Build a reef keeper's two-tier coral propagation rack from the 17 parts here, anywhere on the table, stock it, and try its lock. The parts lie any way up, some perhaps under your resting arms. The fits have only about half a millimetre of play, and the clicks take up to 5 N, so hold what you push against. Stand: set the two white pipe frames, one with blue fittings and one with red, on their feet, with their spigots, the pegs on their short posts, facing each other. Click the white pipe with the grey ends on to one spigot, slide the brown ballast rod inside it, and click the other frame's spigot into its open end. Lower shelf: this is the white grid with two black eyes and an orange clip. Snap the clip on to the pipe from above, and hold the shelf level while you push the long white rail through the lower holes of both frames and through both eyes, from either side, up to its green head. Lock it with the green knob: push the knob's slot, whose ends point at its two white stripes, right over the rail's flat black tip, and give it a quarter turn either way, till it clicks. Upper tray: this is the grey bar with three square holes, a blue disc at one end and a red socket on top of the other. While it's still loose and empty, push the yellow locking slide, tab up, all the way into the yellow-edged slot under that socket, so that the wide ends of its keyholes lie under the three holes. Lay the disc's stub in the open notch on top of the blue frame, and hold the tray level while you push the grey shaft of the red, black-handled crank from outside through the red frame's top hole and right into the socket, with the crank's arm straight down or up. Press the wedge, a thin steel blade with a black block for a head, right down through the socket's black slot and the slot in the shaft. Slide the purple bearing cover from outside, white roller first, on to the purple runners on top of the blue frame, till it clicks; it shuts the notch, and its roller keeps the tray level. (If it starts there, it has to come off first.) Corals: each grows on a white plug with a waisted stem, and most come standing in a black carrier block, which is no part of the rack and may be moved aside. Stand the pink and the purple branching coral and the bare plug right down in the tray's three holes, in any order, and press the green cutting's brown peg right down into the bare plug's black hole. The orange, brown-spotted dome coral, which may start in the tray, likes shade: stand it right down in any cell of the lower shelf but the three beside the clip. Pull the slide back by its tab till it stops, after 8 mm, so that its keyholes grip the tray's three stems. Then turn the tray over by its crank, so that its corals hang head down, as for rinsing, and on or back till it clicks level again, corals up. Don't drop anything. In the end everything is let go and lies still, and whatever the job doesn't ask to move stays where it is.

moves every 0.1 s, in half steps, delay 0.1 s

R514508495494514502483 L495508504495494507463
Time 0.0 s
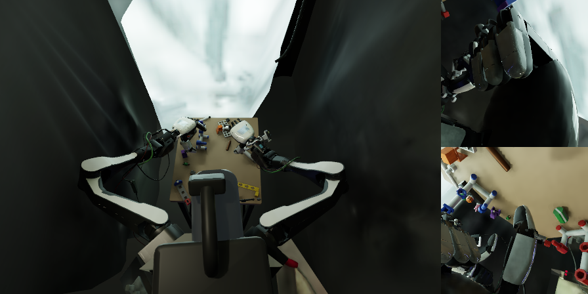C561 R515756404425566499544549425094 L475757403582552476541475588094

R528518489489530502483 L498516507491486511463
R530524479484534503476 L502516506488486511460
R527520476483534505483 L505512503491488508475
R527520479484534506472 L507512502491490508486
R524518479484534506479 L507512502492490507500
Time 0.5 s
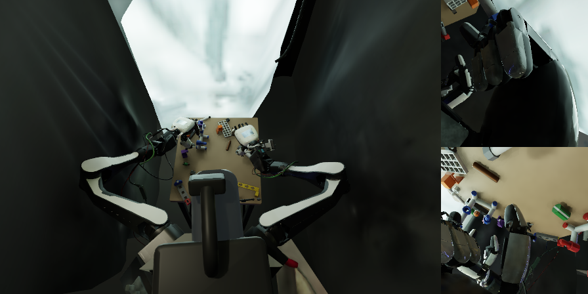C561 R522761401425565511522541411066 L471761406578560483532485594047

R524520482486534505477 L507510505492490507500
R521518482484534506487 L505510509492490507500
R522518486486534505493 L505510512492488507500
R519516486487534506500 L501512513494486508500
R518514487487534506500 L499514514492484509500
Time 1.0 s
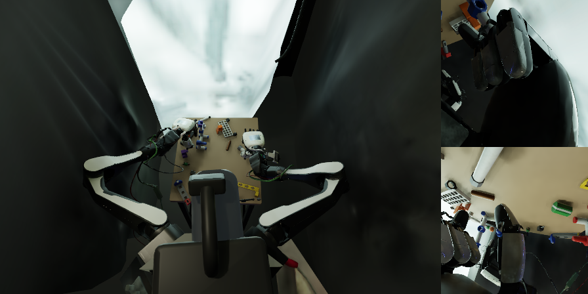C561 R532767397430565528487527404042 L468766408573567487522495597045

R521516487487534506500 L498518515491482514500
R522516489487534506500 L505510512495488507500
R525518492487534503500 L514500507
R523516493487536503500 L511498501
R522518494487536506500 L508498501
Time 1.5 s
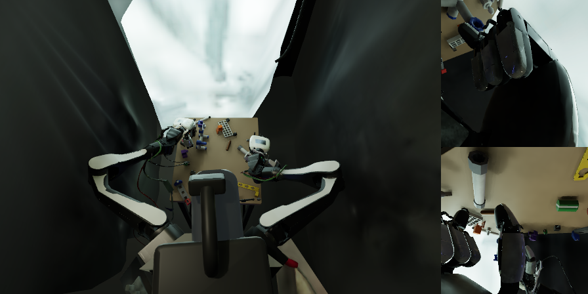C561 R539772394438568540457513411042 L467768410570571490514500599045

R521518497488534505500 L506498500
R518518500490530504500 L506498500
R511512504494522502500 L506498500
R501510507496514501500 L503498500
R494510511496510501500
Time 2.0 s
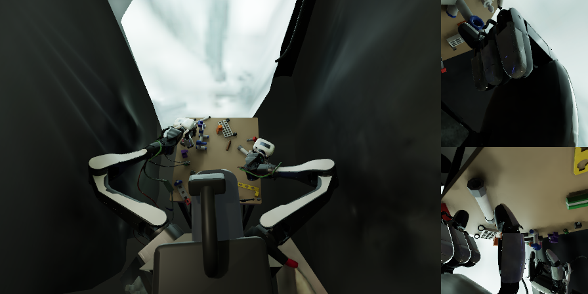C561 R544777392446570547437504422042 L468768410570571490514500599045

R492512512497510503500
R492512512498510501500
R494512511497510500500
R494512511497510503500
R492506509
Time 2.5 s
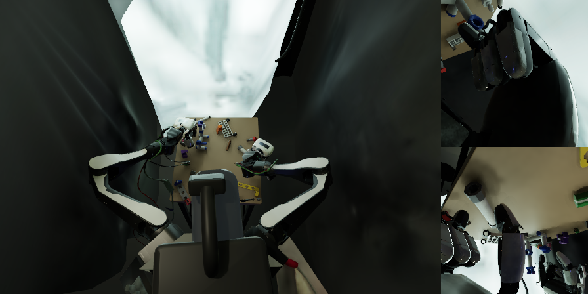C561 R543780393450571549431501428042 L468768410570571490514500599045

R495502507
R497498505
R500498506
R500498506
R500498506
R498498504
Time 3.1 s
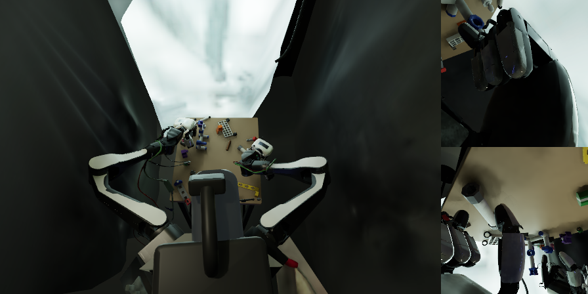C561 R542781394450571549430500429042 L468768410570571490514500599045

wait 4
L510512499
L517520495
L519522494
L517522493
L514520495
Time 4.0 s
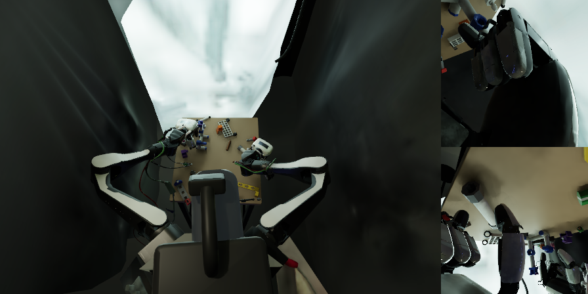C561 R542780394450571549430500429042 L470770410571570491514499599045

L512518495
L512518495
L510516496
L510516496
L507512496
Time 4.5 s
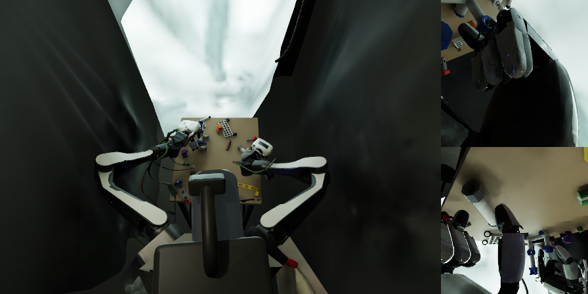C561 R542780394450571549430500429042 L473773409570570491514499599045

L503510497497500503460
L500506497498500501460
L500502500500500500471
L500502500501500502483
L497502500500500503483
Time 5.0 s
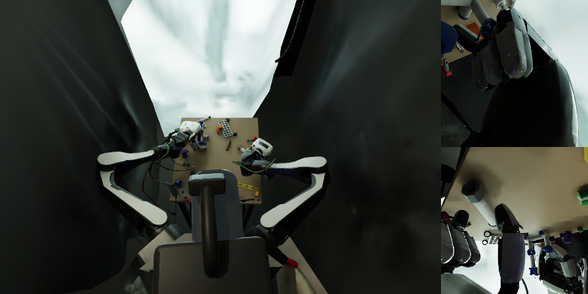C561 R542780394450571549430500429042 L474774409570571490514500599023

L500502500500500500483
hold
hold
hold
hold
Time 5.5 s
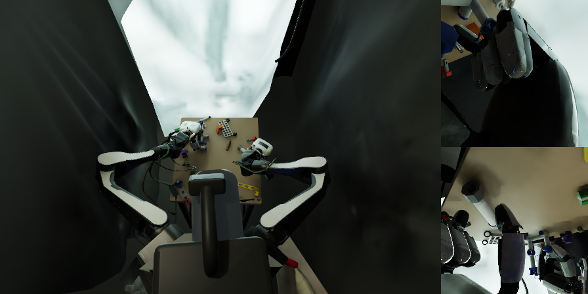C561 R542780394450571549430500429041 L474774409570571491514500599023

L500478500
L499456498
L504450489
L504450483
L506468458
L507480435
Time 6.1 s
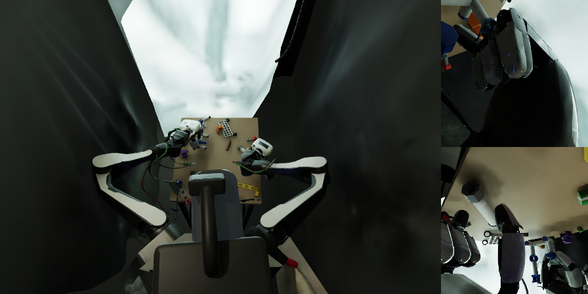C561 R542780394450571549430500429041 L474768406569571490514501599023

L507488441500502497490
L506494437
L504496438500500497490
L503496439
L506512455
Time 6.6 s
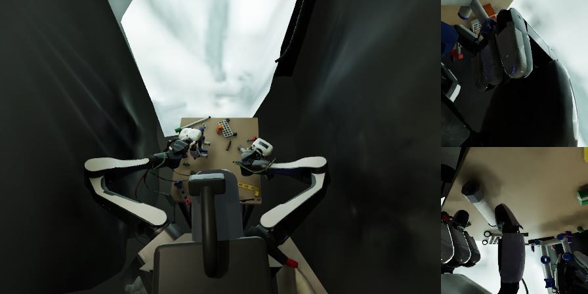C561 R542780394450571549430500429041 L476766392571570490514500599023

L505522472
L504526480500502500490
L502524490
L500520497
L500518503
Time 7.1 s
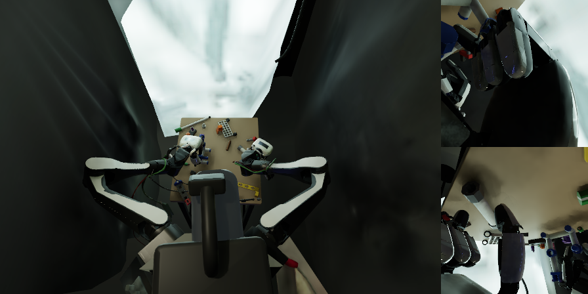C561 R542780394450571549430500429041 L477770386571569489515500599023

L498512504
L500510503
L500510503
L498514501
L500510500
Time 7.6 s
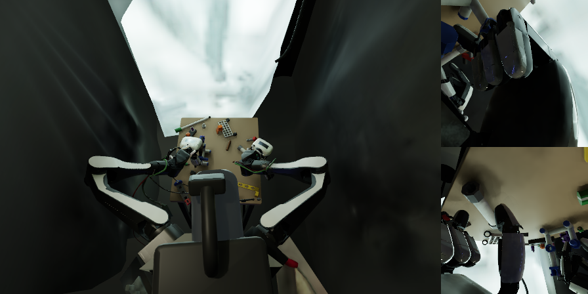C561 R542780394450571549430500429041 L477774386571569489515500599023

L500504500
L500502500
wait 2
R494510508502498499500
R488516516
R486518515
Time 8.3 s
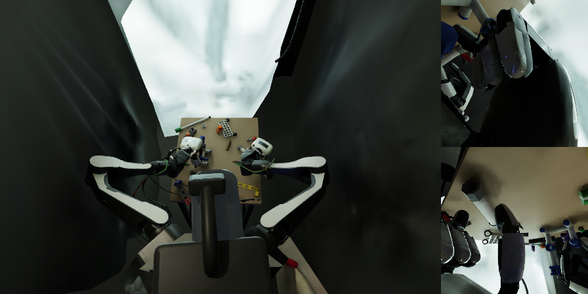C561 R542781396450570550430501429041 L477774386571569489515500599023

R487520509
R488518508
R490516506
R493510504
R493510504
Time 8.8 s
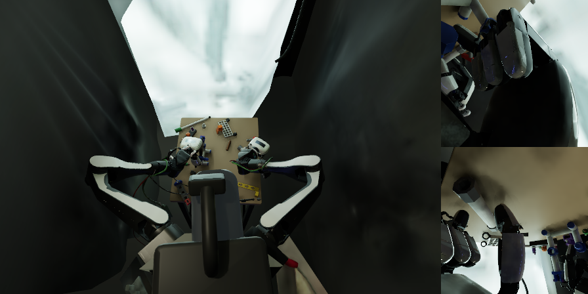C561 R539784398450571550430501429041 L477774387571569489515499599023

R492512507
R492514507
R493512504
R496506501498498501460
R497504500500498503460
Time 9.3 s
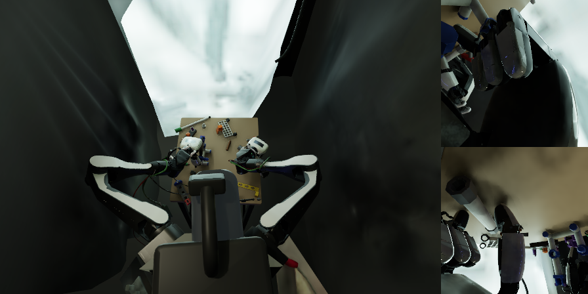C561 R537786400449570550430500428028 L477774387571569490515499599023

R503504500500500500475
R504502499500500500486
R504502499500500500486
R504502499499500498486
hold
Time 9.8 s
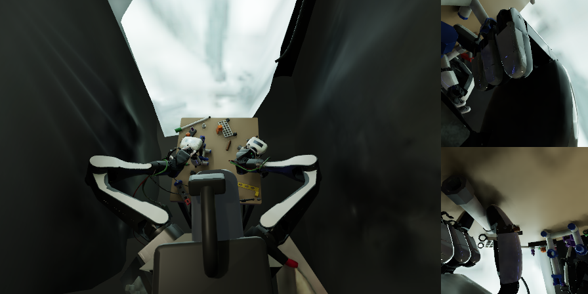C561 R537786400449570550431501428018 L477774387572569490515499599023

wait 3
R502480499
R503460500500502500490
R495452497501498502490
R487450498506492500490
R467466481503478500490
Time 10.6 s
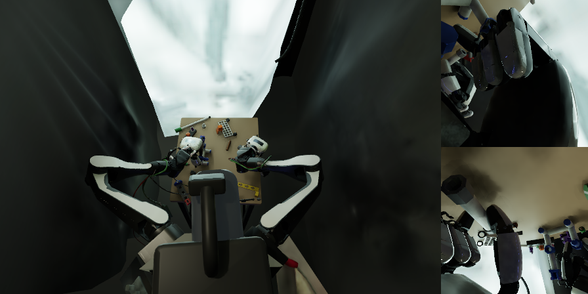C561 R536781398448571547433499426018 L477774387572569490515499599023

R450478467501468502490
R437484459500462500490
R436484458500460500490
R435482459500460500490
R436482458500460500490
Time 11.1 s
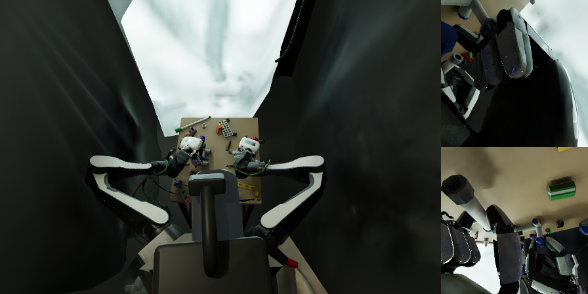C561 R525777391439572532454500411018 L477774387572569490515499599023

R437484462500464503490
R444486469500470503490
R453486477501478502490
R463488485503484503490
R466490492503488503490
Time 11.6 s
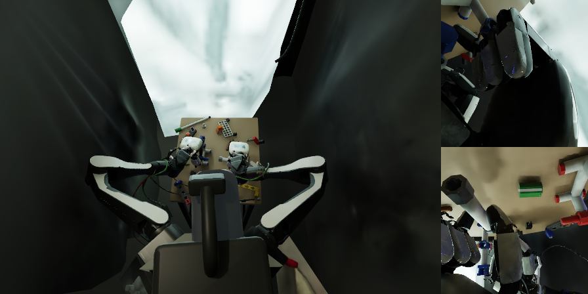C561 R515775384433573516476499403018 L477774387572569490515499599023

R468492496501490502490
R470492499501492502490
R472492501501494502490
R477494501501494502490
R477494501
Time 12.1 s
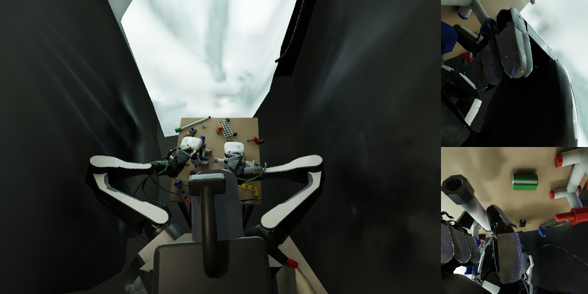C561 R509774383432573511483499401018 L477774387572569490515499599023

R479494503501494502490
R481494503
R487494503
R491494502
R494494502
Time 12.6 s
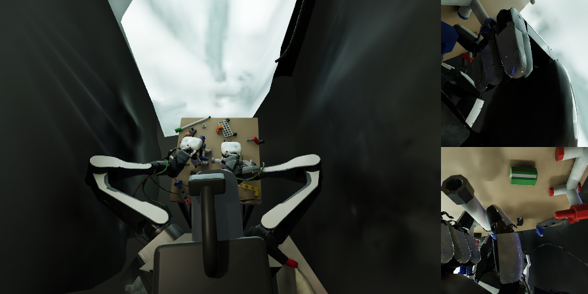C561 R506774382432572509486499401018 L477774387572569490515499599023

R497494503
R497496503
R497496503
R497496503
R498496501
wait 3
R491500502500502500490
R481498503501504502490
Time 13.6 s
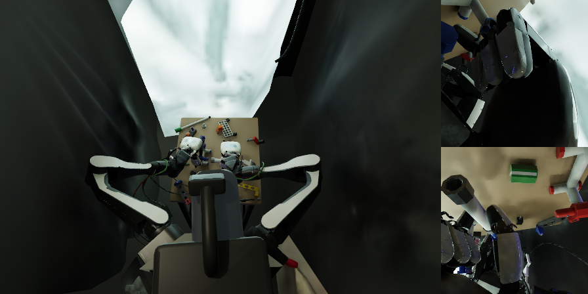C561 R505774383431572509486499401018 L477774387572569490515499599023

R479498503
R479500500
R481500503
R489500502
R489500502
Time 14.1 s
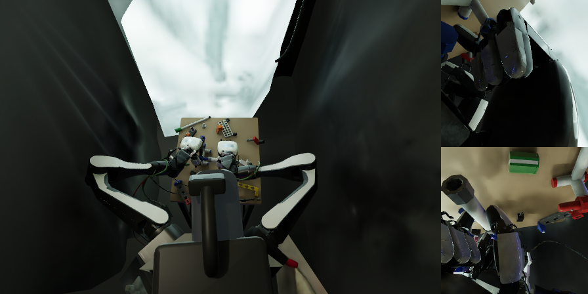C561 R502773383431572510485500401018 L477774387572569490515499599023

R486500502
R489500502
R493500501
hold
hold
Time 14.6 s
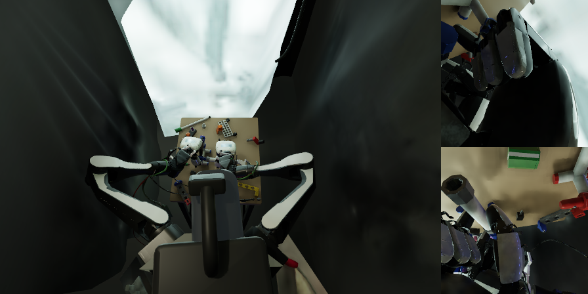C561 R500773384431571510485500401018 L477774387572569490515499599023

hold
R490500501
R483500502
R476500503
R474500504
R477500504
R474500501 L503500497
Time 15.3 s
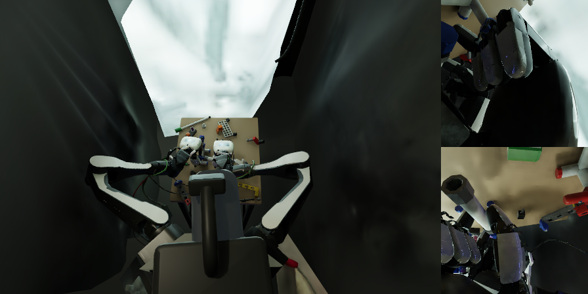C561 R497773385432572512483500401018 L476774387571570491514499599023

R476500500 L507500496
R480500499 L507500496
R485500498 L509500495
R493500495 L507500496
R499500493 L507500496
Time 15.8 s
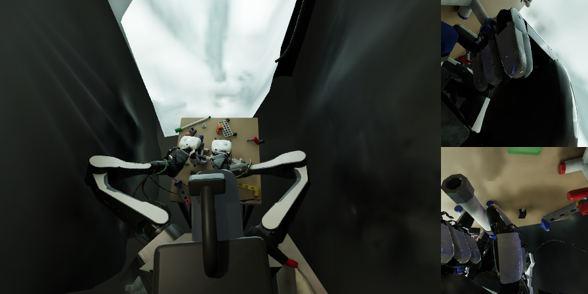C561 R495774385432573512483500402018 L475774388571570491513499599023

R506500492 L507500496
R505500493 L505500496
R502500496
hold
R497500497
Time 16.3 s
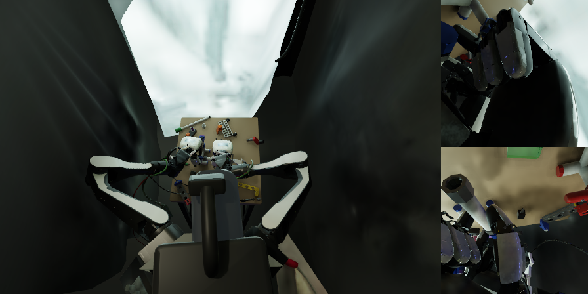C561 R496774385432572511483500401018 L476774387571570490515499599023

R497500497
R496500495
R497500497
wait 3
R490500501
R484498503
R480498504
R480498504
R480498504
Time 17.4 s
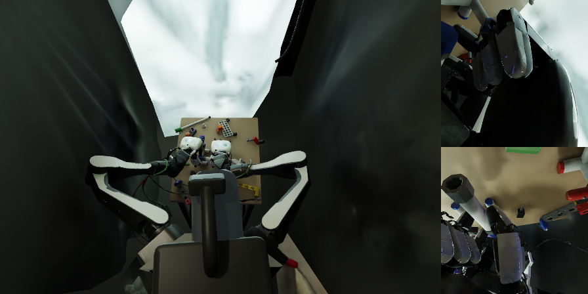C561 R494774385432572511484500401018 L476774387571570490515499599023

R477498504
R480498502
R483498499 L504500499
R492498497 L506500498
R497498497 L506500498
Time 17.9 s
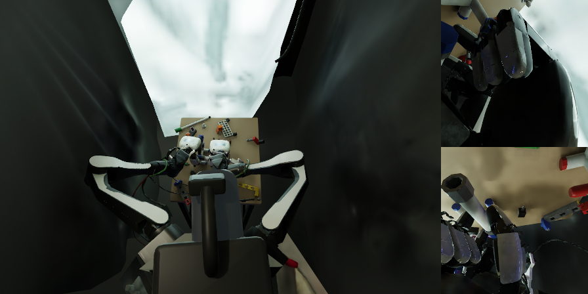C561 R493774385433573512483500401018 L475774388571570491514499599023

R502500496 L506500498
R509500495 L506500498
R512500495
R510498496
R506498498
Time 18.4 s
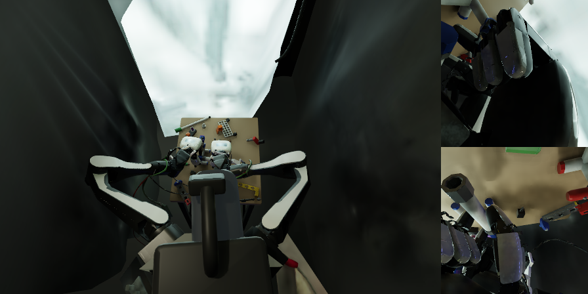C561 R495774385432572511484500401018 L477774387571570490515499599023

L495500504
L493500504
L493500504
L493500504
L495500504
L494502502
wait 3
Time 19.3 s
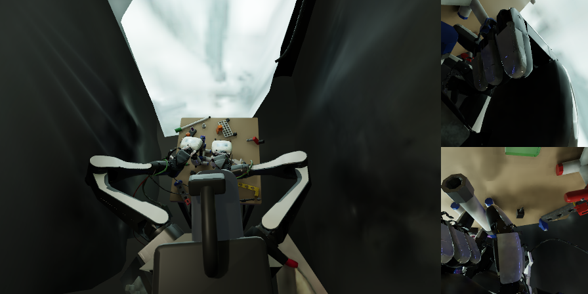C561 R495774384431572511484500401018 L477774387572569490515499599023

hold
R500500500500500500525
R500500500500500500525
R500500500500500500519
R503502503499500498512
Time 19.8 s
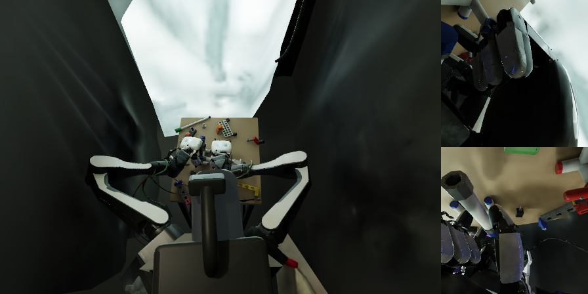C561 R495773384431572511485500401026 L477774387572569490515499599023

R504504502499502498509
R503502503500502500507
R503502500500500500506
R501502502500500500505
R501502502500500500505
R500500500500500500505
R500500500500500500505
R500500500500500500505
R500500500500500500505
R506480500500500500505
R513460499500502500505
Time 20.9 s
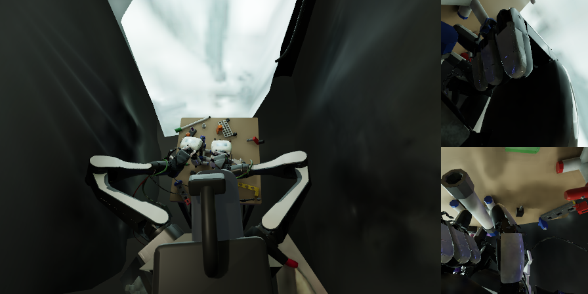C561 R495773384431572510485500401032 L477774387572569490515499599023

R516446500
R523444501
R532440506505500503500
R540434513508500503500
R534426542521504511500
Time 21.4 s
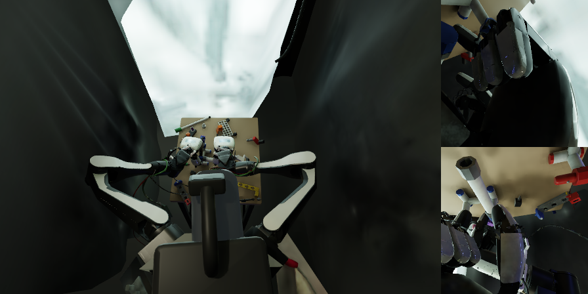C561 R498762384430571511485501401032 L477774387572569490515499599023

R523422568531508518500
R508424576537506518500
R501430571534502518500
R496432565534500518500
R494430563536500516500
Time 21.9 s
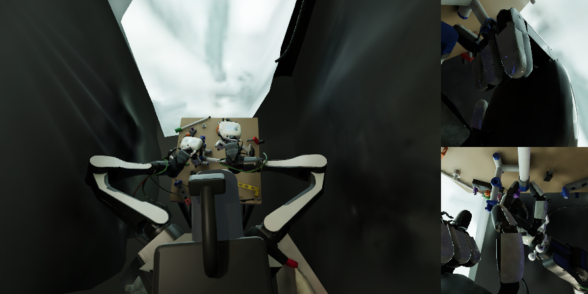C561 R500744399421554529481524405032 L477774387572569490515499599023

R493430559536498514500
R491430553536494514500
R489430545535492512496
R487432540536492511500
R487434533535488509500
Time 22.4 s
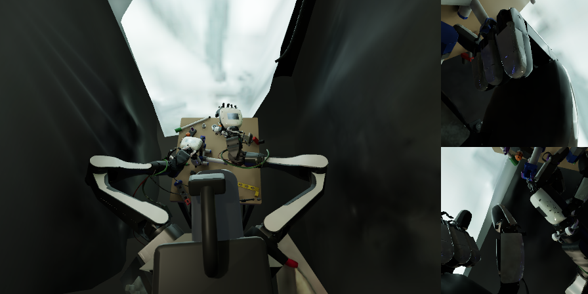C561 R497726412414532539480550416032 L477774387572569490515499599023

R484436527534486508500
R479442518534484505500
R476444515532484504500
R475452508533480501500
R473456503531478499500
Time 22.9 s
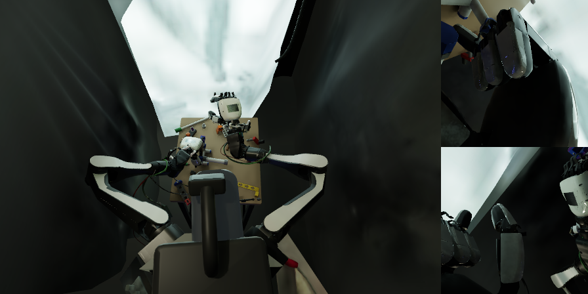C561 R492709417407513533486572432032 L477774387572569490515499599023

R472466495530478495500
R472474493527478492500
R470486487526474488500
R470492487525474486500
R473506487522476483500
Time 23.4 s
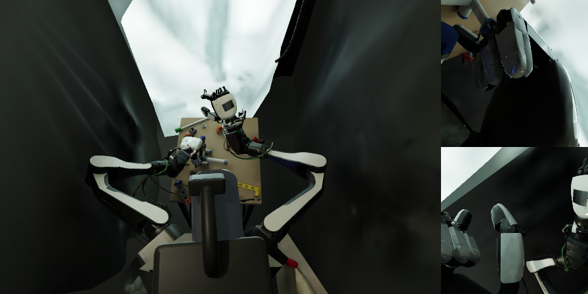C561 R484701413402511514503588452032 L477774387572569490515499599023

R473514484521476482500
R474528483517474477500
R477538483514476474500
R482550489513478470500
R486556491512480468500
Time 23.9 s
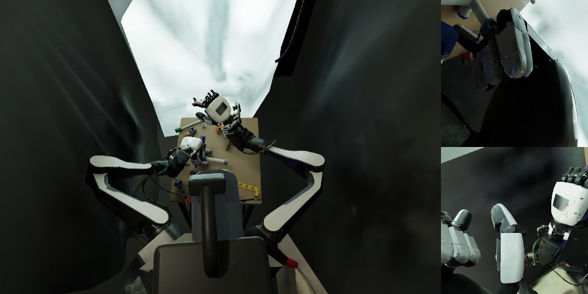C561 R476706407405531492531591472032 L477774387572569490515499599023

R495566497509482468500
R500572497508484466500
R508578503504486465500
R511578506502488463500
R511552509503496476500
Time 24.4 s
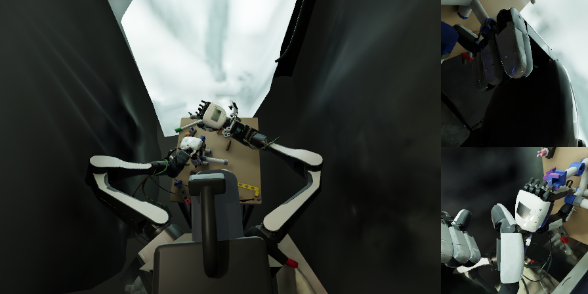C561 R476721405418554481557580484032 L477774387572569490515499599023

R515550511501498477500
R519560507499494472500
R519554510500496476500
R523554517500500476500
R529560515497500473500
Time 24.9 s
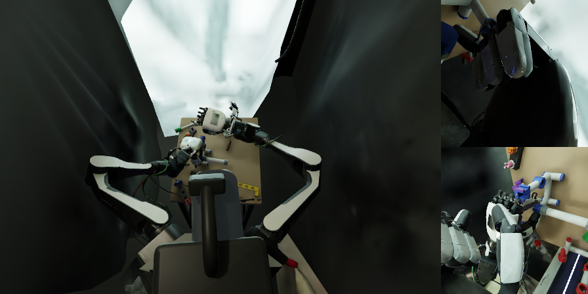C561 R480735406433571478574566487032 L477774387572569490515499599023

R529558515499500474500
R533556519499502474500
R538558519497502473500
R537554521497502473500
R541552522499504474500
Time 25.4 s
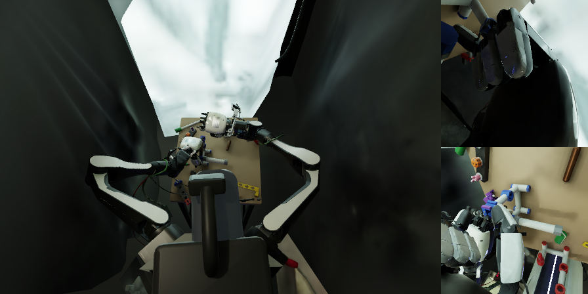C561 R489750410453585475588545486032 L477774387572569490515499599023

R545552524499506474500
R545552521499506474500
R550550523499508474500
R552548523497510473500
R554546525499510474500
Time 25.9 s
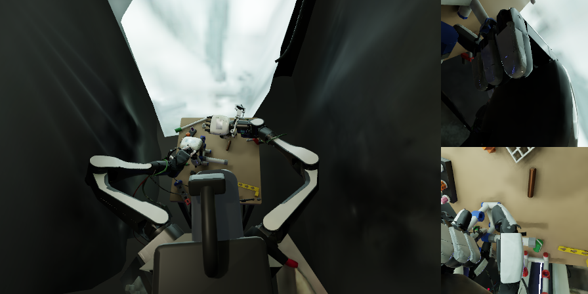C561 R499761414469592476595527481032 L477774387572569490515499599023

R555544526500510476500
R552540523499510477500
R546534519498508480500
R536526516500506484500
R519516510499504493500
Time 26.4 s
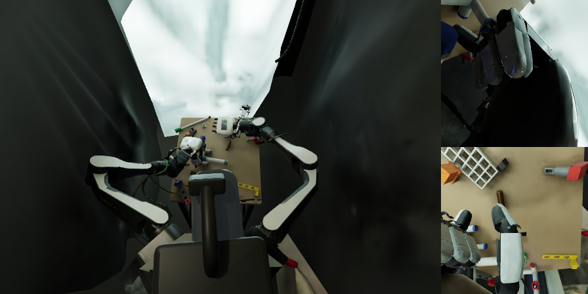C561 R511770419486596476596508474032 L477774387572569490515499599023

R512516505500502494500
R511520501500502494500
R511522501500502494500
R511520501500502494500
R510516502
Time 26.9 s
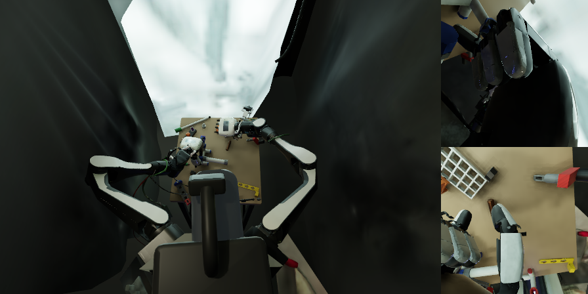C561 R514774420490597476596503472032 L477774387572569490515499599023

R510514502499502496500
R508516501
R508516501499502496500
R506512500
R500504500
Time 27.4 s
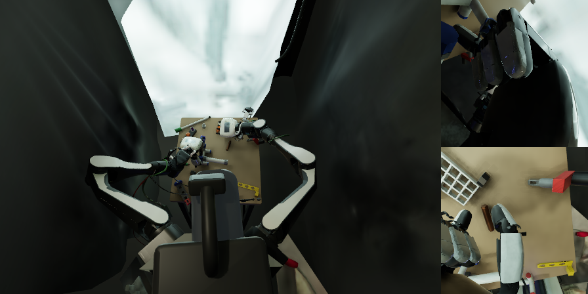C561 R517778420492597476595500470032 L477774387572569490515499599023

hold
hold
hold
R492514497
R486524493
R486528491
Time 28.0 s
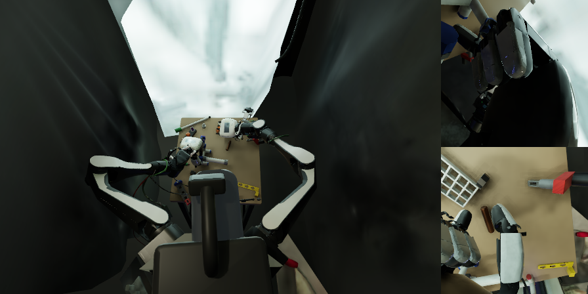C561 R516779420493597477595500470032 L477774387572569490515499599023

R491526492
R495522494
R499520496
R500512497
R500512497
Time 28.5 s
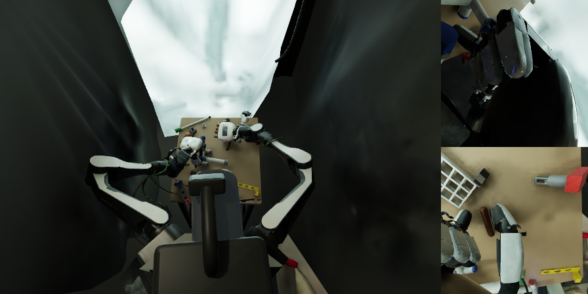C561 R515784419493597476595500470032 L477774387572569490515499599023

R500514497
R499518496
R499514496
R500508497498500501469
R500506497500498500469
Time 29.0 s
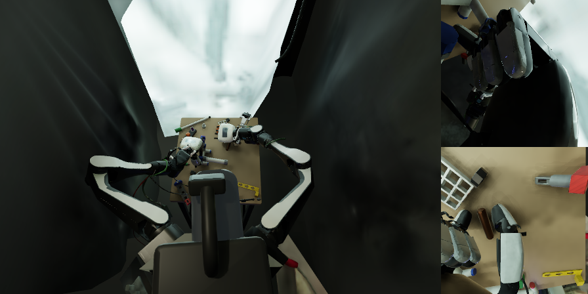C561 R515786419492597476595500470027 L477774387572569490515499599023

R499504498499500498481
R500502500499500498494
R499502498500500500494
R499502498500500500494
hold
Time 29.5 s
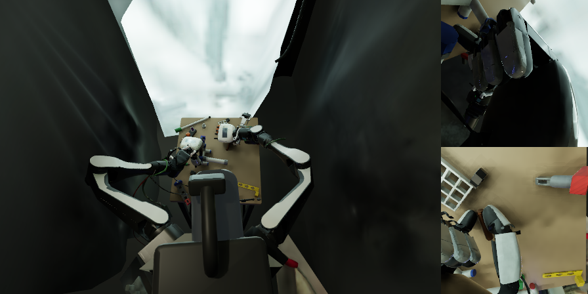C561 R515786419493597476595500470010 L477774387572569490515499599023

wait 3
R500480500
R501456502
R498448504503504503494
R495446512505512506494
R496464511505526506494
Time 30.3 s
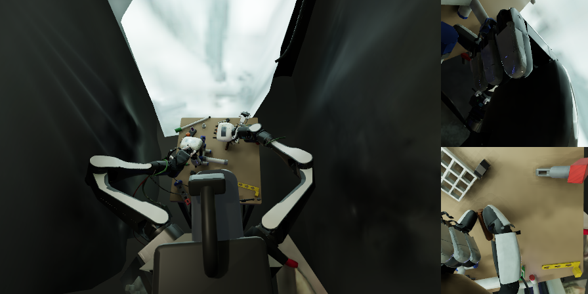C561 R513782417492596474595500469010 L477774387572569490515499599023

R494474508504536507494
R496482501499540508494
R499484496499538508494
R505486493500538506494
R509488489498540504494
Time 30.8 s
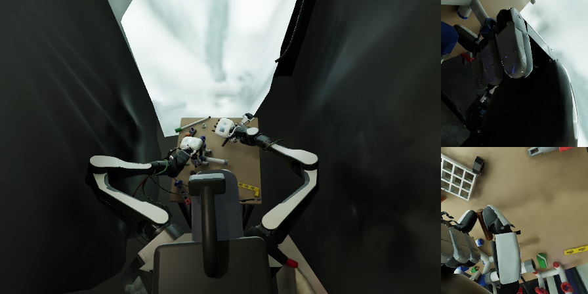C561 R512778418479596479581505442010 L477774387572569490515499599023

R514490482497540505494
R514490477497540505494
R521490476498538501494
R525492470496538501494
R525494462496538501494
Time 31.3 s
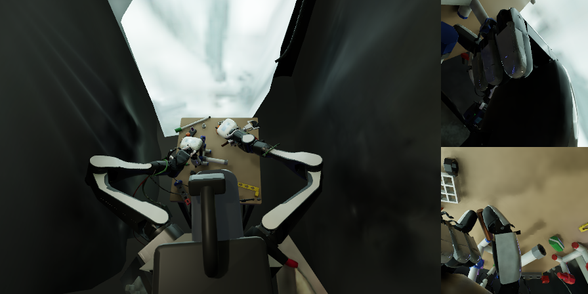C561 R515776413470594483557504418010 L477774387572569490515499599023

R528494459494538500494
R532496451493538498494
R533496447492538497494
R536494441493538495494
R538492437492538494494
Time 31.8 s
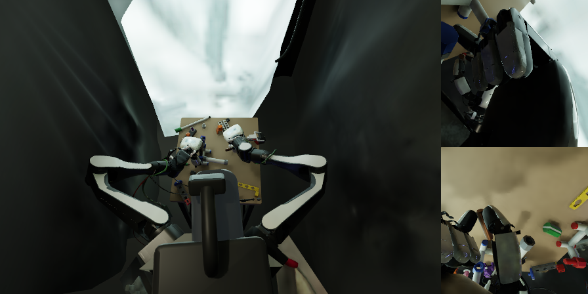C561 R523776401466593489524497403010 L477774387572569490515499599023

R538492434492538494494
R537490433492536494494
R524490455495522494494
R515490460496520493494
R510488460498520494494
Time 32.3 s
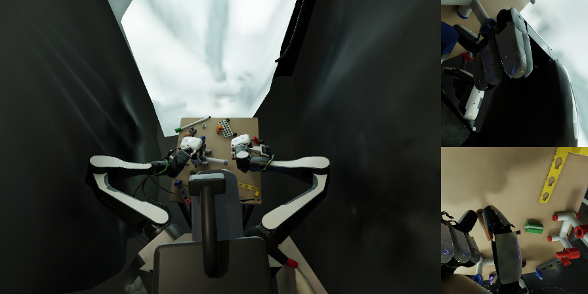C561 R531775387469595491499490401010 L477774387572569490515499599023

R506488458498518494494
R501492467496512495494
R485494483497506497494
R479494494499504498494
R475494498
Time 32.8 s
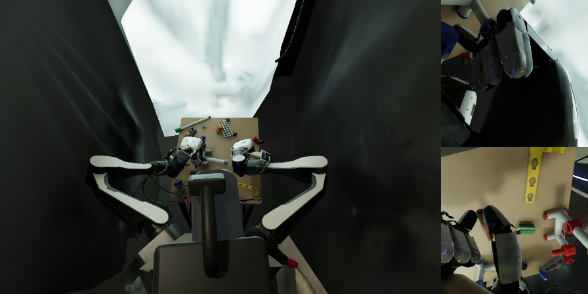C561 R531774381472596491487487402010 L477774387572569490515499599023

R477494501500502500494
R482494500
R483494502502504499494
R482494500
R486496502
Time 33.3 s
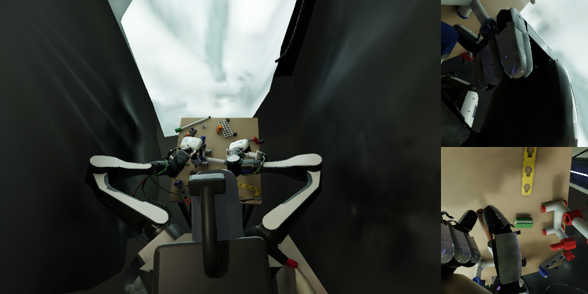C561 R527774380472596492486488402010 L477774387572569490515499599023

R490496504
R497496503
R500496503
R500496503
R500496503
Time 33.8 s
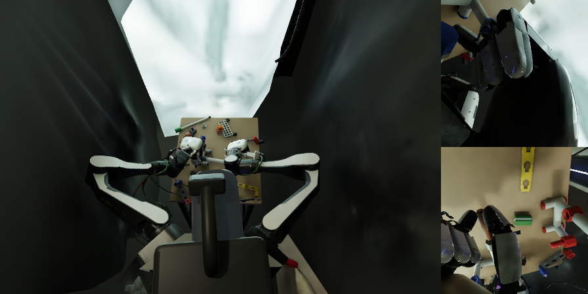C561 R526774380472596492485488402010 L477774387572569490515499599023

hold
hold
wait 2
R499502496502506499494
R497504487502510499494
R489504491502508499494
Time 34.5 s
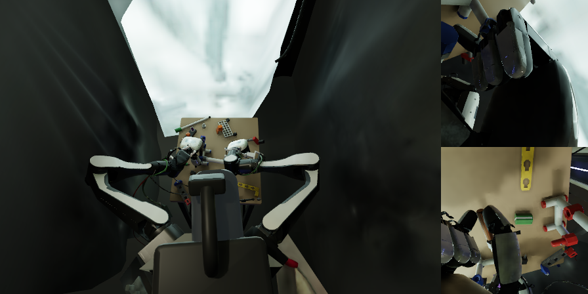C561 R526773380472596494482489402010 L477774387572569490515499599023

R485500498
R483500502
R483500502
R483500502
R486500502
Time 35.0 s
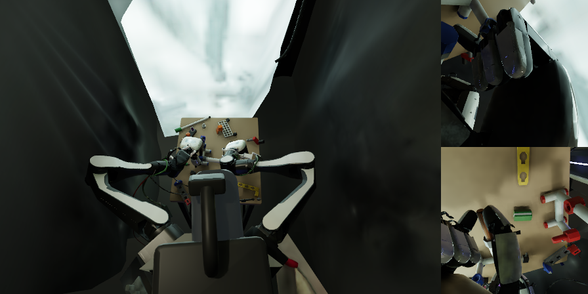C561 R523773380472596495480489403010 L477774387572569490515499599023

R490500501
hold
hold
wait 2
R490500501
R481500503
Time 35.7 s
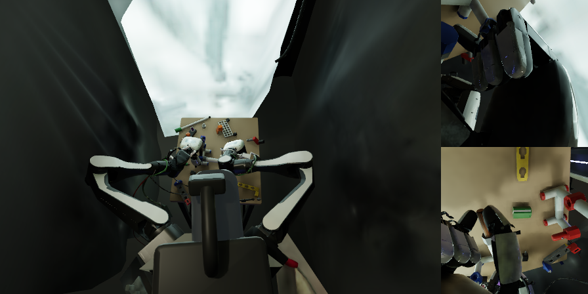C561 R521773380472596495480489403010 L477774387572569490515499599023

R476500503
R483500502
R486500502
R486500502
R484498503
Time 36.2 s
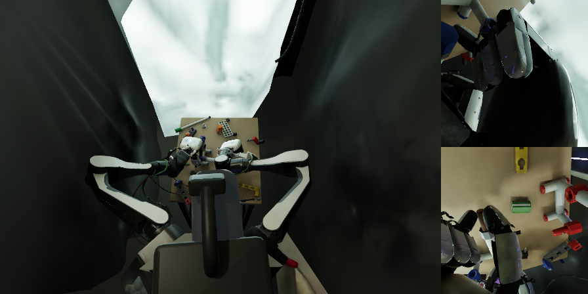C561 R517773380472596495479489403010 L477774387572569490515499599023

R483500502
R486500502
R490500501
R494500500
hold
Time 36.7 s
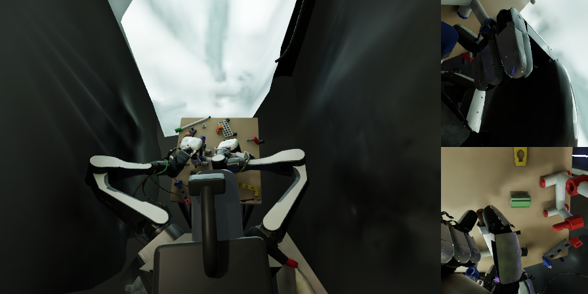C561 R515773381472596495480489403010 L477774387572569490515499599023

hold
R500500500500500500526
R500500500500500500526
R500500500500500500519
R500500500500500500513
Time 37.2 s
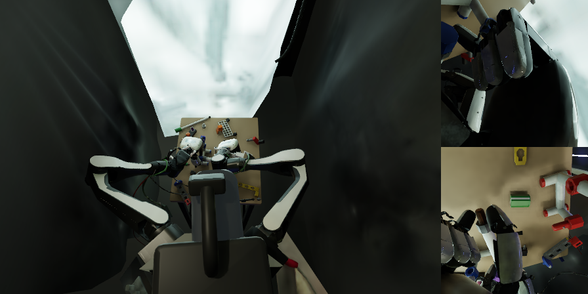C561 R515773381472596495480489403019 L477774387572569490515499599023

R500500500500500500509
R500500500500500500507
R501500502500500500506
R500500500500500500505
R500500500500500500505
R500500500500500500505
R500500500500500500505
R500500500500500500505
R500500500500500500505
R508482501500500500505
R514464501500500500505
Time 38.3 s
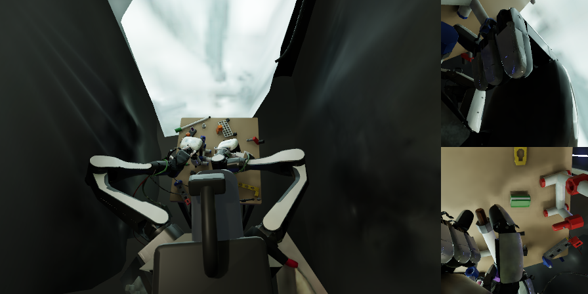C561 R515773381472596495480489403025 L477774387572569490515499599023

R515456502501500502505
R522458504503502503505
R537494502510510505505
R552528502515516508505
R570550495517518507506
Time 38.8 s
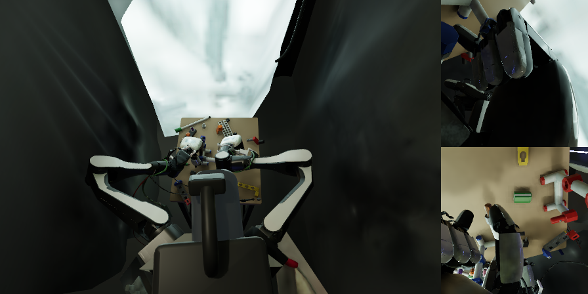C561 R518767382468595501477494403025 L477774387572569490515499599023

R579552489518518508506
R566538490515512505505
R572530488515510505506
R574528488523510511506
R565522486517508507505
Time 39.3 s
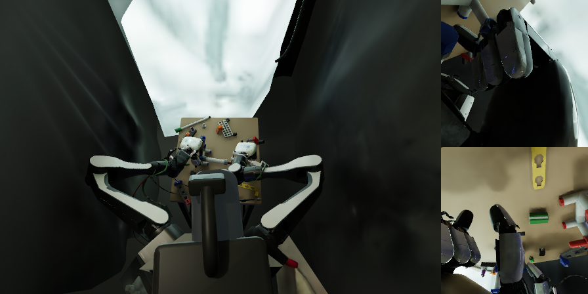C561 R532775382460589522465507406027 L477774387572569490515499599023

R570516476515504505506
R568506477524500516506
R566494463524494519505
R568488453519490515505
R547476448516484518505
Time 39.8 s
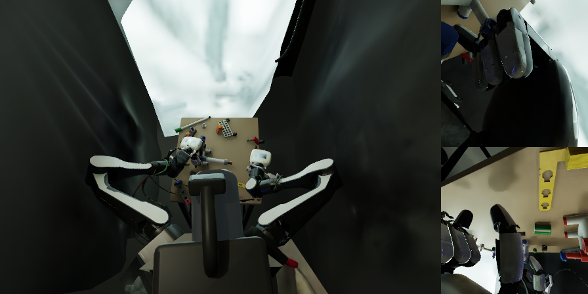C561 R543777378446574539463520409028 L477774387572569490515499599023

R532470443512480519505
R513470433503478519505
R500468431499476520505
R486470430493476519505
R482472431490478516505
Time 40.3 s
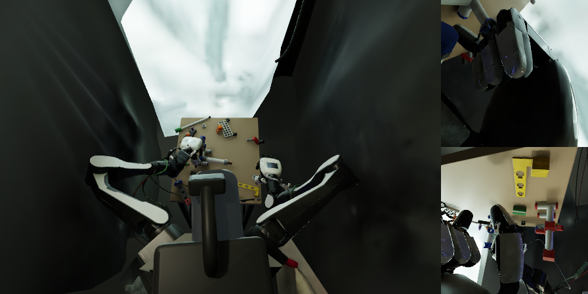C561 R544769365424556533474520405028 L477774387572569490515499599023

R488480450492486509505
R483484451491486511505
R470482444488484516500
R471484446488486513500
R463486452488488511500
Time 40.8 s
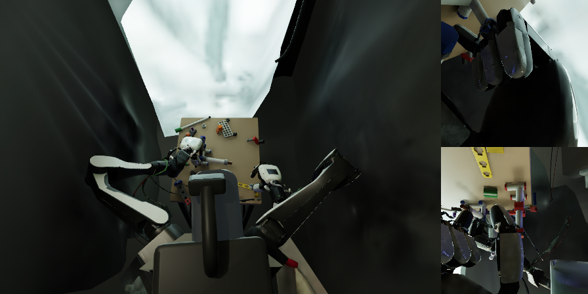C561 R537764352413545517486511402028 L477774387572569490515499599023

R456488459488490511500
R453488462489492512500
R459490469492494512500
R463494479495496507500
R467498489
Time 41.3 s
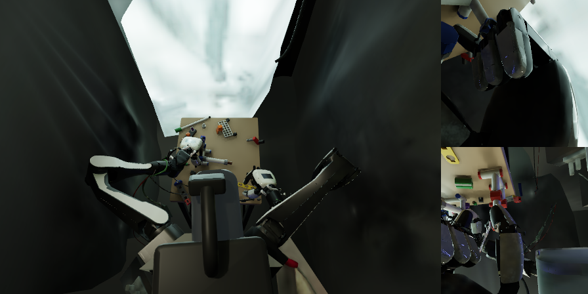C561 R529762344409540508493503400028 L477774387572569490515499599023

R468498491497498505500
R472496493497498505500
R478498493
R479498494
R478498493497498503500
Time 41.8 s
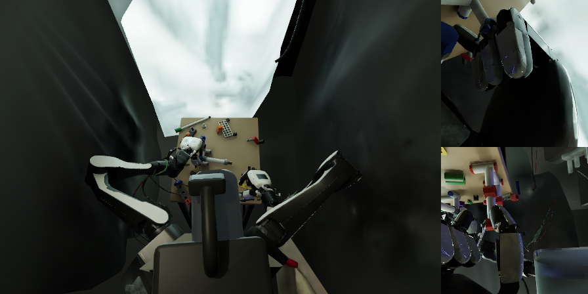C561 R524761344408540507494502400028 L477774387572569490515499599023

R478498493
R485498495
R490498495
R496500495
R497500497
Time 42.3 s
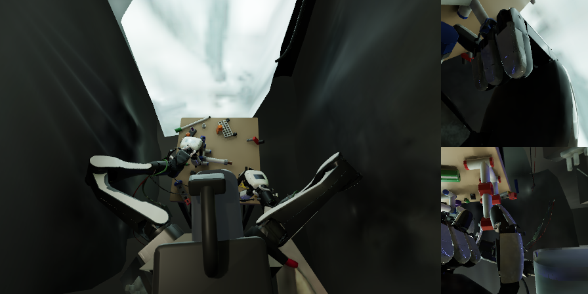C561 R521761343408539506494501400028 L477774387572569490515499599023

hold
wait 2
R487506503
R478512506
R474510504
R477508501
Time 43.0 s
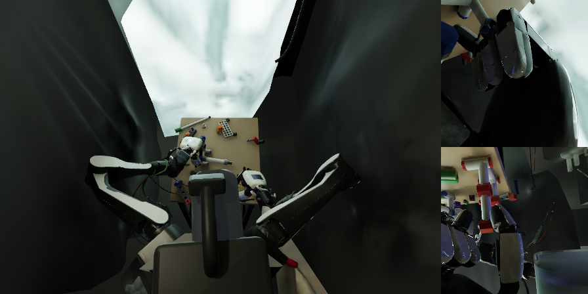C561 R518763343408539505495500400028 L477774387572569490515499599023

R480508502
R481506503
R489504502
R490504504
R490506504
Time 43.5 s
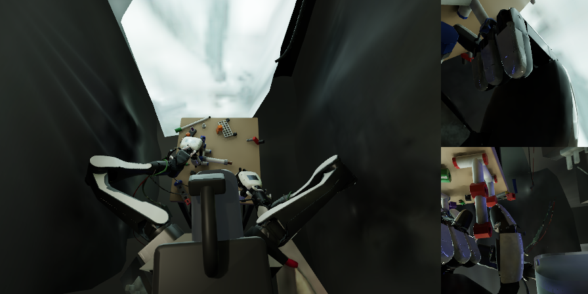C561 R515764343408539504495500400028 L477774387572569490515499599023

R486506505
R487504503
R494502502501500502469
R498500501503500500469
R503502503502502499481
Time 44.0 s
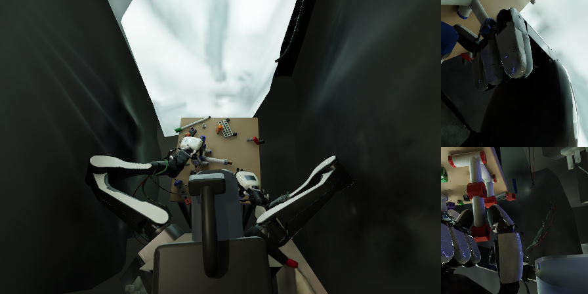C561 R513765343408538505495500400014 L477774387572569490515499599023

R501500504502502499489
R501500504500500500489
R501502502500500500489
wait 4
R503480500
R502460499
R502450506503498500490
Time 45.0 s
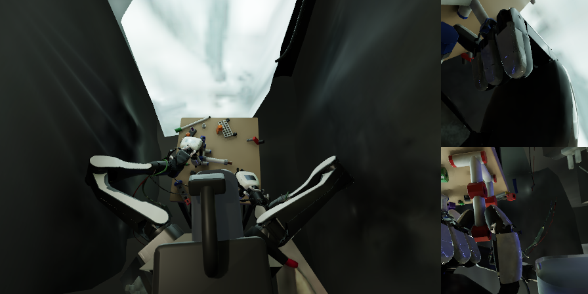C561 R513764343408539504495499400014 L477774387572569490515499599023

R500446518506496500490
R516454539506496498490
R527456558507494496490
R530466556509496498490
R543470558507500496490
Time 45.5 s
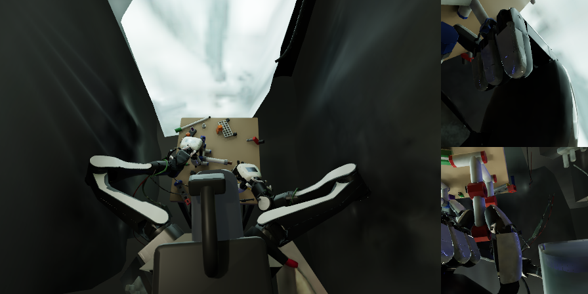C561 R515755349408540500500500400014 L477774387572569490515499599023

R550472557500500494490
R546472553
R553478557499500496490
R557490556493496492490
R549496547493496495490
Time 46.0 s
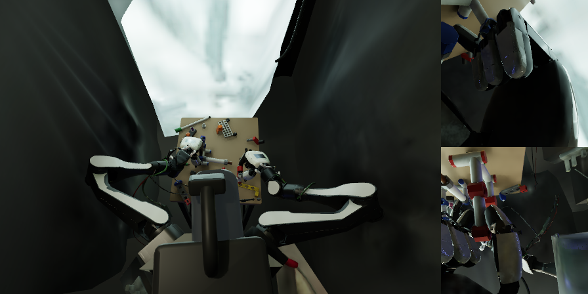C561 R525752360410544496503498400014 L477774387572569490515499599023

R548500551492492497490
R551514551485484495490
R536510541487488498490
R532508546487484498490
R530510546483474499490
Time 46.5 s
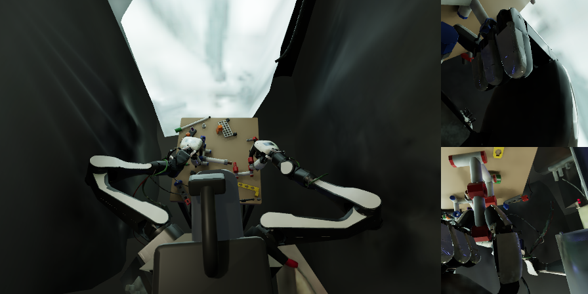C561 R537754371414548484512488401015 L477774387572569490515499599023

R526508554484466500490
R523502560487464501490
R508494552490464506490
R497490545491462508490
R490484540492462512490
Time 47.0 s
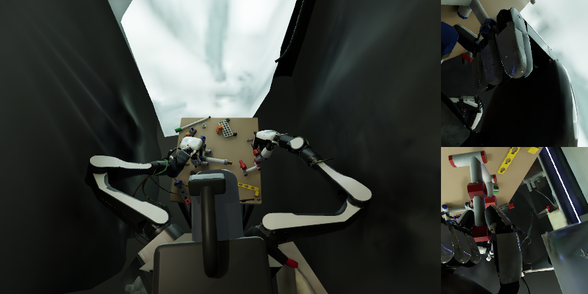C561 R544755381423546455538477410015 L477774387572569490515499599023

R489480539496460514490
R486474536499462514490
R485472532502462514490
R481470527503462516490
R481470524505462517490
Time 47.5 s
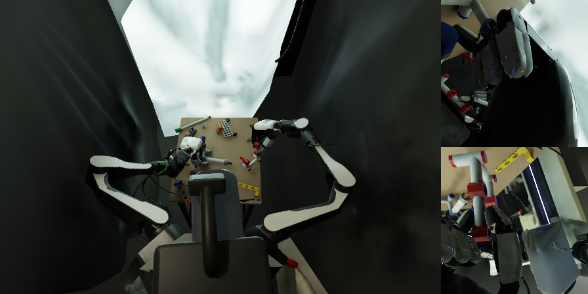C561 R545751389438541433566482428015 L477774387572569490515499599023

R480478523507464517490
R480482520509464519490
R481514514506470516490
R481538509503478513490
R484550503501486507490
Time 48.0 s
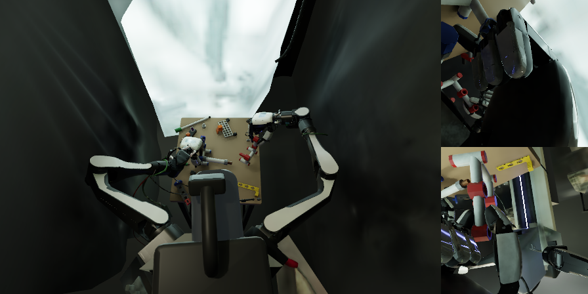C561 R542750395453540421586498449015 L477774387572569490515499599023

R490542498498492504490
R493532495
R496524495
R496520495
R496514495
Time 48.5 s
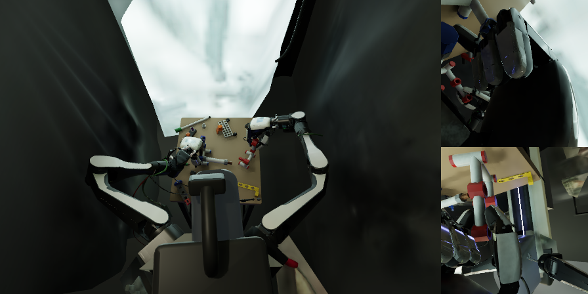C561 R542758395456540420587499451015 L477774387572569490515499599023

R493514495
R495512497
R495514497
R496508495
R493502495
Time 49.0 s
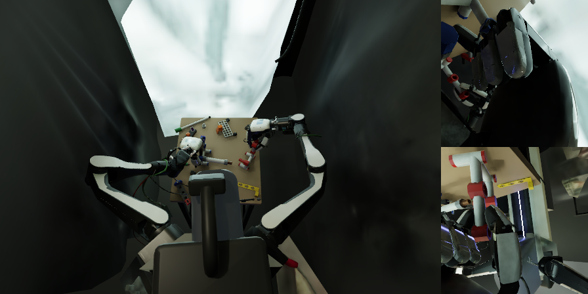C561 R542762395456540420587499451015 L477774387572569490515499599023

R495498497
R495496497
R495496497
R495496497
R496498498
R496498498
hold
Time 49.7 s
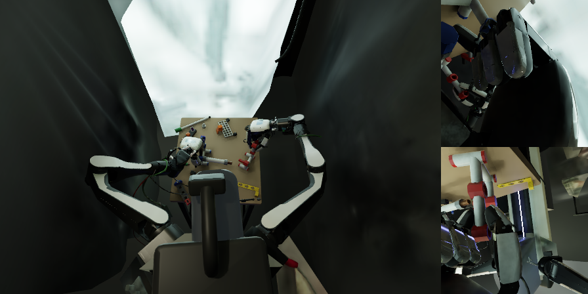C561 R542762394456539419587499451015 L477774387572569490515499599023

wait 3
R497506500
R496512498
R499512498
R499514498
R499514498
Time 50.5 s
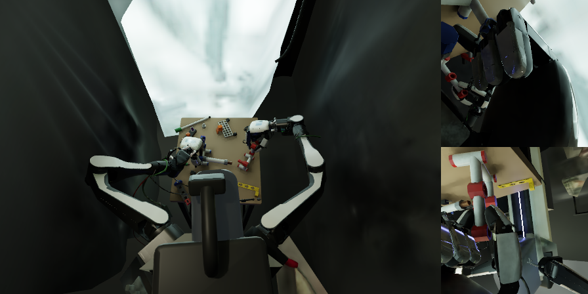C561 R541763394456539419588499452015 L477774387572569490515499599023

R499512498
R502506499
hold
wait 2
R501502502501500502525
R501502502501500502525
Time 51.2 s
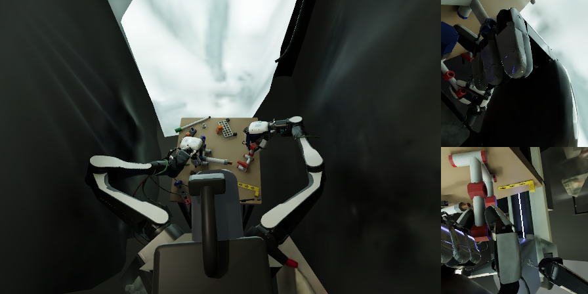C561 R541765394456538419588500452015 L477774387572569490515499599023

R500502500500500500518
R503504500500500497512
R503502500499500498509
R503502500500500500507
R501502502500500500506
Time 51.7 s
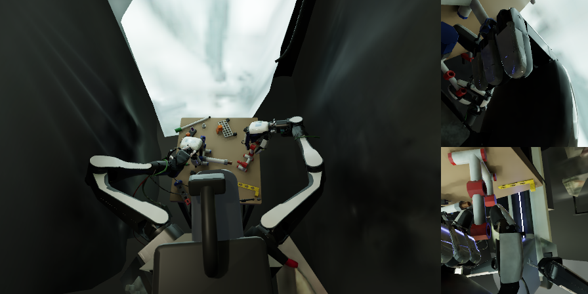C561 R541764394455538419587500451028 L477774387572569490515499599023

R500500500500500500505
R498500501500500500505
R500500500500500500505
R500500500500500500505
R500500500500500500505
R500500500500500500505
R505484512500500500505
R511468522500500500505
R515456532501502502505
R518454532504502502505
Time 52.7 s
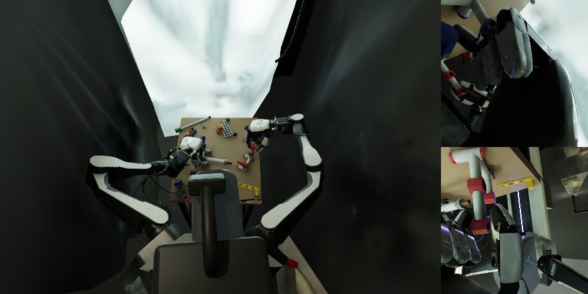C561 R542761396455537419588499452029 L477774387572569490515499599023

R527444527506504500506
R533432522506506500506
R515438538513520502506
R498452552520534504506
R485466553518540503507
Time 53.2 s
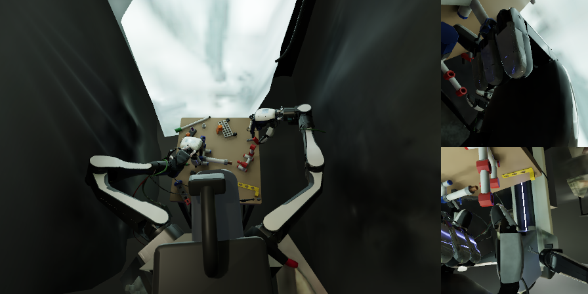C561 R545749403449541425583503445030 L477774387572569490515499599023

R481472546517538504506
R482476540515538502507
R485478534513540502506
R489480523513540502506
R490480516510540502506
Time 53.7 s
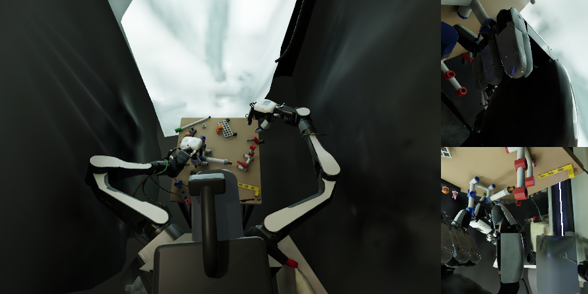C561 R540743415427548451561513422033 L477774387572569490515499599023

R497482505506542500506
R500484500506542500506
R504486489503542500506
R506490479500542500506
R509494468499542498505
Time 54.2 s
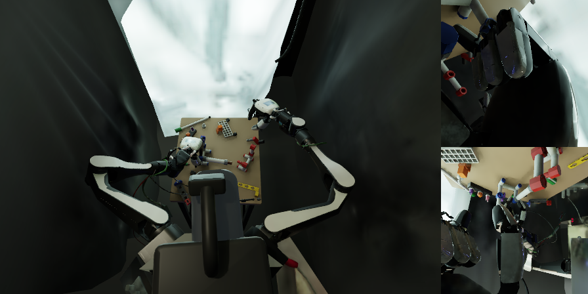C561 R539740416415550482530517406034 L477774387572569490515499599023

R511498458495542497505
R515504447495540494505
R514508440493540492505
R516514430491538489505
R516518422489538491500
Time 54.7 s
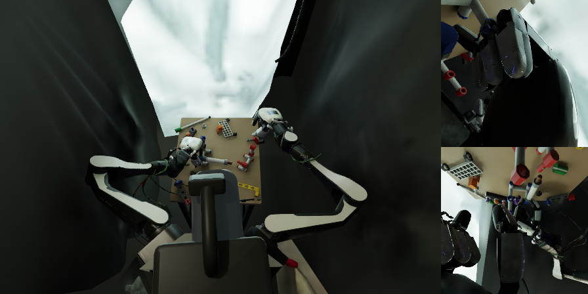C561 R542741407416554509497512401035 L477774387572569490515499599023

R511512445493522495500
R511514445492520494500
R517516437489526491500
R512516441489524491500
R508516437491522489500
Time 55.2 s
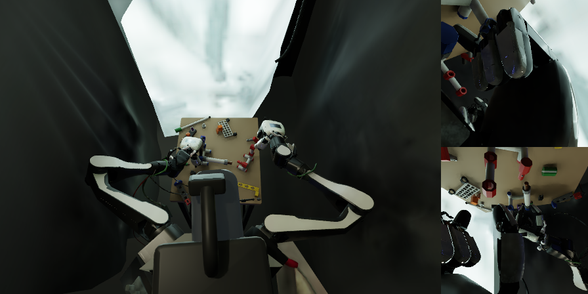C561 R545744393423560523475505403035 L477774387572569490515499599023

R510520430491524489500
R510520433491522489500
R497532439491520487500
R487544442490520485500
R480540453491512487500
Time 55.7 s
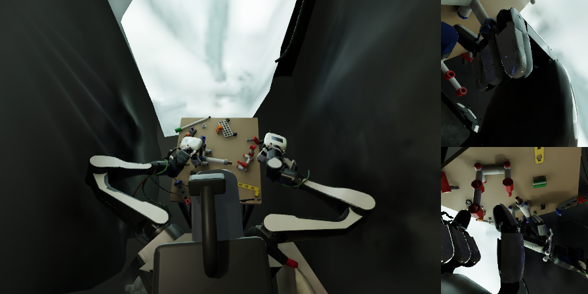C561 R549750379436568535454502411035 L477774387572569490515499599023

R460544479495502494500
R457544503
R460548506499498498500
R470534505
R474528501
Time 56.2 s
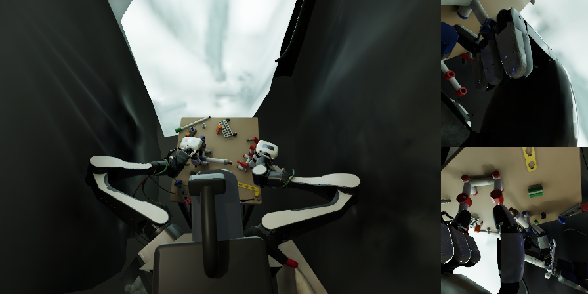C561 R542759377439571535451501413035 L477774387572569490515499599023

R477524501
R480522502
R483518502498500501500
R486514502
R487514501
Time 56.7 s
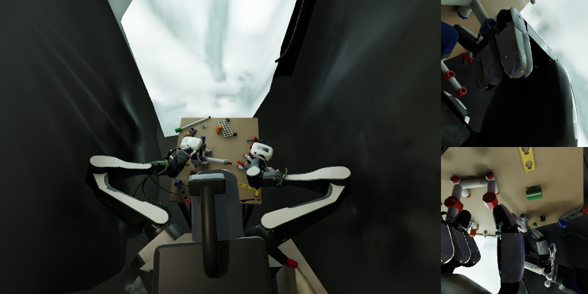C561 R538764377439571535451501413035 L477774387572569490515499599023

R489514499
R487514501
R493510501
R496504501
hold
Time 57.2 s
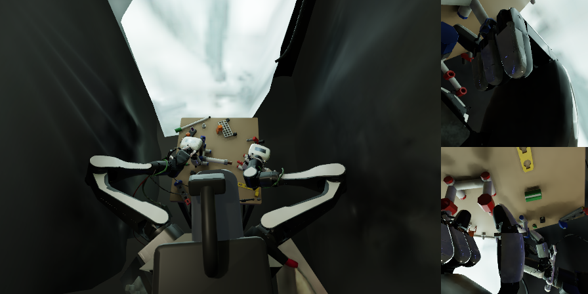C561 R535766377439571535451501413035 L477774387572569490515499599023

hold
hold
R494514502
R490524504501502502500
R487526501
R490524498
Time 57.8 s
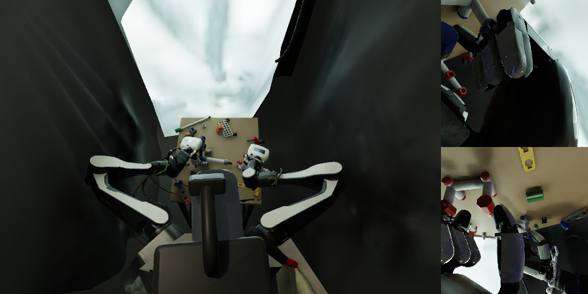C561 R534768378439571536450501413035 L477774387572569490515499599023

R493520501
R493520501
R496512501
R496512501
R497512503
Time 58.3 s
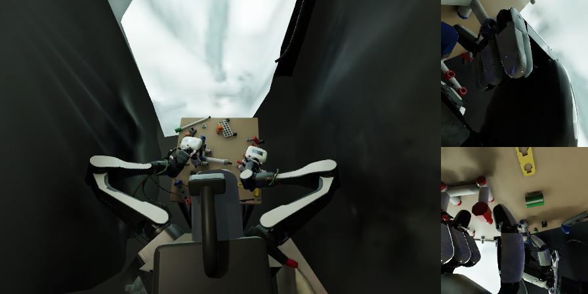C561 R533772378439571536450501413035 L477774387572569490515499599023

R496516501
R496512501
R497508500500500500462
R500502500500500500462
R500502500500500500476
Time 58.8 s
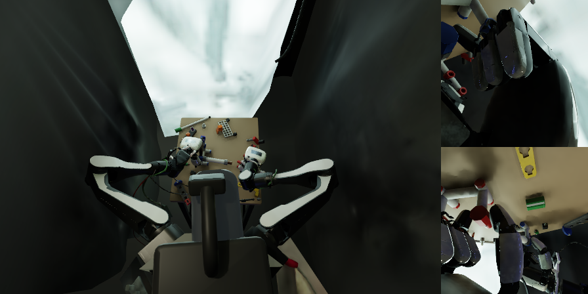C561 R532774378439571536450501413022 L477774387572569490515499599023

R500500500500500500482
R500500500500500500482
R500500500500500500482
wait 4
R499496498500488500490
R497492500500478500490
R494494500500468500490
R498496504500464497490
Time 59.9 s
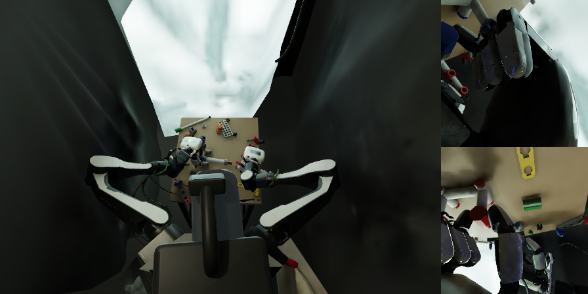C561 R530774378435570529459500409022 L477774387572569490515499599023

R500498506500462497490
R502500506499464498490
R505500506502478499490
R510498505502494499490
R507498502
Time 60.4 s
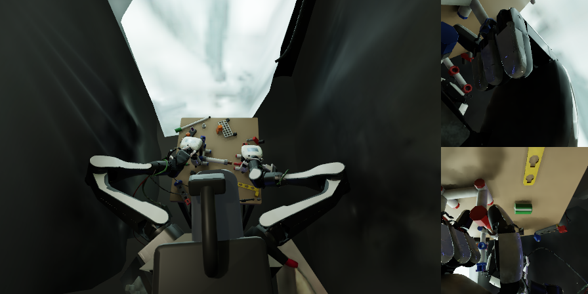C561 R529774379430571511485500401022 L477774387572569490515499599023

R504498502
R504498502
hold
hold
hold
hold
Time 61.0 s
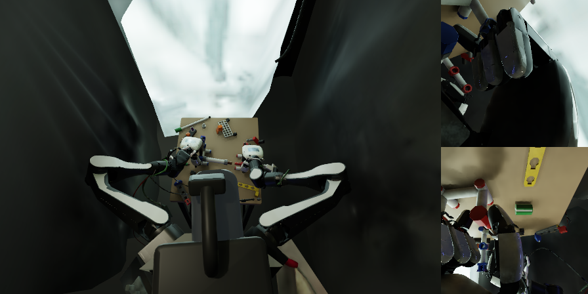C561 R530774379431571511484500401022 L477774387572569490515499599023

hold
R486500502
R471500504
R466500506
R460500503500500503490
R462502502
R466502503
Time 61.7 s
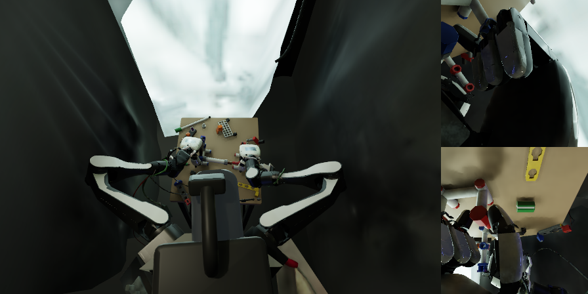C561 R526774380432572513482501402022 L477774387572569490515499599023

R472502501
R474500501
R476500500
R482500500
R482502500
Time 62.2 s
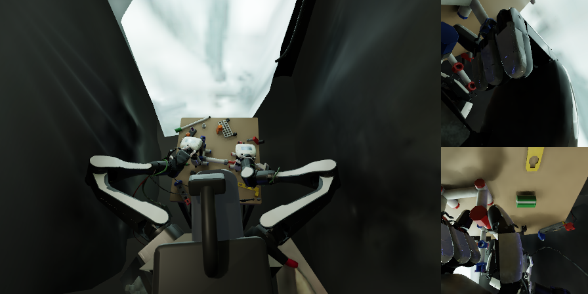C561 R522774381432572513482501402022 L477774387572569490515499599023

R480500502
R482500500
R485502498
R487502498
R489502496
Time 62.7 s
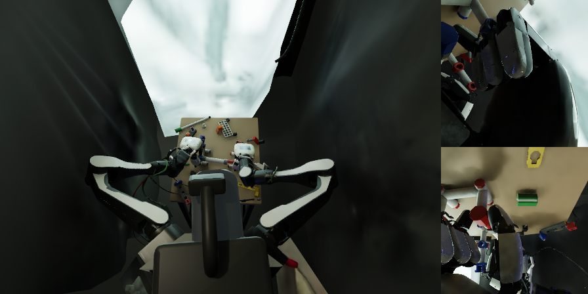C561 R521774381432572514481502402022 L477774387572569490514499599023

R489502496
R489502496
R489502496
R489502496
R492502497
R493502495 L504498499
R495500497 L504498499
R495500497 L504500499
R495500497 L504500499
R496500498 L504498499
R496500498 L504500499
R497500497 L504500499
R497500497 L504498499
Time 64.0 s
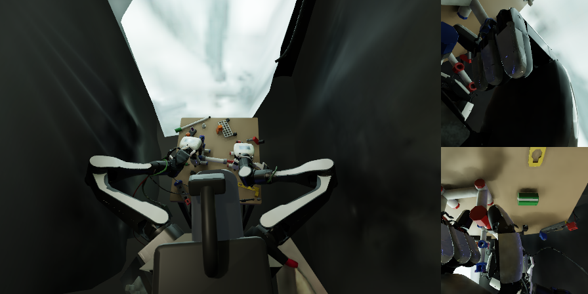C561 R520774382432572514482502402022 L476774387571570491514499599023

L504500499
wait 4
R505502493
R511502491
R515502492 L503500497
R513502497 L503500497
R517500507
R509500508500506497490
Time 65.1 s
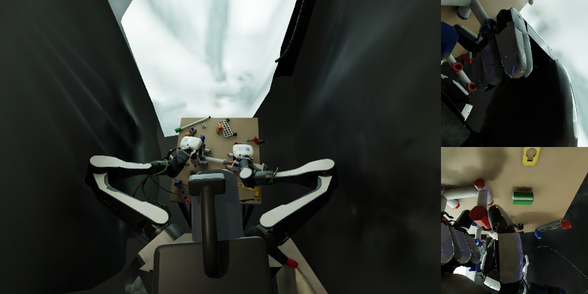C561 R519774380430570512485501401022 L476774387571570490515499599023

R504498510502506496490
R505500509
R508500509
R512502508
R515500508
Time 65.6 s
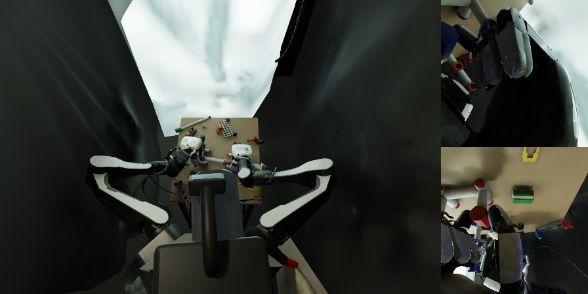C561 R518774380430571512484501401022 L476774387571570490515499599023

R517500507
R517500507
R515500508
R514500507
R511500506
R511500506
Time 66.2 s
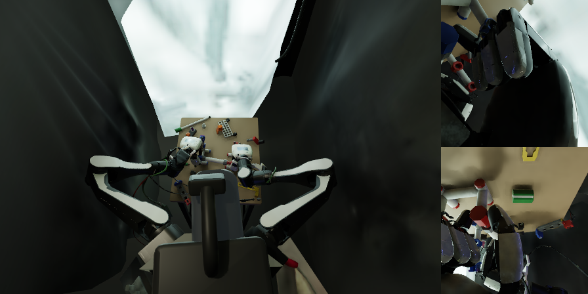C561 R518774380430571512484501401022 L476774387571570490515499599023

R507500505
R505500503
R504500502
R504500502
hold
R493500504
R483500505
R477498507
R470500505
R466500503
R464500502
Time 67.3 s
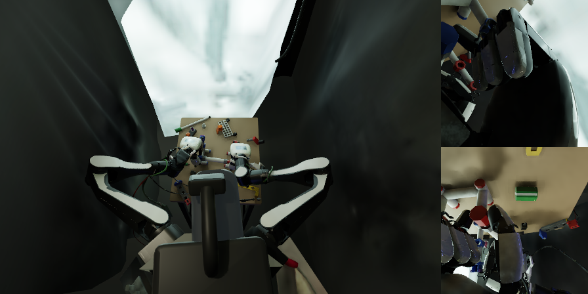C561 R516774382432572515481502402022 L476774387571569491514499599023

R466500501500496506490
R470500497498494507490 L503500497
R473500494498494507490 L506500498
R479500492497494505490 L507498496
R486502491497494505490 L506500498
R492502488497494505490 L506500498
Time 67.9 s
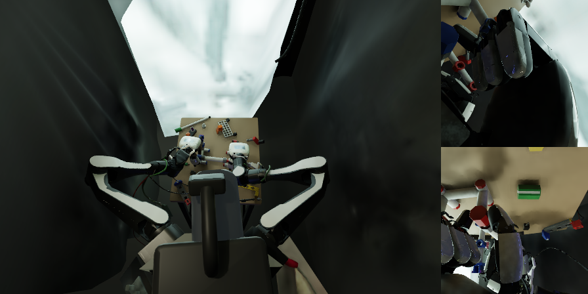C561 R515774383433573516480503402022 L475774388571570492513499599023

R497500487497494505490 L506500498
R496500490498494504490 L505500496
R495500491 L503500497
R493500492
R492500494
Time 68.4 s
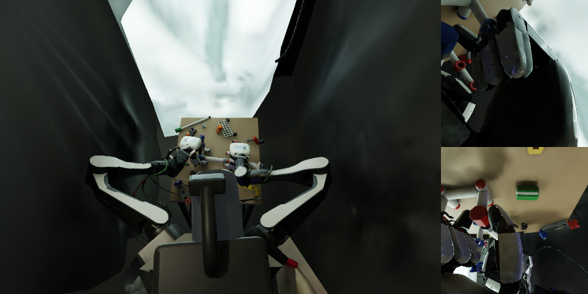C561 R516774382432572514482502402022 L476774388571570491514499599023

R492500494
R493500495
R493500495
R493500495
R495500497
R495500497
R496500498
R496500498
R496500498
R496500498
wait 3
R490500501 L502500499
R484498500 L504498499
R482500500499498498490 L506498498
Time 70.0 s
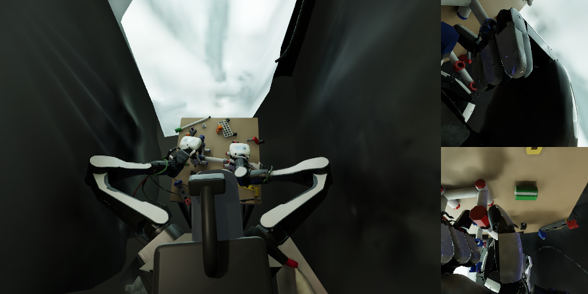C561 R515774381431572513483502402022 L476774387571570491514499599023

R482500500 L509498498
R487500503499498496490 L507498499
R484500503 L510498499
R486500502 L508498501
R487500501 L508498501
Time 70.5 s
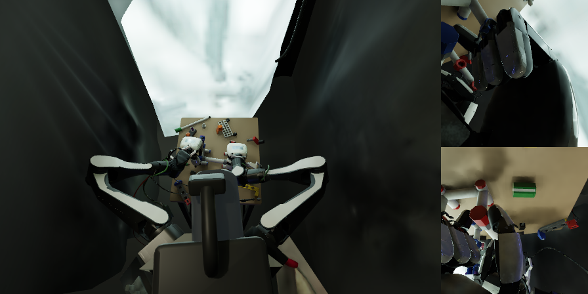C561 R513774381434574513483501401022 L476774387570571491514499599023

R494500500 L504498502
R500500500 L501498502
R506502500500498503490 L498498504
R511502501501500504490 L497498505
R514502501501502504490 L494498505
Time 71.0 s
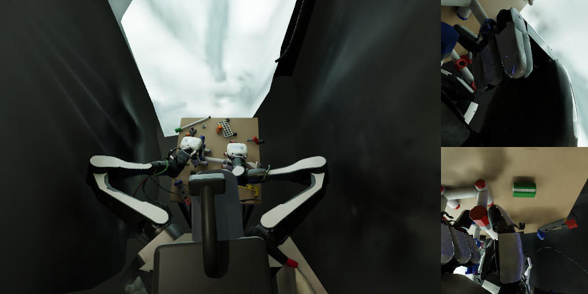C561 R513774381432572512484501401022 L476774387570570490514499599023

R518500503 L492500507
R517500504 L494500505
R515500505 L494500505
R515500505 L492498507
R514500507 L492500507
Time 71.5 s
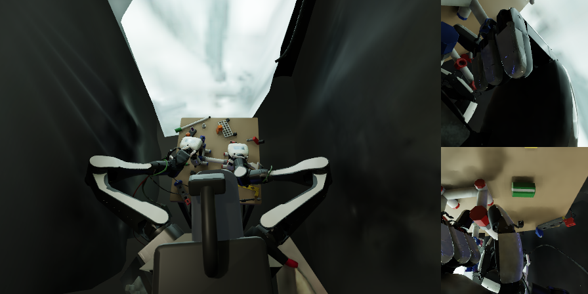C561 R513774381430570511485501401022 L477774387571570490515499599023

R514500507 L492500507
R512500505 L492500507
R512500505 L492500507
R510500505 L494498505
R505500503 L495498504
R504500502 L495500504
L497500503
L497498503
L497500503
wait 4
R500500500500502500525 L498500501500498500526
R500500500500502500525 L498500501500498500526
R500500500500500500520 L498500501500498500521
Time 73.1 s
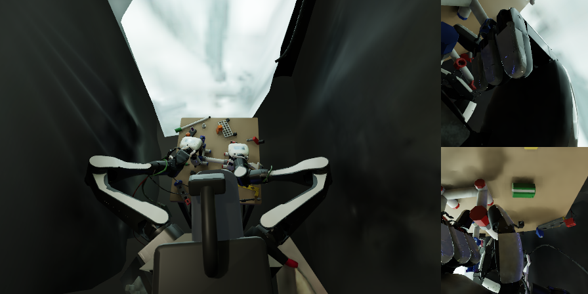C561 R514775381430571512484501401026 L476774386572569489515500599026

R497498503501498502512 L503494503503500500512
R498498501501500502508 L503494503503500500508
R498498501500500500507 L503496503503500500506
R498500501500500500506 L501498502
R498500501501500502505 L503498500
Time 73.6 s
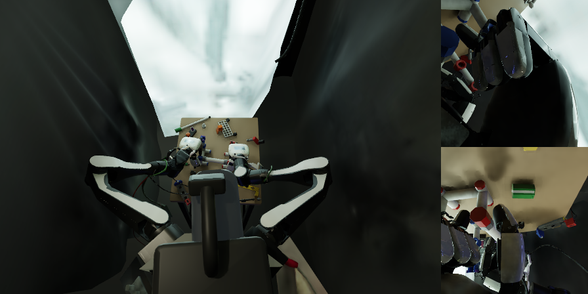C561 R514775381430571512484500401036 L476775387571569490514500599038

R500500500500500500505
R500500500500500500505
R500500500500500500505
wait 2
R498480501 L490486501
R498460501 L479472500499502498500
R497446503 L467464505
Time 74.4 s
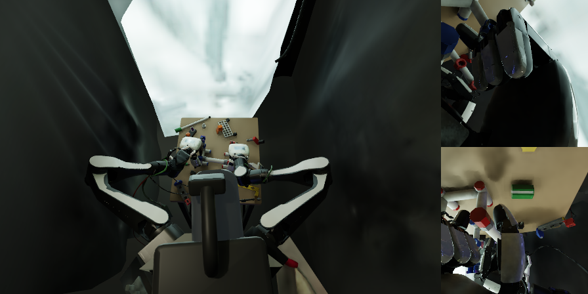C561 R514774381431572511483500401036 L476773386571569489515500599039

R498442504 L457464511
R501436502 L447476531501486502500
R501428502503500500500 L440488547501478502500
R498418504503498497500 L441496557501476502500
R497414508505496496500 L441498560501476504500
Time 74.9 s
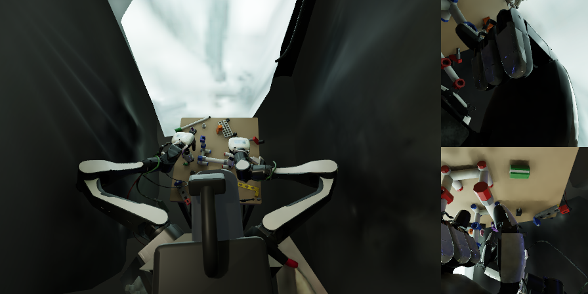C561 R514760381432573510485500401036 L467768391572569494508501600039

R494420511 L447498555500478503500
R490434528505494493496 L448498556501478502500
R486448542504488486500 L445498559501476502500
R482454553504488486500 L447500555500476503500
R476478558502486485500 L445500556500476503500
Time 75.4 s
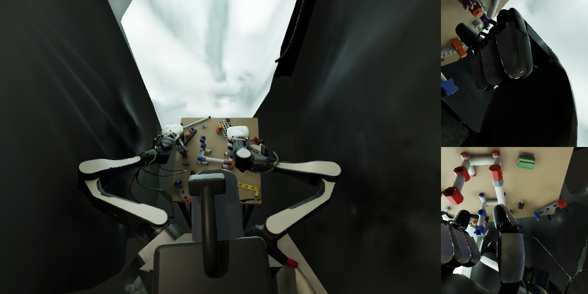C561 R515745386439579508491503400036 L454768403571570507489501599039

R476500564503486482500 L445500559501476502500
R478512562503486482500 L448500559501478502500
R479522561501486480500 L446502560500476503500
R479528564501486480500 L448504562498476501500
R479528564501486480500 L451506559501476502500
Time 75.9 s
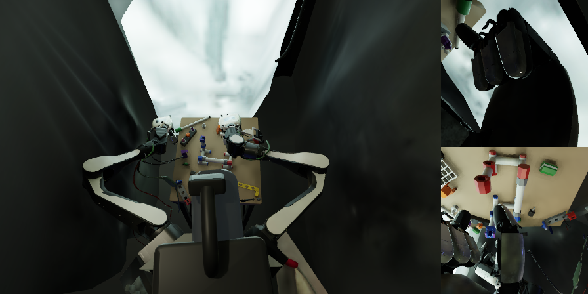C561 R511746400452588503504506400036 L442768416567572520470502595039

R477532565501486480500 L461520558501478502500
R476536566501486480500 L471534558500478503500
R478536562501486480500 L478540554498482501500
R478538562501486480500 L497546540498488501500
R476538564500484479500 L511550530498494501500
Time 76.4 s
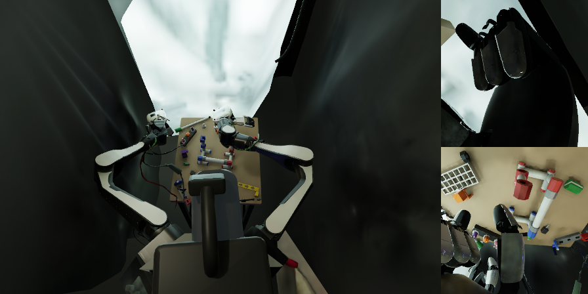C561 R508753416468595500517505402036 L433773429561572532454500589039

R478538559501486480500 L518550521
R478538557501486483500 L516534510
R478540551500486482500 L507516502
R481536546500490484500 L500506500
R482530534501492489500 L496502501
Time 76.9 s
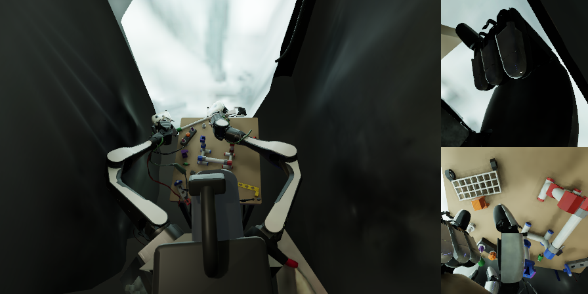C561 R505761431487599498530503405036 L437780432562572531453502588039

R486518518500494494500 L493502501
R491518511500496494500 L494502500
R494520511500496494500 L494502500
R495524510499496493500
R495520507500496494500
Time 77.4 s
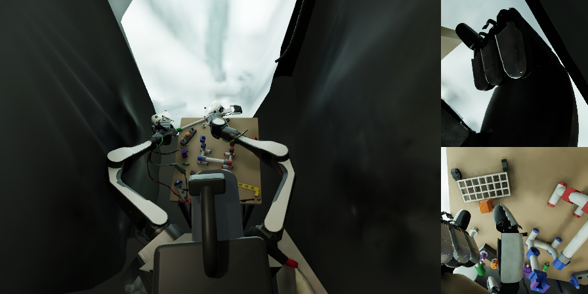C561 R503765434491600498533501406036 L437781433561573531453501588039

R494518505500496494500
R494516505
R495516507499498496500
R497514505500498497500
R497510503
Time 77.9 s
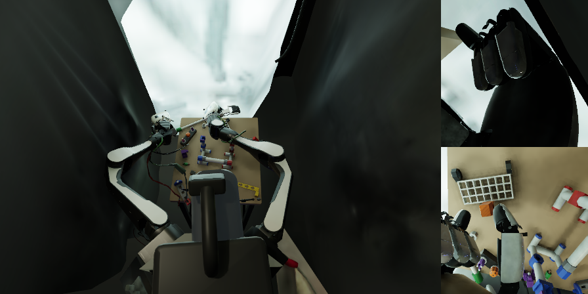C561 R502769436495600498535500406036 L436781433561573531453501588039

R497506500
hold
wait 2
R500516500
R499528498501498502500
R500530497
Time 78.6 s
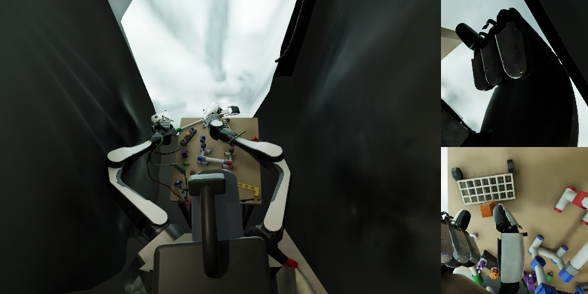C561 R502771436495600499536501407036 L436781433561573531453501588039

R500528497
R500520500
R497518500
R499512498
R499512498
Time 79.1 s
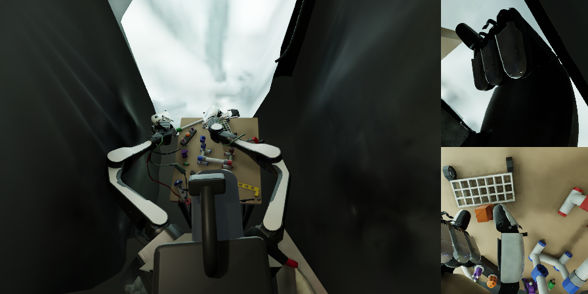C561 R502776436495600499536501407036 L436781433561573531453501588039

R499514498
R500516500
R499514498
R499508498500500500465
R500502500500500500465
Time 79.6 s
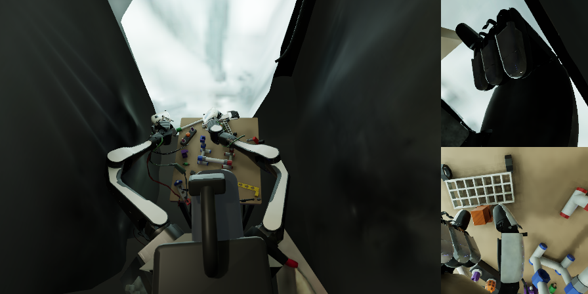C561 R502779436495600499536501407030 L436781433561573531453501588039

R500502500500498500478
R500502500500500500488
R500502500500500500488
R502500499500500500488
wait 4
R500478500
R501456502
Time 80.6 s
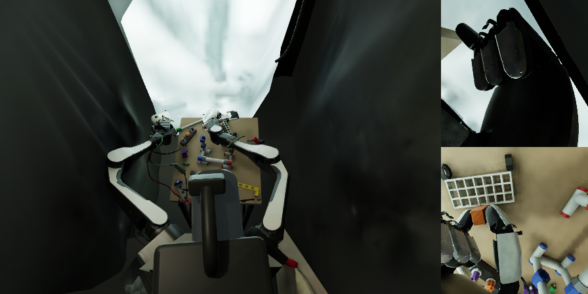C561 R501779435495600499538500407016 L436781433561573531453501588039

R500442503
R504428507503498500490
R503416500503490500490
R501406492503482500490
R498410470504470502490
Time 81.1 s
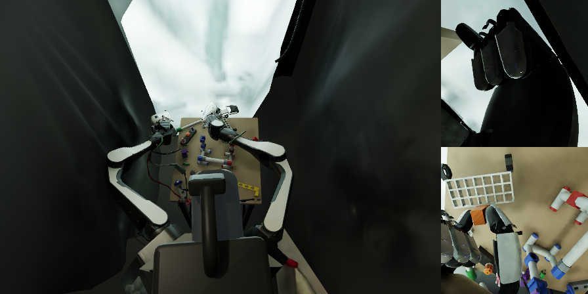C561 R500766434496600497543499410016 L436781433561573531453501588039

R499418453504464502490
R500436439504460502490
R501444435504462502490
R503452434503462500490
R501454435503462500490
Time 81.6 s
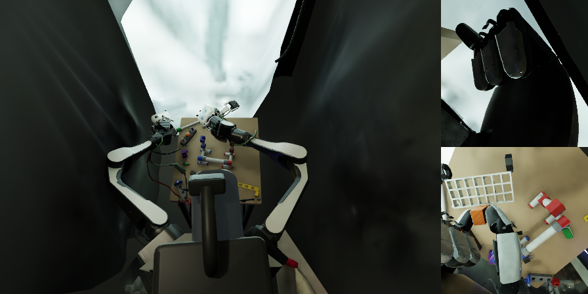C561 R498751421498600498569500428016 L436781433561573531453501588039

R503468460503476503490
R501470459503478503490
R502468448503468500490
R498474459501478502490
R497472457503478503490
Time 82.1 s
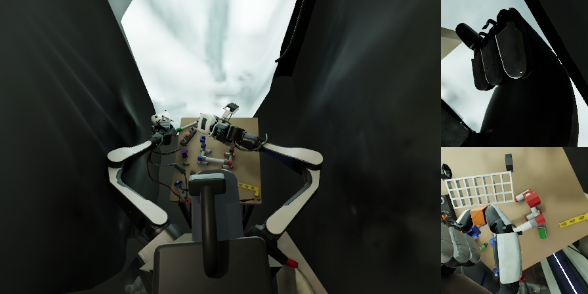C561 R497745408499600498586500449016 L436781433561573531453501588039

R499472448504468499490
R496476429501464502490
R496482426500466503490
R503488455501480502490
R507512462501488502490
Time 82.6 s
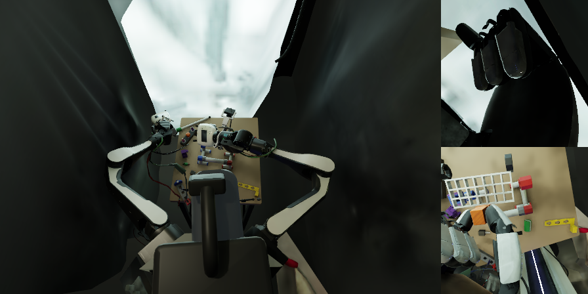C561 R495741393500600499597499474016 L436781433561573531453501588039

R506534458502486499490
R503538458497488500490
R505544469497494500490
R504542486503496500490
R503540492
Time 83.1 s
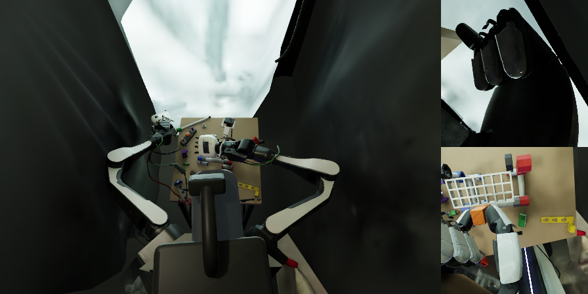C561 R495748385500600499599500483016 L436781433561573531453501588039

R502536493
R500528497
R498524501
R498518504
R500516506
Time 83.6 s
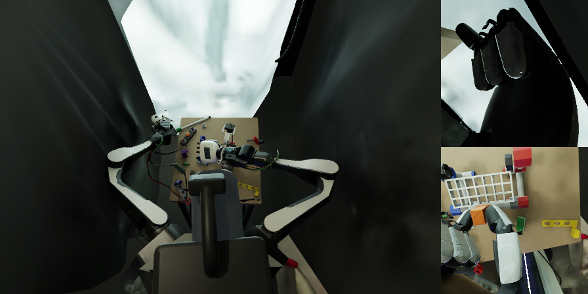C561 R496756384501600500599499483016 L436781433561573532453501588039

R498514504
R498514504
R498514504
R498508504
R500502506
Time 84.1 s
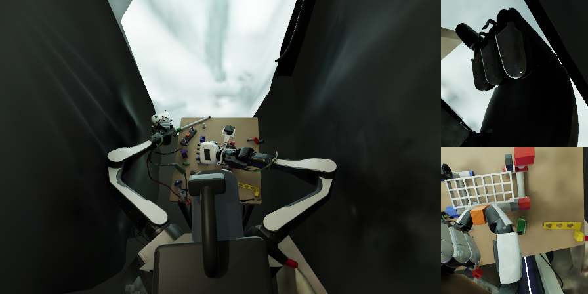C561 R496760384501600500599499483016 L436781433561573532453501588039

R500498506
R500498506
R500496506
R498496504
hold
hold
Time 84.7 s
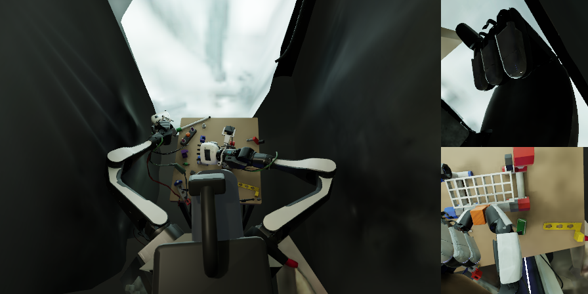C561 R496760384501600500599499483016 L436781433561573531453501588039

hold
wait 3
R497508500498500501490
R496518498498500504490
R499526498
R502530496
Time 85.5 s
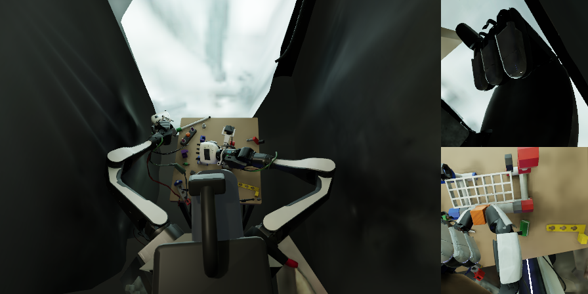C561 R495761385498600501599502483016 L436781433561573531453501588039

R502528499
R500528497
R500520497
R504518499
R504520499
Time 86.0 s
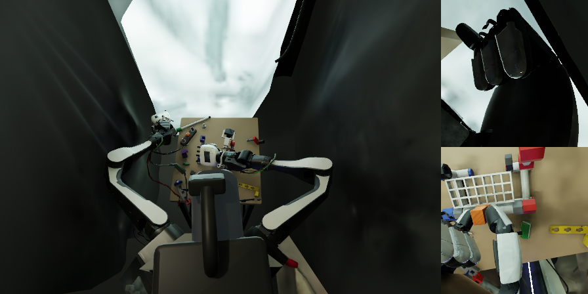C561 R495765385497600500599503483016 L436781433561573532453501588039

R504524499
R504518499
R503510497
R503500497
R506492498
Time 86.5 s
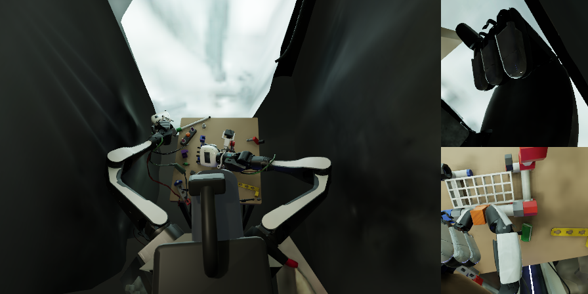C561 R495767385497600501599503483016 L436781433561573532453501588039

R506494498
R503498497
R502500496
R502500496
R502500496
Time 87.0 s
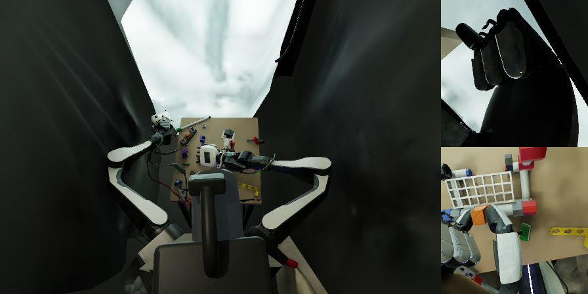C561 R495767385498600500599502483016 L436781433561573532453501588039

hold
hold
hold
hold
hold
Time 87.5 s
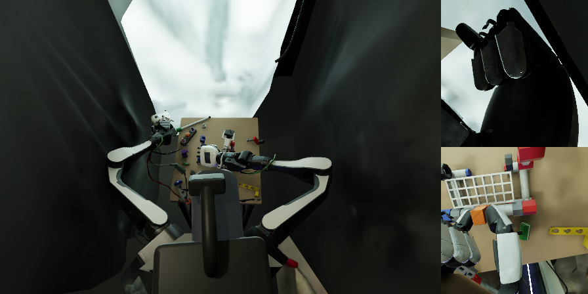C561 R495767384498600500599502483016 L436781433561573532453501588039

L514504507
L523510511
L527510513499502498500
L529514509
L522512507
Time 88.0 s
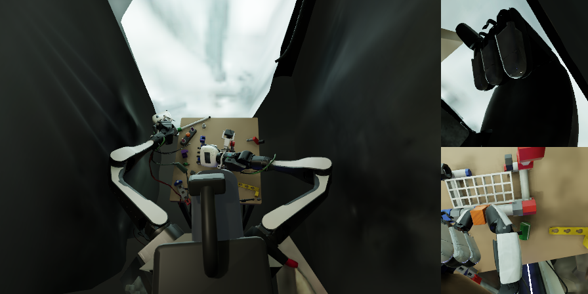C561 R495767384498600500599502484016 L438782434560573532453501588039

L514512507
L510508505
L510510505
L511512504
L514514504
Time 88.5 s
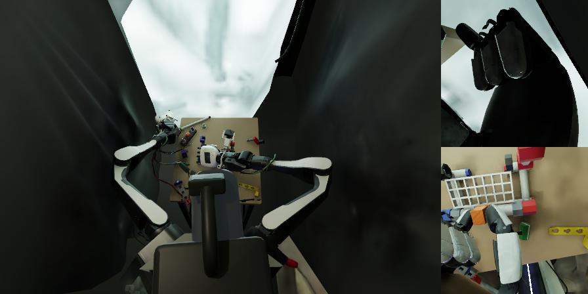C561 R495767384498600500599502484016 L440784436561573531453501588039

L513510502
L507506502500502500460
L503502500500500500460
L500500500500500500474
L500500500500500500485
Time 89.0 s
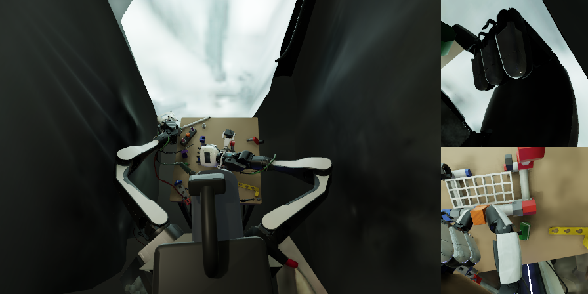C561 R495767384498600500599502484016 L442786436561573531454502589020

L500500500500500500485
L500500500500500500485
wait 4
L500478500
L498456501
L495444510507500499490
L484442522514500498490
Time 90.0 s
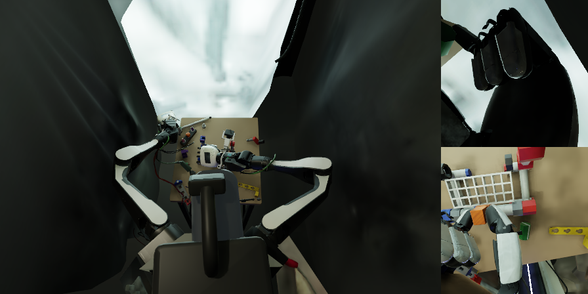C561 R495767384498600500599502484016 L443782436561573530454502589020

L467448529526504499490
L458448537534510499490
L455450531534516502490
L456454523531520502490
L467458508525526502490
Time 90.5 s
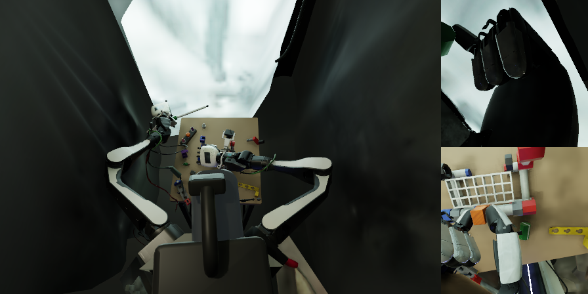C561 R495767384498600500599502484016 L438769444566562542462480590020

L472464495520530504490
L476474479511532504490
L475482469504534505490
L472496453495532507490
L468506446489530509490
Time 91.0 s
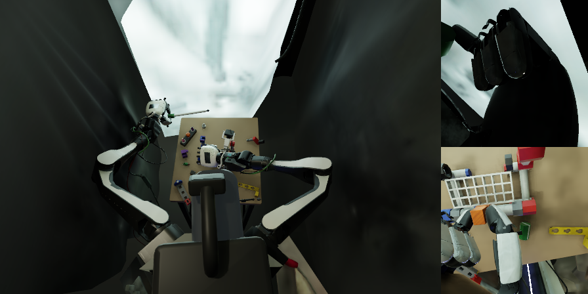C561 R495767384498600500599502484016 L436762441577557528490468594020

L461516438484526512490
L456522435479522513490
L461514452484514509490
L460512458485508510490
L463512458485506510490
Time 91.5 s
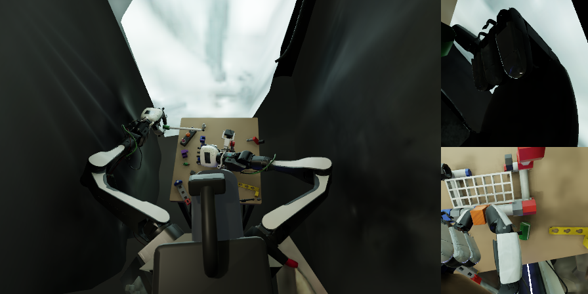C561 R495767384498600500599502484016 L430767427576565503511482598020

L466514458484506512490
L470512465487504509490
L479506479491502505490
L490506482493502504490
L497508484495500504490
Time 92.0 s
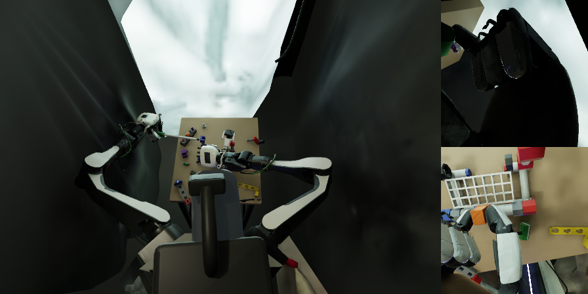C561 R495767384498600500599502484016 L424770419572569493516494598020

L500510484494500502490
L502510485494502502490
L501508486
L501508486496500501490
L501508486494500502490
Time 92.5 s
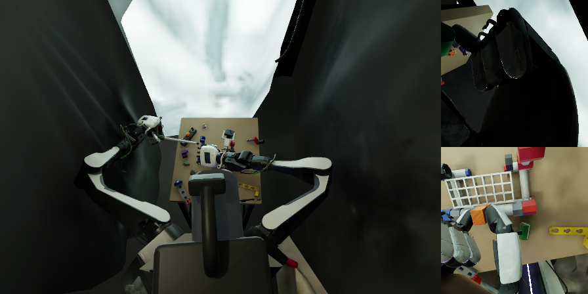C561 R495767384498600500599502484016 L424772416570571489517498599020

L499504490
L502500496
hold
hold
hold
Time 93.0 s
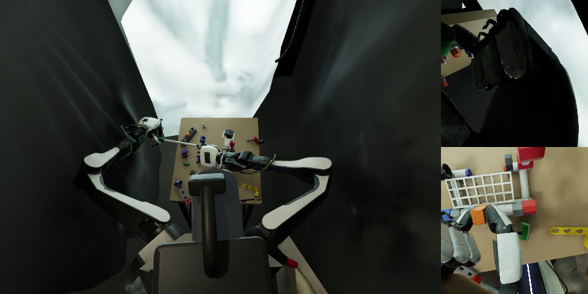C561 R495767384498600500599502484016 L424774414569572487517501599020

L503496500503498497490
L504496499505496496490
L504498499
hold
hold
hold
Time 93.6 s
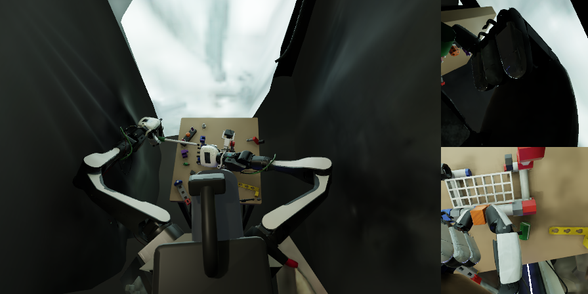C561 R495767384498600500599502484016 L425773414570571490516499599020

L507500499
L514498498
L520498496
L521498497
L520498498
L517498498
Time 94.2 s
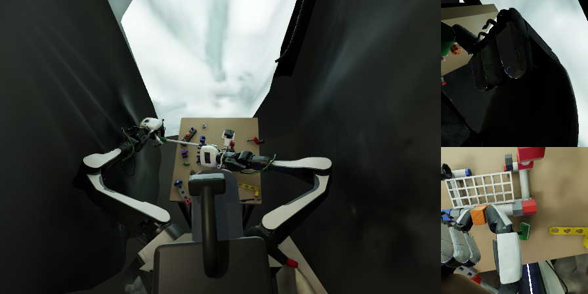C561 R495767384498600500599502484016 L427773414570571490516498599020

L519498497
L520498498
L516498500
L510498499
L506500500
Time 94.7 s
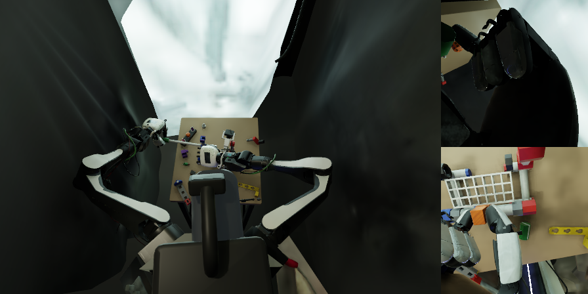C561 R495767384498600500599502484016 L430773413570571490516499599020

hold
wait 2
L513500499497502500490
L526502499494502500490
L533500498
L540500494
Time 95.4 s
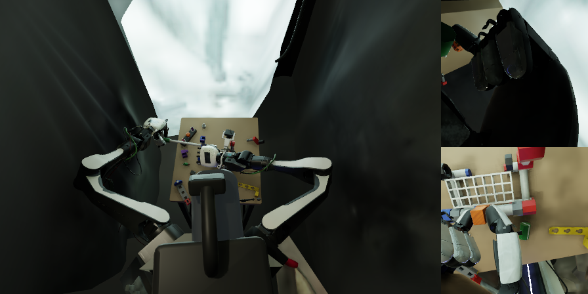C561 R495767384498600500599502484016 L432773413569571489516500599020

L543500491
L545500490
L553500488
L559500488
L563500487
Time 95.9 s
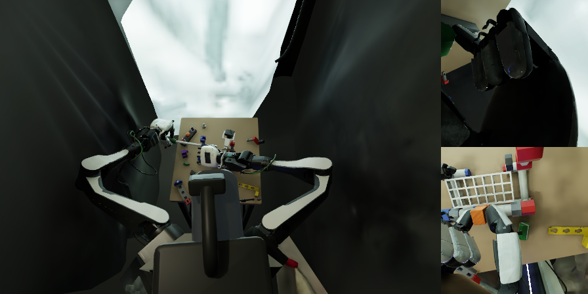C561 R496767384499600500599501483016 L441773411569572489515501599020

L563500487498502494490
L543498491
L536498492
L534500494
L536500492
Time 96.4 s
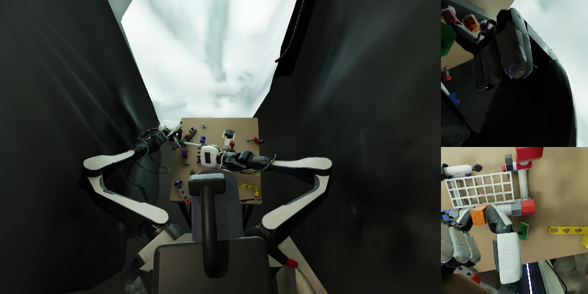C561 R496767384499600500599501483016 L450774410569571487516502599020

L527500495
L523498496
L519498497
L521498497
L523500496
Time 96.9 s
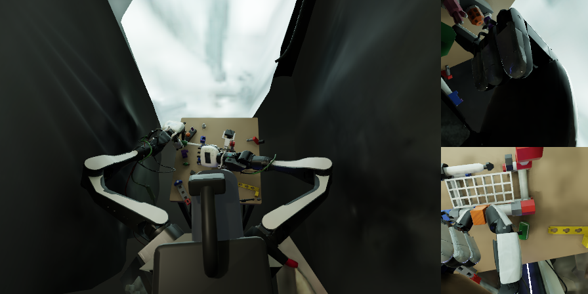C561 R496767384499600499599501483016 L454774409570571487516501599020

L523498496
L520498496
L514498498
L509500498
L507498499
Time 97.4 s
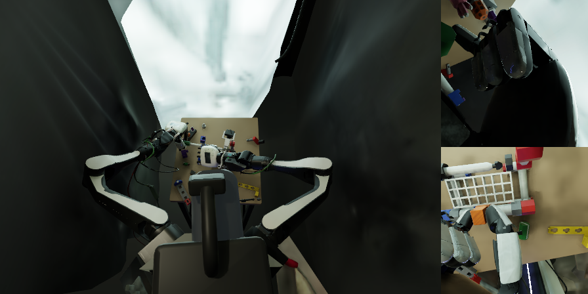C561 R495767384499600499599501483016 L457774408570570487517501599020

L504498499
L504500499
L504500499
hold
hold
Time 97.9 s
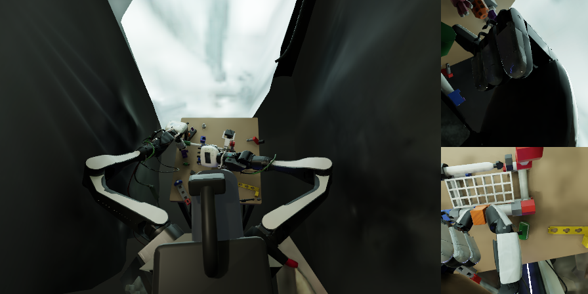C561 R495767384499600499599501483016 L457773408570570487517501599020

hold
L509500498
L514500495500496500490
L522500494
L526500493
L527500495
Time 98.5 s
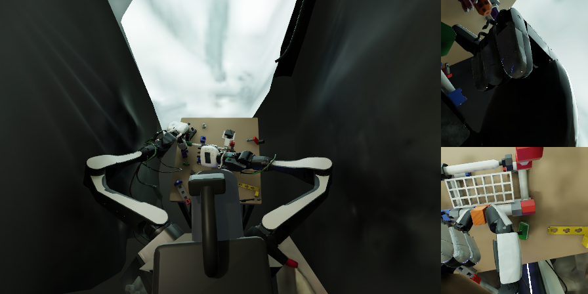C561 R495767384499600500599501483016 L460774407570570489515501599020

L527500495
L527500495
L527500495
L529500496
L529500496
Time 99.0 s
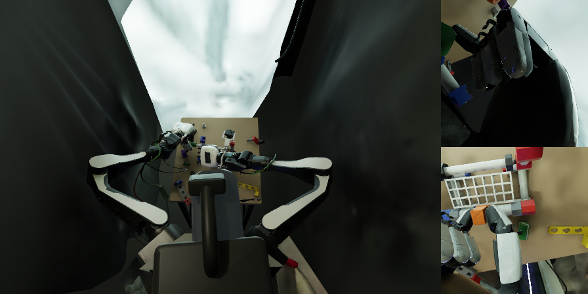C561 R496767384499600500599501483016 L466774406570570489515501599020

L519500497
L517500498
L516500497
L519500497
L517500498
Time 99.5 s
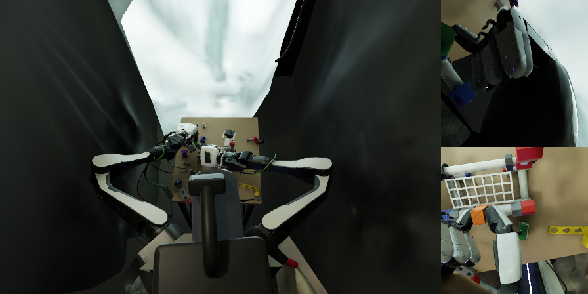C561 R496767384499600499599501483016 L471774405571570489515501599020

L517500498
L517500498
L514500498
L511500498
L507500496
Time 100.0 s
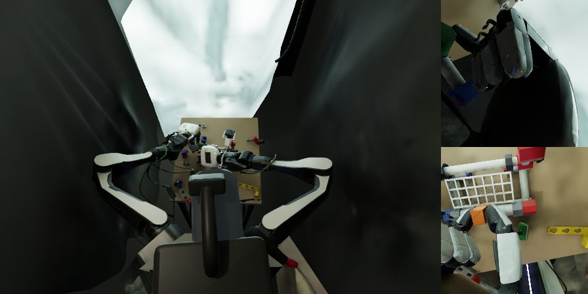C561 R496767384499600500599501483016 L473774405570570489515501599020

L506500498
L506500498
L504500499
L504500499
hold
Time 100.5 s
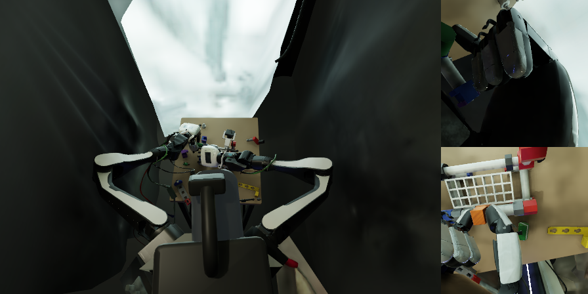C561 R496767384499600500599501483016 L473774405570570489514501599020

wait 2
R500500500500500500524
R500500500500500500524
R500500500500500500518
R502502499499500498512
R502502499499500498509
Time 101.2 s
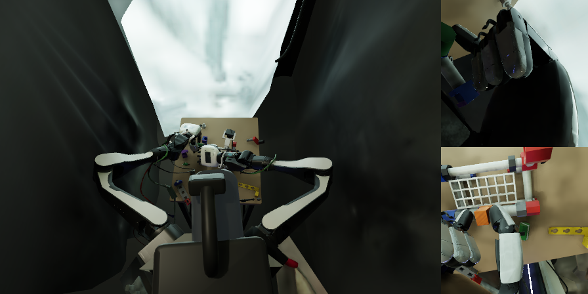C561 R496767385498600500598502483026 L474774405570570489515501599020

R502502499500500500507
R502502499500500500506
R502502499500500500505
R500500500500500500505
R500500500500500500505
R500500500500500500505
R500500500500500500505
R500500500500500500505
R503482500500500500505 L494502500510500499490
R504464499500500500505 L490502501520500498490
R503450497500500500505 L490508495524500497490
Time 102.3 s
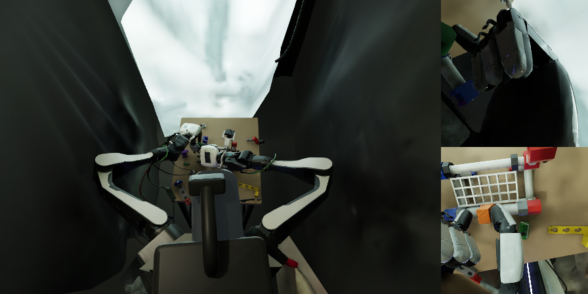C561 R495766384499600499599501484030 L475773405572569491516496599020

R504444502500500500505 L490510495524498497490
R515456487498500501507 L490512495526498499490
R525468470494500505507 L493512495526498499490
R540496454491504505509 L492510497526498499490
R551520449487510506508 L493510498523498499490
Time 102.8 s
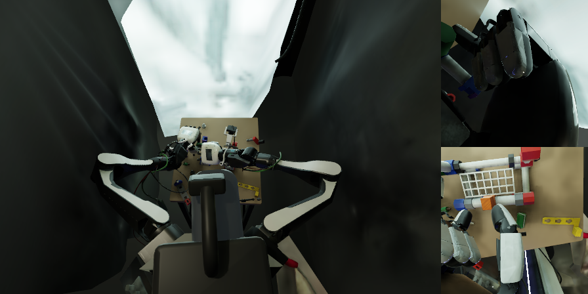C561 R498756379495600496599504484032 L474773405575566508515472595020

R543522465491508502507 L492508499516498500490
R549528468490512501506 L492508499517498501490
R557530471492518499506 L491506502521498500490
R550528472493516498505 L491508502517498501490
R538540477495514494505 L491510502516498500490
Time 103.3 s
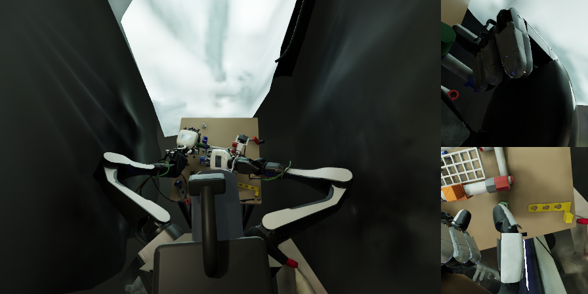C561 R508761372494599490597504475035 L474774405576562517513459590020

R524548482495512494505 L493506501516498500490
R520552483493512492505 L490508501514496501490
R512542484495508494505 L493506501511498501490
R498534489496506498500 L493506501511498501490
R488526492 L491506502511498501490
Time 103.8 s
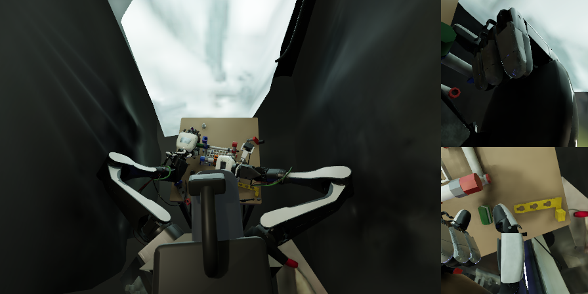C561 R514771369497599488594499466035 L474774405578558524512449585020

R485524495 L491506502508498501490
R487520498 L491506502507498502490
R489518499 L491506502507498502490
R492516499 L491506502507498502490
R492516499 L492506499507498502490
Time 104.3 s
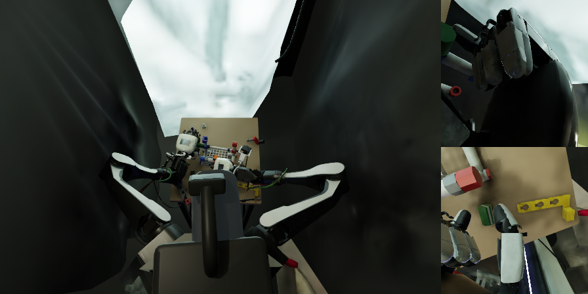C561 R511775368497599487594499465035 L474774405578556528512443582020

R492516499 L492506499507498502490
R494512500 L491506502
R496506498 L491506502
L493506501
L492506499
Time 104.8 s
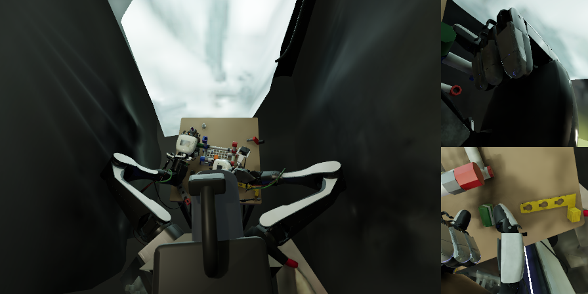C561 R510777368497599487594499466035 L474774405578554530511441580020

L493504501
L493504501
L496504501
L496504501
L497504500
L497502500
L497502500
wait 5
R499514498501502502500
R499526496
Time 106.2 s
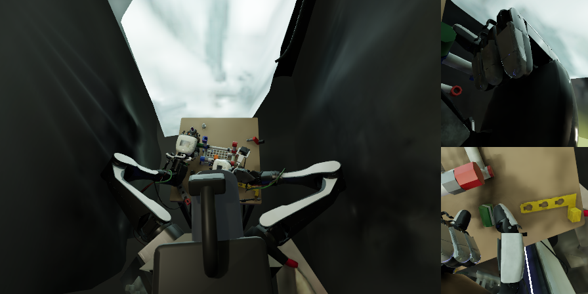C561 R510778368496599488594499465035 L474774405578554531511440579020

R500526494
R498524494
R497518497
R497518497
R499512496
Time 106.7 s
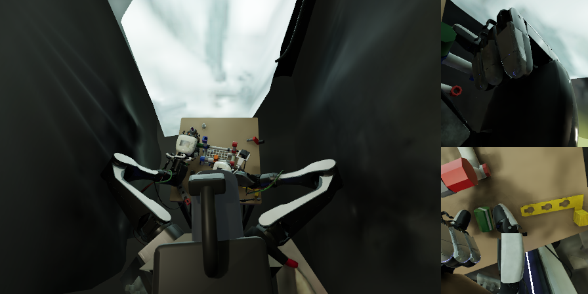C561 R510783367496599488593499464035 L474774405578554531511440579020

R499512498
R499512498
R499516498
R499512496
R497506497500500500462
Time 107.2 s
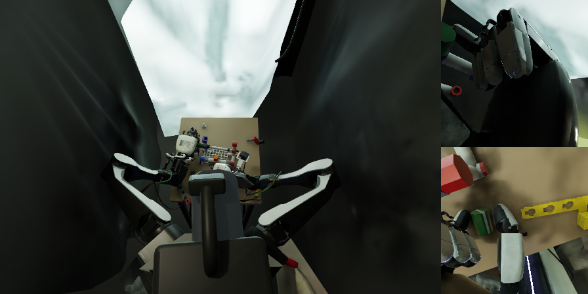C561 R510786367496599488593500464036 L474774405578554531511440579020

R500506497500500500462
R497504497500500500475
R500502497500500500483
R500502497500500500483
R502502499500500500483
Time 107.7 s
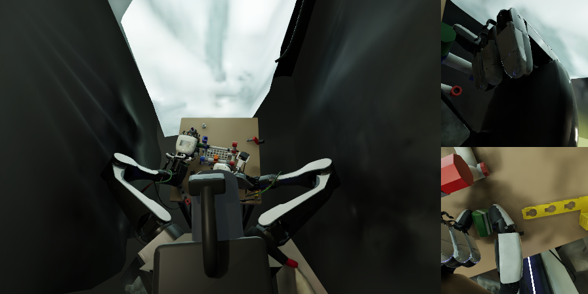C561 R509786367496599490593500464022 L474774405578554531511440579020

hold
hold
hold
hold
R500480500
R502458499
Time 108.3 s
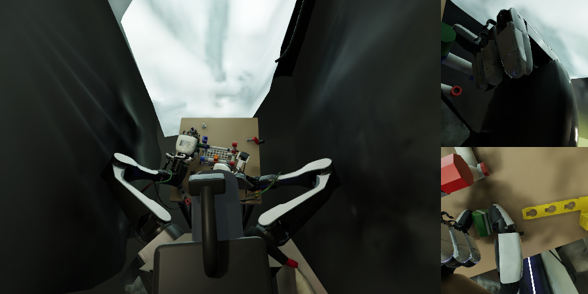C561 R509786367496599489593500464022 L474774405578554531511440579020

R502442499
R508434506503502503490
R531428510504510502490
R547422512504516502490
R564434521504530502490
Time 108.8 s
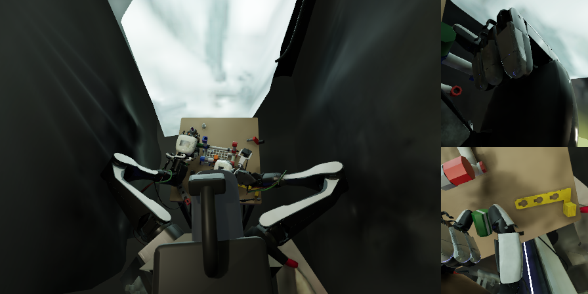C561 R512775366496599487592499462022 L474774405578554531511440579020

R575450530506540500490
R573474532503544500490
R568486528503542500490
R563496530504542499490
R562500531502542499490
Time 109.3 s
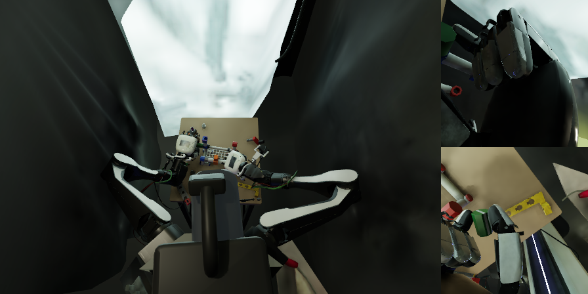C561 R528768371492599489576499436022 L474774405578555531511440579020

R555506529502542499490
R552510532503540500490
R537524536503538500490
R522536534503530500490
R508536530503522500490
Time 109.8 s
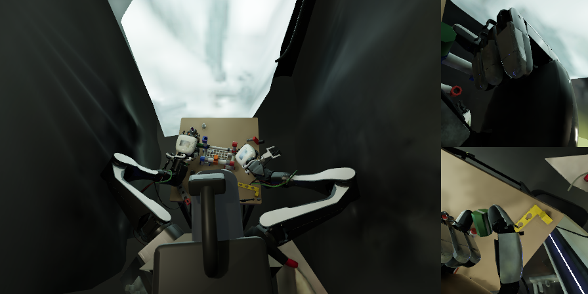C561 R541772378490599492550499414022 L474774405578555531511440579020

R496532522502512499490
R489524518500506500490
R484520512
R488516511
R491512511503502500490
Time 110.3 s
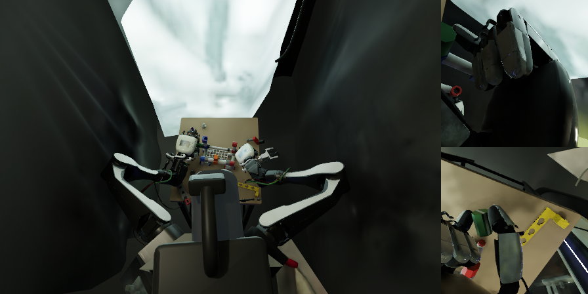C561 R540779382489599493543498410022 L474774405578555531511440579020

R491510511
R491510511
R491510511501502502490
R494506508
R495500507
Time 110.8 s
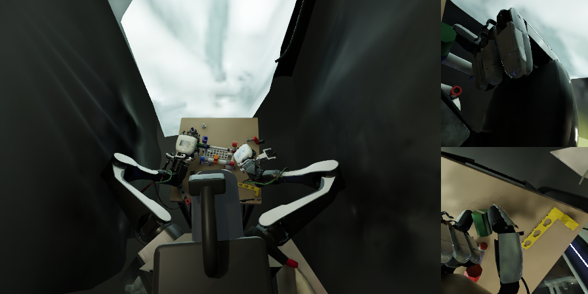C561 R539782383489599493542498409022 L474774405578555531511440579020

R498496504
R498496504
R501496504
R500494506
R500496503
R500496503
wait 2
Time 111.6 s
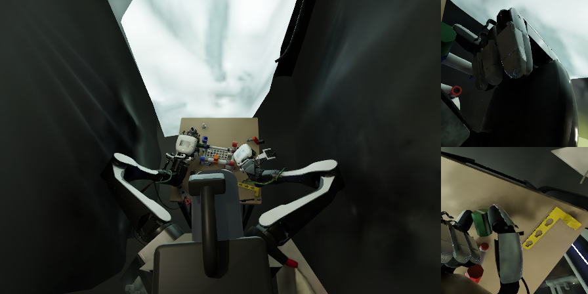C561 R538783384489599493542499409022 L474774405578555531511440579020

hold
R498506501
R500512500
R500512500
R500514497
R500516500
R500514500
R500508500
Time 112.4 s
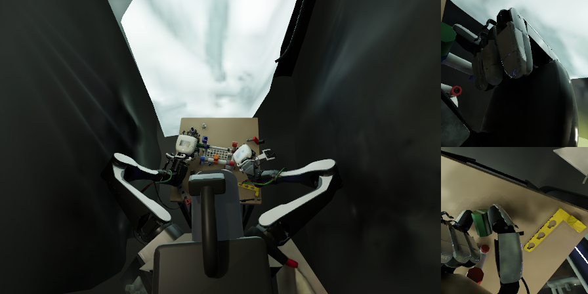C561 R538785384489599494542499409022 L474774405578555531511440579020

hold
hold
hold
R502502499502500499526
R502500499502500499526
R499500498500500500521
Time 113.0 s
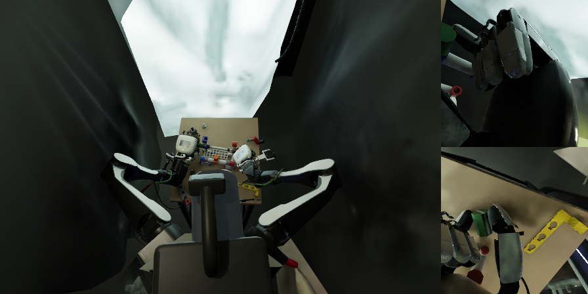C561 R538785384489599494542499409025 L474774405578555531511440579020

R499500498498500501512
R500500500500500500508
R500500500500500500506
R500500500500500500505
R500500500500500500505
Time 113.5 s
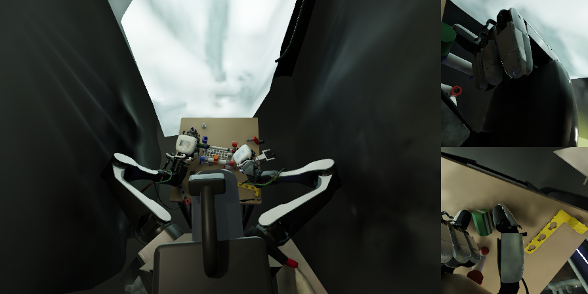C561 R538785384489599495541500409036 L474774405578555531511440579020

R500500500500500500505
R500500500500500500505
R500500500500500500505
R500500500500500500505
R500500500500500500505
R510482505
R519464510
R530452513
R539450517
R556450515503502503500
R569450514504502507500
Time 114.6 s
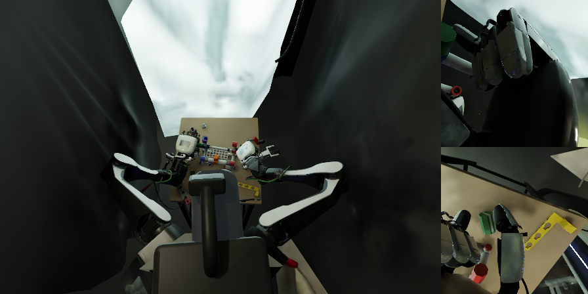C561 R542779385488599493542499409036 L474774405578555531511440579020

R560462519505504514500
R547474526503506521500
R518492524501502526500
R502504517497500527500
R489512509493496525500
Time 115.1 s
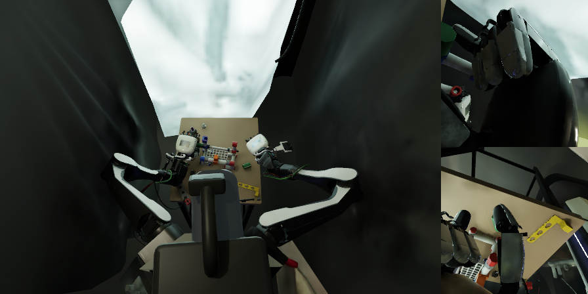C561 R548772390464593495539510409036 L474774405578555531511440579020

R484516506490496525500
R484520500487496522500
R485522495484494522500
R489524488482494519500
R498522489485496513500
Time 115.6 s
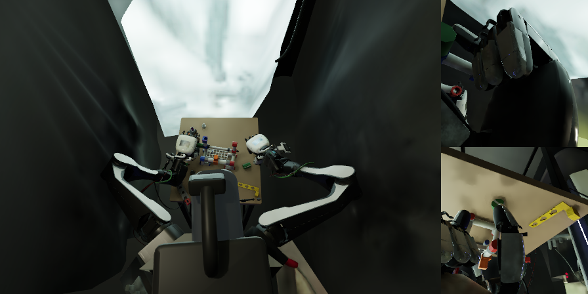C561 R542775390445582484540509409036 L474774405578555531511440579020

R502520490487498509500
R502516493490498506500
R503514492490500504500
R503514492488500505500
R502514490488500505500
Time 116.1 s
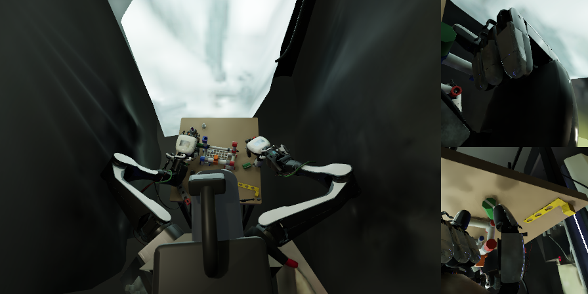C561 R541778387438574474541503409036 L474774405578555531511440579020

R503512492490498504500
R503508495494500502500
R504506499
R503502500
hold
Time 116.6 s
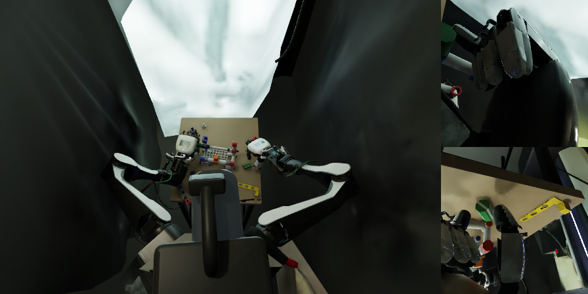C561 R542780385437571470541498409036 L474774405578555531511440579020

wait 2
R489510496501502502500
R481516493501506504500
R474518488500506506500
R474516486
R478514487
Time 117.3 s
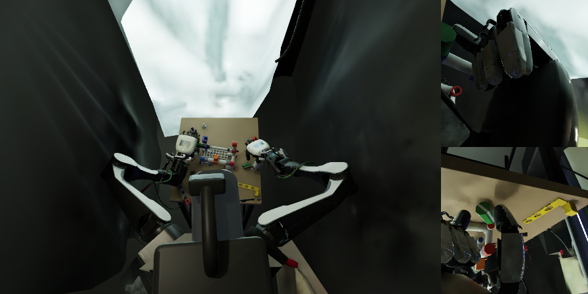C561 R540783385435571473538500407036 L474774405578555531511440579020

R482514489
R488508492
R488508492
R486510493
R486512493
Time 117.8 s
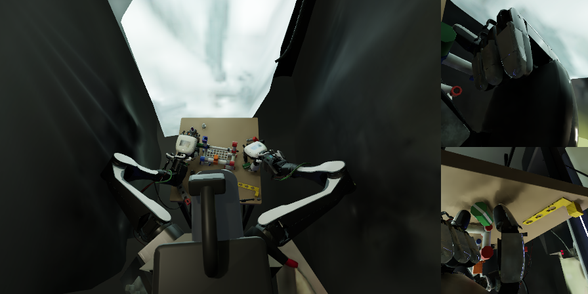C561 R537785384435571473538500407036 L474774405578555531511440579020

R488510492
R492504494498498501461
R493504495498498501461
R493504495500498500474
R496502498500500500483
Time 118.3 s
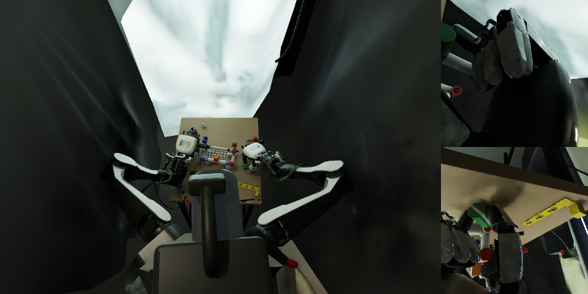C561 R536786383434570473538500407022 L474774405578555531511440579020

R495502497500500500483
R497502497498498501483
R497502497
hold
hold
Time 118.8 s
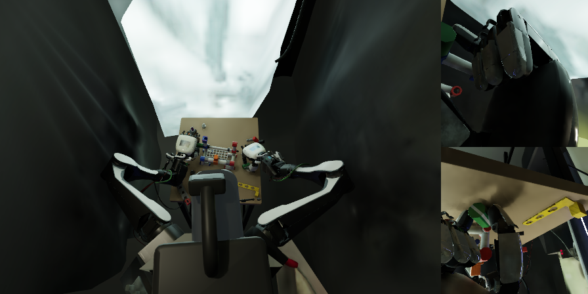C561 R535786383434570473538500408022 L474774405578555531511440579020

hold
R501480502
R503458503502502499490
R504442505
R507434508501502502490
R509452511487504501490
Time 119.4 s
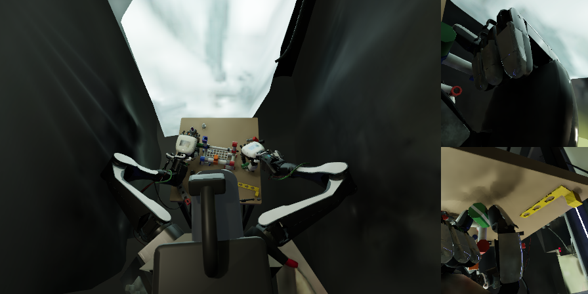C561 R534779382434570471539499408022 L474774405578555531511440579020

R511472512475504498490
R513490515466506498490
R516498518465510496490
R516500515463512495490
R516498515466514492490
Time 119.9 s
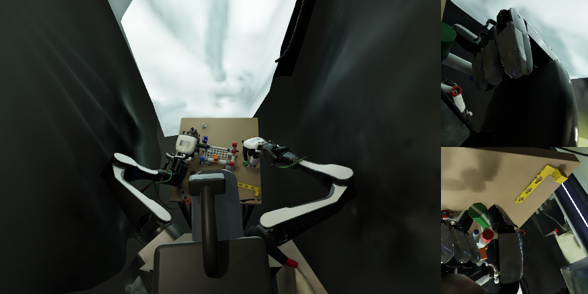C561 R536777383433560456533471410022 L474774405578555531511440579020

R517494517468516491490
R516492515468518494490
R516486515469520492490
R516484515469522492490
R515480517471522491490
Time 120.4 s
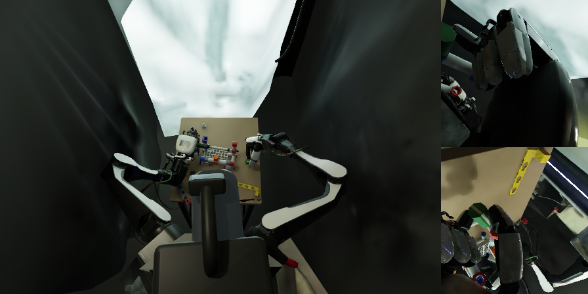C561 R539776384430551450520447417022 L474774405578555531511440579020

R513478518471524491490
R509476519471526491490
R507474520471528491490
R494480529474526491490
R483486539476526491490
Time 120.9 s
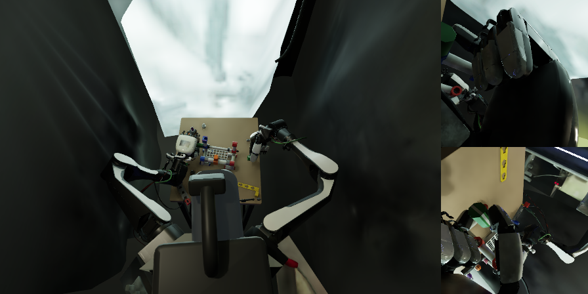C561 R541772387423544453499427432022 L474774405578555531511440579020

R484492530486516493490
R482502521495506497490
R483510517
R488512516
R491510514
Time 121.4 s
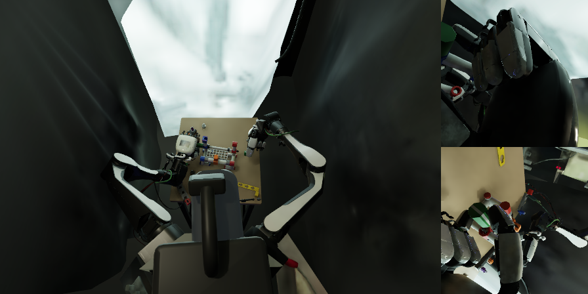C561 R536772392421543456491421439022 L474774405578555531511440579020

R492508512
R493508514
R495508512
R495506512500504500490
R498504510
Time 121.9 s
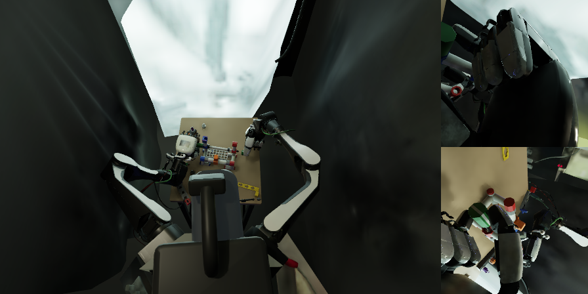C561 R534774395421543456491421439022 L474774405578555531511440579020

R502502506
R505500503
R507498505
R507498505
R507498505
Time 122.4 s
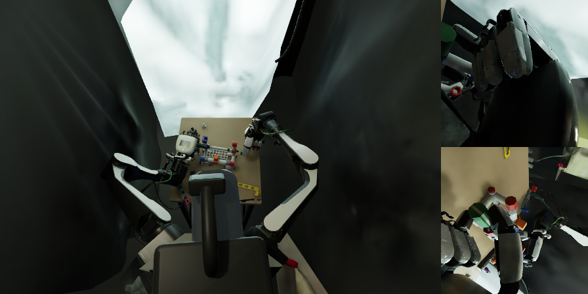C561 R533775395421543456491421439022 L474774405578555531511440579020

R505498503
R504498502
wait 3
R491496502496500498490
R483492507493502495490
R480494510495502497490
R471496507 L503500500
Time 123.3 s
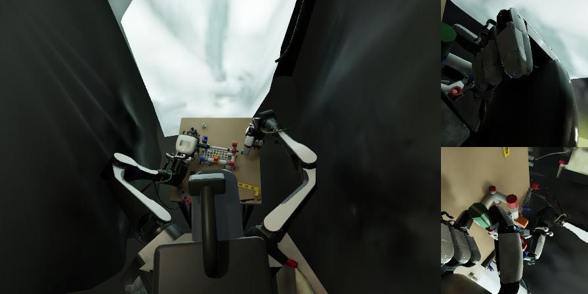C561 R533774396421544457488420442022 L474774405578555531511440579020

R474498504
R479498503
R480498502 L503498500
R477498501 L506498500
R474498501 L506498500
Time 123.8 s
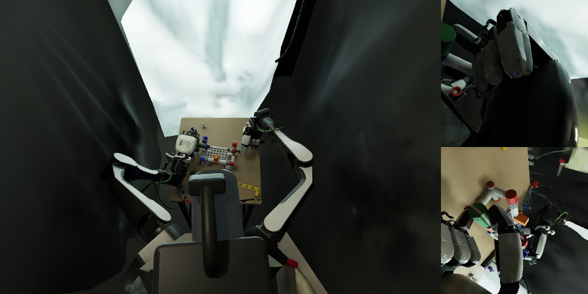C561 R530774397422544456487419442022 L473774406578555531511440579020

R473496503 L507498499
R474496501 L507498499
R474496501 L509498498
R477496501 L510498499
R477496501 L511498498
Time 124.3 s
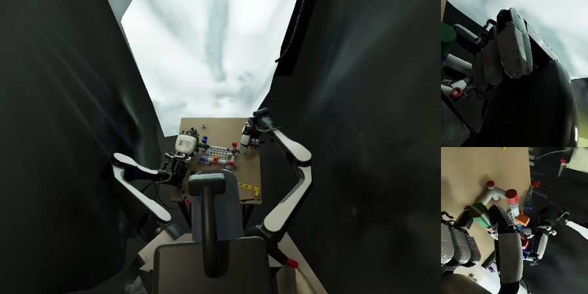C561 R530774397422545456486420442022 L473774406577555532511440579020

R479496500 L509498498
R477496499 L509498498
R479496500 L507498499
R480496499 L507498499
R483496499 L509500498
R486498499 L507500496
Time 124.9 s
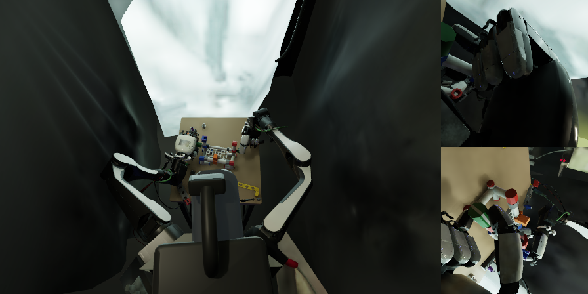C561 R529774398422545456486420442022 L472774406576556533511440579020

R489498499 L507500496
R489498499 L507500496
R492498499 L507500496
R492498499 L507500496
R492498499 L506500498
R493498498 L506500498
R492498499 L506500498
R493498501 L506500498
R494498500 L506500498
R494498500 L506500498
R493498501 L506500498
R494498500 L506500498
R494498500 L506500498
R494498500 L506500498
R494498500 L506500498
R502498499 L506500498
R509498495 L506500498
R513500494 L506500498
R517500493 L506500498
R510502494 L504500499
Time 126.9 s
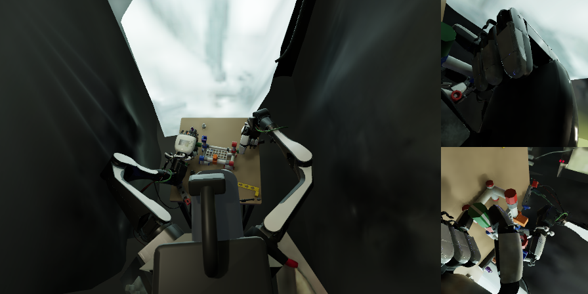C561 R529774397422544456488420442022 L472774406576556533510440579020

R505502496 L503500497
R500502497
R496502498
R492502499
R493502501
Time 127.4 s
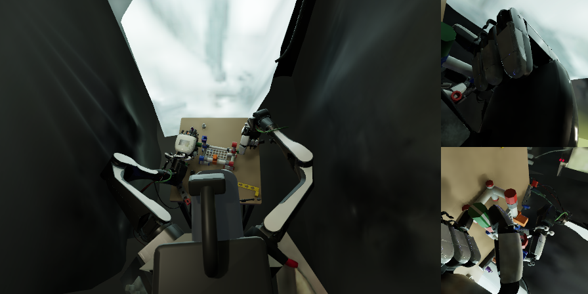C561 R529774396422544456487420442022 L472774406576556533510440579020

R493500501
R493500501
R493500501 L503500497
R493498501 L503500497
R496500501
R496500501 L503500497
R493498501
R493498501
R496500501
R496500501
R494498502
R493498501
R504500499501502504490
R511500498
R517498498
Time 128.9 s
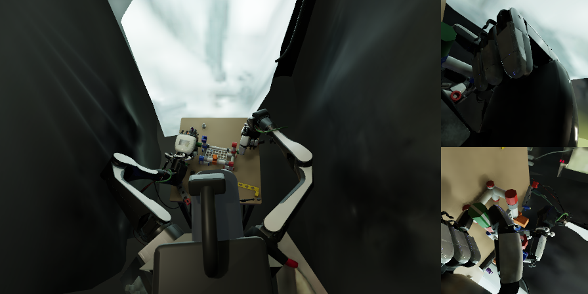C561 R528774396422544456487420442022 L472774407576556533510440579020

R519498497
R523500499
R526500499
R531500499502504499490
R531500499
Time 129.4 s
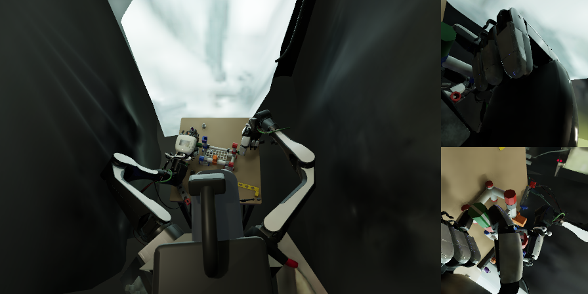C561 R529774395420542456490419442022 L473774406577556532510440579020

R530500501 L497500503
R527502503 L494500502
R525502504 L493500504
R525502504 L494500502
R525502504 L494500502
R522502504 L495500504
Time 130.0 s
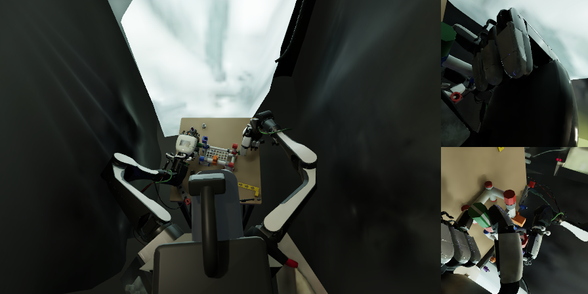C561 R530774395420541457490419442022 L473774406577555531511440579020

R521504503 L495498504
R518504503 L494498502
R515504502 L493500504
R513502499 L493500504
R510502499 L493500504
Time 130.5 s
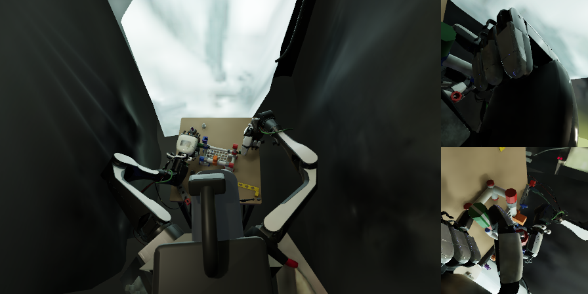C561 R531773395419541458489420442022 L474774405577555531512440579020

R506502498 L491500505
R504502499 L493498504
R504502499 L493498504
L494500502
L494500502
L494498502
R503500495497500500490 L494500502
R506500489496502498490 L494500502
R506500492 L497498503
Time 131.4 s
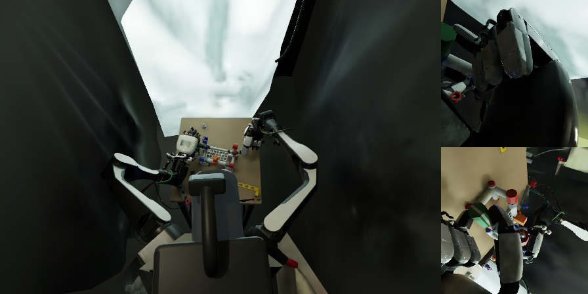C561 R531773395419542458489419442022 L474774405577555531511440579020

R501500489497504497490 L496500501
R498500486496504495490 L496500501
R498500483
R498500491
hold
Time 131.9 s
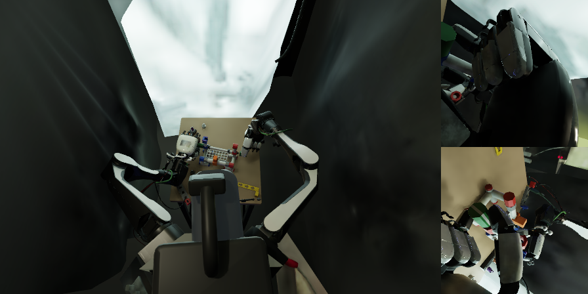C561 R531774393420542458486418444022 L474774405578555531511440579020

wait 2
R494500500
R489500502
R489500502
R490498504
R487498503
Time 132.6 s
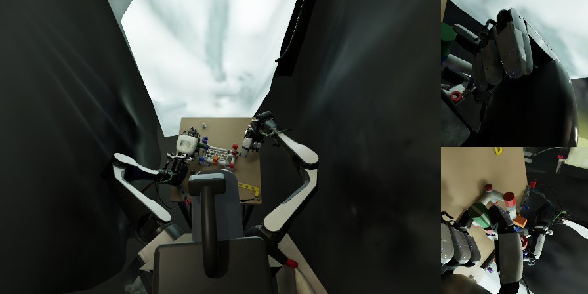C561 R531774393420543459485418444022 L474774405578555531511440579020

R490498504
R493500501
R496500501
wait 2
R491498502
R487498503
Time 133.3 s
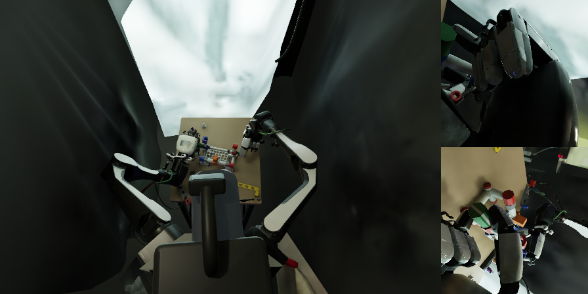C561 R529774393420543459485418444022 L474774405578555531511440579020

R486498505
R484500503 L503500500
R483500502 L504498499
R483498502 L506498500
R487498501 L504498502
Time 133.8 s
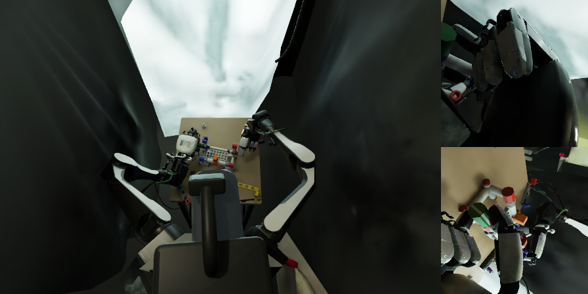C561 R527774394420543459484418444022 L474774405577555531511440579020

R490498501 L504498502
R492498499 L504498502
R492498499 L504498502
R493498498 L503498500
R493498498 L503498500
R494498500
R494498500
R496500498
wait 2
R499498498513502499490 L500500500494500500490
R500498500526502496490 L497498500489500502490
R503498497534498494490 L497498500484500503490
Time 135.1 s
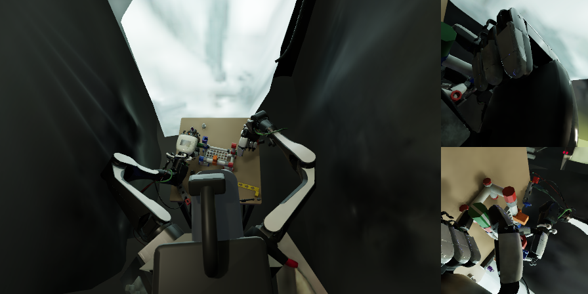C561 R526774394420547462482421441022 L474774406577556530511442580020

R505500496534496494490 L499498498484500503490
R506500495534496494490 L500498500487500503490
R506502495533496492490 L500496500487500503490
R508502493533496492490 L500496500486502502490
R506500495533496492490 L500496500486502502490
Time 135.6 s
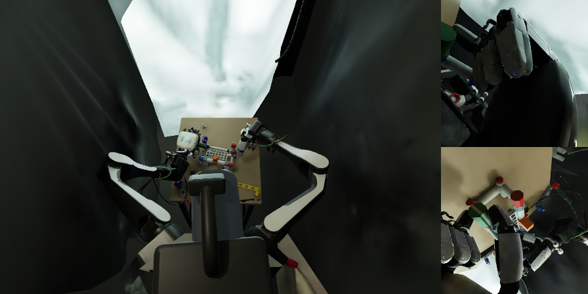C561 R526774395423560478478442421022 L474774406575562523513452587020

R506500495535496491490 L499498498486500502490
R508502493533496489490 L500498497486500502490
R508502493533496489490 L502496499486502502490
R509502492530498489490 L502496499487502503490
R508502493530496489490 L502496499487502503490
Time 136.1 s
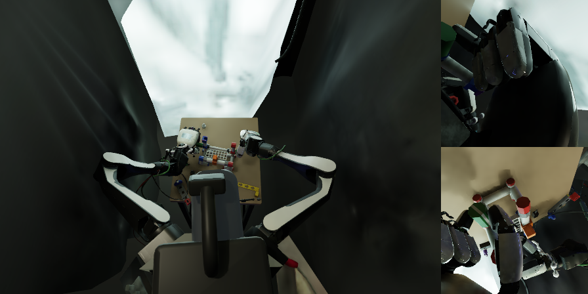C561 R526773395428569498474471408022 L474774406573566514514465593020

R509504495532496488490 L503496497486502502490
R505504493533496489490 L502496499486500502490
R503506492532496488490 L502496499487500503490
R503506492530496489490 L500496500489502502490
R503506492530498489490 L498496501489502502490
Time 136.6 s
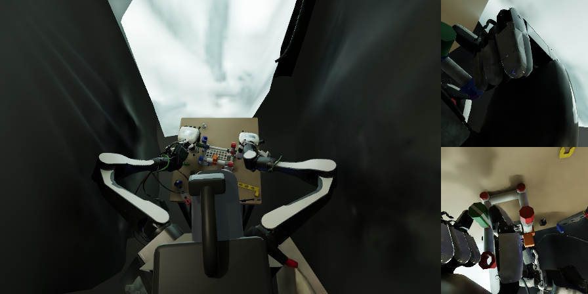C561 R526773395432571517474499403022 L474774406572569506514477596020

R502504493533498489490 L497496503487500503490
R502504493533498489490 L500496503487500503490
R503506495519498491490 L500496503493500501490
R503506495506498495490 L500496503
L497498503
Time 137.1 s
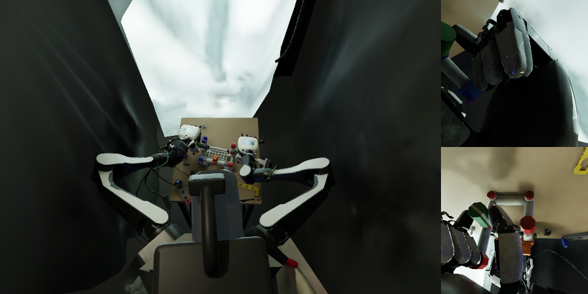C561 R526774394436570531475519405022 L474774406570571500516485598020

L497498503
L497498503
L497498503
L497498503
hold
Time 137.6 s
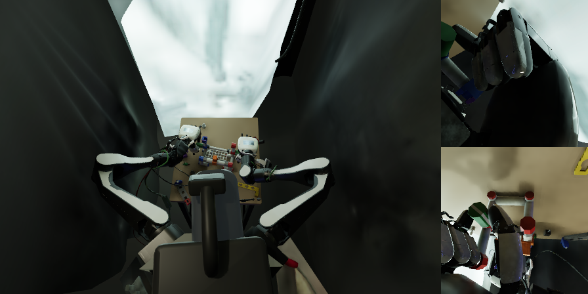C561 R526774394436570531475520405022 L474774406570571499516485598020

hold
R500500500500500500525 L500500503502500499526
R500500500500500500525 L500500503500500500526
R500500500500500500521 L498500501501500502519
R501500502500500500512 L498500501501500502512
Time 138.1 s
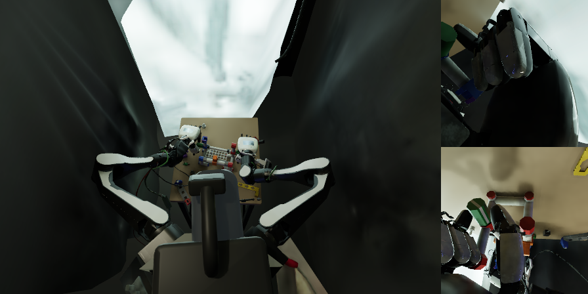C561 R526774394436570531476520405030 L474774405571570499515486598030

R501500502500500500509 L500500500501500502508
R501500502500500500507 L500500500501500502506
R501500502500500500506 L500498500500500500505
R501500502500500500505
R500500500500500500505
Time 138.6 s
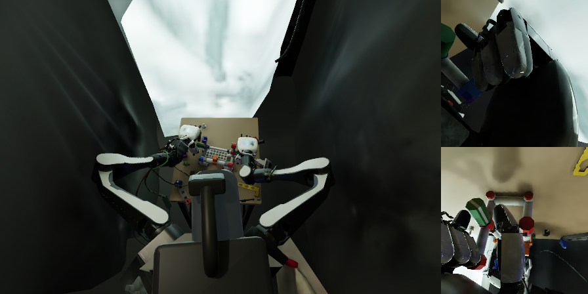C561 R526774394436570530476520405036 L474774406571571500515485598036

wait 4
R507480499 L497482497
R514460495500502500500 L493464492500502500500
R519446494 L488450495
R519444494 L477448499
R523436493503502500500 L463442503503500497500
R524426494 L453438507
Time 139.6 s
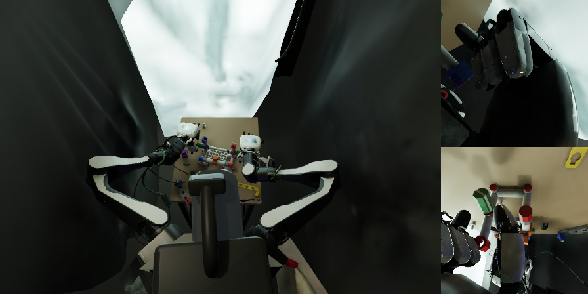C561 R528765392436571530476519405036 L472766404571571498517486598036

R508410512507496502500 L463414509510508494500
R493400528511488504500 L477392510518516490500
R469420543515482505500 L491398502519520491500
R457446551517480507500 L496416495515518492500
R457466557514480504500 L501428492513518494500
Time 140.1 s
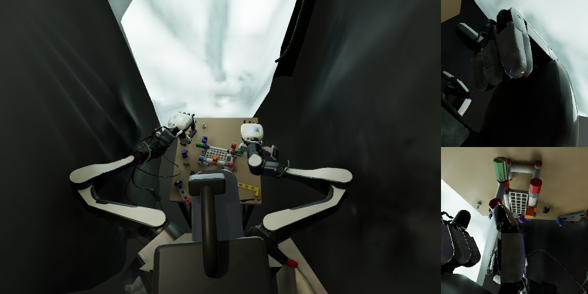C561 R527747397433568530484526405036 L468746405574567496527476593036

R466482538508486503500 L500452494509512495500
R461482537510486502500 L495454488510514499500
R450484544510482499500 L491448481511518501500
R440482553513476499500 L490436474513520502500
R457488533508484501500 L487458485508510501500
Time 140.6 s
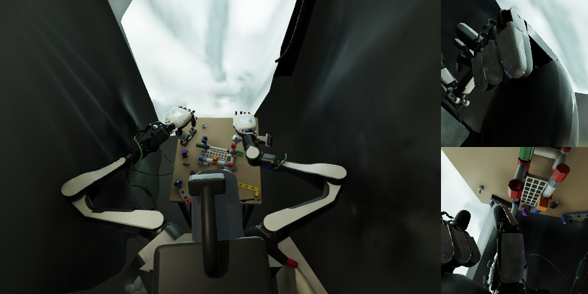C561 R518743407429565526498534406036 L469733401574566490541468585036

R457492530507484499500 L477468483505508503500
R445490538509480498500 L466472474504510510500
R437488547510476496500 L461468468505510512500
R429494544509474495500 L442478474499500514500
R427498541509474492500 L429492474496492517500
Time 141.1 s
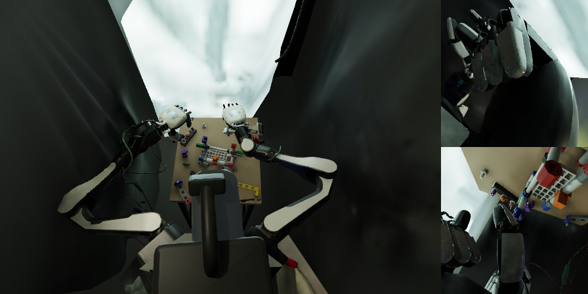C561 R506740416426565518514541410036 L463726395568572486551468580036

R430500535509476492500 L429498480498490515500
R430504529506476492500 L429504480494484511500
R429510528506474489500 L426512482491478511500
R432510525506476489500 L427514484491478511500
R430518524504476486500 L429518483490474506500
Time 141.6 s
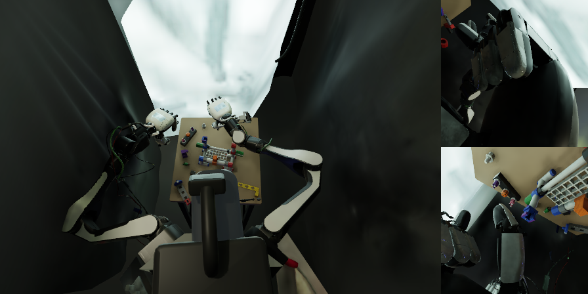C561 R491741424429570508535545418036 L446727391560579489545478587036

R426522522503474482500 L430522484490472504500
R437520516502478485500 L440522486493476504500
R435524514501478483500 L457530487494484502500
R432534514500476479500 L469540490496488501500
R448526511500482484500 L478536490495492504500
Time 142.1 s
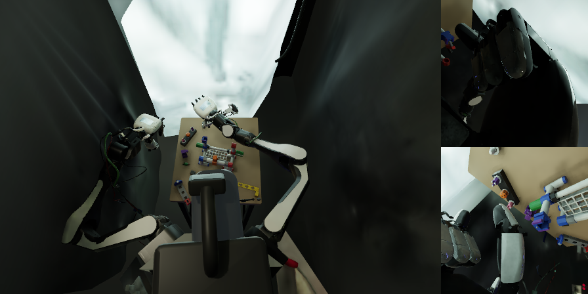C561 R478747428439579497556540428036 L434732388560580495529485595036

R447532507498482480500 L483522493497498505500
R444540506499478472500 L496506498
R446550508497478466500
R443554499494478466500
R449552494491482468500
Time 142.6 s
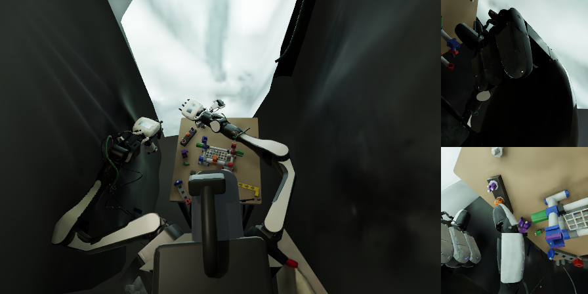C561 R468757431461591488575524438036 L432736387559581495527487595036

R460548490491488471500
R472534493496490477500
R479528492498494486500
R486526493496498493500
R493524495498498494500
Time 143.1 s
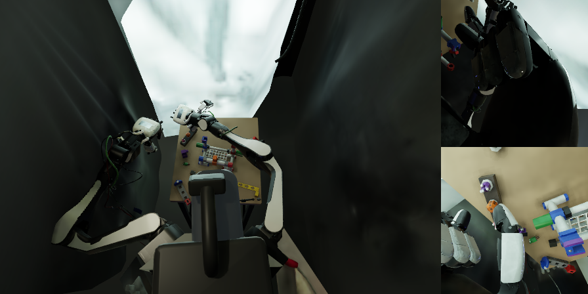C561 R462766429480596481583506444036 L432736387559581495527487595036

R498522494498498494500
R496520493498498494500
R495516494
R495516497499498496500
R497518497500500494500
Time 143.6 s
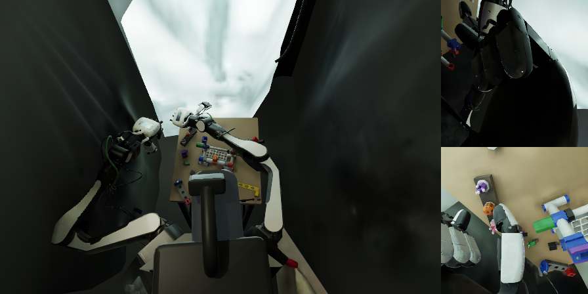C561 R461770429484596479583502445036 L432736387559581495527487595036

R496514495
R496506495
hold
hold
hold
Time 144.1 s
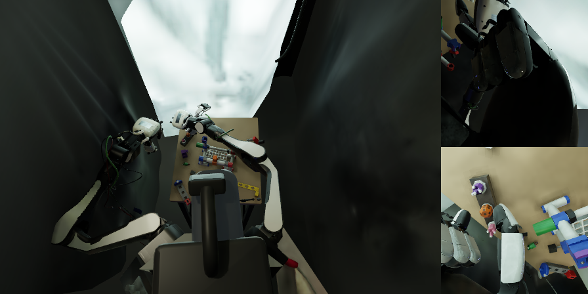C561 R461772428486597479583500445036 L432736387559581495527487595036

R495512497501494502500
R493524495503492503500
R495528491
R500526494500500500500
R499520496
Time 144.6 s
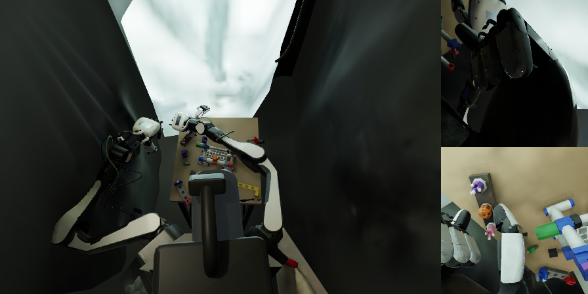C561 R460776427486597480586502448036 L432736387559581495527487595036

R496518495
R497510497
R499512498
R499514498
R497516497
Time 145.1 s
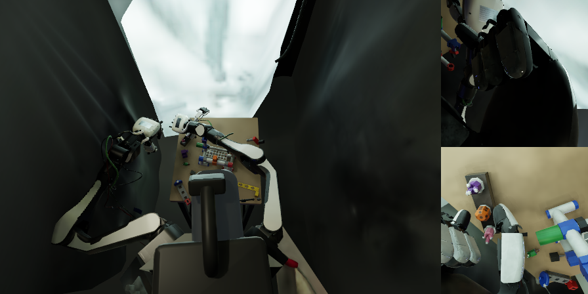C561 R459779426486597480586502448037 L432736387559581495527487595036

R499514496
R499508498499500498461
R500502500500500500461
R501500502500500500475
R501500502500500500485
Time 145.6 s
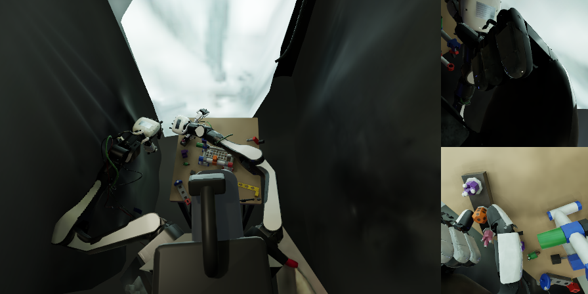C561 R459781426486597480586502448019 L432736387559581495527487595036

R500500500500500500485
R500500500500500500485
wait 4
R501478502
R503456503
R500442503
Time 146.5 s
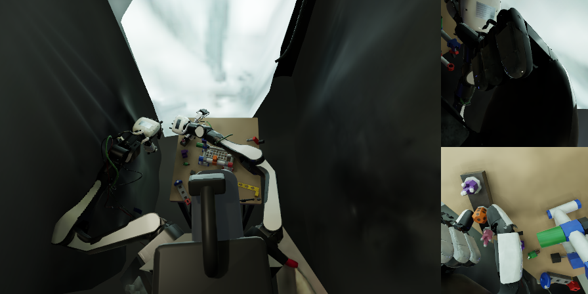C561 R459780425486597479585501448019 L432736387559581495527487595036

R500436506
R521434503501496502490
R543432497500492500490
R573432489499490498490
R596430485499490498490
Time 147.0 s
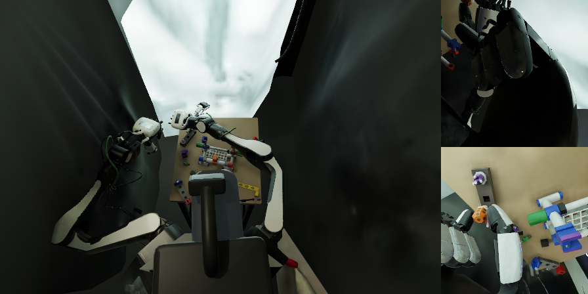C561 R462765424487597478588501452018 L432736387559581495527487595036

R596442479499492498490
R588452476500492500490
R575460474500492500490
R570464465497492500490
R566464460500492500490
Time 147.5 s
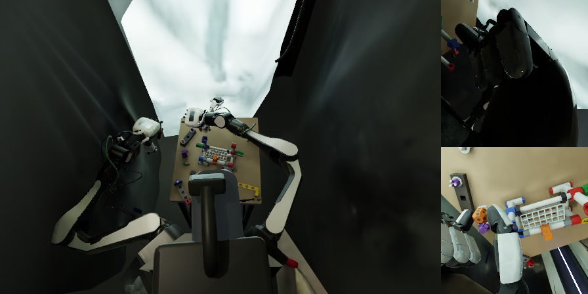C561 R481753417490597476592500460018 L432736387559581495527487595036

R567466458500490500490
R564472452500490500490
R563476447498490501490
R559478446500490500490
R554488440498490501490
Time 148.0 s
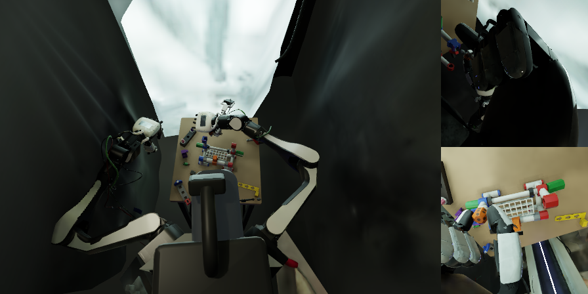C561 R492747407492596475595500469018 L432736387559581495527487595036

R551498437500488500490
R548506431498486501490
R539530444498490501490
R529550461
R522558473497498500490
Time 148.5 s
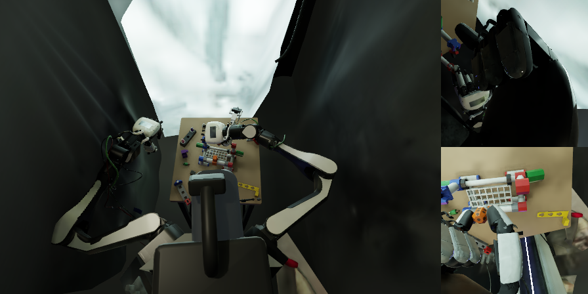C561 R501749393493597475598501479018 L432736387559581495527487595036

R514544480
R509536489
R507530496
R506526498499502498490
R504524499
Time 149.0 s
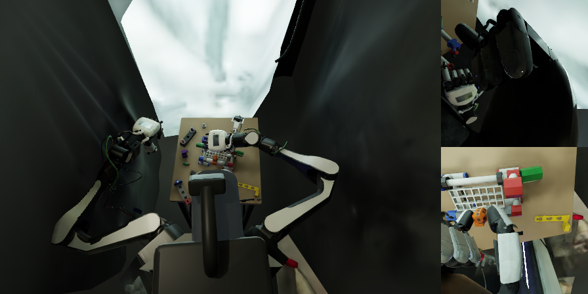C561 R503758390494596474598501480018 L432736387559581495527487595037

R504520502502502499490
R504518502
R503518500
R503518500499502498490
R503512500
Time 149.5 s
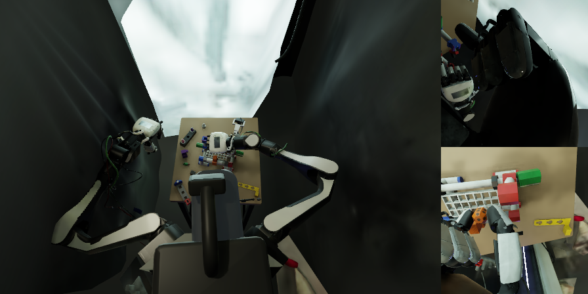C561 R505762391494597475598500478018 L432736387559581495527487595037

R500506500
hold
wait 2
R499510498500496503490
R500518497500490506490
R503518495495492504490
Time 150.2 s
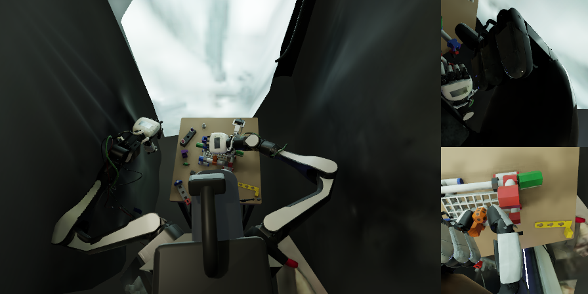C561 R504763391493597476598502480018 L432736387559581495527487595037

R505516496
R501514502
R500512500
R500514500
R500516500
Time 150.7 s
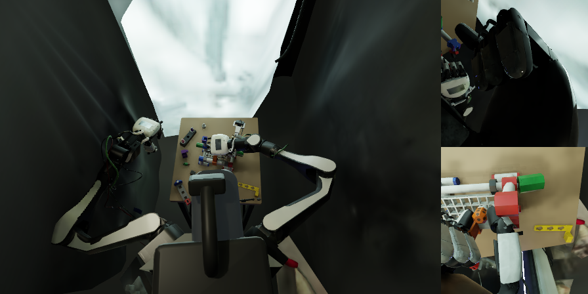C561 R505767391493596474598503483018 L432736387559581495527487595037

R500514500
R502508499
hold
hold
hold
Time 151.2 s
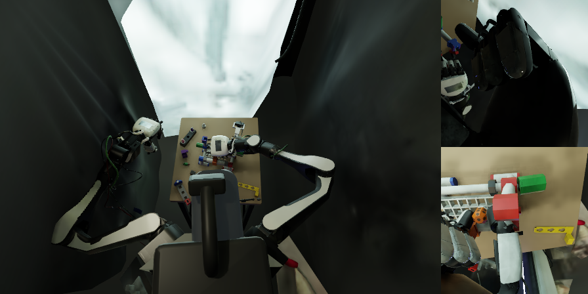C561 R505769390493596473599503483018 L432736387559581495527487595037

R500506500
R500512500
R499516498
R499510498
R502506499
R502504499502500499490
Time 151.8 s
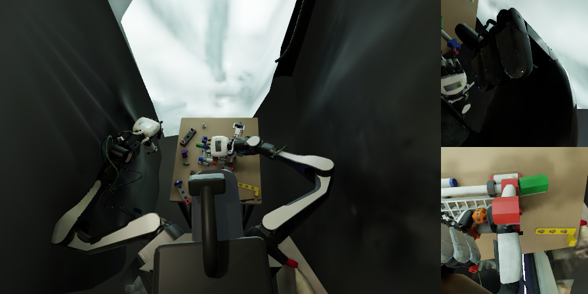C561 R505770390492596473598503482018 L432736387559581495527487595037

R502502499
hold
hold
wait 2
R500502500502500499525
R500502500500500500525
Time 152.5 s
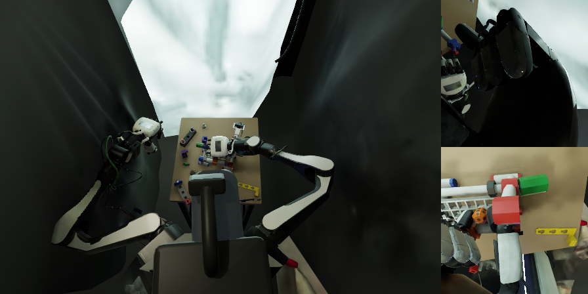C561 R505770390492596474598503482018 L432736387559581495527487595037

R502500499500500500519
R502502499499500498512
R502502499497500500509
R500502497498500501507
R502504499498500501507
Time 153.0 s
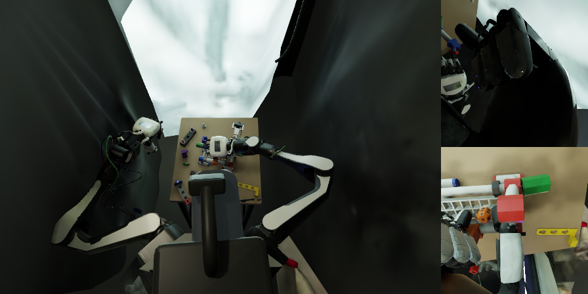C561 R504770391492596475598503483031 L432736387559581495527487595037

R503504497499500498506
R502504499499500498506
R502502499500500500505
R502502499500500500505
R502502499500500500505
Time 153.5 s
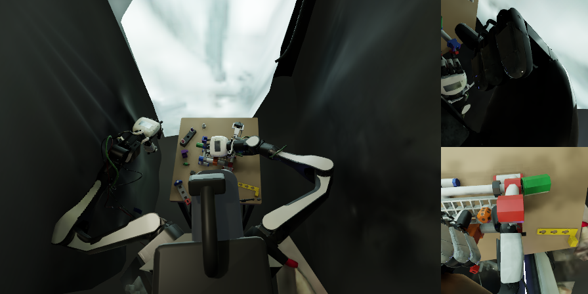C561 R504770391492596475598504483032 L432736387559581495527487595037

R502502499499500498505
R502502499499500498505
R500502497500500500505
R502502499500500500505
R502502499500500500505
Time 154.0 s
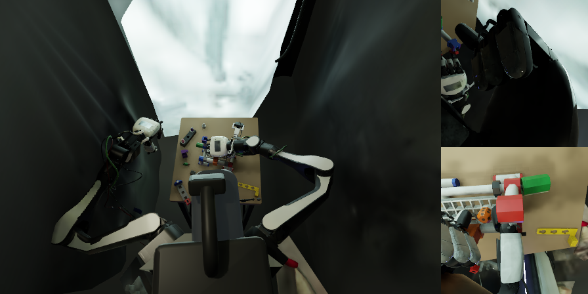C561 R504770391492596474598504482032 L432736387559581495527487595037

R503482495500500500505 L498504528508502506508
R504462489500500500505 L496508556515506511508
R504446489500500500505 L513528560516520515513
R496434493503498503505 L532544552515532514512
R504426489502498506500 L544562523505538509514
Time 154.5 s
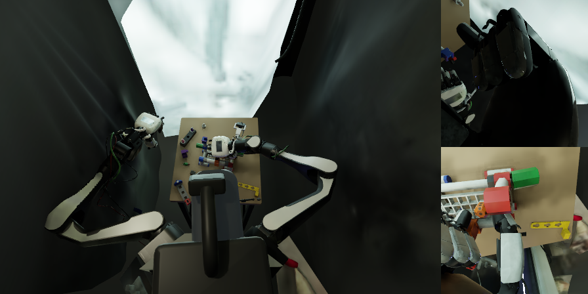C561 R507767388495596471598500481032 L432738396554584500534479592043

R512422484501500507500 L548570500497542508512
R511440491502500506500 L530548495495528507509
R525460483498500507500 L522544486494522502509
R542474469490502506500 L527546476492526499507
R549480462488504505500 L522550473490526501506
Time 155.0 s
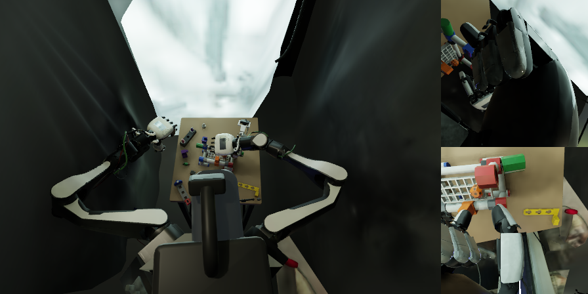C561 R511757383493594467598501482032 L441749396549586485558481579053

R553494467488506505496 L520548469487524501505
R553508464487504506500 L519548462486522499500
R556518461484504506500 L515550460486524499500
R559524464483506505500 L513550451484524500500
R559526467484506503500 L510548448483522499500
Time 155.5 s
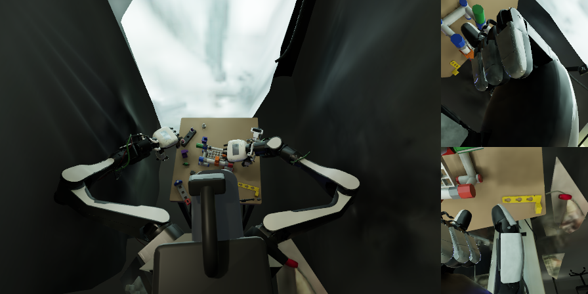C561 R524760373489589455598502480032 L445760387544583467572489568055

R557528471484506503500 L509546447482522497500
R556528470486508505500 L506544444482520497500
R557532468484506503500 L504544438480520499500
R553532467484506503500 L504542438480520499500
R549532468484504503500 L505540445485514498500
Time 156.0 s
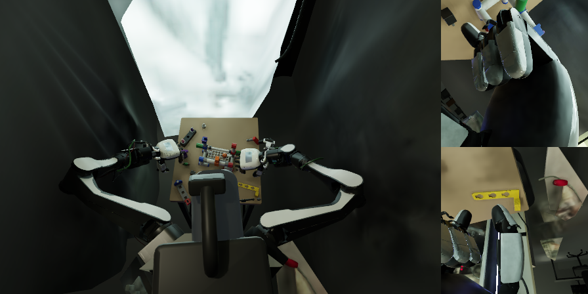C561 R537769364485581443597501476032 L446770374538576448583497556055

R539530469486504505500 L509536455490508498500
R532528472487502503500 L510530460492506499500
R523522477490502504500 L511524464492506499500
R512518484494502502500 L508514479495504497500
R499514487495502504500 L506506492
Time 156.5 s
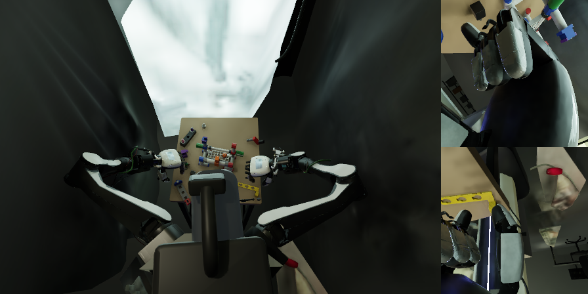C561 R547776356483574435596499473032 L448777365535572440587500550055

R494512490
R492508494498500504500
R492506494
R490504498500502506500
R490506498
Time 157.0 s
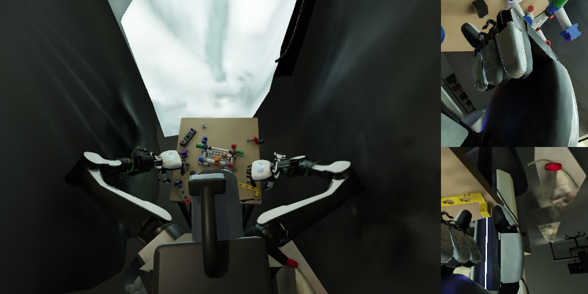C561 R548780352482571432596498473032 L448777364535571439587500550055

R492506497
R490502501
R488496505
R487494509
R487494509
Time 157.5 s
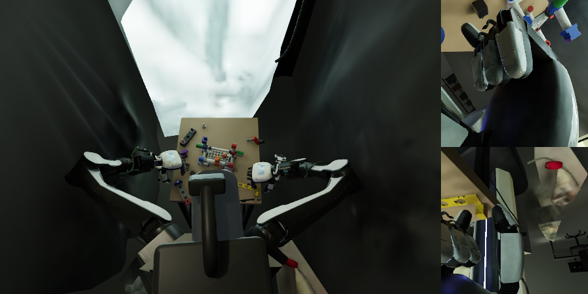C561 R549781351482570431596498473032 L448778364535571439587500550055

R487494509
R487494509
R491494508
R494496505
R496498501
hold
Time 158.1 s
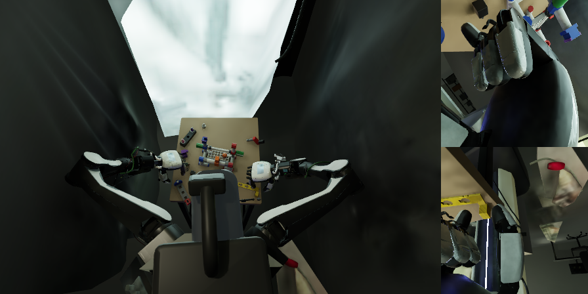C561 R548781352481571432596500472032 L448778364535571439587500550055

hold
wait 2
L503510492500500503500
L507520483
L508520479
L509518476
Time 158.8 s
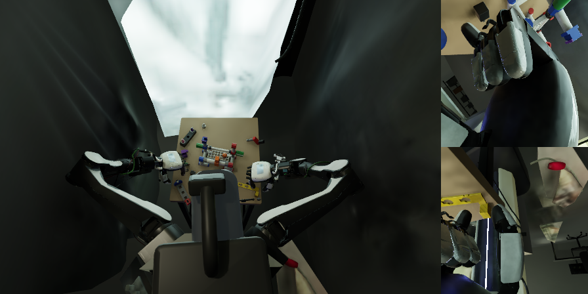C561 R548781351481571432596500472032 L449779363535572440587500550055

L508516482
L507514483
L508508488
L508508488
L506510489
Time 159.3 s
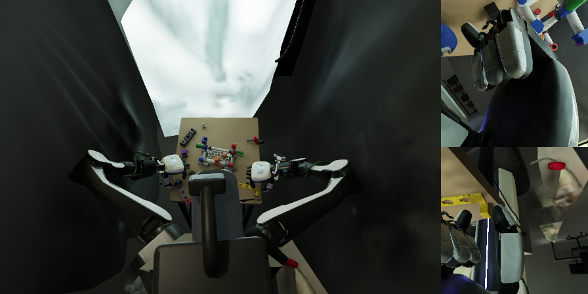C561 R548781351481571432596500472032 L450782361534572439587500550055

L505512485
L505510488
L504506489500500500460
L503502495500500500460
L502500493497500500460
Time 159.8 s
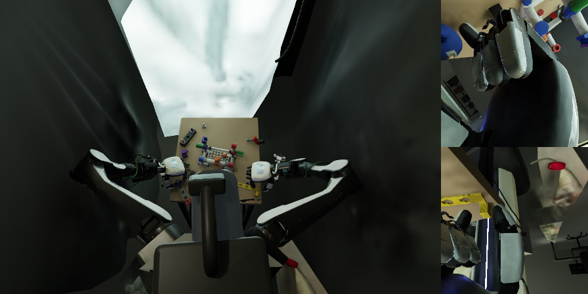C561 R548781351481571432596500472032 L451784359534572440587500550045

L502500496499500498464
L502500499500500500464
L500500497500500500464
hold
hold
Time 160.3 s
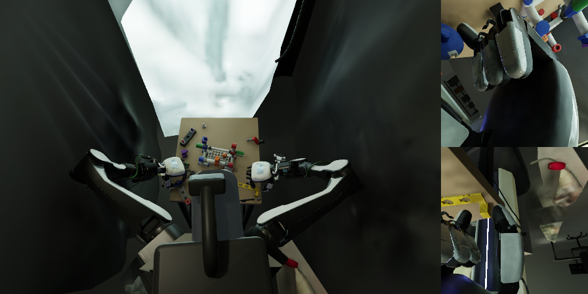C561 R548781351481571432596500472032 L451784359534572440587500550041

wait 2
L498480501
L498460504
L501444507
L502438514504500499490
L506424513504504499490
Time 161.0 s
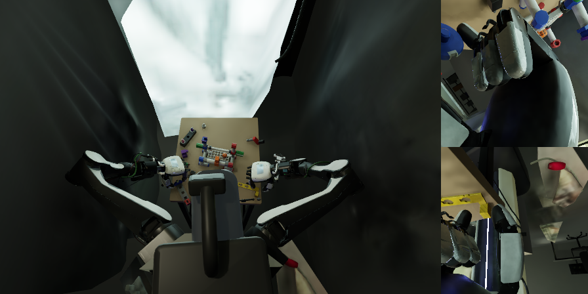C561 R548781351481571432596500472032 L451778357534570438587502549041

L510412515505504496490
L513404548514494495490
L511406576522482494490
L511428589523476493490
L513448584522476491490
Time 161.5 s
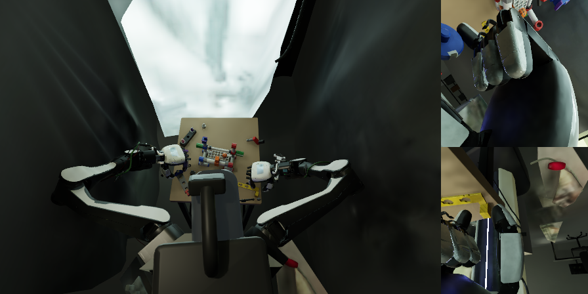C561 R548781351481571432596500472032 L454759367539574445584495554041

L513464579519478491490
L512478550512488495490
L512480550509488495490
L516474563512482492490
L516470576513478491490
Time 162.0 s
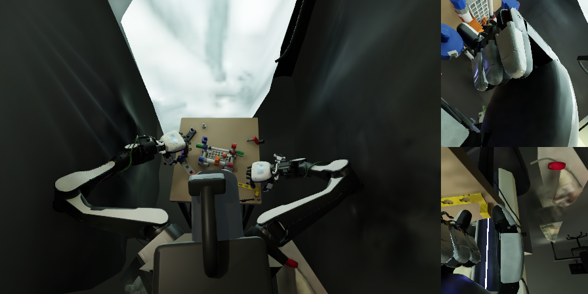C561 R548781351481571432596500472032 L457753381549577459575486564041

L516470576512478492490
L519470576512478492490
L521470575511478491490
L524472572505478490490
L525472574502478493490
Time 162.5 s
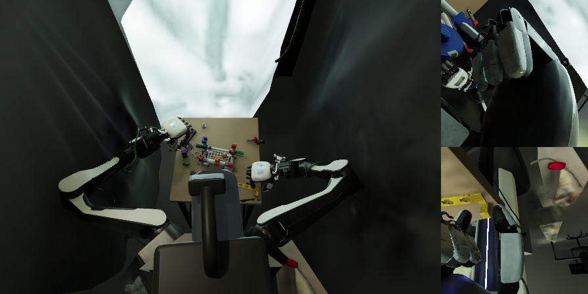C561 R548781351481571432596500472032 L459748396558577475562478575041

L528470574502478493490
L542468567496480495490
L556468557488484495490
L562466555486488496490
L572462533485498498490
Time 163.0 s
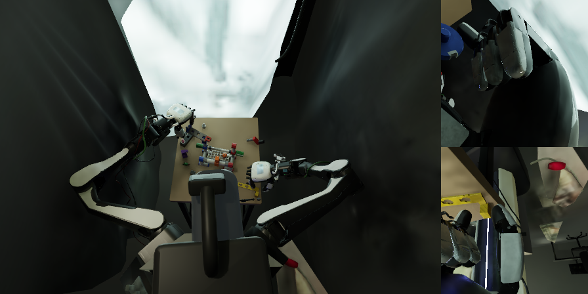C561 R548781351481571432596500472032 L465743411563575483547480586041

L580460512482508500490
L585458503480512502490
L584460490482516500490
L573464483487518501490
L561472481490518501490
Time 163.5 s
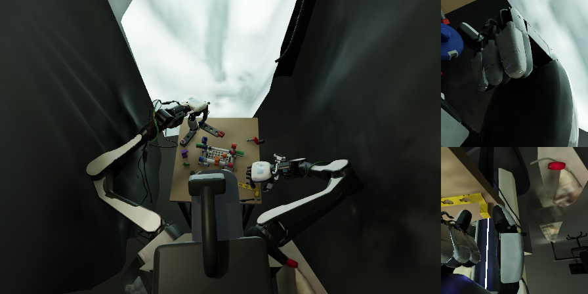C561 R548781351481571432596500472032 L481736412560573466553496585041

L545478487493514501490
L527496495496508498490
L516508500
L508516501499502498490
L503518500
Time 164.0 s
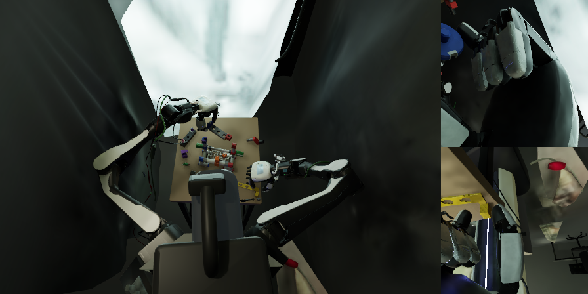C561 R548781351481571432596500472032 L489735409556571458561500579041

L503514500
L504512502
L506512500500502500490
L504512499
L506506500
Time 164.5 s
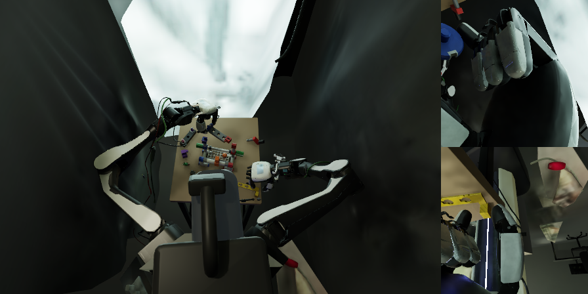C561 R548781351481571432596500472032 L489739409555571456561501579041

hold
L503496503
L503494503
L503496503
hold
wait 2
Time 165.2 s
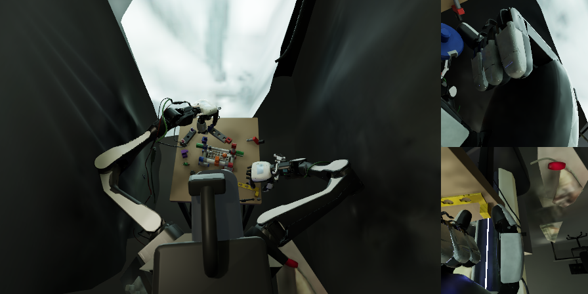C561 R548781351481571432596500472032 L490740409555571456562501579041

hold
R495508491
R490514482
R489516475
R492516475
R494514481
R497514484
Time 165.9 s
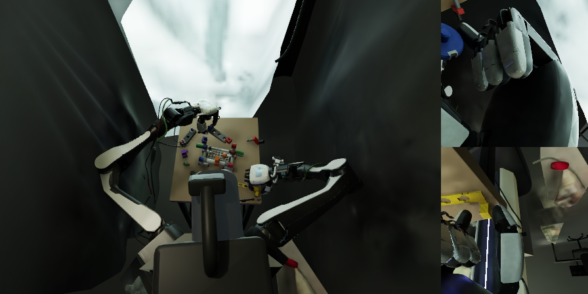C561 R546783349480571433596501472032 L490740409555571456562501579041

R498514486
R498514486
R497514484
R498510489
R499506493499498498469
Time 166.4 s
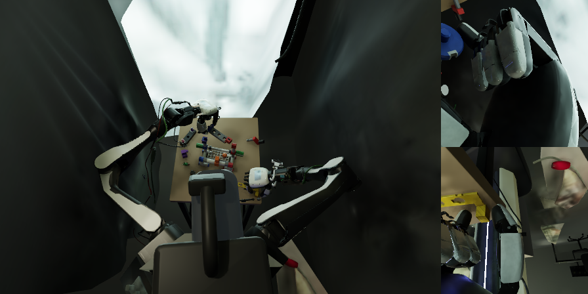C561 R545785346480571433596501472032 L490740409555571456562501579041

R500502497500498500469
R499502498500500500481
R499502498500500500491
R499502498500500500491
R499500498500500500491
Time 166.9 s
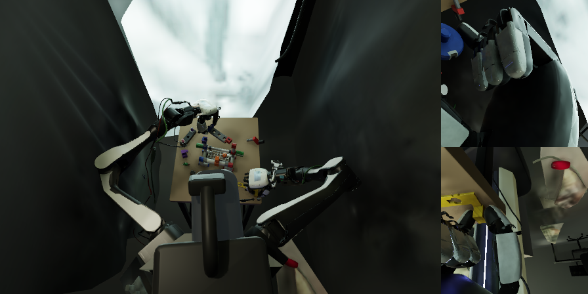C561 R545786346481571433596501473013 L490740409555571456562501579041

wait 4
R503480503
R504460505
R505448512
R509444522
R512438540506504500491
R516432558506508500491
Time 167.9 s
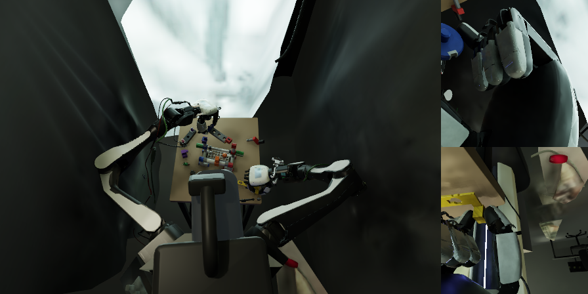C561 R545778346481570431596500473013 L490740409555571456562501579041

R506416564507516502491
R496402565507522502491
R482398553508526503491
R473400542512528505491
R471414531511524506491
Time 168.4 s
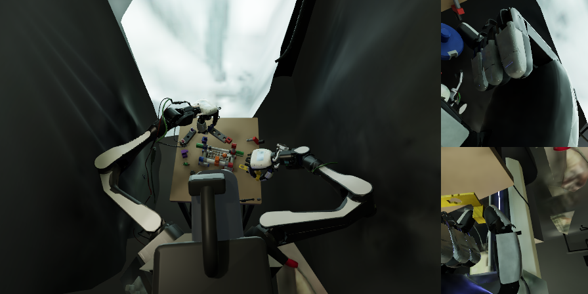C561 R544759357471569433591499459013 L490740409555571456562501579041

R473424529511522506491
R467434532510518505491
R458438534510516505491
R455456540508512506491
R458472540507506505491
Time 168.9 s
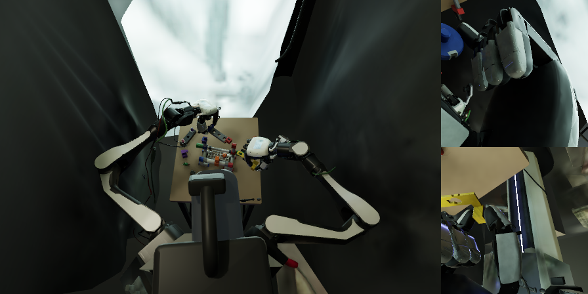C561 R536742364457570443582503442013 L490740409555571456562501579041

R464486532503504503491
R471490528
R483492517
R488498516
R489500515
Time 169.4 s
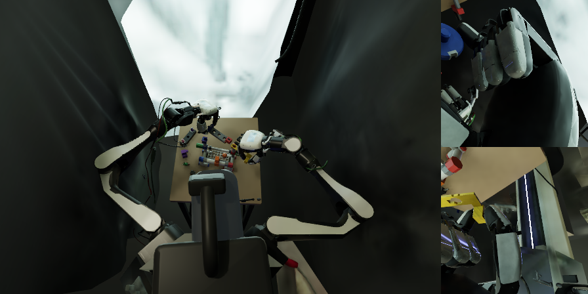C561 R530741368456570444581504442013 L490740409555571456562501579041

R488502516500502500491
R488502513
R489504512
R489504512
R492502512
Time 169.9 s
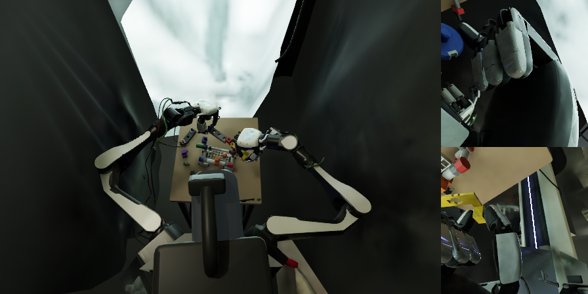C561 R528741371455570445581505441013 L490740409555571456562501579041

R495500507
R498500504
hold
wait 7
R496500501502502499491
R490500501505500496491
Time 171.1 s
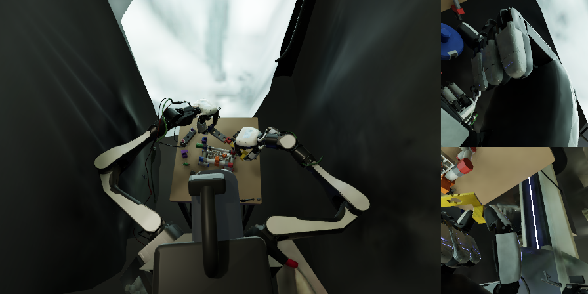C561 R527741373455570445580504440013 L490740409555571456562501579041

R487500503
R483498505501498502491
R488498508
R488498511
R485498510
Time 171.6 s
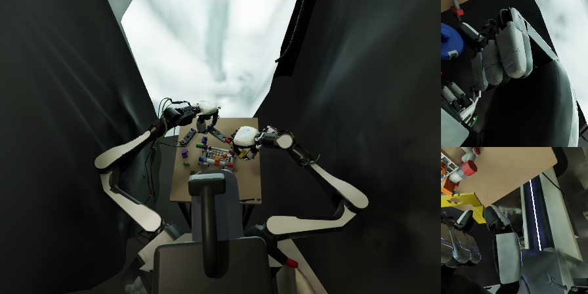C561 R525742374456572446580504440013 L489740409555572457561501579041

R487498506
R493500504
hold
hold
hold
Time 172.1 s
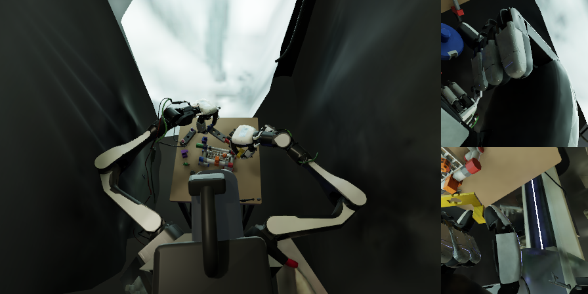C561 R523741375456571446580504441013 L489740409555572457561501579041

hold
R494498505
R488498511
R489498509
R489498509
R488498511
R488498511
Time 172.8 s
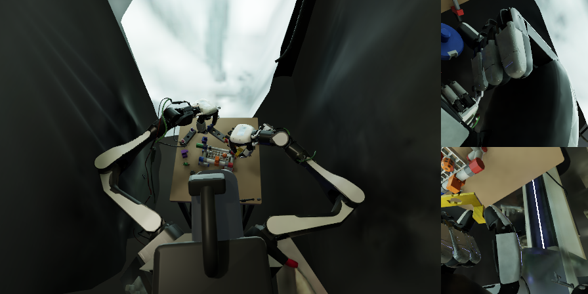C561 R521741377456571445580504441013 L489740409555572457561501579041

R487498509
R487498509
R487498509
R491498508
R494498505
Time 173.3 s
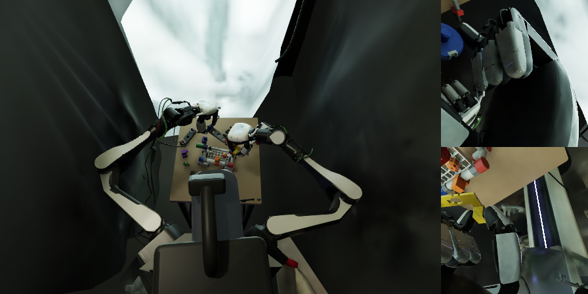C561 R519741378456571445580504441013 L489740409555572457561501579041

R497498503
hold
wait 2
R487498509
R478496517502502499491
R470496521
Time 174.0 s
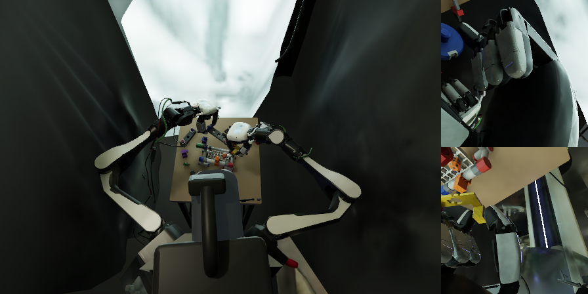C561 R518741379456571445580504440013 L489740409555571457561501579041

R469496522
R469496522
R469496522499500498491 L496500501
R470496521 L496500501
R470498521
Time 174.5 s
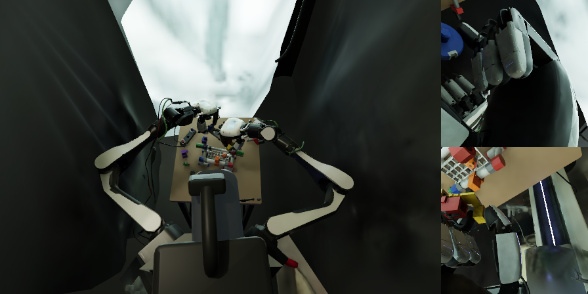C561 R511741384456572446579503439013 L490739409555571457561501579041

R473498518
R478498514500500500491
R482498513
R482498513
R484496512 L506500498
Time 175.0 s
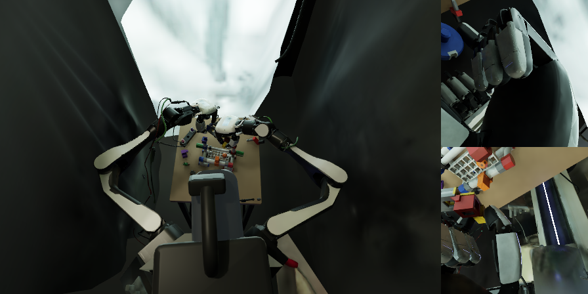C561 R507741387457572445580502440013 L488740410555572458561500579041

R488496508 L509500495
R491496505 L512500492
R497496500 L512500492
R503496495 L506500495
R508496493
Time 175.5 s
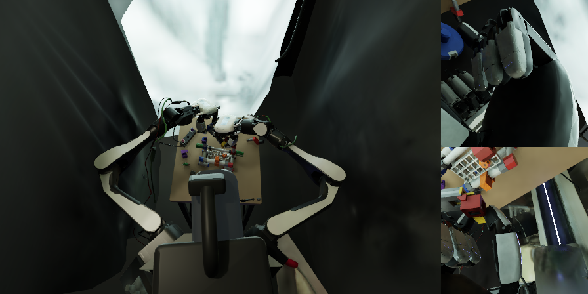C561 R506741388457572445580501440013 L489740409555572457561501579041

R505496496
L495500504
L494500505
L494502505
L495502504
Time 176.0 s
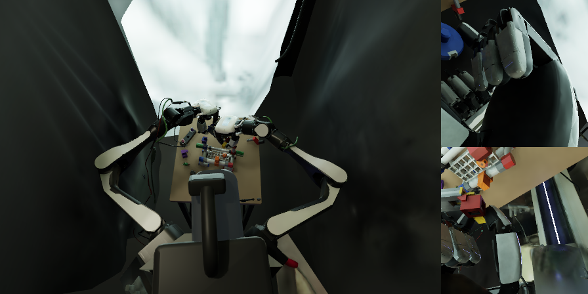C561 R507741387457572445579502439013 L490740409555571456562501579041

L495500504
L495500504
L495502504
L496502501
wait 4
R500500500499502498523
R500500500499500498523
R500502500500500500517
R505508496499500498511
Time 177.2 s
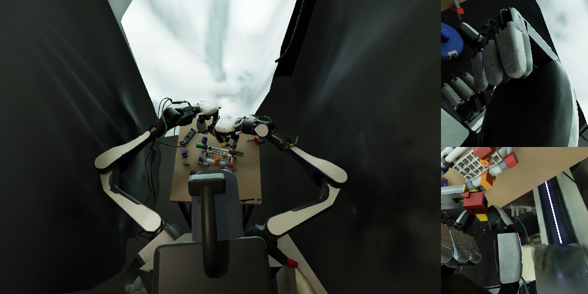C561 R506739388455572447579504438020 L490740409555571456561501579041

R505508496497500497508
R503506497497500497507
R502504499499500498506
R502502499500500500505
R502502499500500500505
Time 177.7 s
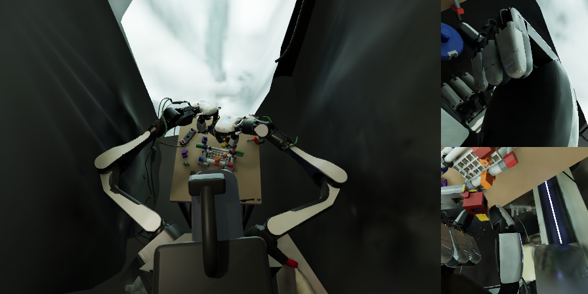C561 R506740388455572447579503438024 L490740409555571456561501579041

R500500500500500500505
R500500500500500500505
R500500500500500500505
R500500500500500500505
R502480499
R503460495499498498500
R499444496500498500505
R494438500501498502505
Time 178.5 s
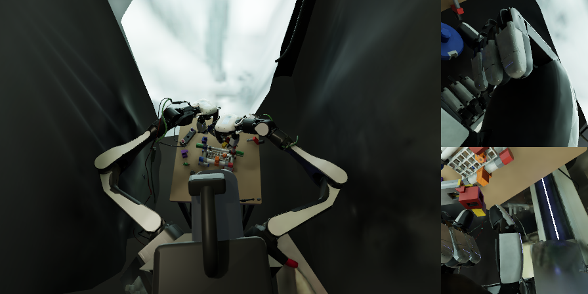C561 R507735386456571445579501439025 L490740409555571456561501579041

R494432500503496500505
R493422498504496502505
R494434500503498503505
R484436503508496512506
R474434510514496519505
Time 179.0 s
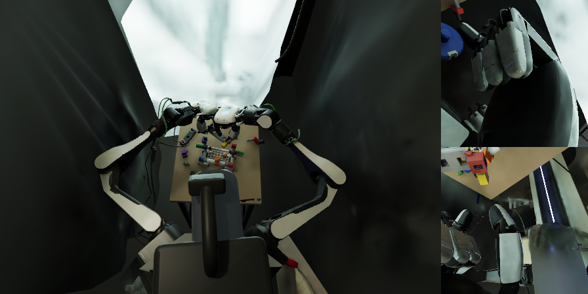C561 R506721386456571445580504440025 L490740409555571456561501579041

R474438510514496519505
R469444519517498525506
R464450523519500531505
R468454536519508534506
R476458542518514532505
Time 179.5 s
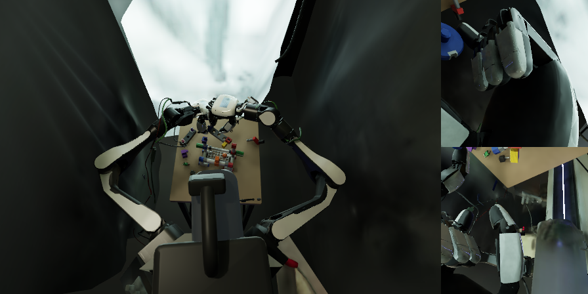C561 R498707390443568454578529445026 L490740409555571456561501579041

R488466550518520530506
R498470558517526528506
R513482563510532523506
R524490564507536520505
R537504563505538514506 L497502497499494498490
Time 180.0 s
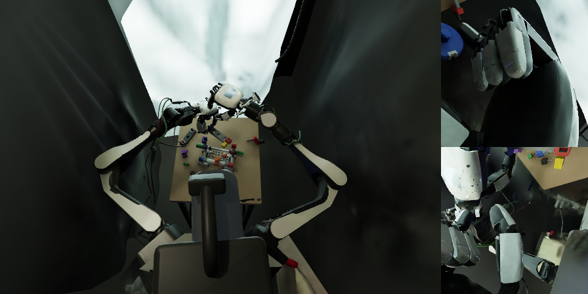C561 R496699403422558477557553438027 L490740409555571456561501579041

R543514561502538511506 L493504492499486498490
R533514540501524504505 L495504491500490500490
R536518535498524501505 L492504488501490502490
R544524538496530501505 L495504488500486500490
R539524532496526501505 L495506488500492500490
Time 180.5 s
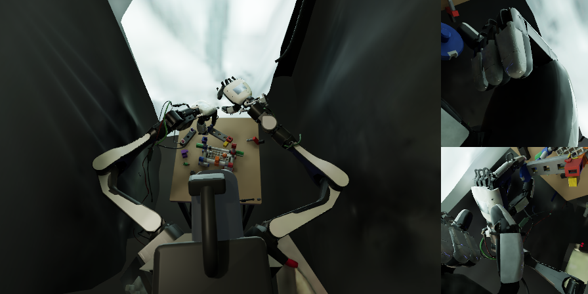C561 R505702415415553499537557427028 L489740408560570462553500585041

R542528527494526500505 L494508487498490501490
R549536529493528495505 L494506490497486500490
R544534523492524497505 L494506490500488500490
R547538520490524495505 L495508488500488500490
R554544519489526494505 L492510485498484501490
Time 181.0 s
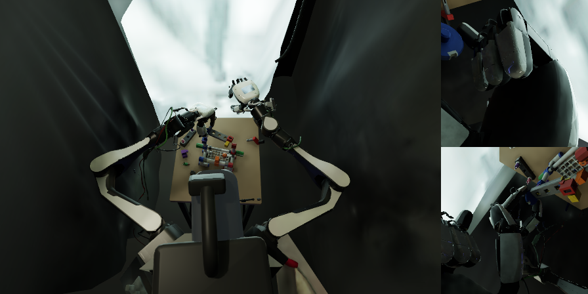C561 R515709422418555515520553417029 L488741406565569469543500590041

R549542516490524495505 L492508485498484501490
R550544512489524491505 L492510485498484501490
R552548508487524488505 L492514485498480501490
R546544504488522492505 L492516485498480501490
R547546499486522491505 L495526486498486501490
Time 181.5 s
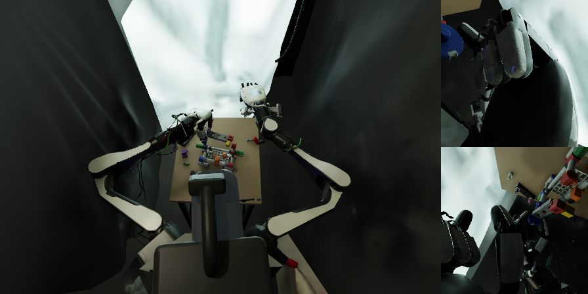C561 R527719426427563525507544410029 L487743404570569479528500596041

R553552496484522488505 L499538487498490501490
R549548495485520489505 L499542490498490501490
R549548492485520489500 L498528491498494504490
R552552489484520488500 L500512494
R549548489484518488500 L503500497
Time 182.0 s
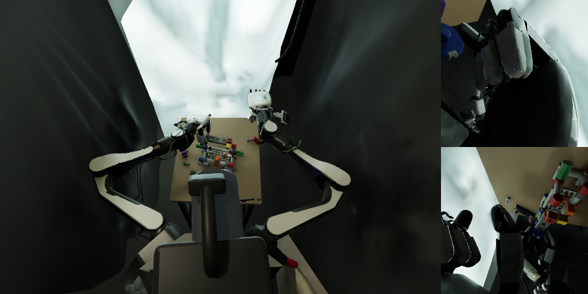C561 R539732424439574528493531405029 L486749402571569485520501598041

R548550485482518486500
R548552482481518485500
R539546481482516486500
R540546478482516486500
R540552476480516486500
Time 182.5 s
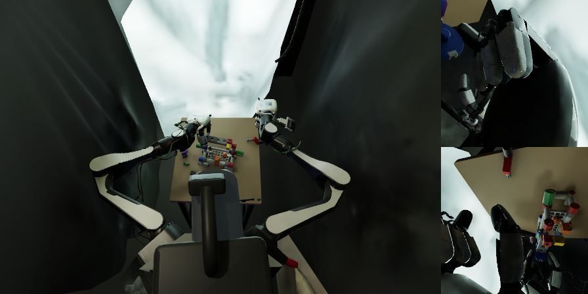C561 R551743420452584525483518403029 L486749402570569485520501598041

R536550477481514487500
R534552478482512486500
R531560478481512485500
R528562478480512486500
R509566492485510489500
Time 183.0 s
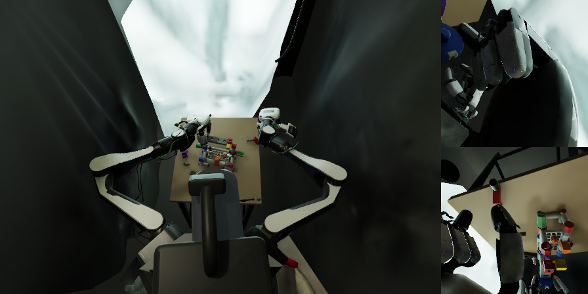C561 R559756414465592515473505404029 L486749402570569485520501598041

R494566505492506494500
R484564509495502494500
R485552508495500494500
R484540506
R485532508
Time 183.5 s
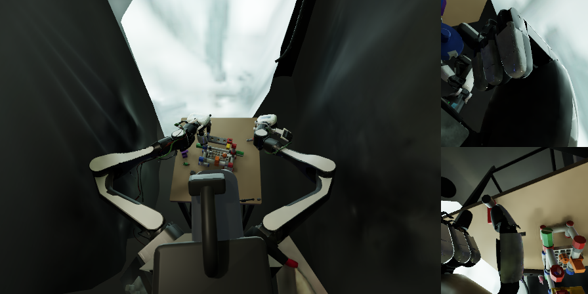C561 R558768415469594512469502405029 L486749402570569485520501598041

R487528506
R488522505498498501500
R490518504
R493516504
R494516502
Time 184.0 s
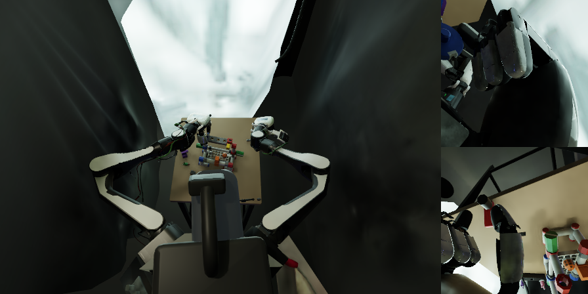C561 R556773416469594511470501405029 L486749402570569485520501598041

R493516504
R493514504
R494508502
hold
hold
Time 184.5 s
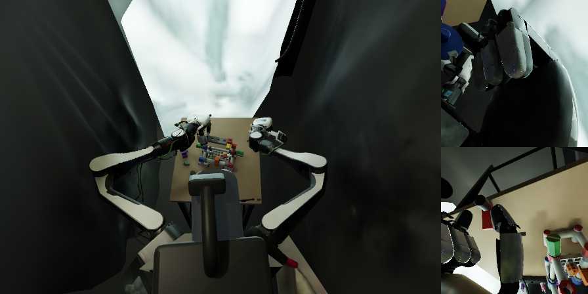C561 R555776416469594511470501405029 L486749402570569485520501598041

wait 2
L500508503500500497490
L500516506
L491520505
L481524506
L489524502
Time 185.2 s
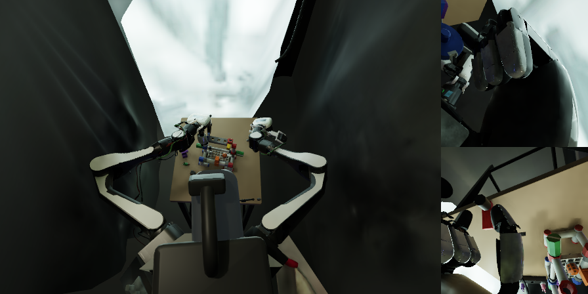C561 R555776416469594511470501405029 L486751402572568484521500598041

L496524498
L499518498
L499516498
L500518500
L499518498
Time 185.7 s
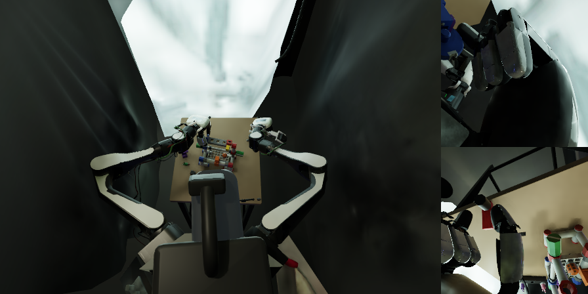C561 R555776416469594511470501405029 L486755403572568486520500598041

L499520498
L500520500
L500518500
L499512498
L499508498
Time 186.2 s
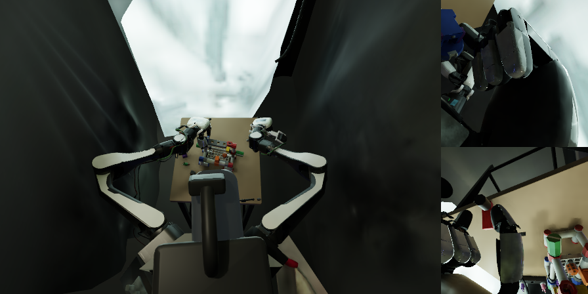C561 R555776416469594511470501405029 L486758402572568485520500598041

L497506500
L499504498
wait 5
R496514501
R491524502
R490526501
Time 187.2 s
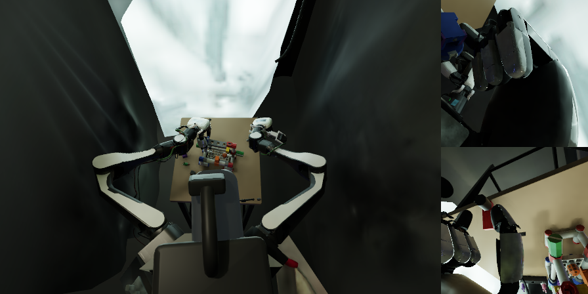C561 R555777417469594511469501405029 L486758402571568485520500598041

R489522502
R491520502
R493518501
R494512500
R496510501
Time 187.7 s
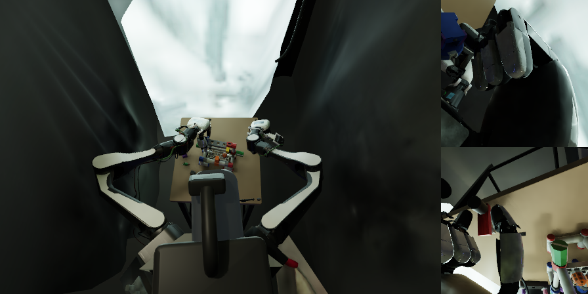C561 R553782417469594511470501405029 L486758402571568485520500598041

R496512501
R496516501
R494512500
R496506501500498500468
R497502500500498500468
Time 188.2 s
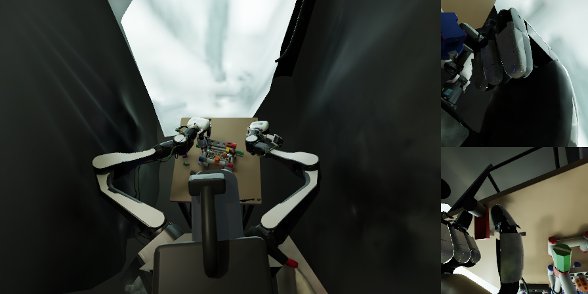C561 R552785417469594511470501405026 L486758402571568485520500598041

R500500500500500500481
R500500500500502500488
R500500500500500500488
R500500500500500500488
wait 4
R500478500
R503456500
R495448491502500509490
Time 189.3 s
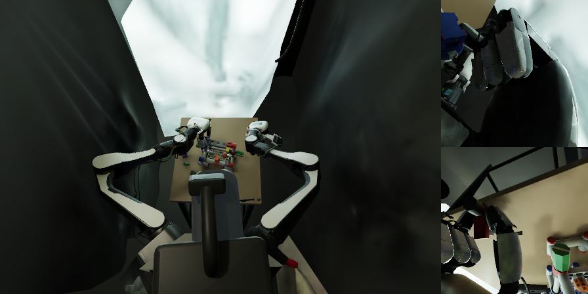C561 R550783416468594509472499404016 L486758402571568485520500598041

R495448486506500516490
R495456464507498526490
R493462447511496533490
R493464437510496536490
R497464436509494535490
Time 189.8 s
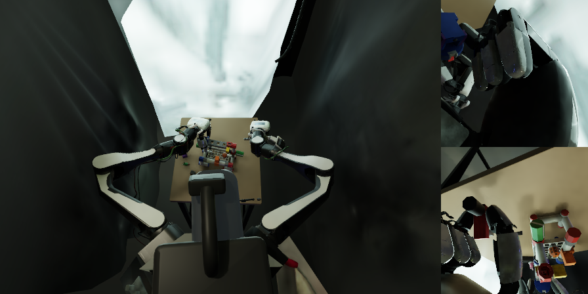C561 R546774410449585514472500404016 L486758402571568485520500598041

R499466435509494535490
R497464436509494535490
R506478455506498519490
R504484462505498514490
R498482467506498519490
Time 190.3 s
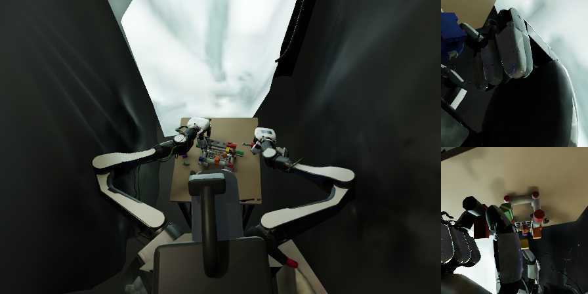C561 R543767398427566518476500403016 L486758402571568485520500598041

R491486463504496520490
R490492474503498513490
R490500485501498507490
R485500492501498507490
R483502493502498506490
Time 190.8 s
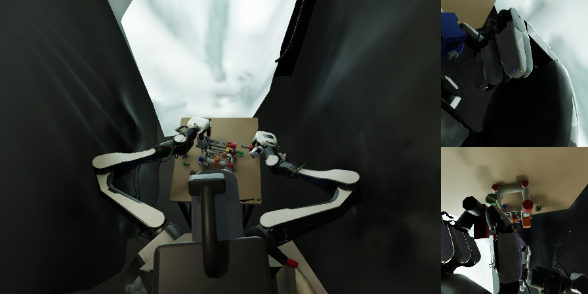C561 R539764393418555519478500403016 L486758402571568485520500598041

R483502493502498506490
R483502493
R483502493501498504490
R485500495502498506490
R492502497
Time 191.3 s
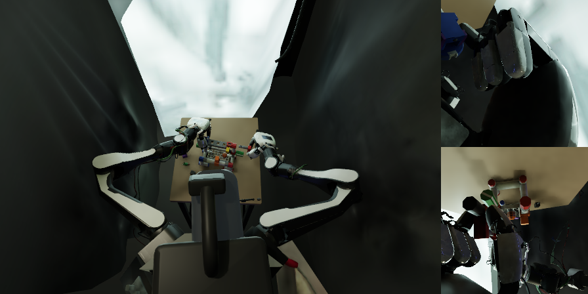C561 R537764392416551519478501402016 L486758402571568485520500598041

hold
hold
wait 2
R491498502
R486498502503500503490
R486500502
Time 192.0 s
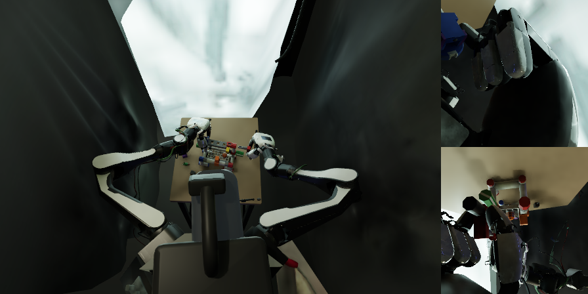C561 R535765392416550520478501402016 L486758402571568485520500598041

R486500502
R487498503
R490498504
R488496505
R487498506
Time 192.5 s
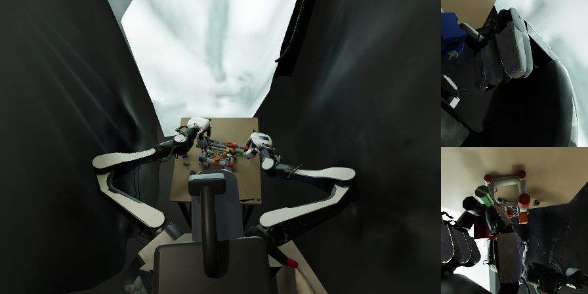C561 R533765392415550519479502402016 L486758402571568485520500598041

R488498505
R493498501
hold
hold
R491498505
R485498508
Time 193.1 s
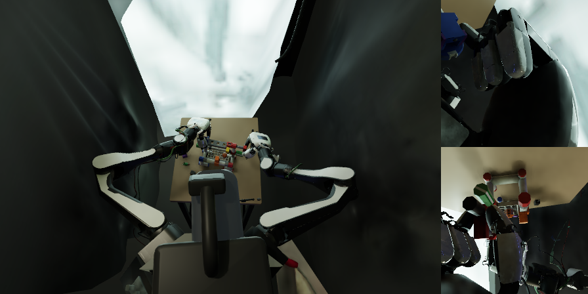C561 R532764393415550519479502402016 L486758402571568485520500598041

R480498507
R488500505
R488500505
R488500505
R486498505
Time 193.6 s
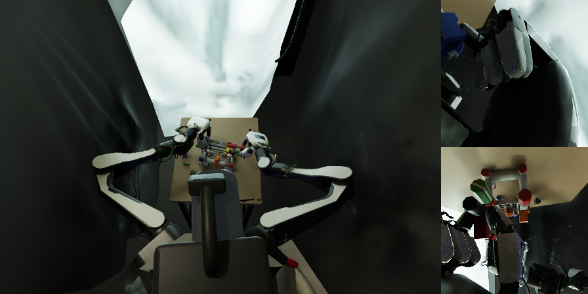C561 R528764394415549519479502402016 L486758402571568485520500598041

R486498505
R490498504
R491498502
R496500501
hold
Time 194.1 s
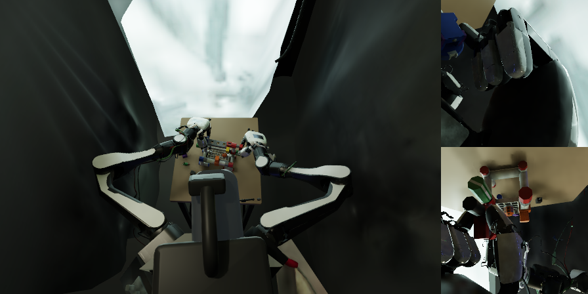C561 R527764394416550520478502402016 L486758403572568485520500598041

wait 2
R491498502
R487498503
R481498503
R480500504
R484500503
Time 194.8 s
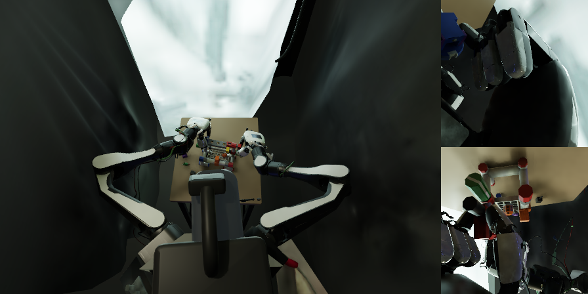C561 R525764395416550520478502402016 L486758403572568485520500598041

R486500502
R484500503
R486500502
R487498501
R490500498
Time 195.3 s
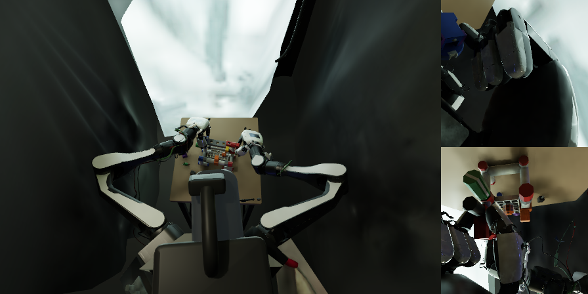C561 R523764396416550521478503403016 L485758403572568486519500598041

R497500497 L504500499
R503502495
R505502493
R503502495
R502500496
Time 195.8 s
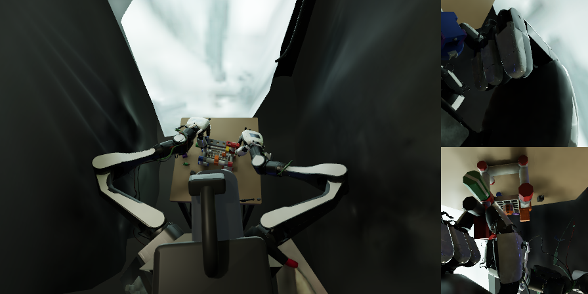C561 R523764396415549520478502403016 L485758403572568486519500598041

hold
R499500496
R497500497
R497500497
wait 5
R494500500499498496490
R491498502496496493490
R486496505
R481498506
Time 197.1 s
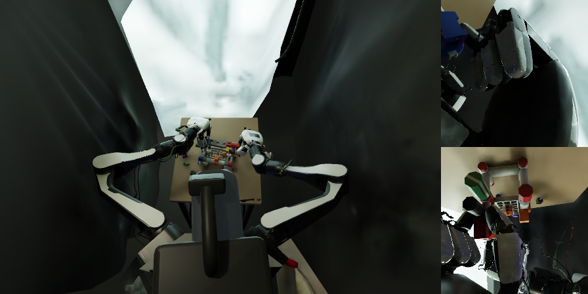C561 R523764396417553519479501402016 L485758403571569486520500598041

R489500502501500502490
R497500497503500503490
R500502494
R499502496
hold
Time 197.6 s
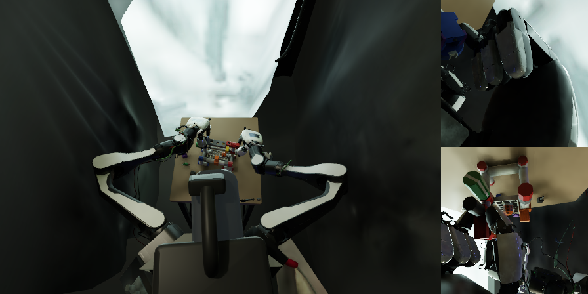C561 R523764396417552520478502402016 L485758403571569486519500598041

hold
hold
R496500498
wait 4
R497500500498500501525
R497500500498500501525
R499500498500500500518
R507498505502502499512
R511500506502502499508
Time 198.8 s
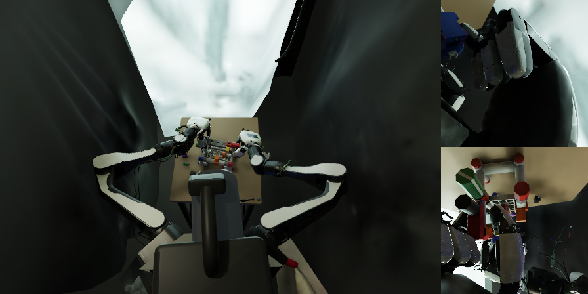C561 R521764394416551518480501402027 L485758403571569485520500598041

R510500505500502500506
R508500503502502499506
R505500503502502499505
R503500503500500500505
R501500502500500500505
R501500502500500500505
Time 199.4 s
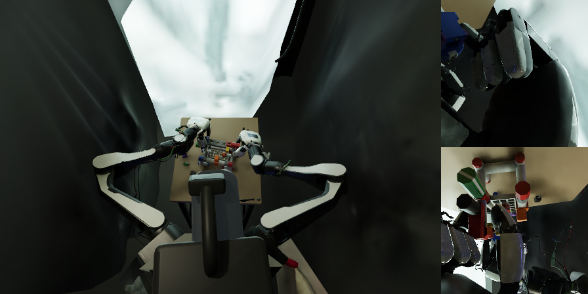C561 R521764395416551518480502402030 L485758403571569485520500598041

R500500500500500500505
R500500500500500500505
R513490497500500500505
R527478495500500500505
R540474491
R546474492
R532484494
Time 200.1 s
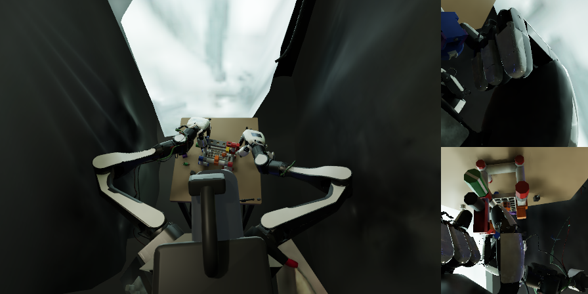C561 R526761394416551518480501402030 L485758403571569485520500598041

R529496496501502507500
R524506497502502511500
R529516493501500507500
R527516495500502503500
R524512497501502502500
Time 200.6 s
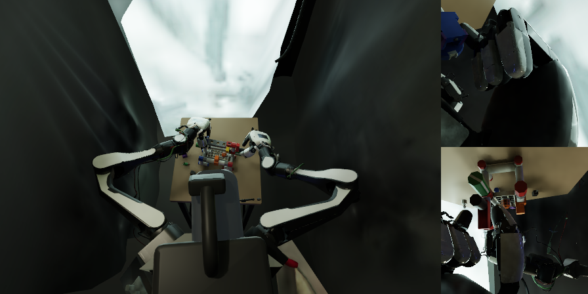C561 R530761393412544519479501402030 L485758403571569485520500598041

R520510498501502504500
R521510497501500504500
R523510499501500504500
R521510497501502504500
R514508498
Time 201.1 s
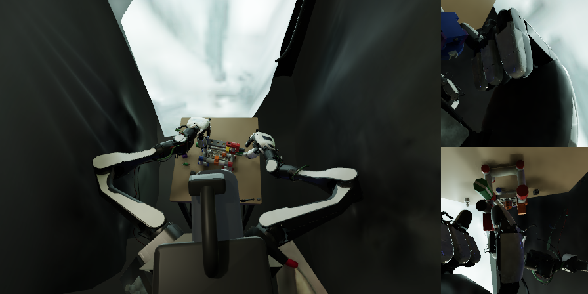C561 R534762392409537520478501402030 L485758403571569485520500598041

R509504498
R504500502
hold
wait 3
R490506504497498500500
R480510507494498500500
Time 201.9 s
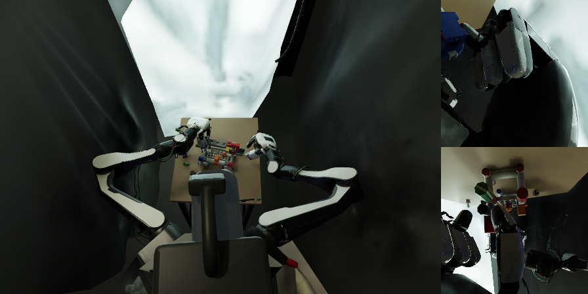C561 R536763392410538521478501402030 L485758403571569485520500598041

R474510510
R474506504
R477506501
R481506503
R481506503
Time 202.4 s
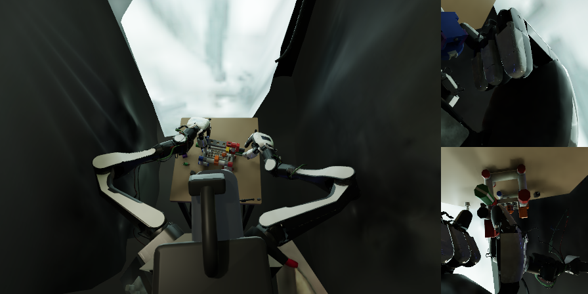C561 R533765394410539520478499402030 L485758403571569485520500598041

R481506503
R481506503
R480506504
R486504502
R490502501498500501467
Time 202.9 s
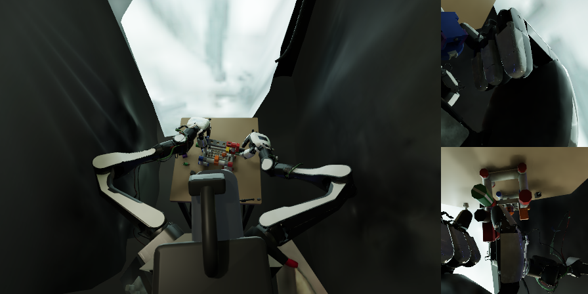C561 R529766395410539519478499402030 L485758403571569485520500598041

R494500500500500500467
R497498500500500500480
R497498500500500500488
R497498500498498501488
R497500500500500503488
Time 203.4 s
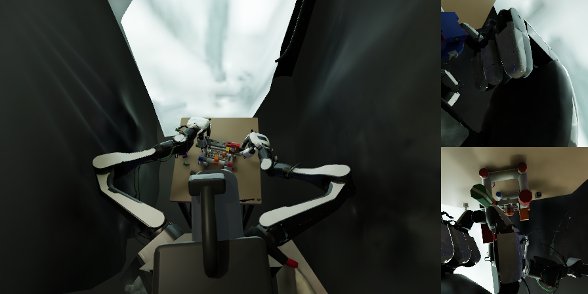C561 R529766395410540519478499402016 L485758403571569485520500598041

hold
hold
hold
hold
R493500501
R487500501
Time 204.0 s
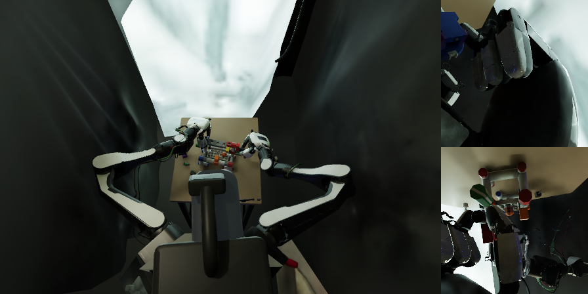C561 R529767395410539520478498402016 L485758403571569485520500598041

R493500501
R502500499500498500490
hold
hold
hold
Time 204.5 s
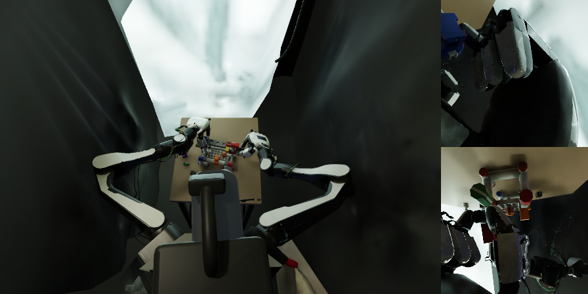C561 R529767395410539520478499402016 L485758403571569486519500598041

hold
R490500501
R483500502
R484498503
R483498502
R480498502
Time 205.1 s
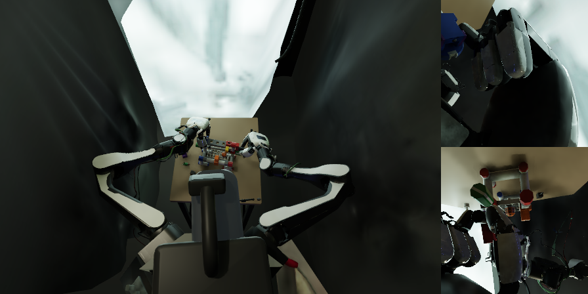C561 R528767396411540520477500403016 L485758403571569486519500598041

R487500498 L503500497
R496500495 L503500497
R500500494 L505500496
R499500496 L503500497
hold
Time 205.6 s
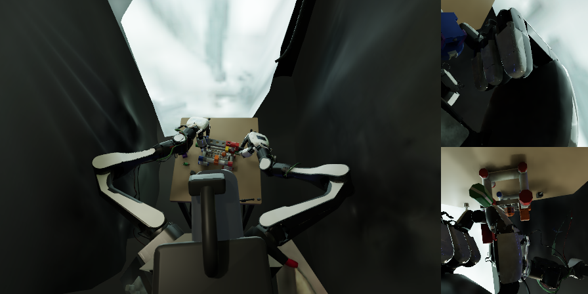C561 R528767395410540520478499403016 L485758403571569486519500598041

hold
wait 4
L502500499500500500525
L502500499500500500525
L502500499500500500521
L494500505501498502512
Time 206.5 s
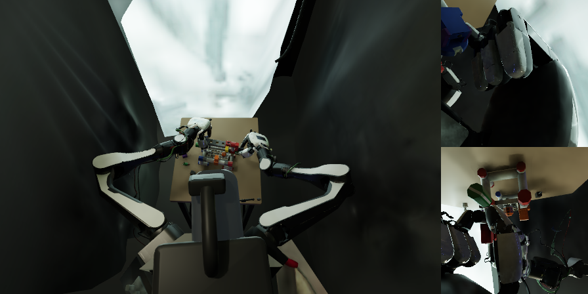C561 R528767395410539520478499402016 L487758402572568484522501598050

L485500510501496502508
L487500509501496502506
L488500508501496502505
L494500505
hold
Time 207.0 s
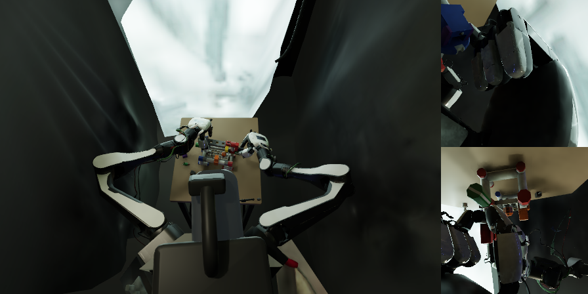C561 R528767395410539520478499402016 L487758402572568484521501598056

hold
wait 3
L496480501
L493460504
L489444509502498499500
L489442512
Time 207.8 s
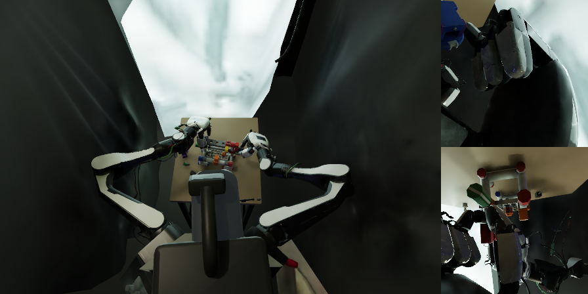C561 R528767395410539520478499402016 L485755402571569484521502598056

L472444511502498499496
L455446513
L439468495497504503489
L434490476493512504490
L449498475493510501493
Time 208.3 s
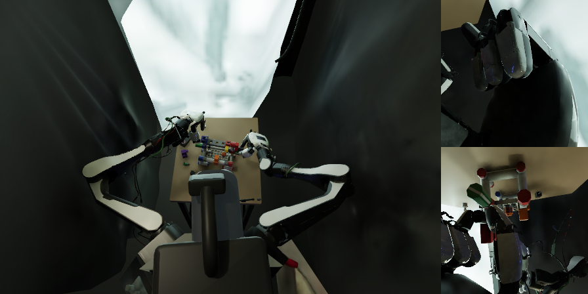C561 R528767395410539520478499402016 L476746402568571480524504597052

L454508471494510500489
L452520460494514502491
L453528453494516502494
L445528453497514503500
L438526451500512503500
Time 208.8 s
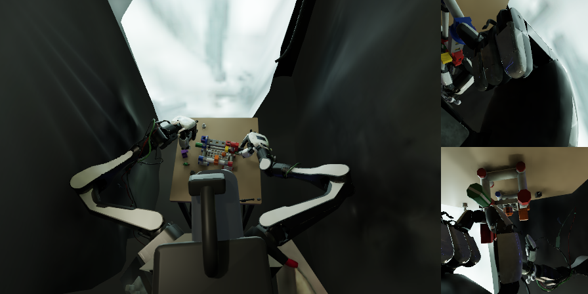C561 R528767395410539520478499402016 L466750393562571467538510592040

L451516463501508502500
L451514468506504500500
L452510470513506499500
L463516474516506500500
L473518484518500500500
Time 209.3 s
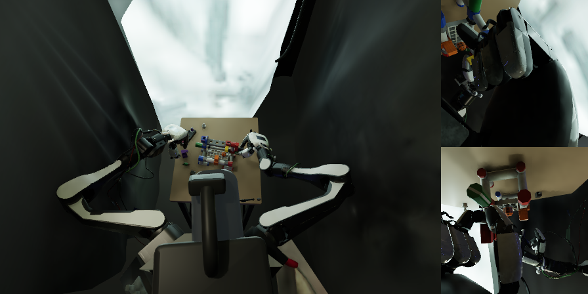C561 R528767395410539520478499402016 L455754385558574466546504589040

L504538486516500500500
L531556484511498501500
L542556481
L543564470497498500500
L537562470497498500500
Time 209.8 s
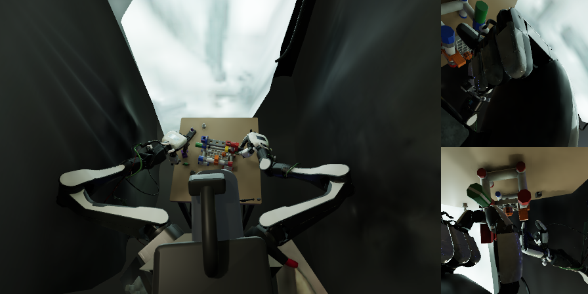C561 R528767395410539520478499402016 L457763383558578475545495589040

L529560472497496500500
L526548475
L518538479496498501500
L513532481494496502500
L508526482
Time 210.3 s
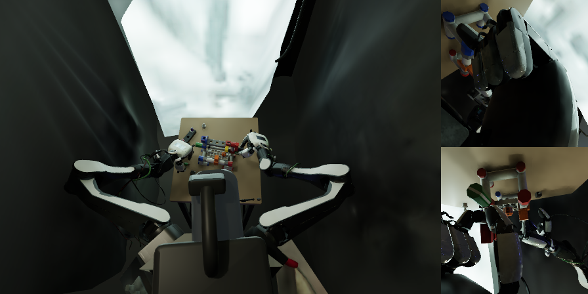C561 R528767395410539520478499402016 L461774379557578476541498591040

L508520485497498500500
L505518488
L505516488498498501500
L505516488
L505516488497498503500
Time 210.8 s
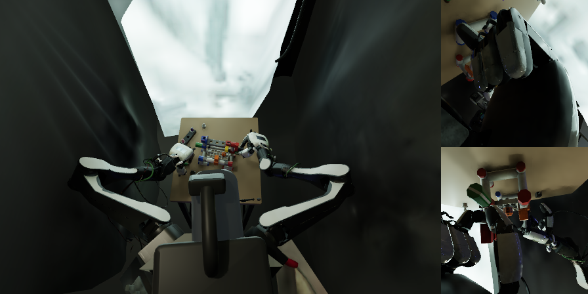C561 R528767395410539520478499402016 L461778377557579477539499592040

L505512490
L506506492
L505502496
L503502497
L503502497
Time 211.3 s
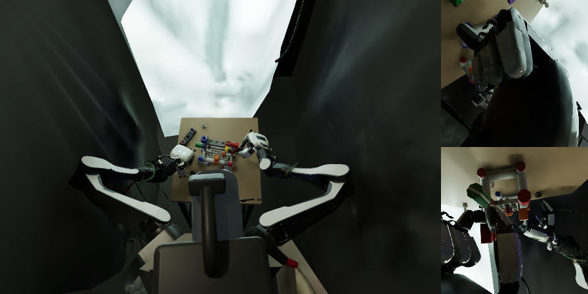C561 R528767395410539520478499402016 L462779376556579476539500592040

L503502497
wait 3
L506512498
L510520496501502502500
L512522495
L512518495
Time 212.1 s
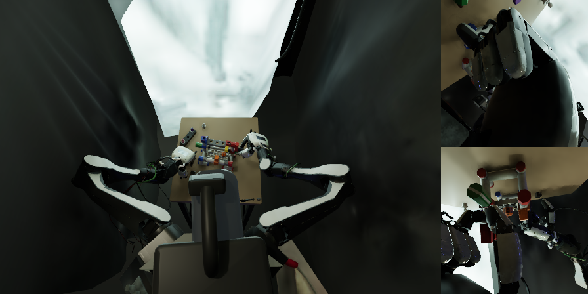C561 R528767395410539520478499402016 L463782375556579476539500592039

L510516496
L509514498
L510514496
L509514498
L509514498
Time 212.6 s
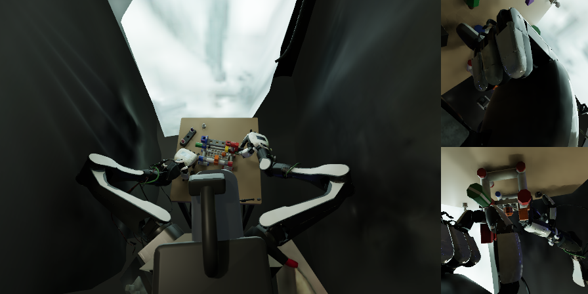C561 R528767395410539520478499402016 L465785374556579476540500592039

L506510498
L503506500500500503463
L502504499498500501463
L502502499497500500477
L501500502500502500489
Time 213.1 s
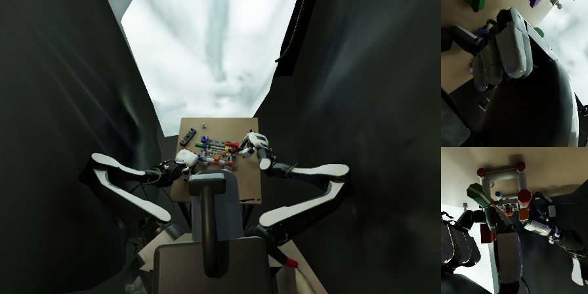C561 R528767395410539520478499402016 L466786374555580476539500592016

L501500502500502500489
L500500500500500500489
hold
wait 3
L500478500
L501456502
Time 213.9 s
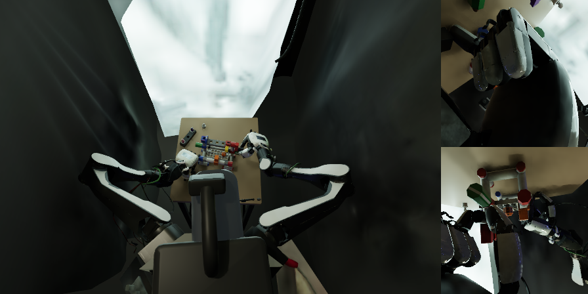C561 R528767395410539520478499402016 L466786373555580475539501592016

L503440500506504500490
L498434507510504502490
L502428509518510505490
L511422509525518510490
L525428513532520512490
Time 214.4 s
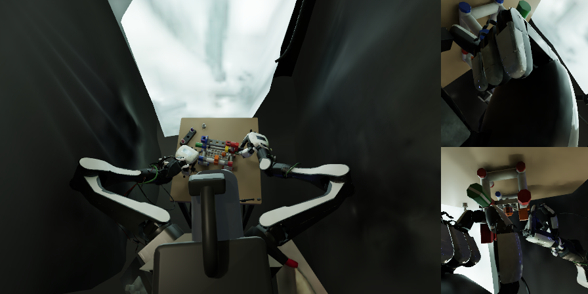C561 R528767395410539520478499402016 L467772374548585479547495588016

L534440515532522512490
L540452515531522510490
L544456517531522510490
L546460516529522512490
L546462516529524512490
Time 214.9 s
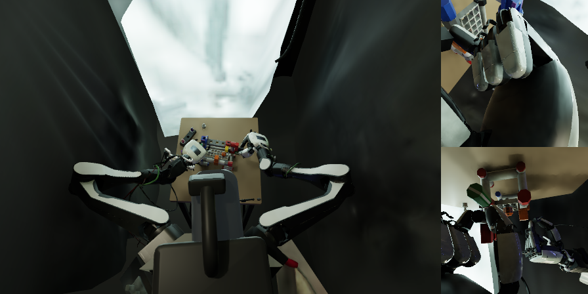C561 R528767395410539520478499402016 L474761379534594495564481574016

L546464519529524512490
L544466520530522513490
L544466520530522513490
L546468519529524512490
L544468520529524512490
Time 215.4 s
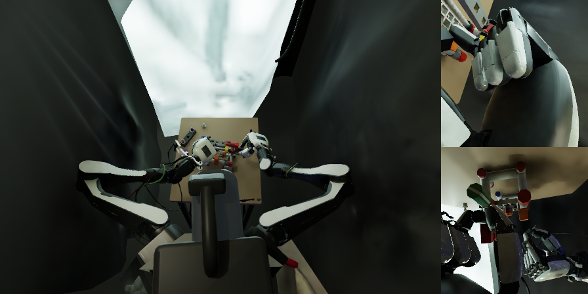C561 R528767395410539520478499402016 L484753383522596514580474554016

L543468521530522513490
L543468521530522513490
L545470521530524513490
L543470521530524513490
L541472522530522513490
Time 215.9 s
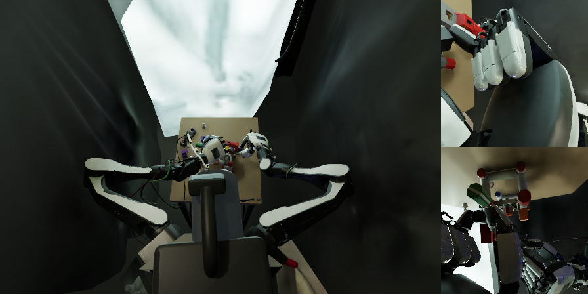C561 R528767395410539520478499402016 L493746388516593533591473532016

L541472522530522513490
L541472522530522513490
L541474522529522515490
L540476524529520515490
L538478522532522515490
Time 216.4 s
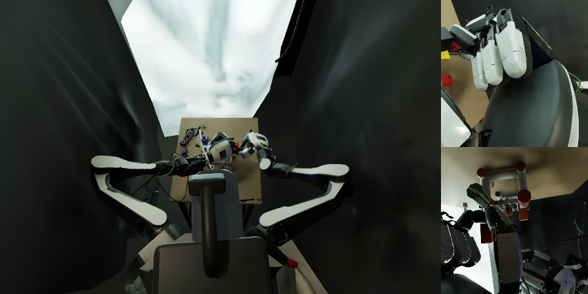C561 R528767395410539520478499402016 L502740393512584553598481507016

L538480522532522515490
L535492522529520515490
L533502522529520515490
L520516514521514511490
L508524509511506506490
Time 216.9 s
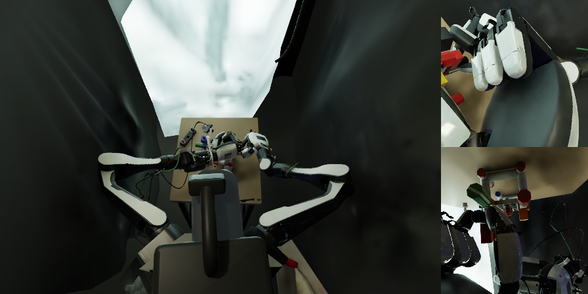C561 R528767395410539520478499402016 L511737397514570570599494486016

L503528503505504503490
L503520500506504500490
L503518500504504502490
L503518500504504502490
L501516502
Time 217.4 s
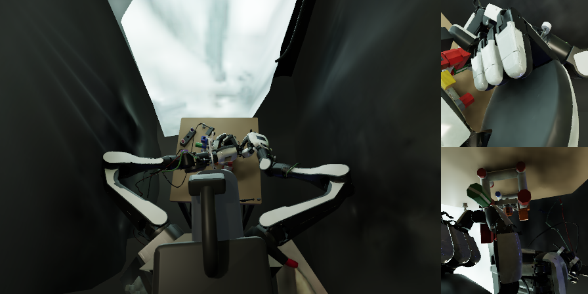C561 R528767395410539520478499402016 L511742398515566573598498482016

L501514502504504502490
L503508500
hold
hold
hold
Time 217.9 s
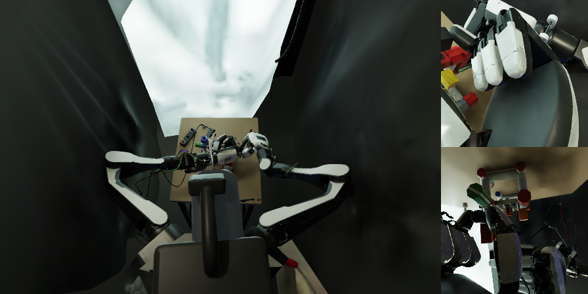C561 R528767395410539520478499402016 L512745398515565574598499480016

hold
hold
L497502500502498493490
L496504498504496486490
L499512496501496489490
L502520496
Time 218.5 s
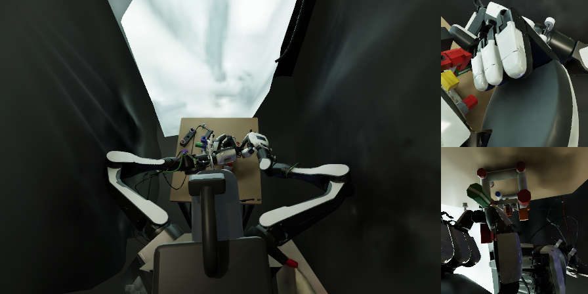C561 R528767395410539520478499402016 L511745398518562576598494482016

L503516497
L502514499
L502516499
L502518499
L500516500
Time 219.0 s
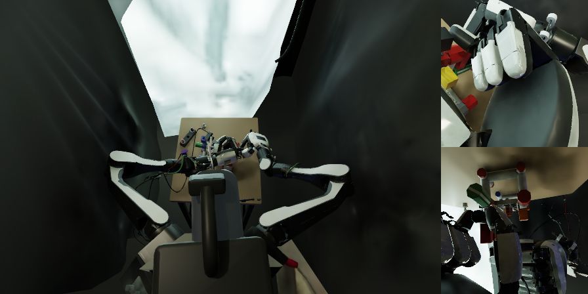C561 R528767395410539520478499402016 L512747398519561577598493482016

L500508500
hold
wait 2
L498508501
L499514498
L499516498
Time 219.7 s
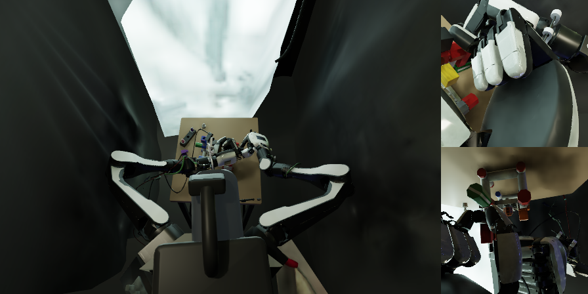C561 R528767395410539520478499402016 L512749398519562576598493482016

L499518498
L500518500
L500520500
L499518498
L500516497
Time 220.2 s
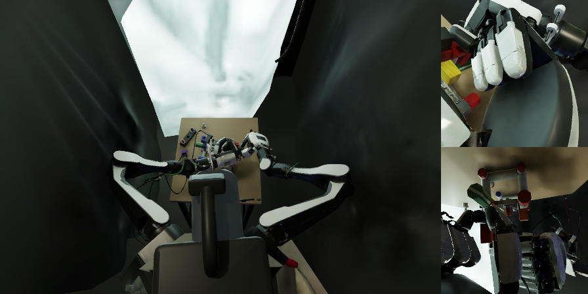C561 R528767395410539520478499402016 L512750398520560577598492482016

L499508498
L497500500
hold
hold
hold
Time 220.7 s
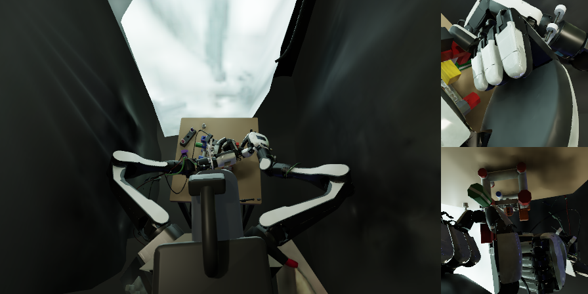C561 R528767395410539520478499402016 L512750398519561577598492482016

hold
hold
hold
hold
L499502498500500500526
L499502498500500500526
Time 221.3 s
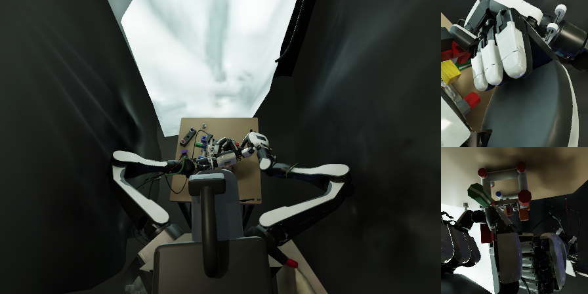C561 R528767395410539520478499402016 L512750398519562576598493482016

L500502500500500500518
L502496499502500499512
L503494500502500499508
L501494502502500499506
L502494499502502499505
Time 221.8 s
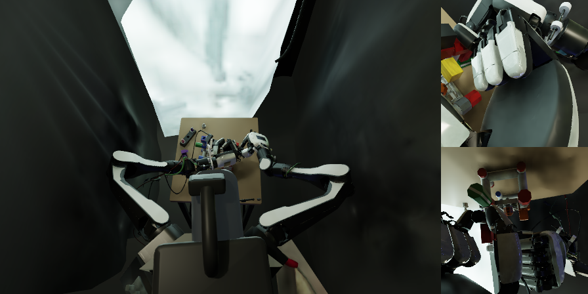C561 R528767395410539520478499402016 L511752398518563575598494482031

hold
hold
hold
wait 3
L497488487
L493474471
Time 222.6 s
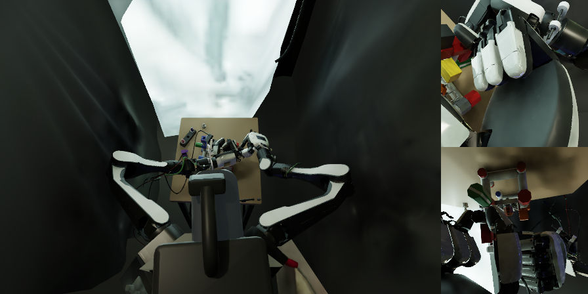C561 R528767395410539520478499402016 L511751397518563576598493482032

L492464464500498497500
L492460464
L491448478492492491507
L492436491484486485507
L484444500482482476508
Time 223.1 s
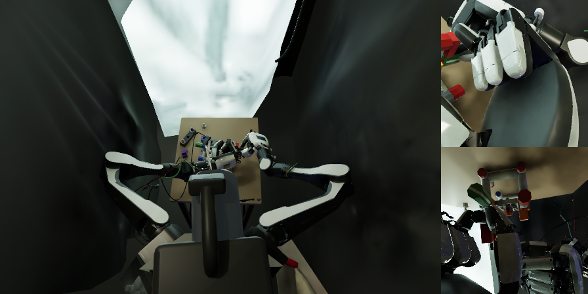C561 R528767395410539520478499402016 L509741391517566573598487489034

L476460500482480473506
L464488502479478476508
L460502500476478476507
L457510500476478476508
L456514501477478477506
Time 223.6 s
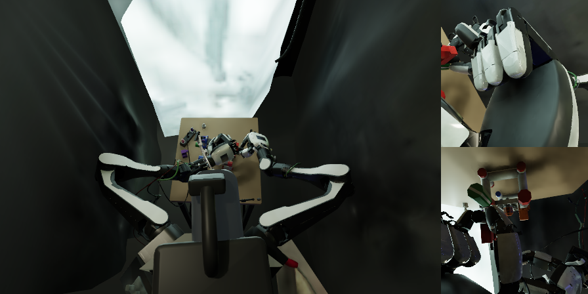C561 R528767395410539520478499402016 L503737392520574565594467508039

L454516503479478476508
L454518503479478476507
L454520503477476477508
L454520503477476477506
L456520504478478474508
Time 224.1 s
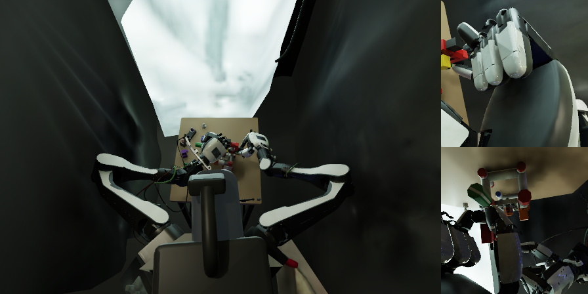C561 R528767395410539520478499402016 L492741393525581554581453534044

L453522504479478476507
L451522505479476476506
L450522504477476477505
L453522504477478477505
L451522505480478477500
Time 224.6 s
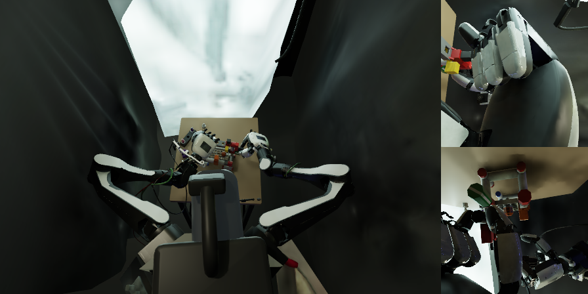C561 R528767395410539520478499402016 L482746393534584542561446558048

L449522505480476477500
L449524505479476479500
L448522508479476479500
L447522509479476479500
L447522509479476479500
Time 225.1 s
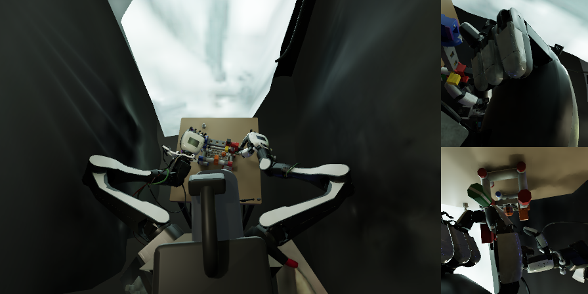C561 R528767395410539520478499402016 L471752394545583533536449578049

L447522509480476477500
L450522510480478477500
L447524509479478479500
L447524509479476479500
L448524508479476479500
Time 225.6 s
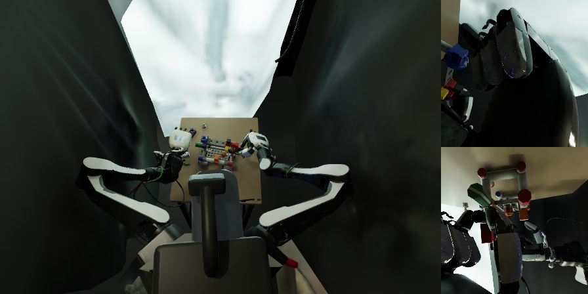C561 R528767395410539520478499402016 L461758395557577527510461591049

L451526508479476479500
L453528510479478479500
L455530510479478479500
L455532510479478479500
L467540508477478477500
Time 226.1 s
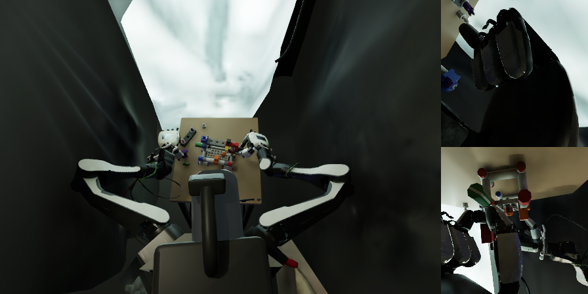C561 R528767395410539520478499402016 L451766397569568525482482597049

L478544506480480480500
L488534505487488488500
L504530502491494492500
L513528499493496495500
L513528499495496497500
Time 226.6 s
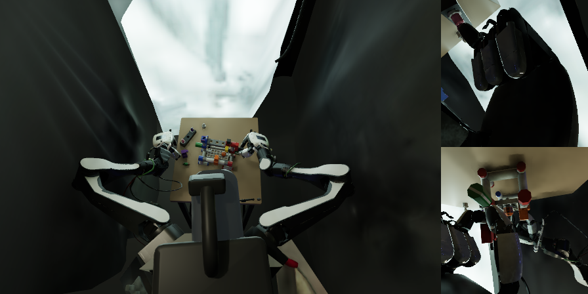C561 R528767395410539520478499402016 L448773398573563526470495595049

L513524499496498495500
L510520499496498495500
L507520499
L507518499496498498500
L507518499496496498500
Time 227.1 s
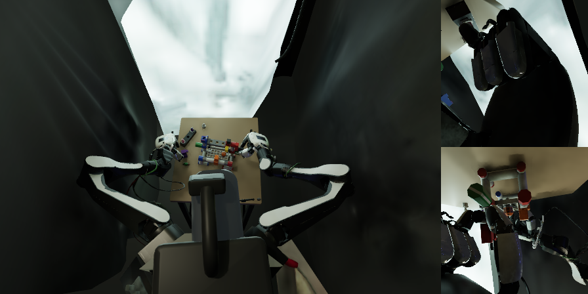C561 R528767395410539520478499402016 L450777398575561526469498595049

L506514500
L504508502
L502506499
L500504500
hold
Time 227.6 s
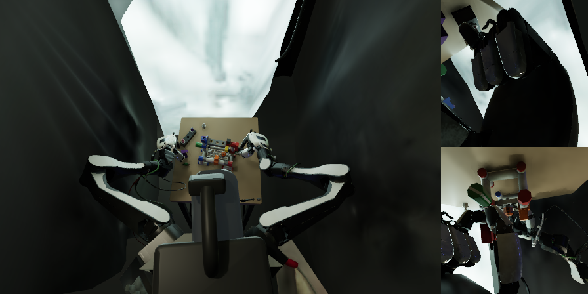C561 R528767395410539520478499402016 L451778398575561526467500594049

L505514503499502498500
L511522506
L511524506499504498500
L514522504
L510520502
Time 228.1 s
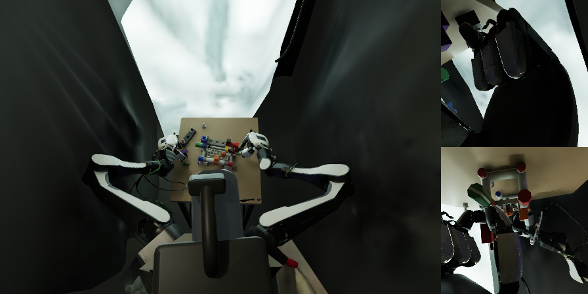C561 R528767395410539520478499402016 L452781399576560525468500595049

L507518502
L508518501
L507518502
L508518501
L507512502
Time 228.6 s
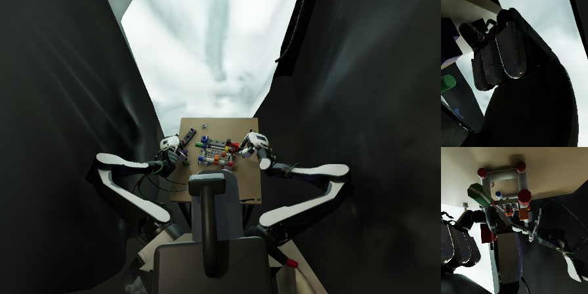C561 R528767395410539520478499402016 L454786399576560525469501595049

L504508499500500500460
L503506500500500500460
L503506497500500500462
L500504500500500500472
L502504499498500501472
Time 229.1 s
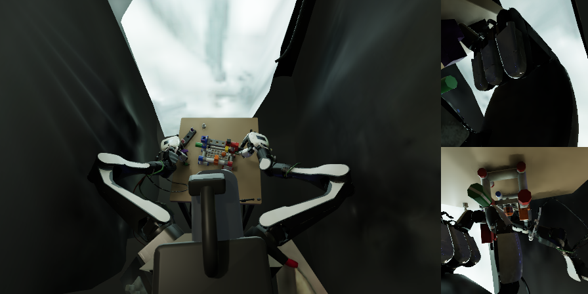C561 R528767395410539520478499402016 L455786400576559525468500595034

L502506499498500501472
L500504500
hold
L502504499
L500504500
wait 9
L500482500
L502460499
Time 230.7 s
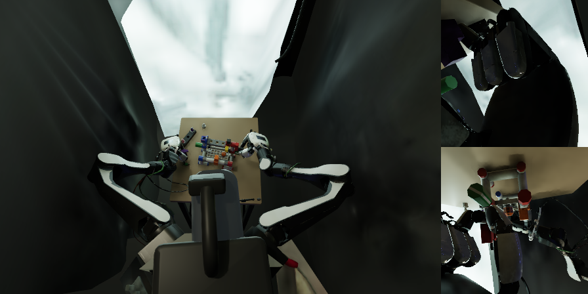C561 R528767395410539520478499402016 L454786400576560525468501595034

L505442503502506499490
L511432512503512497490
L515424524503522497490
L524416530505532496490
L529410533505538496490
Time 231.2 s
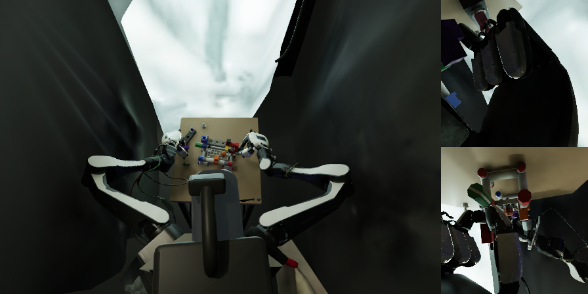C561 R528767395410539520478499402016 L458775400578561514480502598034

L528410532505538496490
L532416530505536493490
L537422526503534495490
L536448516503522495490
L535466512503512492490
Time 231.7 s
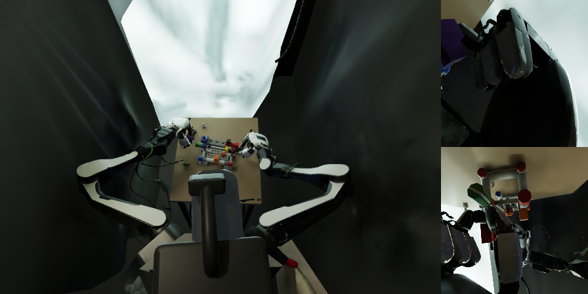C561 R528767395410539520478499402016 L465759405578562490512501599034

L524486503502508496490
L521492500500506497490
L520492501502504499490
L520492501502504499490
L518490500502506499490
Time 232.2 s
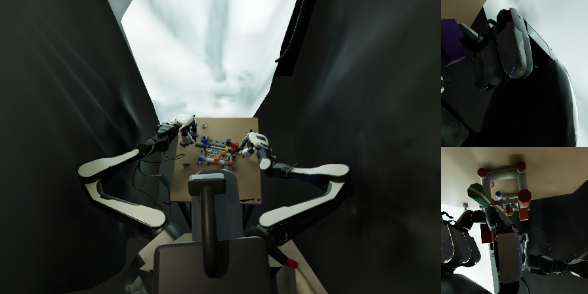C561 R528767395410539520478499402016 L471756406578560485518501598034

L516492500
L508492501
L504494502
L501494502
L501494502
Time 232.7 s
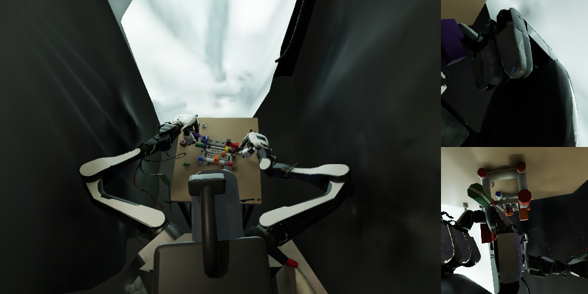C561 R528767395410539520478499402016 L472756406578560484520500598034

L501494502
L501494502
L500496500
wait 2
L504498499
L511496498
L516496494
L516496494
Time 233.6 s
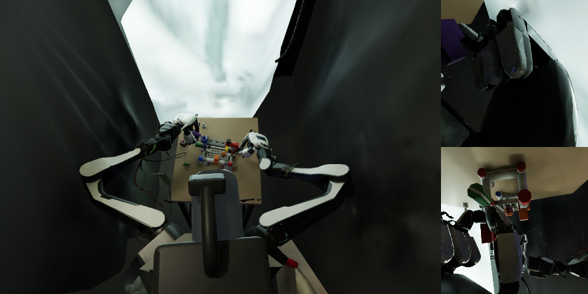C561 R528767395410539520478499402016 L473755406579560485519500598034

L513498494
L509500498
hold
hold
hold
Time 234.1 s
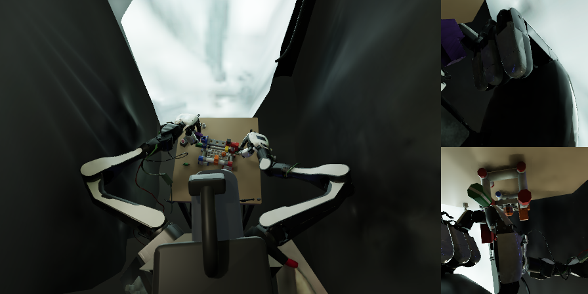C561 R528767395410539520478499402016 L475754406579560484520500598034

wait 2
L502502499
L503504497
L506502498
L512500495
L516500494
L517500495
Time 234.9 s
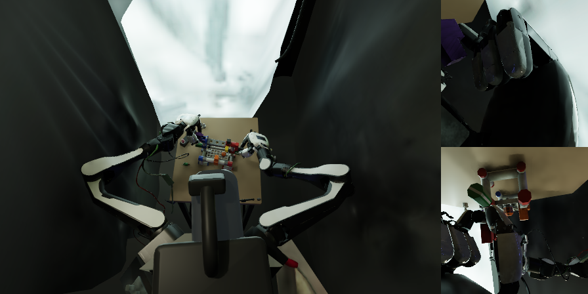C561 R528767395410539520478499402016 L476755405578560485519500598034

L513500497
L509500498
L507500496
L509500495
L507500496
L507500496
L507500496
L507500496
L506500498
L506500498
L506500498
L506500498
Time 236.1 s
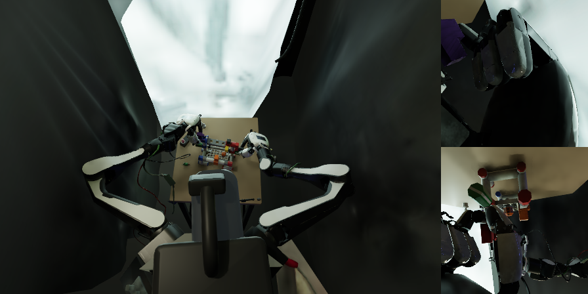C561 R528767395410539520478499402016 L477755405578561485519500598034

hold
L491500502
L491500502
L493500504
L503500500
L510500499
L516500497
L519500497
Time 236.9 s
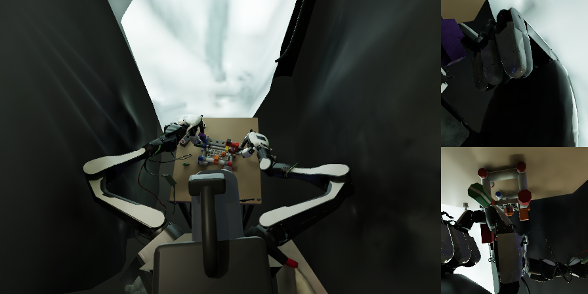C561 R528767395410539520478499402016 L479755405578560485519500598034

R497500500 L520500496
R492500499 L522500494
R490498501 L525500492
R487498501 L525500492
R489498499 L523500490
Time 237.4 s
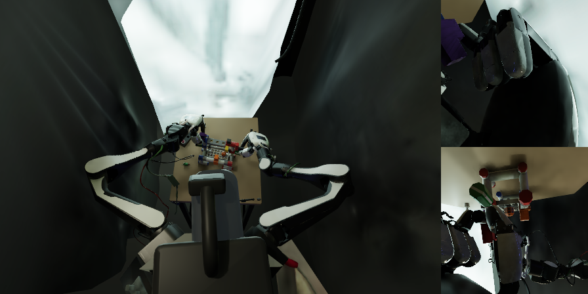C561 R528767396411540521477500403016 L480755405578562487517499599034

R487498498 L525500489
R490500498 L518500490
R493500495 L512502492499504496490
R496500495 L508502493
R499500496 L502502496
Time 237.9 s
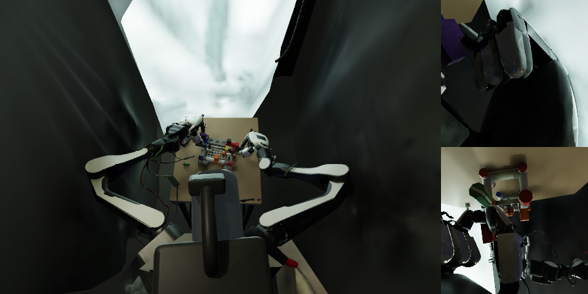C561 R528767396411540521477500403016 L480755406578561488517499599034

R499500496 L502500496
L502500496
hold
hold
L503502497
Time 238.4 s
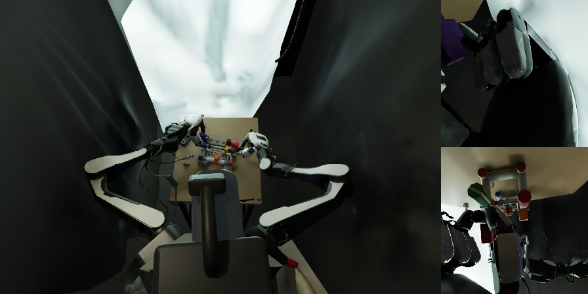C561 R528767395410539520478499403016 L480755405579560486518499598034

L503502497
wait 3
R496500498 L512500495
R492500499 L520500493500504500490
R489498499 L525498492500506500490
R484498500 L525498492500506500490
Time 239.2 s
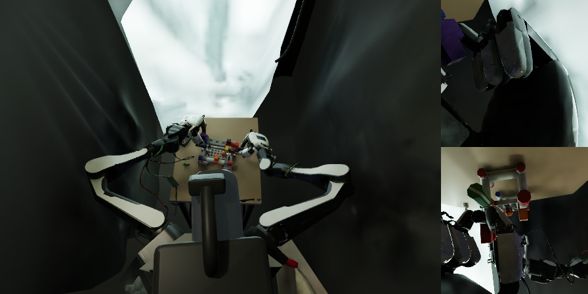C561 R528767395411540520477499403016 L481755405578560486519499598034

R482498497 L528498489499506498490
R480498496 L531498486499506496490
R480498496 L529498488499506496490
R480498496 L528498486497508497490
R485498495 L519498488497506497490
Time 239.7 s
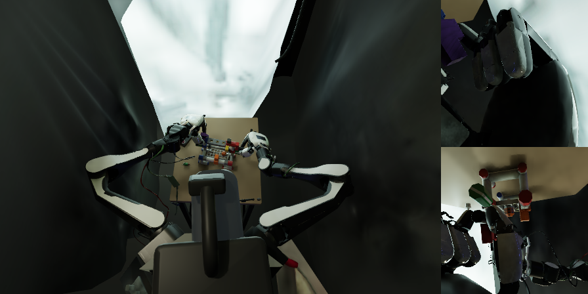C561 R528767396411541522476500403016 L481755405577562486519499598034

R489500496 L513498491499504496490
R493500495 L509498492499502496490
R496500495 L505500493
R497500497 L502500496499502498490
R500500500 L496500498
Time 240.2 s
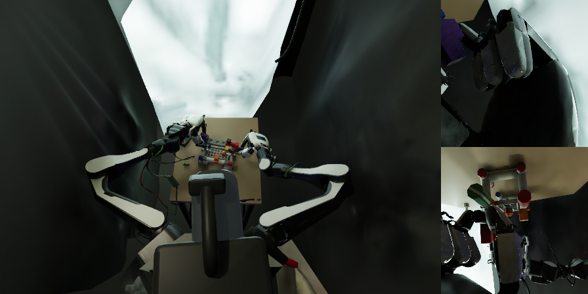C561 R528767395411540521477500403016 L481755405578561486519499598034

R502500499 L493500501499498498490
L494500502
L496500501
L496500501
L496500501
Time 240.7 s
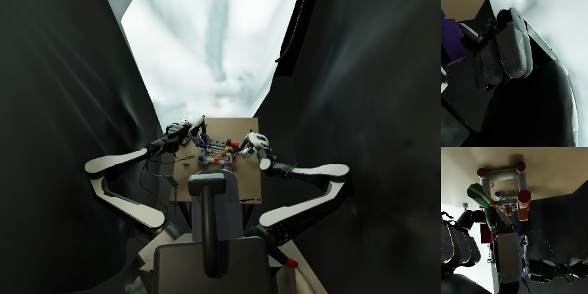C561 R528767395410539520478499402016 L481755405579560485519499598034

L497500503
L496500501
L496500501
L497500503
L497500503
L497500503
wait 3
L498500501500500500526
L498500501500500500526
L498500501500500500521
L500500500500500500512
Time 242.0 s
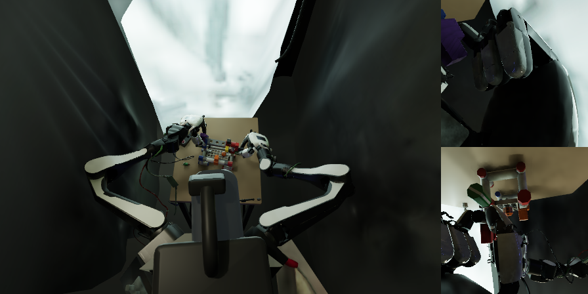C561 R528767395410539520478499402016 L481755404579560485519500598045

L500500500500500500508
L500500500500500500506
L498500501500500500505
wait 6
R501500502499500498525
R501500502499500498525
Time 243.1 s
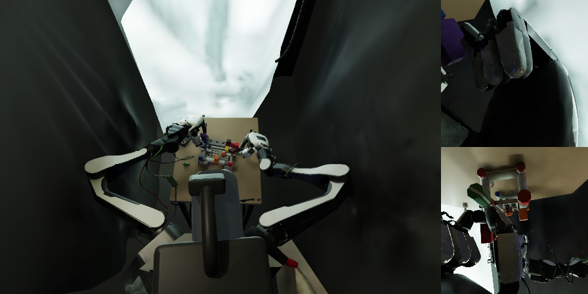C561 R528767395410539520478499402016 L481755404579559485519500598049

R498498501500500500518
R500500500500500500512
R502502499500500500509
R502502499499500498507
R500502500499500498506
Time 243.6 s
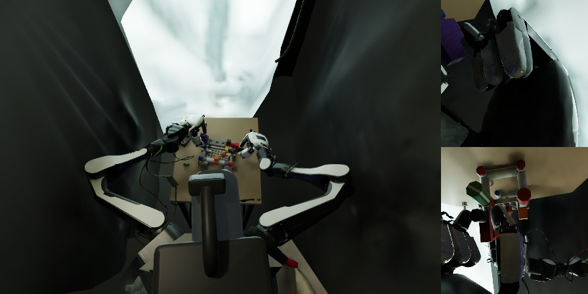C561 R527766395410539519478499402029 L481755404579559485519500598049

R500500500500500500505
R500500500500500500505
R500500500500500500505
R500500500500500500505
R500500500500500500505
R500500500500500500505
R504482499500500500505 L499480498
R510466496500500500505 L497460500
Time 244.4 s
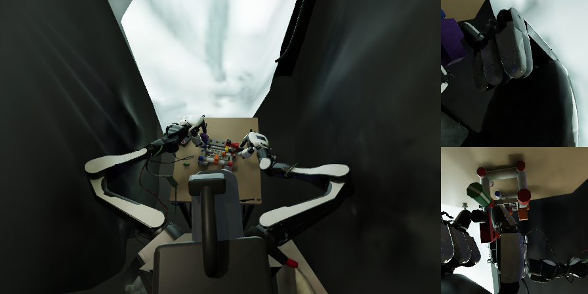C561 R527766395410540519479499402030 L481755404579560484519500598049

R512454495 L498444504
R520450498 L492440507503500500500
R518444500503498503500 L476454518503496503495
R513438497502496506500 L464464532503492503495
R495436494502492509500 L452498542501492504486
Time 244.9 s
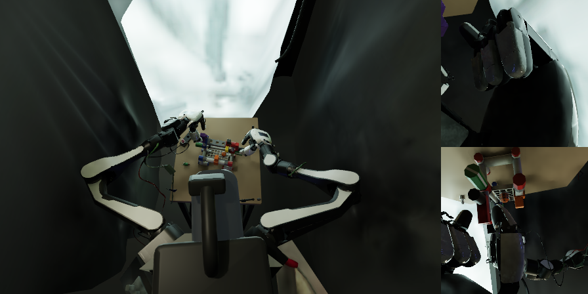C561 R529755393409539516481498402030 L478745406576562484520501598049

R476434491504490510500 L447524549502492506488
R466442492505490512500 L450538544501494507491
R457444490503488513500 L455544542501494507492
R450448488502486511500 L459546544500496506494
R445444489503486513500 L460548543501496507500
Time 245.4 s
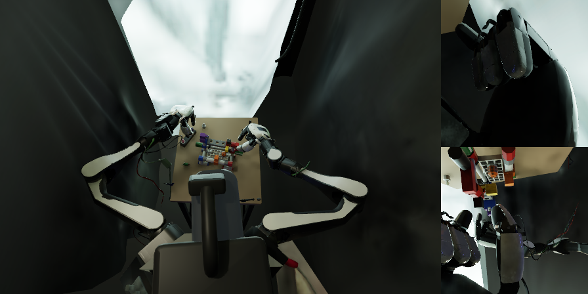C561 R523744392406533510489498401030 L467751415575566489515500599035

R444446491503488513500 L468552549501494507500
R444448491502488511500 L480556553499496508500
R441452491502486511500 L491556553498498507500
R442466492504490510500 L514552552
R445482495502492506500 L531552553500500503500
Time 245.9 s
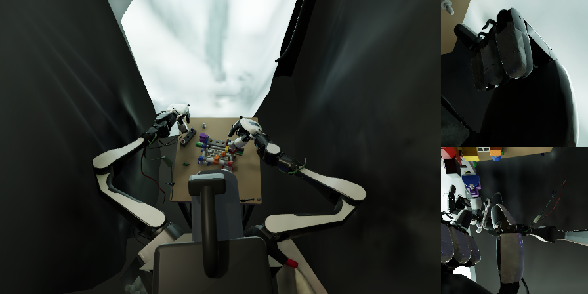C561 R512733390403524501498499400030 L460762427572569492510500599033

R448492495501494504500 L541550549
R466494498 L545544543
R485498498 L544536535
L539528529
L530520519
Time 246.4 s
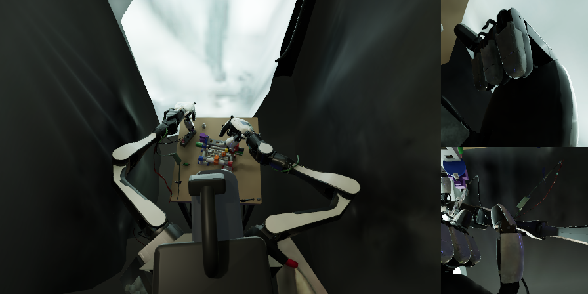C561 R504732388402522497503500400030 L467772438571570492510500599033

L524516516500500500500
L520514514
L516512512
L516512510
L515510508
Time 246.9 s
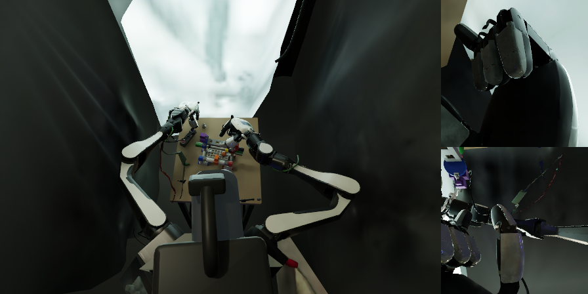C561 R504732389402522497503500400030 L471775442571570493510500600033

L514510509
L512510511
L512508508
L508506503
L506502500
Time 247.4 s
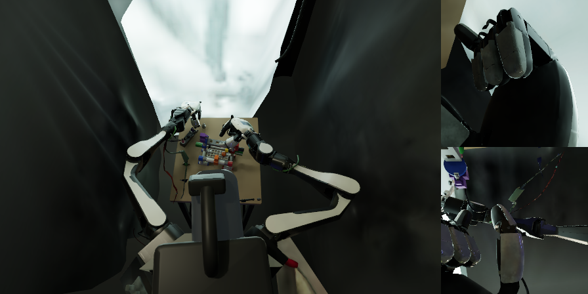C561 R504732389402522497503500400030 L473777444571570493510500600033

hold
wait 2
L510510499
L518518500500498503500
L520520498
L523518496
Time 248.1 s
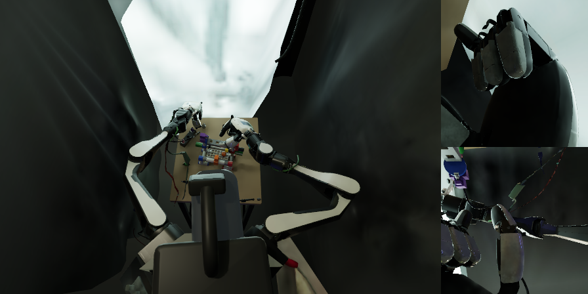C561 R504732389402522497503500400030 L475778444570571493510500600033

L519516497
L514514498
L507510499
L507508499
L509510498
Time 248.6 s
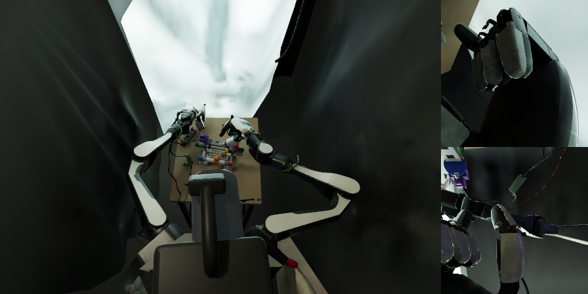C561 R504732389402522497503500400030 L478781443570571493510501600033

L511512498
L509510498
L506506498500500500470
L502504499500500500470
L498502501500500500482
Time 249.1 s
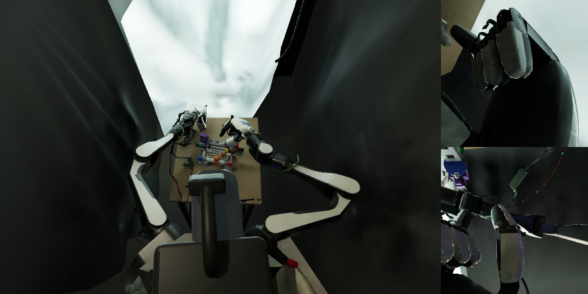C561 R504732389402522497503500400030 L480783443570571493510501600015

hold
hold
hold
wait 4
L500478500
L497454500
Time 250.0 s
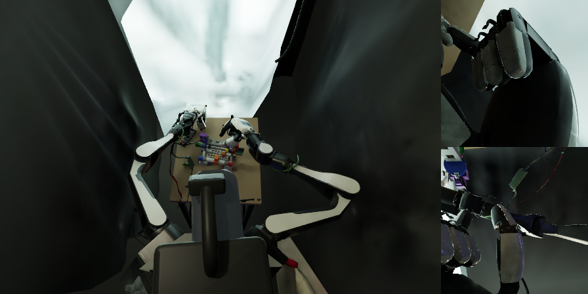C561 R504732389402522497503500400030 L480783443570571492510501600009

L505438496
L503428497503498495497
L501424489501492492497
L500422479498486486497
L502440496496478480497
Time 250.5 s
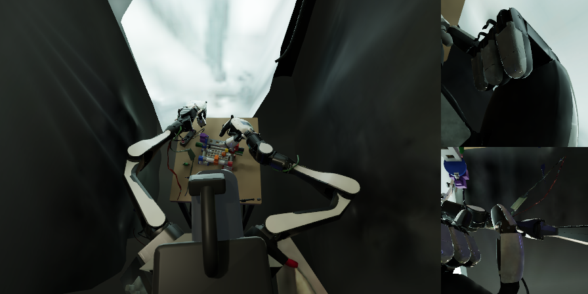C561 R504732389402522497503500400030 L481771440572569493507502600009

L503462513493472474497
L499482530493468474497
L499490535493468474497
L503494537496470474497
L505496539496470474497
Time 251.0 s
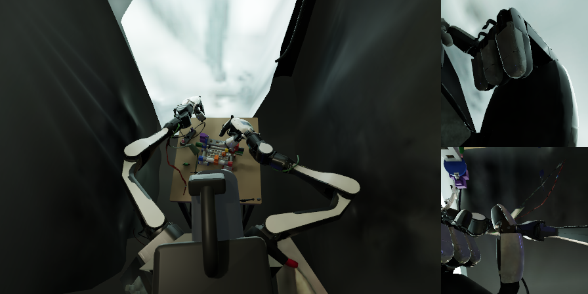C561 R504732389402522497503500400030 L481765445585552509484509598009

L502496538497470476497
L499498541497470476497
L496496541499470474497
L496496541500470473497
L493492541500470473497
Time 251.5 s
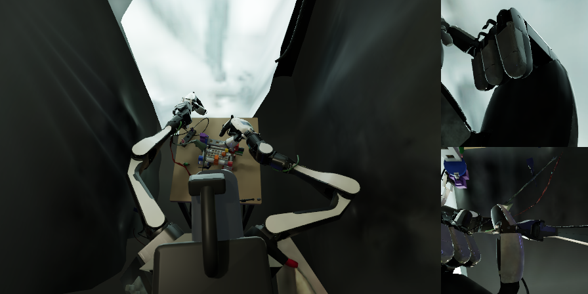C561 R504732389402522497503500400030 L481763454590531532462517591009

L492490539502472475497
L490480538505474472497
L489476533506478468497
L481468530508482466497
L473462527508484466497
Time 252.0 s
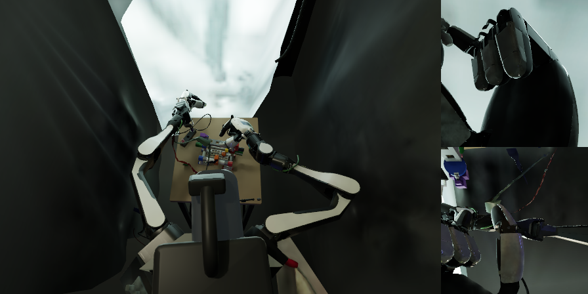C561 R504732389402522497503500400030 L479759463585506552448527581009

L476454515509490465497
L478448509510494462497
L478442493510502462497
L481438482510508462497
L482434465507514465497
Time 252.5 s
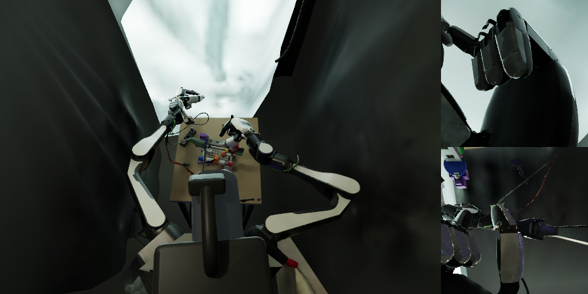C561 R504732389402522497503500400030 L476746464579471555457538582009

L480432453505518466497
L481430436505522466497
L483430427504524468497
L487434410499528472497
L489432400497530473497
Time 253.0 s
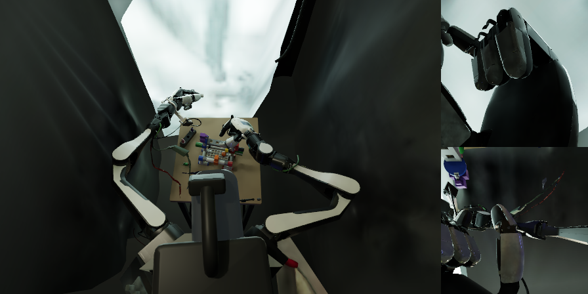C561 R504732389402522497503500400030 L475733451576450541482545588009

L490442407497526476497
L491454420497522481497
L492462427494518484497
L495474451496512490497
L498476449496514490497
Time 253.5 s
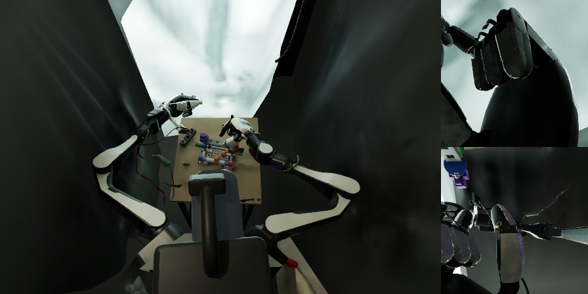C561 R504732389402522497503500400031 L476721431573437528509549587009

L500474439494516487497
L505470424492520485497
L502478448495512491497
L502480448494512490497
L504478438491514487497
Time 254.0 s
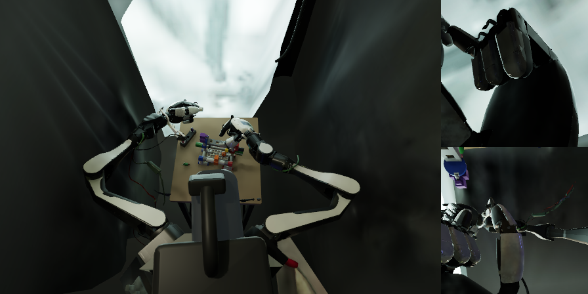C561 R504732389402522497503500400031 L477717419570433523523552582009

L505476424488518484497
L505482448492514491497
L503484449489512491497
L505482439488514486497
L509480431487518485497
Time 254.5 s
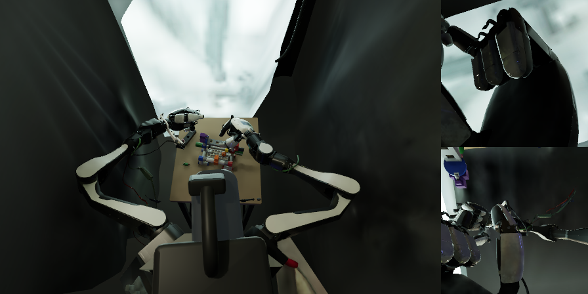C561 R504732389402522497503500400031 L479713404565427522539556573009

L513486424482520486497
L513486424478520484497
L512490438484516488497
L515494441480516486497
L518498439473516484497
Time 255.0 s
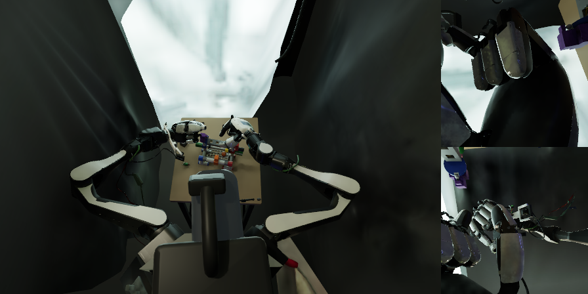C561 R504732389402522497503500400031 L482711390560424523554561558009

L525510438467518484497
L531518444464518484497
L531532459461514483497
L533544468460510485497
L531554478458506489497
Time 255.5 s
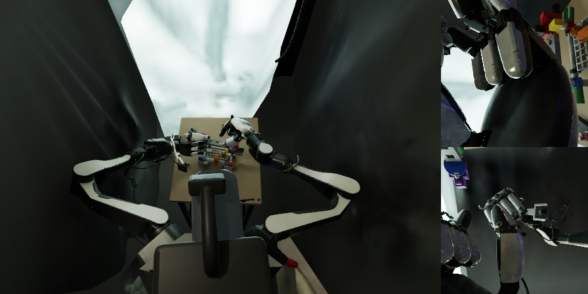C561 R504732389402522497503500400031 L487716379552425542569565531009

L529560485460504490497
L523562490458502489497
L522564494458502489497
L517564507462500490497
L513556518471498491497
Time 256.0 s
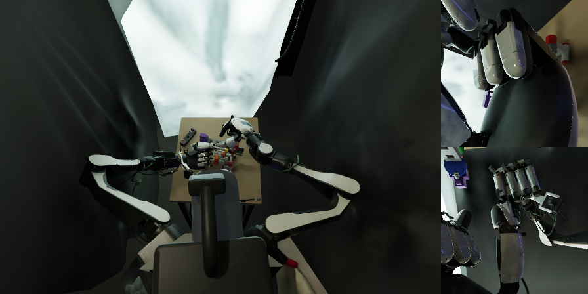C561 R504732389402522497503500400031 L492730378547439564575566508009

L511548522475498493497
L509526513486500496497
L506510516
L503500521
L501498528
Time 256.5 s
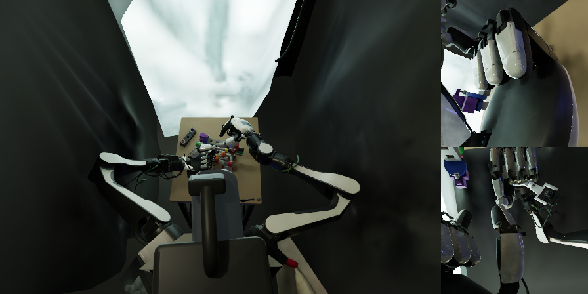C561 R504732389402522497503500400031 L493738381545446571576565501009

L501494526
L503494521
L503494519
L503494519
L503494519
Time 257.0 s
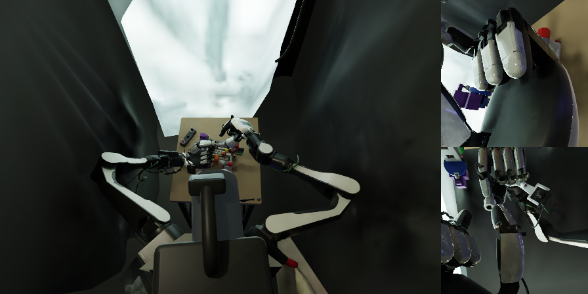C561 R504732389402522497503500400031 L493738387545446572576565501009

L502494514
L502494509
L503492503
L503492500
L501492502
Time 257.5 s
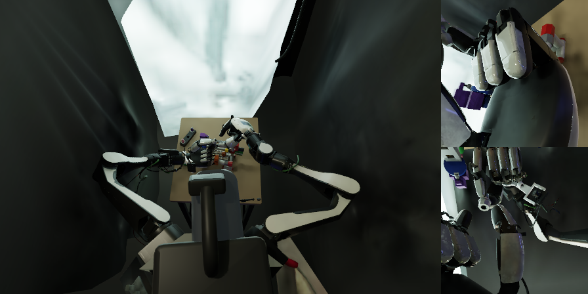C561 R504732389402522497503500400031 L493738389545446571576565502009

L501494502
L501494502
hold
hold
hold
hold
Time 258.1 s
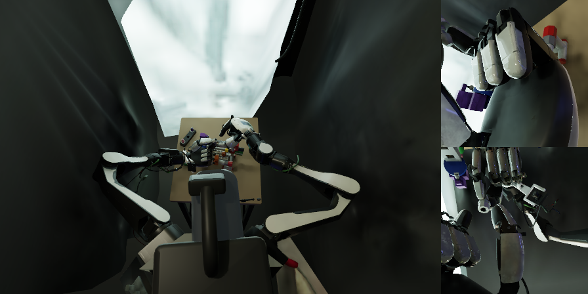C561 R504732389402522497503500400031 L493737389544445571576565502009

R490510504501494502500
R480516507501492504500
R484522509500492503500
R480518502
R482512500
R483508499
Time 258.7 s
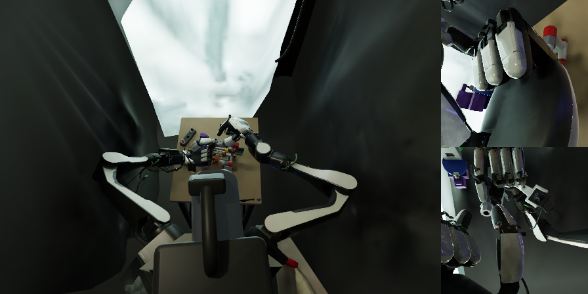C561 R501733390402519494506502400031 L493737389544445571576565502009

R483506499
R484506500
R483506499
R487504498
R493504498500500500467
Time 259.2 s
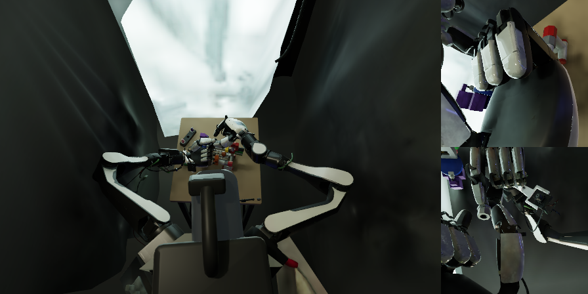C561 R497734390402519494507501400031 L493737389544445571576565502009

R497502500500500500467
R500502500499500498480
R501502502502500499488
R501502502502500499488
R501502502500500500488
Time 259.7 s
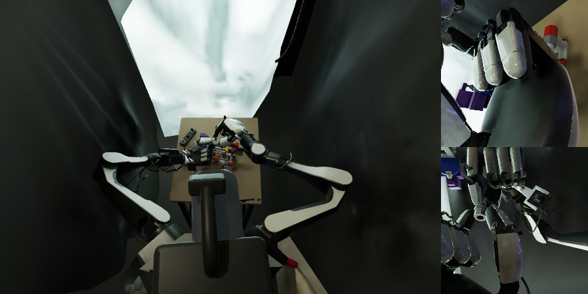C561 R496734390402518493507502400016 L493737390544446572576565502009

hold
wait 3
L502500499499500498527
L502500499499500498527
L502500499499500498520
L500502500499498498512
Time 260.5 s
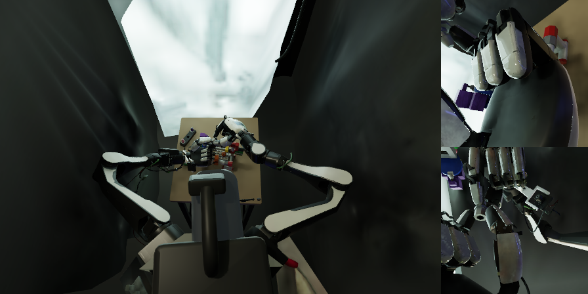C561 R497735390402519494506502400016 L493737389544445571577564502019

L501502502499498498508
L501502502498500501506
L498502501498500501505
hold
hold
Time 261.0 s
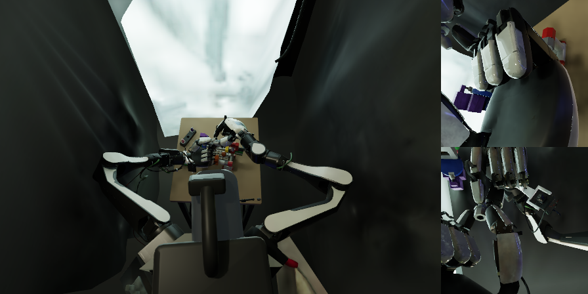C561 R497735391402519494506502400016 L493737389544446571577564501025

hold
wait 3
L491510487
L481522472
L475532463
L474536461
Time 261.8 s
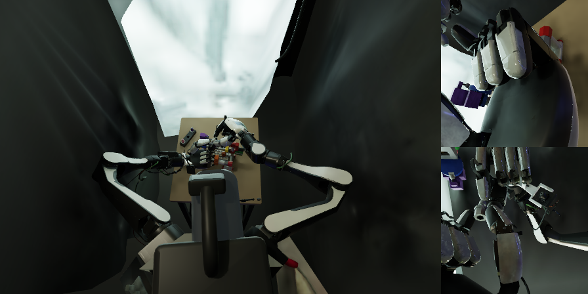C561 R497735391402519494506502400016 L491739386544445571577564502026

L467524460
L460514455
R501508507498506486490 L461500446508504506500
R502516514499510472490 L465492442519506513500
R495514518498512470490 L480488453527508516500
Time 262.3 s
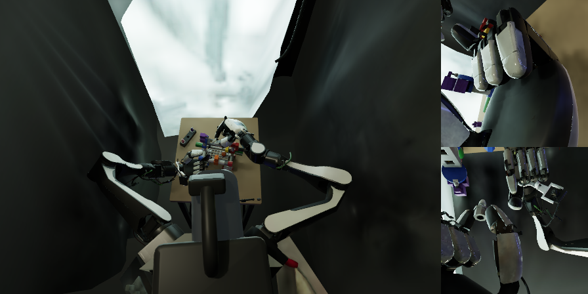C561 R499737391404527496504500400016 L484743375547443568575565503026

R490514519498512470490 L494488466530508519500
R489518521496512469490 L503492473533508519505
R490520522498512467490 L506492476536510519505
R489520521498512467490 L506496479533510519500
R489520521498512467490 L505498482533508519500
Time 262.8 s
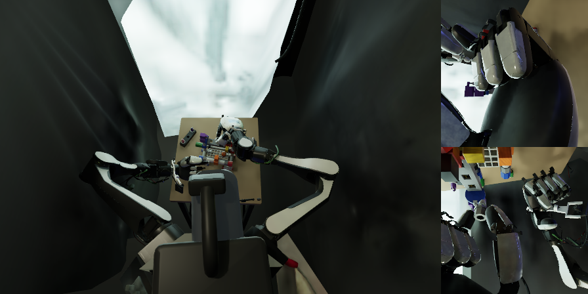C561 R499743396416554505493499400016 L484742366561435546566574516026

R487522519497510466490 L505500485534508518500
R489524518497510466490 L504502486534510518500
R489526518497512466490 L501504489533510519500
R489528518498512464490 L501504492534508518500
R488518511497506479490 L499506493534508518500
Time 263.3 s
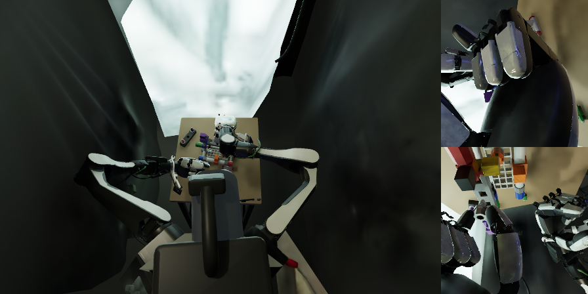C561 R500748401436576511483500401016 L485743361575437520556576533027

R486510502499502493490 L499508493533508519500
R493502501 L496510495533508519500
L494508500533508519500
L491510502534508521500
L491510505536508519500
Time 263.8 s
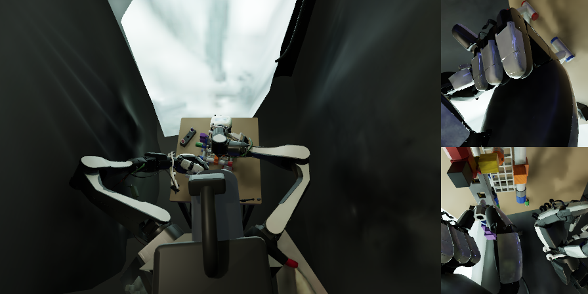C561 R498750401441580511482501402016 L484747359586449494546572552027

L489510509534506518500
L488512511533506519500
L486512512533506522500
L483512515533506522500
L480510517534504521500
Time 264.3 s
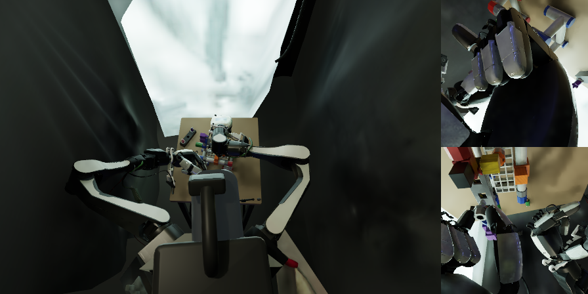C561 R498750401442580512482501402016 L481751360592468477539564567027

L479512518533504522500
L477512523530504522500
L476512524531504523500
L471512528532502525500
L470512529532502525500
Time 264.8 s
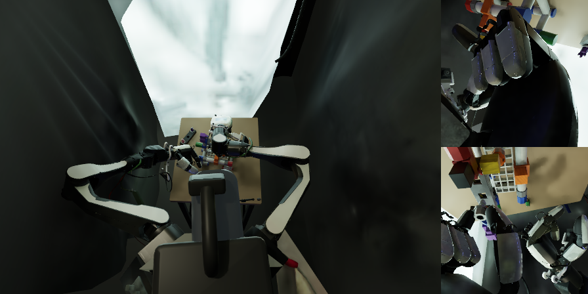C561 R498750401442580512482501402016 L476755365594494467532550580027

L467512532530502525500
L465512533530500525500
L461510534529500527500
L459508536529500527500
L456506538528498529500
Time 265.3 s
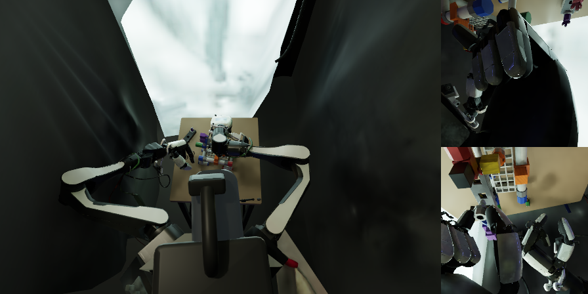C561 R498750401442580512482501402016 L466759373590528467524533592027

L455506540527496527500
L453506541525494529500
L452508542526496530500
L452512545525494529500
L450518544524494530500
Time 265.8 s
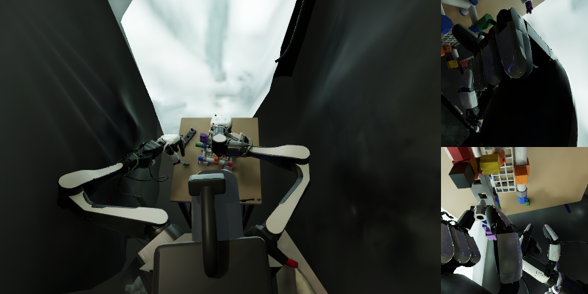C561 R498750401442580512482501402016 L454762383580557479515515598027

L455534542522494526500
L463548540521494521500
L482562519515500514500
L501562502507504502500
L509558492502508499500
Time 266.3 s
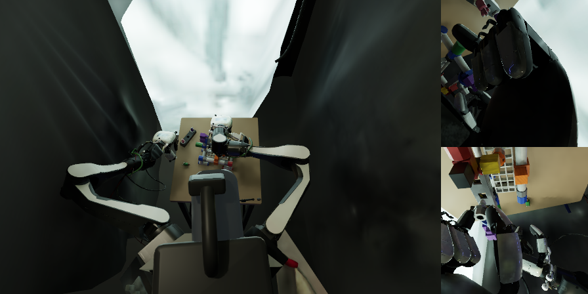C561 R498750401442580512482501402016 L447769391572569492510501599027

L511546488499508498500
L509534489500506497500
L509526489
L505520490499504498500
L508516491499504496500
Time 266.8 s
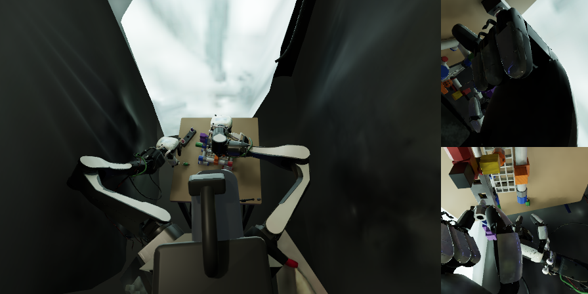C561 R498750401442580512482501402016 L450778388574567488515500599027

L505516493500504497500
L505516493499504498500
L505516493
L503510495499502498500
L500506497
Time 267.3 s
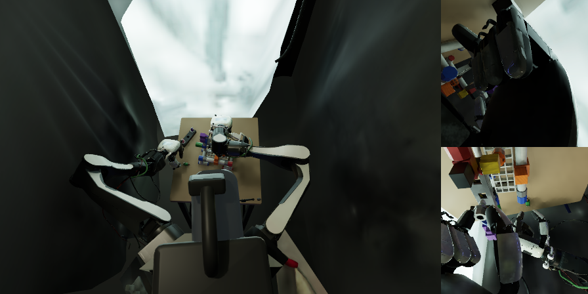C561 R498750401442580512482501402016 L452781386575564485518501598027

L497504500
hold
hold
hold
R504508499497498505490
R508514501494494511490
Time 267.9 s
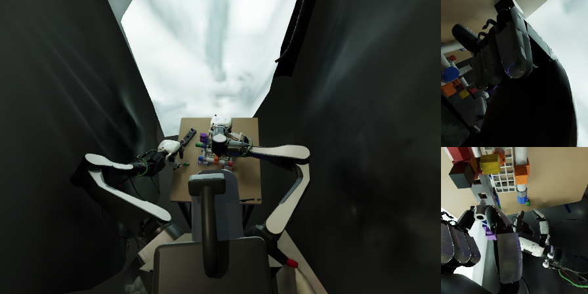C561 R498750401441580512482501402016 L452781386575564485519501598027

R511512501495496507490
R510512502
R503512500
R499512498
R497514497
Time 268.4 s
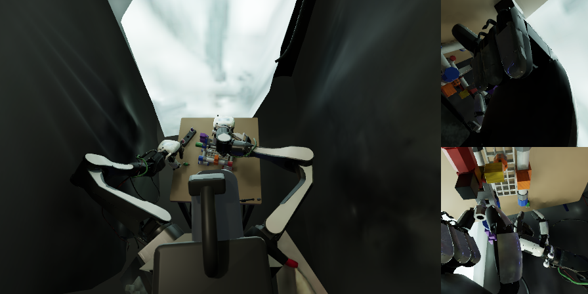C561 R500752402438578510483499401016 L452781386575564485519501598027

R497518497
R499520496
R500516494
R502508499
hold
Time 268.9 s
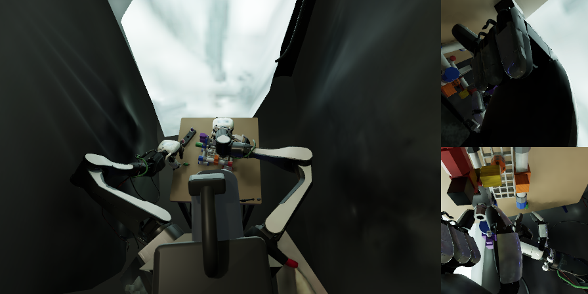C561 R499755401438578508484498401016 L452781386575564485519501598027

hold
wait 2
R500506500
R500512500
R500514500
R500510500
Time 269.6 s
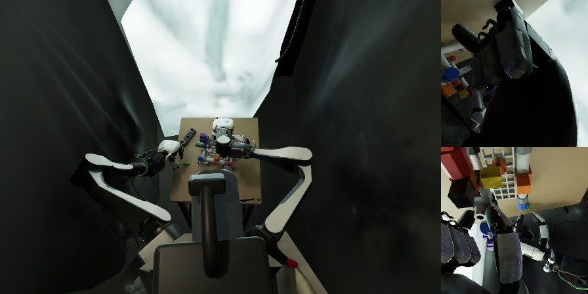C561 R499756402438578509483498401016 L452781386575564485519501598027

R502504499
R502502499
R502500499
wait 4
R499500498500498500526
R499500498500498500526
R499500498500500500519
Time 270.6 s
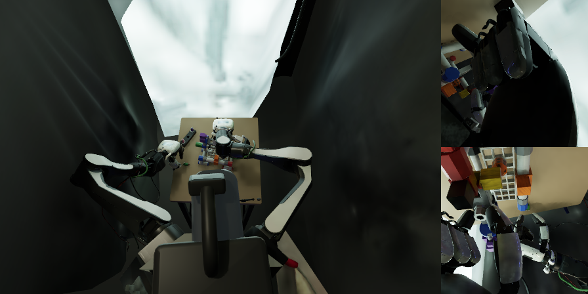C561 R499756402438578509483498401019 L452781386575564485519501598027

R500500500500500500512
R498500501500500500508
R498500501500500500506
R500500500500500500506
R500500500500500500505
R500500500500500500505
R500500500500500500505
R500500500500500500505
R500500500500500500505
R500500500500500500505 L513508497499494496500
R500500500500500500505 L523514493498490491500
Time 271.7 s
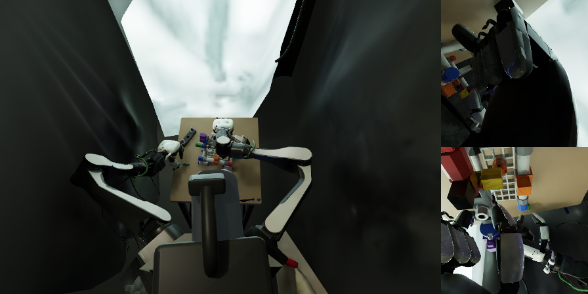C561 R499756402438578509483498401030 L452781387576564487517500599027

R500500500500500500505 L526518488496492490500
R500500500500500500505 L526518488496496493500
R500500500500500500505 L522516491
R500500500500500500505 L520512496
R500500500500500500505 L514506498
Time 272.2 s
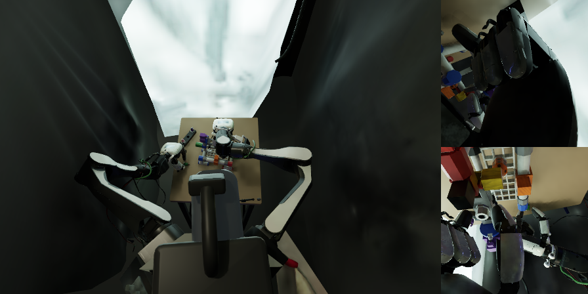C561 R499756402438578509483498401030 L456784385579560489513501599027

R500500500500500500505 L513506499
L514506501
L517508501
L514504501
L510504499502500499472
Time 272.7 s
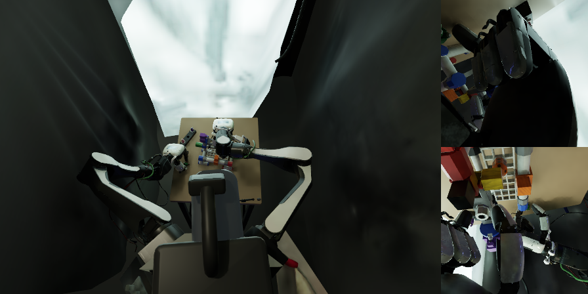C561 R499756402438578509483498401031 L458786385579560489512501599027

L511504498502502499471
L509504498499502498482
L503500497499500498492
L502500499500500500492
L502500499500500500492
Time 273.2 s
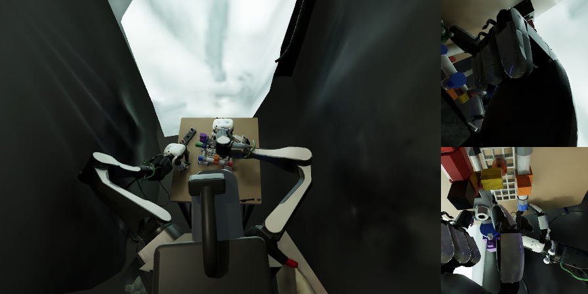C561 R499756402438578509483498401031 L459786386580560490512500599013

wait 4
R504482499 L500480497
R510462499 L498460494498500501492
R510448499 L500444494504506505492
R513444502503500503500 L497436503514508509492
R523450496503502513500 L505440506522514516492
R534452494504502520500 L514444507524520519492
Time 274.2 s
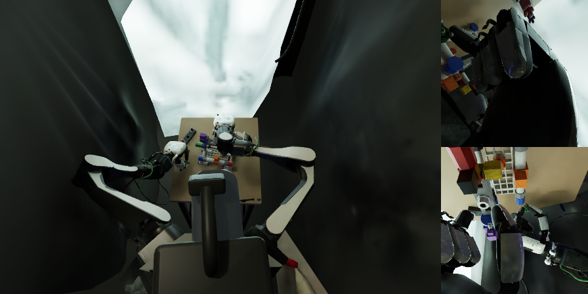C561 R501749401437578508485498401031 L460778384575565488518497598013

R562474488504504523500 L521454506523518517492
R580494488506504524500 L522462504520516514492
R584506487506504522500 L521470503518514511492
R590514485504506520500 L521472506518514511492
R590514482506506522500 L521472506519516513492
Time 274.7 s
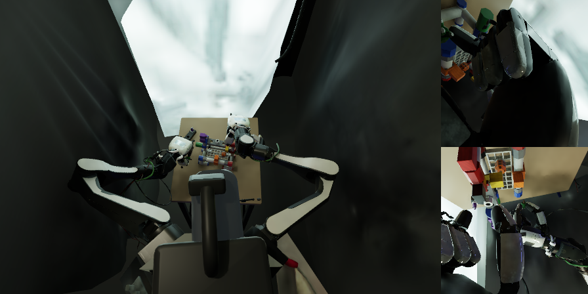C561 R514744398422561512484499401031 L464769385561579490535484592013

R588516482504506520500 L524474506518516511492
R589522483503506519500 L528472505519518515492
R586526483503504519500 L534468505521520518492
R577532485502504514500 L538464504524522519492
R569536487501504507500 L540464503526524517492
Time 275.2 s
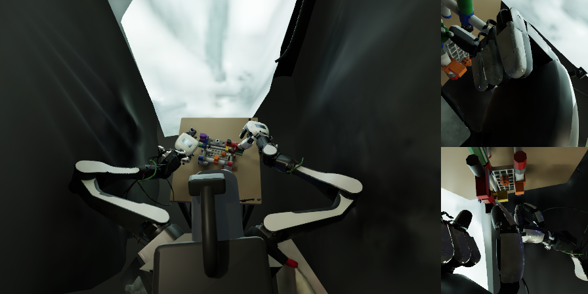C561 R528748395412545517481500402031 L468763388547588497551476583013

R547546490500502503500 L538464504526524517492
R530554492498500501500 L537466505524524519492
R517568493498500501500 L535466507524524519492
R512578495 L537464505524524519492
R506558495 L535466507526522520492
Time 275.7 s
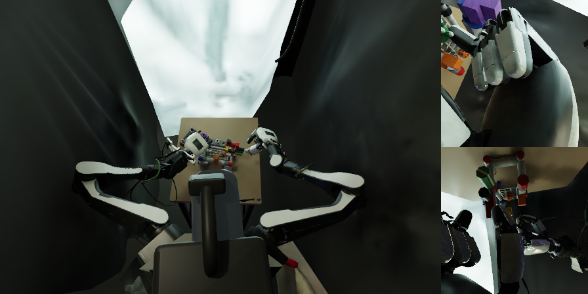C561 R536758394410538519480500402031 L475756389530595509571471565013

R502528496 L537466505526522520492
R497506500 L538468504523524520492
L537468505523524520492
L535468509526522520492
L532470512526522520492
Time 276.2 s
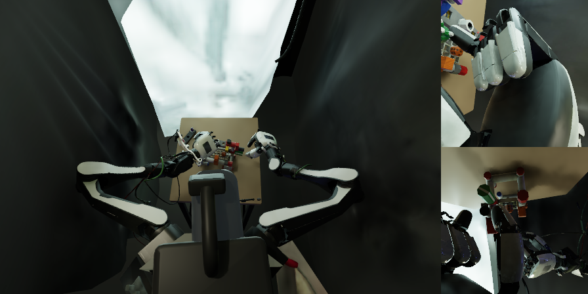C561 R536763393410540518480499402031 L482748391514596526587476543013

L533474511526524520492
L532474512524522521492
L533478513524522521492
L537480512524522521492
L537494515525522523492
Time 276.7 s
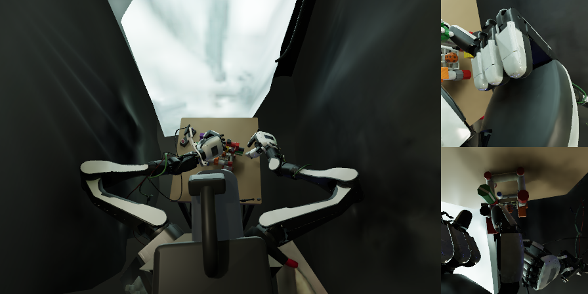C561 R536763393410540518480499402031 L489742394502589546597487521013

L539508517523522520492
L526510512513514512492
L515520511505506506492
L512522511504504505492
L509524513504502505492
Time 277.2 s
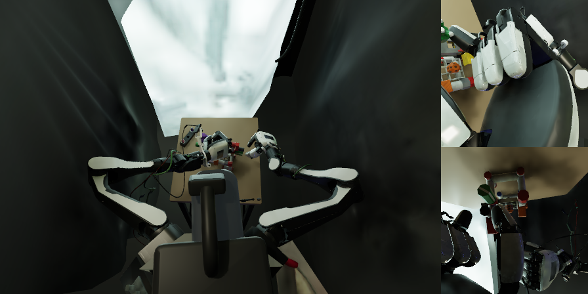C561 R536763393410540518480499402031 L496743397499582558600497507013

L511522509
L509518508501502502492
L508516506503502503492
L505514509503502503492
L507514508
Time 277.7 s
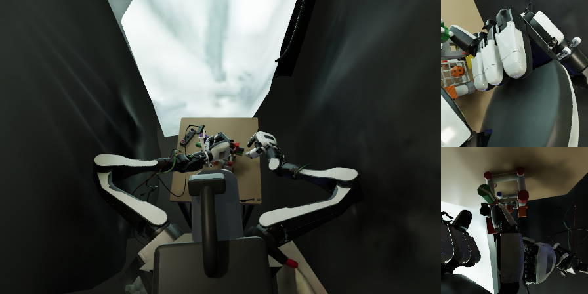C561 R536763394410540518480499402031 L498747399498580559600500505013

L504510507503502500492
L503506503
hold
hold
hold
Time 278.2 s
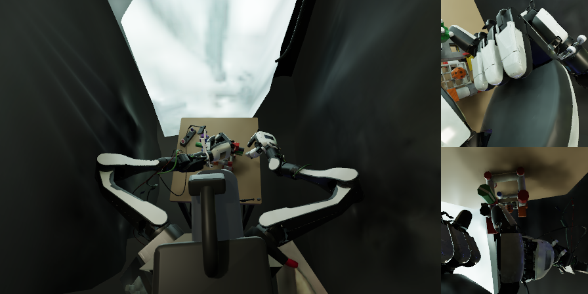C561 R536763394410540518480499402031 L499749400498580560600500504013

hold
R486502502503500500500
R473506503
R467508499503500500500
R469508501
R476508503
R480506504
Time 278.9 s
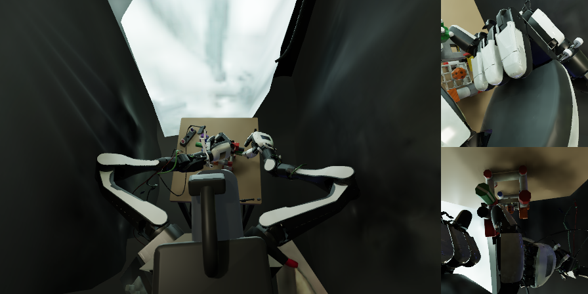C561 R532765394411540520479502402031 L499749400498580561600500504013

R486506505
R486506505
R484506503
R486504502
R491502502500500500467
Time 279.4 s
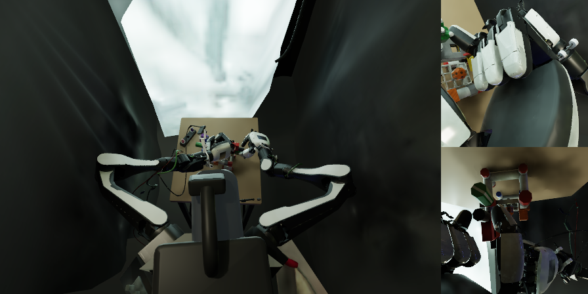C561 R529766395410540519480502402031 L499749400498580561600500504013

R498500501500502500467
R501500502500502500479
R500500500500500500488
R500500500500500500488
R500500500500500500488
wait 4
L499506498500500506492
L496512498501500507492
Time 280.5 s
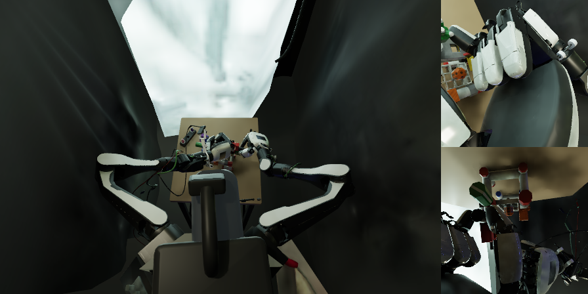C561 R528766395410540520479502402016 L499749400497579561600500504013

L497514497500500506492
L500512497
L503512497
L503514500
L503514500
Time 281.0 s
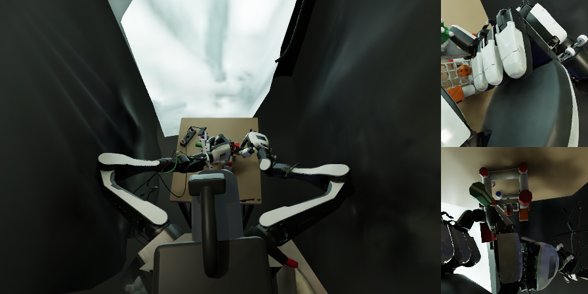C561 R528766395410540520479502402016 L498751400495579561600504504013

L500510500
L500506500
hold
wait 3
L500508500
L500514500
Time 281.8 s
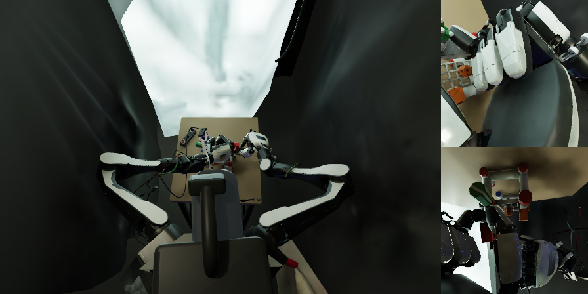C561 R528766395410540520479502402016 L498753400495579562600503504013

L500518500
L499522498
L499518498
L497516497
L496504495
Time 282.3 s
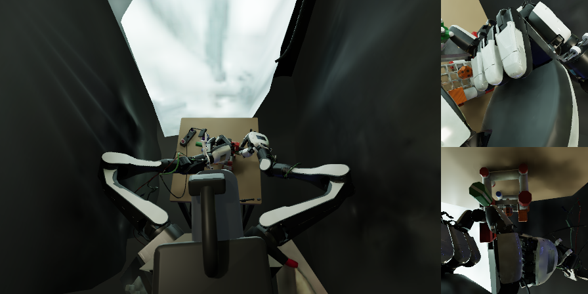C561 R528766395411540520479502402016 L499753401496577564600502504013

L496494495
L498496494
L499498496
hold
hold
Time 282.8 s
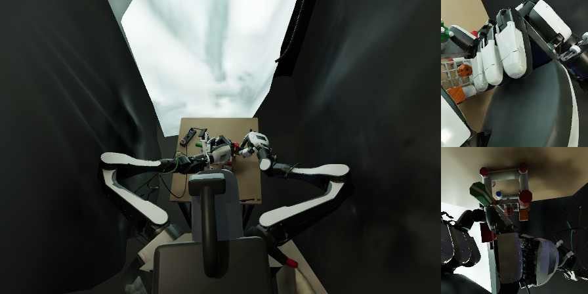C561 R528766395411540520479502402016 L499753400495579561600503504013

hold
L500498500500500500526
L500498500500500500526
L500498500500500500518
L500498500500500500511
L503498500500500500508
L503498500500500500506
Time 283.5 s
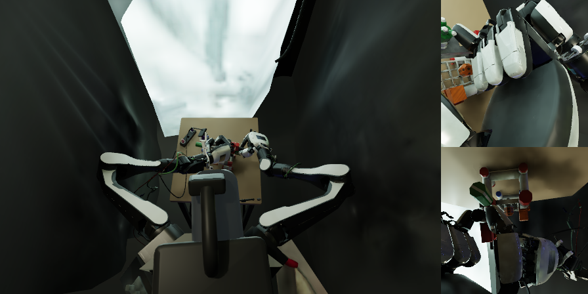C561 R528766395411540520479502402016 L498754400494579561600504504027

L503498500502500499505
hold
hold
hold
hold
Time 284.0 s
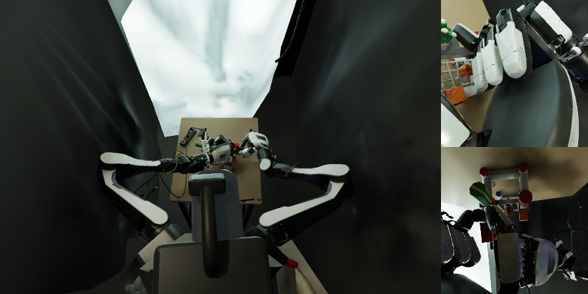C561 R528766395411540520479502402016 L498753400495579561600503504029

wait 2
L500492482500504494500
L501486462499510487500
L502480451500512484500
L494480454501510486500
L476472455499506493500
L459466453496500498500
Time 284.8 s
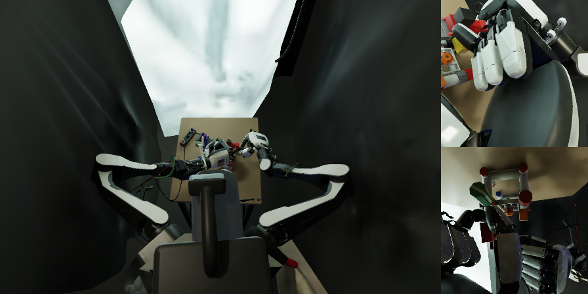C561 R528766395411540520479502402016 L499749391508579561600493496029

L437452449494496500500
L424442444492496499500
L423450464489494502500
L424464487489490502500
L432478514490488504500
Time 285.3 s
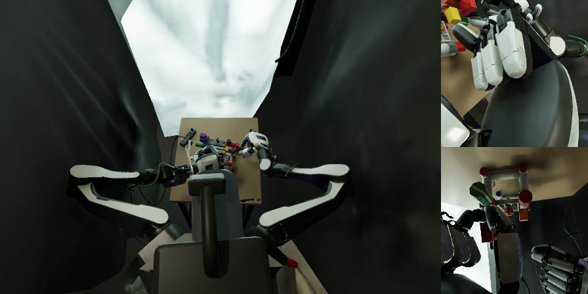C561 R528766395411540520479502402016 L488740378510585552599490497029

L440490526487490503500
L451496535489492502500
L453500541489492502500
L462504541484492500500
L467504545486494499500
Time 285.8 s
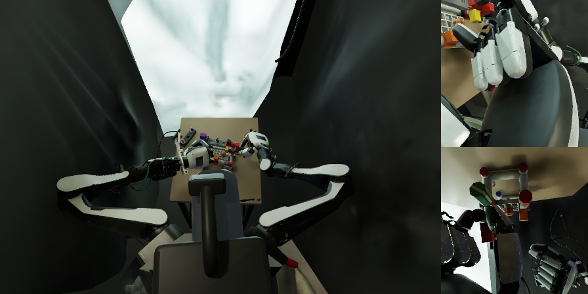C561 R528766395411540520479502402016 L477741382507592538600491503029

L468508549486494499500
L465514552483494499500
L466518559479494500500
L463520567476492500500
L464520574477492499500
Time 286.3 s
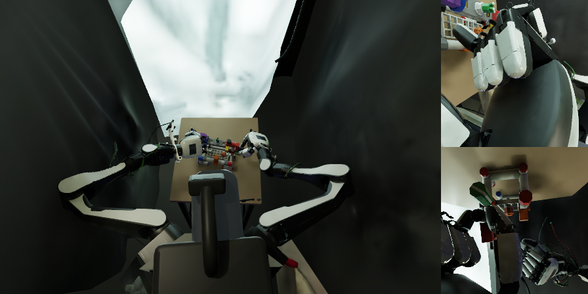C561 R528766395411540520479502402016 L469746392505598519599493510029

L464524574476494500500
L472524565479494500500
L473526563480494499500
L473532563475494498500
L472534562476496500500
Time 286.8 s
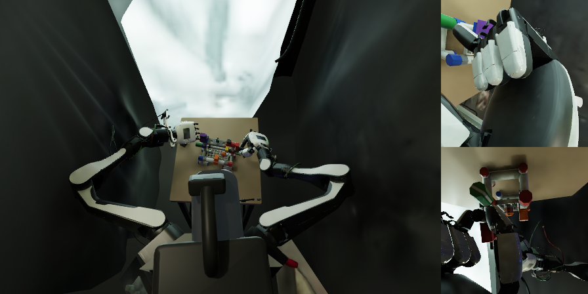C561 R528766395411540520479502402016 L460752406506600498598495517029

L475542559479496500500
L481550548479496500500
L483554539480496502500
L490544531484496500500
L496538517490498498500
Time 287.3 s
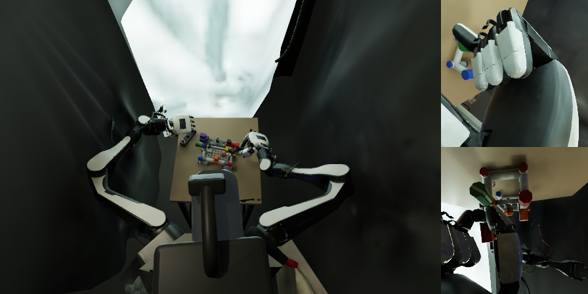C561 R528766395411540520479502402016 L454762417506598481597498522029

L501534507
L500534500496500501500
L500528500
L501522502
L500520500496500501500
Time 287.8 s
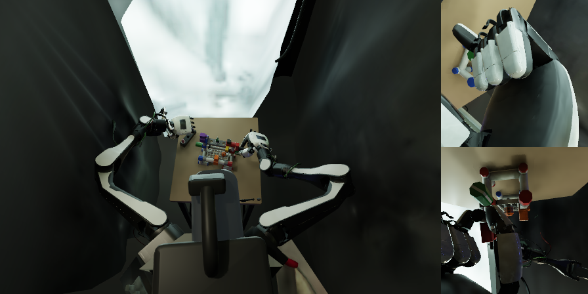C561 R528766395411540520479502402016 L454769418507597477597498523029

L500518500
L500518503
L500516500
L500510500
L500504500
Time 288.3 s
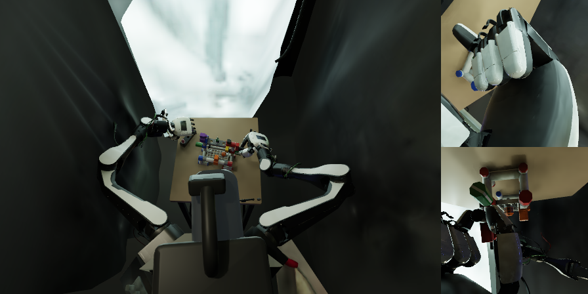C561 R528766395411540520479502402016 L454772418507597476597499523029

hold
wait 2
L496514493500498500500
L495524486501496502500
L493526483
L497522484
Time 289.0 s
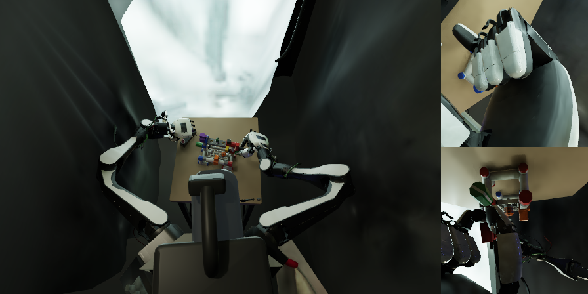C561 R528766395411540520479502402016 L454775417507597476597499524029

L501518492
L502518493
L503514495
L502514496
L502516496
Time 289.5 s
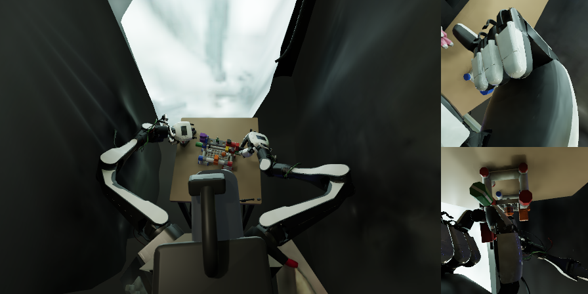C561 R528766395411540520479502402016 L453778416507597476597499525029

L499518496
L499514496
L499508498498500501470
L500504500498500501470
L498500501500500500482
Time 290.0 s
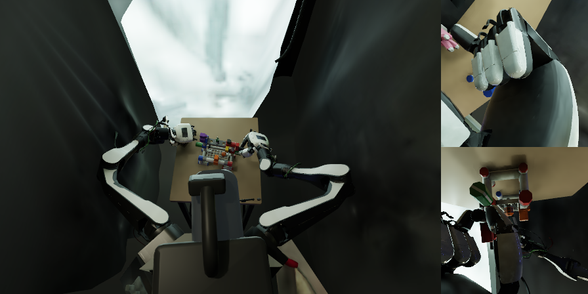C561 R528766395411540520479502402016 L454781415506597476597500524013

L500500500500500500492
L500500500500498500492
L498500501500498500492
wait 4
L500478500
L500458500
L503442503
L502436506
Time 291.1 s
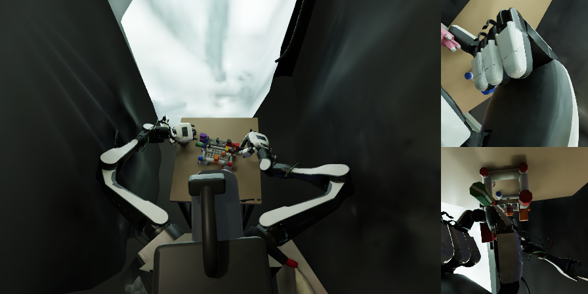C561 R528766395411540520479502402016 L454778415505596474597501525013

L509428511505500496492
L519418515506498495492
L539428527509492492492
L557444532512486489492
L564458534511484491492
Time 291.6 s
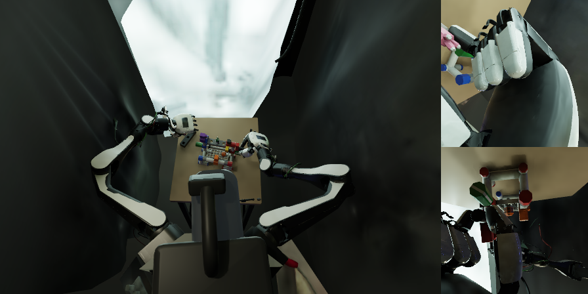C561 R528766395411540520479502402016 L458762419511597479595496531013

L550474517505494493492
L554474516506492492492
L559474522506484489492
L569468530508480488492
L576466526507480486492
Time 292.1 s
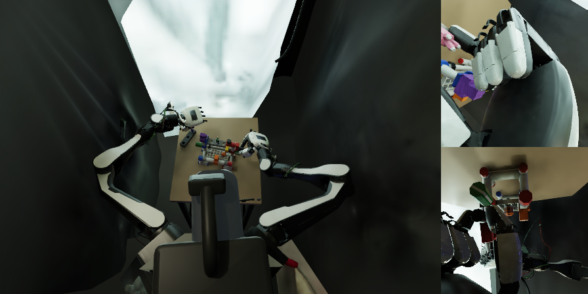C561 R528766395411540520479502402016 L468756425518597486590489542013

L582466521507480486492
L575470516505482488492
L576470511502478487492
L579470508502474487492
L564476503502482490492
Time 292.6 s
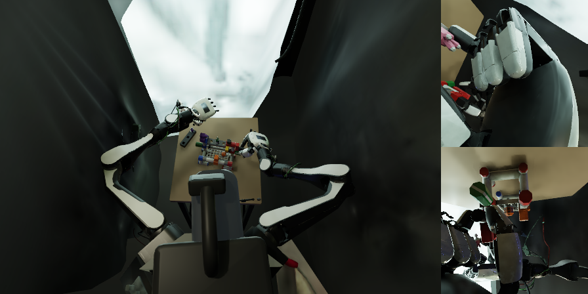C561 R528766395411540520479502402016 L483750430531595494578479559013

L566478493499480490492
L569478490496470490492
L571476480498466494492
L575482464492468494492
L572488445489470496492
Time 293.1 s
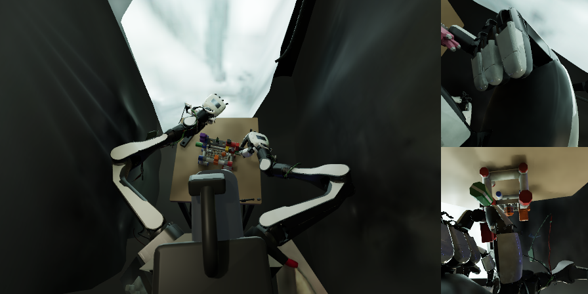C561 R528766395411540520479502402016 L495746429537593500558476578013

L561492439487470501492
L546494428487470506492
L539496420485472508492
L531496444491484505492
L522496449494488505492
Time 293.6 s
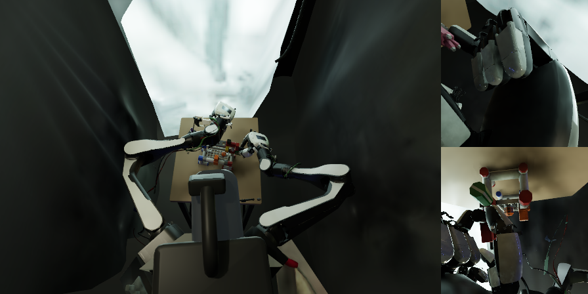C561 R528766395411540520479502402016 L505746414535594499535488593013

L513498448494486508492
L506500449494484508492
L510498457494490505492
L512504465495496504492
L507508478497496503492
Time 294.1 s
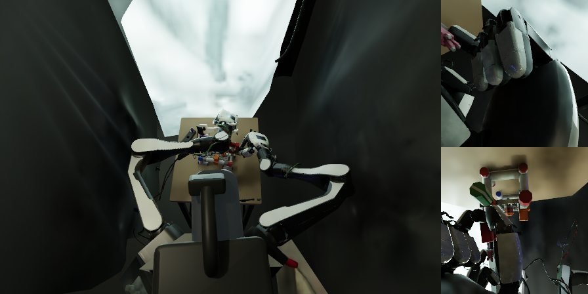C561 R528766395411540520479502402016 L506747404529596497525495597013

L504512483
L502514487498498501492
L502514487498498504492
L502512487
L502512487498498501492
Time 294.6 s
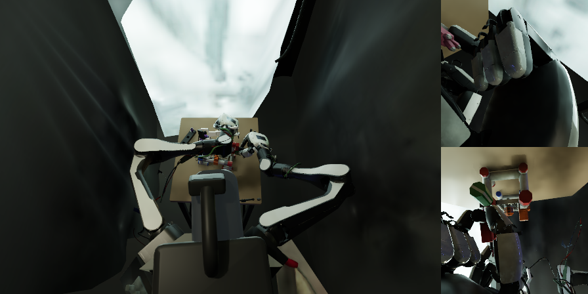C561 R528766395411540520479502402016 L506749401528596496522497598013

L501510492
L500506494
hold
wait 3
L504506499503502503492
L504514499505504503492
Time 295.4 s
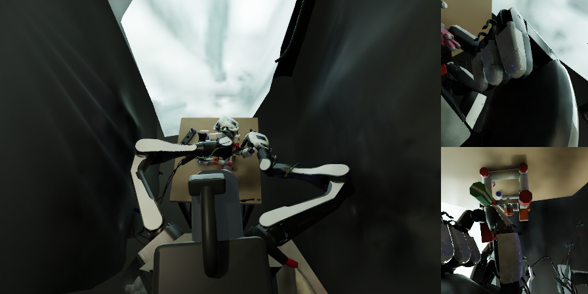C561 R528766395411540520479502402016 L506750399527596497521497598013

L505514496
L500514497
L501512502
L500512503
L501514502
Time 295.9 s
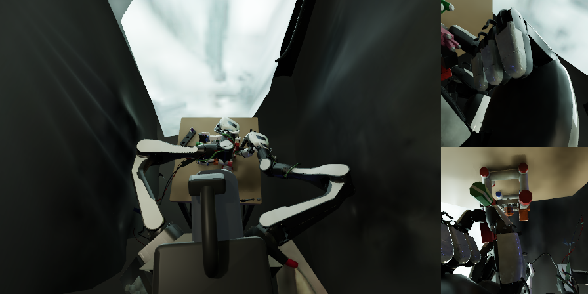C561 R528766395411540520479502402016 L506753399526597498523496597013

L500516503
L500514503
L500508500
hold
hold
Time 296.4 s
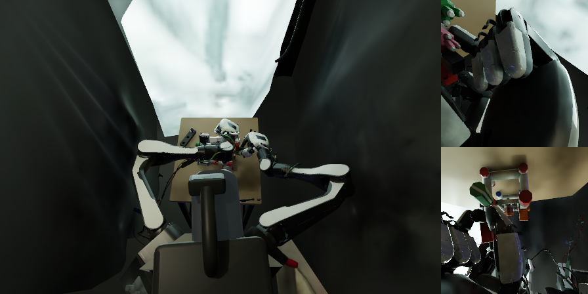C561 R528766395411540520479502402016 L506756399526597498523496597013

hold
L501506502
L501512502
L500514500
L500508500
L500506500
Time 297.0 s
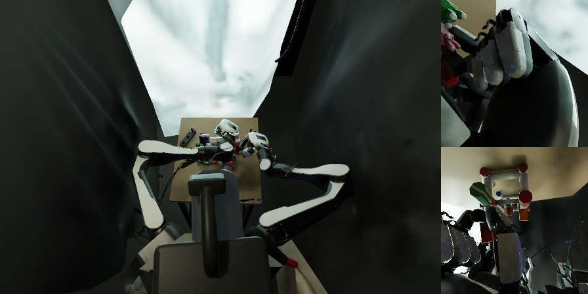C561 R528766395411540520479502402016 L506757399526597499522495597013

L500504500
L500502500
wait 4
L500502500500498500526
L500502500500498500526
L500500500500500500519
L502502496498500501512
L502502496500500500508
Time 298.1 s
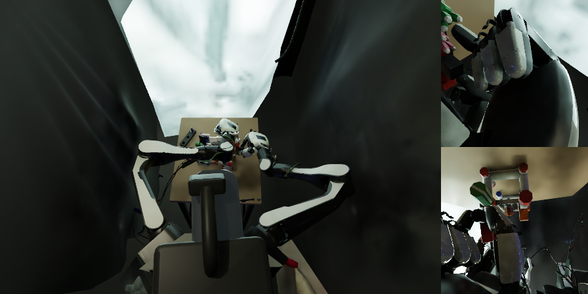C561 R528766395411540520479502402016 L506757400525597499522495597026

L502502496499500498506
L503502497499500498505
hold
hold
hold
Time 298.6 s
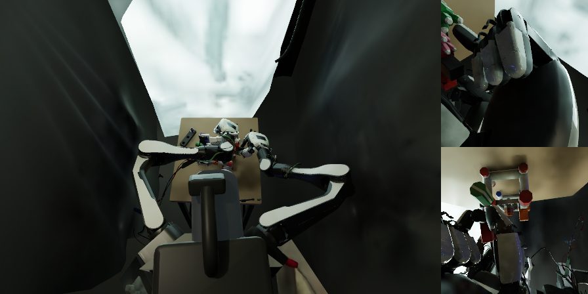C561 R528766395411540520479502402016 L506757400526597499521495598029

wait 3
L494480500
L486460499
L484444503
L479434513506498500500
L469426519507500502500
L462420523505502503500
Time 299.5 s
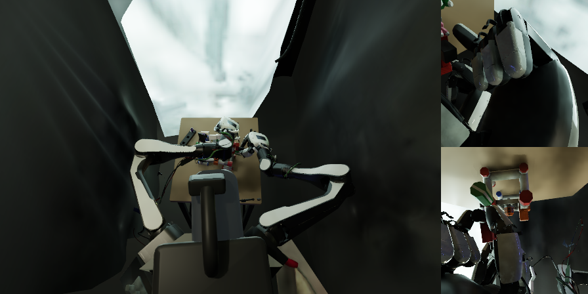C561 R528766395411540520479502402016 L505750398526597496524498597029

L448436541505504503500
L437456555507504502500
L425470563505504503500
L440482544
L442486549504500502500
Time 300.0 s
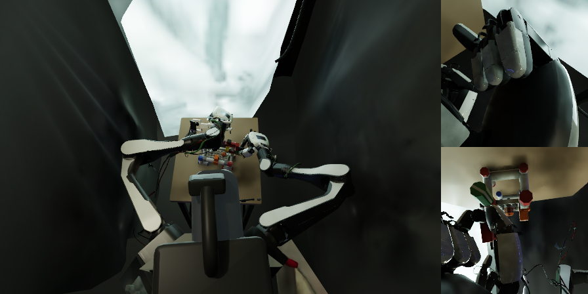C561 R528766395411540520479502402016 L496740405522597494532498595029

L436494554504504505500
L428496563504506505500
L439494548
L436498548503498503500
L433504554502504506500
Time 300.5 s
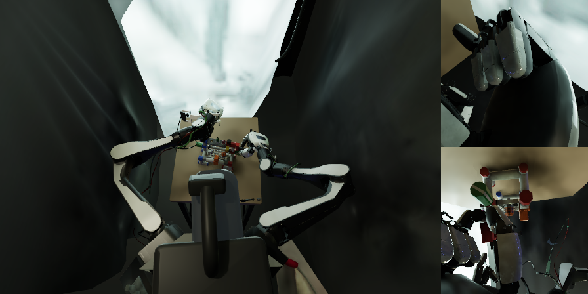C561 R528766395411540520479502402016 L485740415519598494538498592029

L428506561504508505500
L439502546
L436510545504498505500
L434518550502502506500
L430524556502506506500
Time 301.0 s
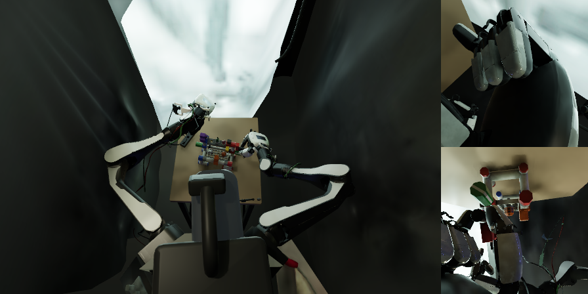C561 R528766395411540520479502402016 L476743425517598493547498588029

L443514542
L447528536502498506500
L454548532502502506500
L457560533502506506500
L461568526501502507500
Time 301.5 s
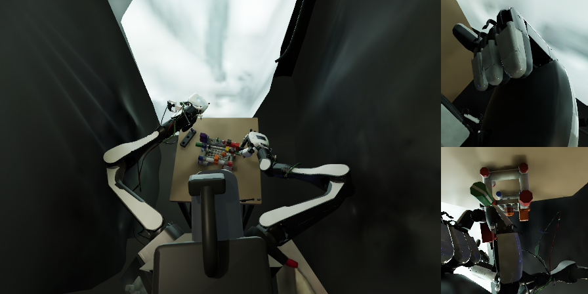C561 R528766395411540520479502402016 L468750432515599493550498586029

L472566517501500507500
L481560509501500507500
L487548506
L487536506
L485528508
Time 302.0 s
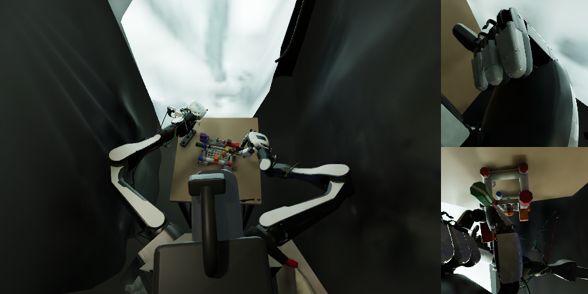C561 R528766395411540520479502402016 L465765434514599493551499586029

L484522506
L484518506
L484514506
L485512508
L485512508
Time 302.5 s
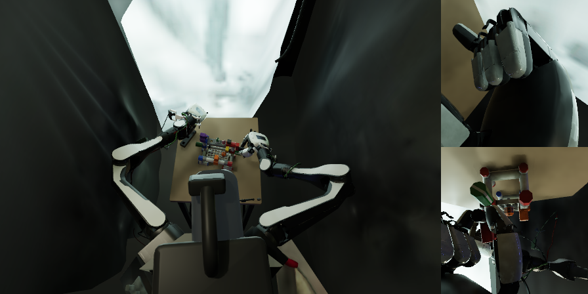C561 R528766395411540520479502402016 L465770434514599493551499586029

L485512508
L485506508
L485500508
L485496508
L485494508
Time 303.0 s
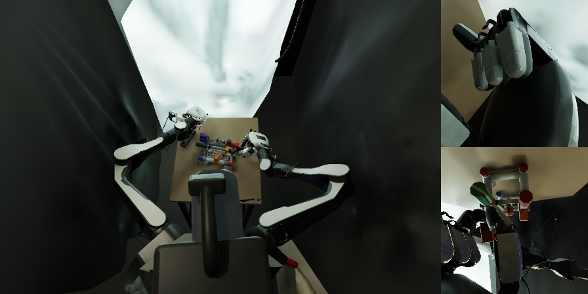C561 R528766395411540520479502402016 L465773434513599492551500586029

L485494508
L485494508
L490496506
L493496504
L497498503
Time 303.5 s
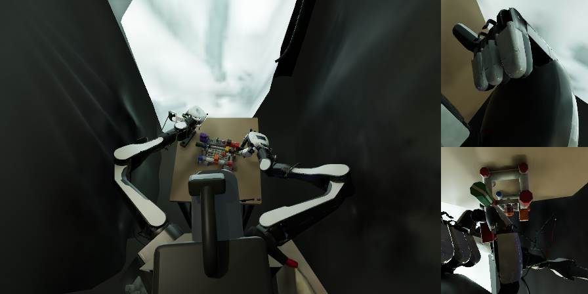C561 R528766395411540520479502402016 L465772434512599493552499586029

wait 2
L499512496503500500500
L498522491504500502500
L494528487502500506500
L498526489
L499522496
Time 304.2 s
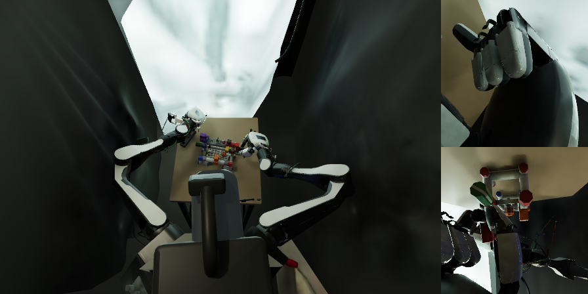C561 R528766395411540520479502402016 L463775434511599497551497586029

L500520500
L502520499
L503520497
L505520496
L503516497
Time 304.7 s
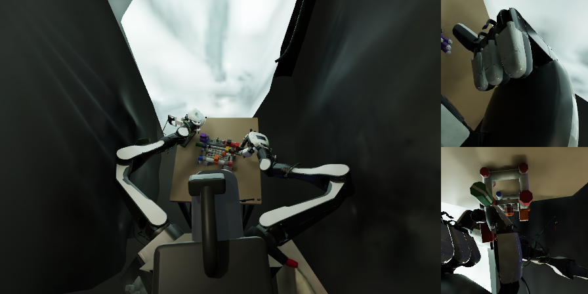C561 R528766395411540520479502402016 L463779434511599497551497586029

L502508499500500500469
L502504499500498500469
L502502499500500500481
L503504497500500500493
L502502499500500500493
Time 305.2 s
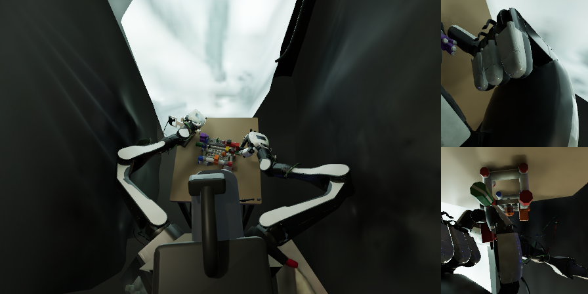C561 R528766395411540520479502402016 L463780434511599497550497586012

L503502497500500500493
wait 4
L499482498
L497460500
L506446500
L508438506
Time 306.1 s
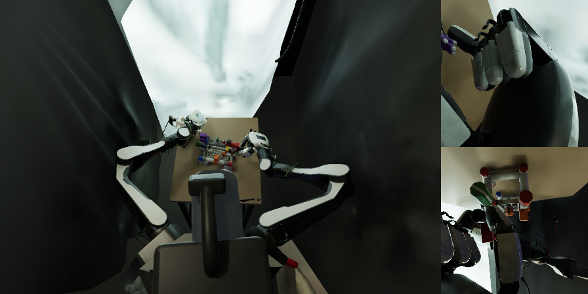C561 R528766395411540520479502402016 L464778433509599496551499586012

L525432507
L542426506
L558410502503498495493
L568400499503496495493
L576400486502494496493
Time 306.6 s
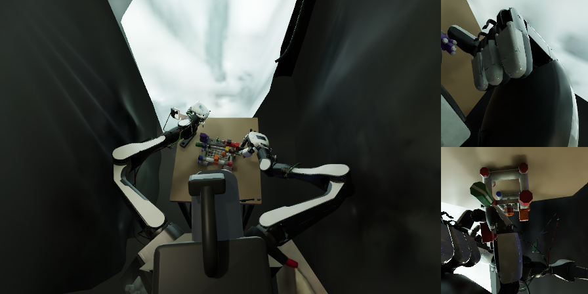C561 R528766395411540520479502402016 L469762433509599496549499587012

L578402474502490496493
L572424461500488497493
L563440453500488497493
L553456451500488497493
L547464445500486500493
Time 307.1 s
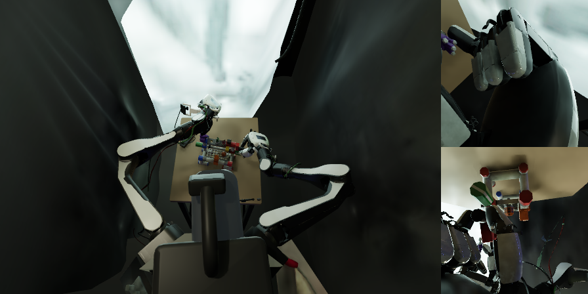C561 R528766395411540520479502402016 L484745425512599496539499592012

L546468441500484500493
L548472439500486500493
L537492439500488500493
L522508441500488500493
L512516447498490501493
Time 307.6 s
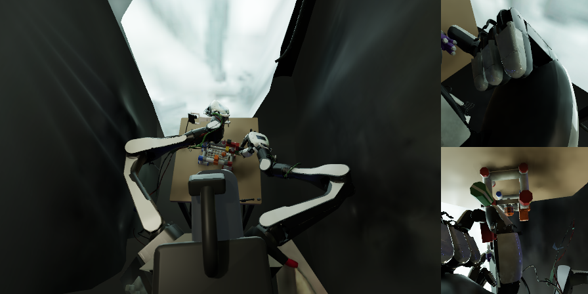C561 R528766395411540520479502402016 L493741410513599497525499597012

L507516459498494501493
L497518476
L491518487
L488520489
L486514493498496501493
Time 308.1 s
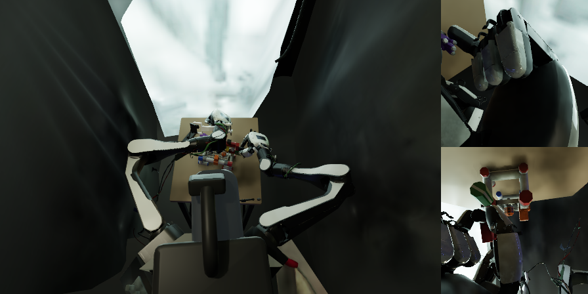C561 R528766395411540520479502402016 L494746404513599497523500597012

L489512496
L490510498
L490512495
L489510496
L493506498
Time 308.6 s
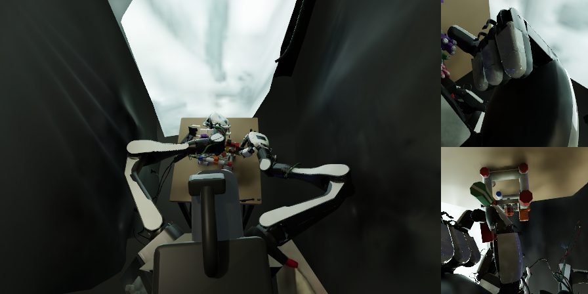C561 R528766395411540520479502402016 L491749403513599496521501598012

L494502500
L497498503
hold
L497498503
L497496503
L497498503
hold
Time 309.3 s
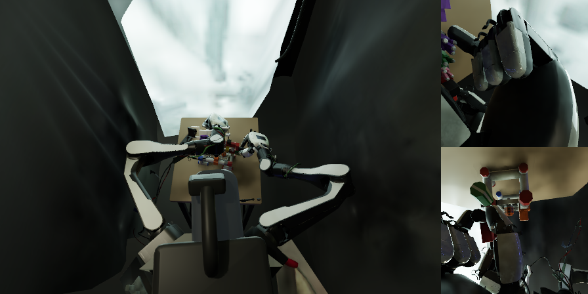C561 R528766395411540520479502402016 L491750402512599496521501598012

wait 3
L497504500508500503493
L497510500515502505493
L499520496510502505493
L502524493
L503518497
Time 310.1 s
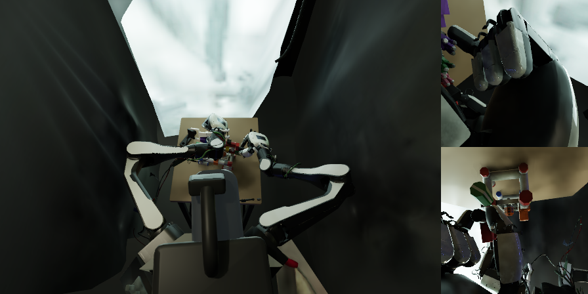C561 R528766395411540520479502402016 L490752403510599504521494598012

L504514499
L504516499
L502516499
L502512499
L499508498
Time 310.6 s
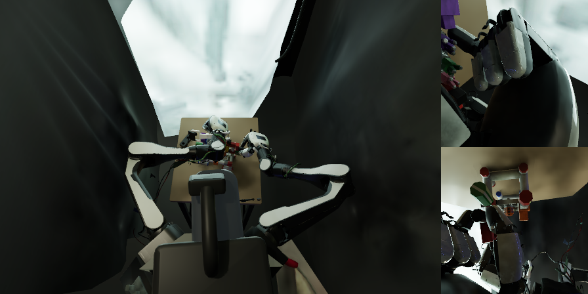C561 R528766395411540520479502402016 L490754403510599505522493597012

L499506498
L499506498
L502506499
L502506499
L499506498
L499506498
L500506497
L500504497
L499504498
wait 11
L502506499
L502512499
L500516500
L499520498
L499518496
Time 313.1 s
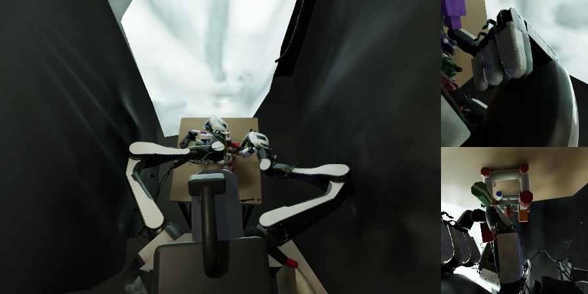C561 R528766396411540520479502402016 L490754404510599506522492597012

L499516496
L499514496
L498510494
L499510493
L499510493
L500510494
L500510494
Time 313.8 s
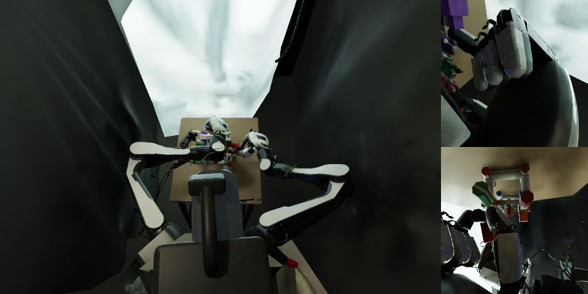C561 R528766396411540520479502402016 L491755404510599506522492597012

L500510494
L500510494
L500508494
L500508494
L500510494
L500510494
L499508496
L499508496
L499508496
R499500496 L500504494493502501493
R498500491 L502500496489502502493
R498500491 L502496496487500501493
R499500493 L503494497489498499493
R499500493 L502494499490498501493
R500500494 L501494502493498501493
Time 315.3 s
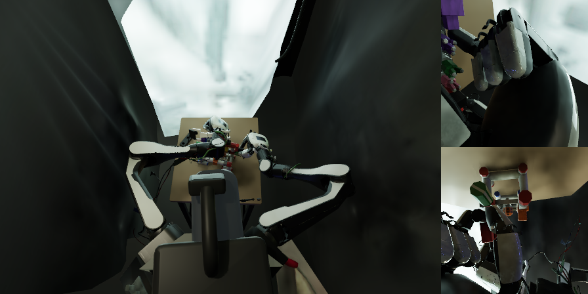C561 R528766394410540520479502402016 L490755403508600498522500598012

R500500494 L503494503496500501493
R499500496 L503494503496500501493
L501494502
L500494503
L500494503
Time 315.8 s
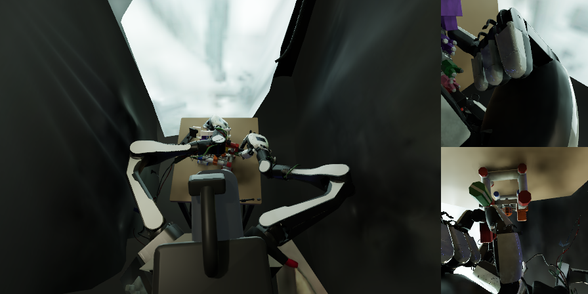C561 R527766394410540520479502402016 L490755403507600493522505597012

L501494502
L501494502
L501494502
L501496502
L500496503
L500496503
L501496502
L501496502
L501496502
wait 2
L498504501
L498510501
L499512498
L499514498
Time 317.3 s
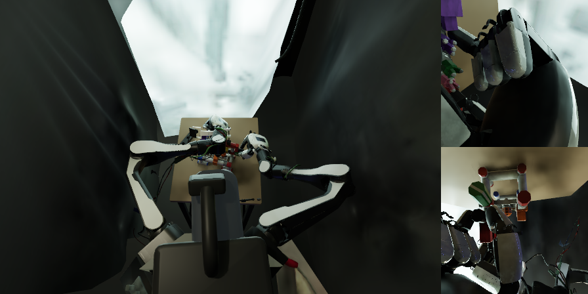C561 R527766393410540520479502402016 L490755403507599493521505598012

L497514497
L497512497
L499510496
L499510496
L499510496
L499510498
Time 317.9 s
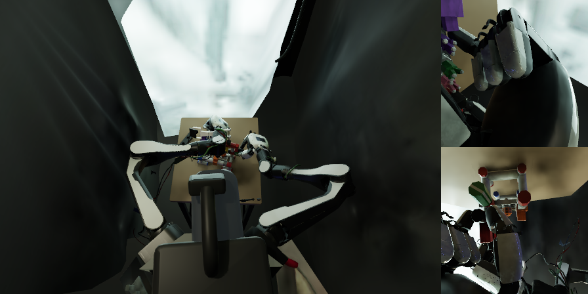C561 R527766393410540520479502402016 L490755403507600494522504598012

L499508498
L497508497
L497508497
L500506497
L500506497
L497506497
L497506497
L499506496
L500506497
L499506496
L499502498498500501527
L500496500498500501527
L500496500498500501520
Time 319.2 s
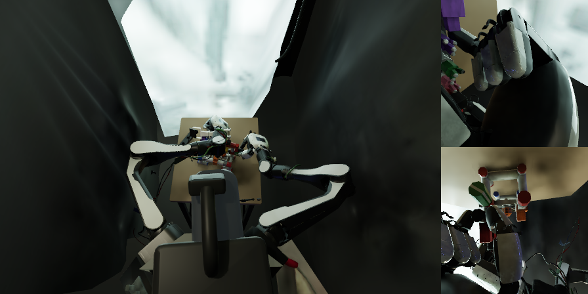C561 R527766393410540520479502402016 L490757403507600493522505598016

L501484507503500500513
L504484507504500499508
L504482507504500499506
L502482509506500500505
L502482509
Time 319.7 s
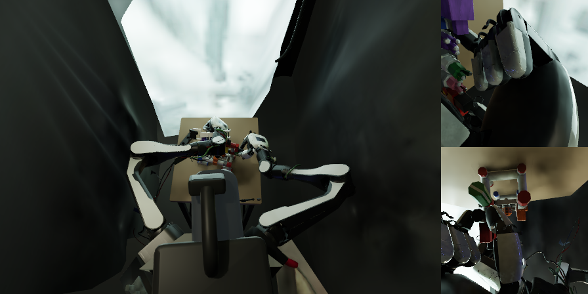C561 R527766393410540520479502402016 L490758402507599491521507597028

L502486506
L502488506
L501492504
L501496502
hold
hold
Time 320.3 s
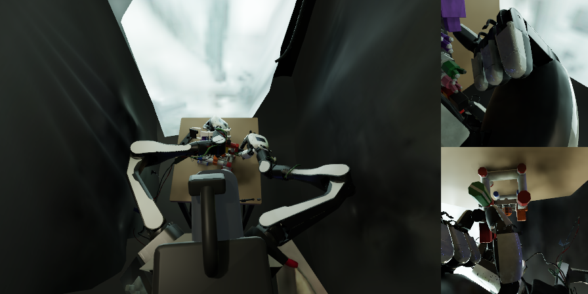C561 R527766393410540520479502402016 L490756403507599493521505598029

hold
L496480501
L491462502
L494448505
L492446507
L505444517507504496500
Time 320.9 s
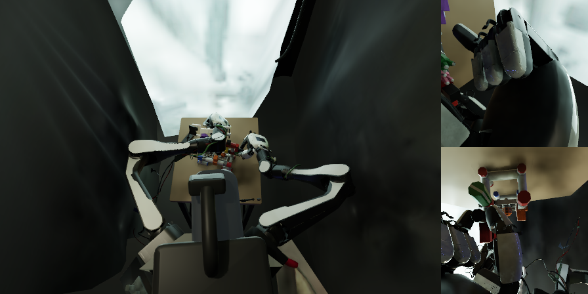C561 R527766393410540520479502402016 L490749403507600493522506597029

L515444529512510492500
L529454539518520487500
L537462545521526484500
L537472539519530486500
L536474535518532487500
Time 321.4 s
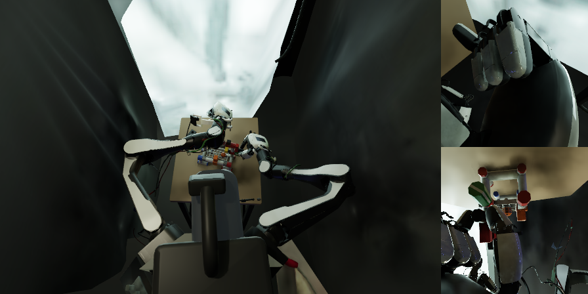C561 R527766393410540520479502402016 L496738411514599504536491593029

L535476528519532488500
L535478522519532491500
L533480513517534493500
L535484507516536494500
L530486501514536498500
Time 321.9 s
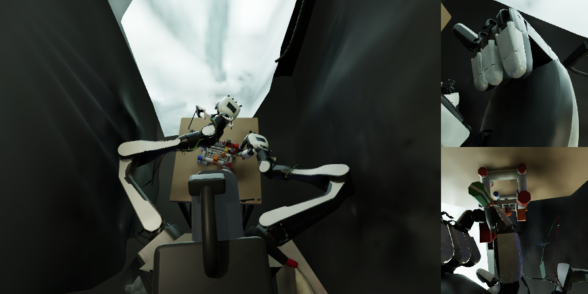C561 R527766393410540520479502402016 L507730417527595517561470573029

L529488496514536501500
L526492488513536502500
L524496482513538502500
L521502476511538506500
L516508473511538509500
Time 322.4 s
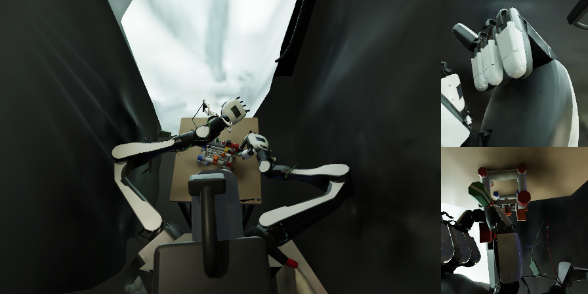C561 R527766393410540520479502402016 L515726415531593519579463549029

L512514468506536510500
L508520464506536513500
L503524460506536516500
L497528457506536516500
L490536455503536519500
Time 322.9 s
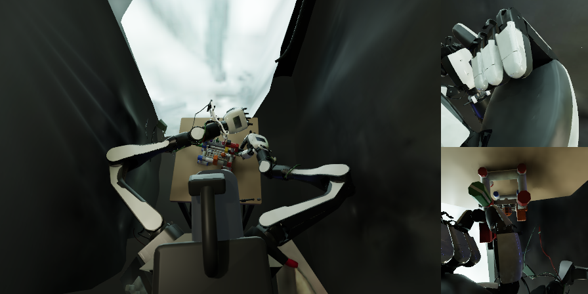C561 R527766393410540520479502402016 L519729406526595517594471516029

L486540454500534518500
L478544453500534521500
L473548454500532524500
L469548458499528523500
L470544465499524520500
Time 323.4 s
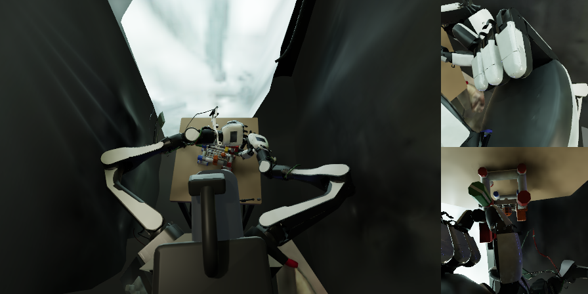C561 R527766393410540520479502402016 L516737396515598513599486490029

L472538471499520517500
L481526482498510510500
L485524489498506507500
L489526494498504507500
L489528494497504505500
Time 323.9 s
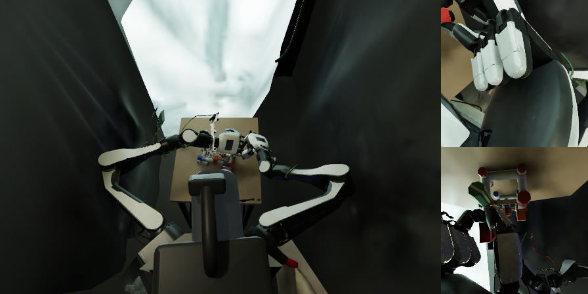C561 R527766393410540520479502402016 L511744391506599512597496478029

L490524495498504504500
L490522495
L492520497498502504500
L490520498498502504500
L490518498498502504500
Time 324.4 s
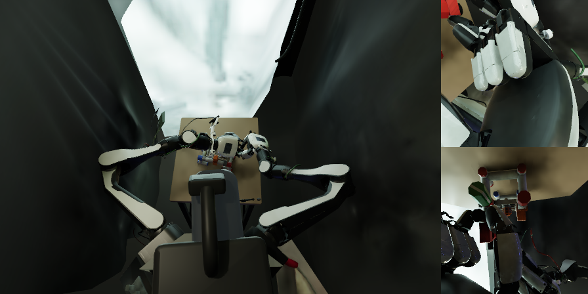C561 R527766393410540520479502402016 L510748390504599511597498476029

L493514498
L496508498
L497506500
L496506498
L496506498
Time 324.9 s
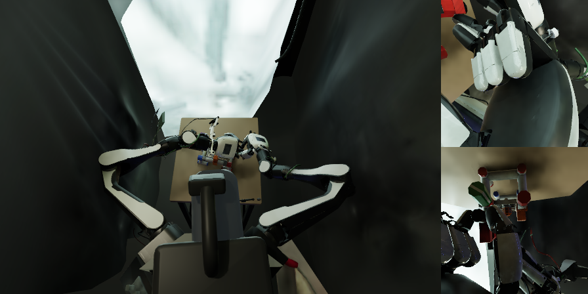C561 R527766393410540520479502402016 L509750390503599511597500475029

hold
hold
hold
L502514499
L503524500
L502526499497502500500
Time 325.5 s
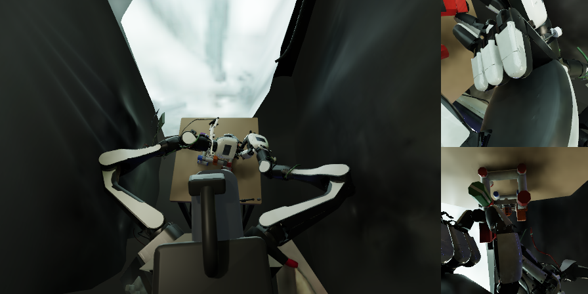C561 R527766393410540520479502402016 L509752390503599511597500475029

L503522500
L504520502
L503520500
L503518500
L501516502
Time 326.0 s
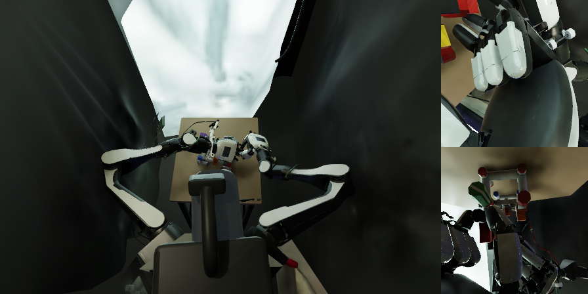C561 R527766393410540520479502402016 L509756390503599510597500474029

L501516502
L501512502
L503506500500498500470
L503502500500498500470
L503500500500500500481
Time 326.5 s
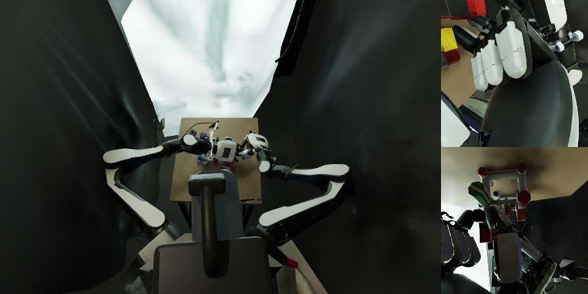C561 R527766393410540520479502402016 L509759391503599510597500475017

L503500500500500500492
L503500500500500500492
L502500499500500500492
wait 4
L507498499
L513498497
L514496495
L517496493
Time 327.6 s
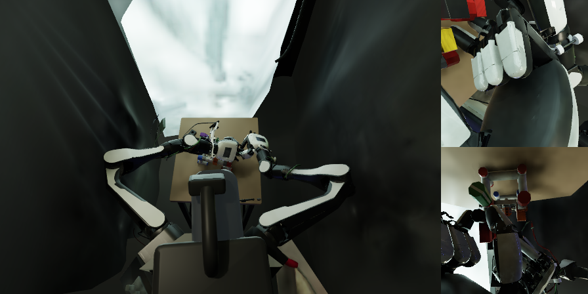C561 R528766394411540520479502402016 L510759391502599510597500476013

L520498493
L522498491502504499492
L518498490
L515496490
R497500497 L512498489
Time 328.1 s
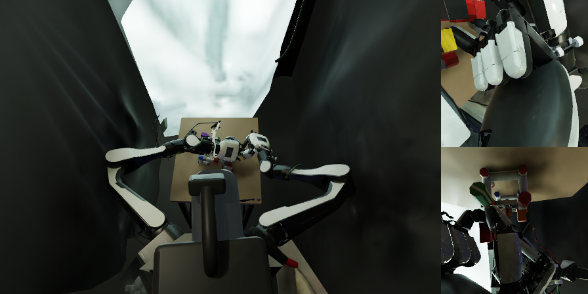C561 R529766394411540521478502402016 L511759391502599511597500477013

L509498492
L506496495
L505496496
L505498496
L505498496
L503498497
L503498497
L503498497
L503498497
L503498497
hold
L502498499500500500524
L502498499500500500524
L502500499500500500517
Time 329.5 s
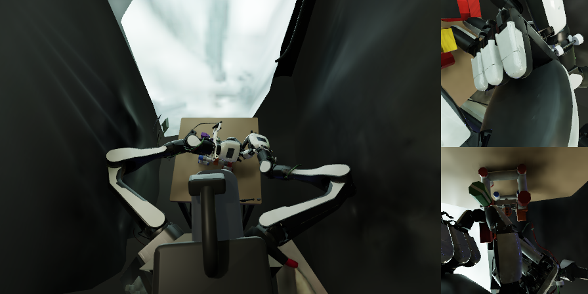C561 R529766393411540521478502402016 L513758390503599511597500475017

L496504501500500500511
L494504502500500500507
L493504504498498501505
L494504505
L495502507
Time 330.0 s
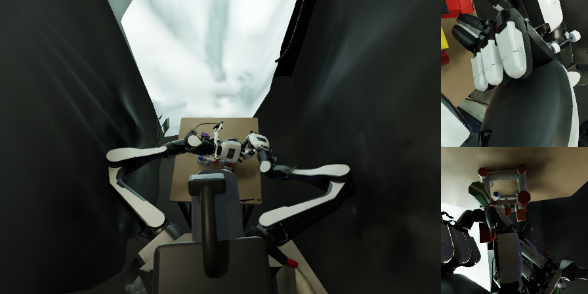C561 R528766393411540520479502402016 L514758389504599510597499474026

L497502505
L495502504
L497502503
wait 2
L496484498
L493466498
L496450498502500499506
L497444500503502497506
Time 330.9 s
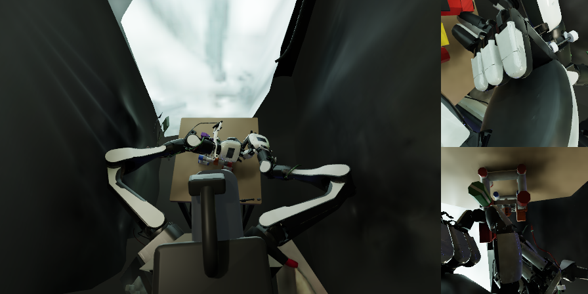C561 R528766393411540520479502402016 L513756389502600509597500475027

L477468489504502499507
L456492477503500500506
L441510469501500502506
L441514472501498502505
L445512477
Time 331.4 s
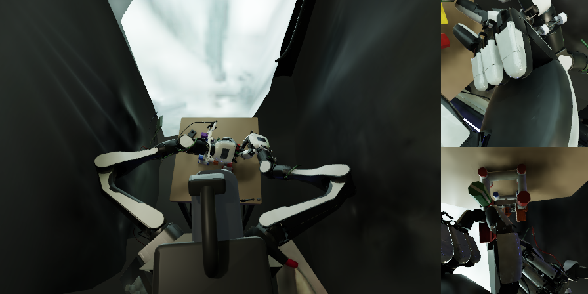C561 R528766393411540520479502402016 L506751385503599512596500473030

L457508482
L471514491
L480518496
L487520498
L490518498
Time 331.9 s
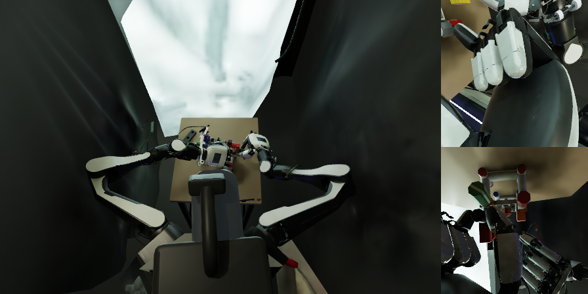C561 R528766393411540520479502402016 L499754382503599512597501474031

L492516499
L492516499
L493516501
L493512501
L496506501
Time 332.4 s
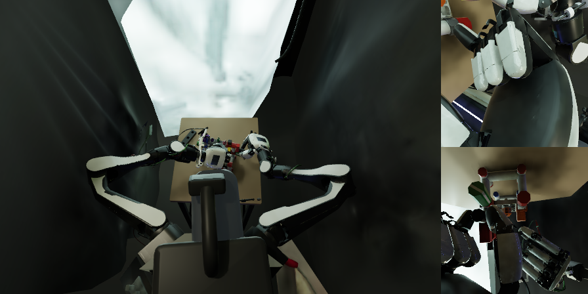C561 R528766393411540520479502402016 L497758382503599512597501474031

hold
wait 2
L503514497
L506524498500502497500
L506528498
L503526497
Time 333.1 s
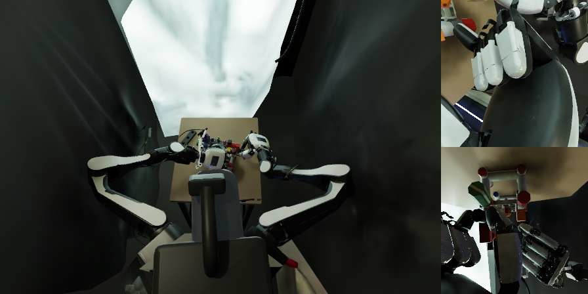C561 R528766393411540520479502402016 L497761382504599513597500474031

L503520500
L501518502
L501518502
L503518500
L503518500
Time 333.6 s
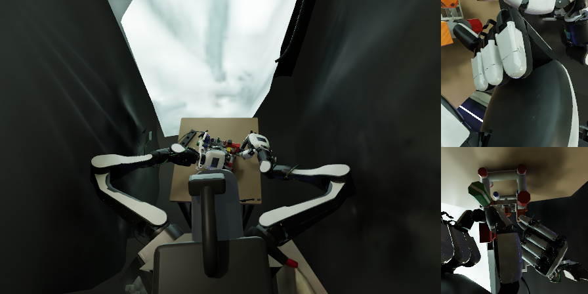C561 R528766393411540520479502402016 L497765383504599512596500473031

L503512500
L500506500498500501468
L500502500500500500468
L501500502500500500480
L501500502500500500489
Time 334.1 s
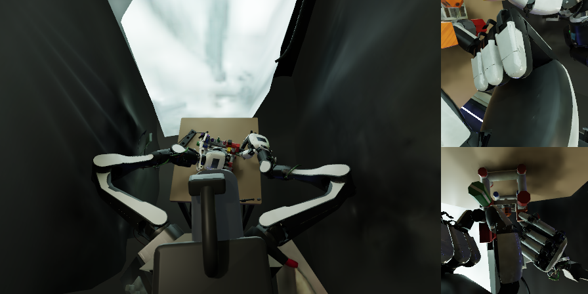C561 R528766393411540520479502402016 L497767383503599512596500473017

L501500502500500500489
L501500502500500500489
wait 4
R500500506
R501500510
R500498516
R502498517
R503494521
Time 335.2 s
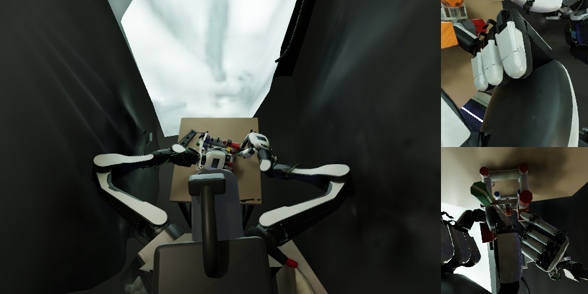C561 R528766395411540520479502402016 L497767383503599512596500474017

R506490524
R510484526
R511478528
R510472523
R506470519
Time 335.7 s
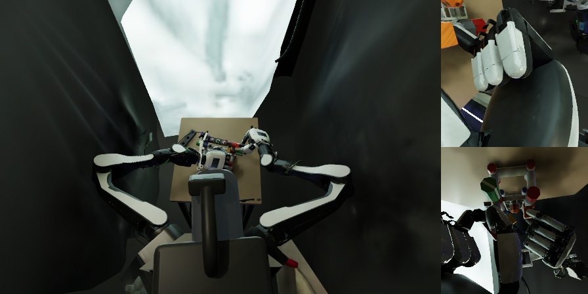C561 R529764400411541519479501402016 L497767383503599512597500474017

R501470510
R498472504
R497472497
R498472494
R496472490
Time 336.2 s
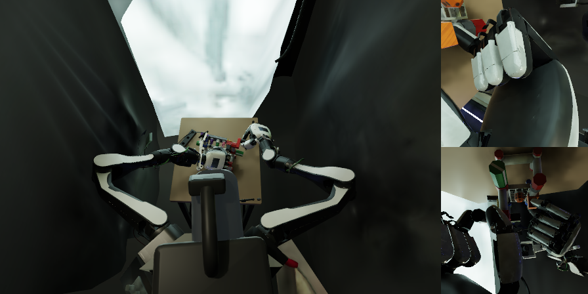C561 R530757402411541520479503402016 L497767383503599512597500474017

R497474487
R495476483
R494478481
R496482480
R497486481
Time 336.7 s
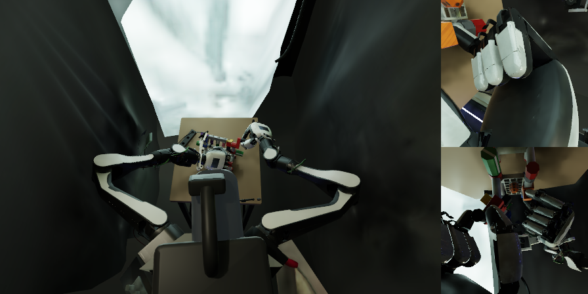C561 R529752399411541520479502402016 L497767383503599512596500474017

R494490481
R495494483
R497496484
R497498487
R498500489
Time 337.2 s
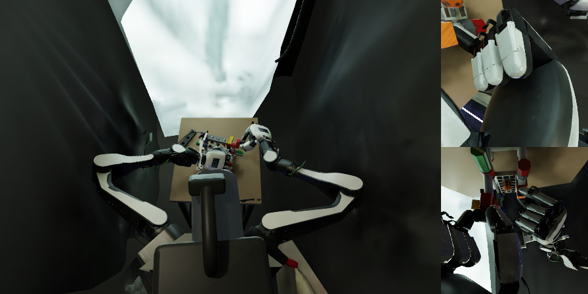C561 R528751395411541520479502402016 L497767383503599512597500474017

R498502489
R499502490
R500500494
hold
hold
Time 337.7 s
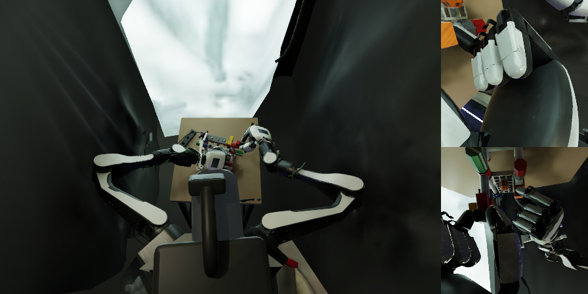C561 R528751394411540520479502402016 L497767383503599512597500474017

hold
R499502496
R498502491
R497502487
R495504483
R494508481
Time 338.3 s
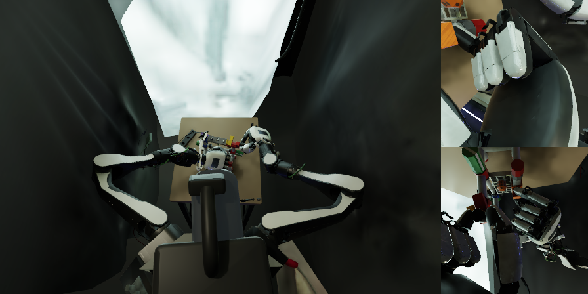C561 R528751392411540520479502402016 L497767383503599512597500474017

R494510478
R490516477
R487520477
R489524478
R491526481
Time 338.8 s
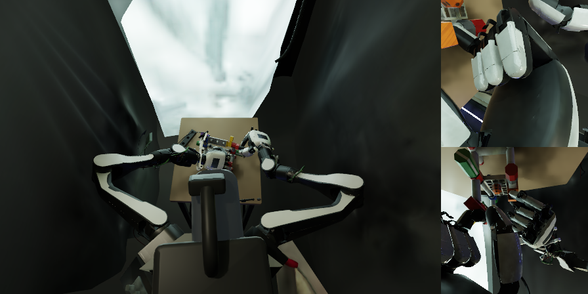C561 R527753388411540522478503403016 L497767383503599512596500474017

R495530488
R498530494
R499532498
R498532501
R501530507
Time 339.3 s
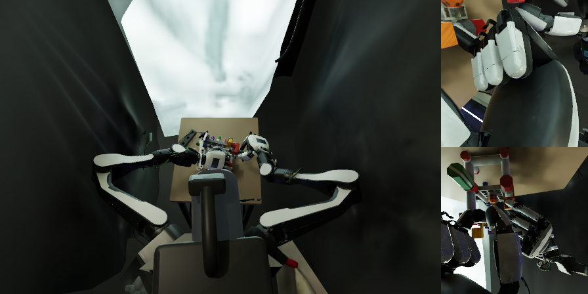C561 R526759387411540521478502402016 L497767383503599512596500474017

R502528509
R503526513
R503526516
R503520519
R505516517
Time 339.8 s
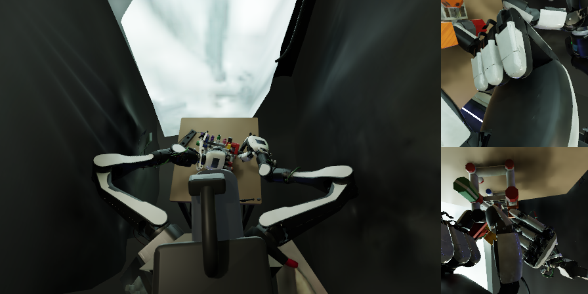C561 R527765390411540521478502402016 L497767383503599512596500474017

R503512516
R503508516
R503504516
R501502513
R501502513
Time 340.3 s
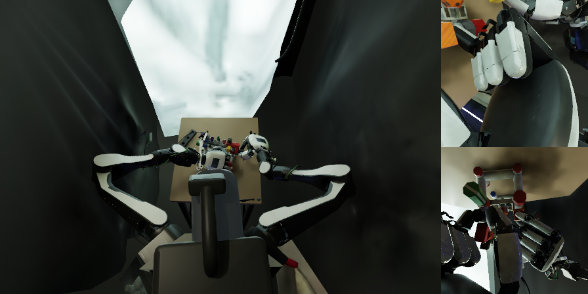C561 R528766392411540520479502402016 L497767383503599512596500474017

R501502513
R499500508
hold
hold
hold
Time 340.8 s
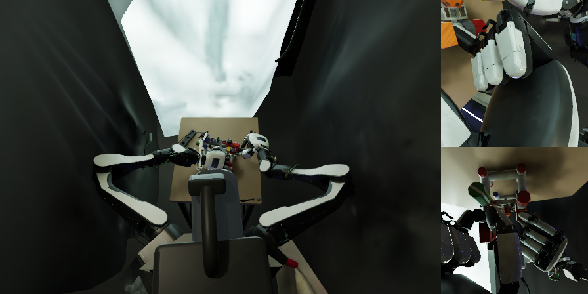C561 R528766394411540520479502402016 L497767383503599512596500474017

R498500501501500502525 L500500500500500500525
R498500501501500502525 L500500500500500500525
R500500500500500500518 L500500500500500500517
R503502500499500498512 L500500500500500500512
R504500502502500499509 L499500498500500500508
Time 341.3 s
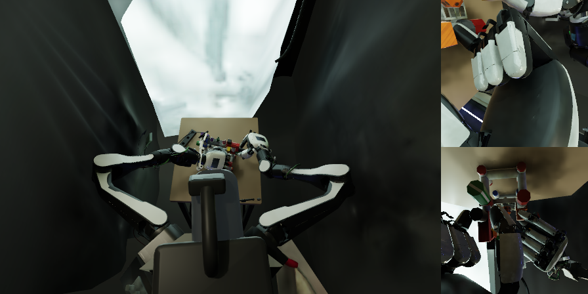C561 R527766394410540520479502402027 L497767383503599512596500474029

R503500500500500500507 L500500500500500500506
R503502500500500500506
R503500500500500500505
R503500500500500500505
R503500500500500500505
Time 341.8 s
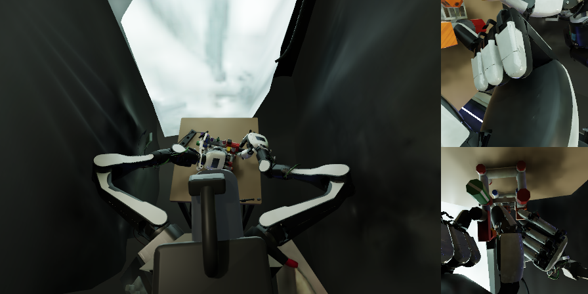C561 R527766394410539520479502402030 L497767383503599512596500474032

R500502500500500500505
R500502500500500500505
R500500500500500500505
R500500500500500500505
R500500500500500500505
R509484498500500500505 L497480497
R517468495500502497500 L498460494
R523456496 L502446496
R521450497 L499444498
R533452498 L480450499
R544456499 L463452500
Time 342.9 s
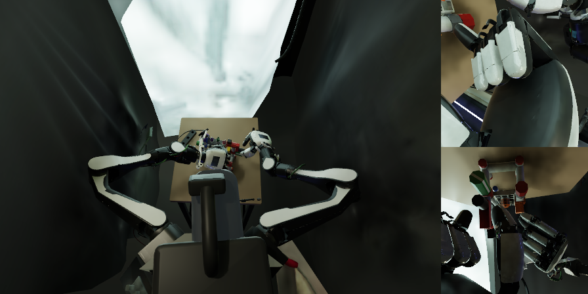C561 R531759393411541519480502402030 L497759381503599510596500473032

R561454503 L446454505
R568452504 L437454507
R546468504 L457468506
R525484504 L478484506
R511494504 L494494502
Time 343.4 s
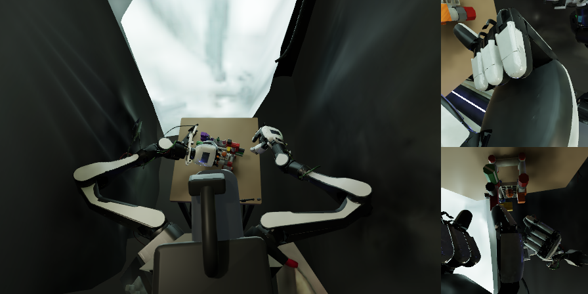C561 R542751394411541521478503402030 L487751382503599511597500474032

hold
hold
hold
hold
hold
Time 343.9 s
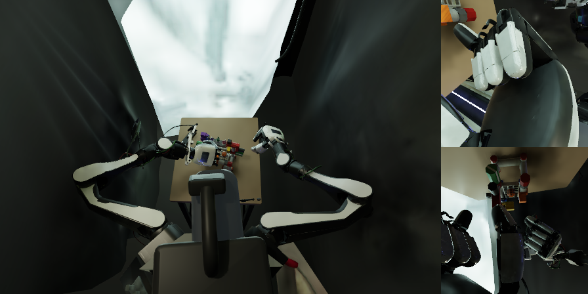C561 R542750394411541521478502402030 L487750382503599511596500474032

hold
hold
hold
hold
hold
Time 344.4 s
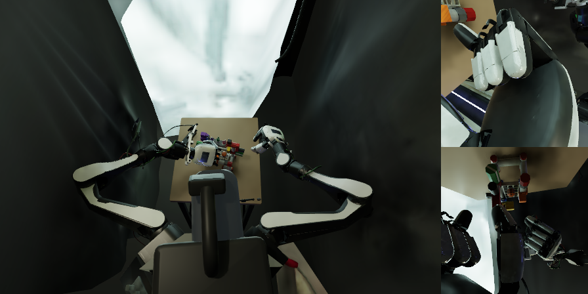C561 R542750394411541521478502402030 L487750382503599512596500474032

hold
hold
hold
hold
hold
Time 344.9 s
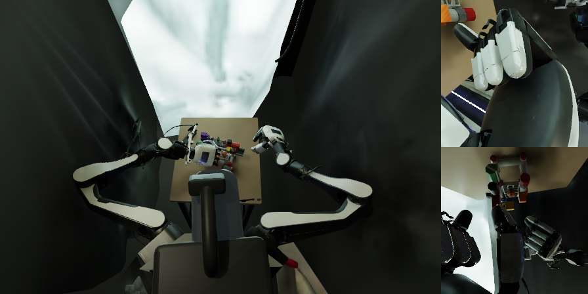C561 R542750394411541521478502402030 L487750382503599512596500474032

done
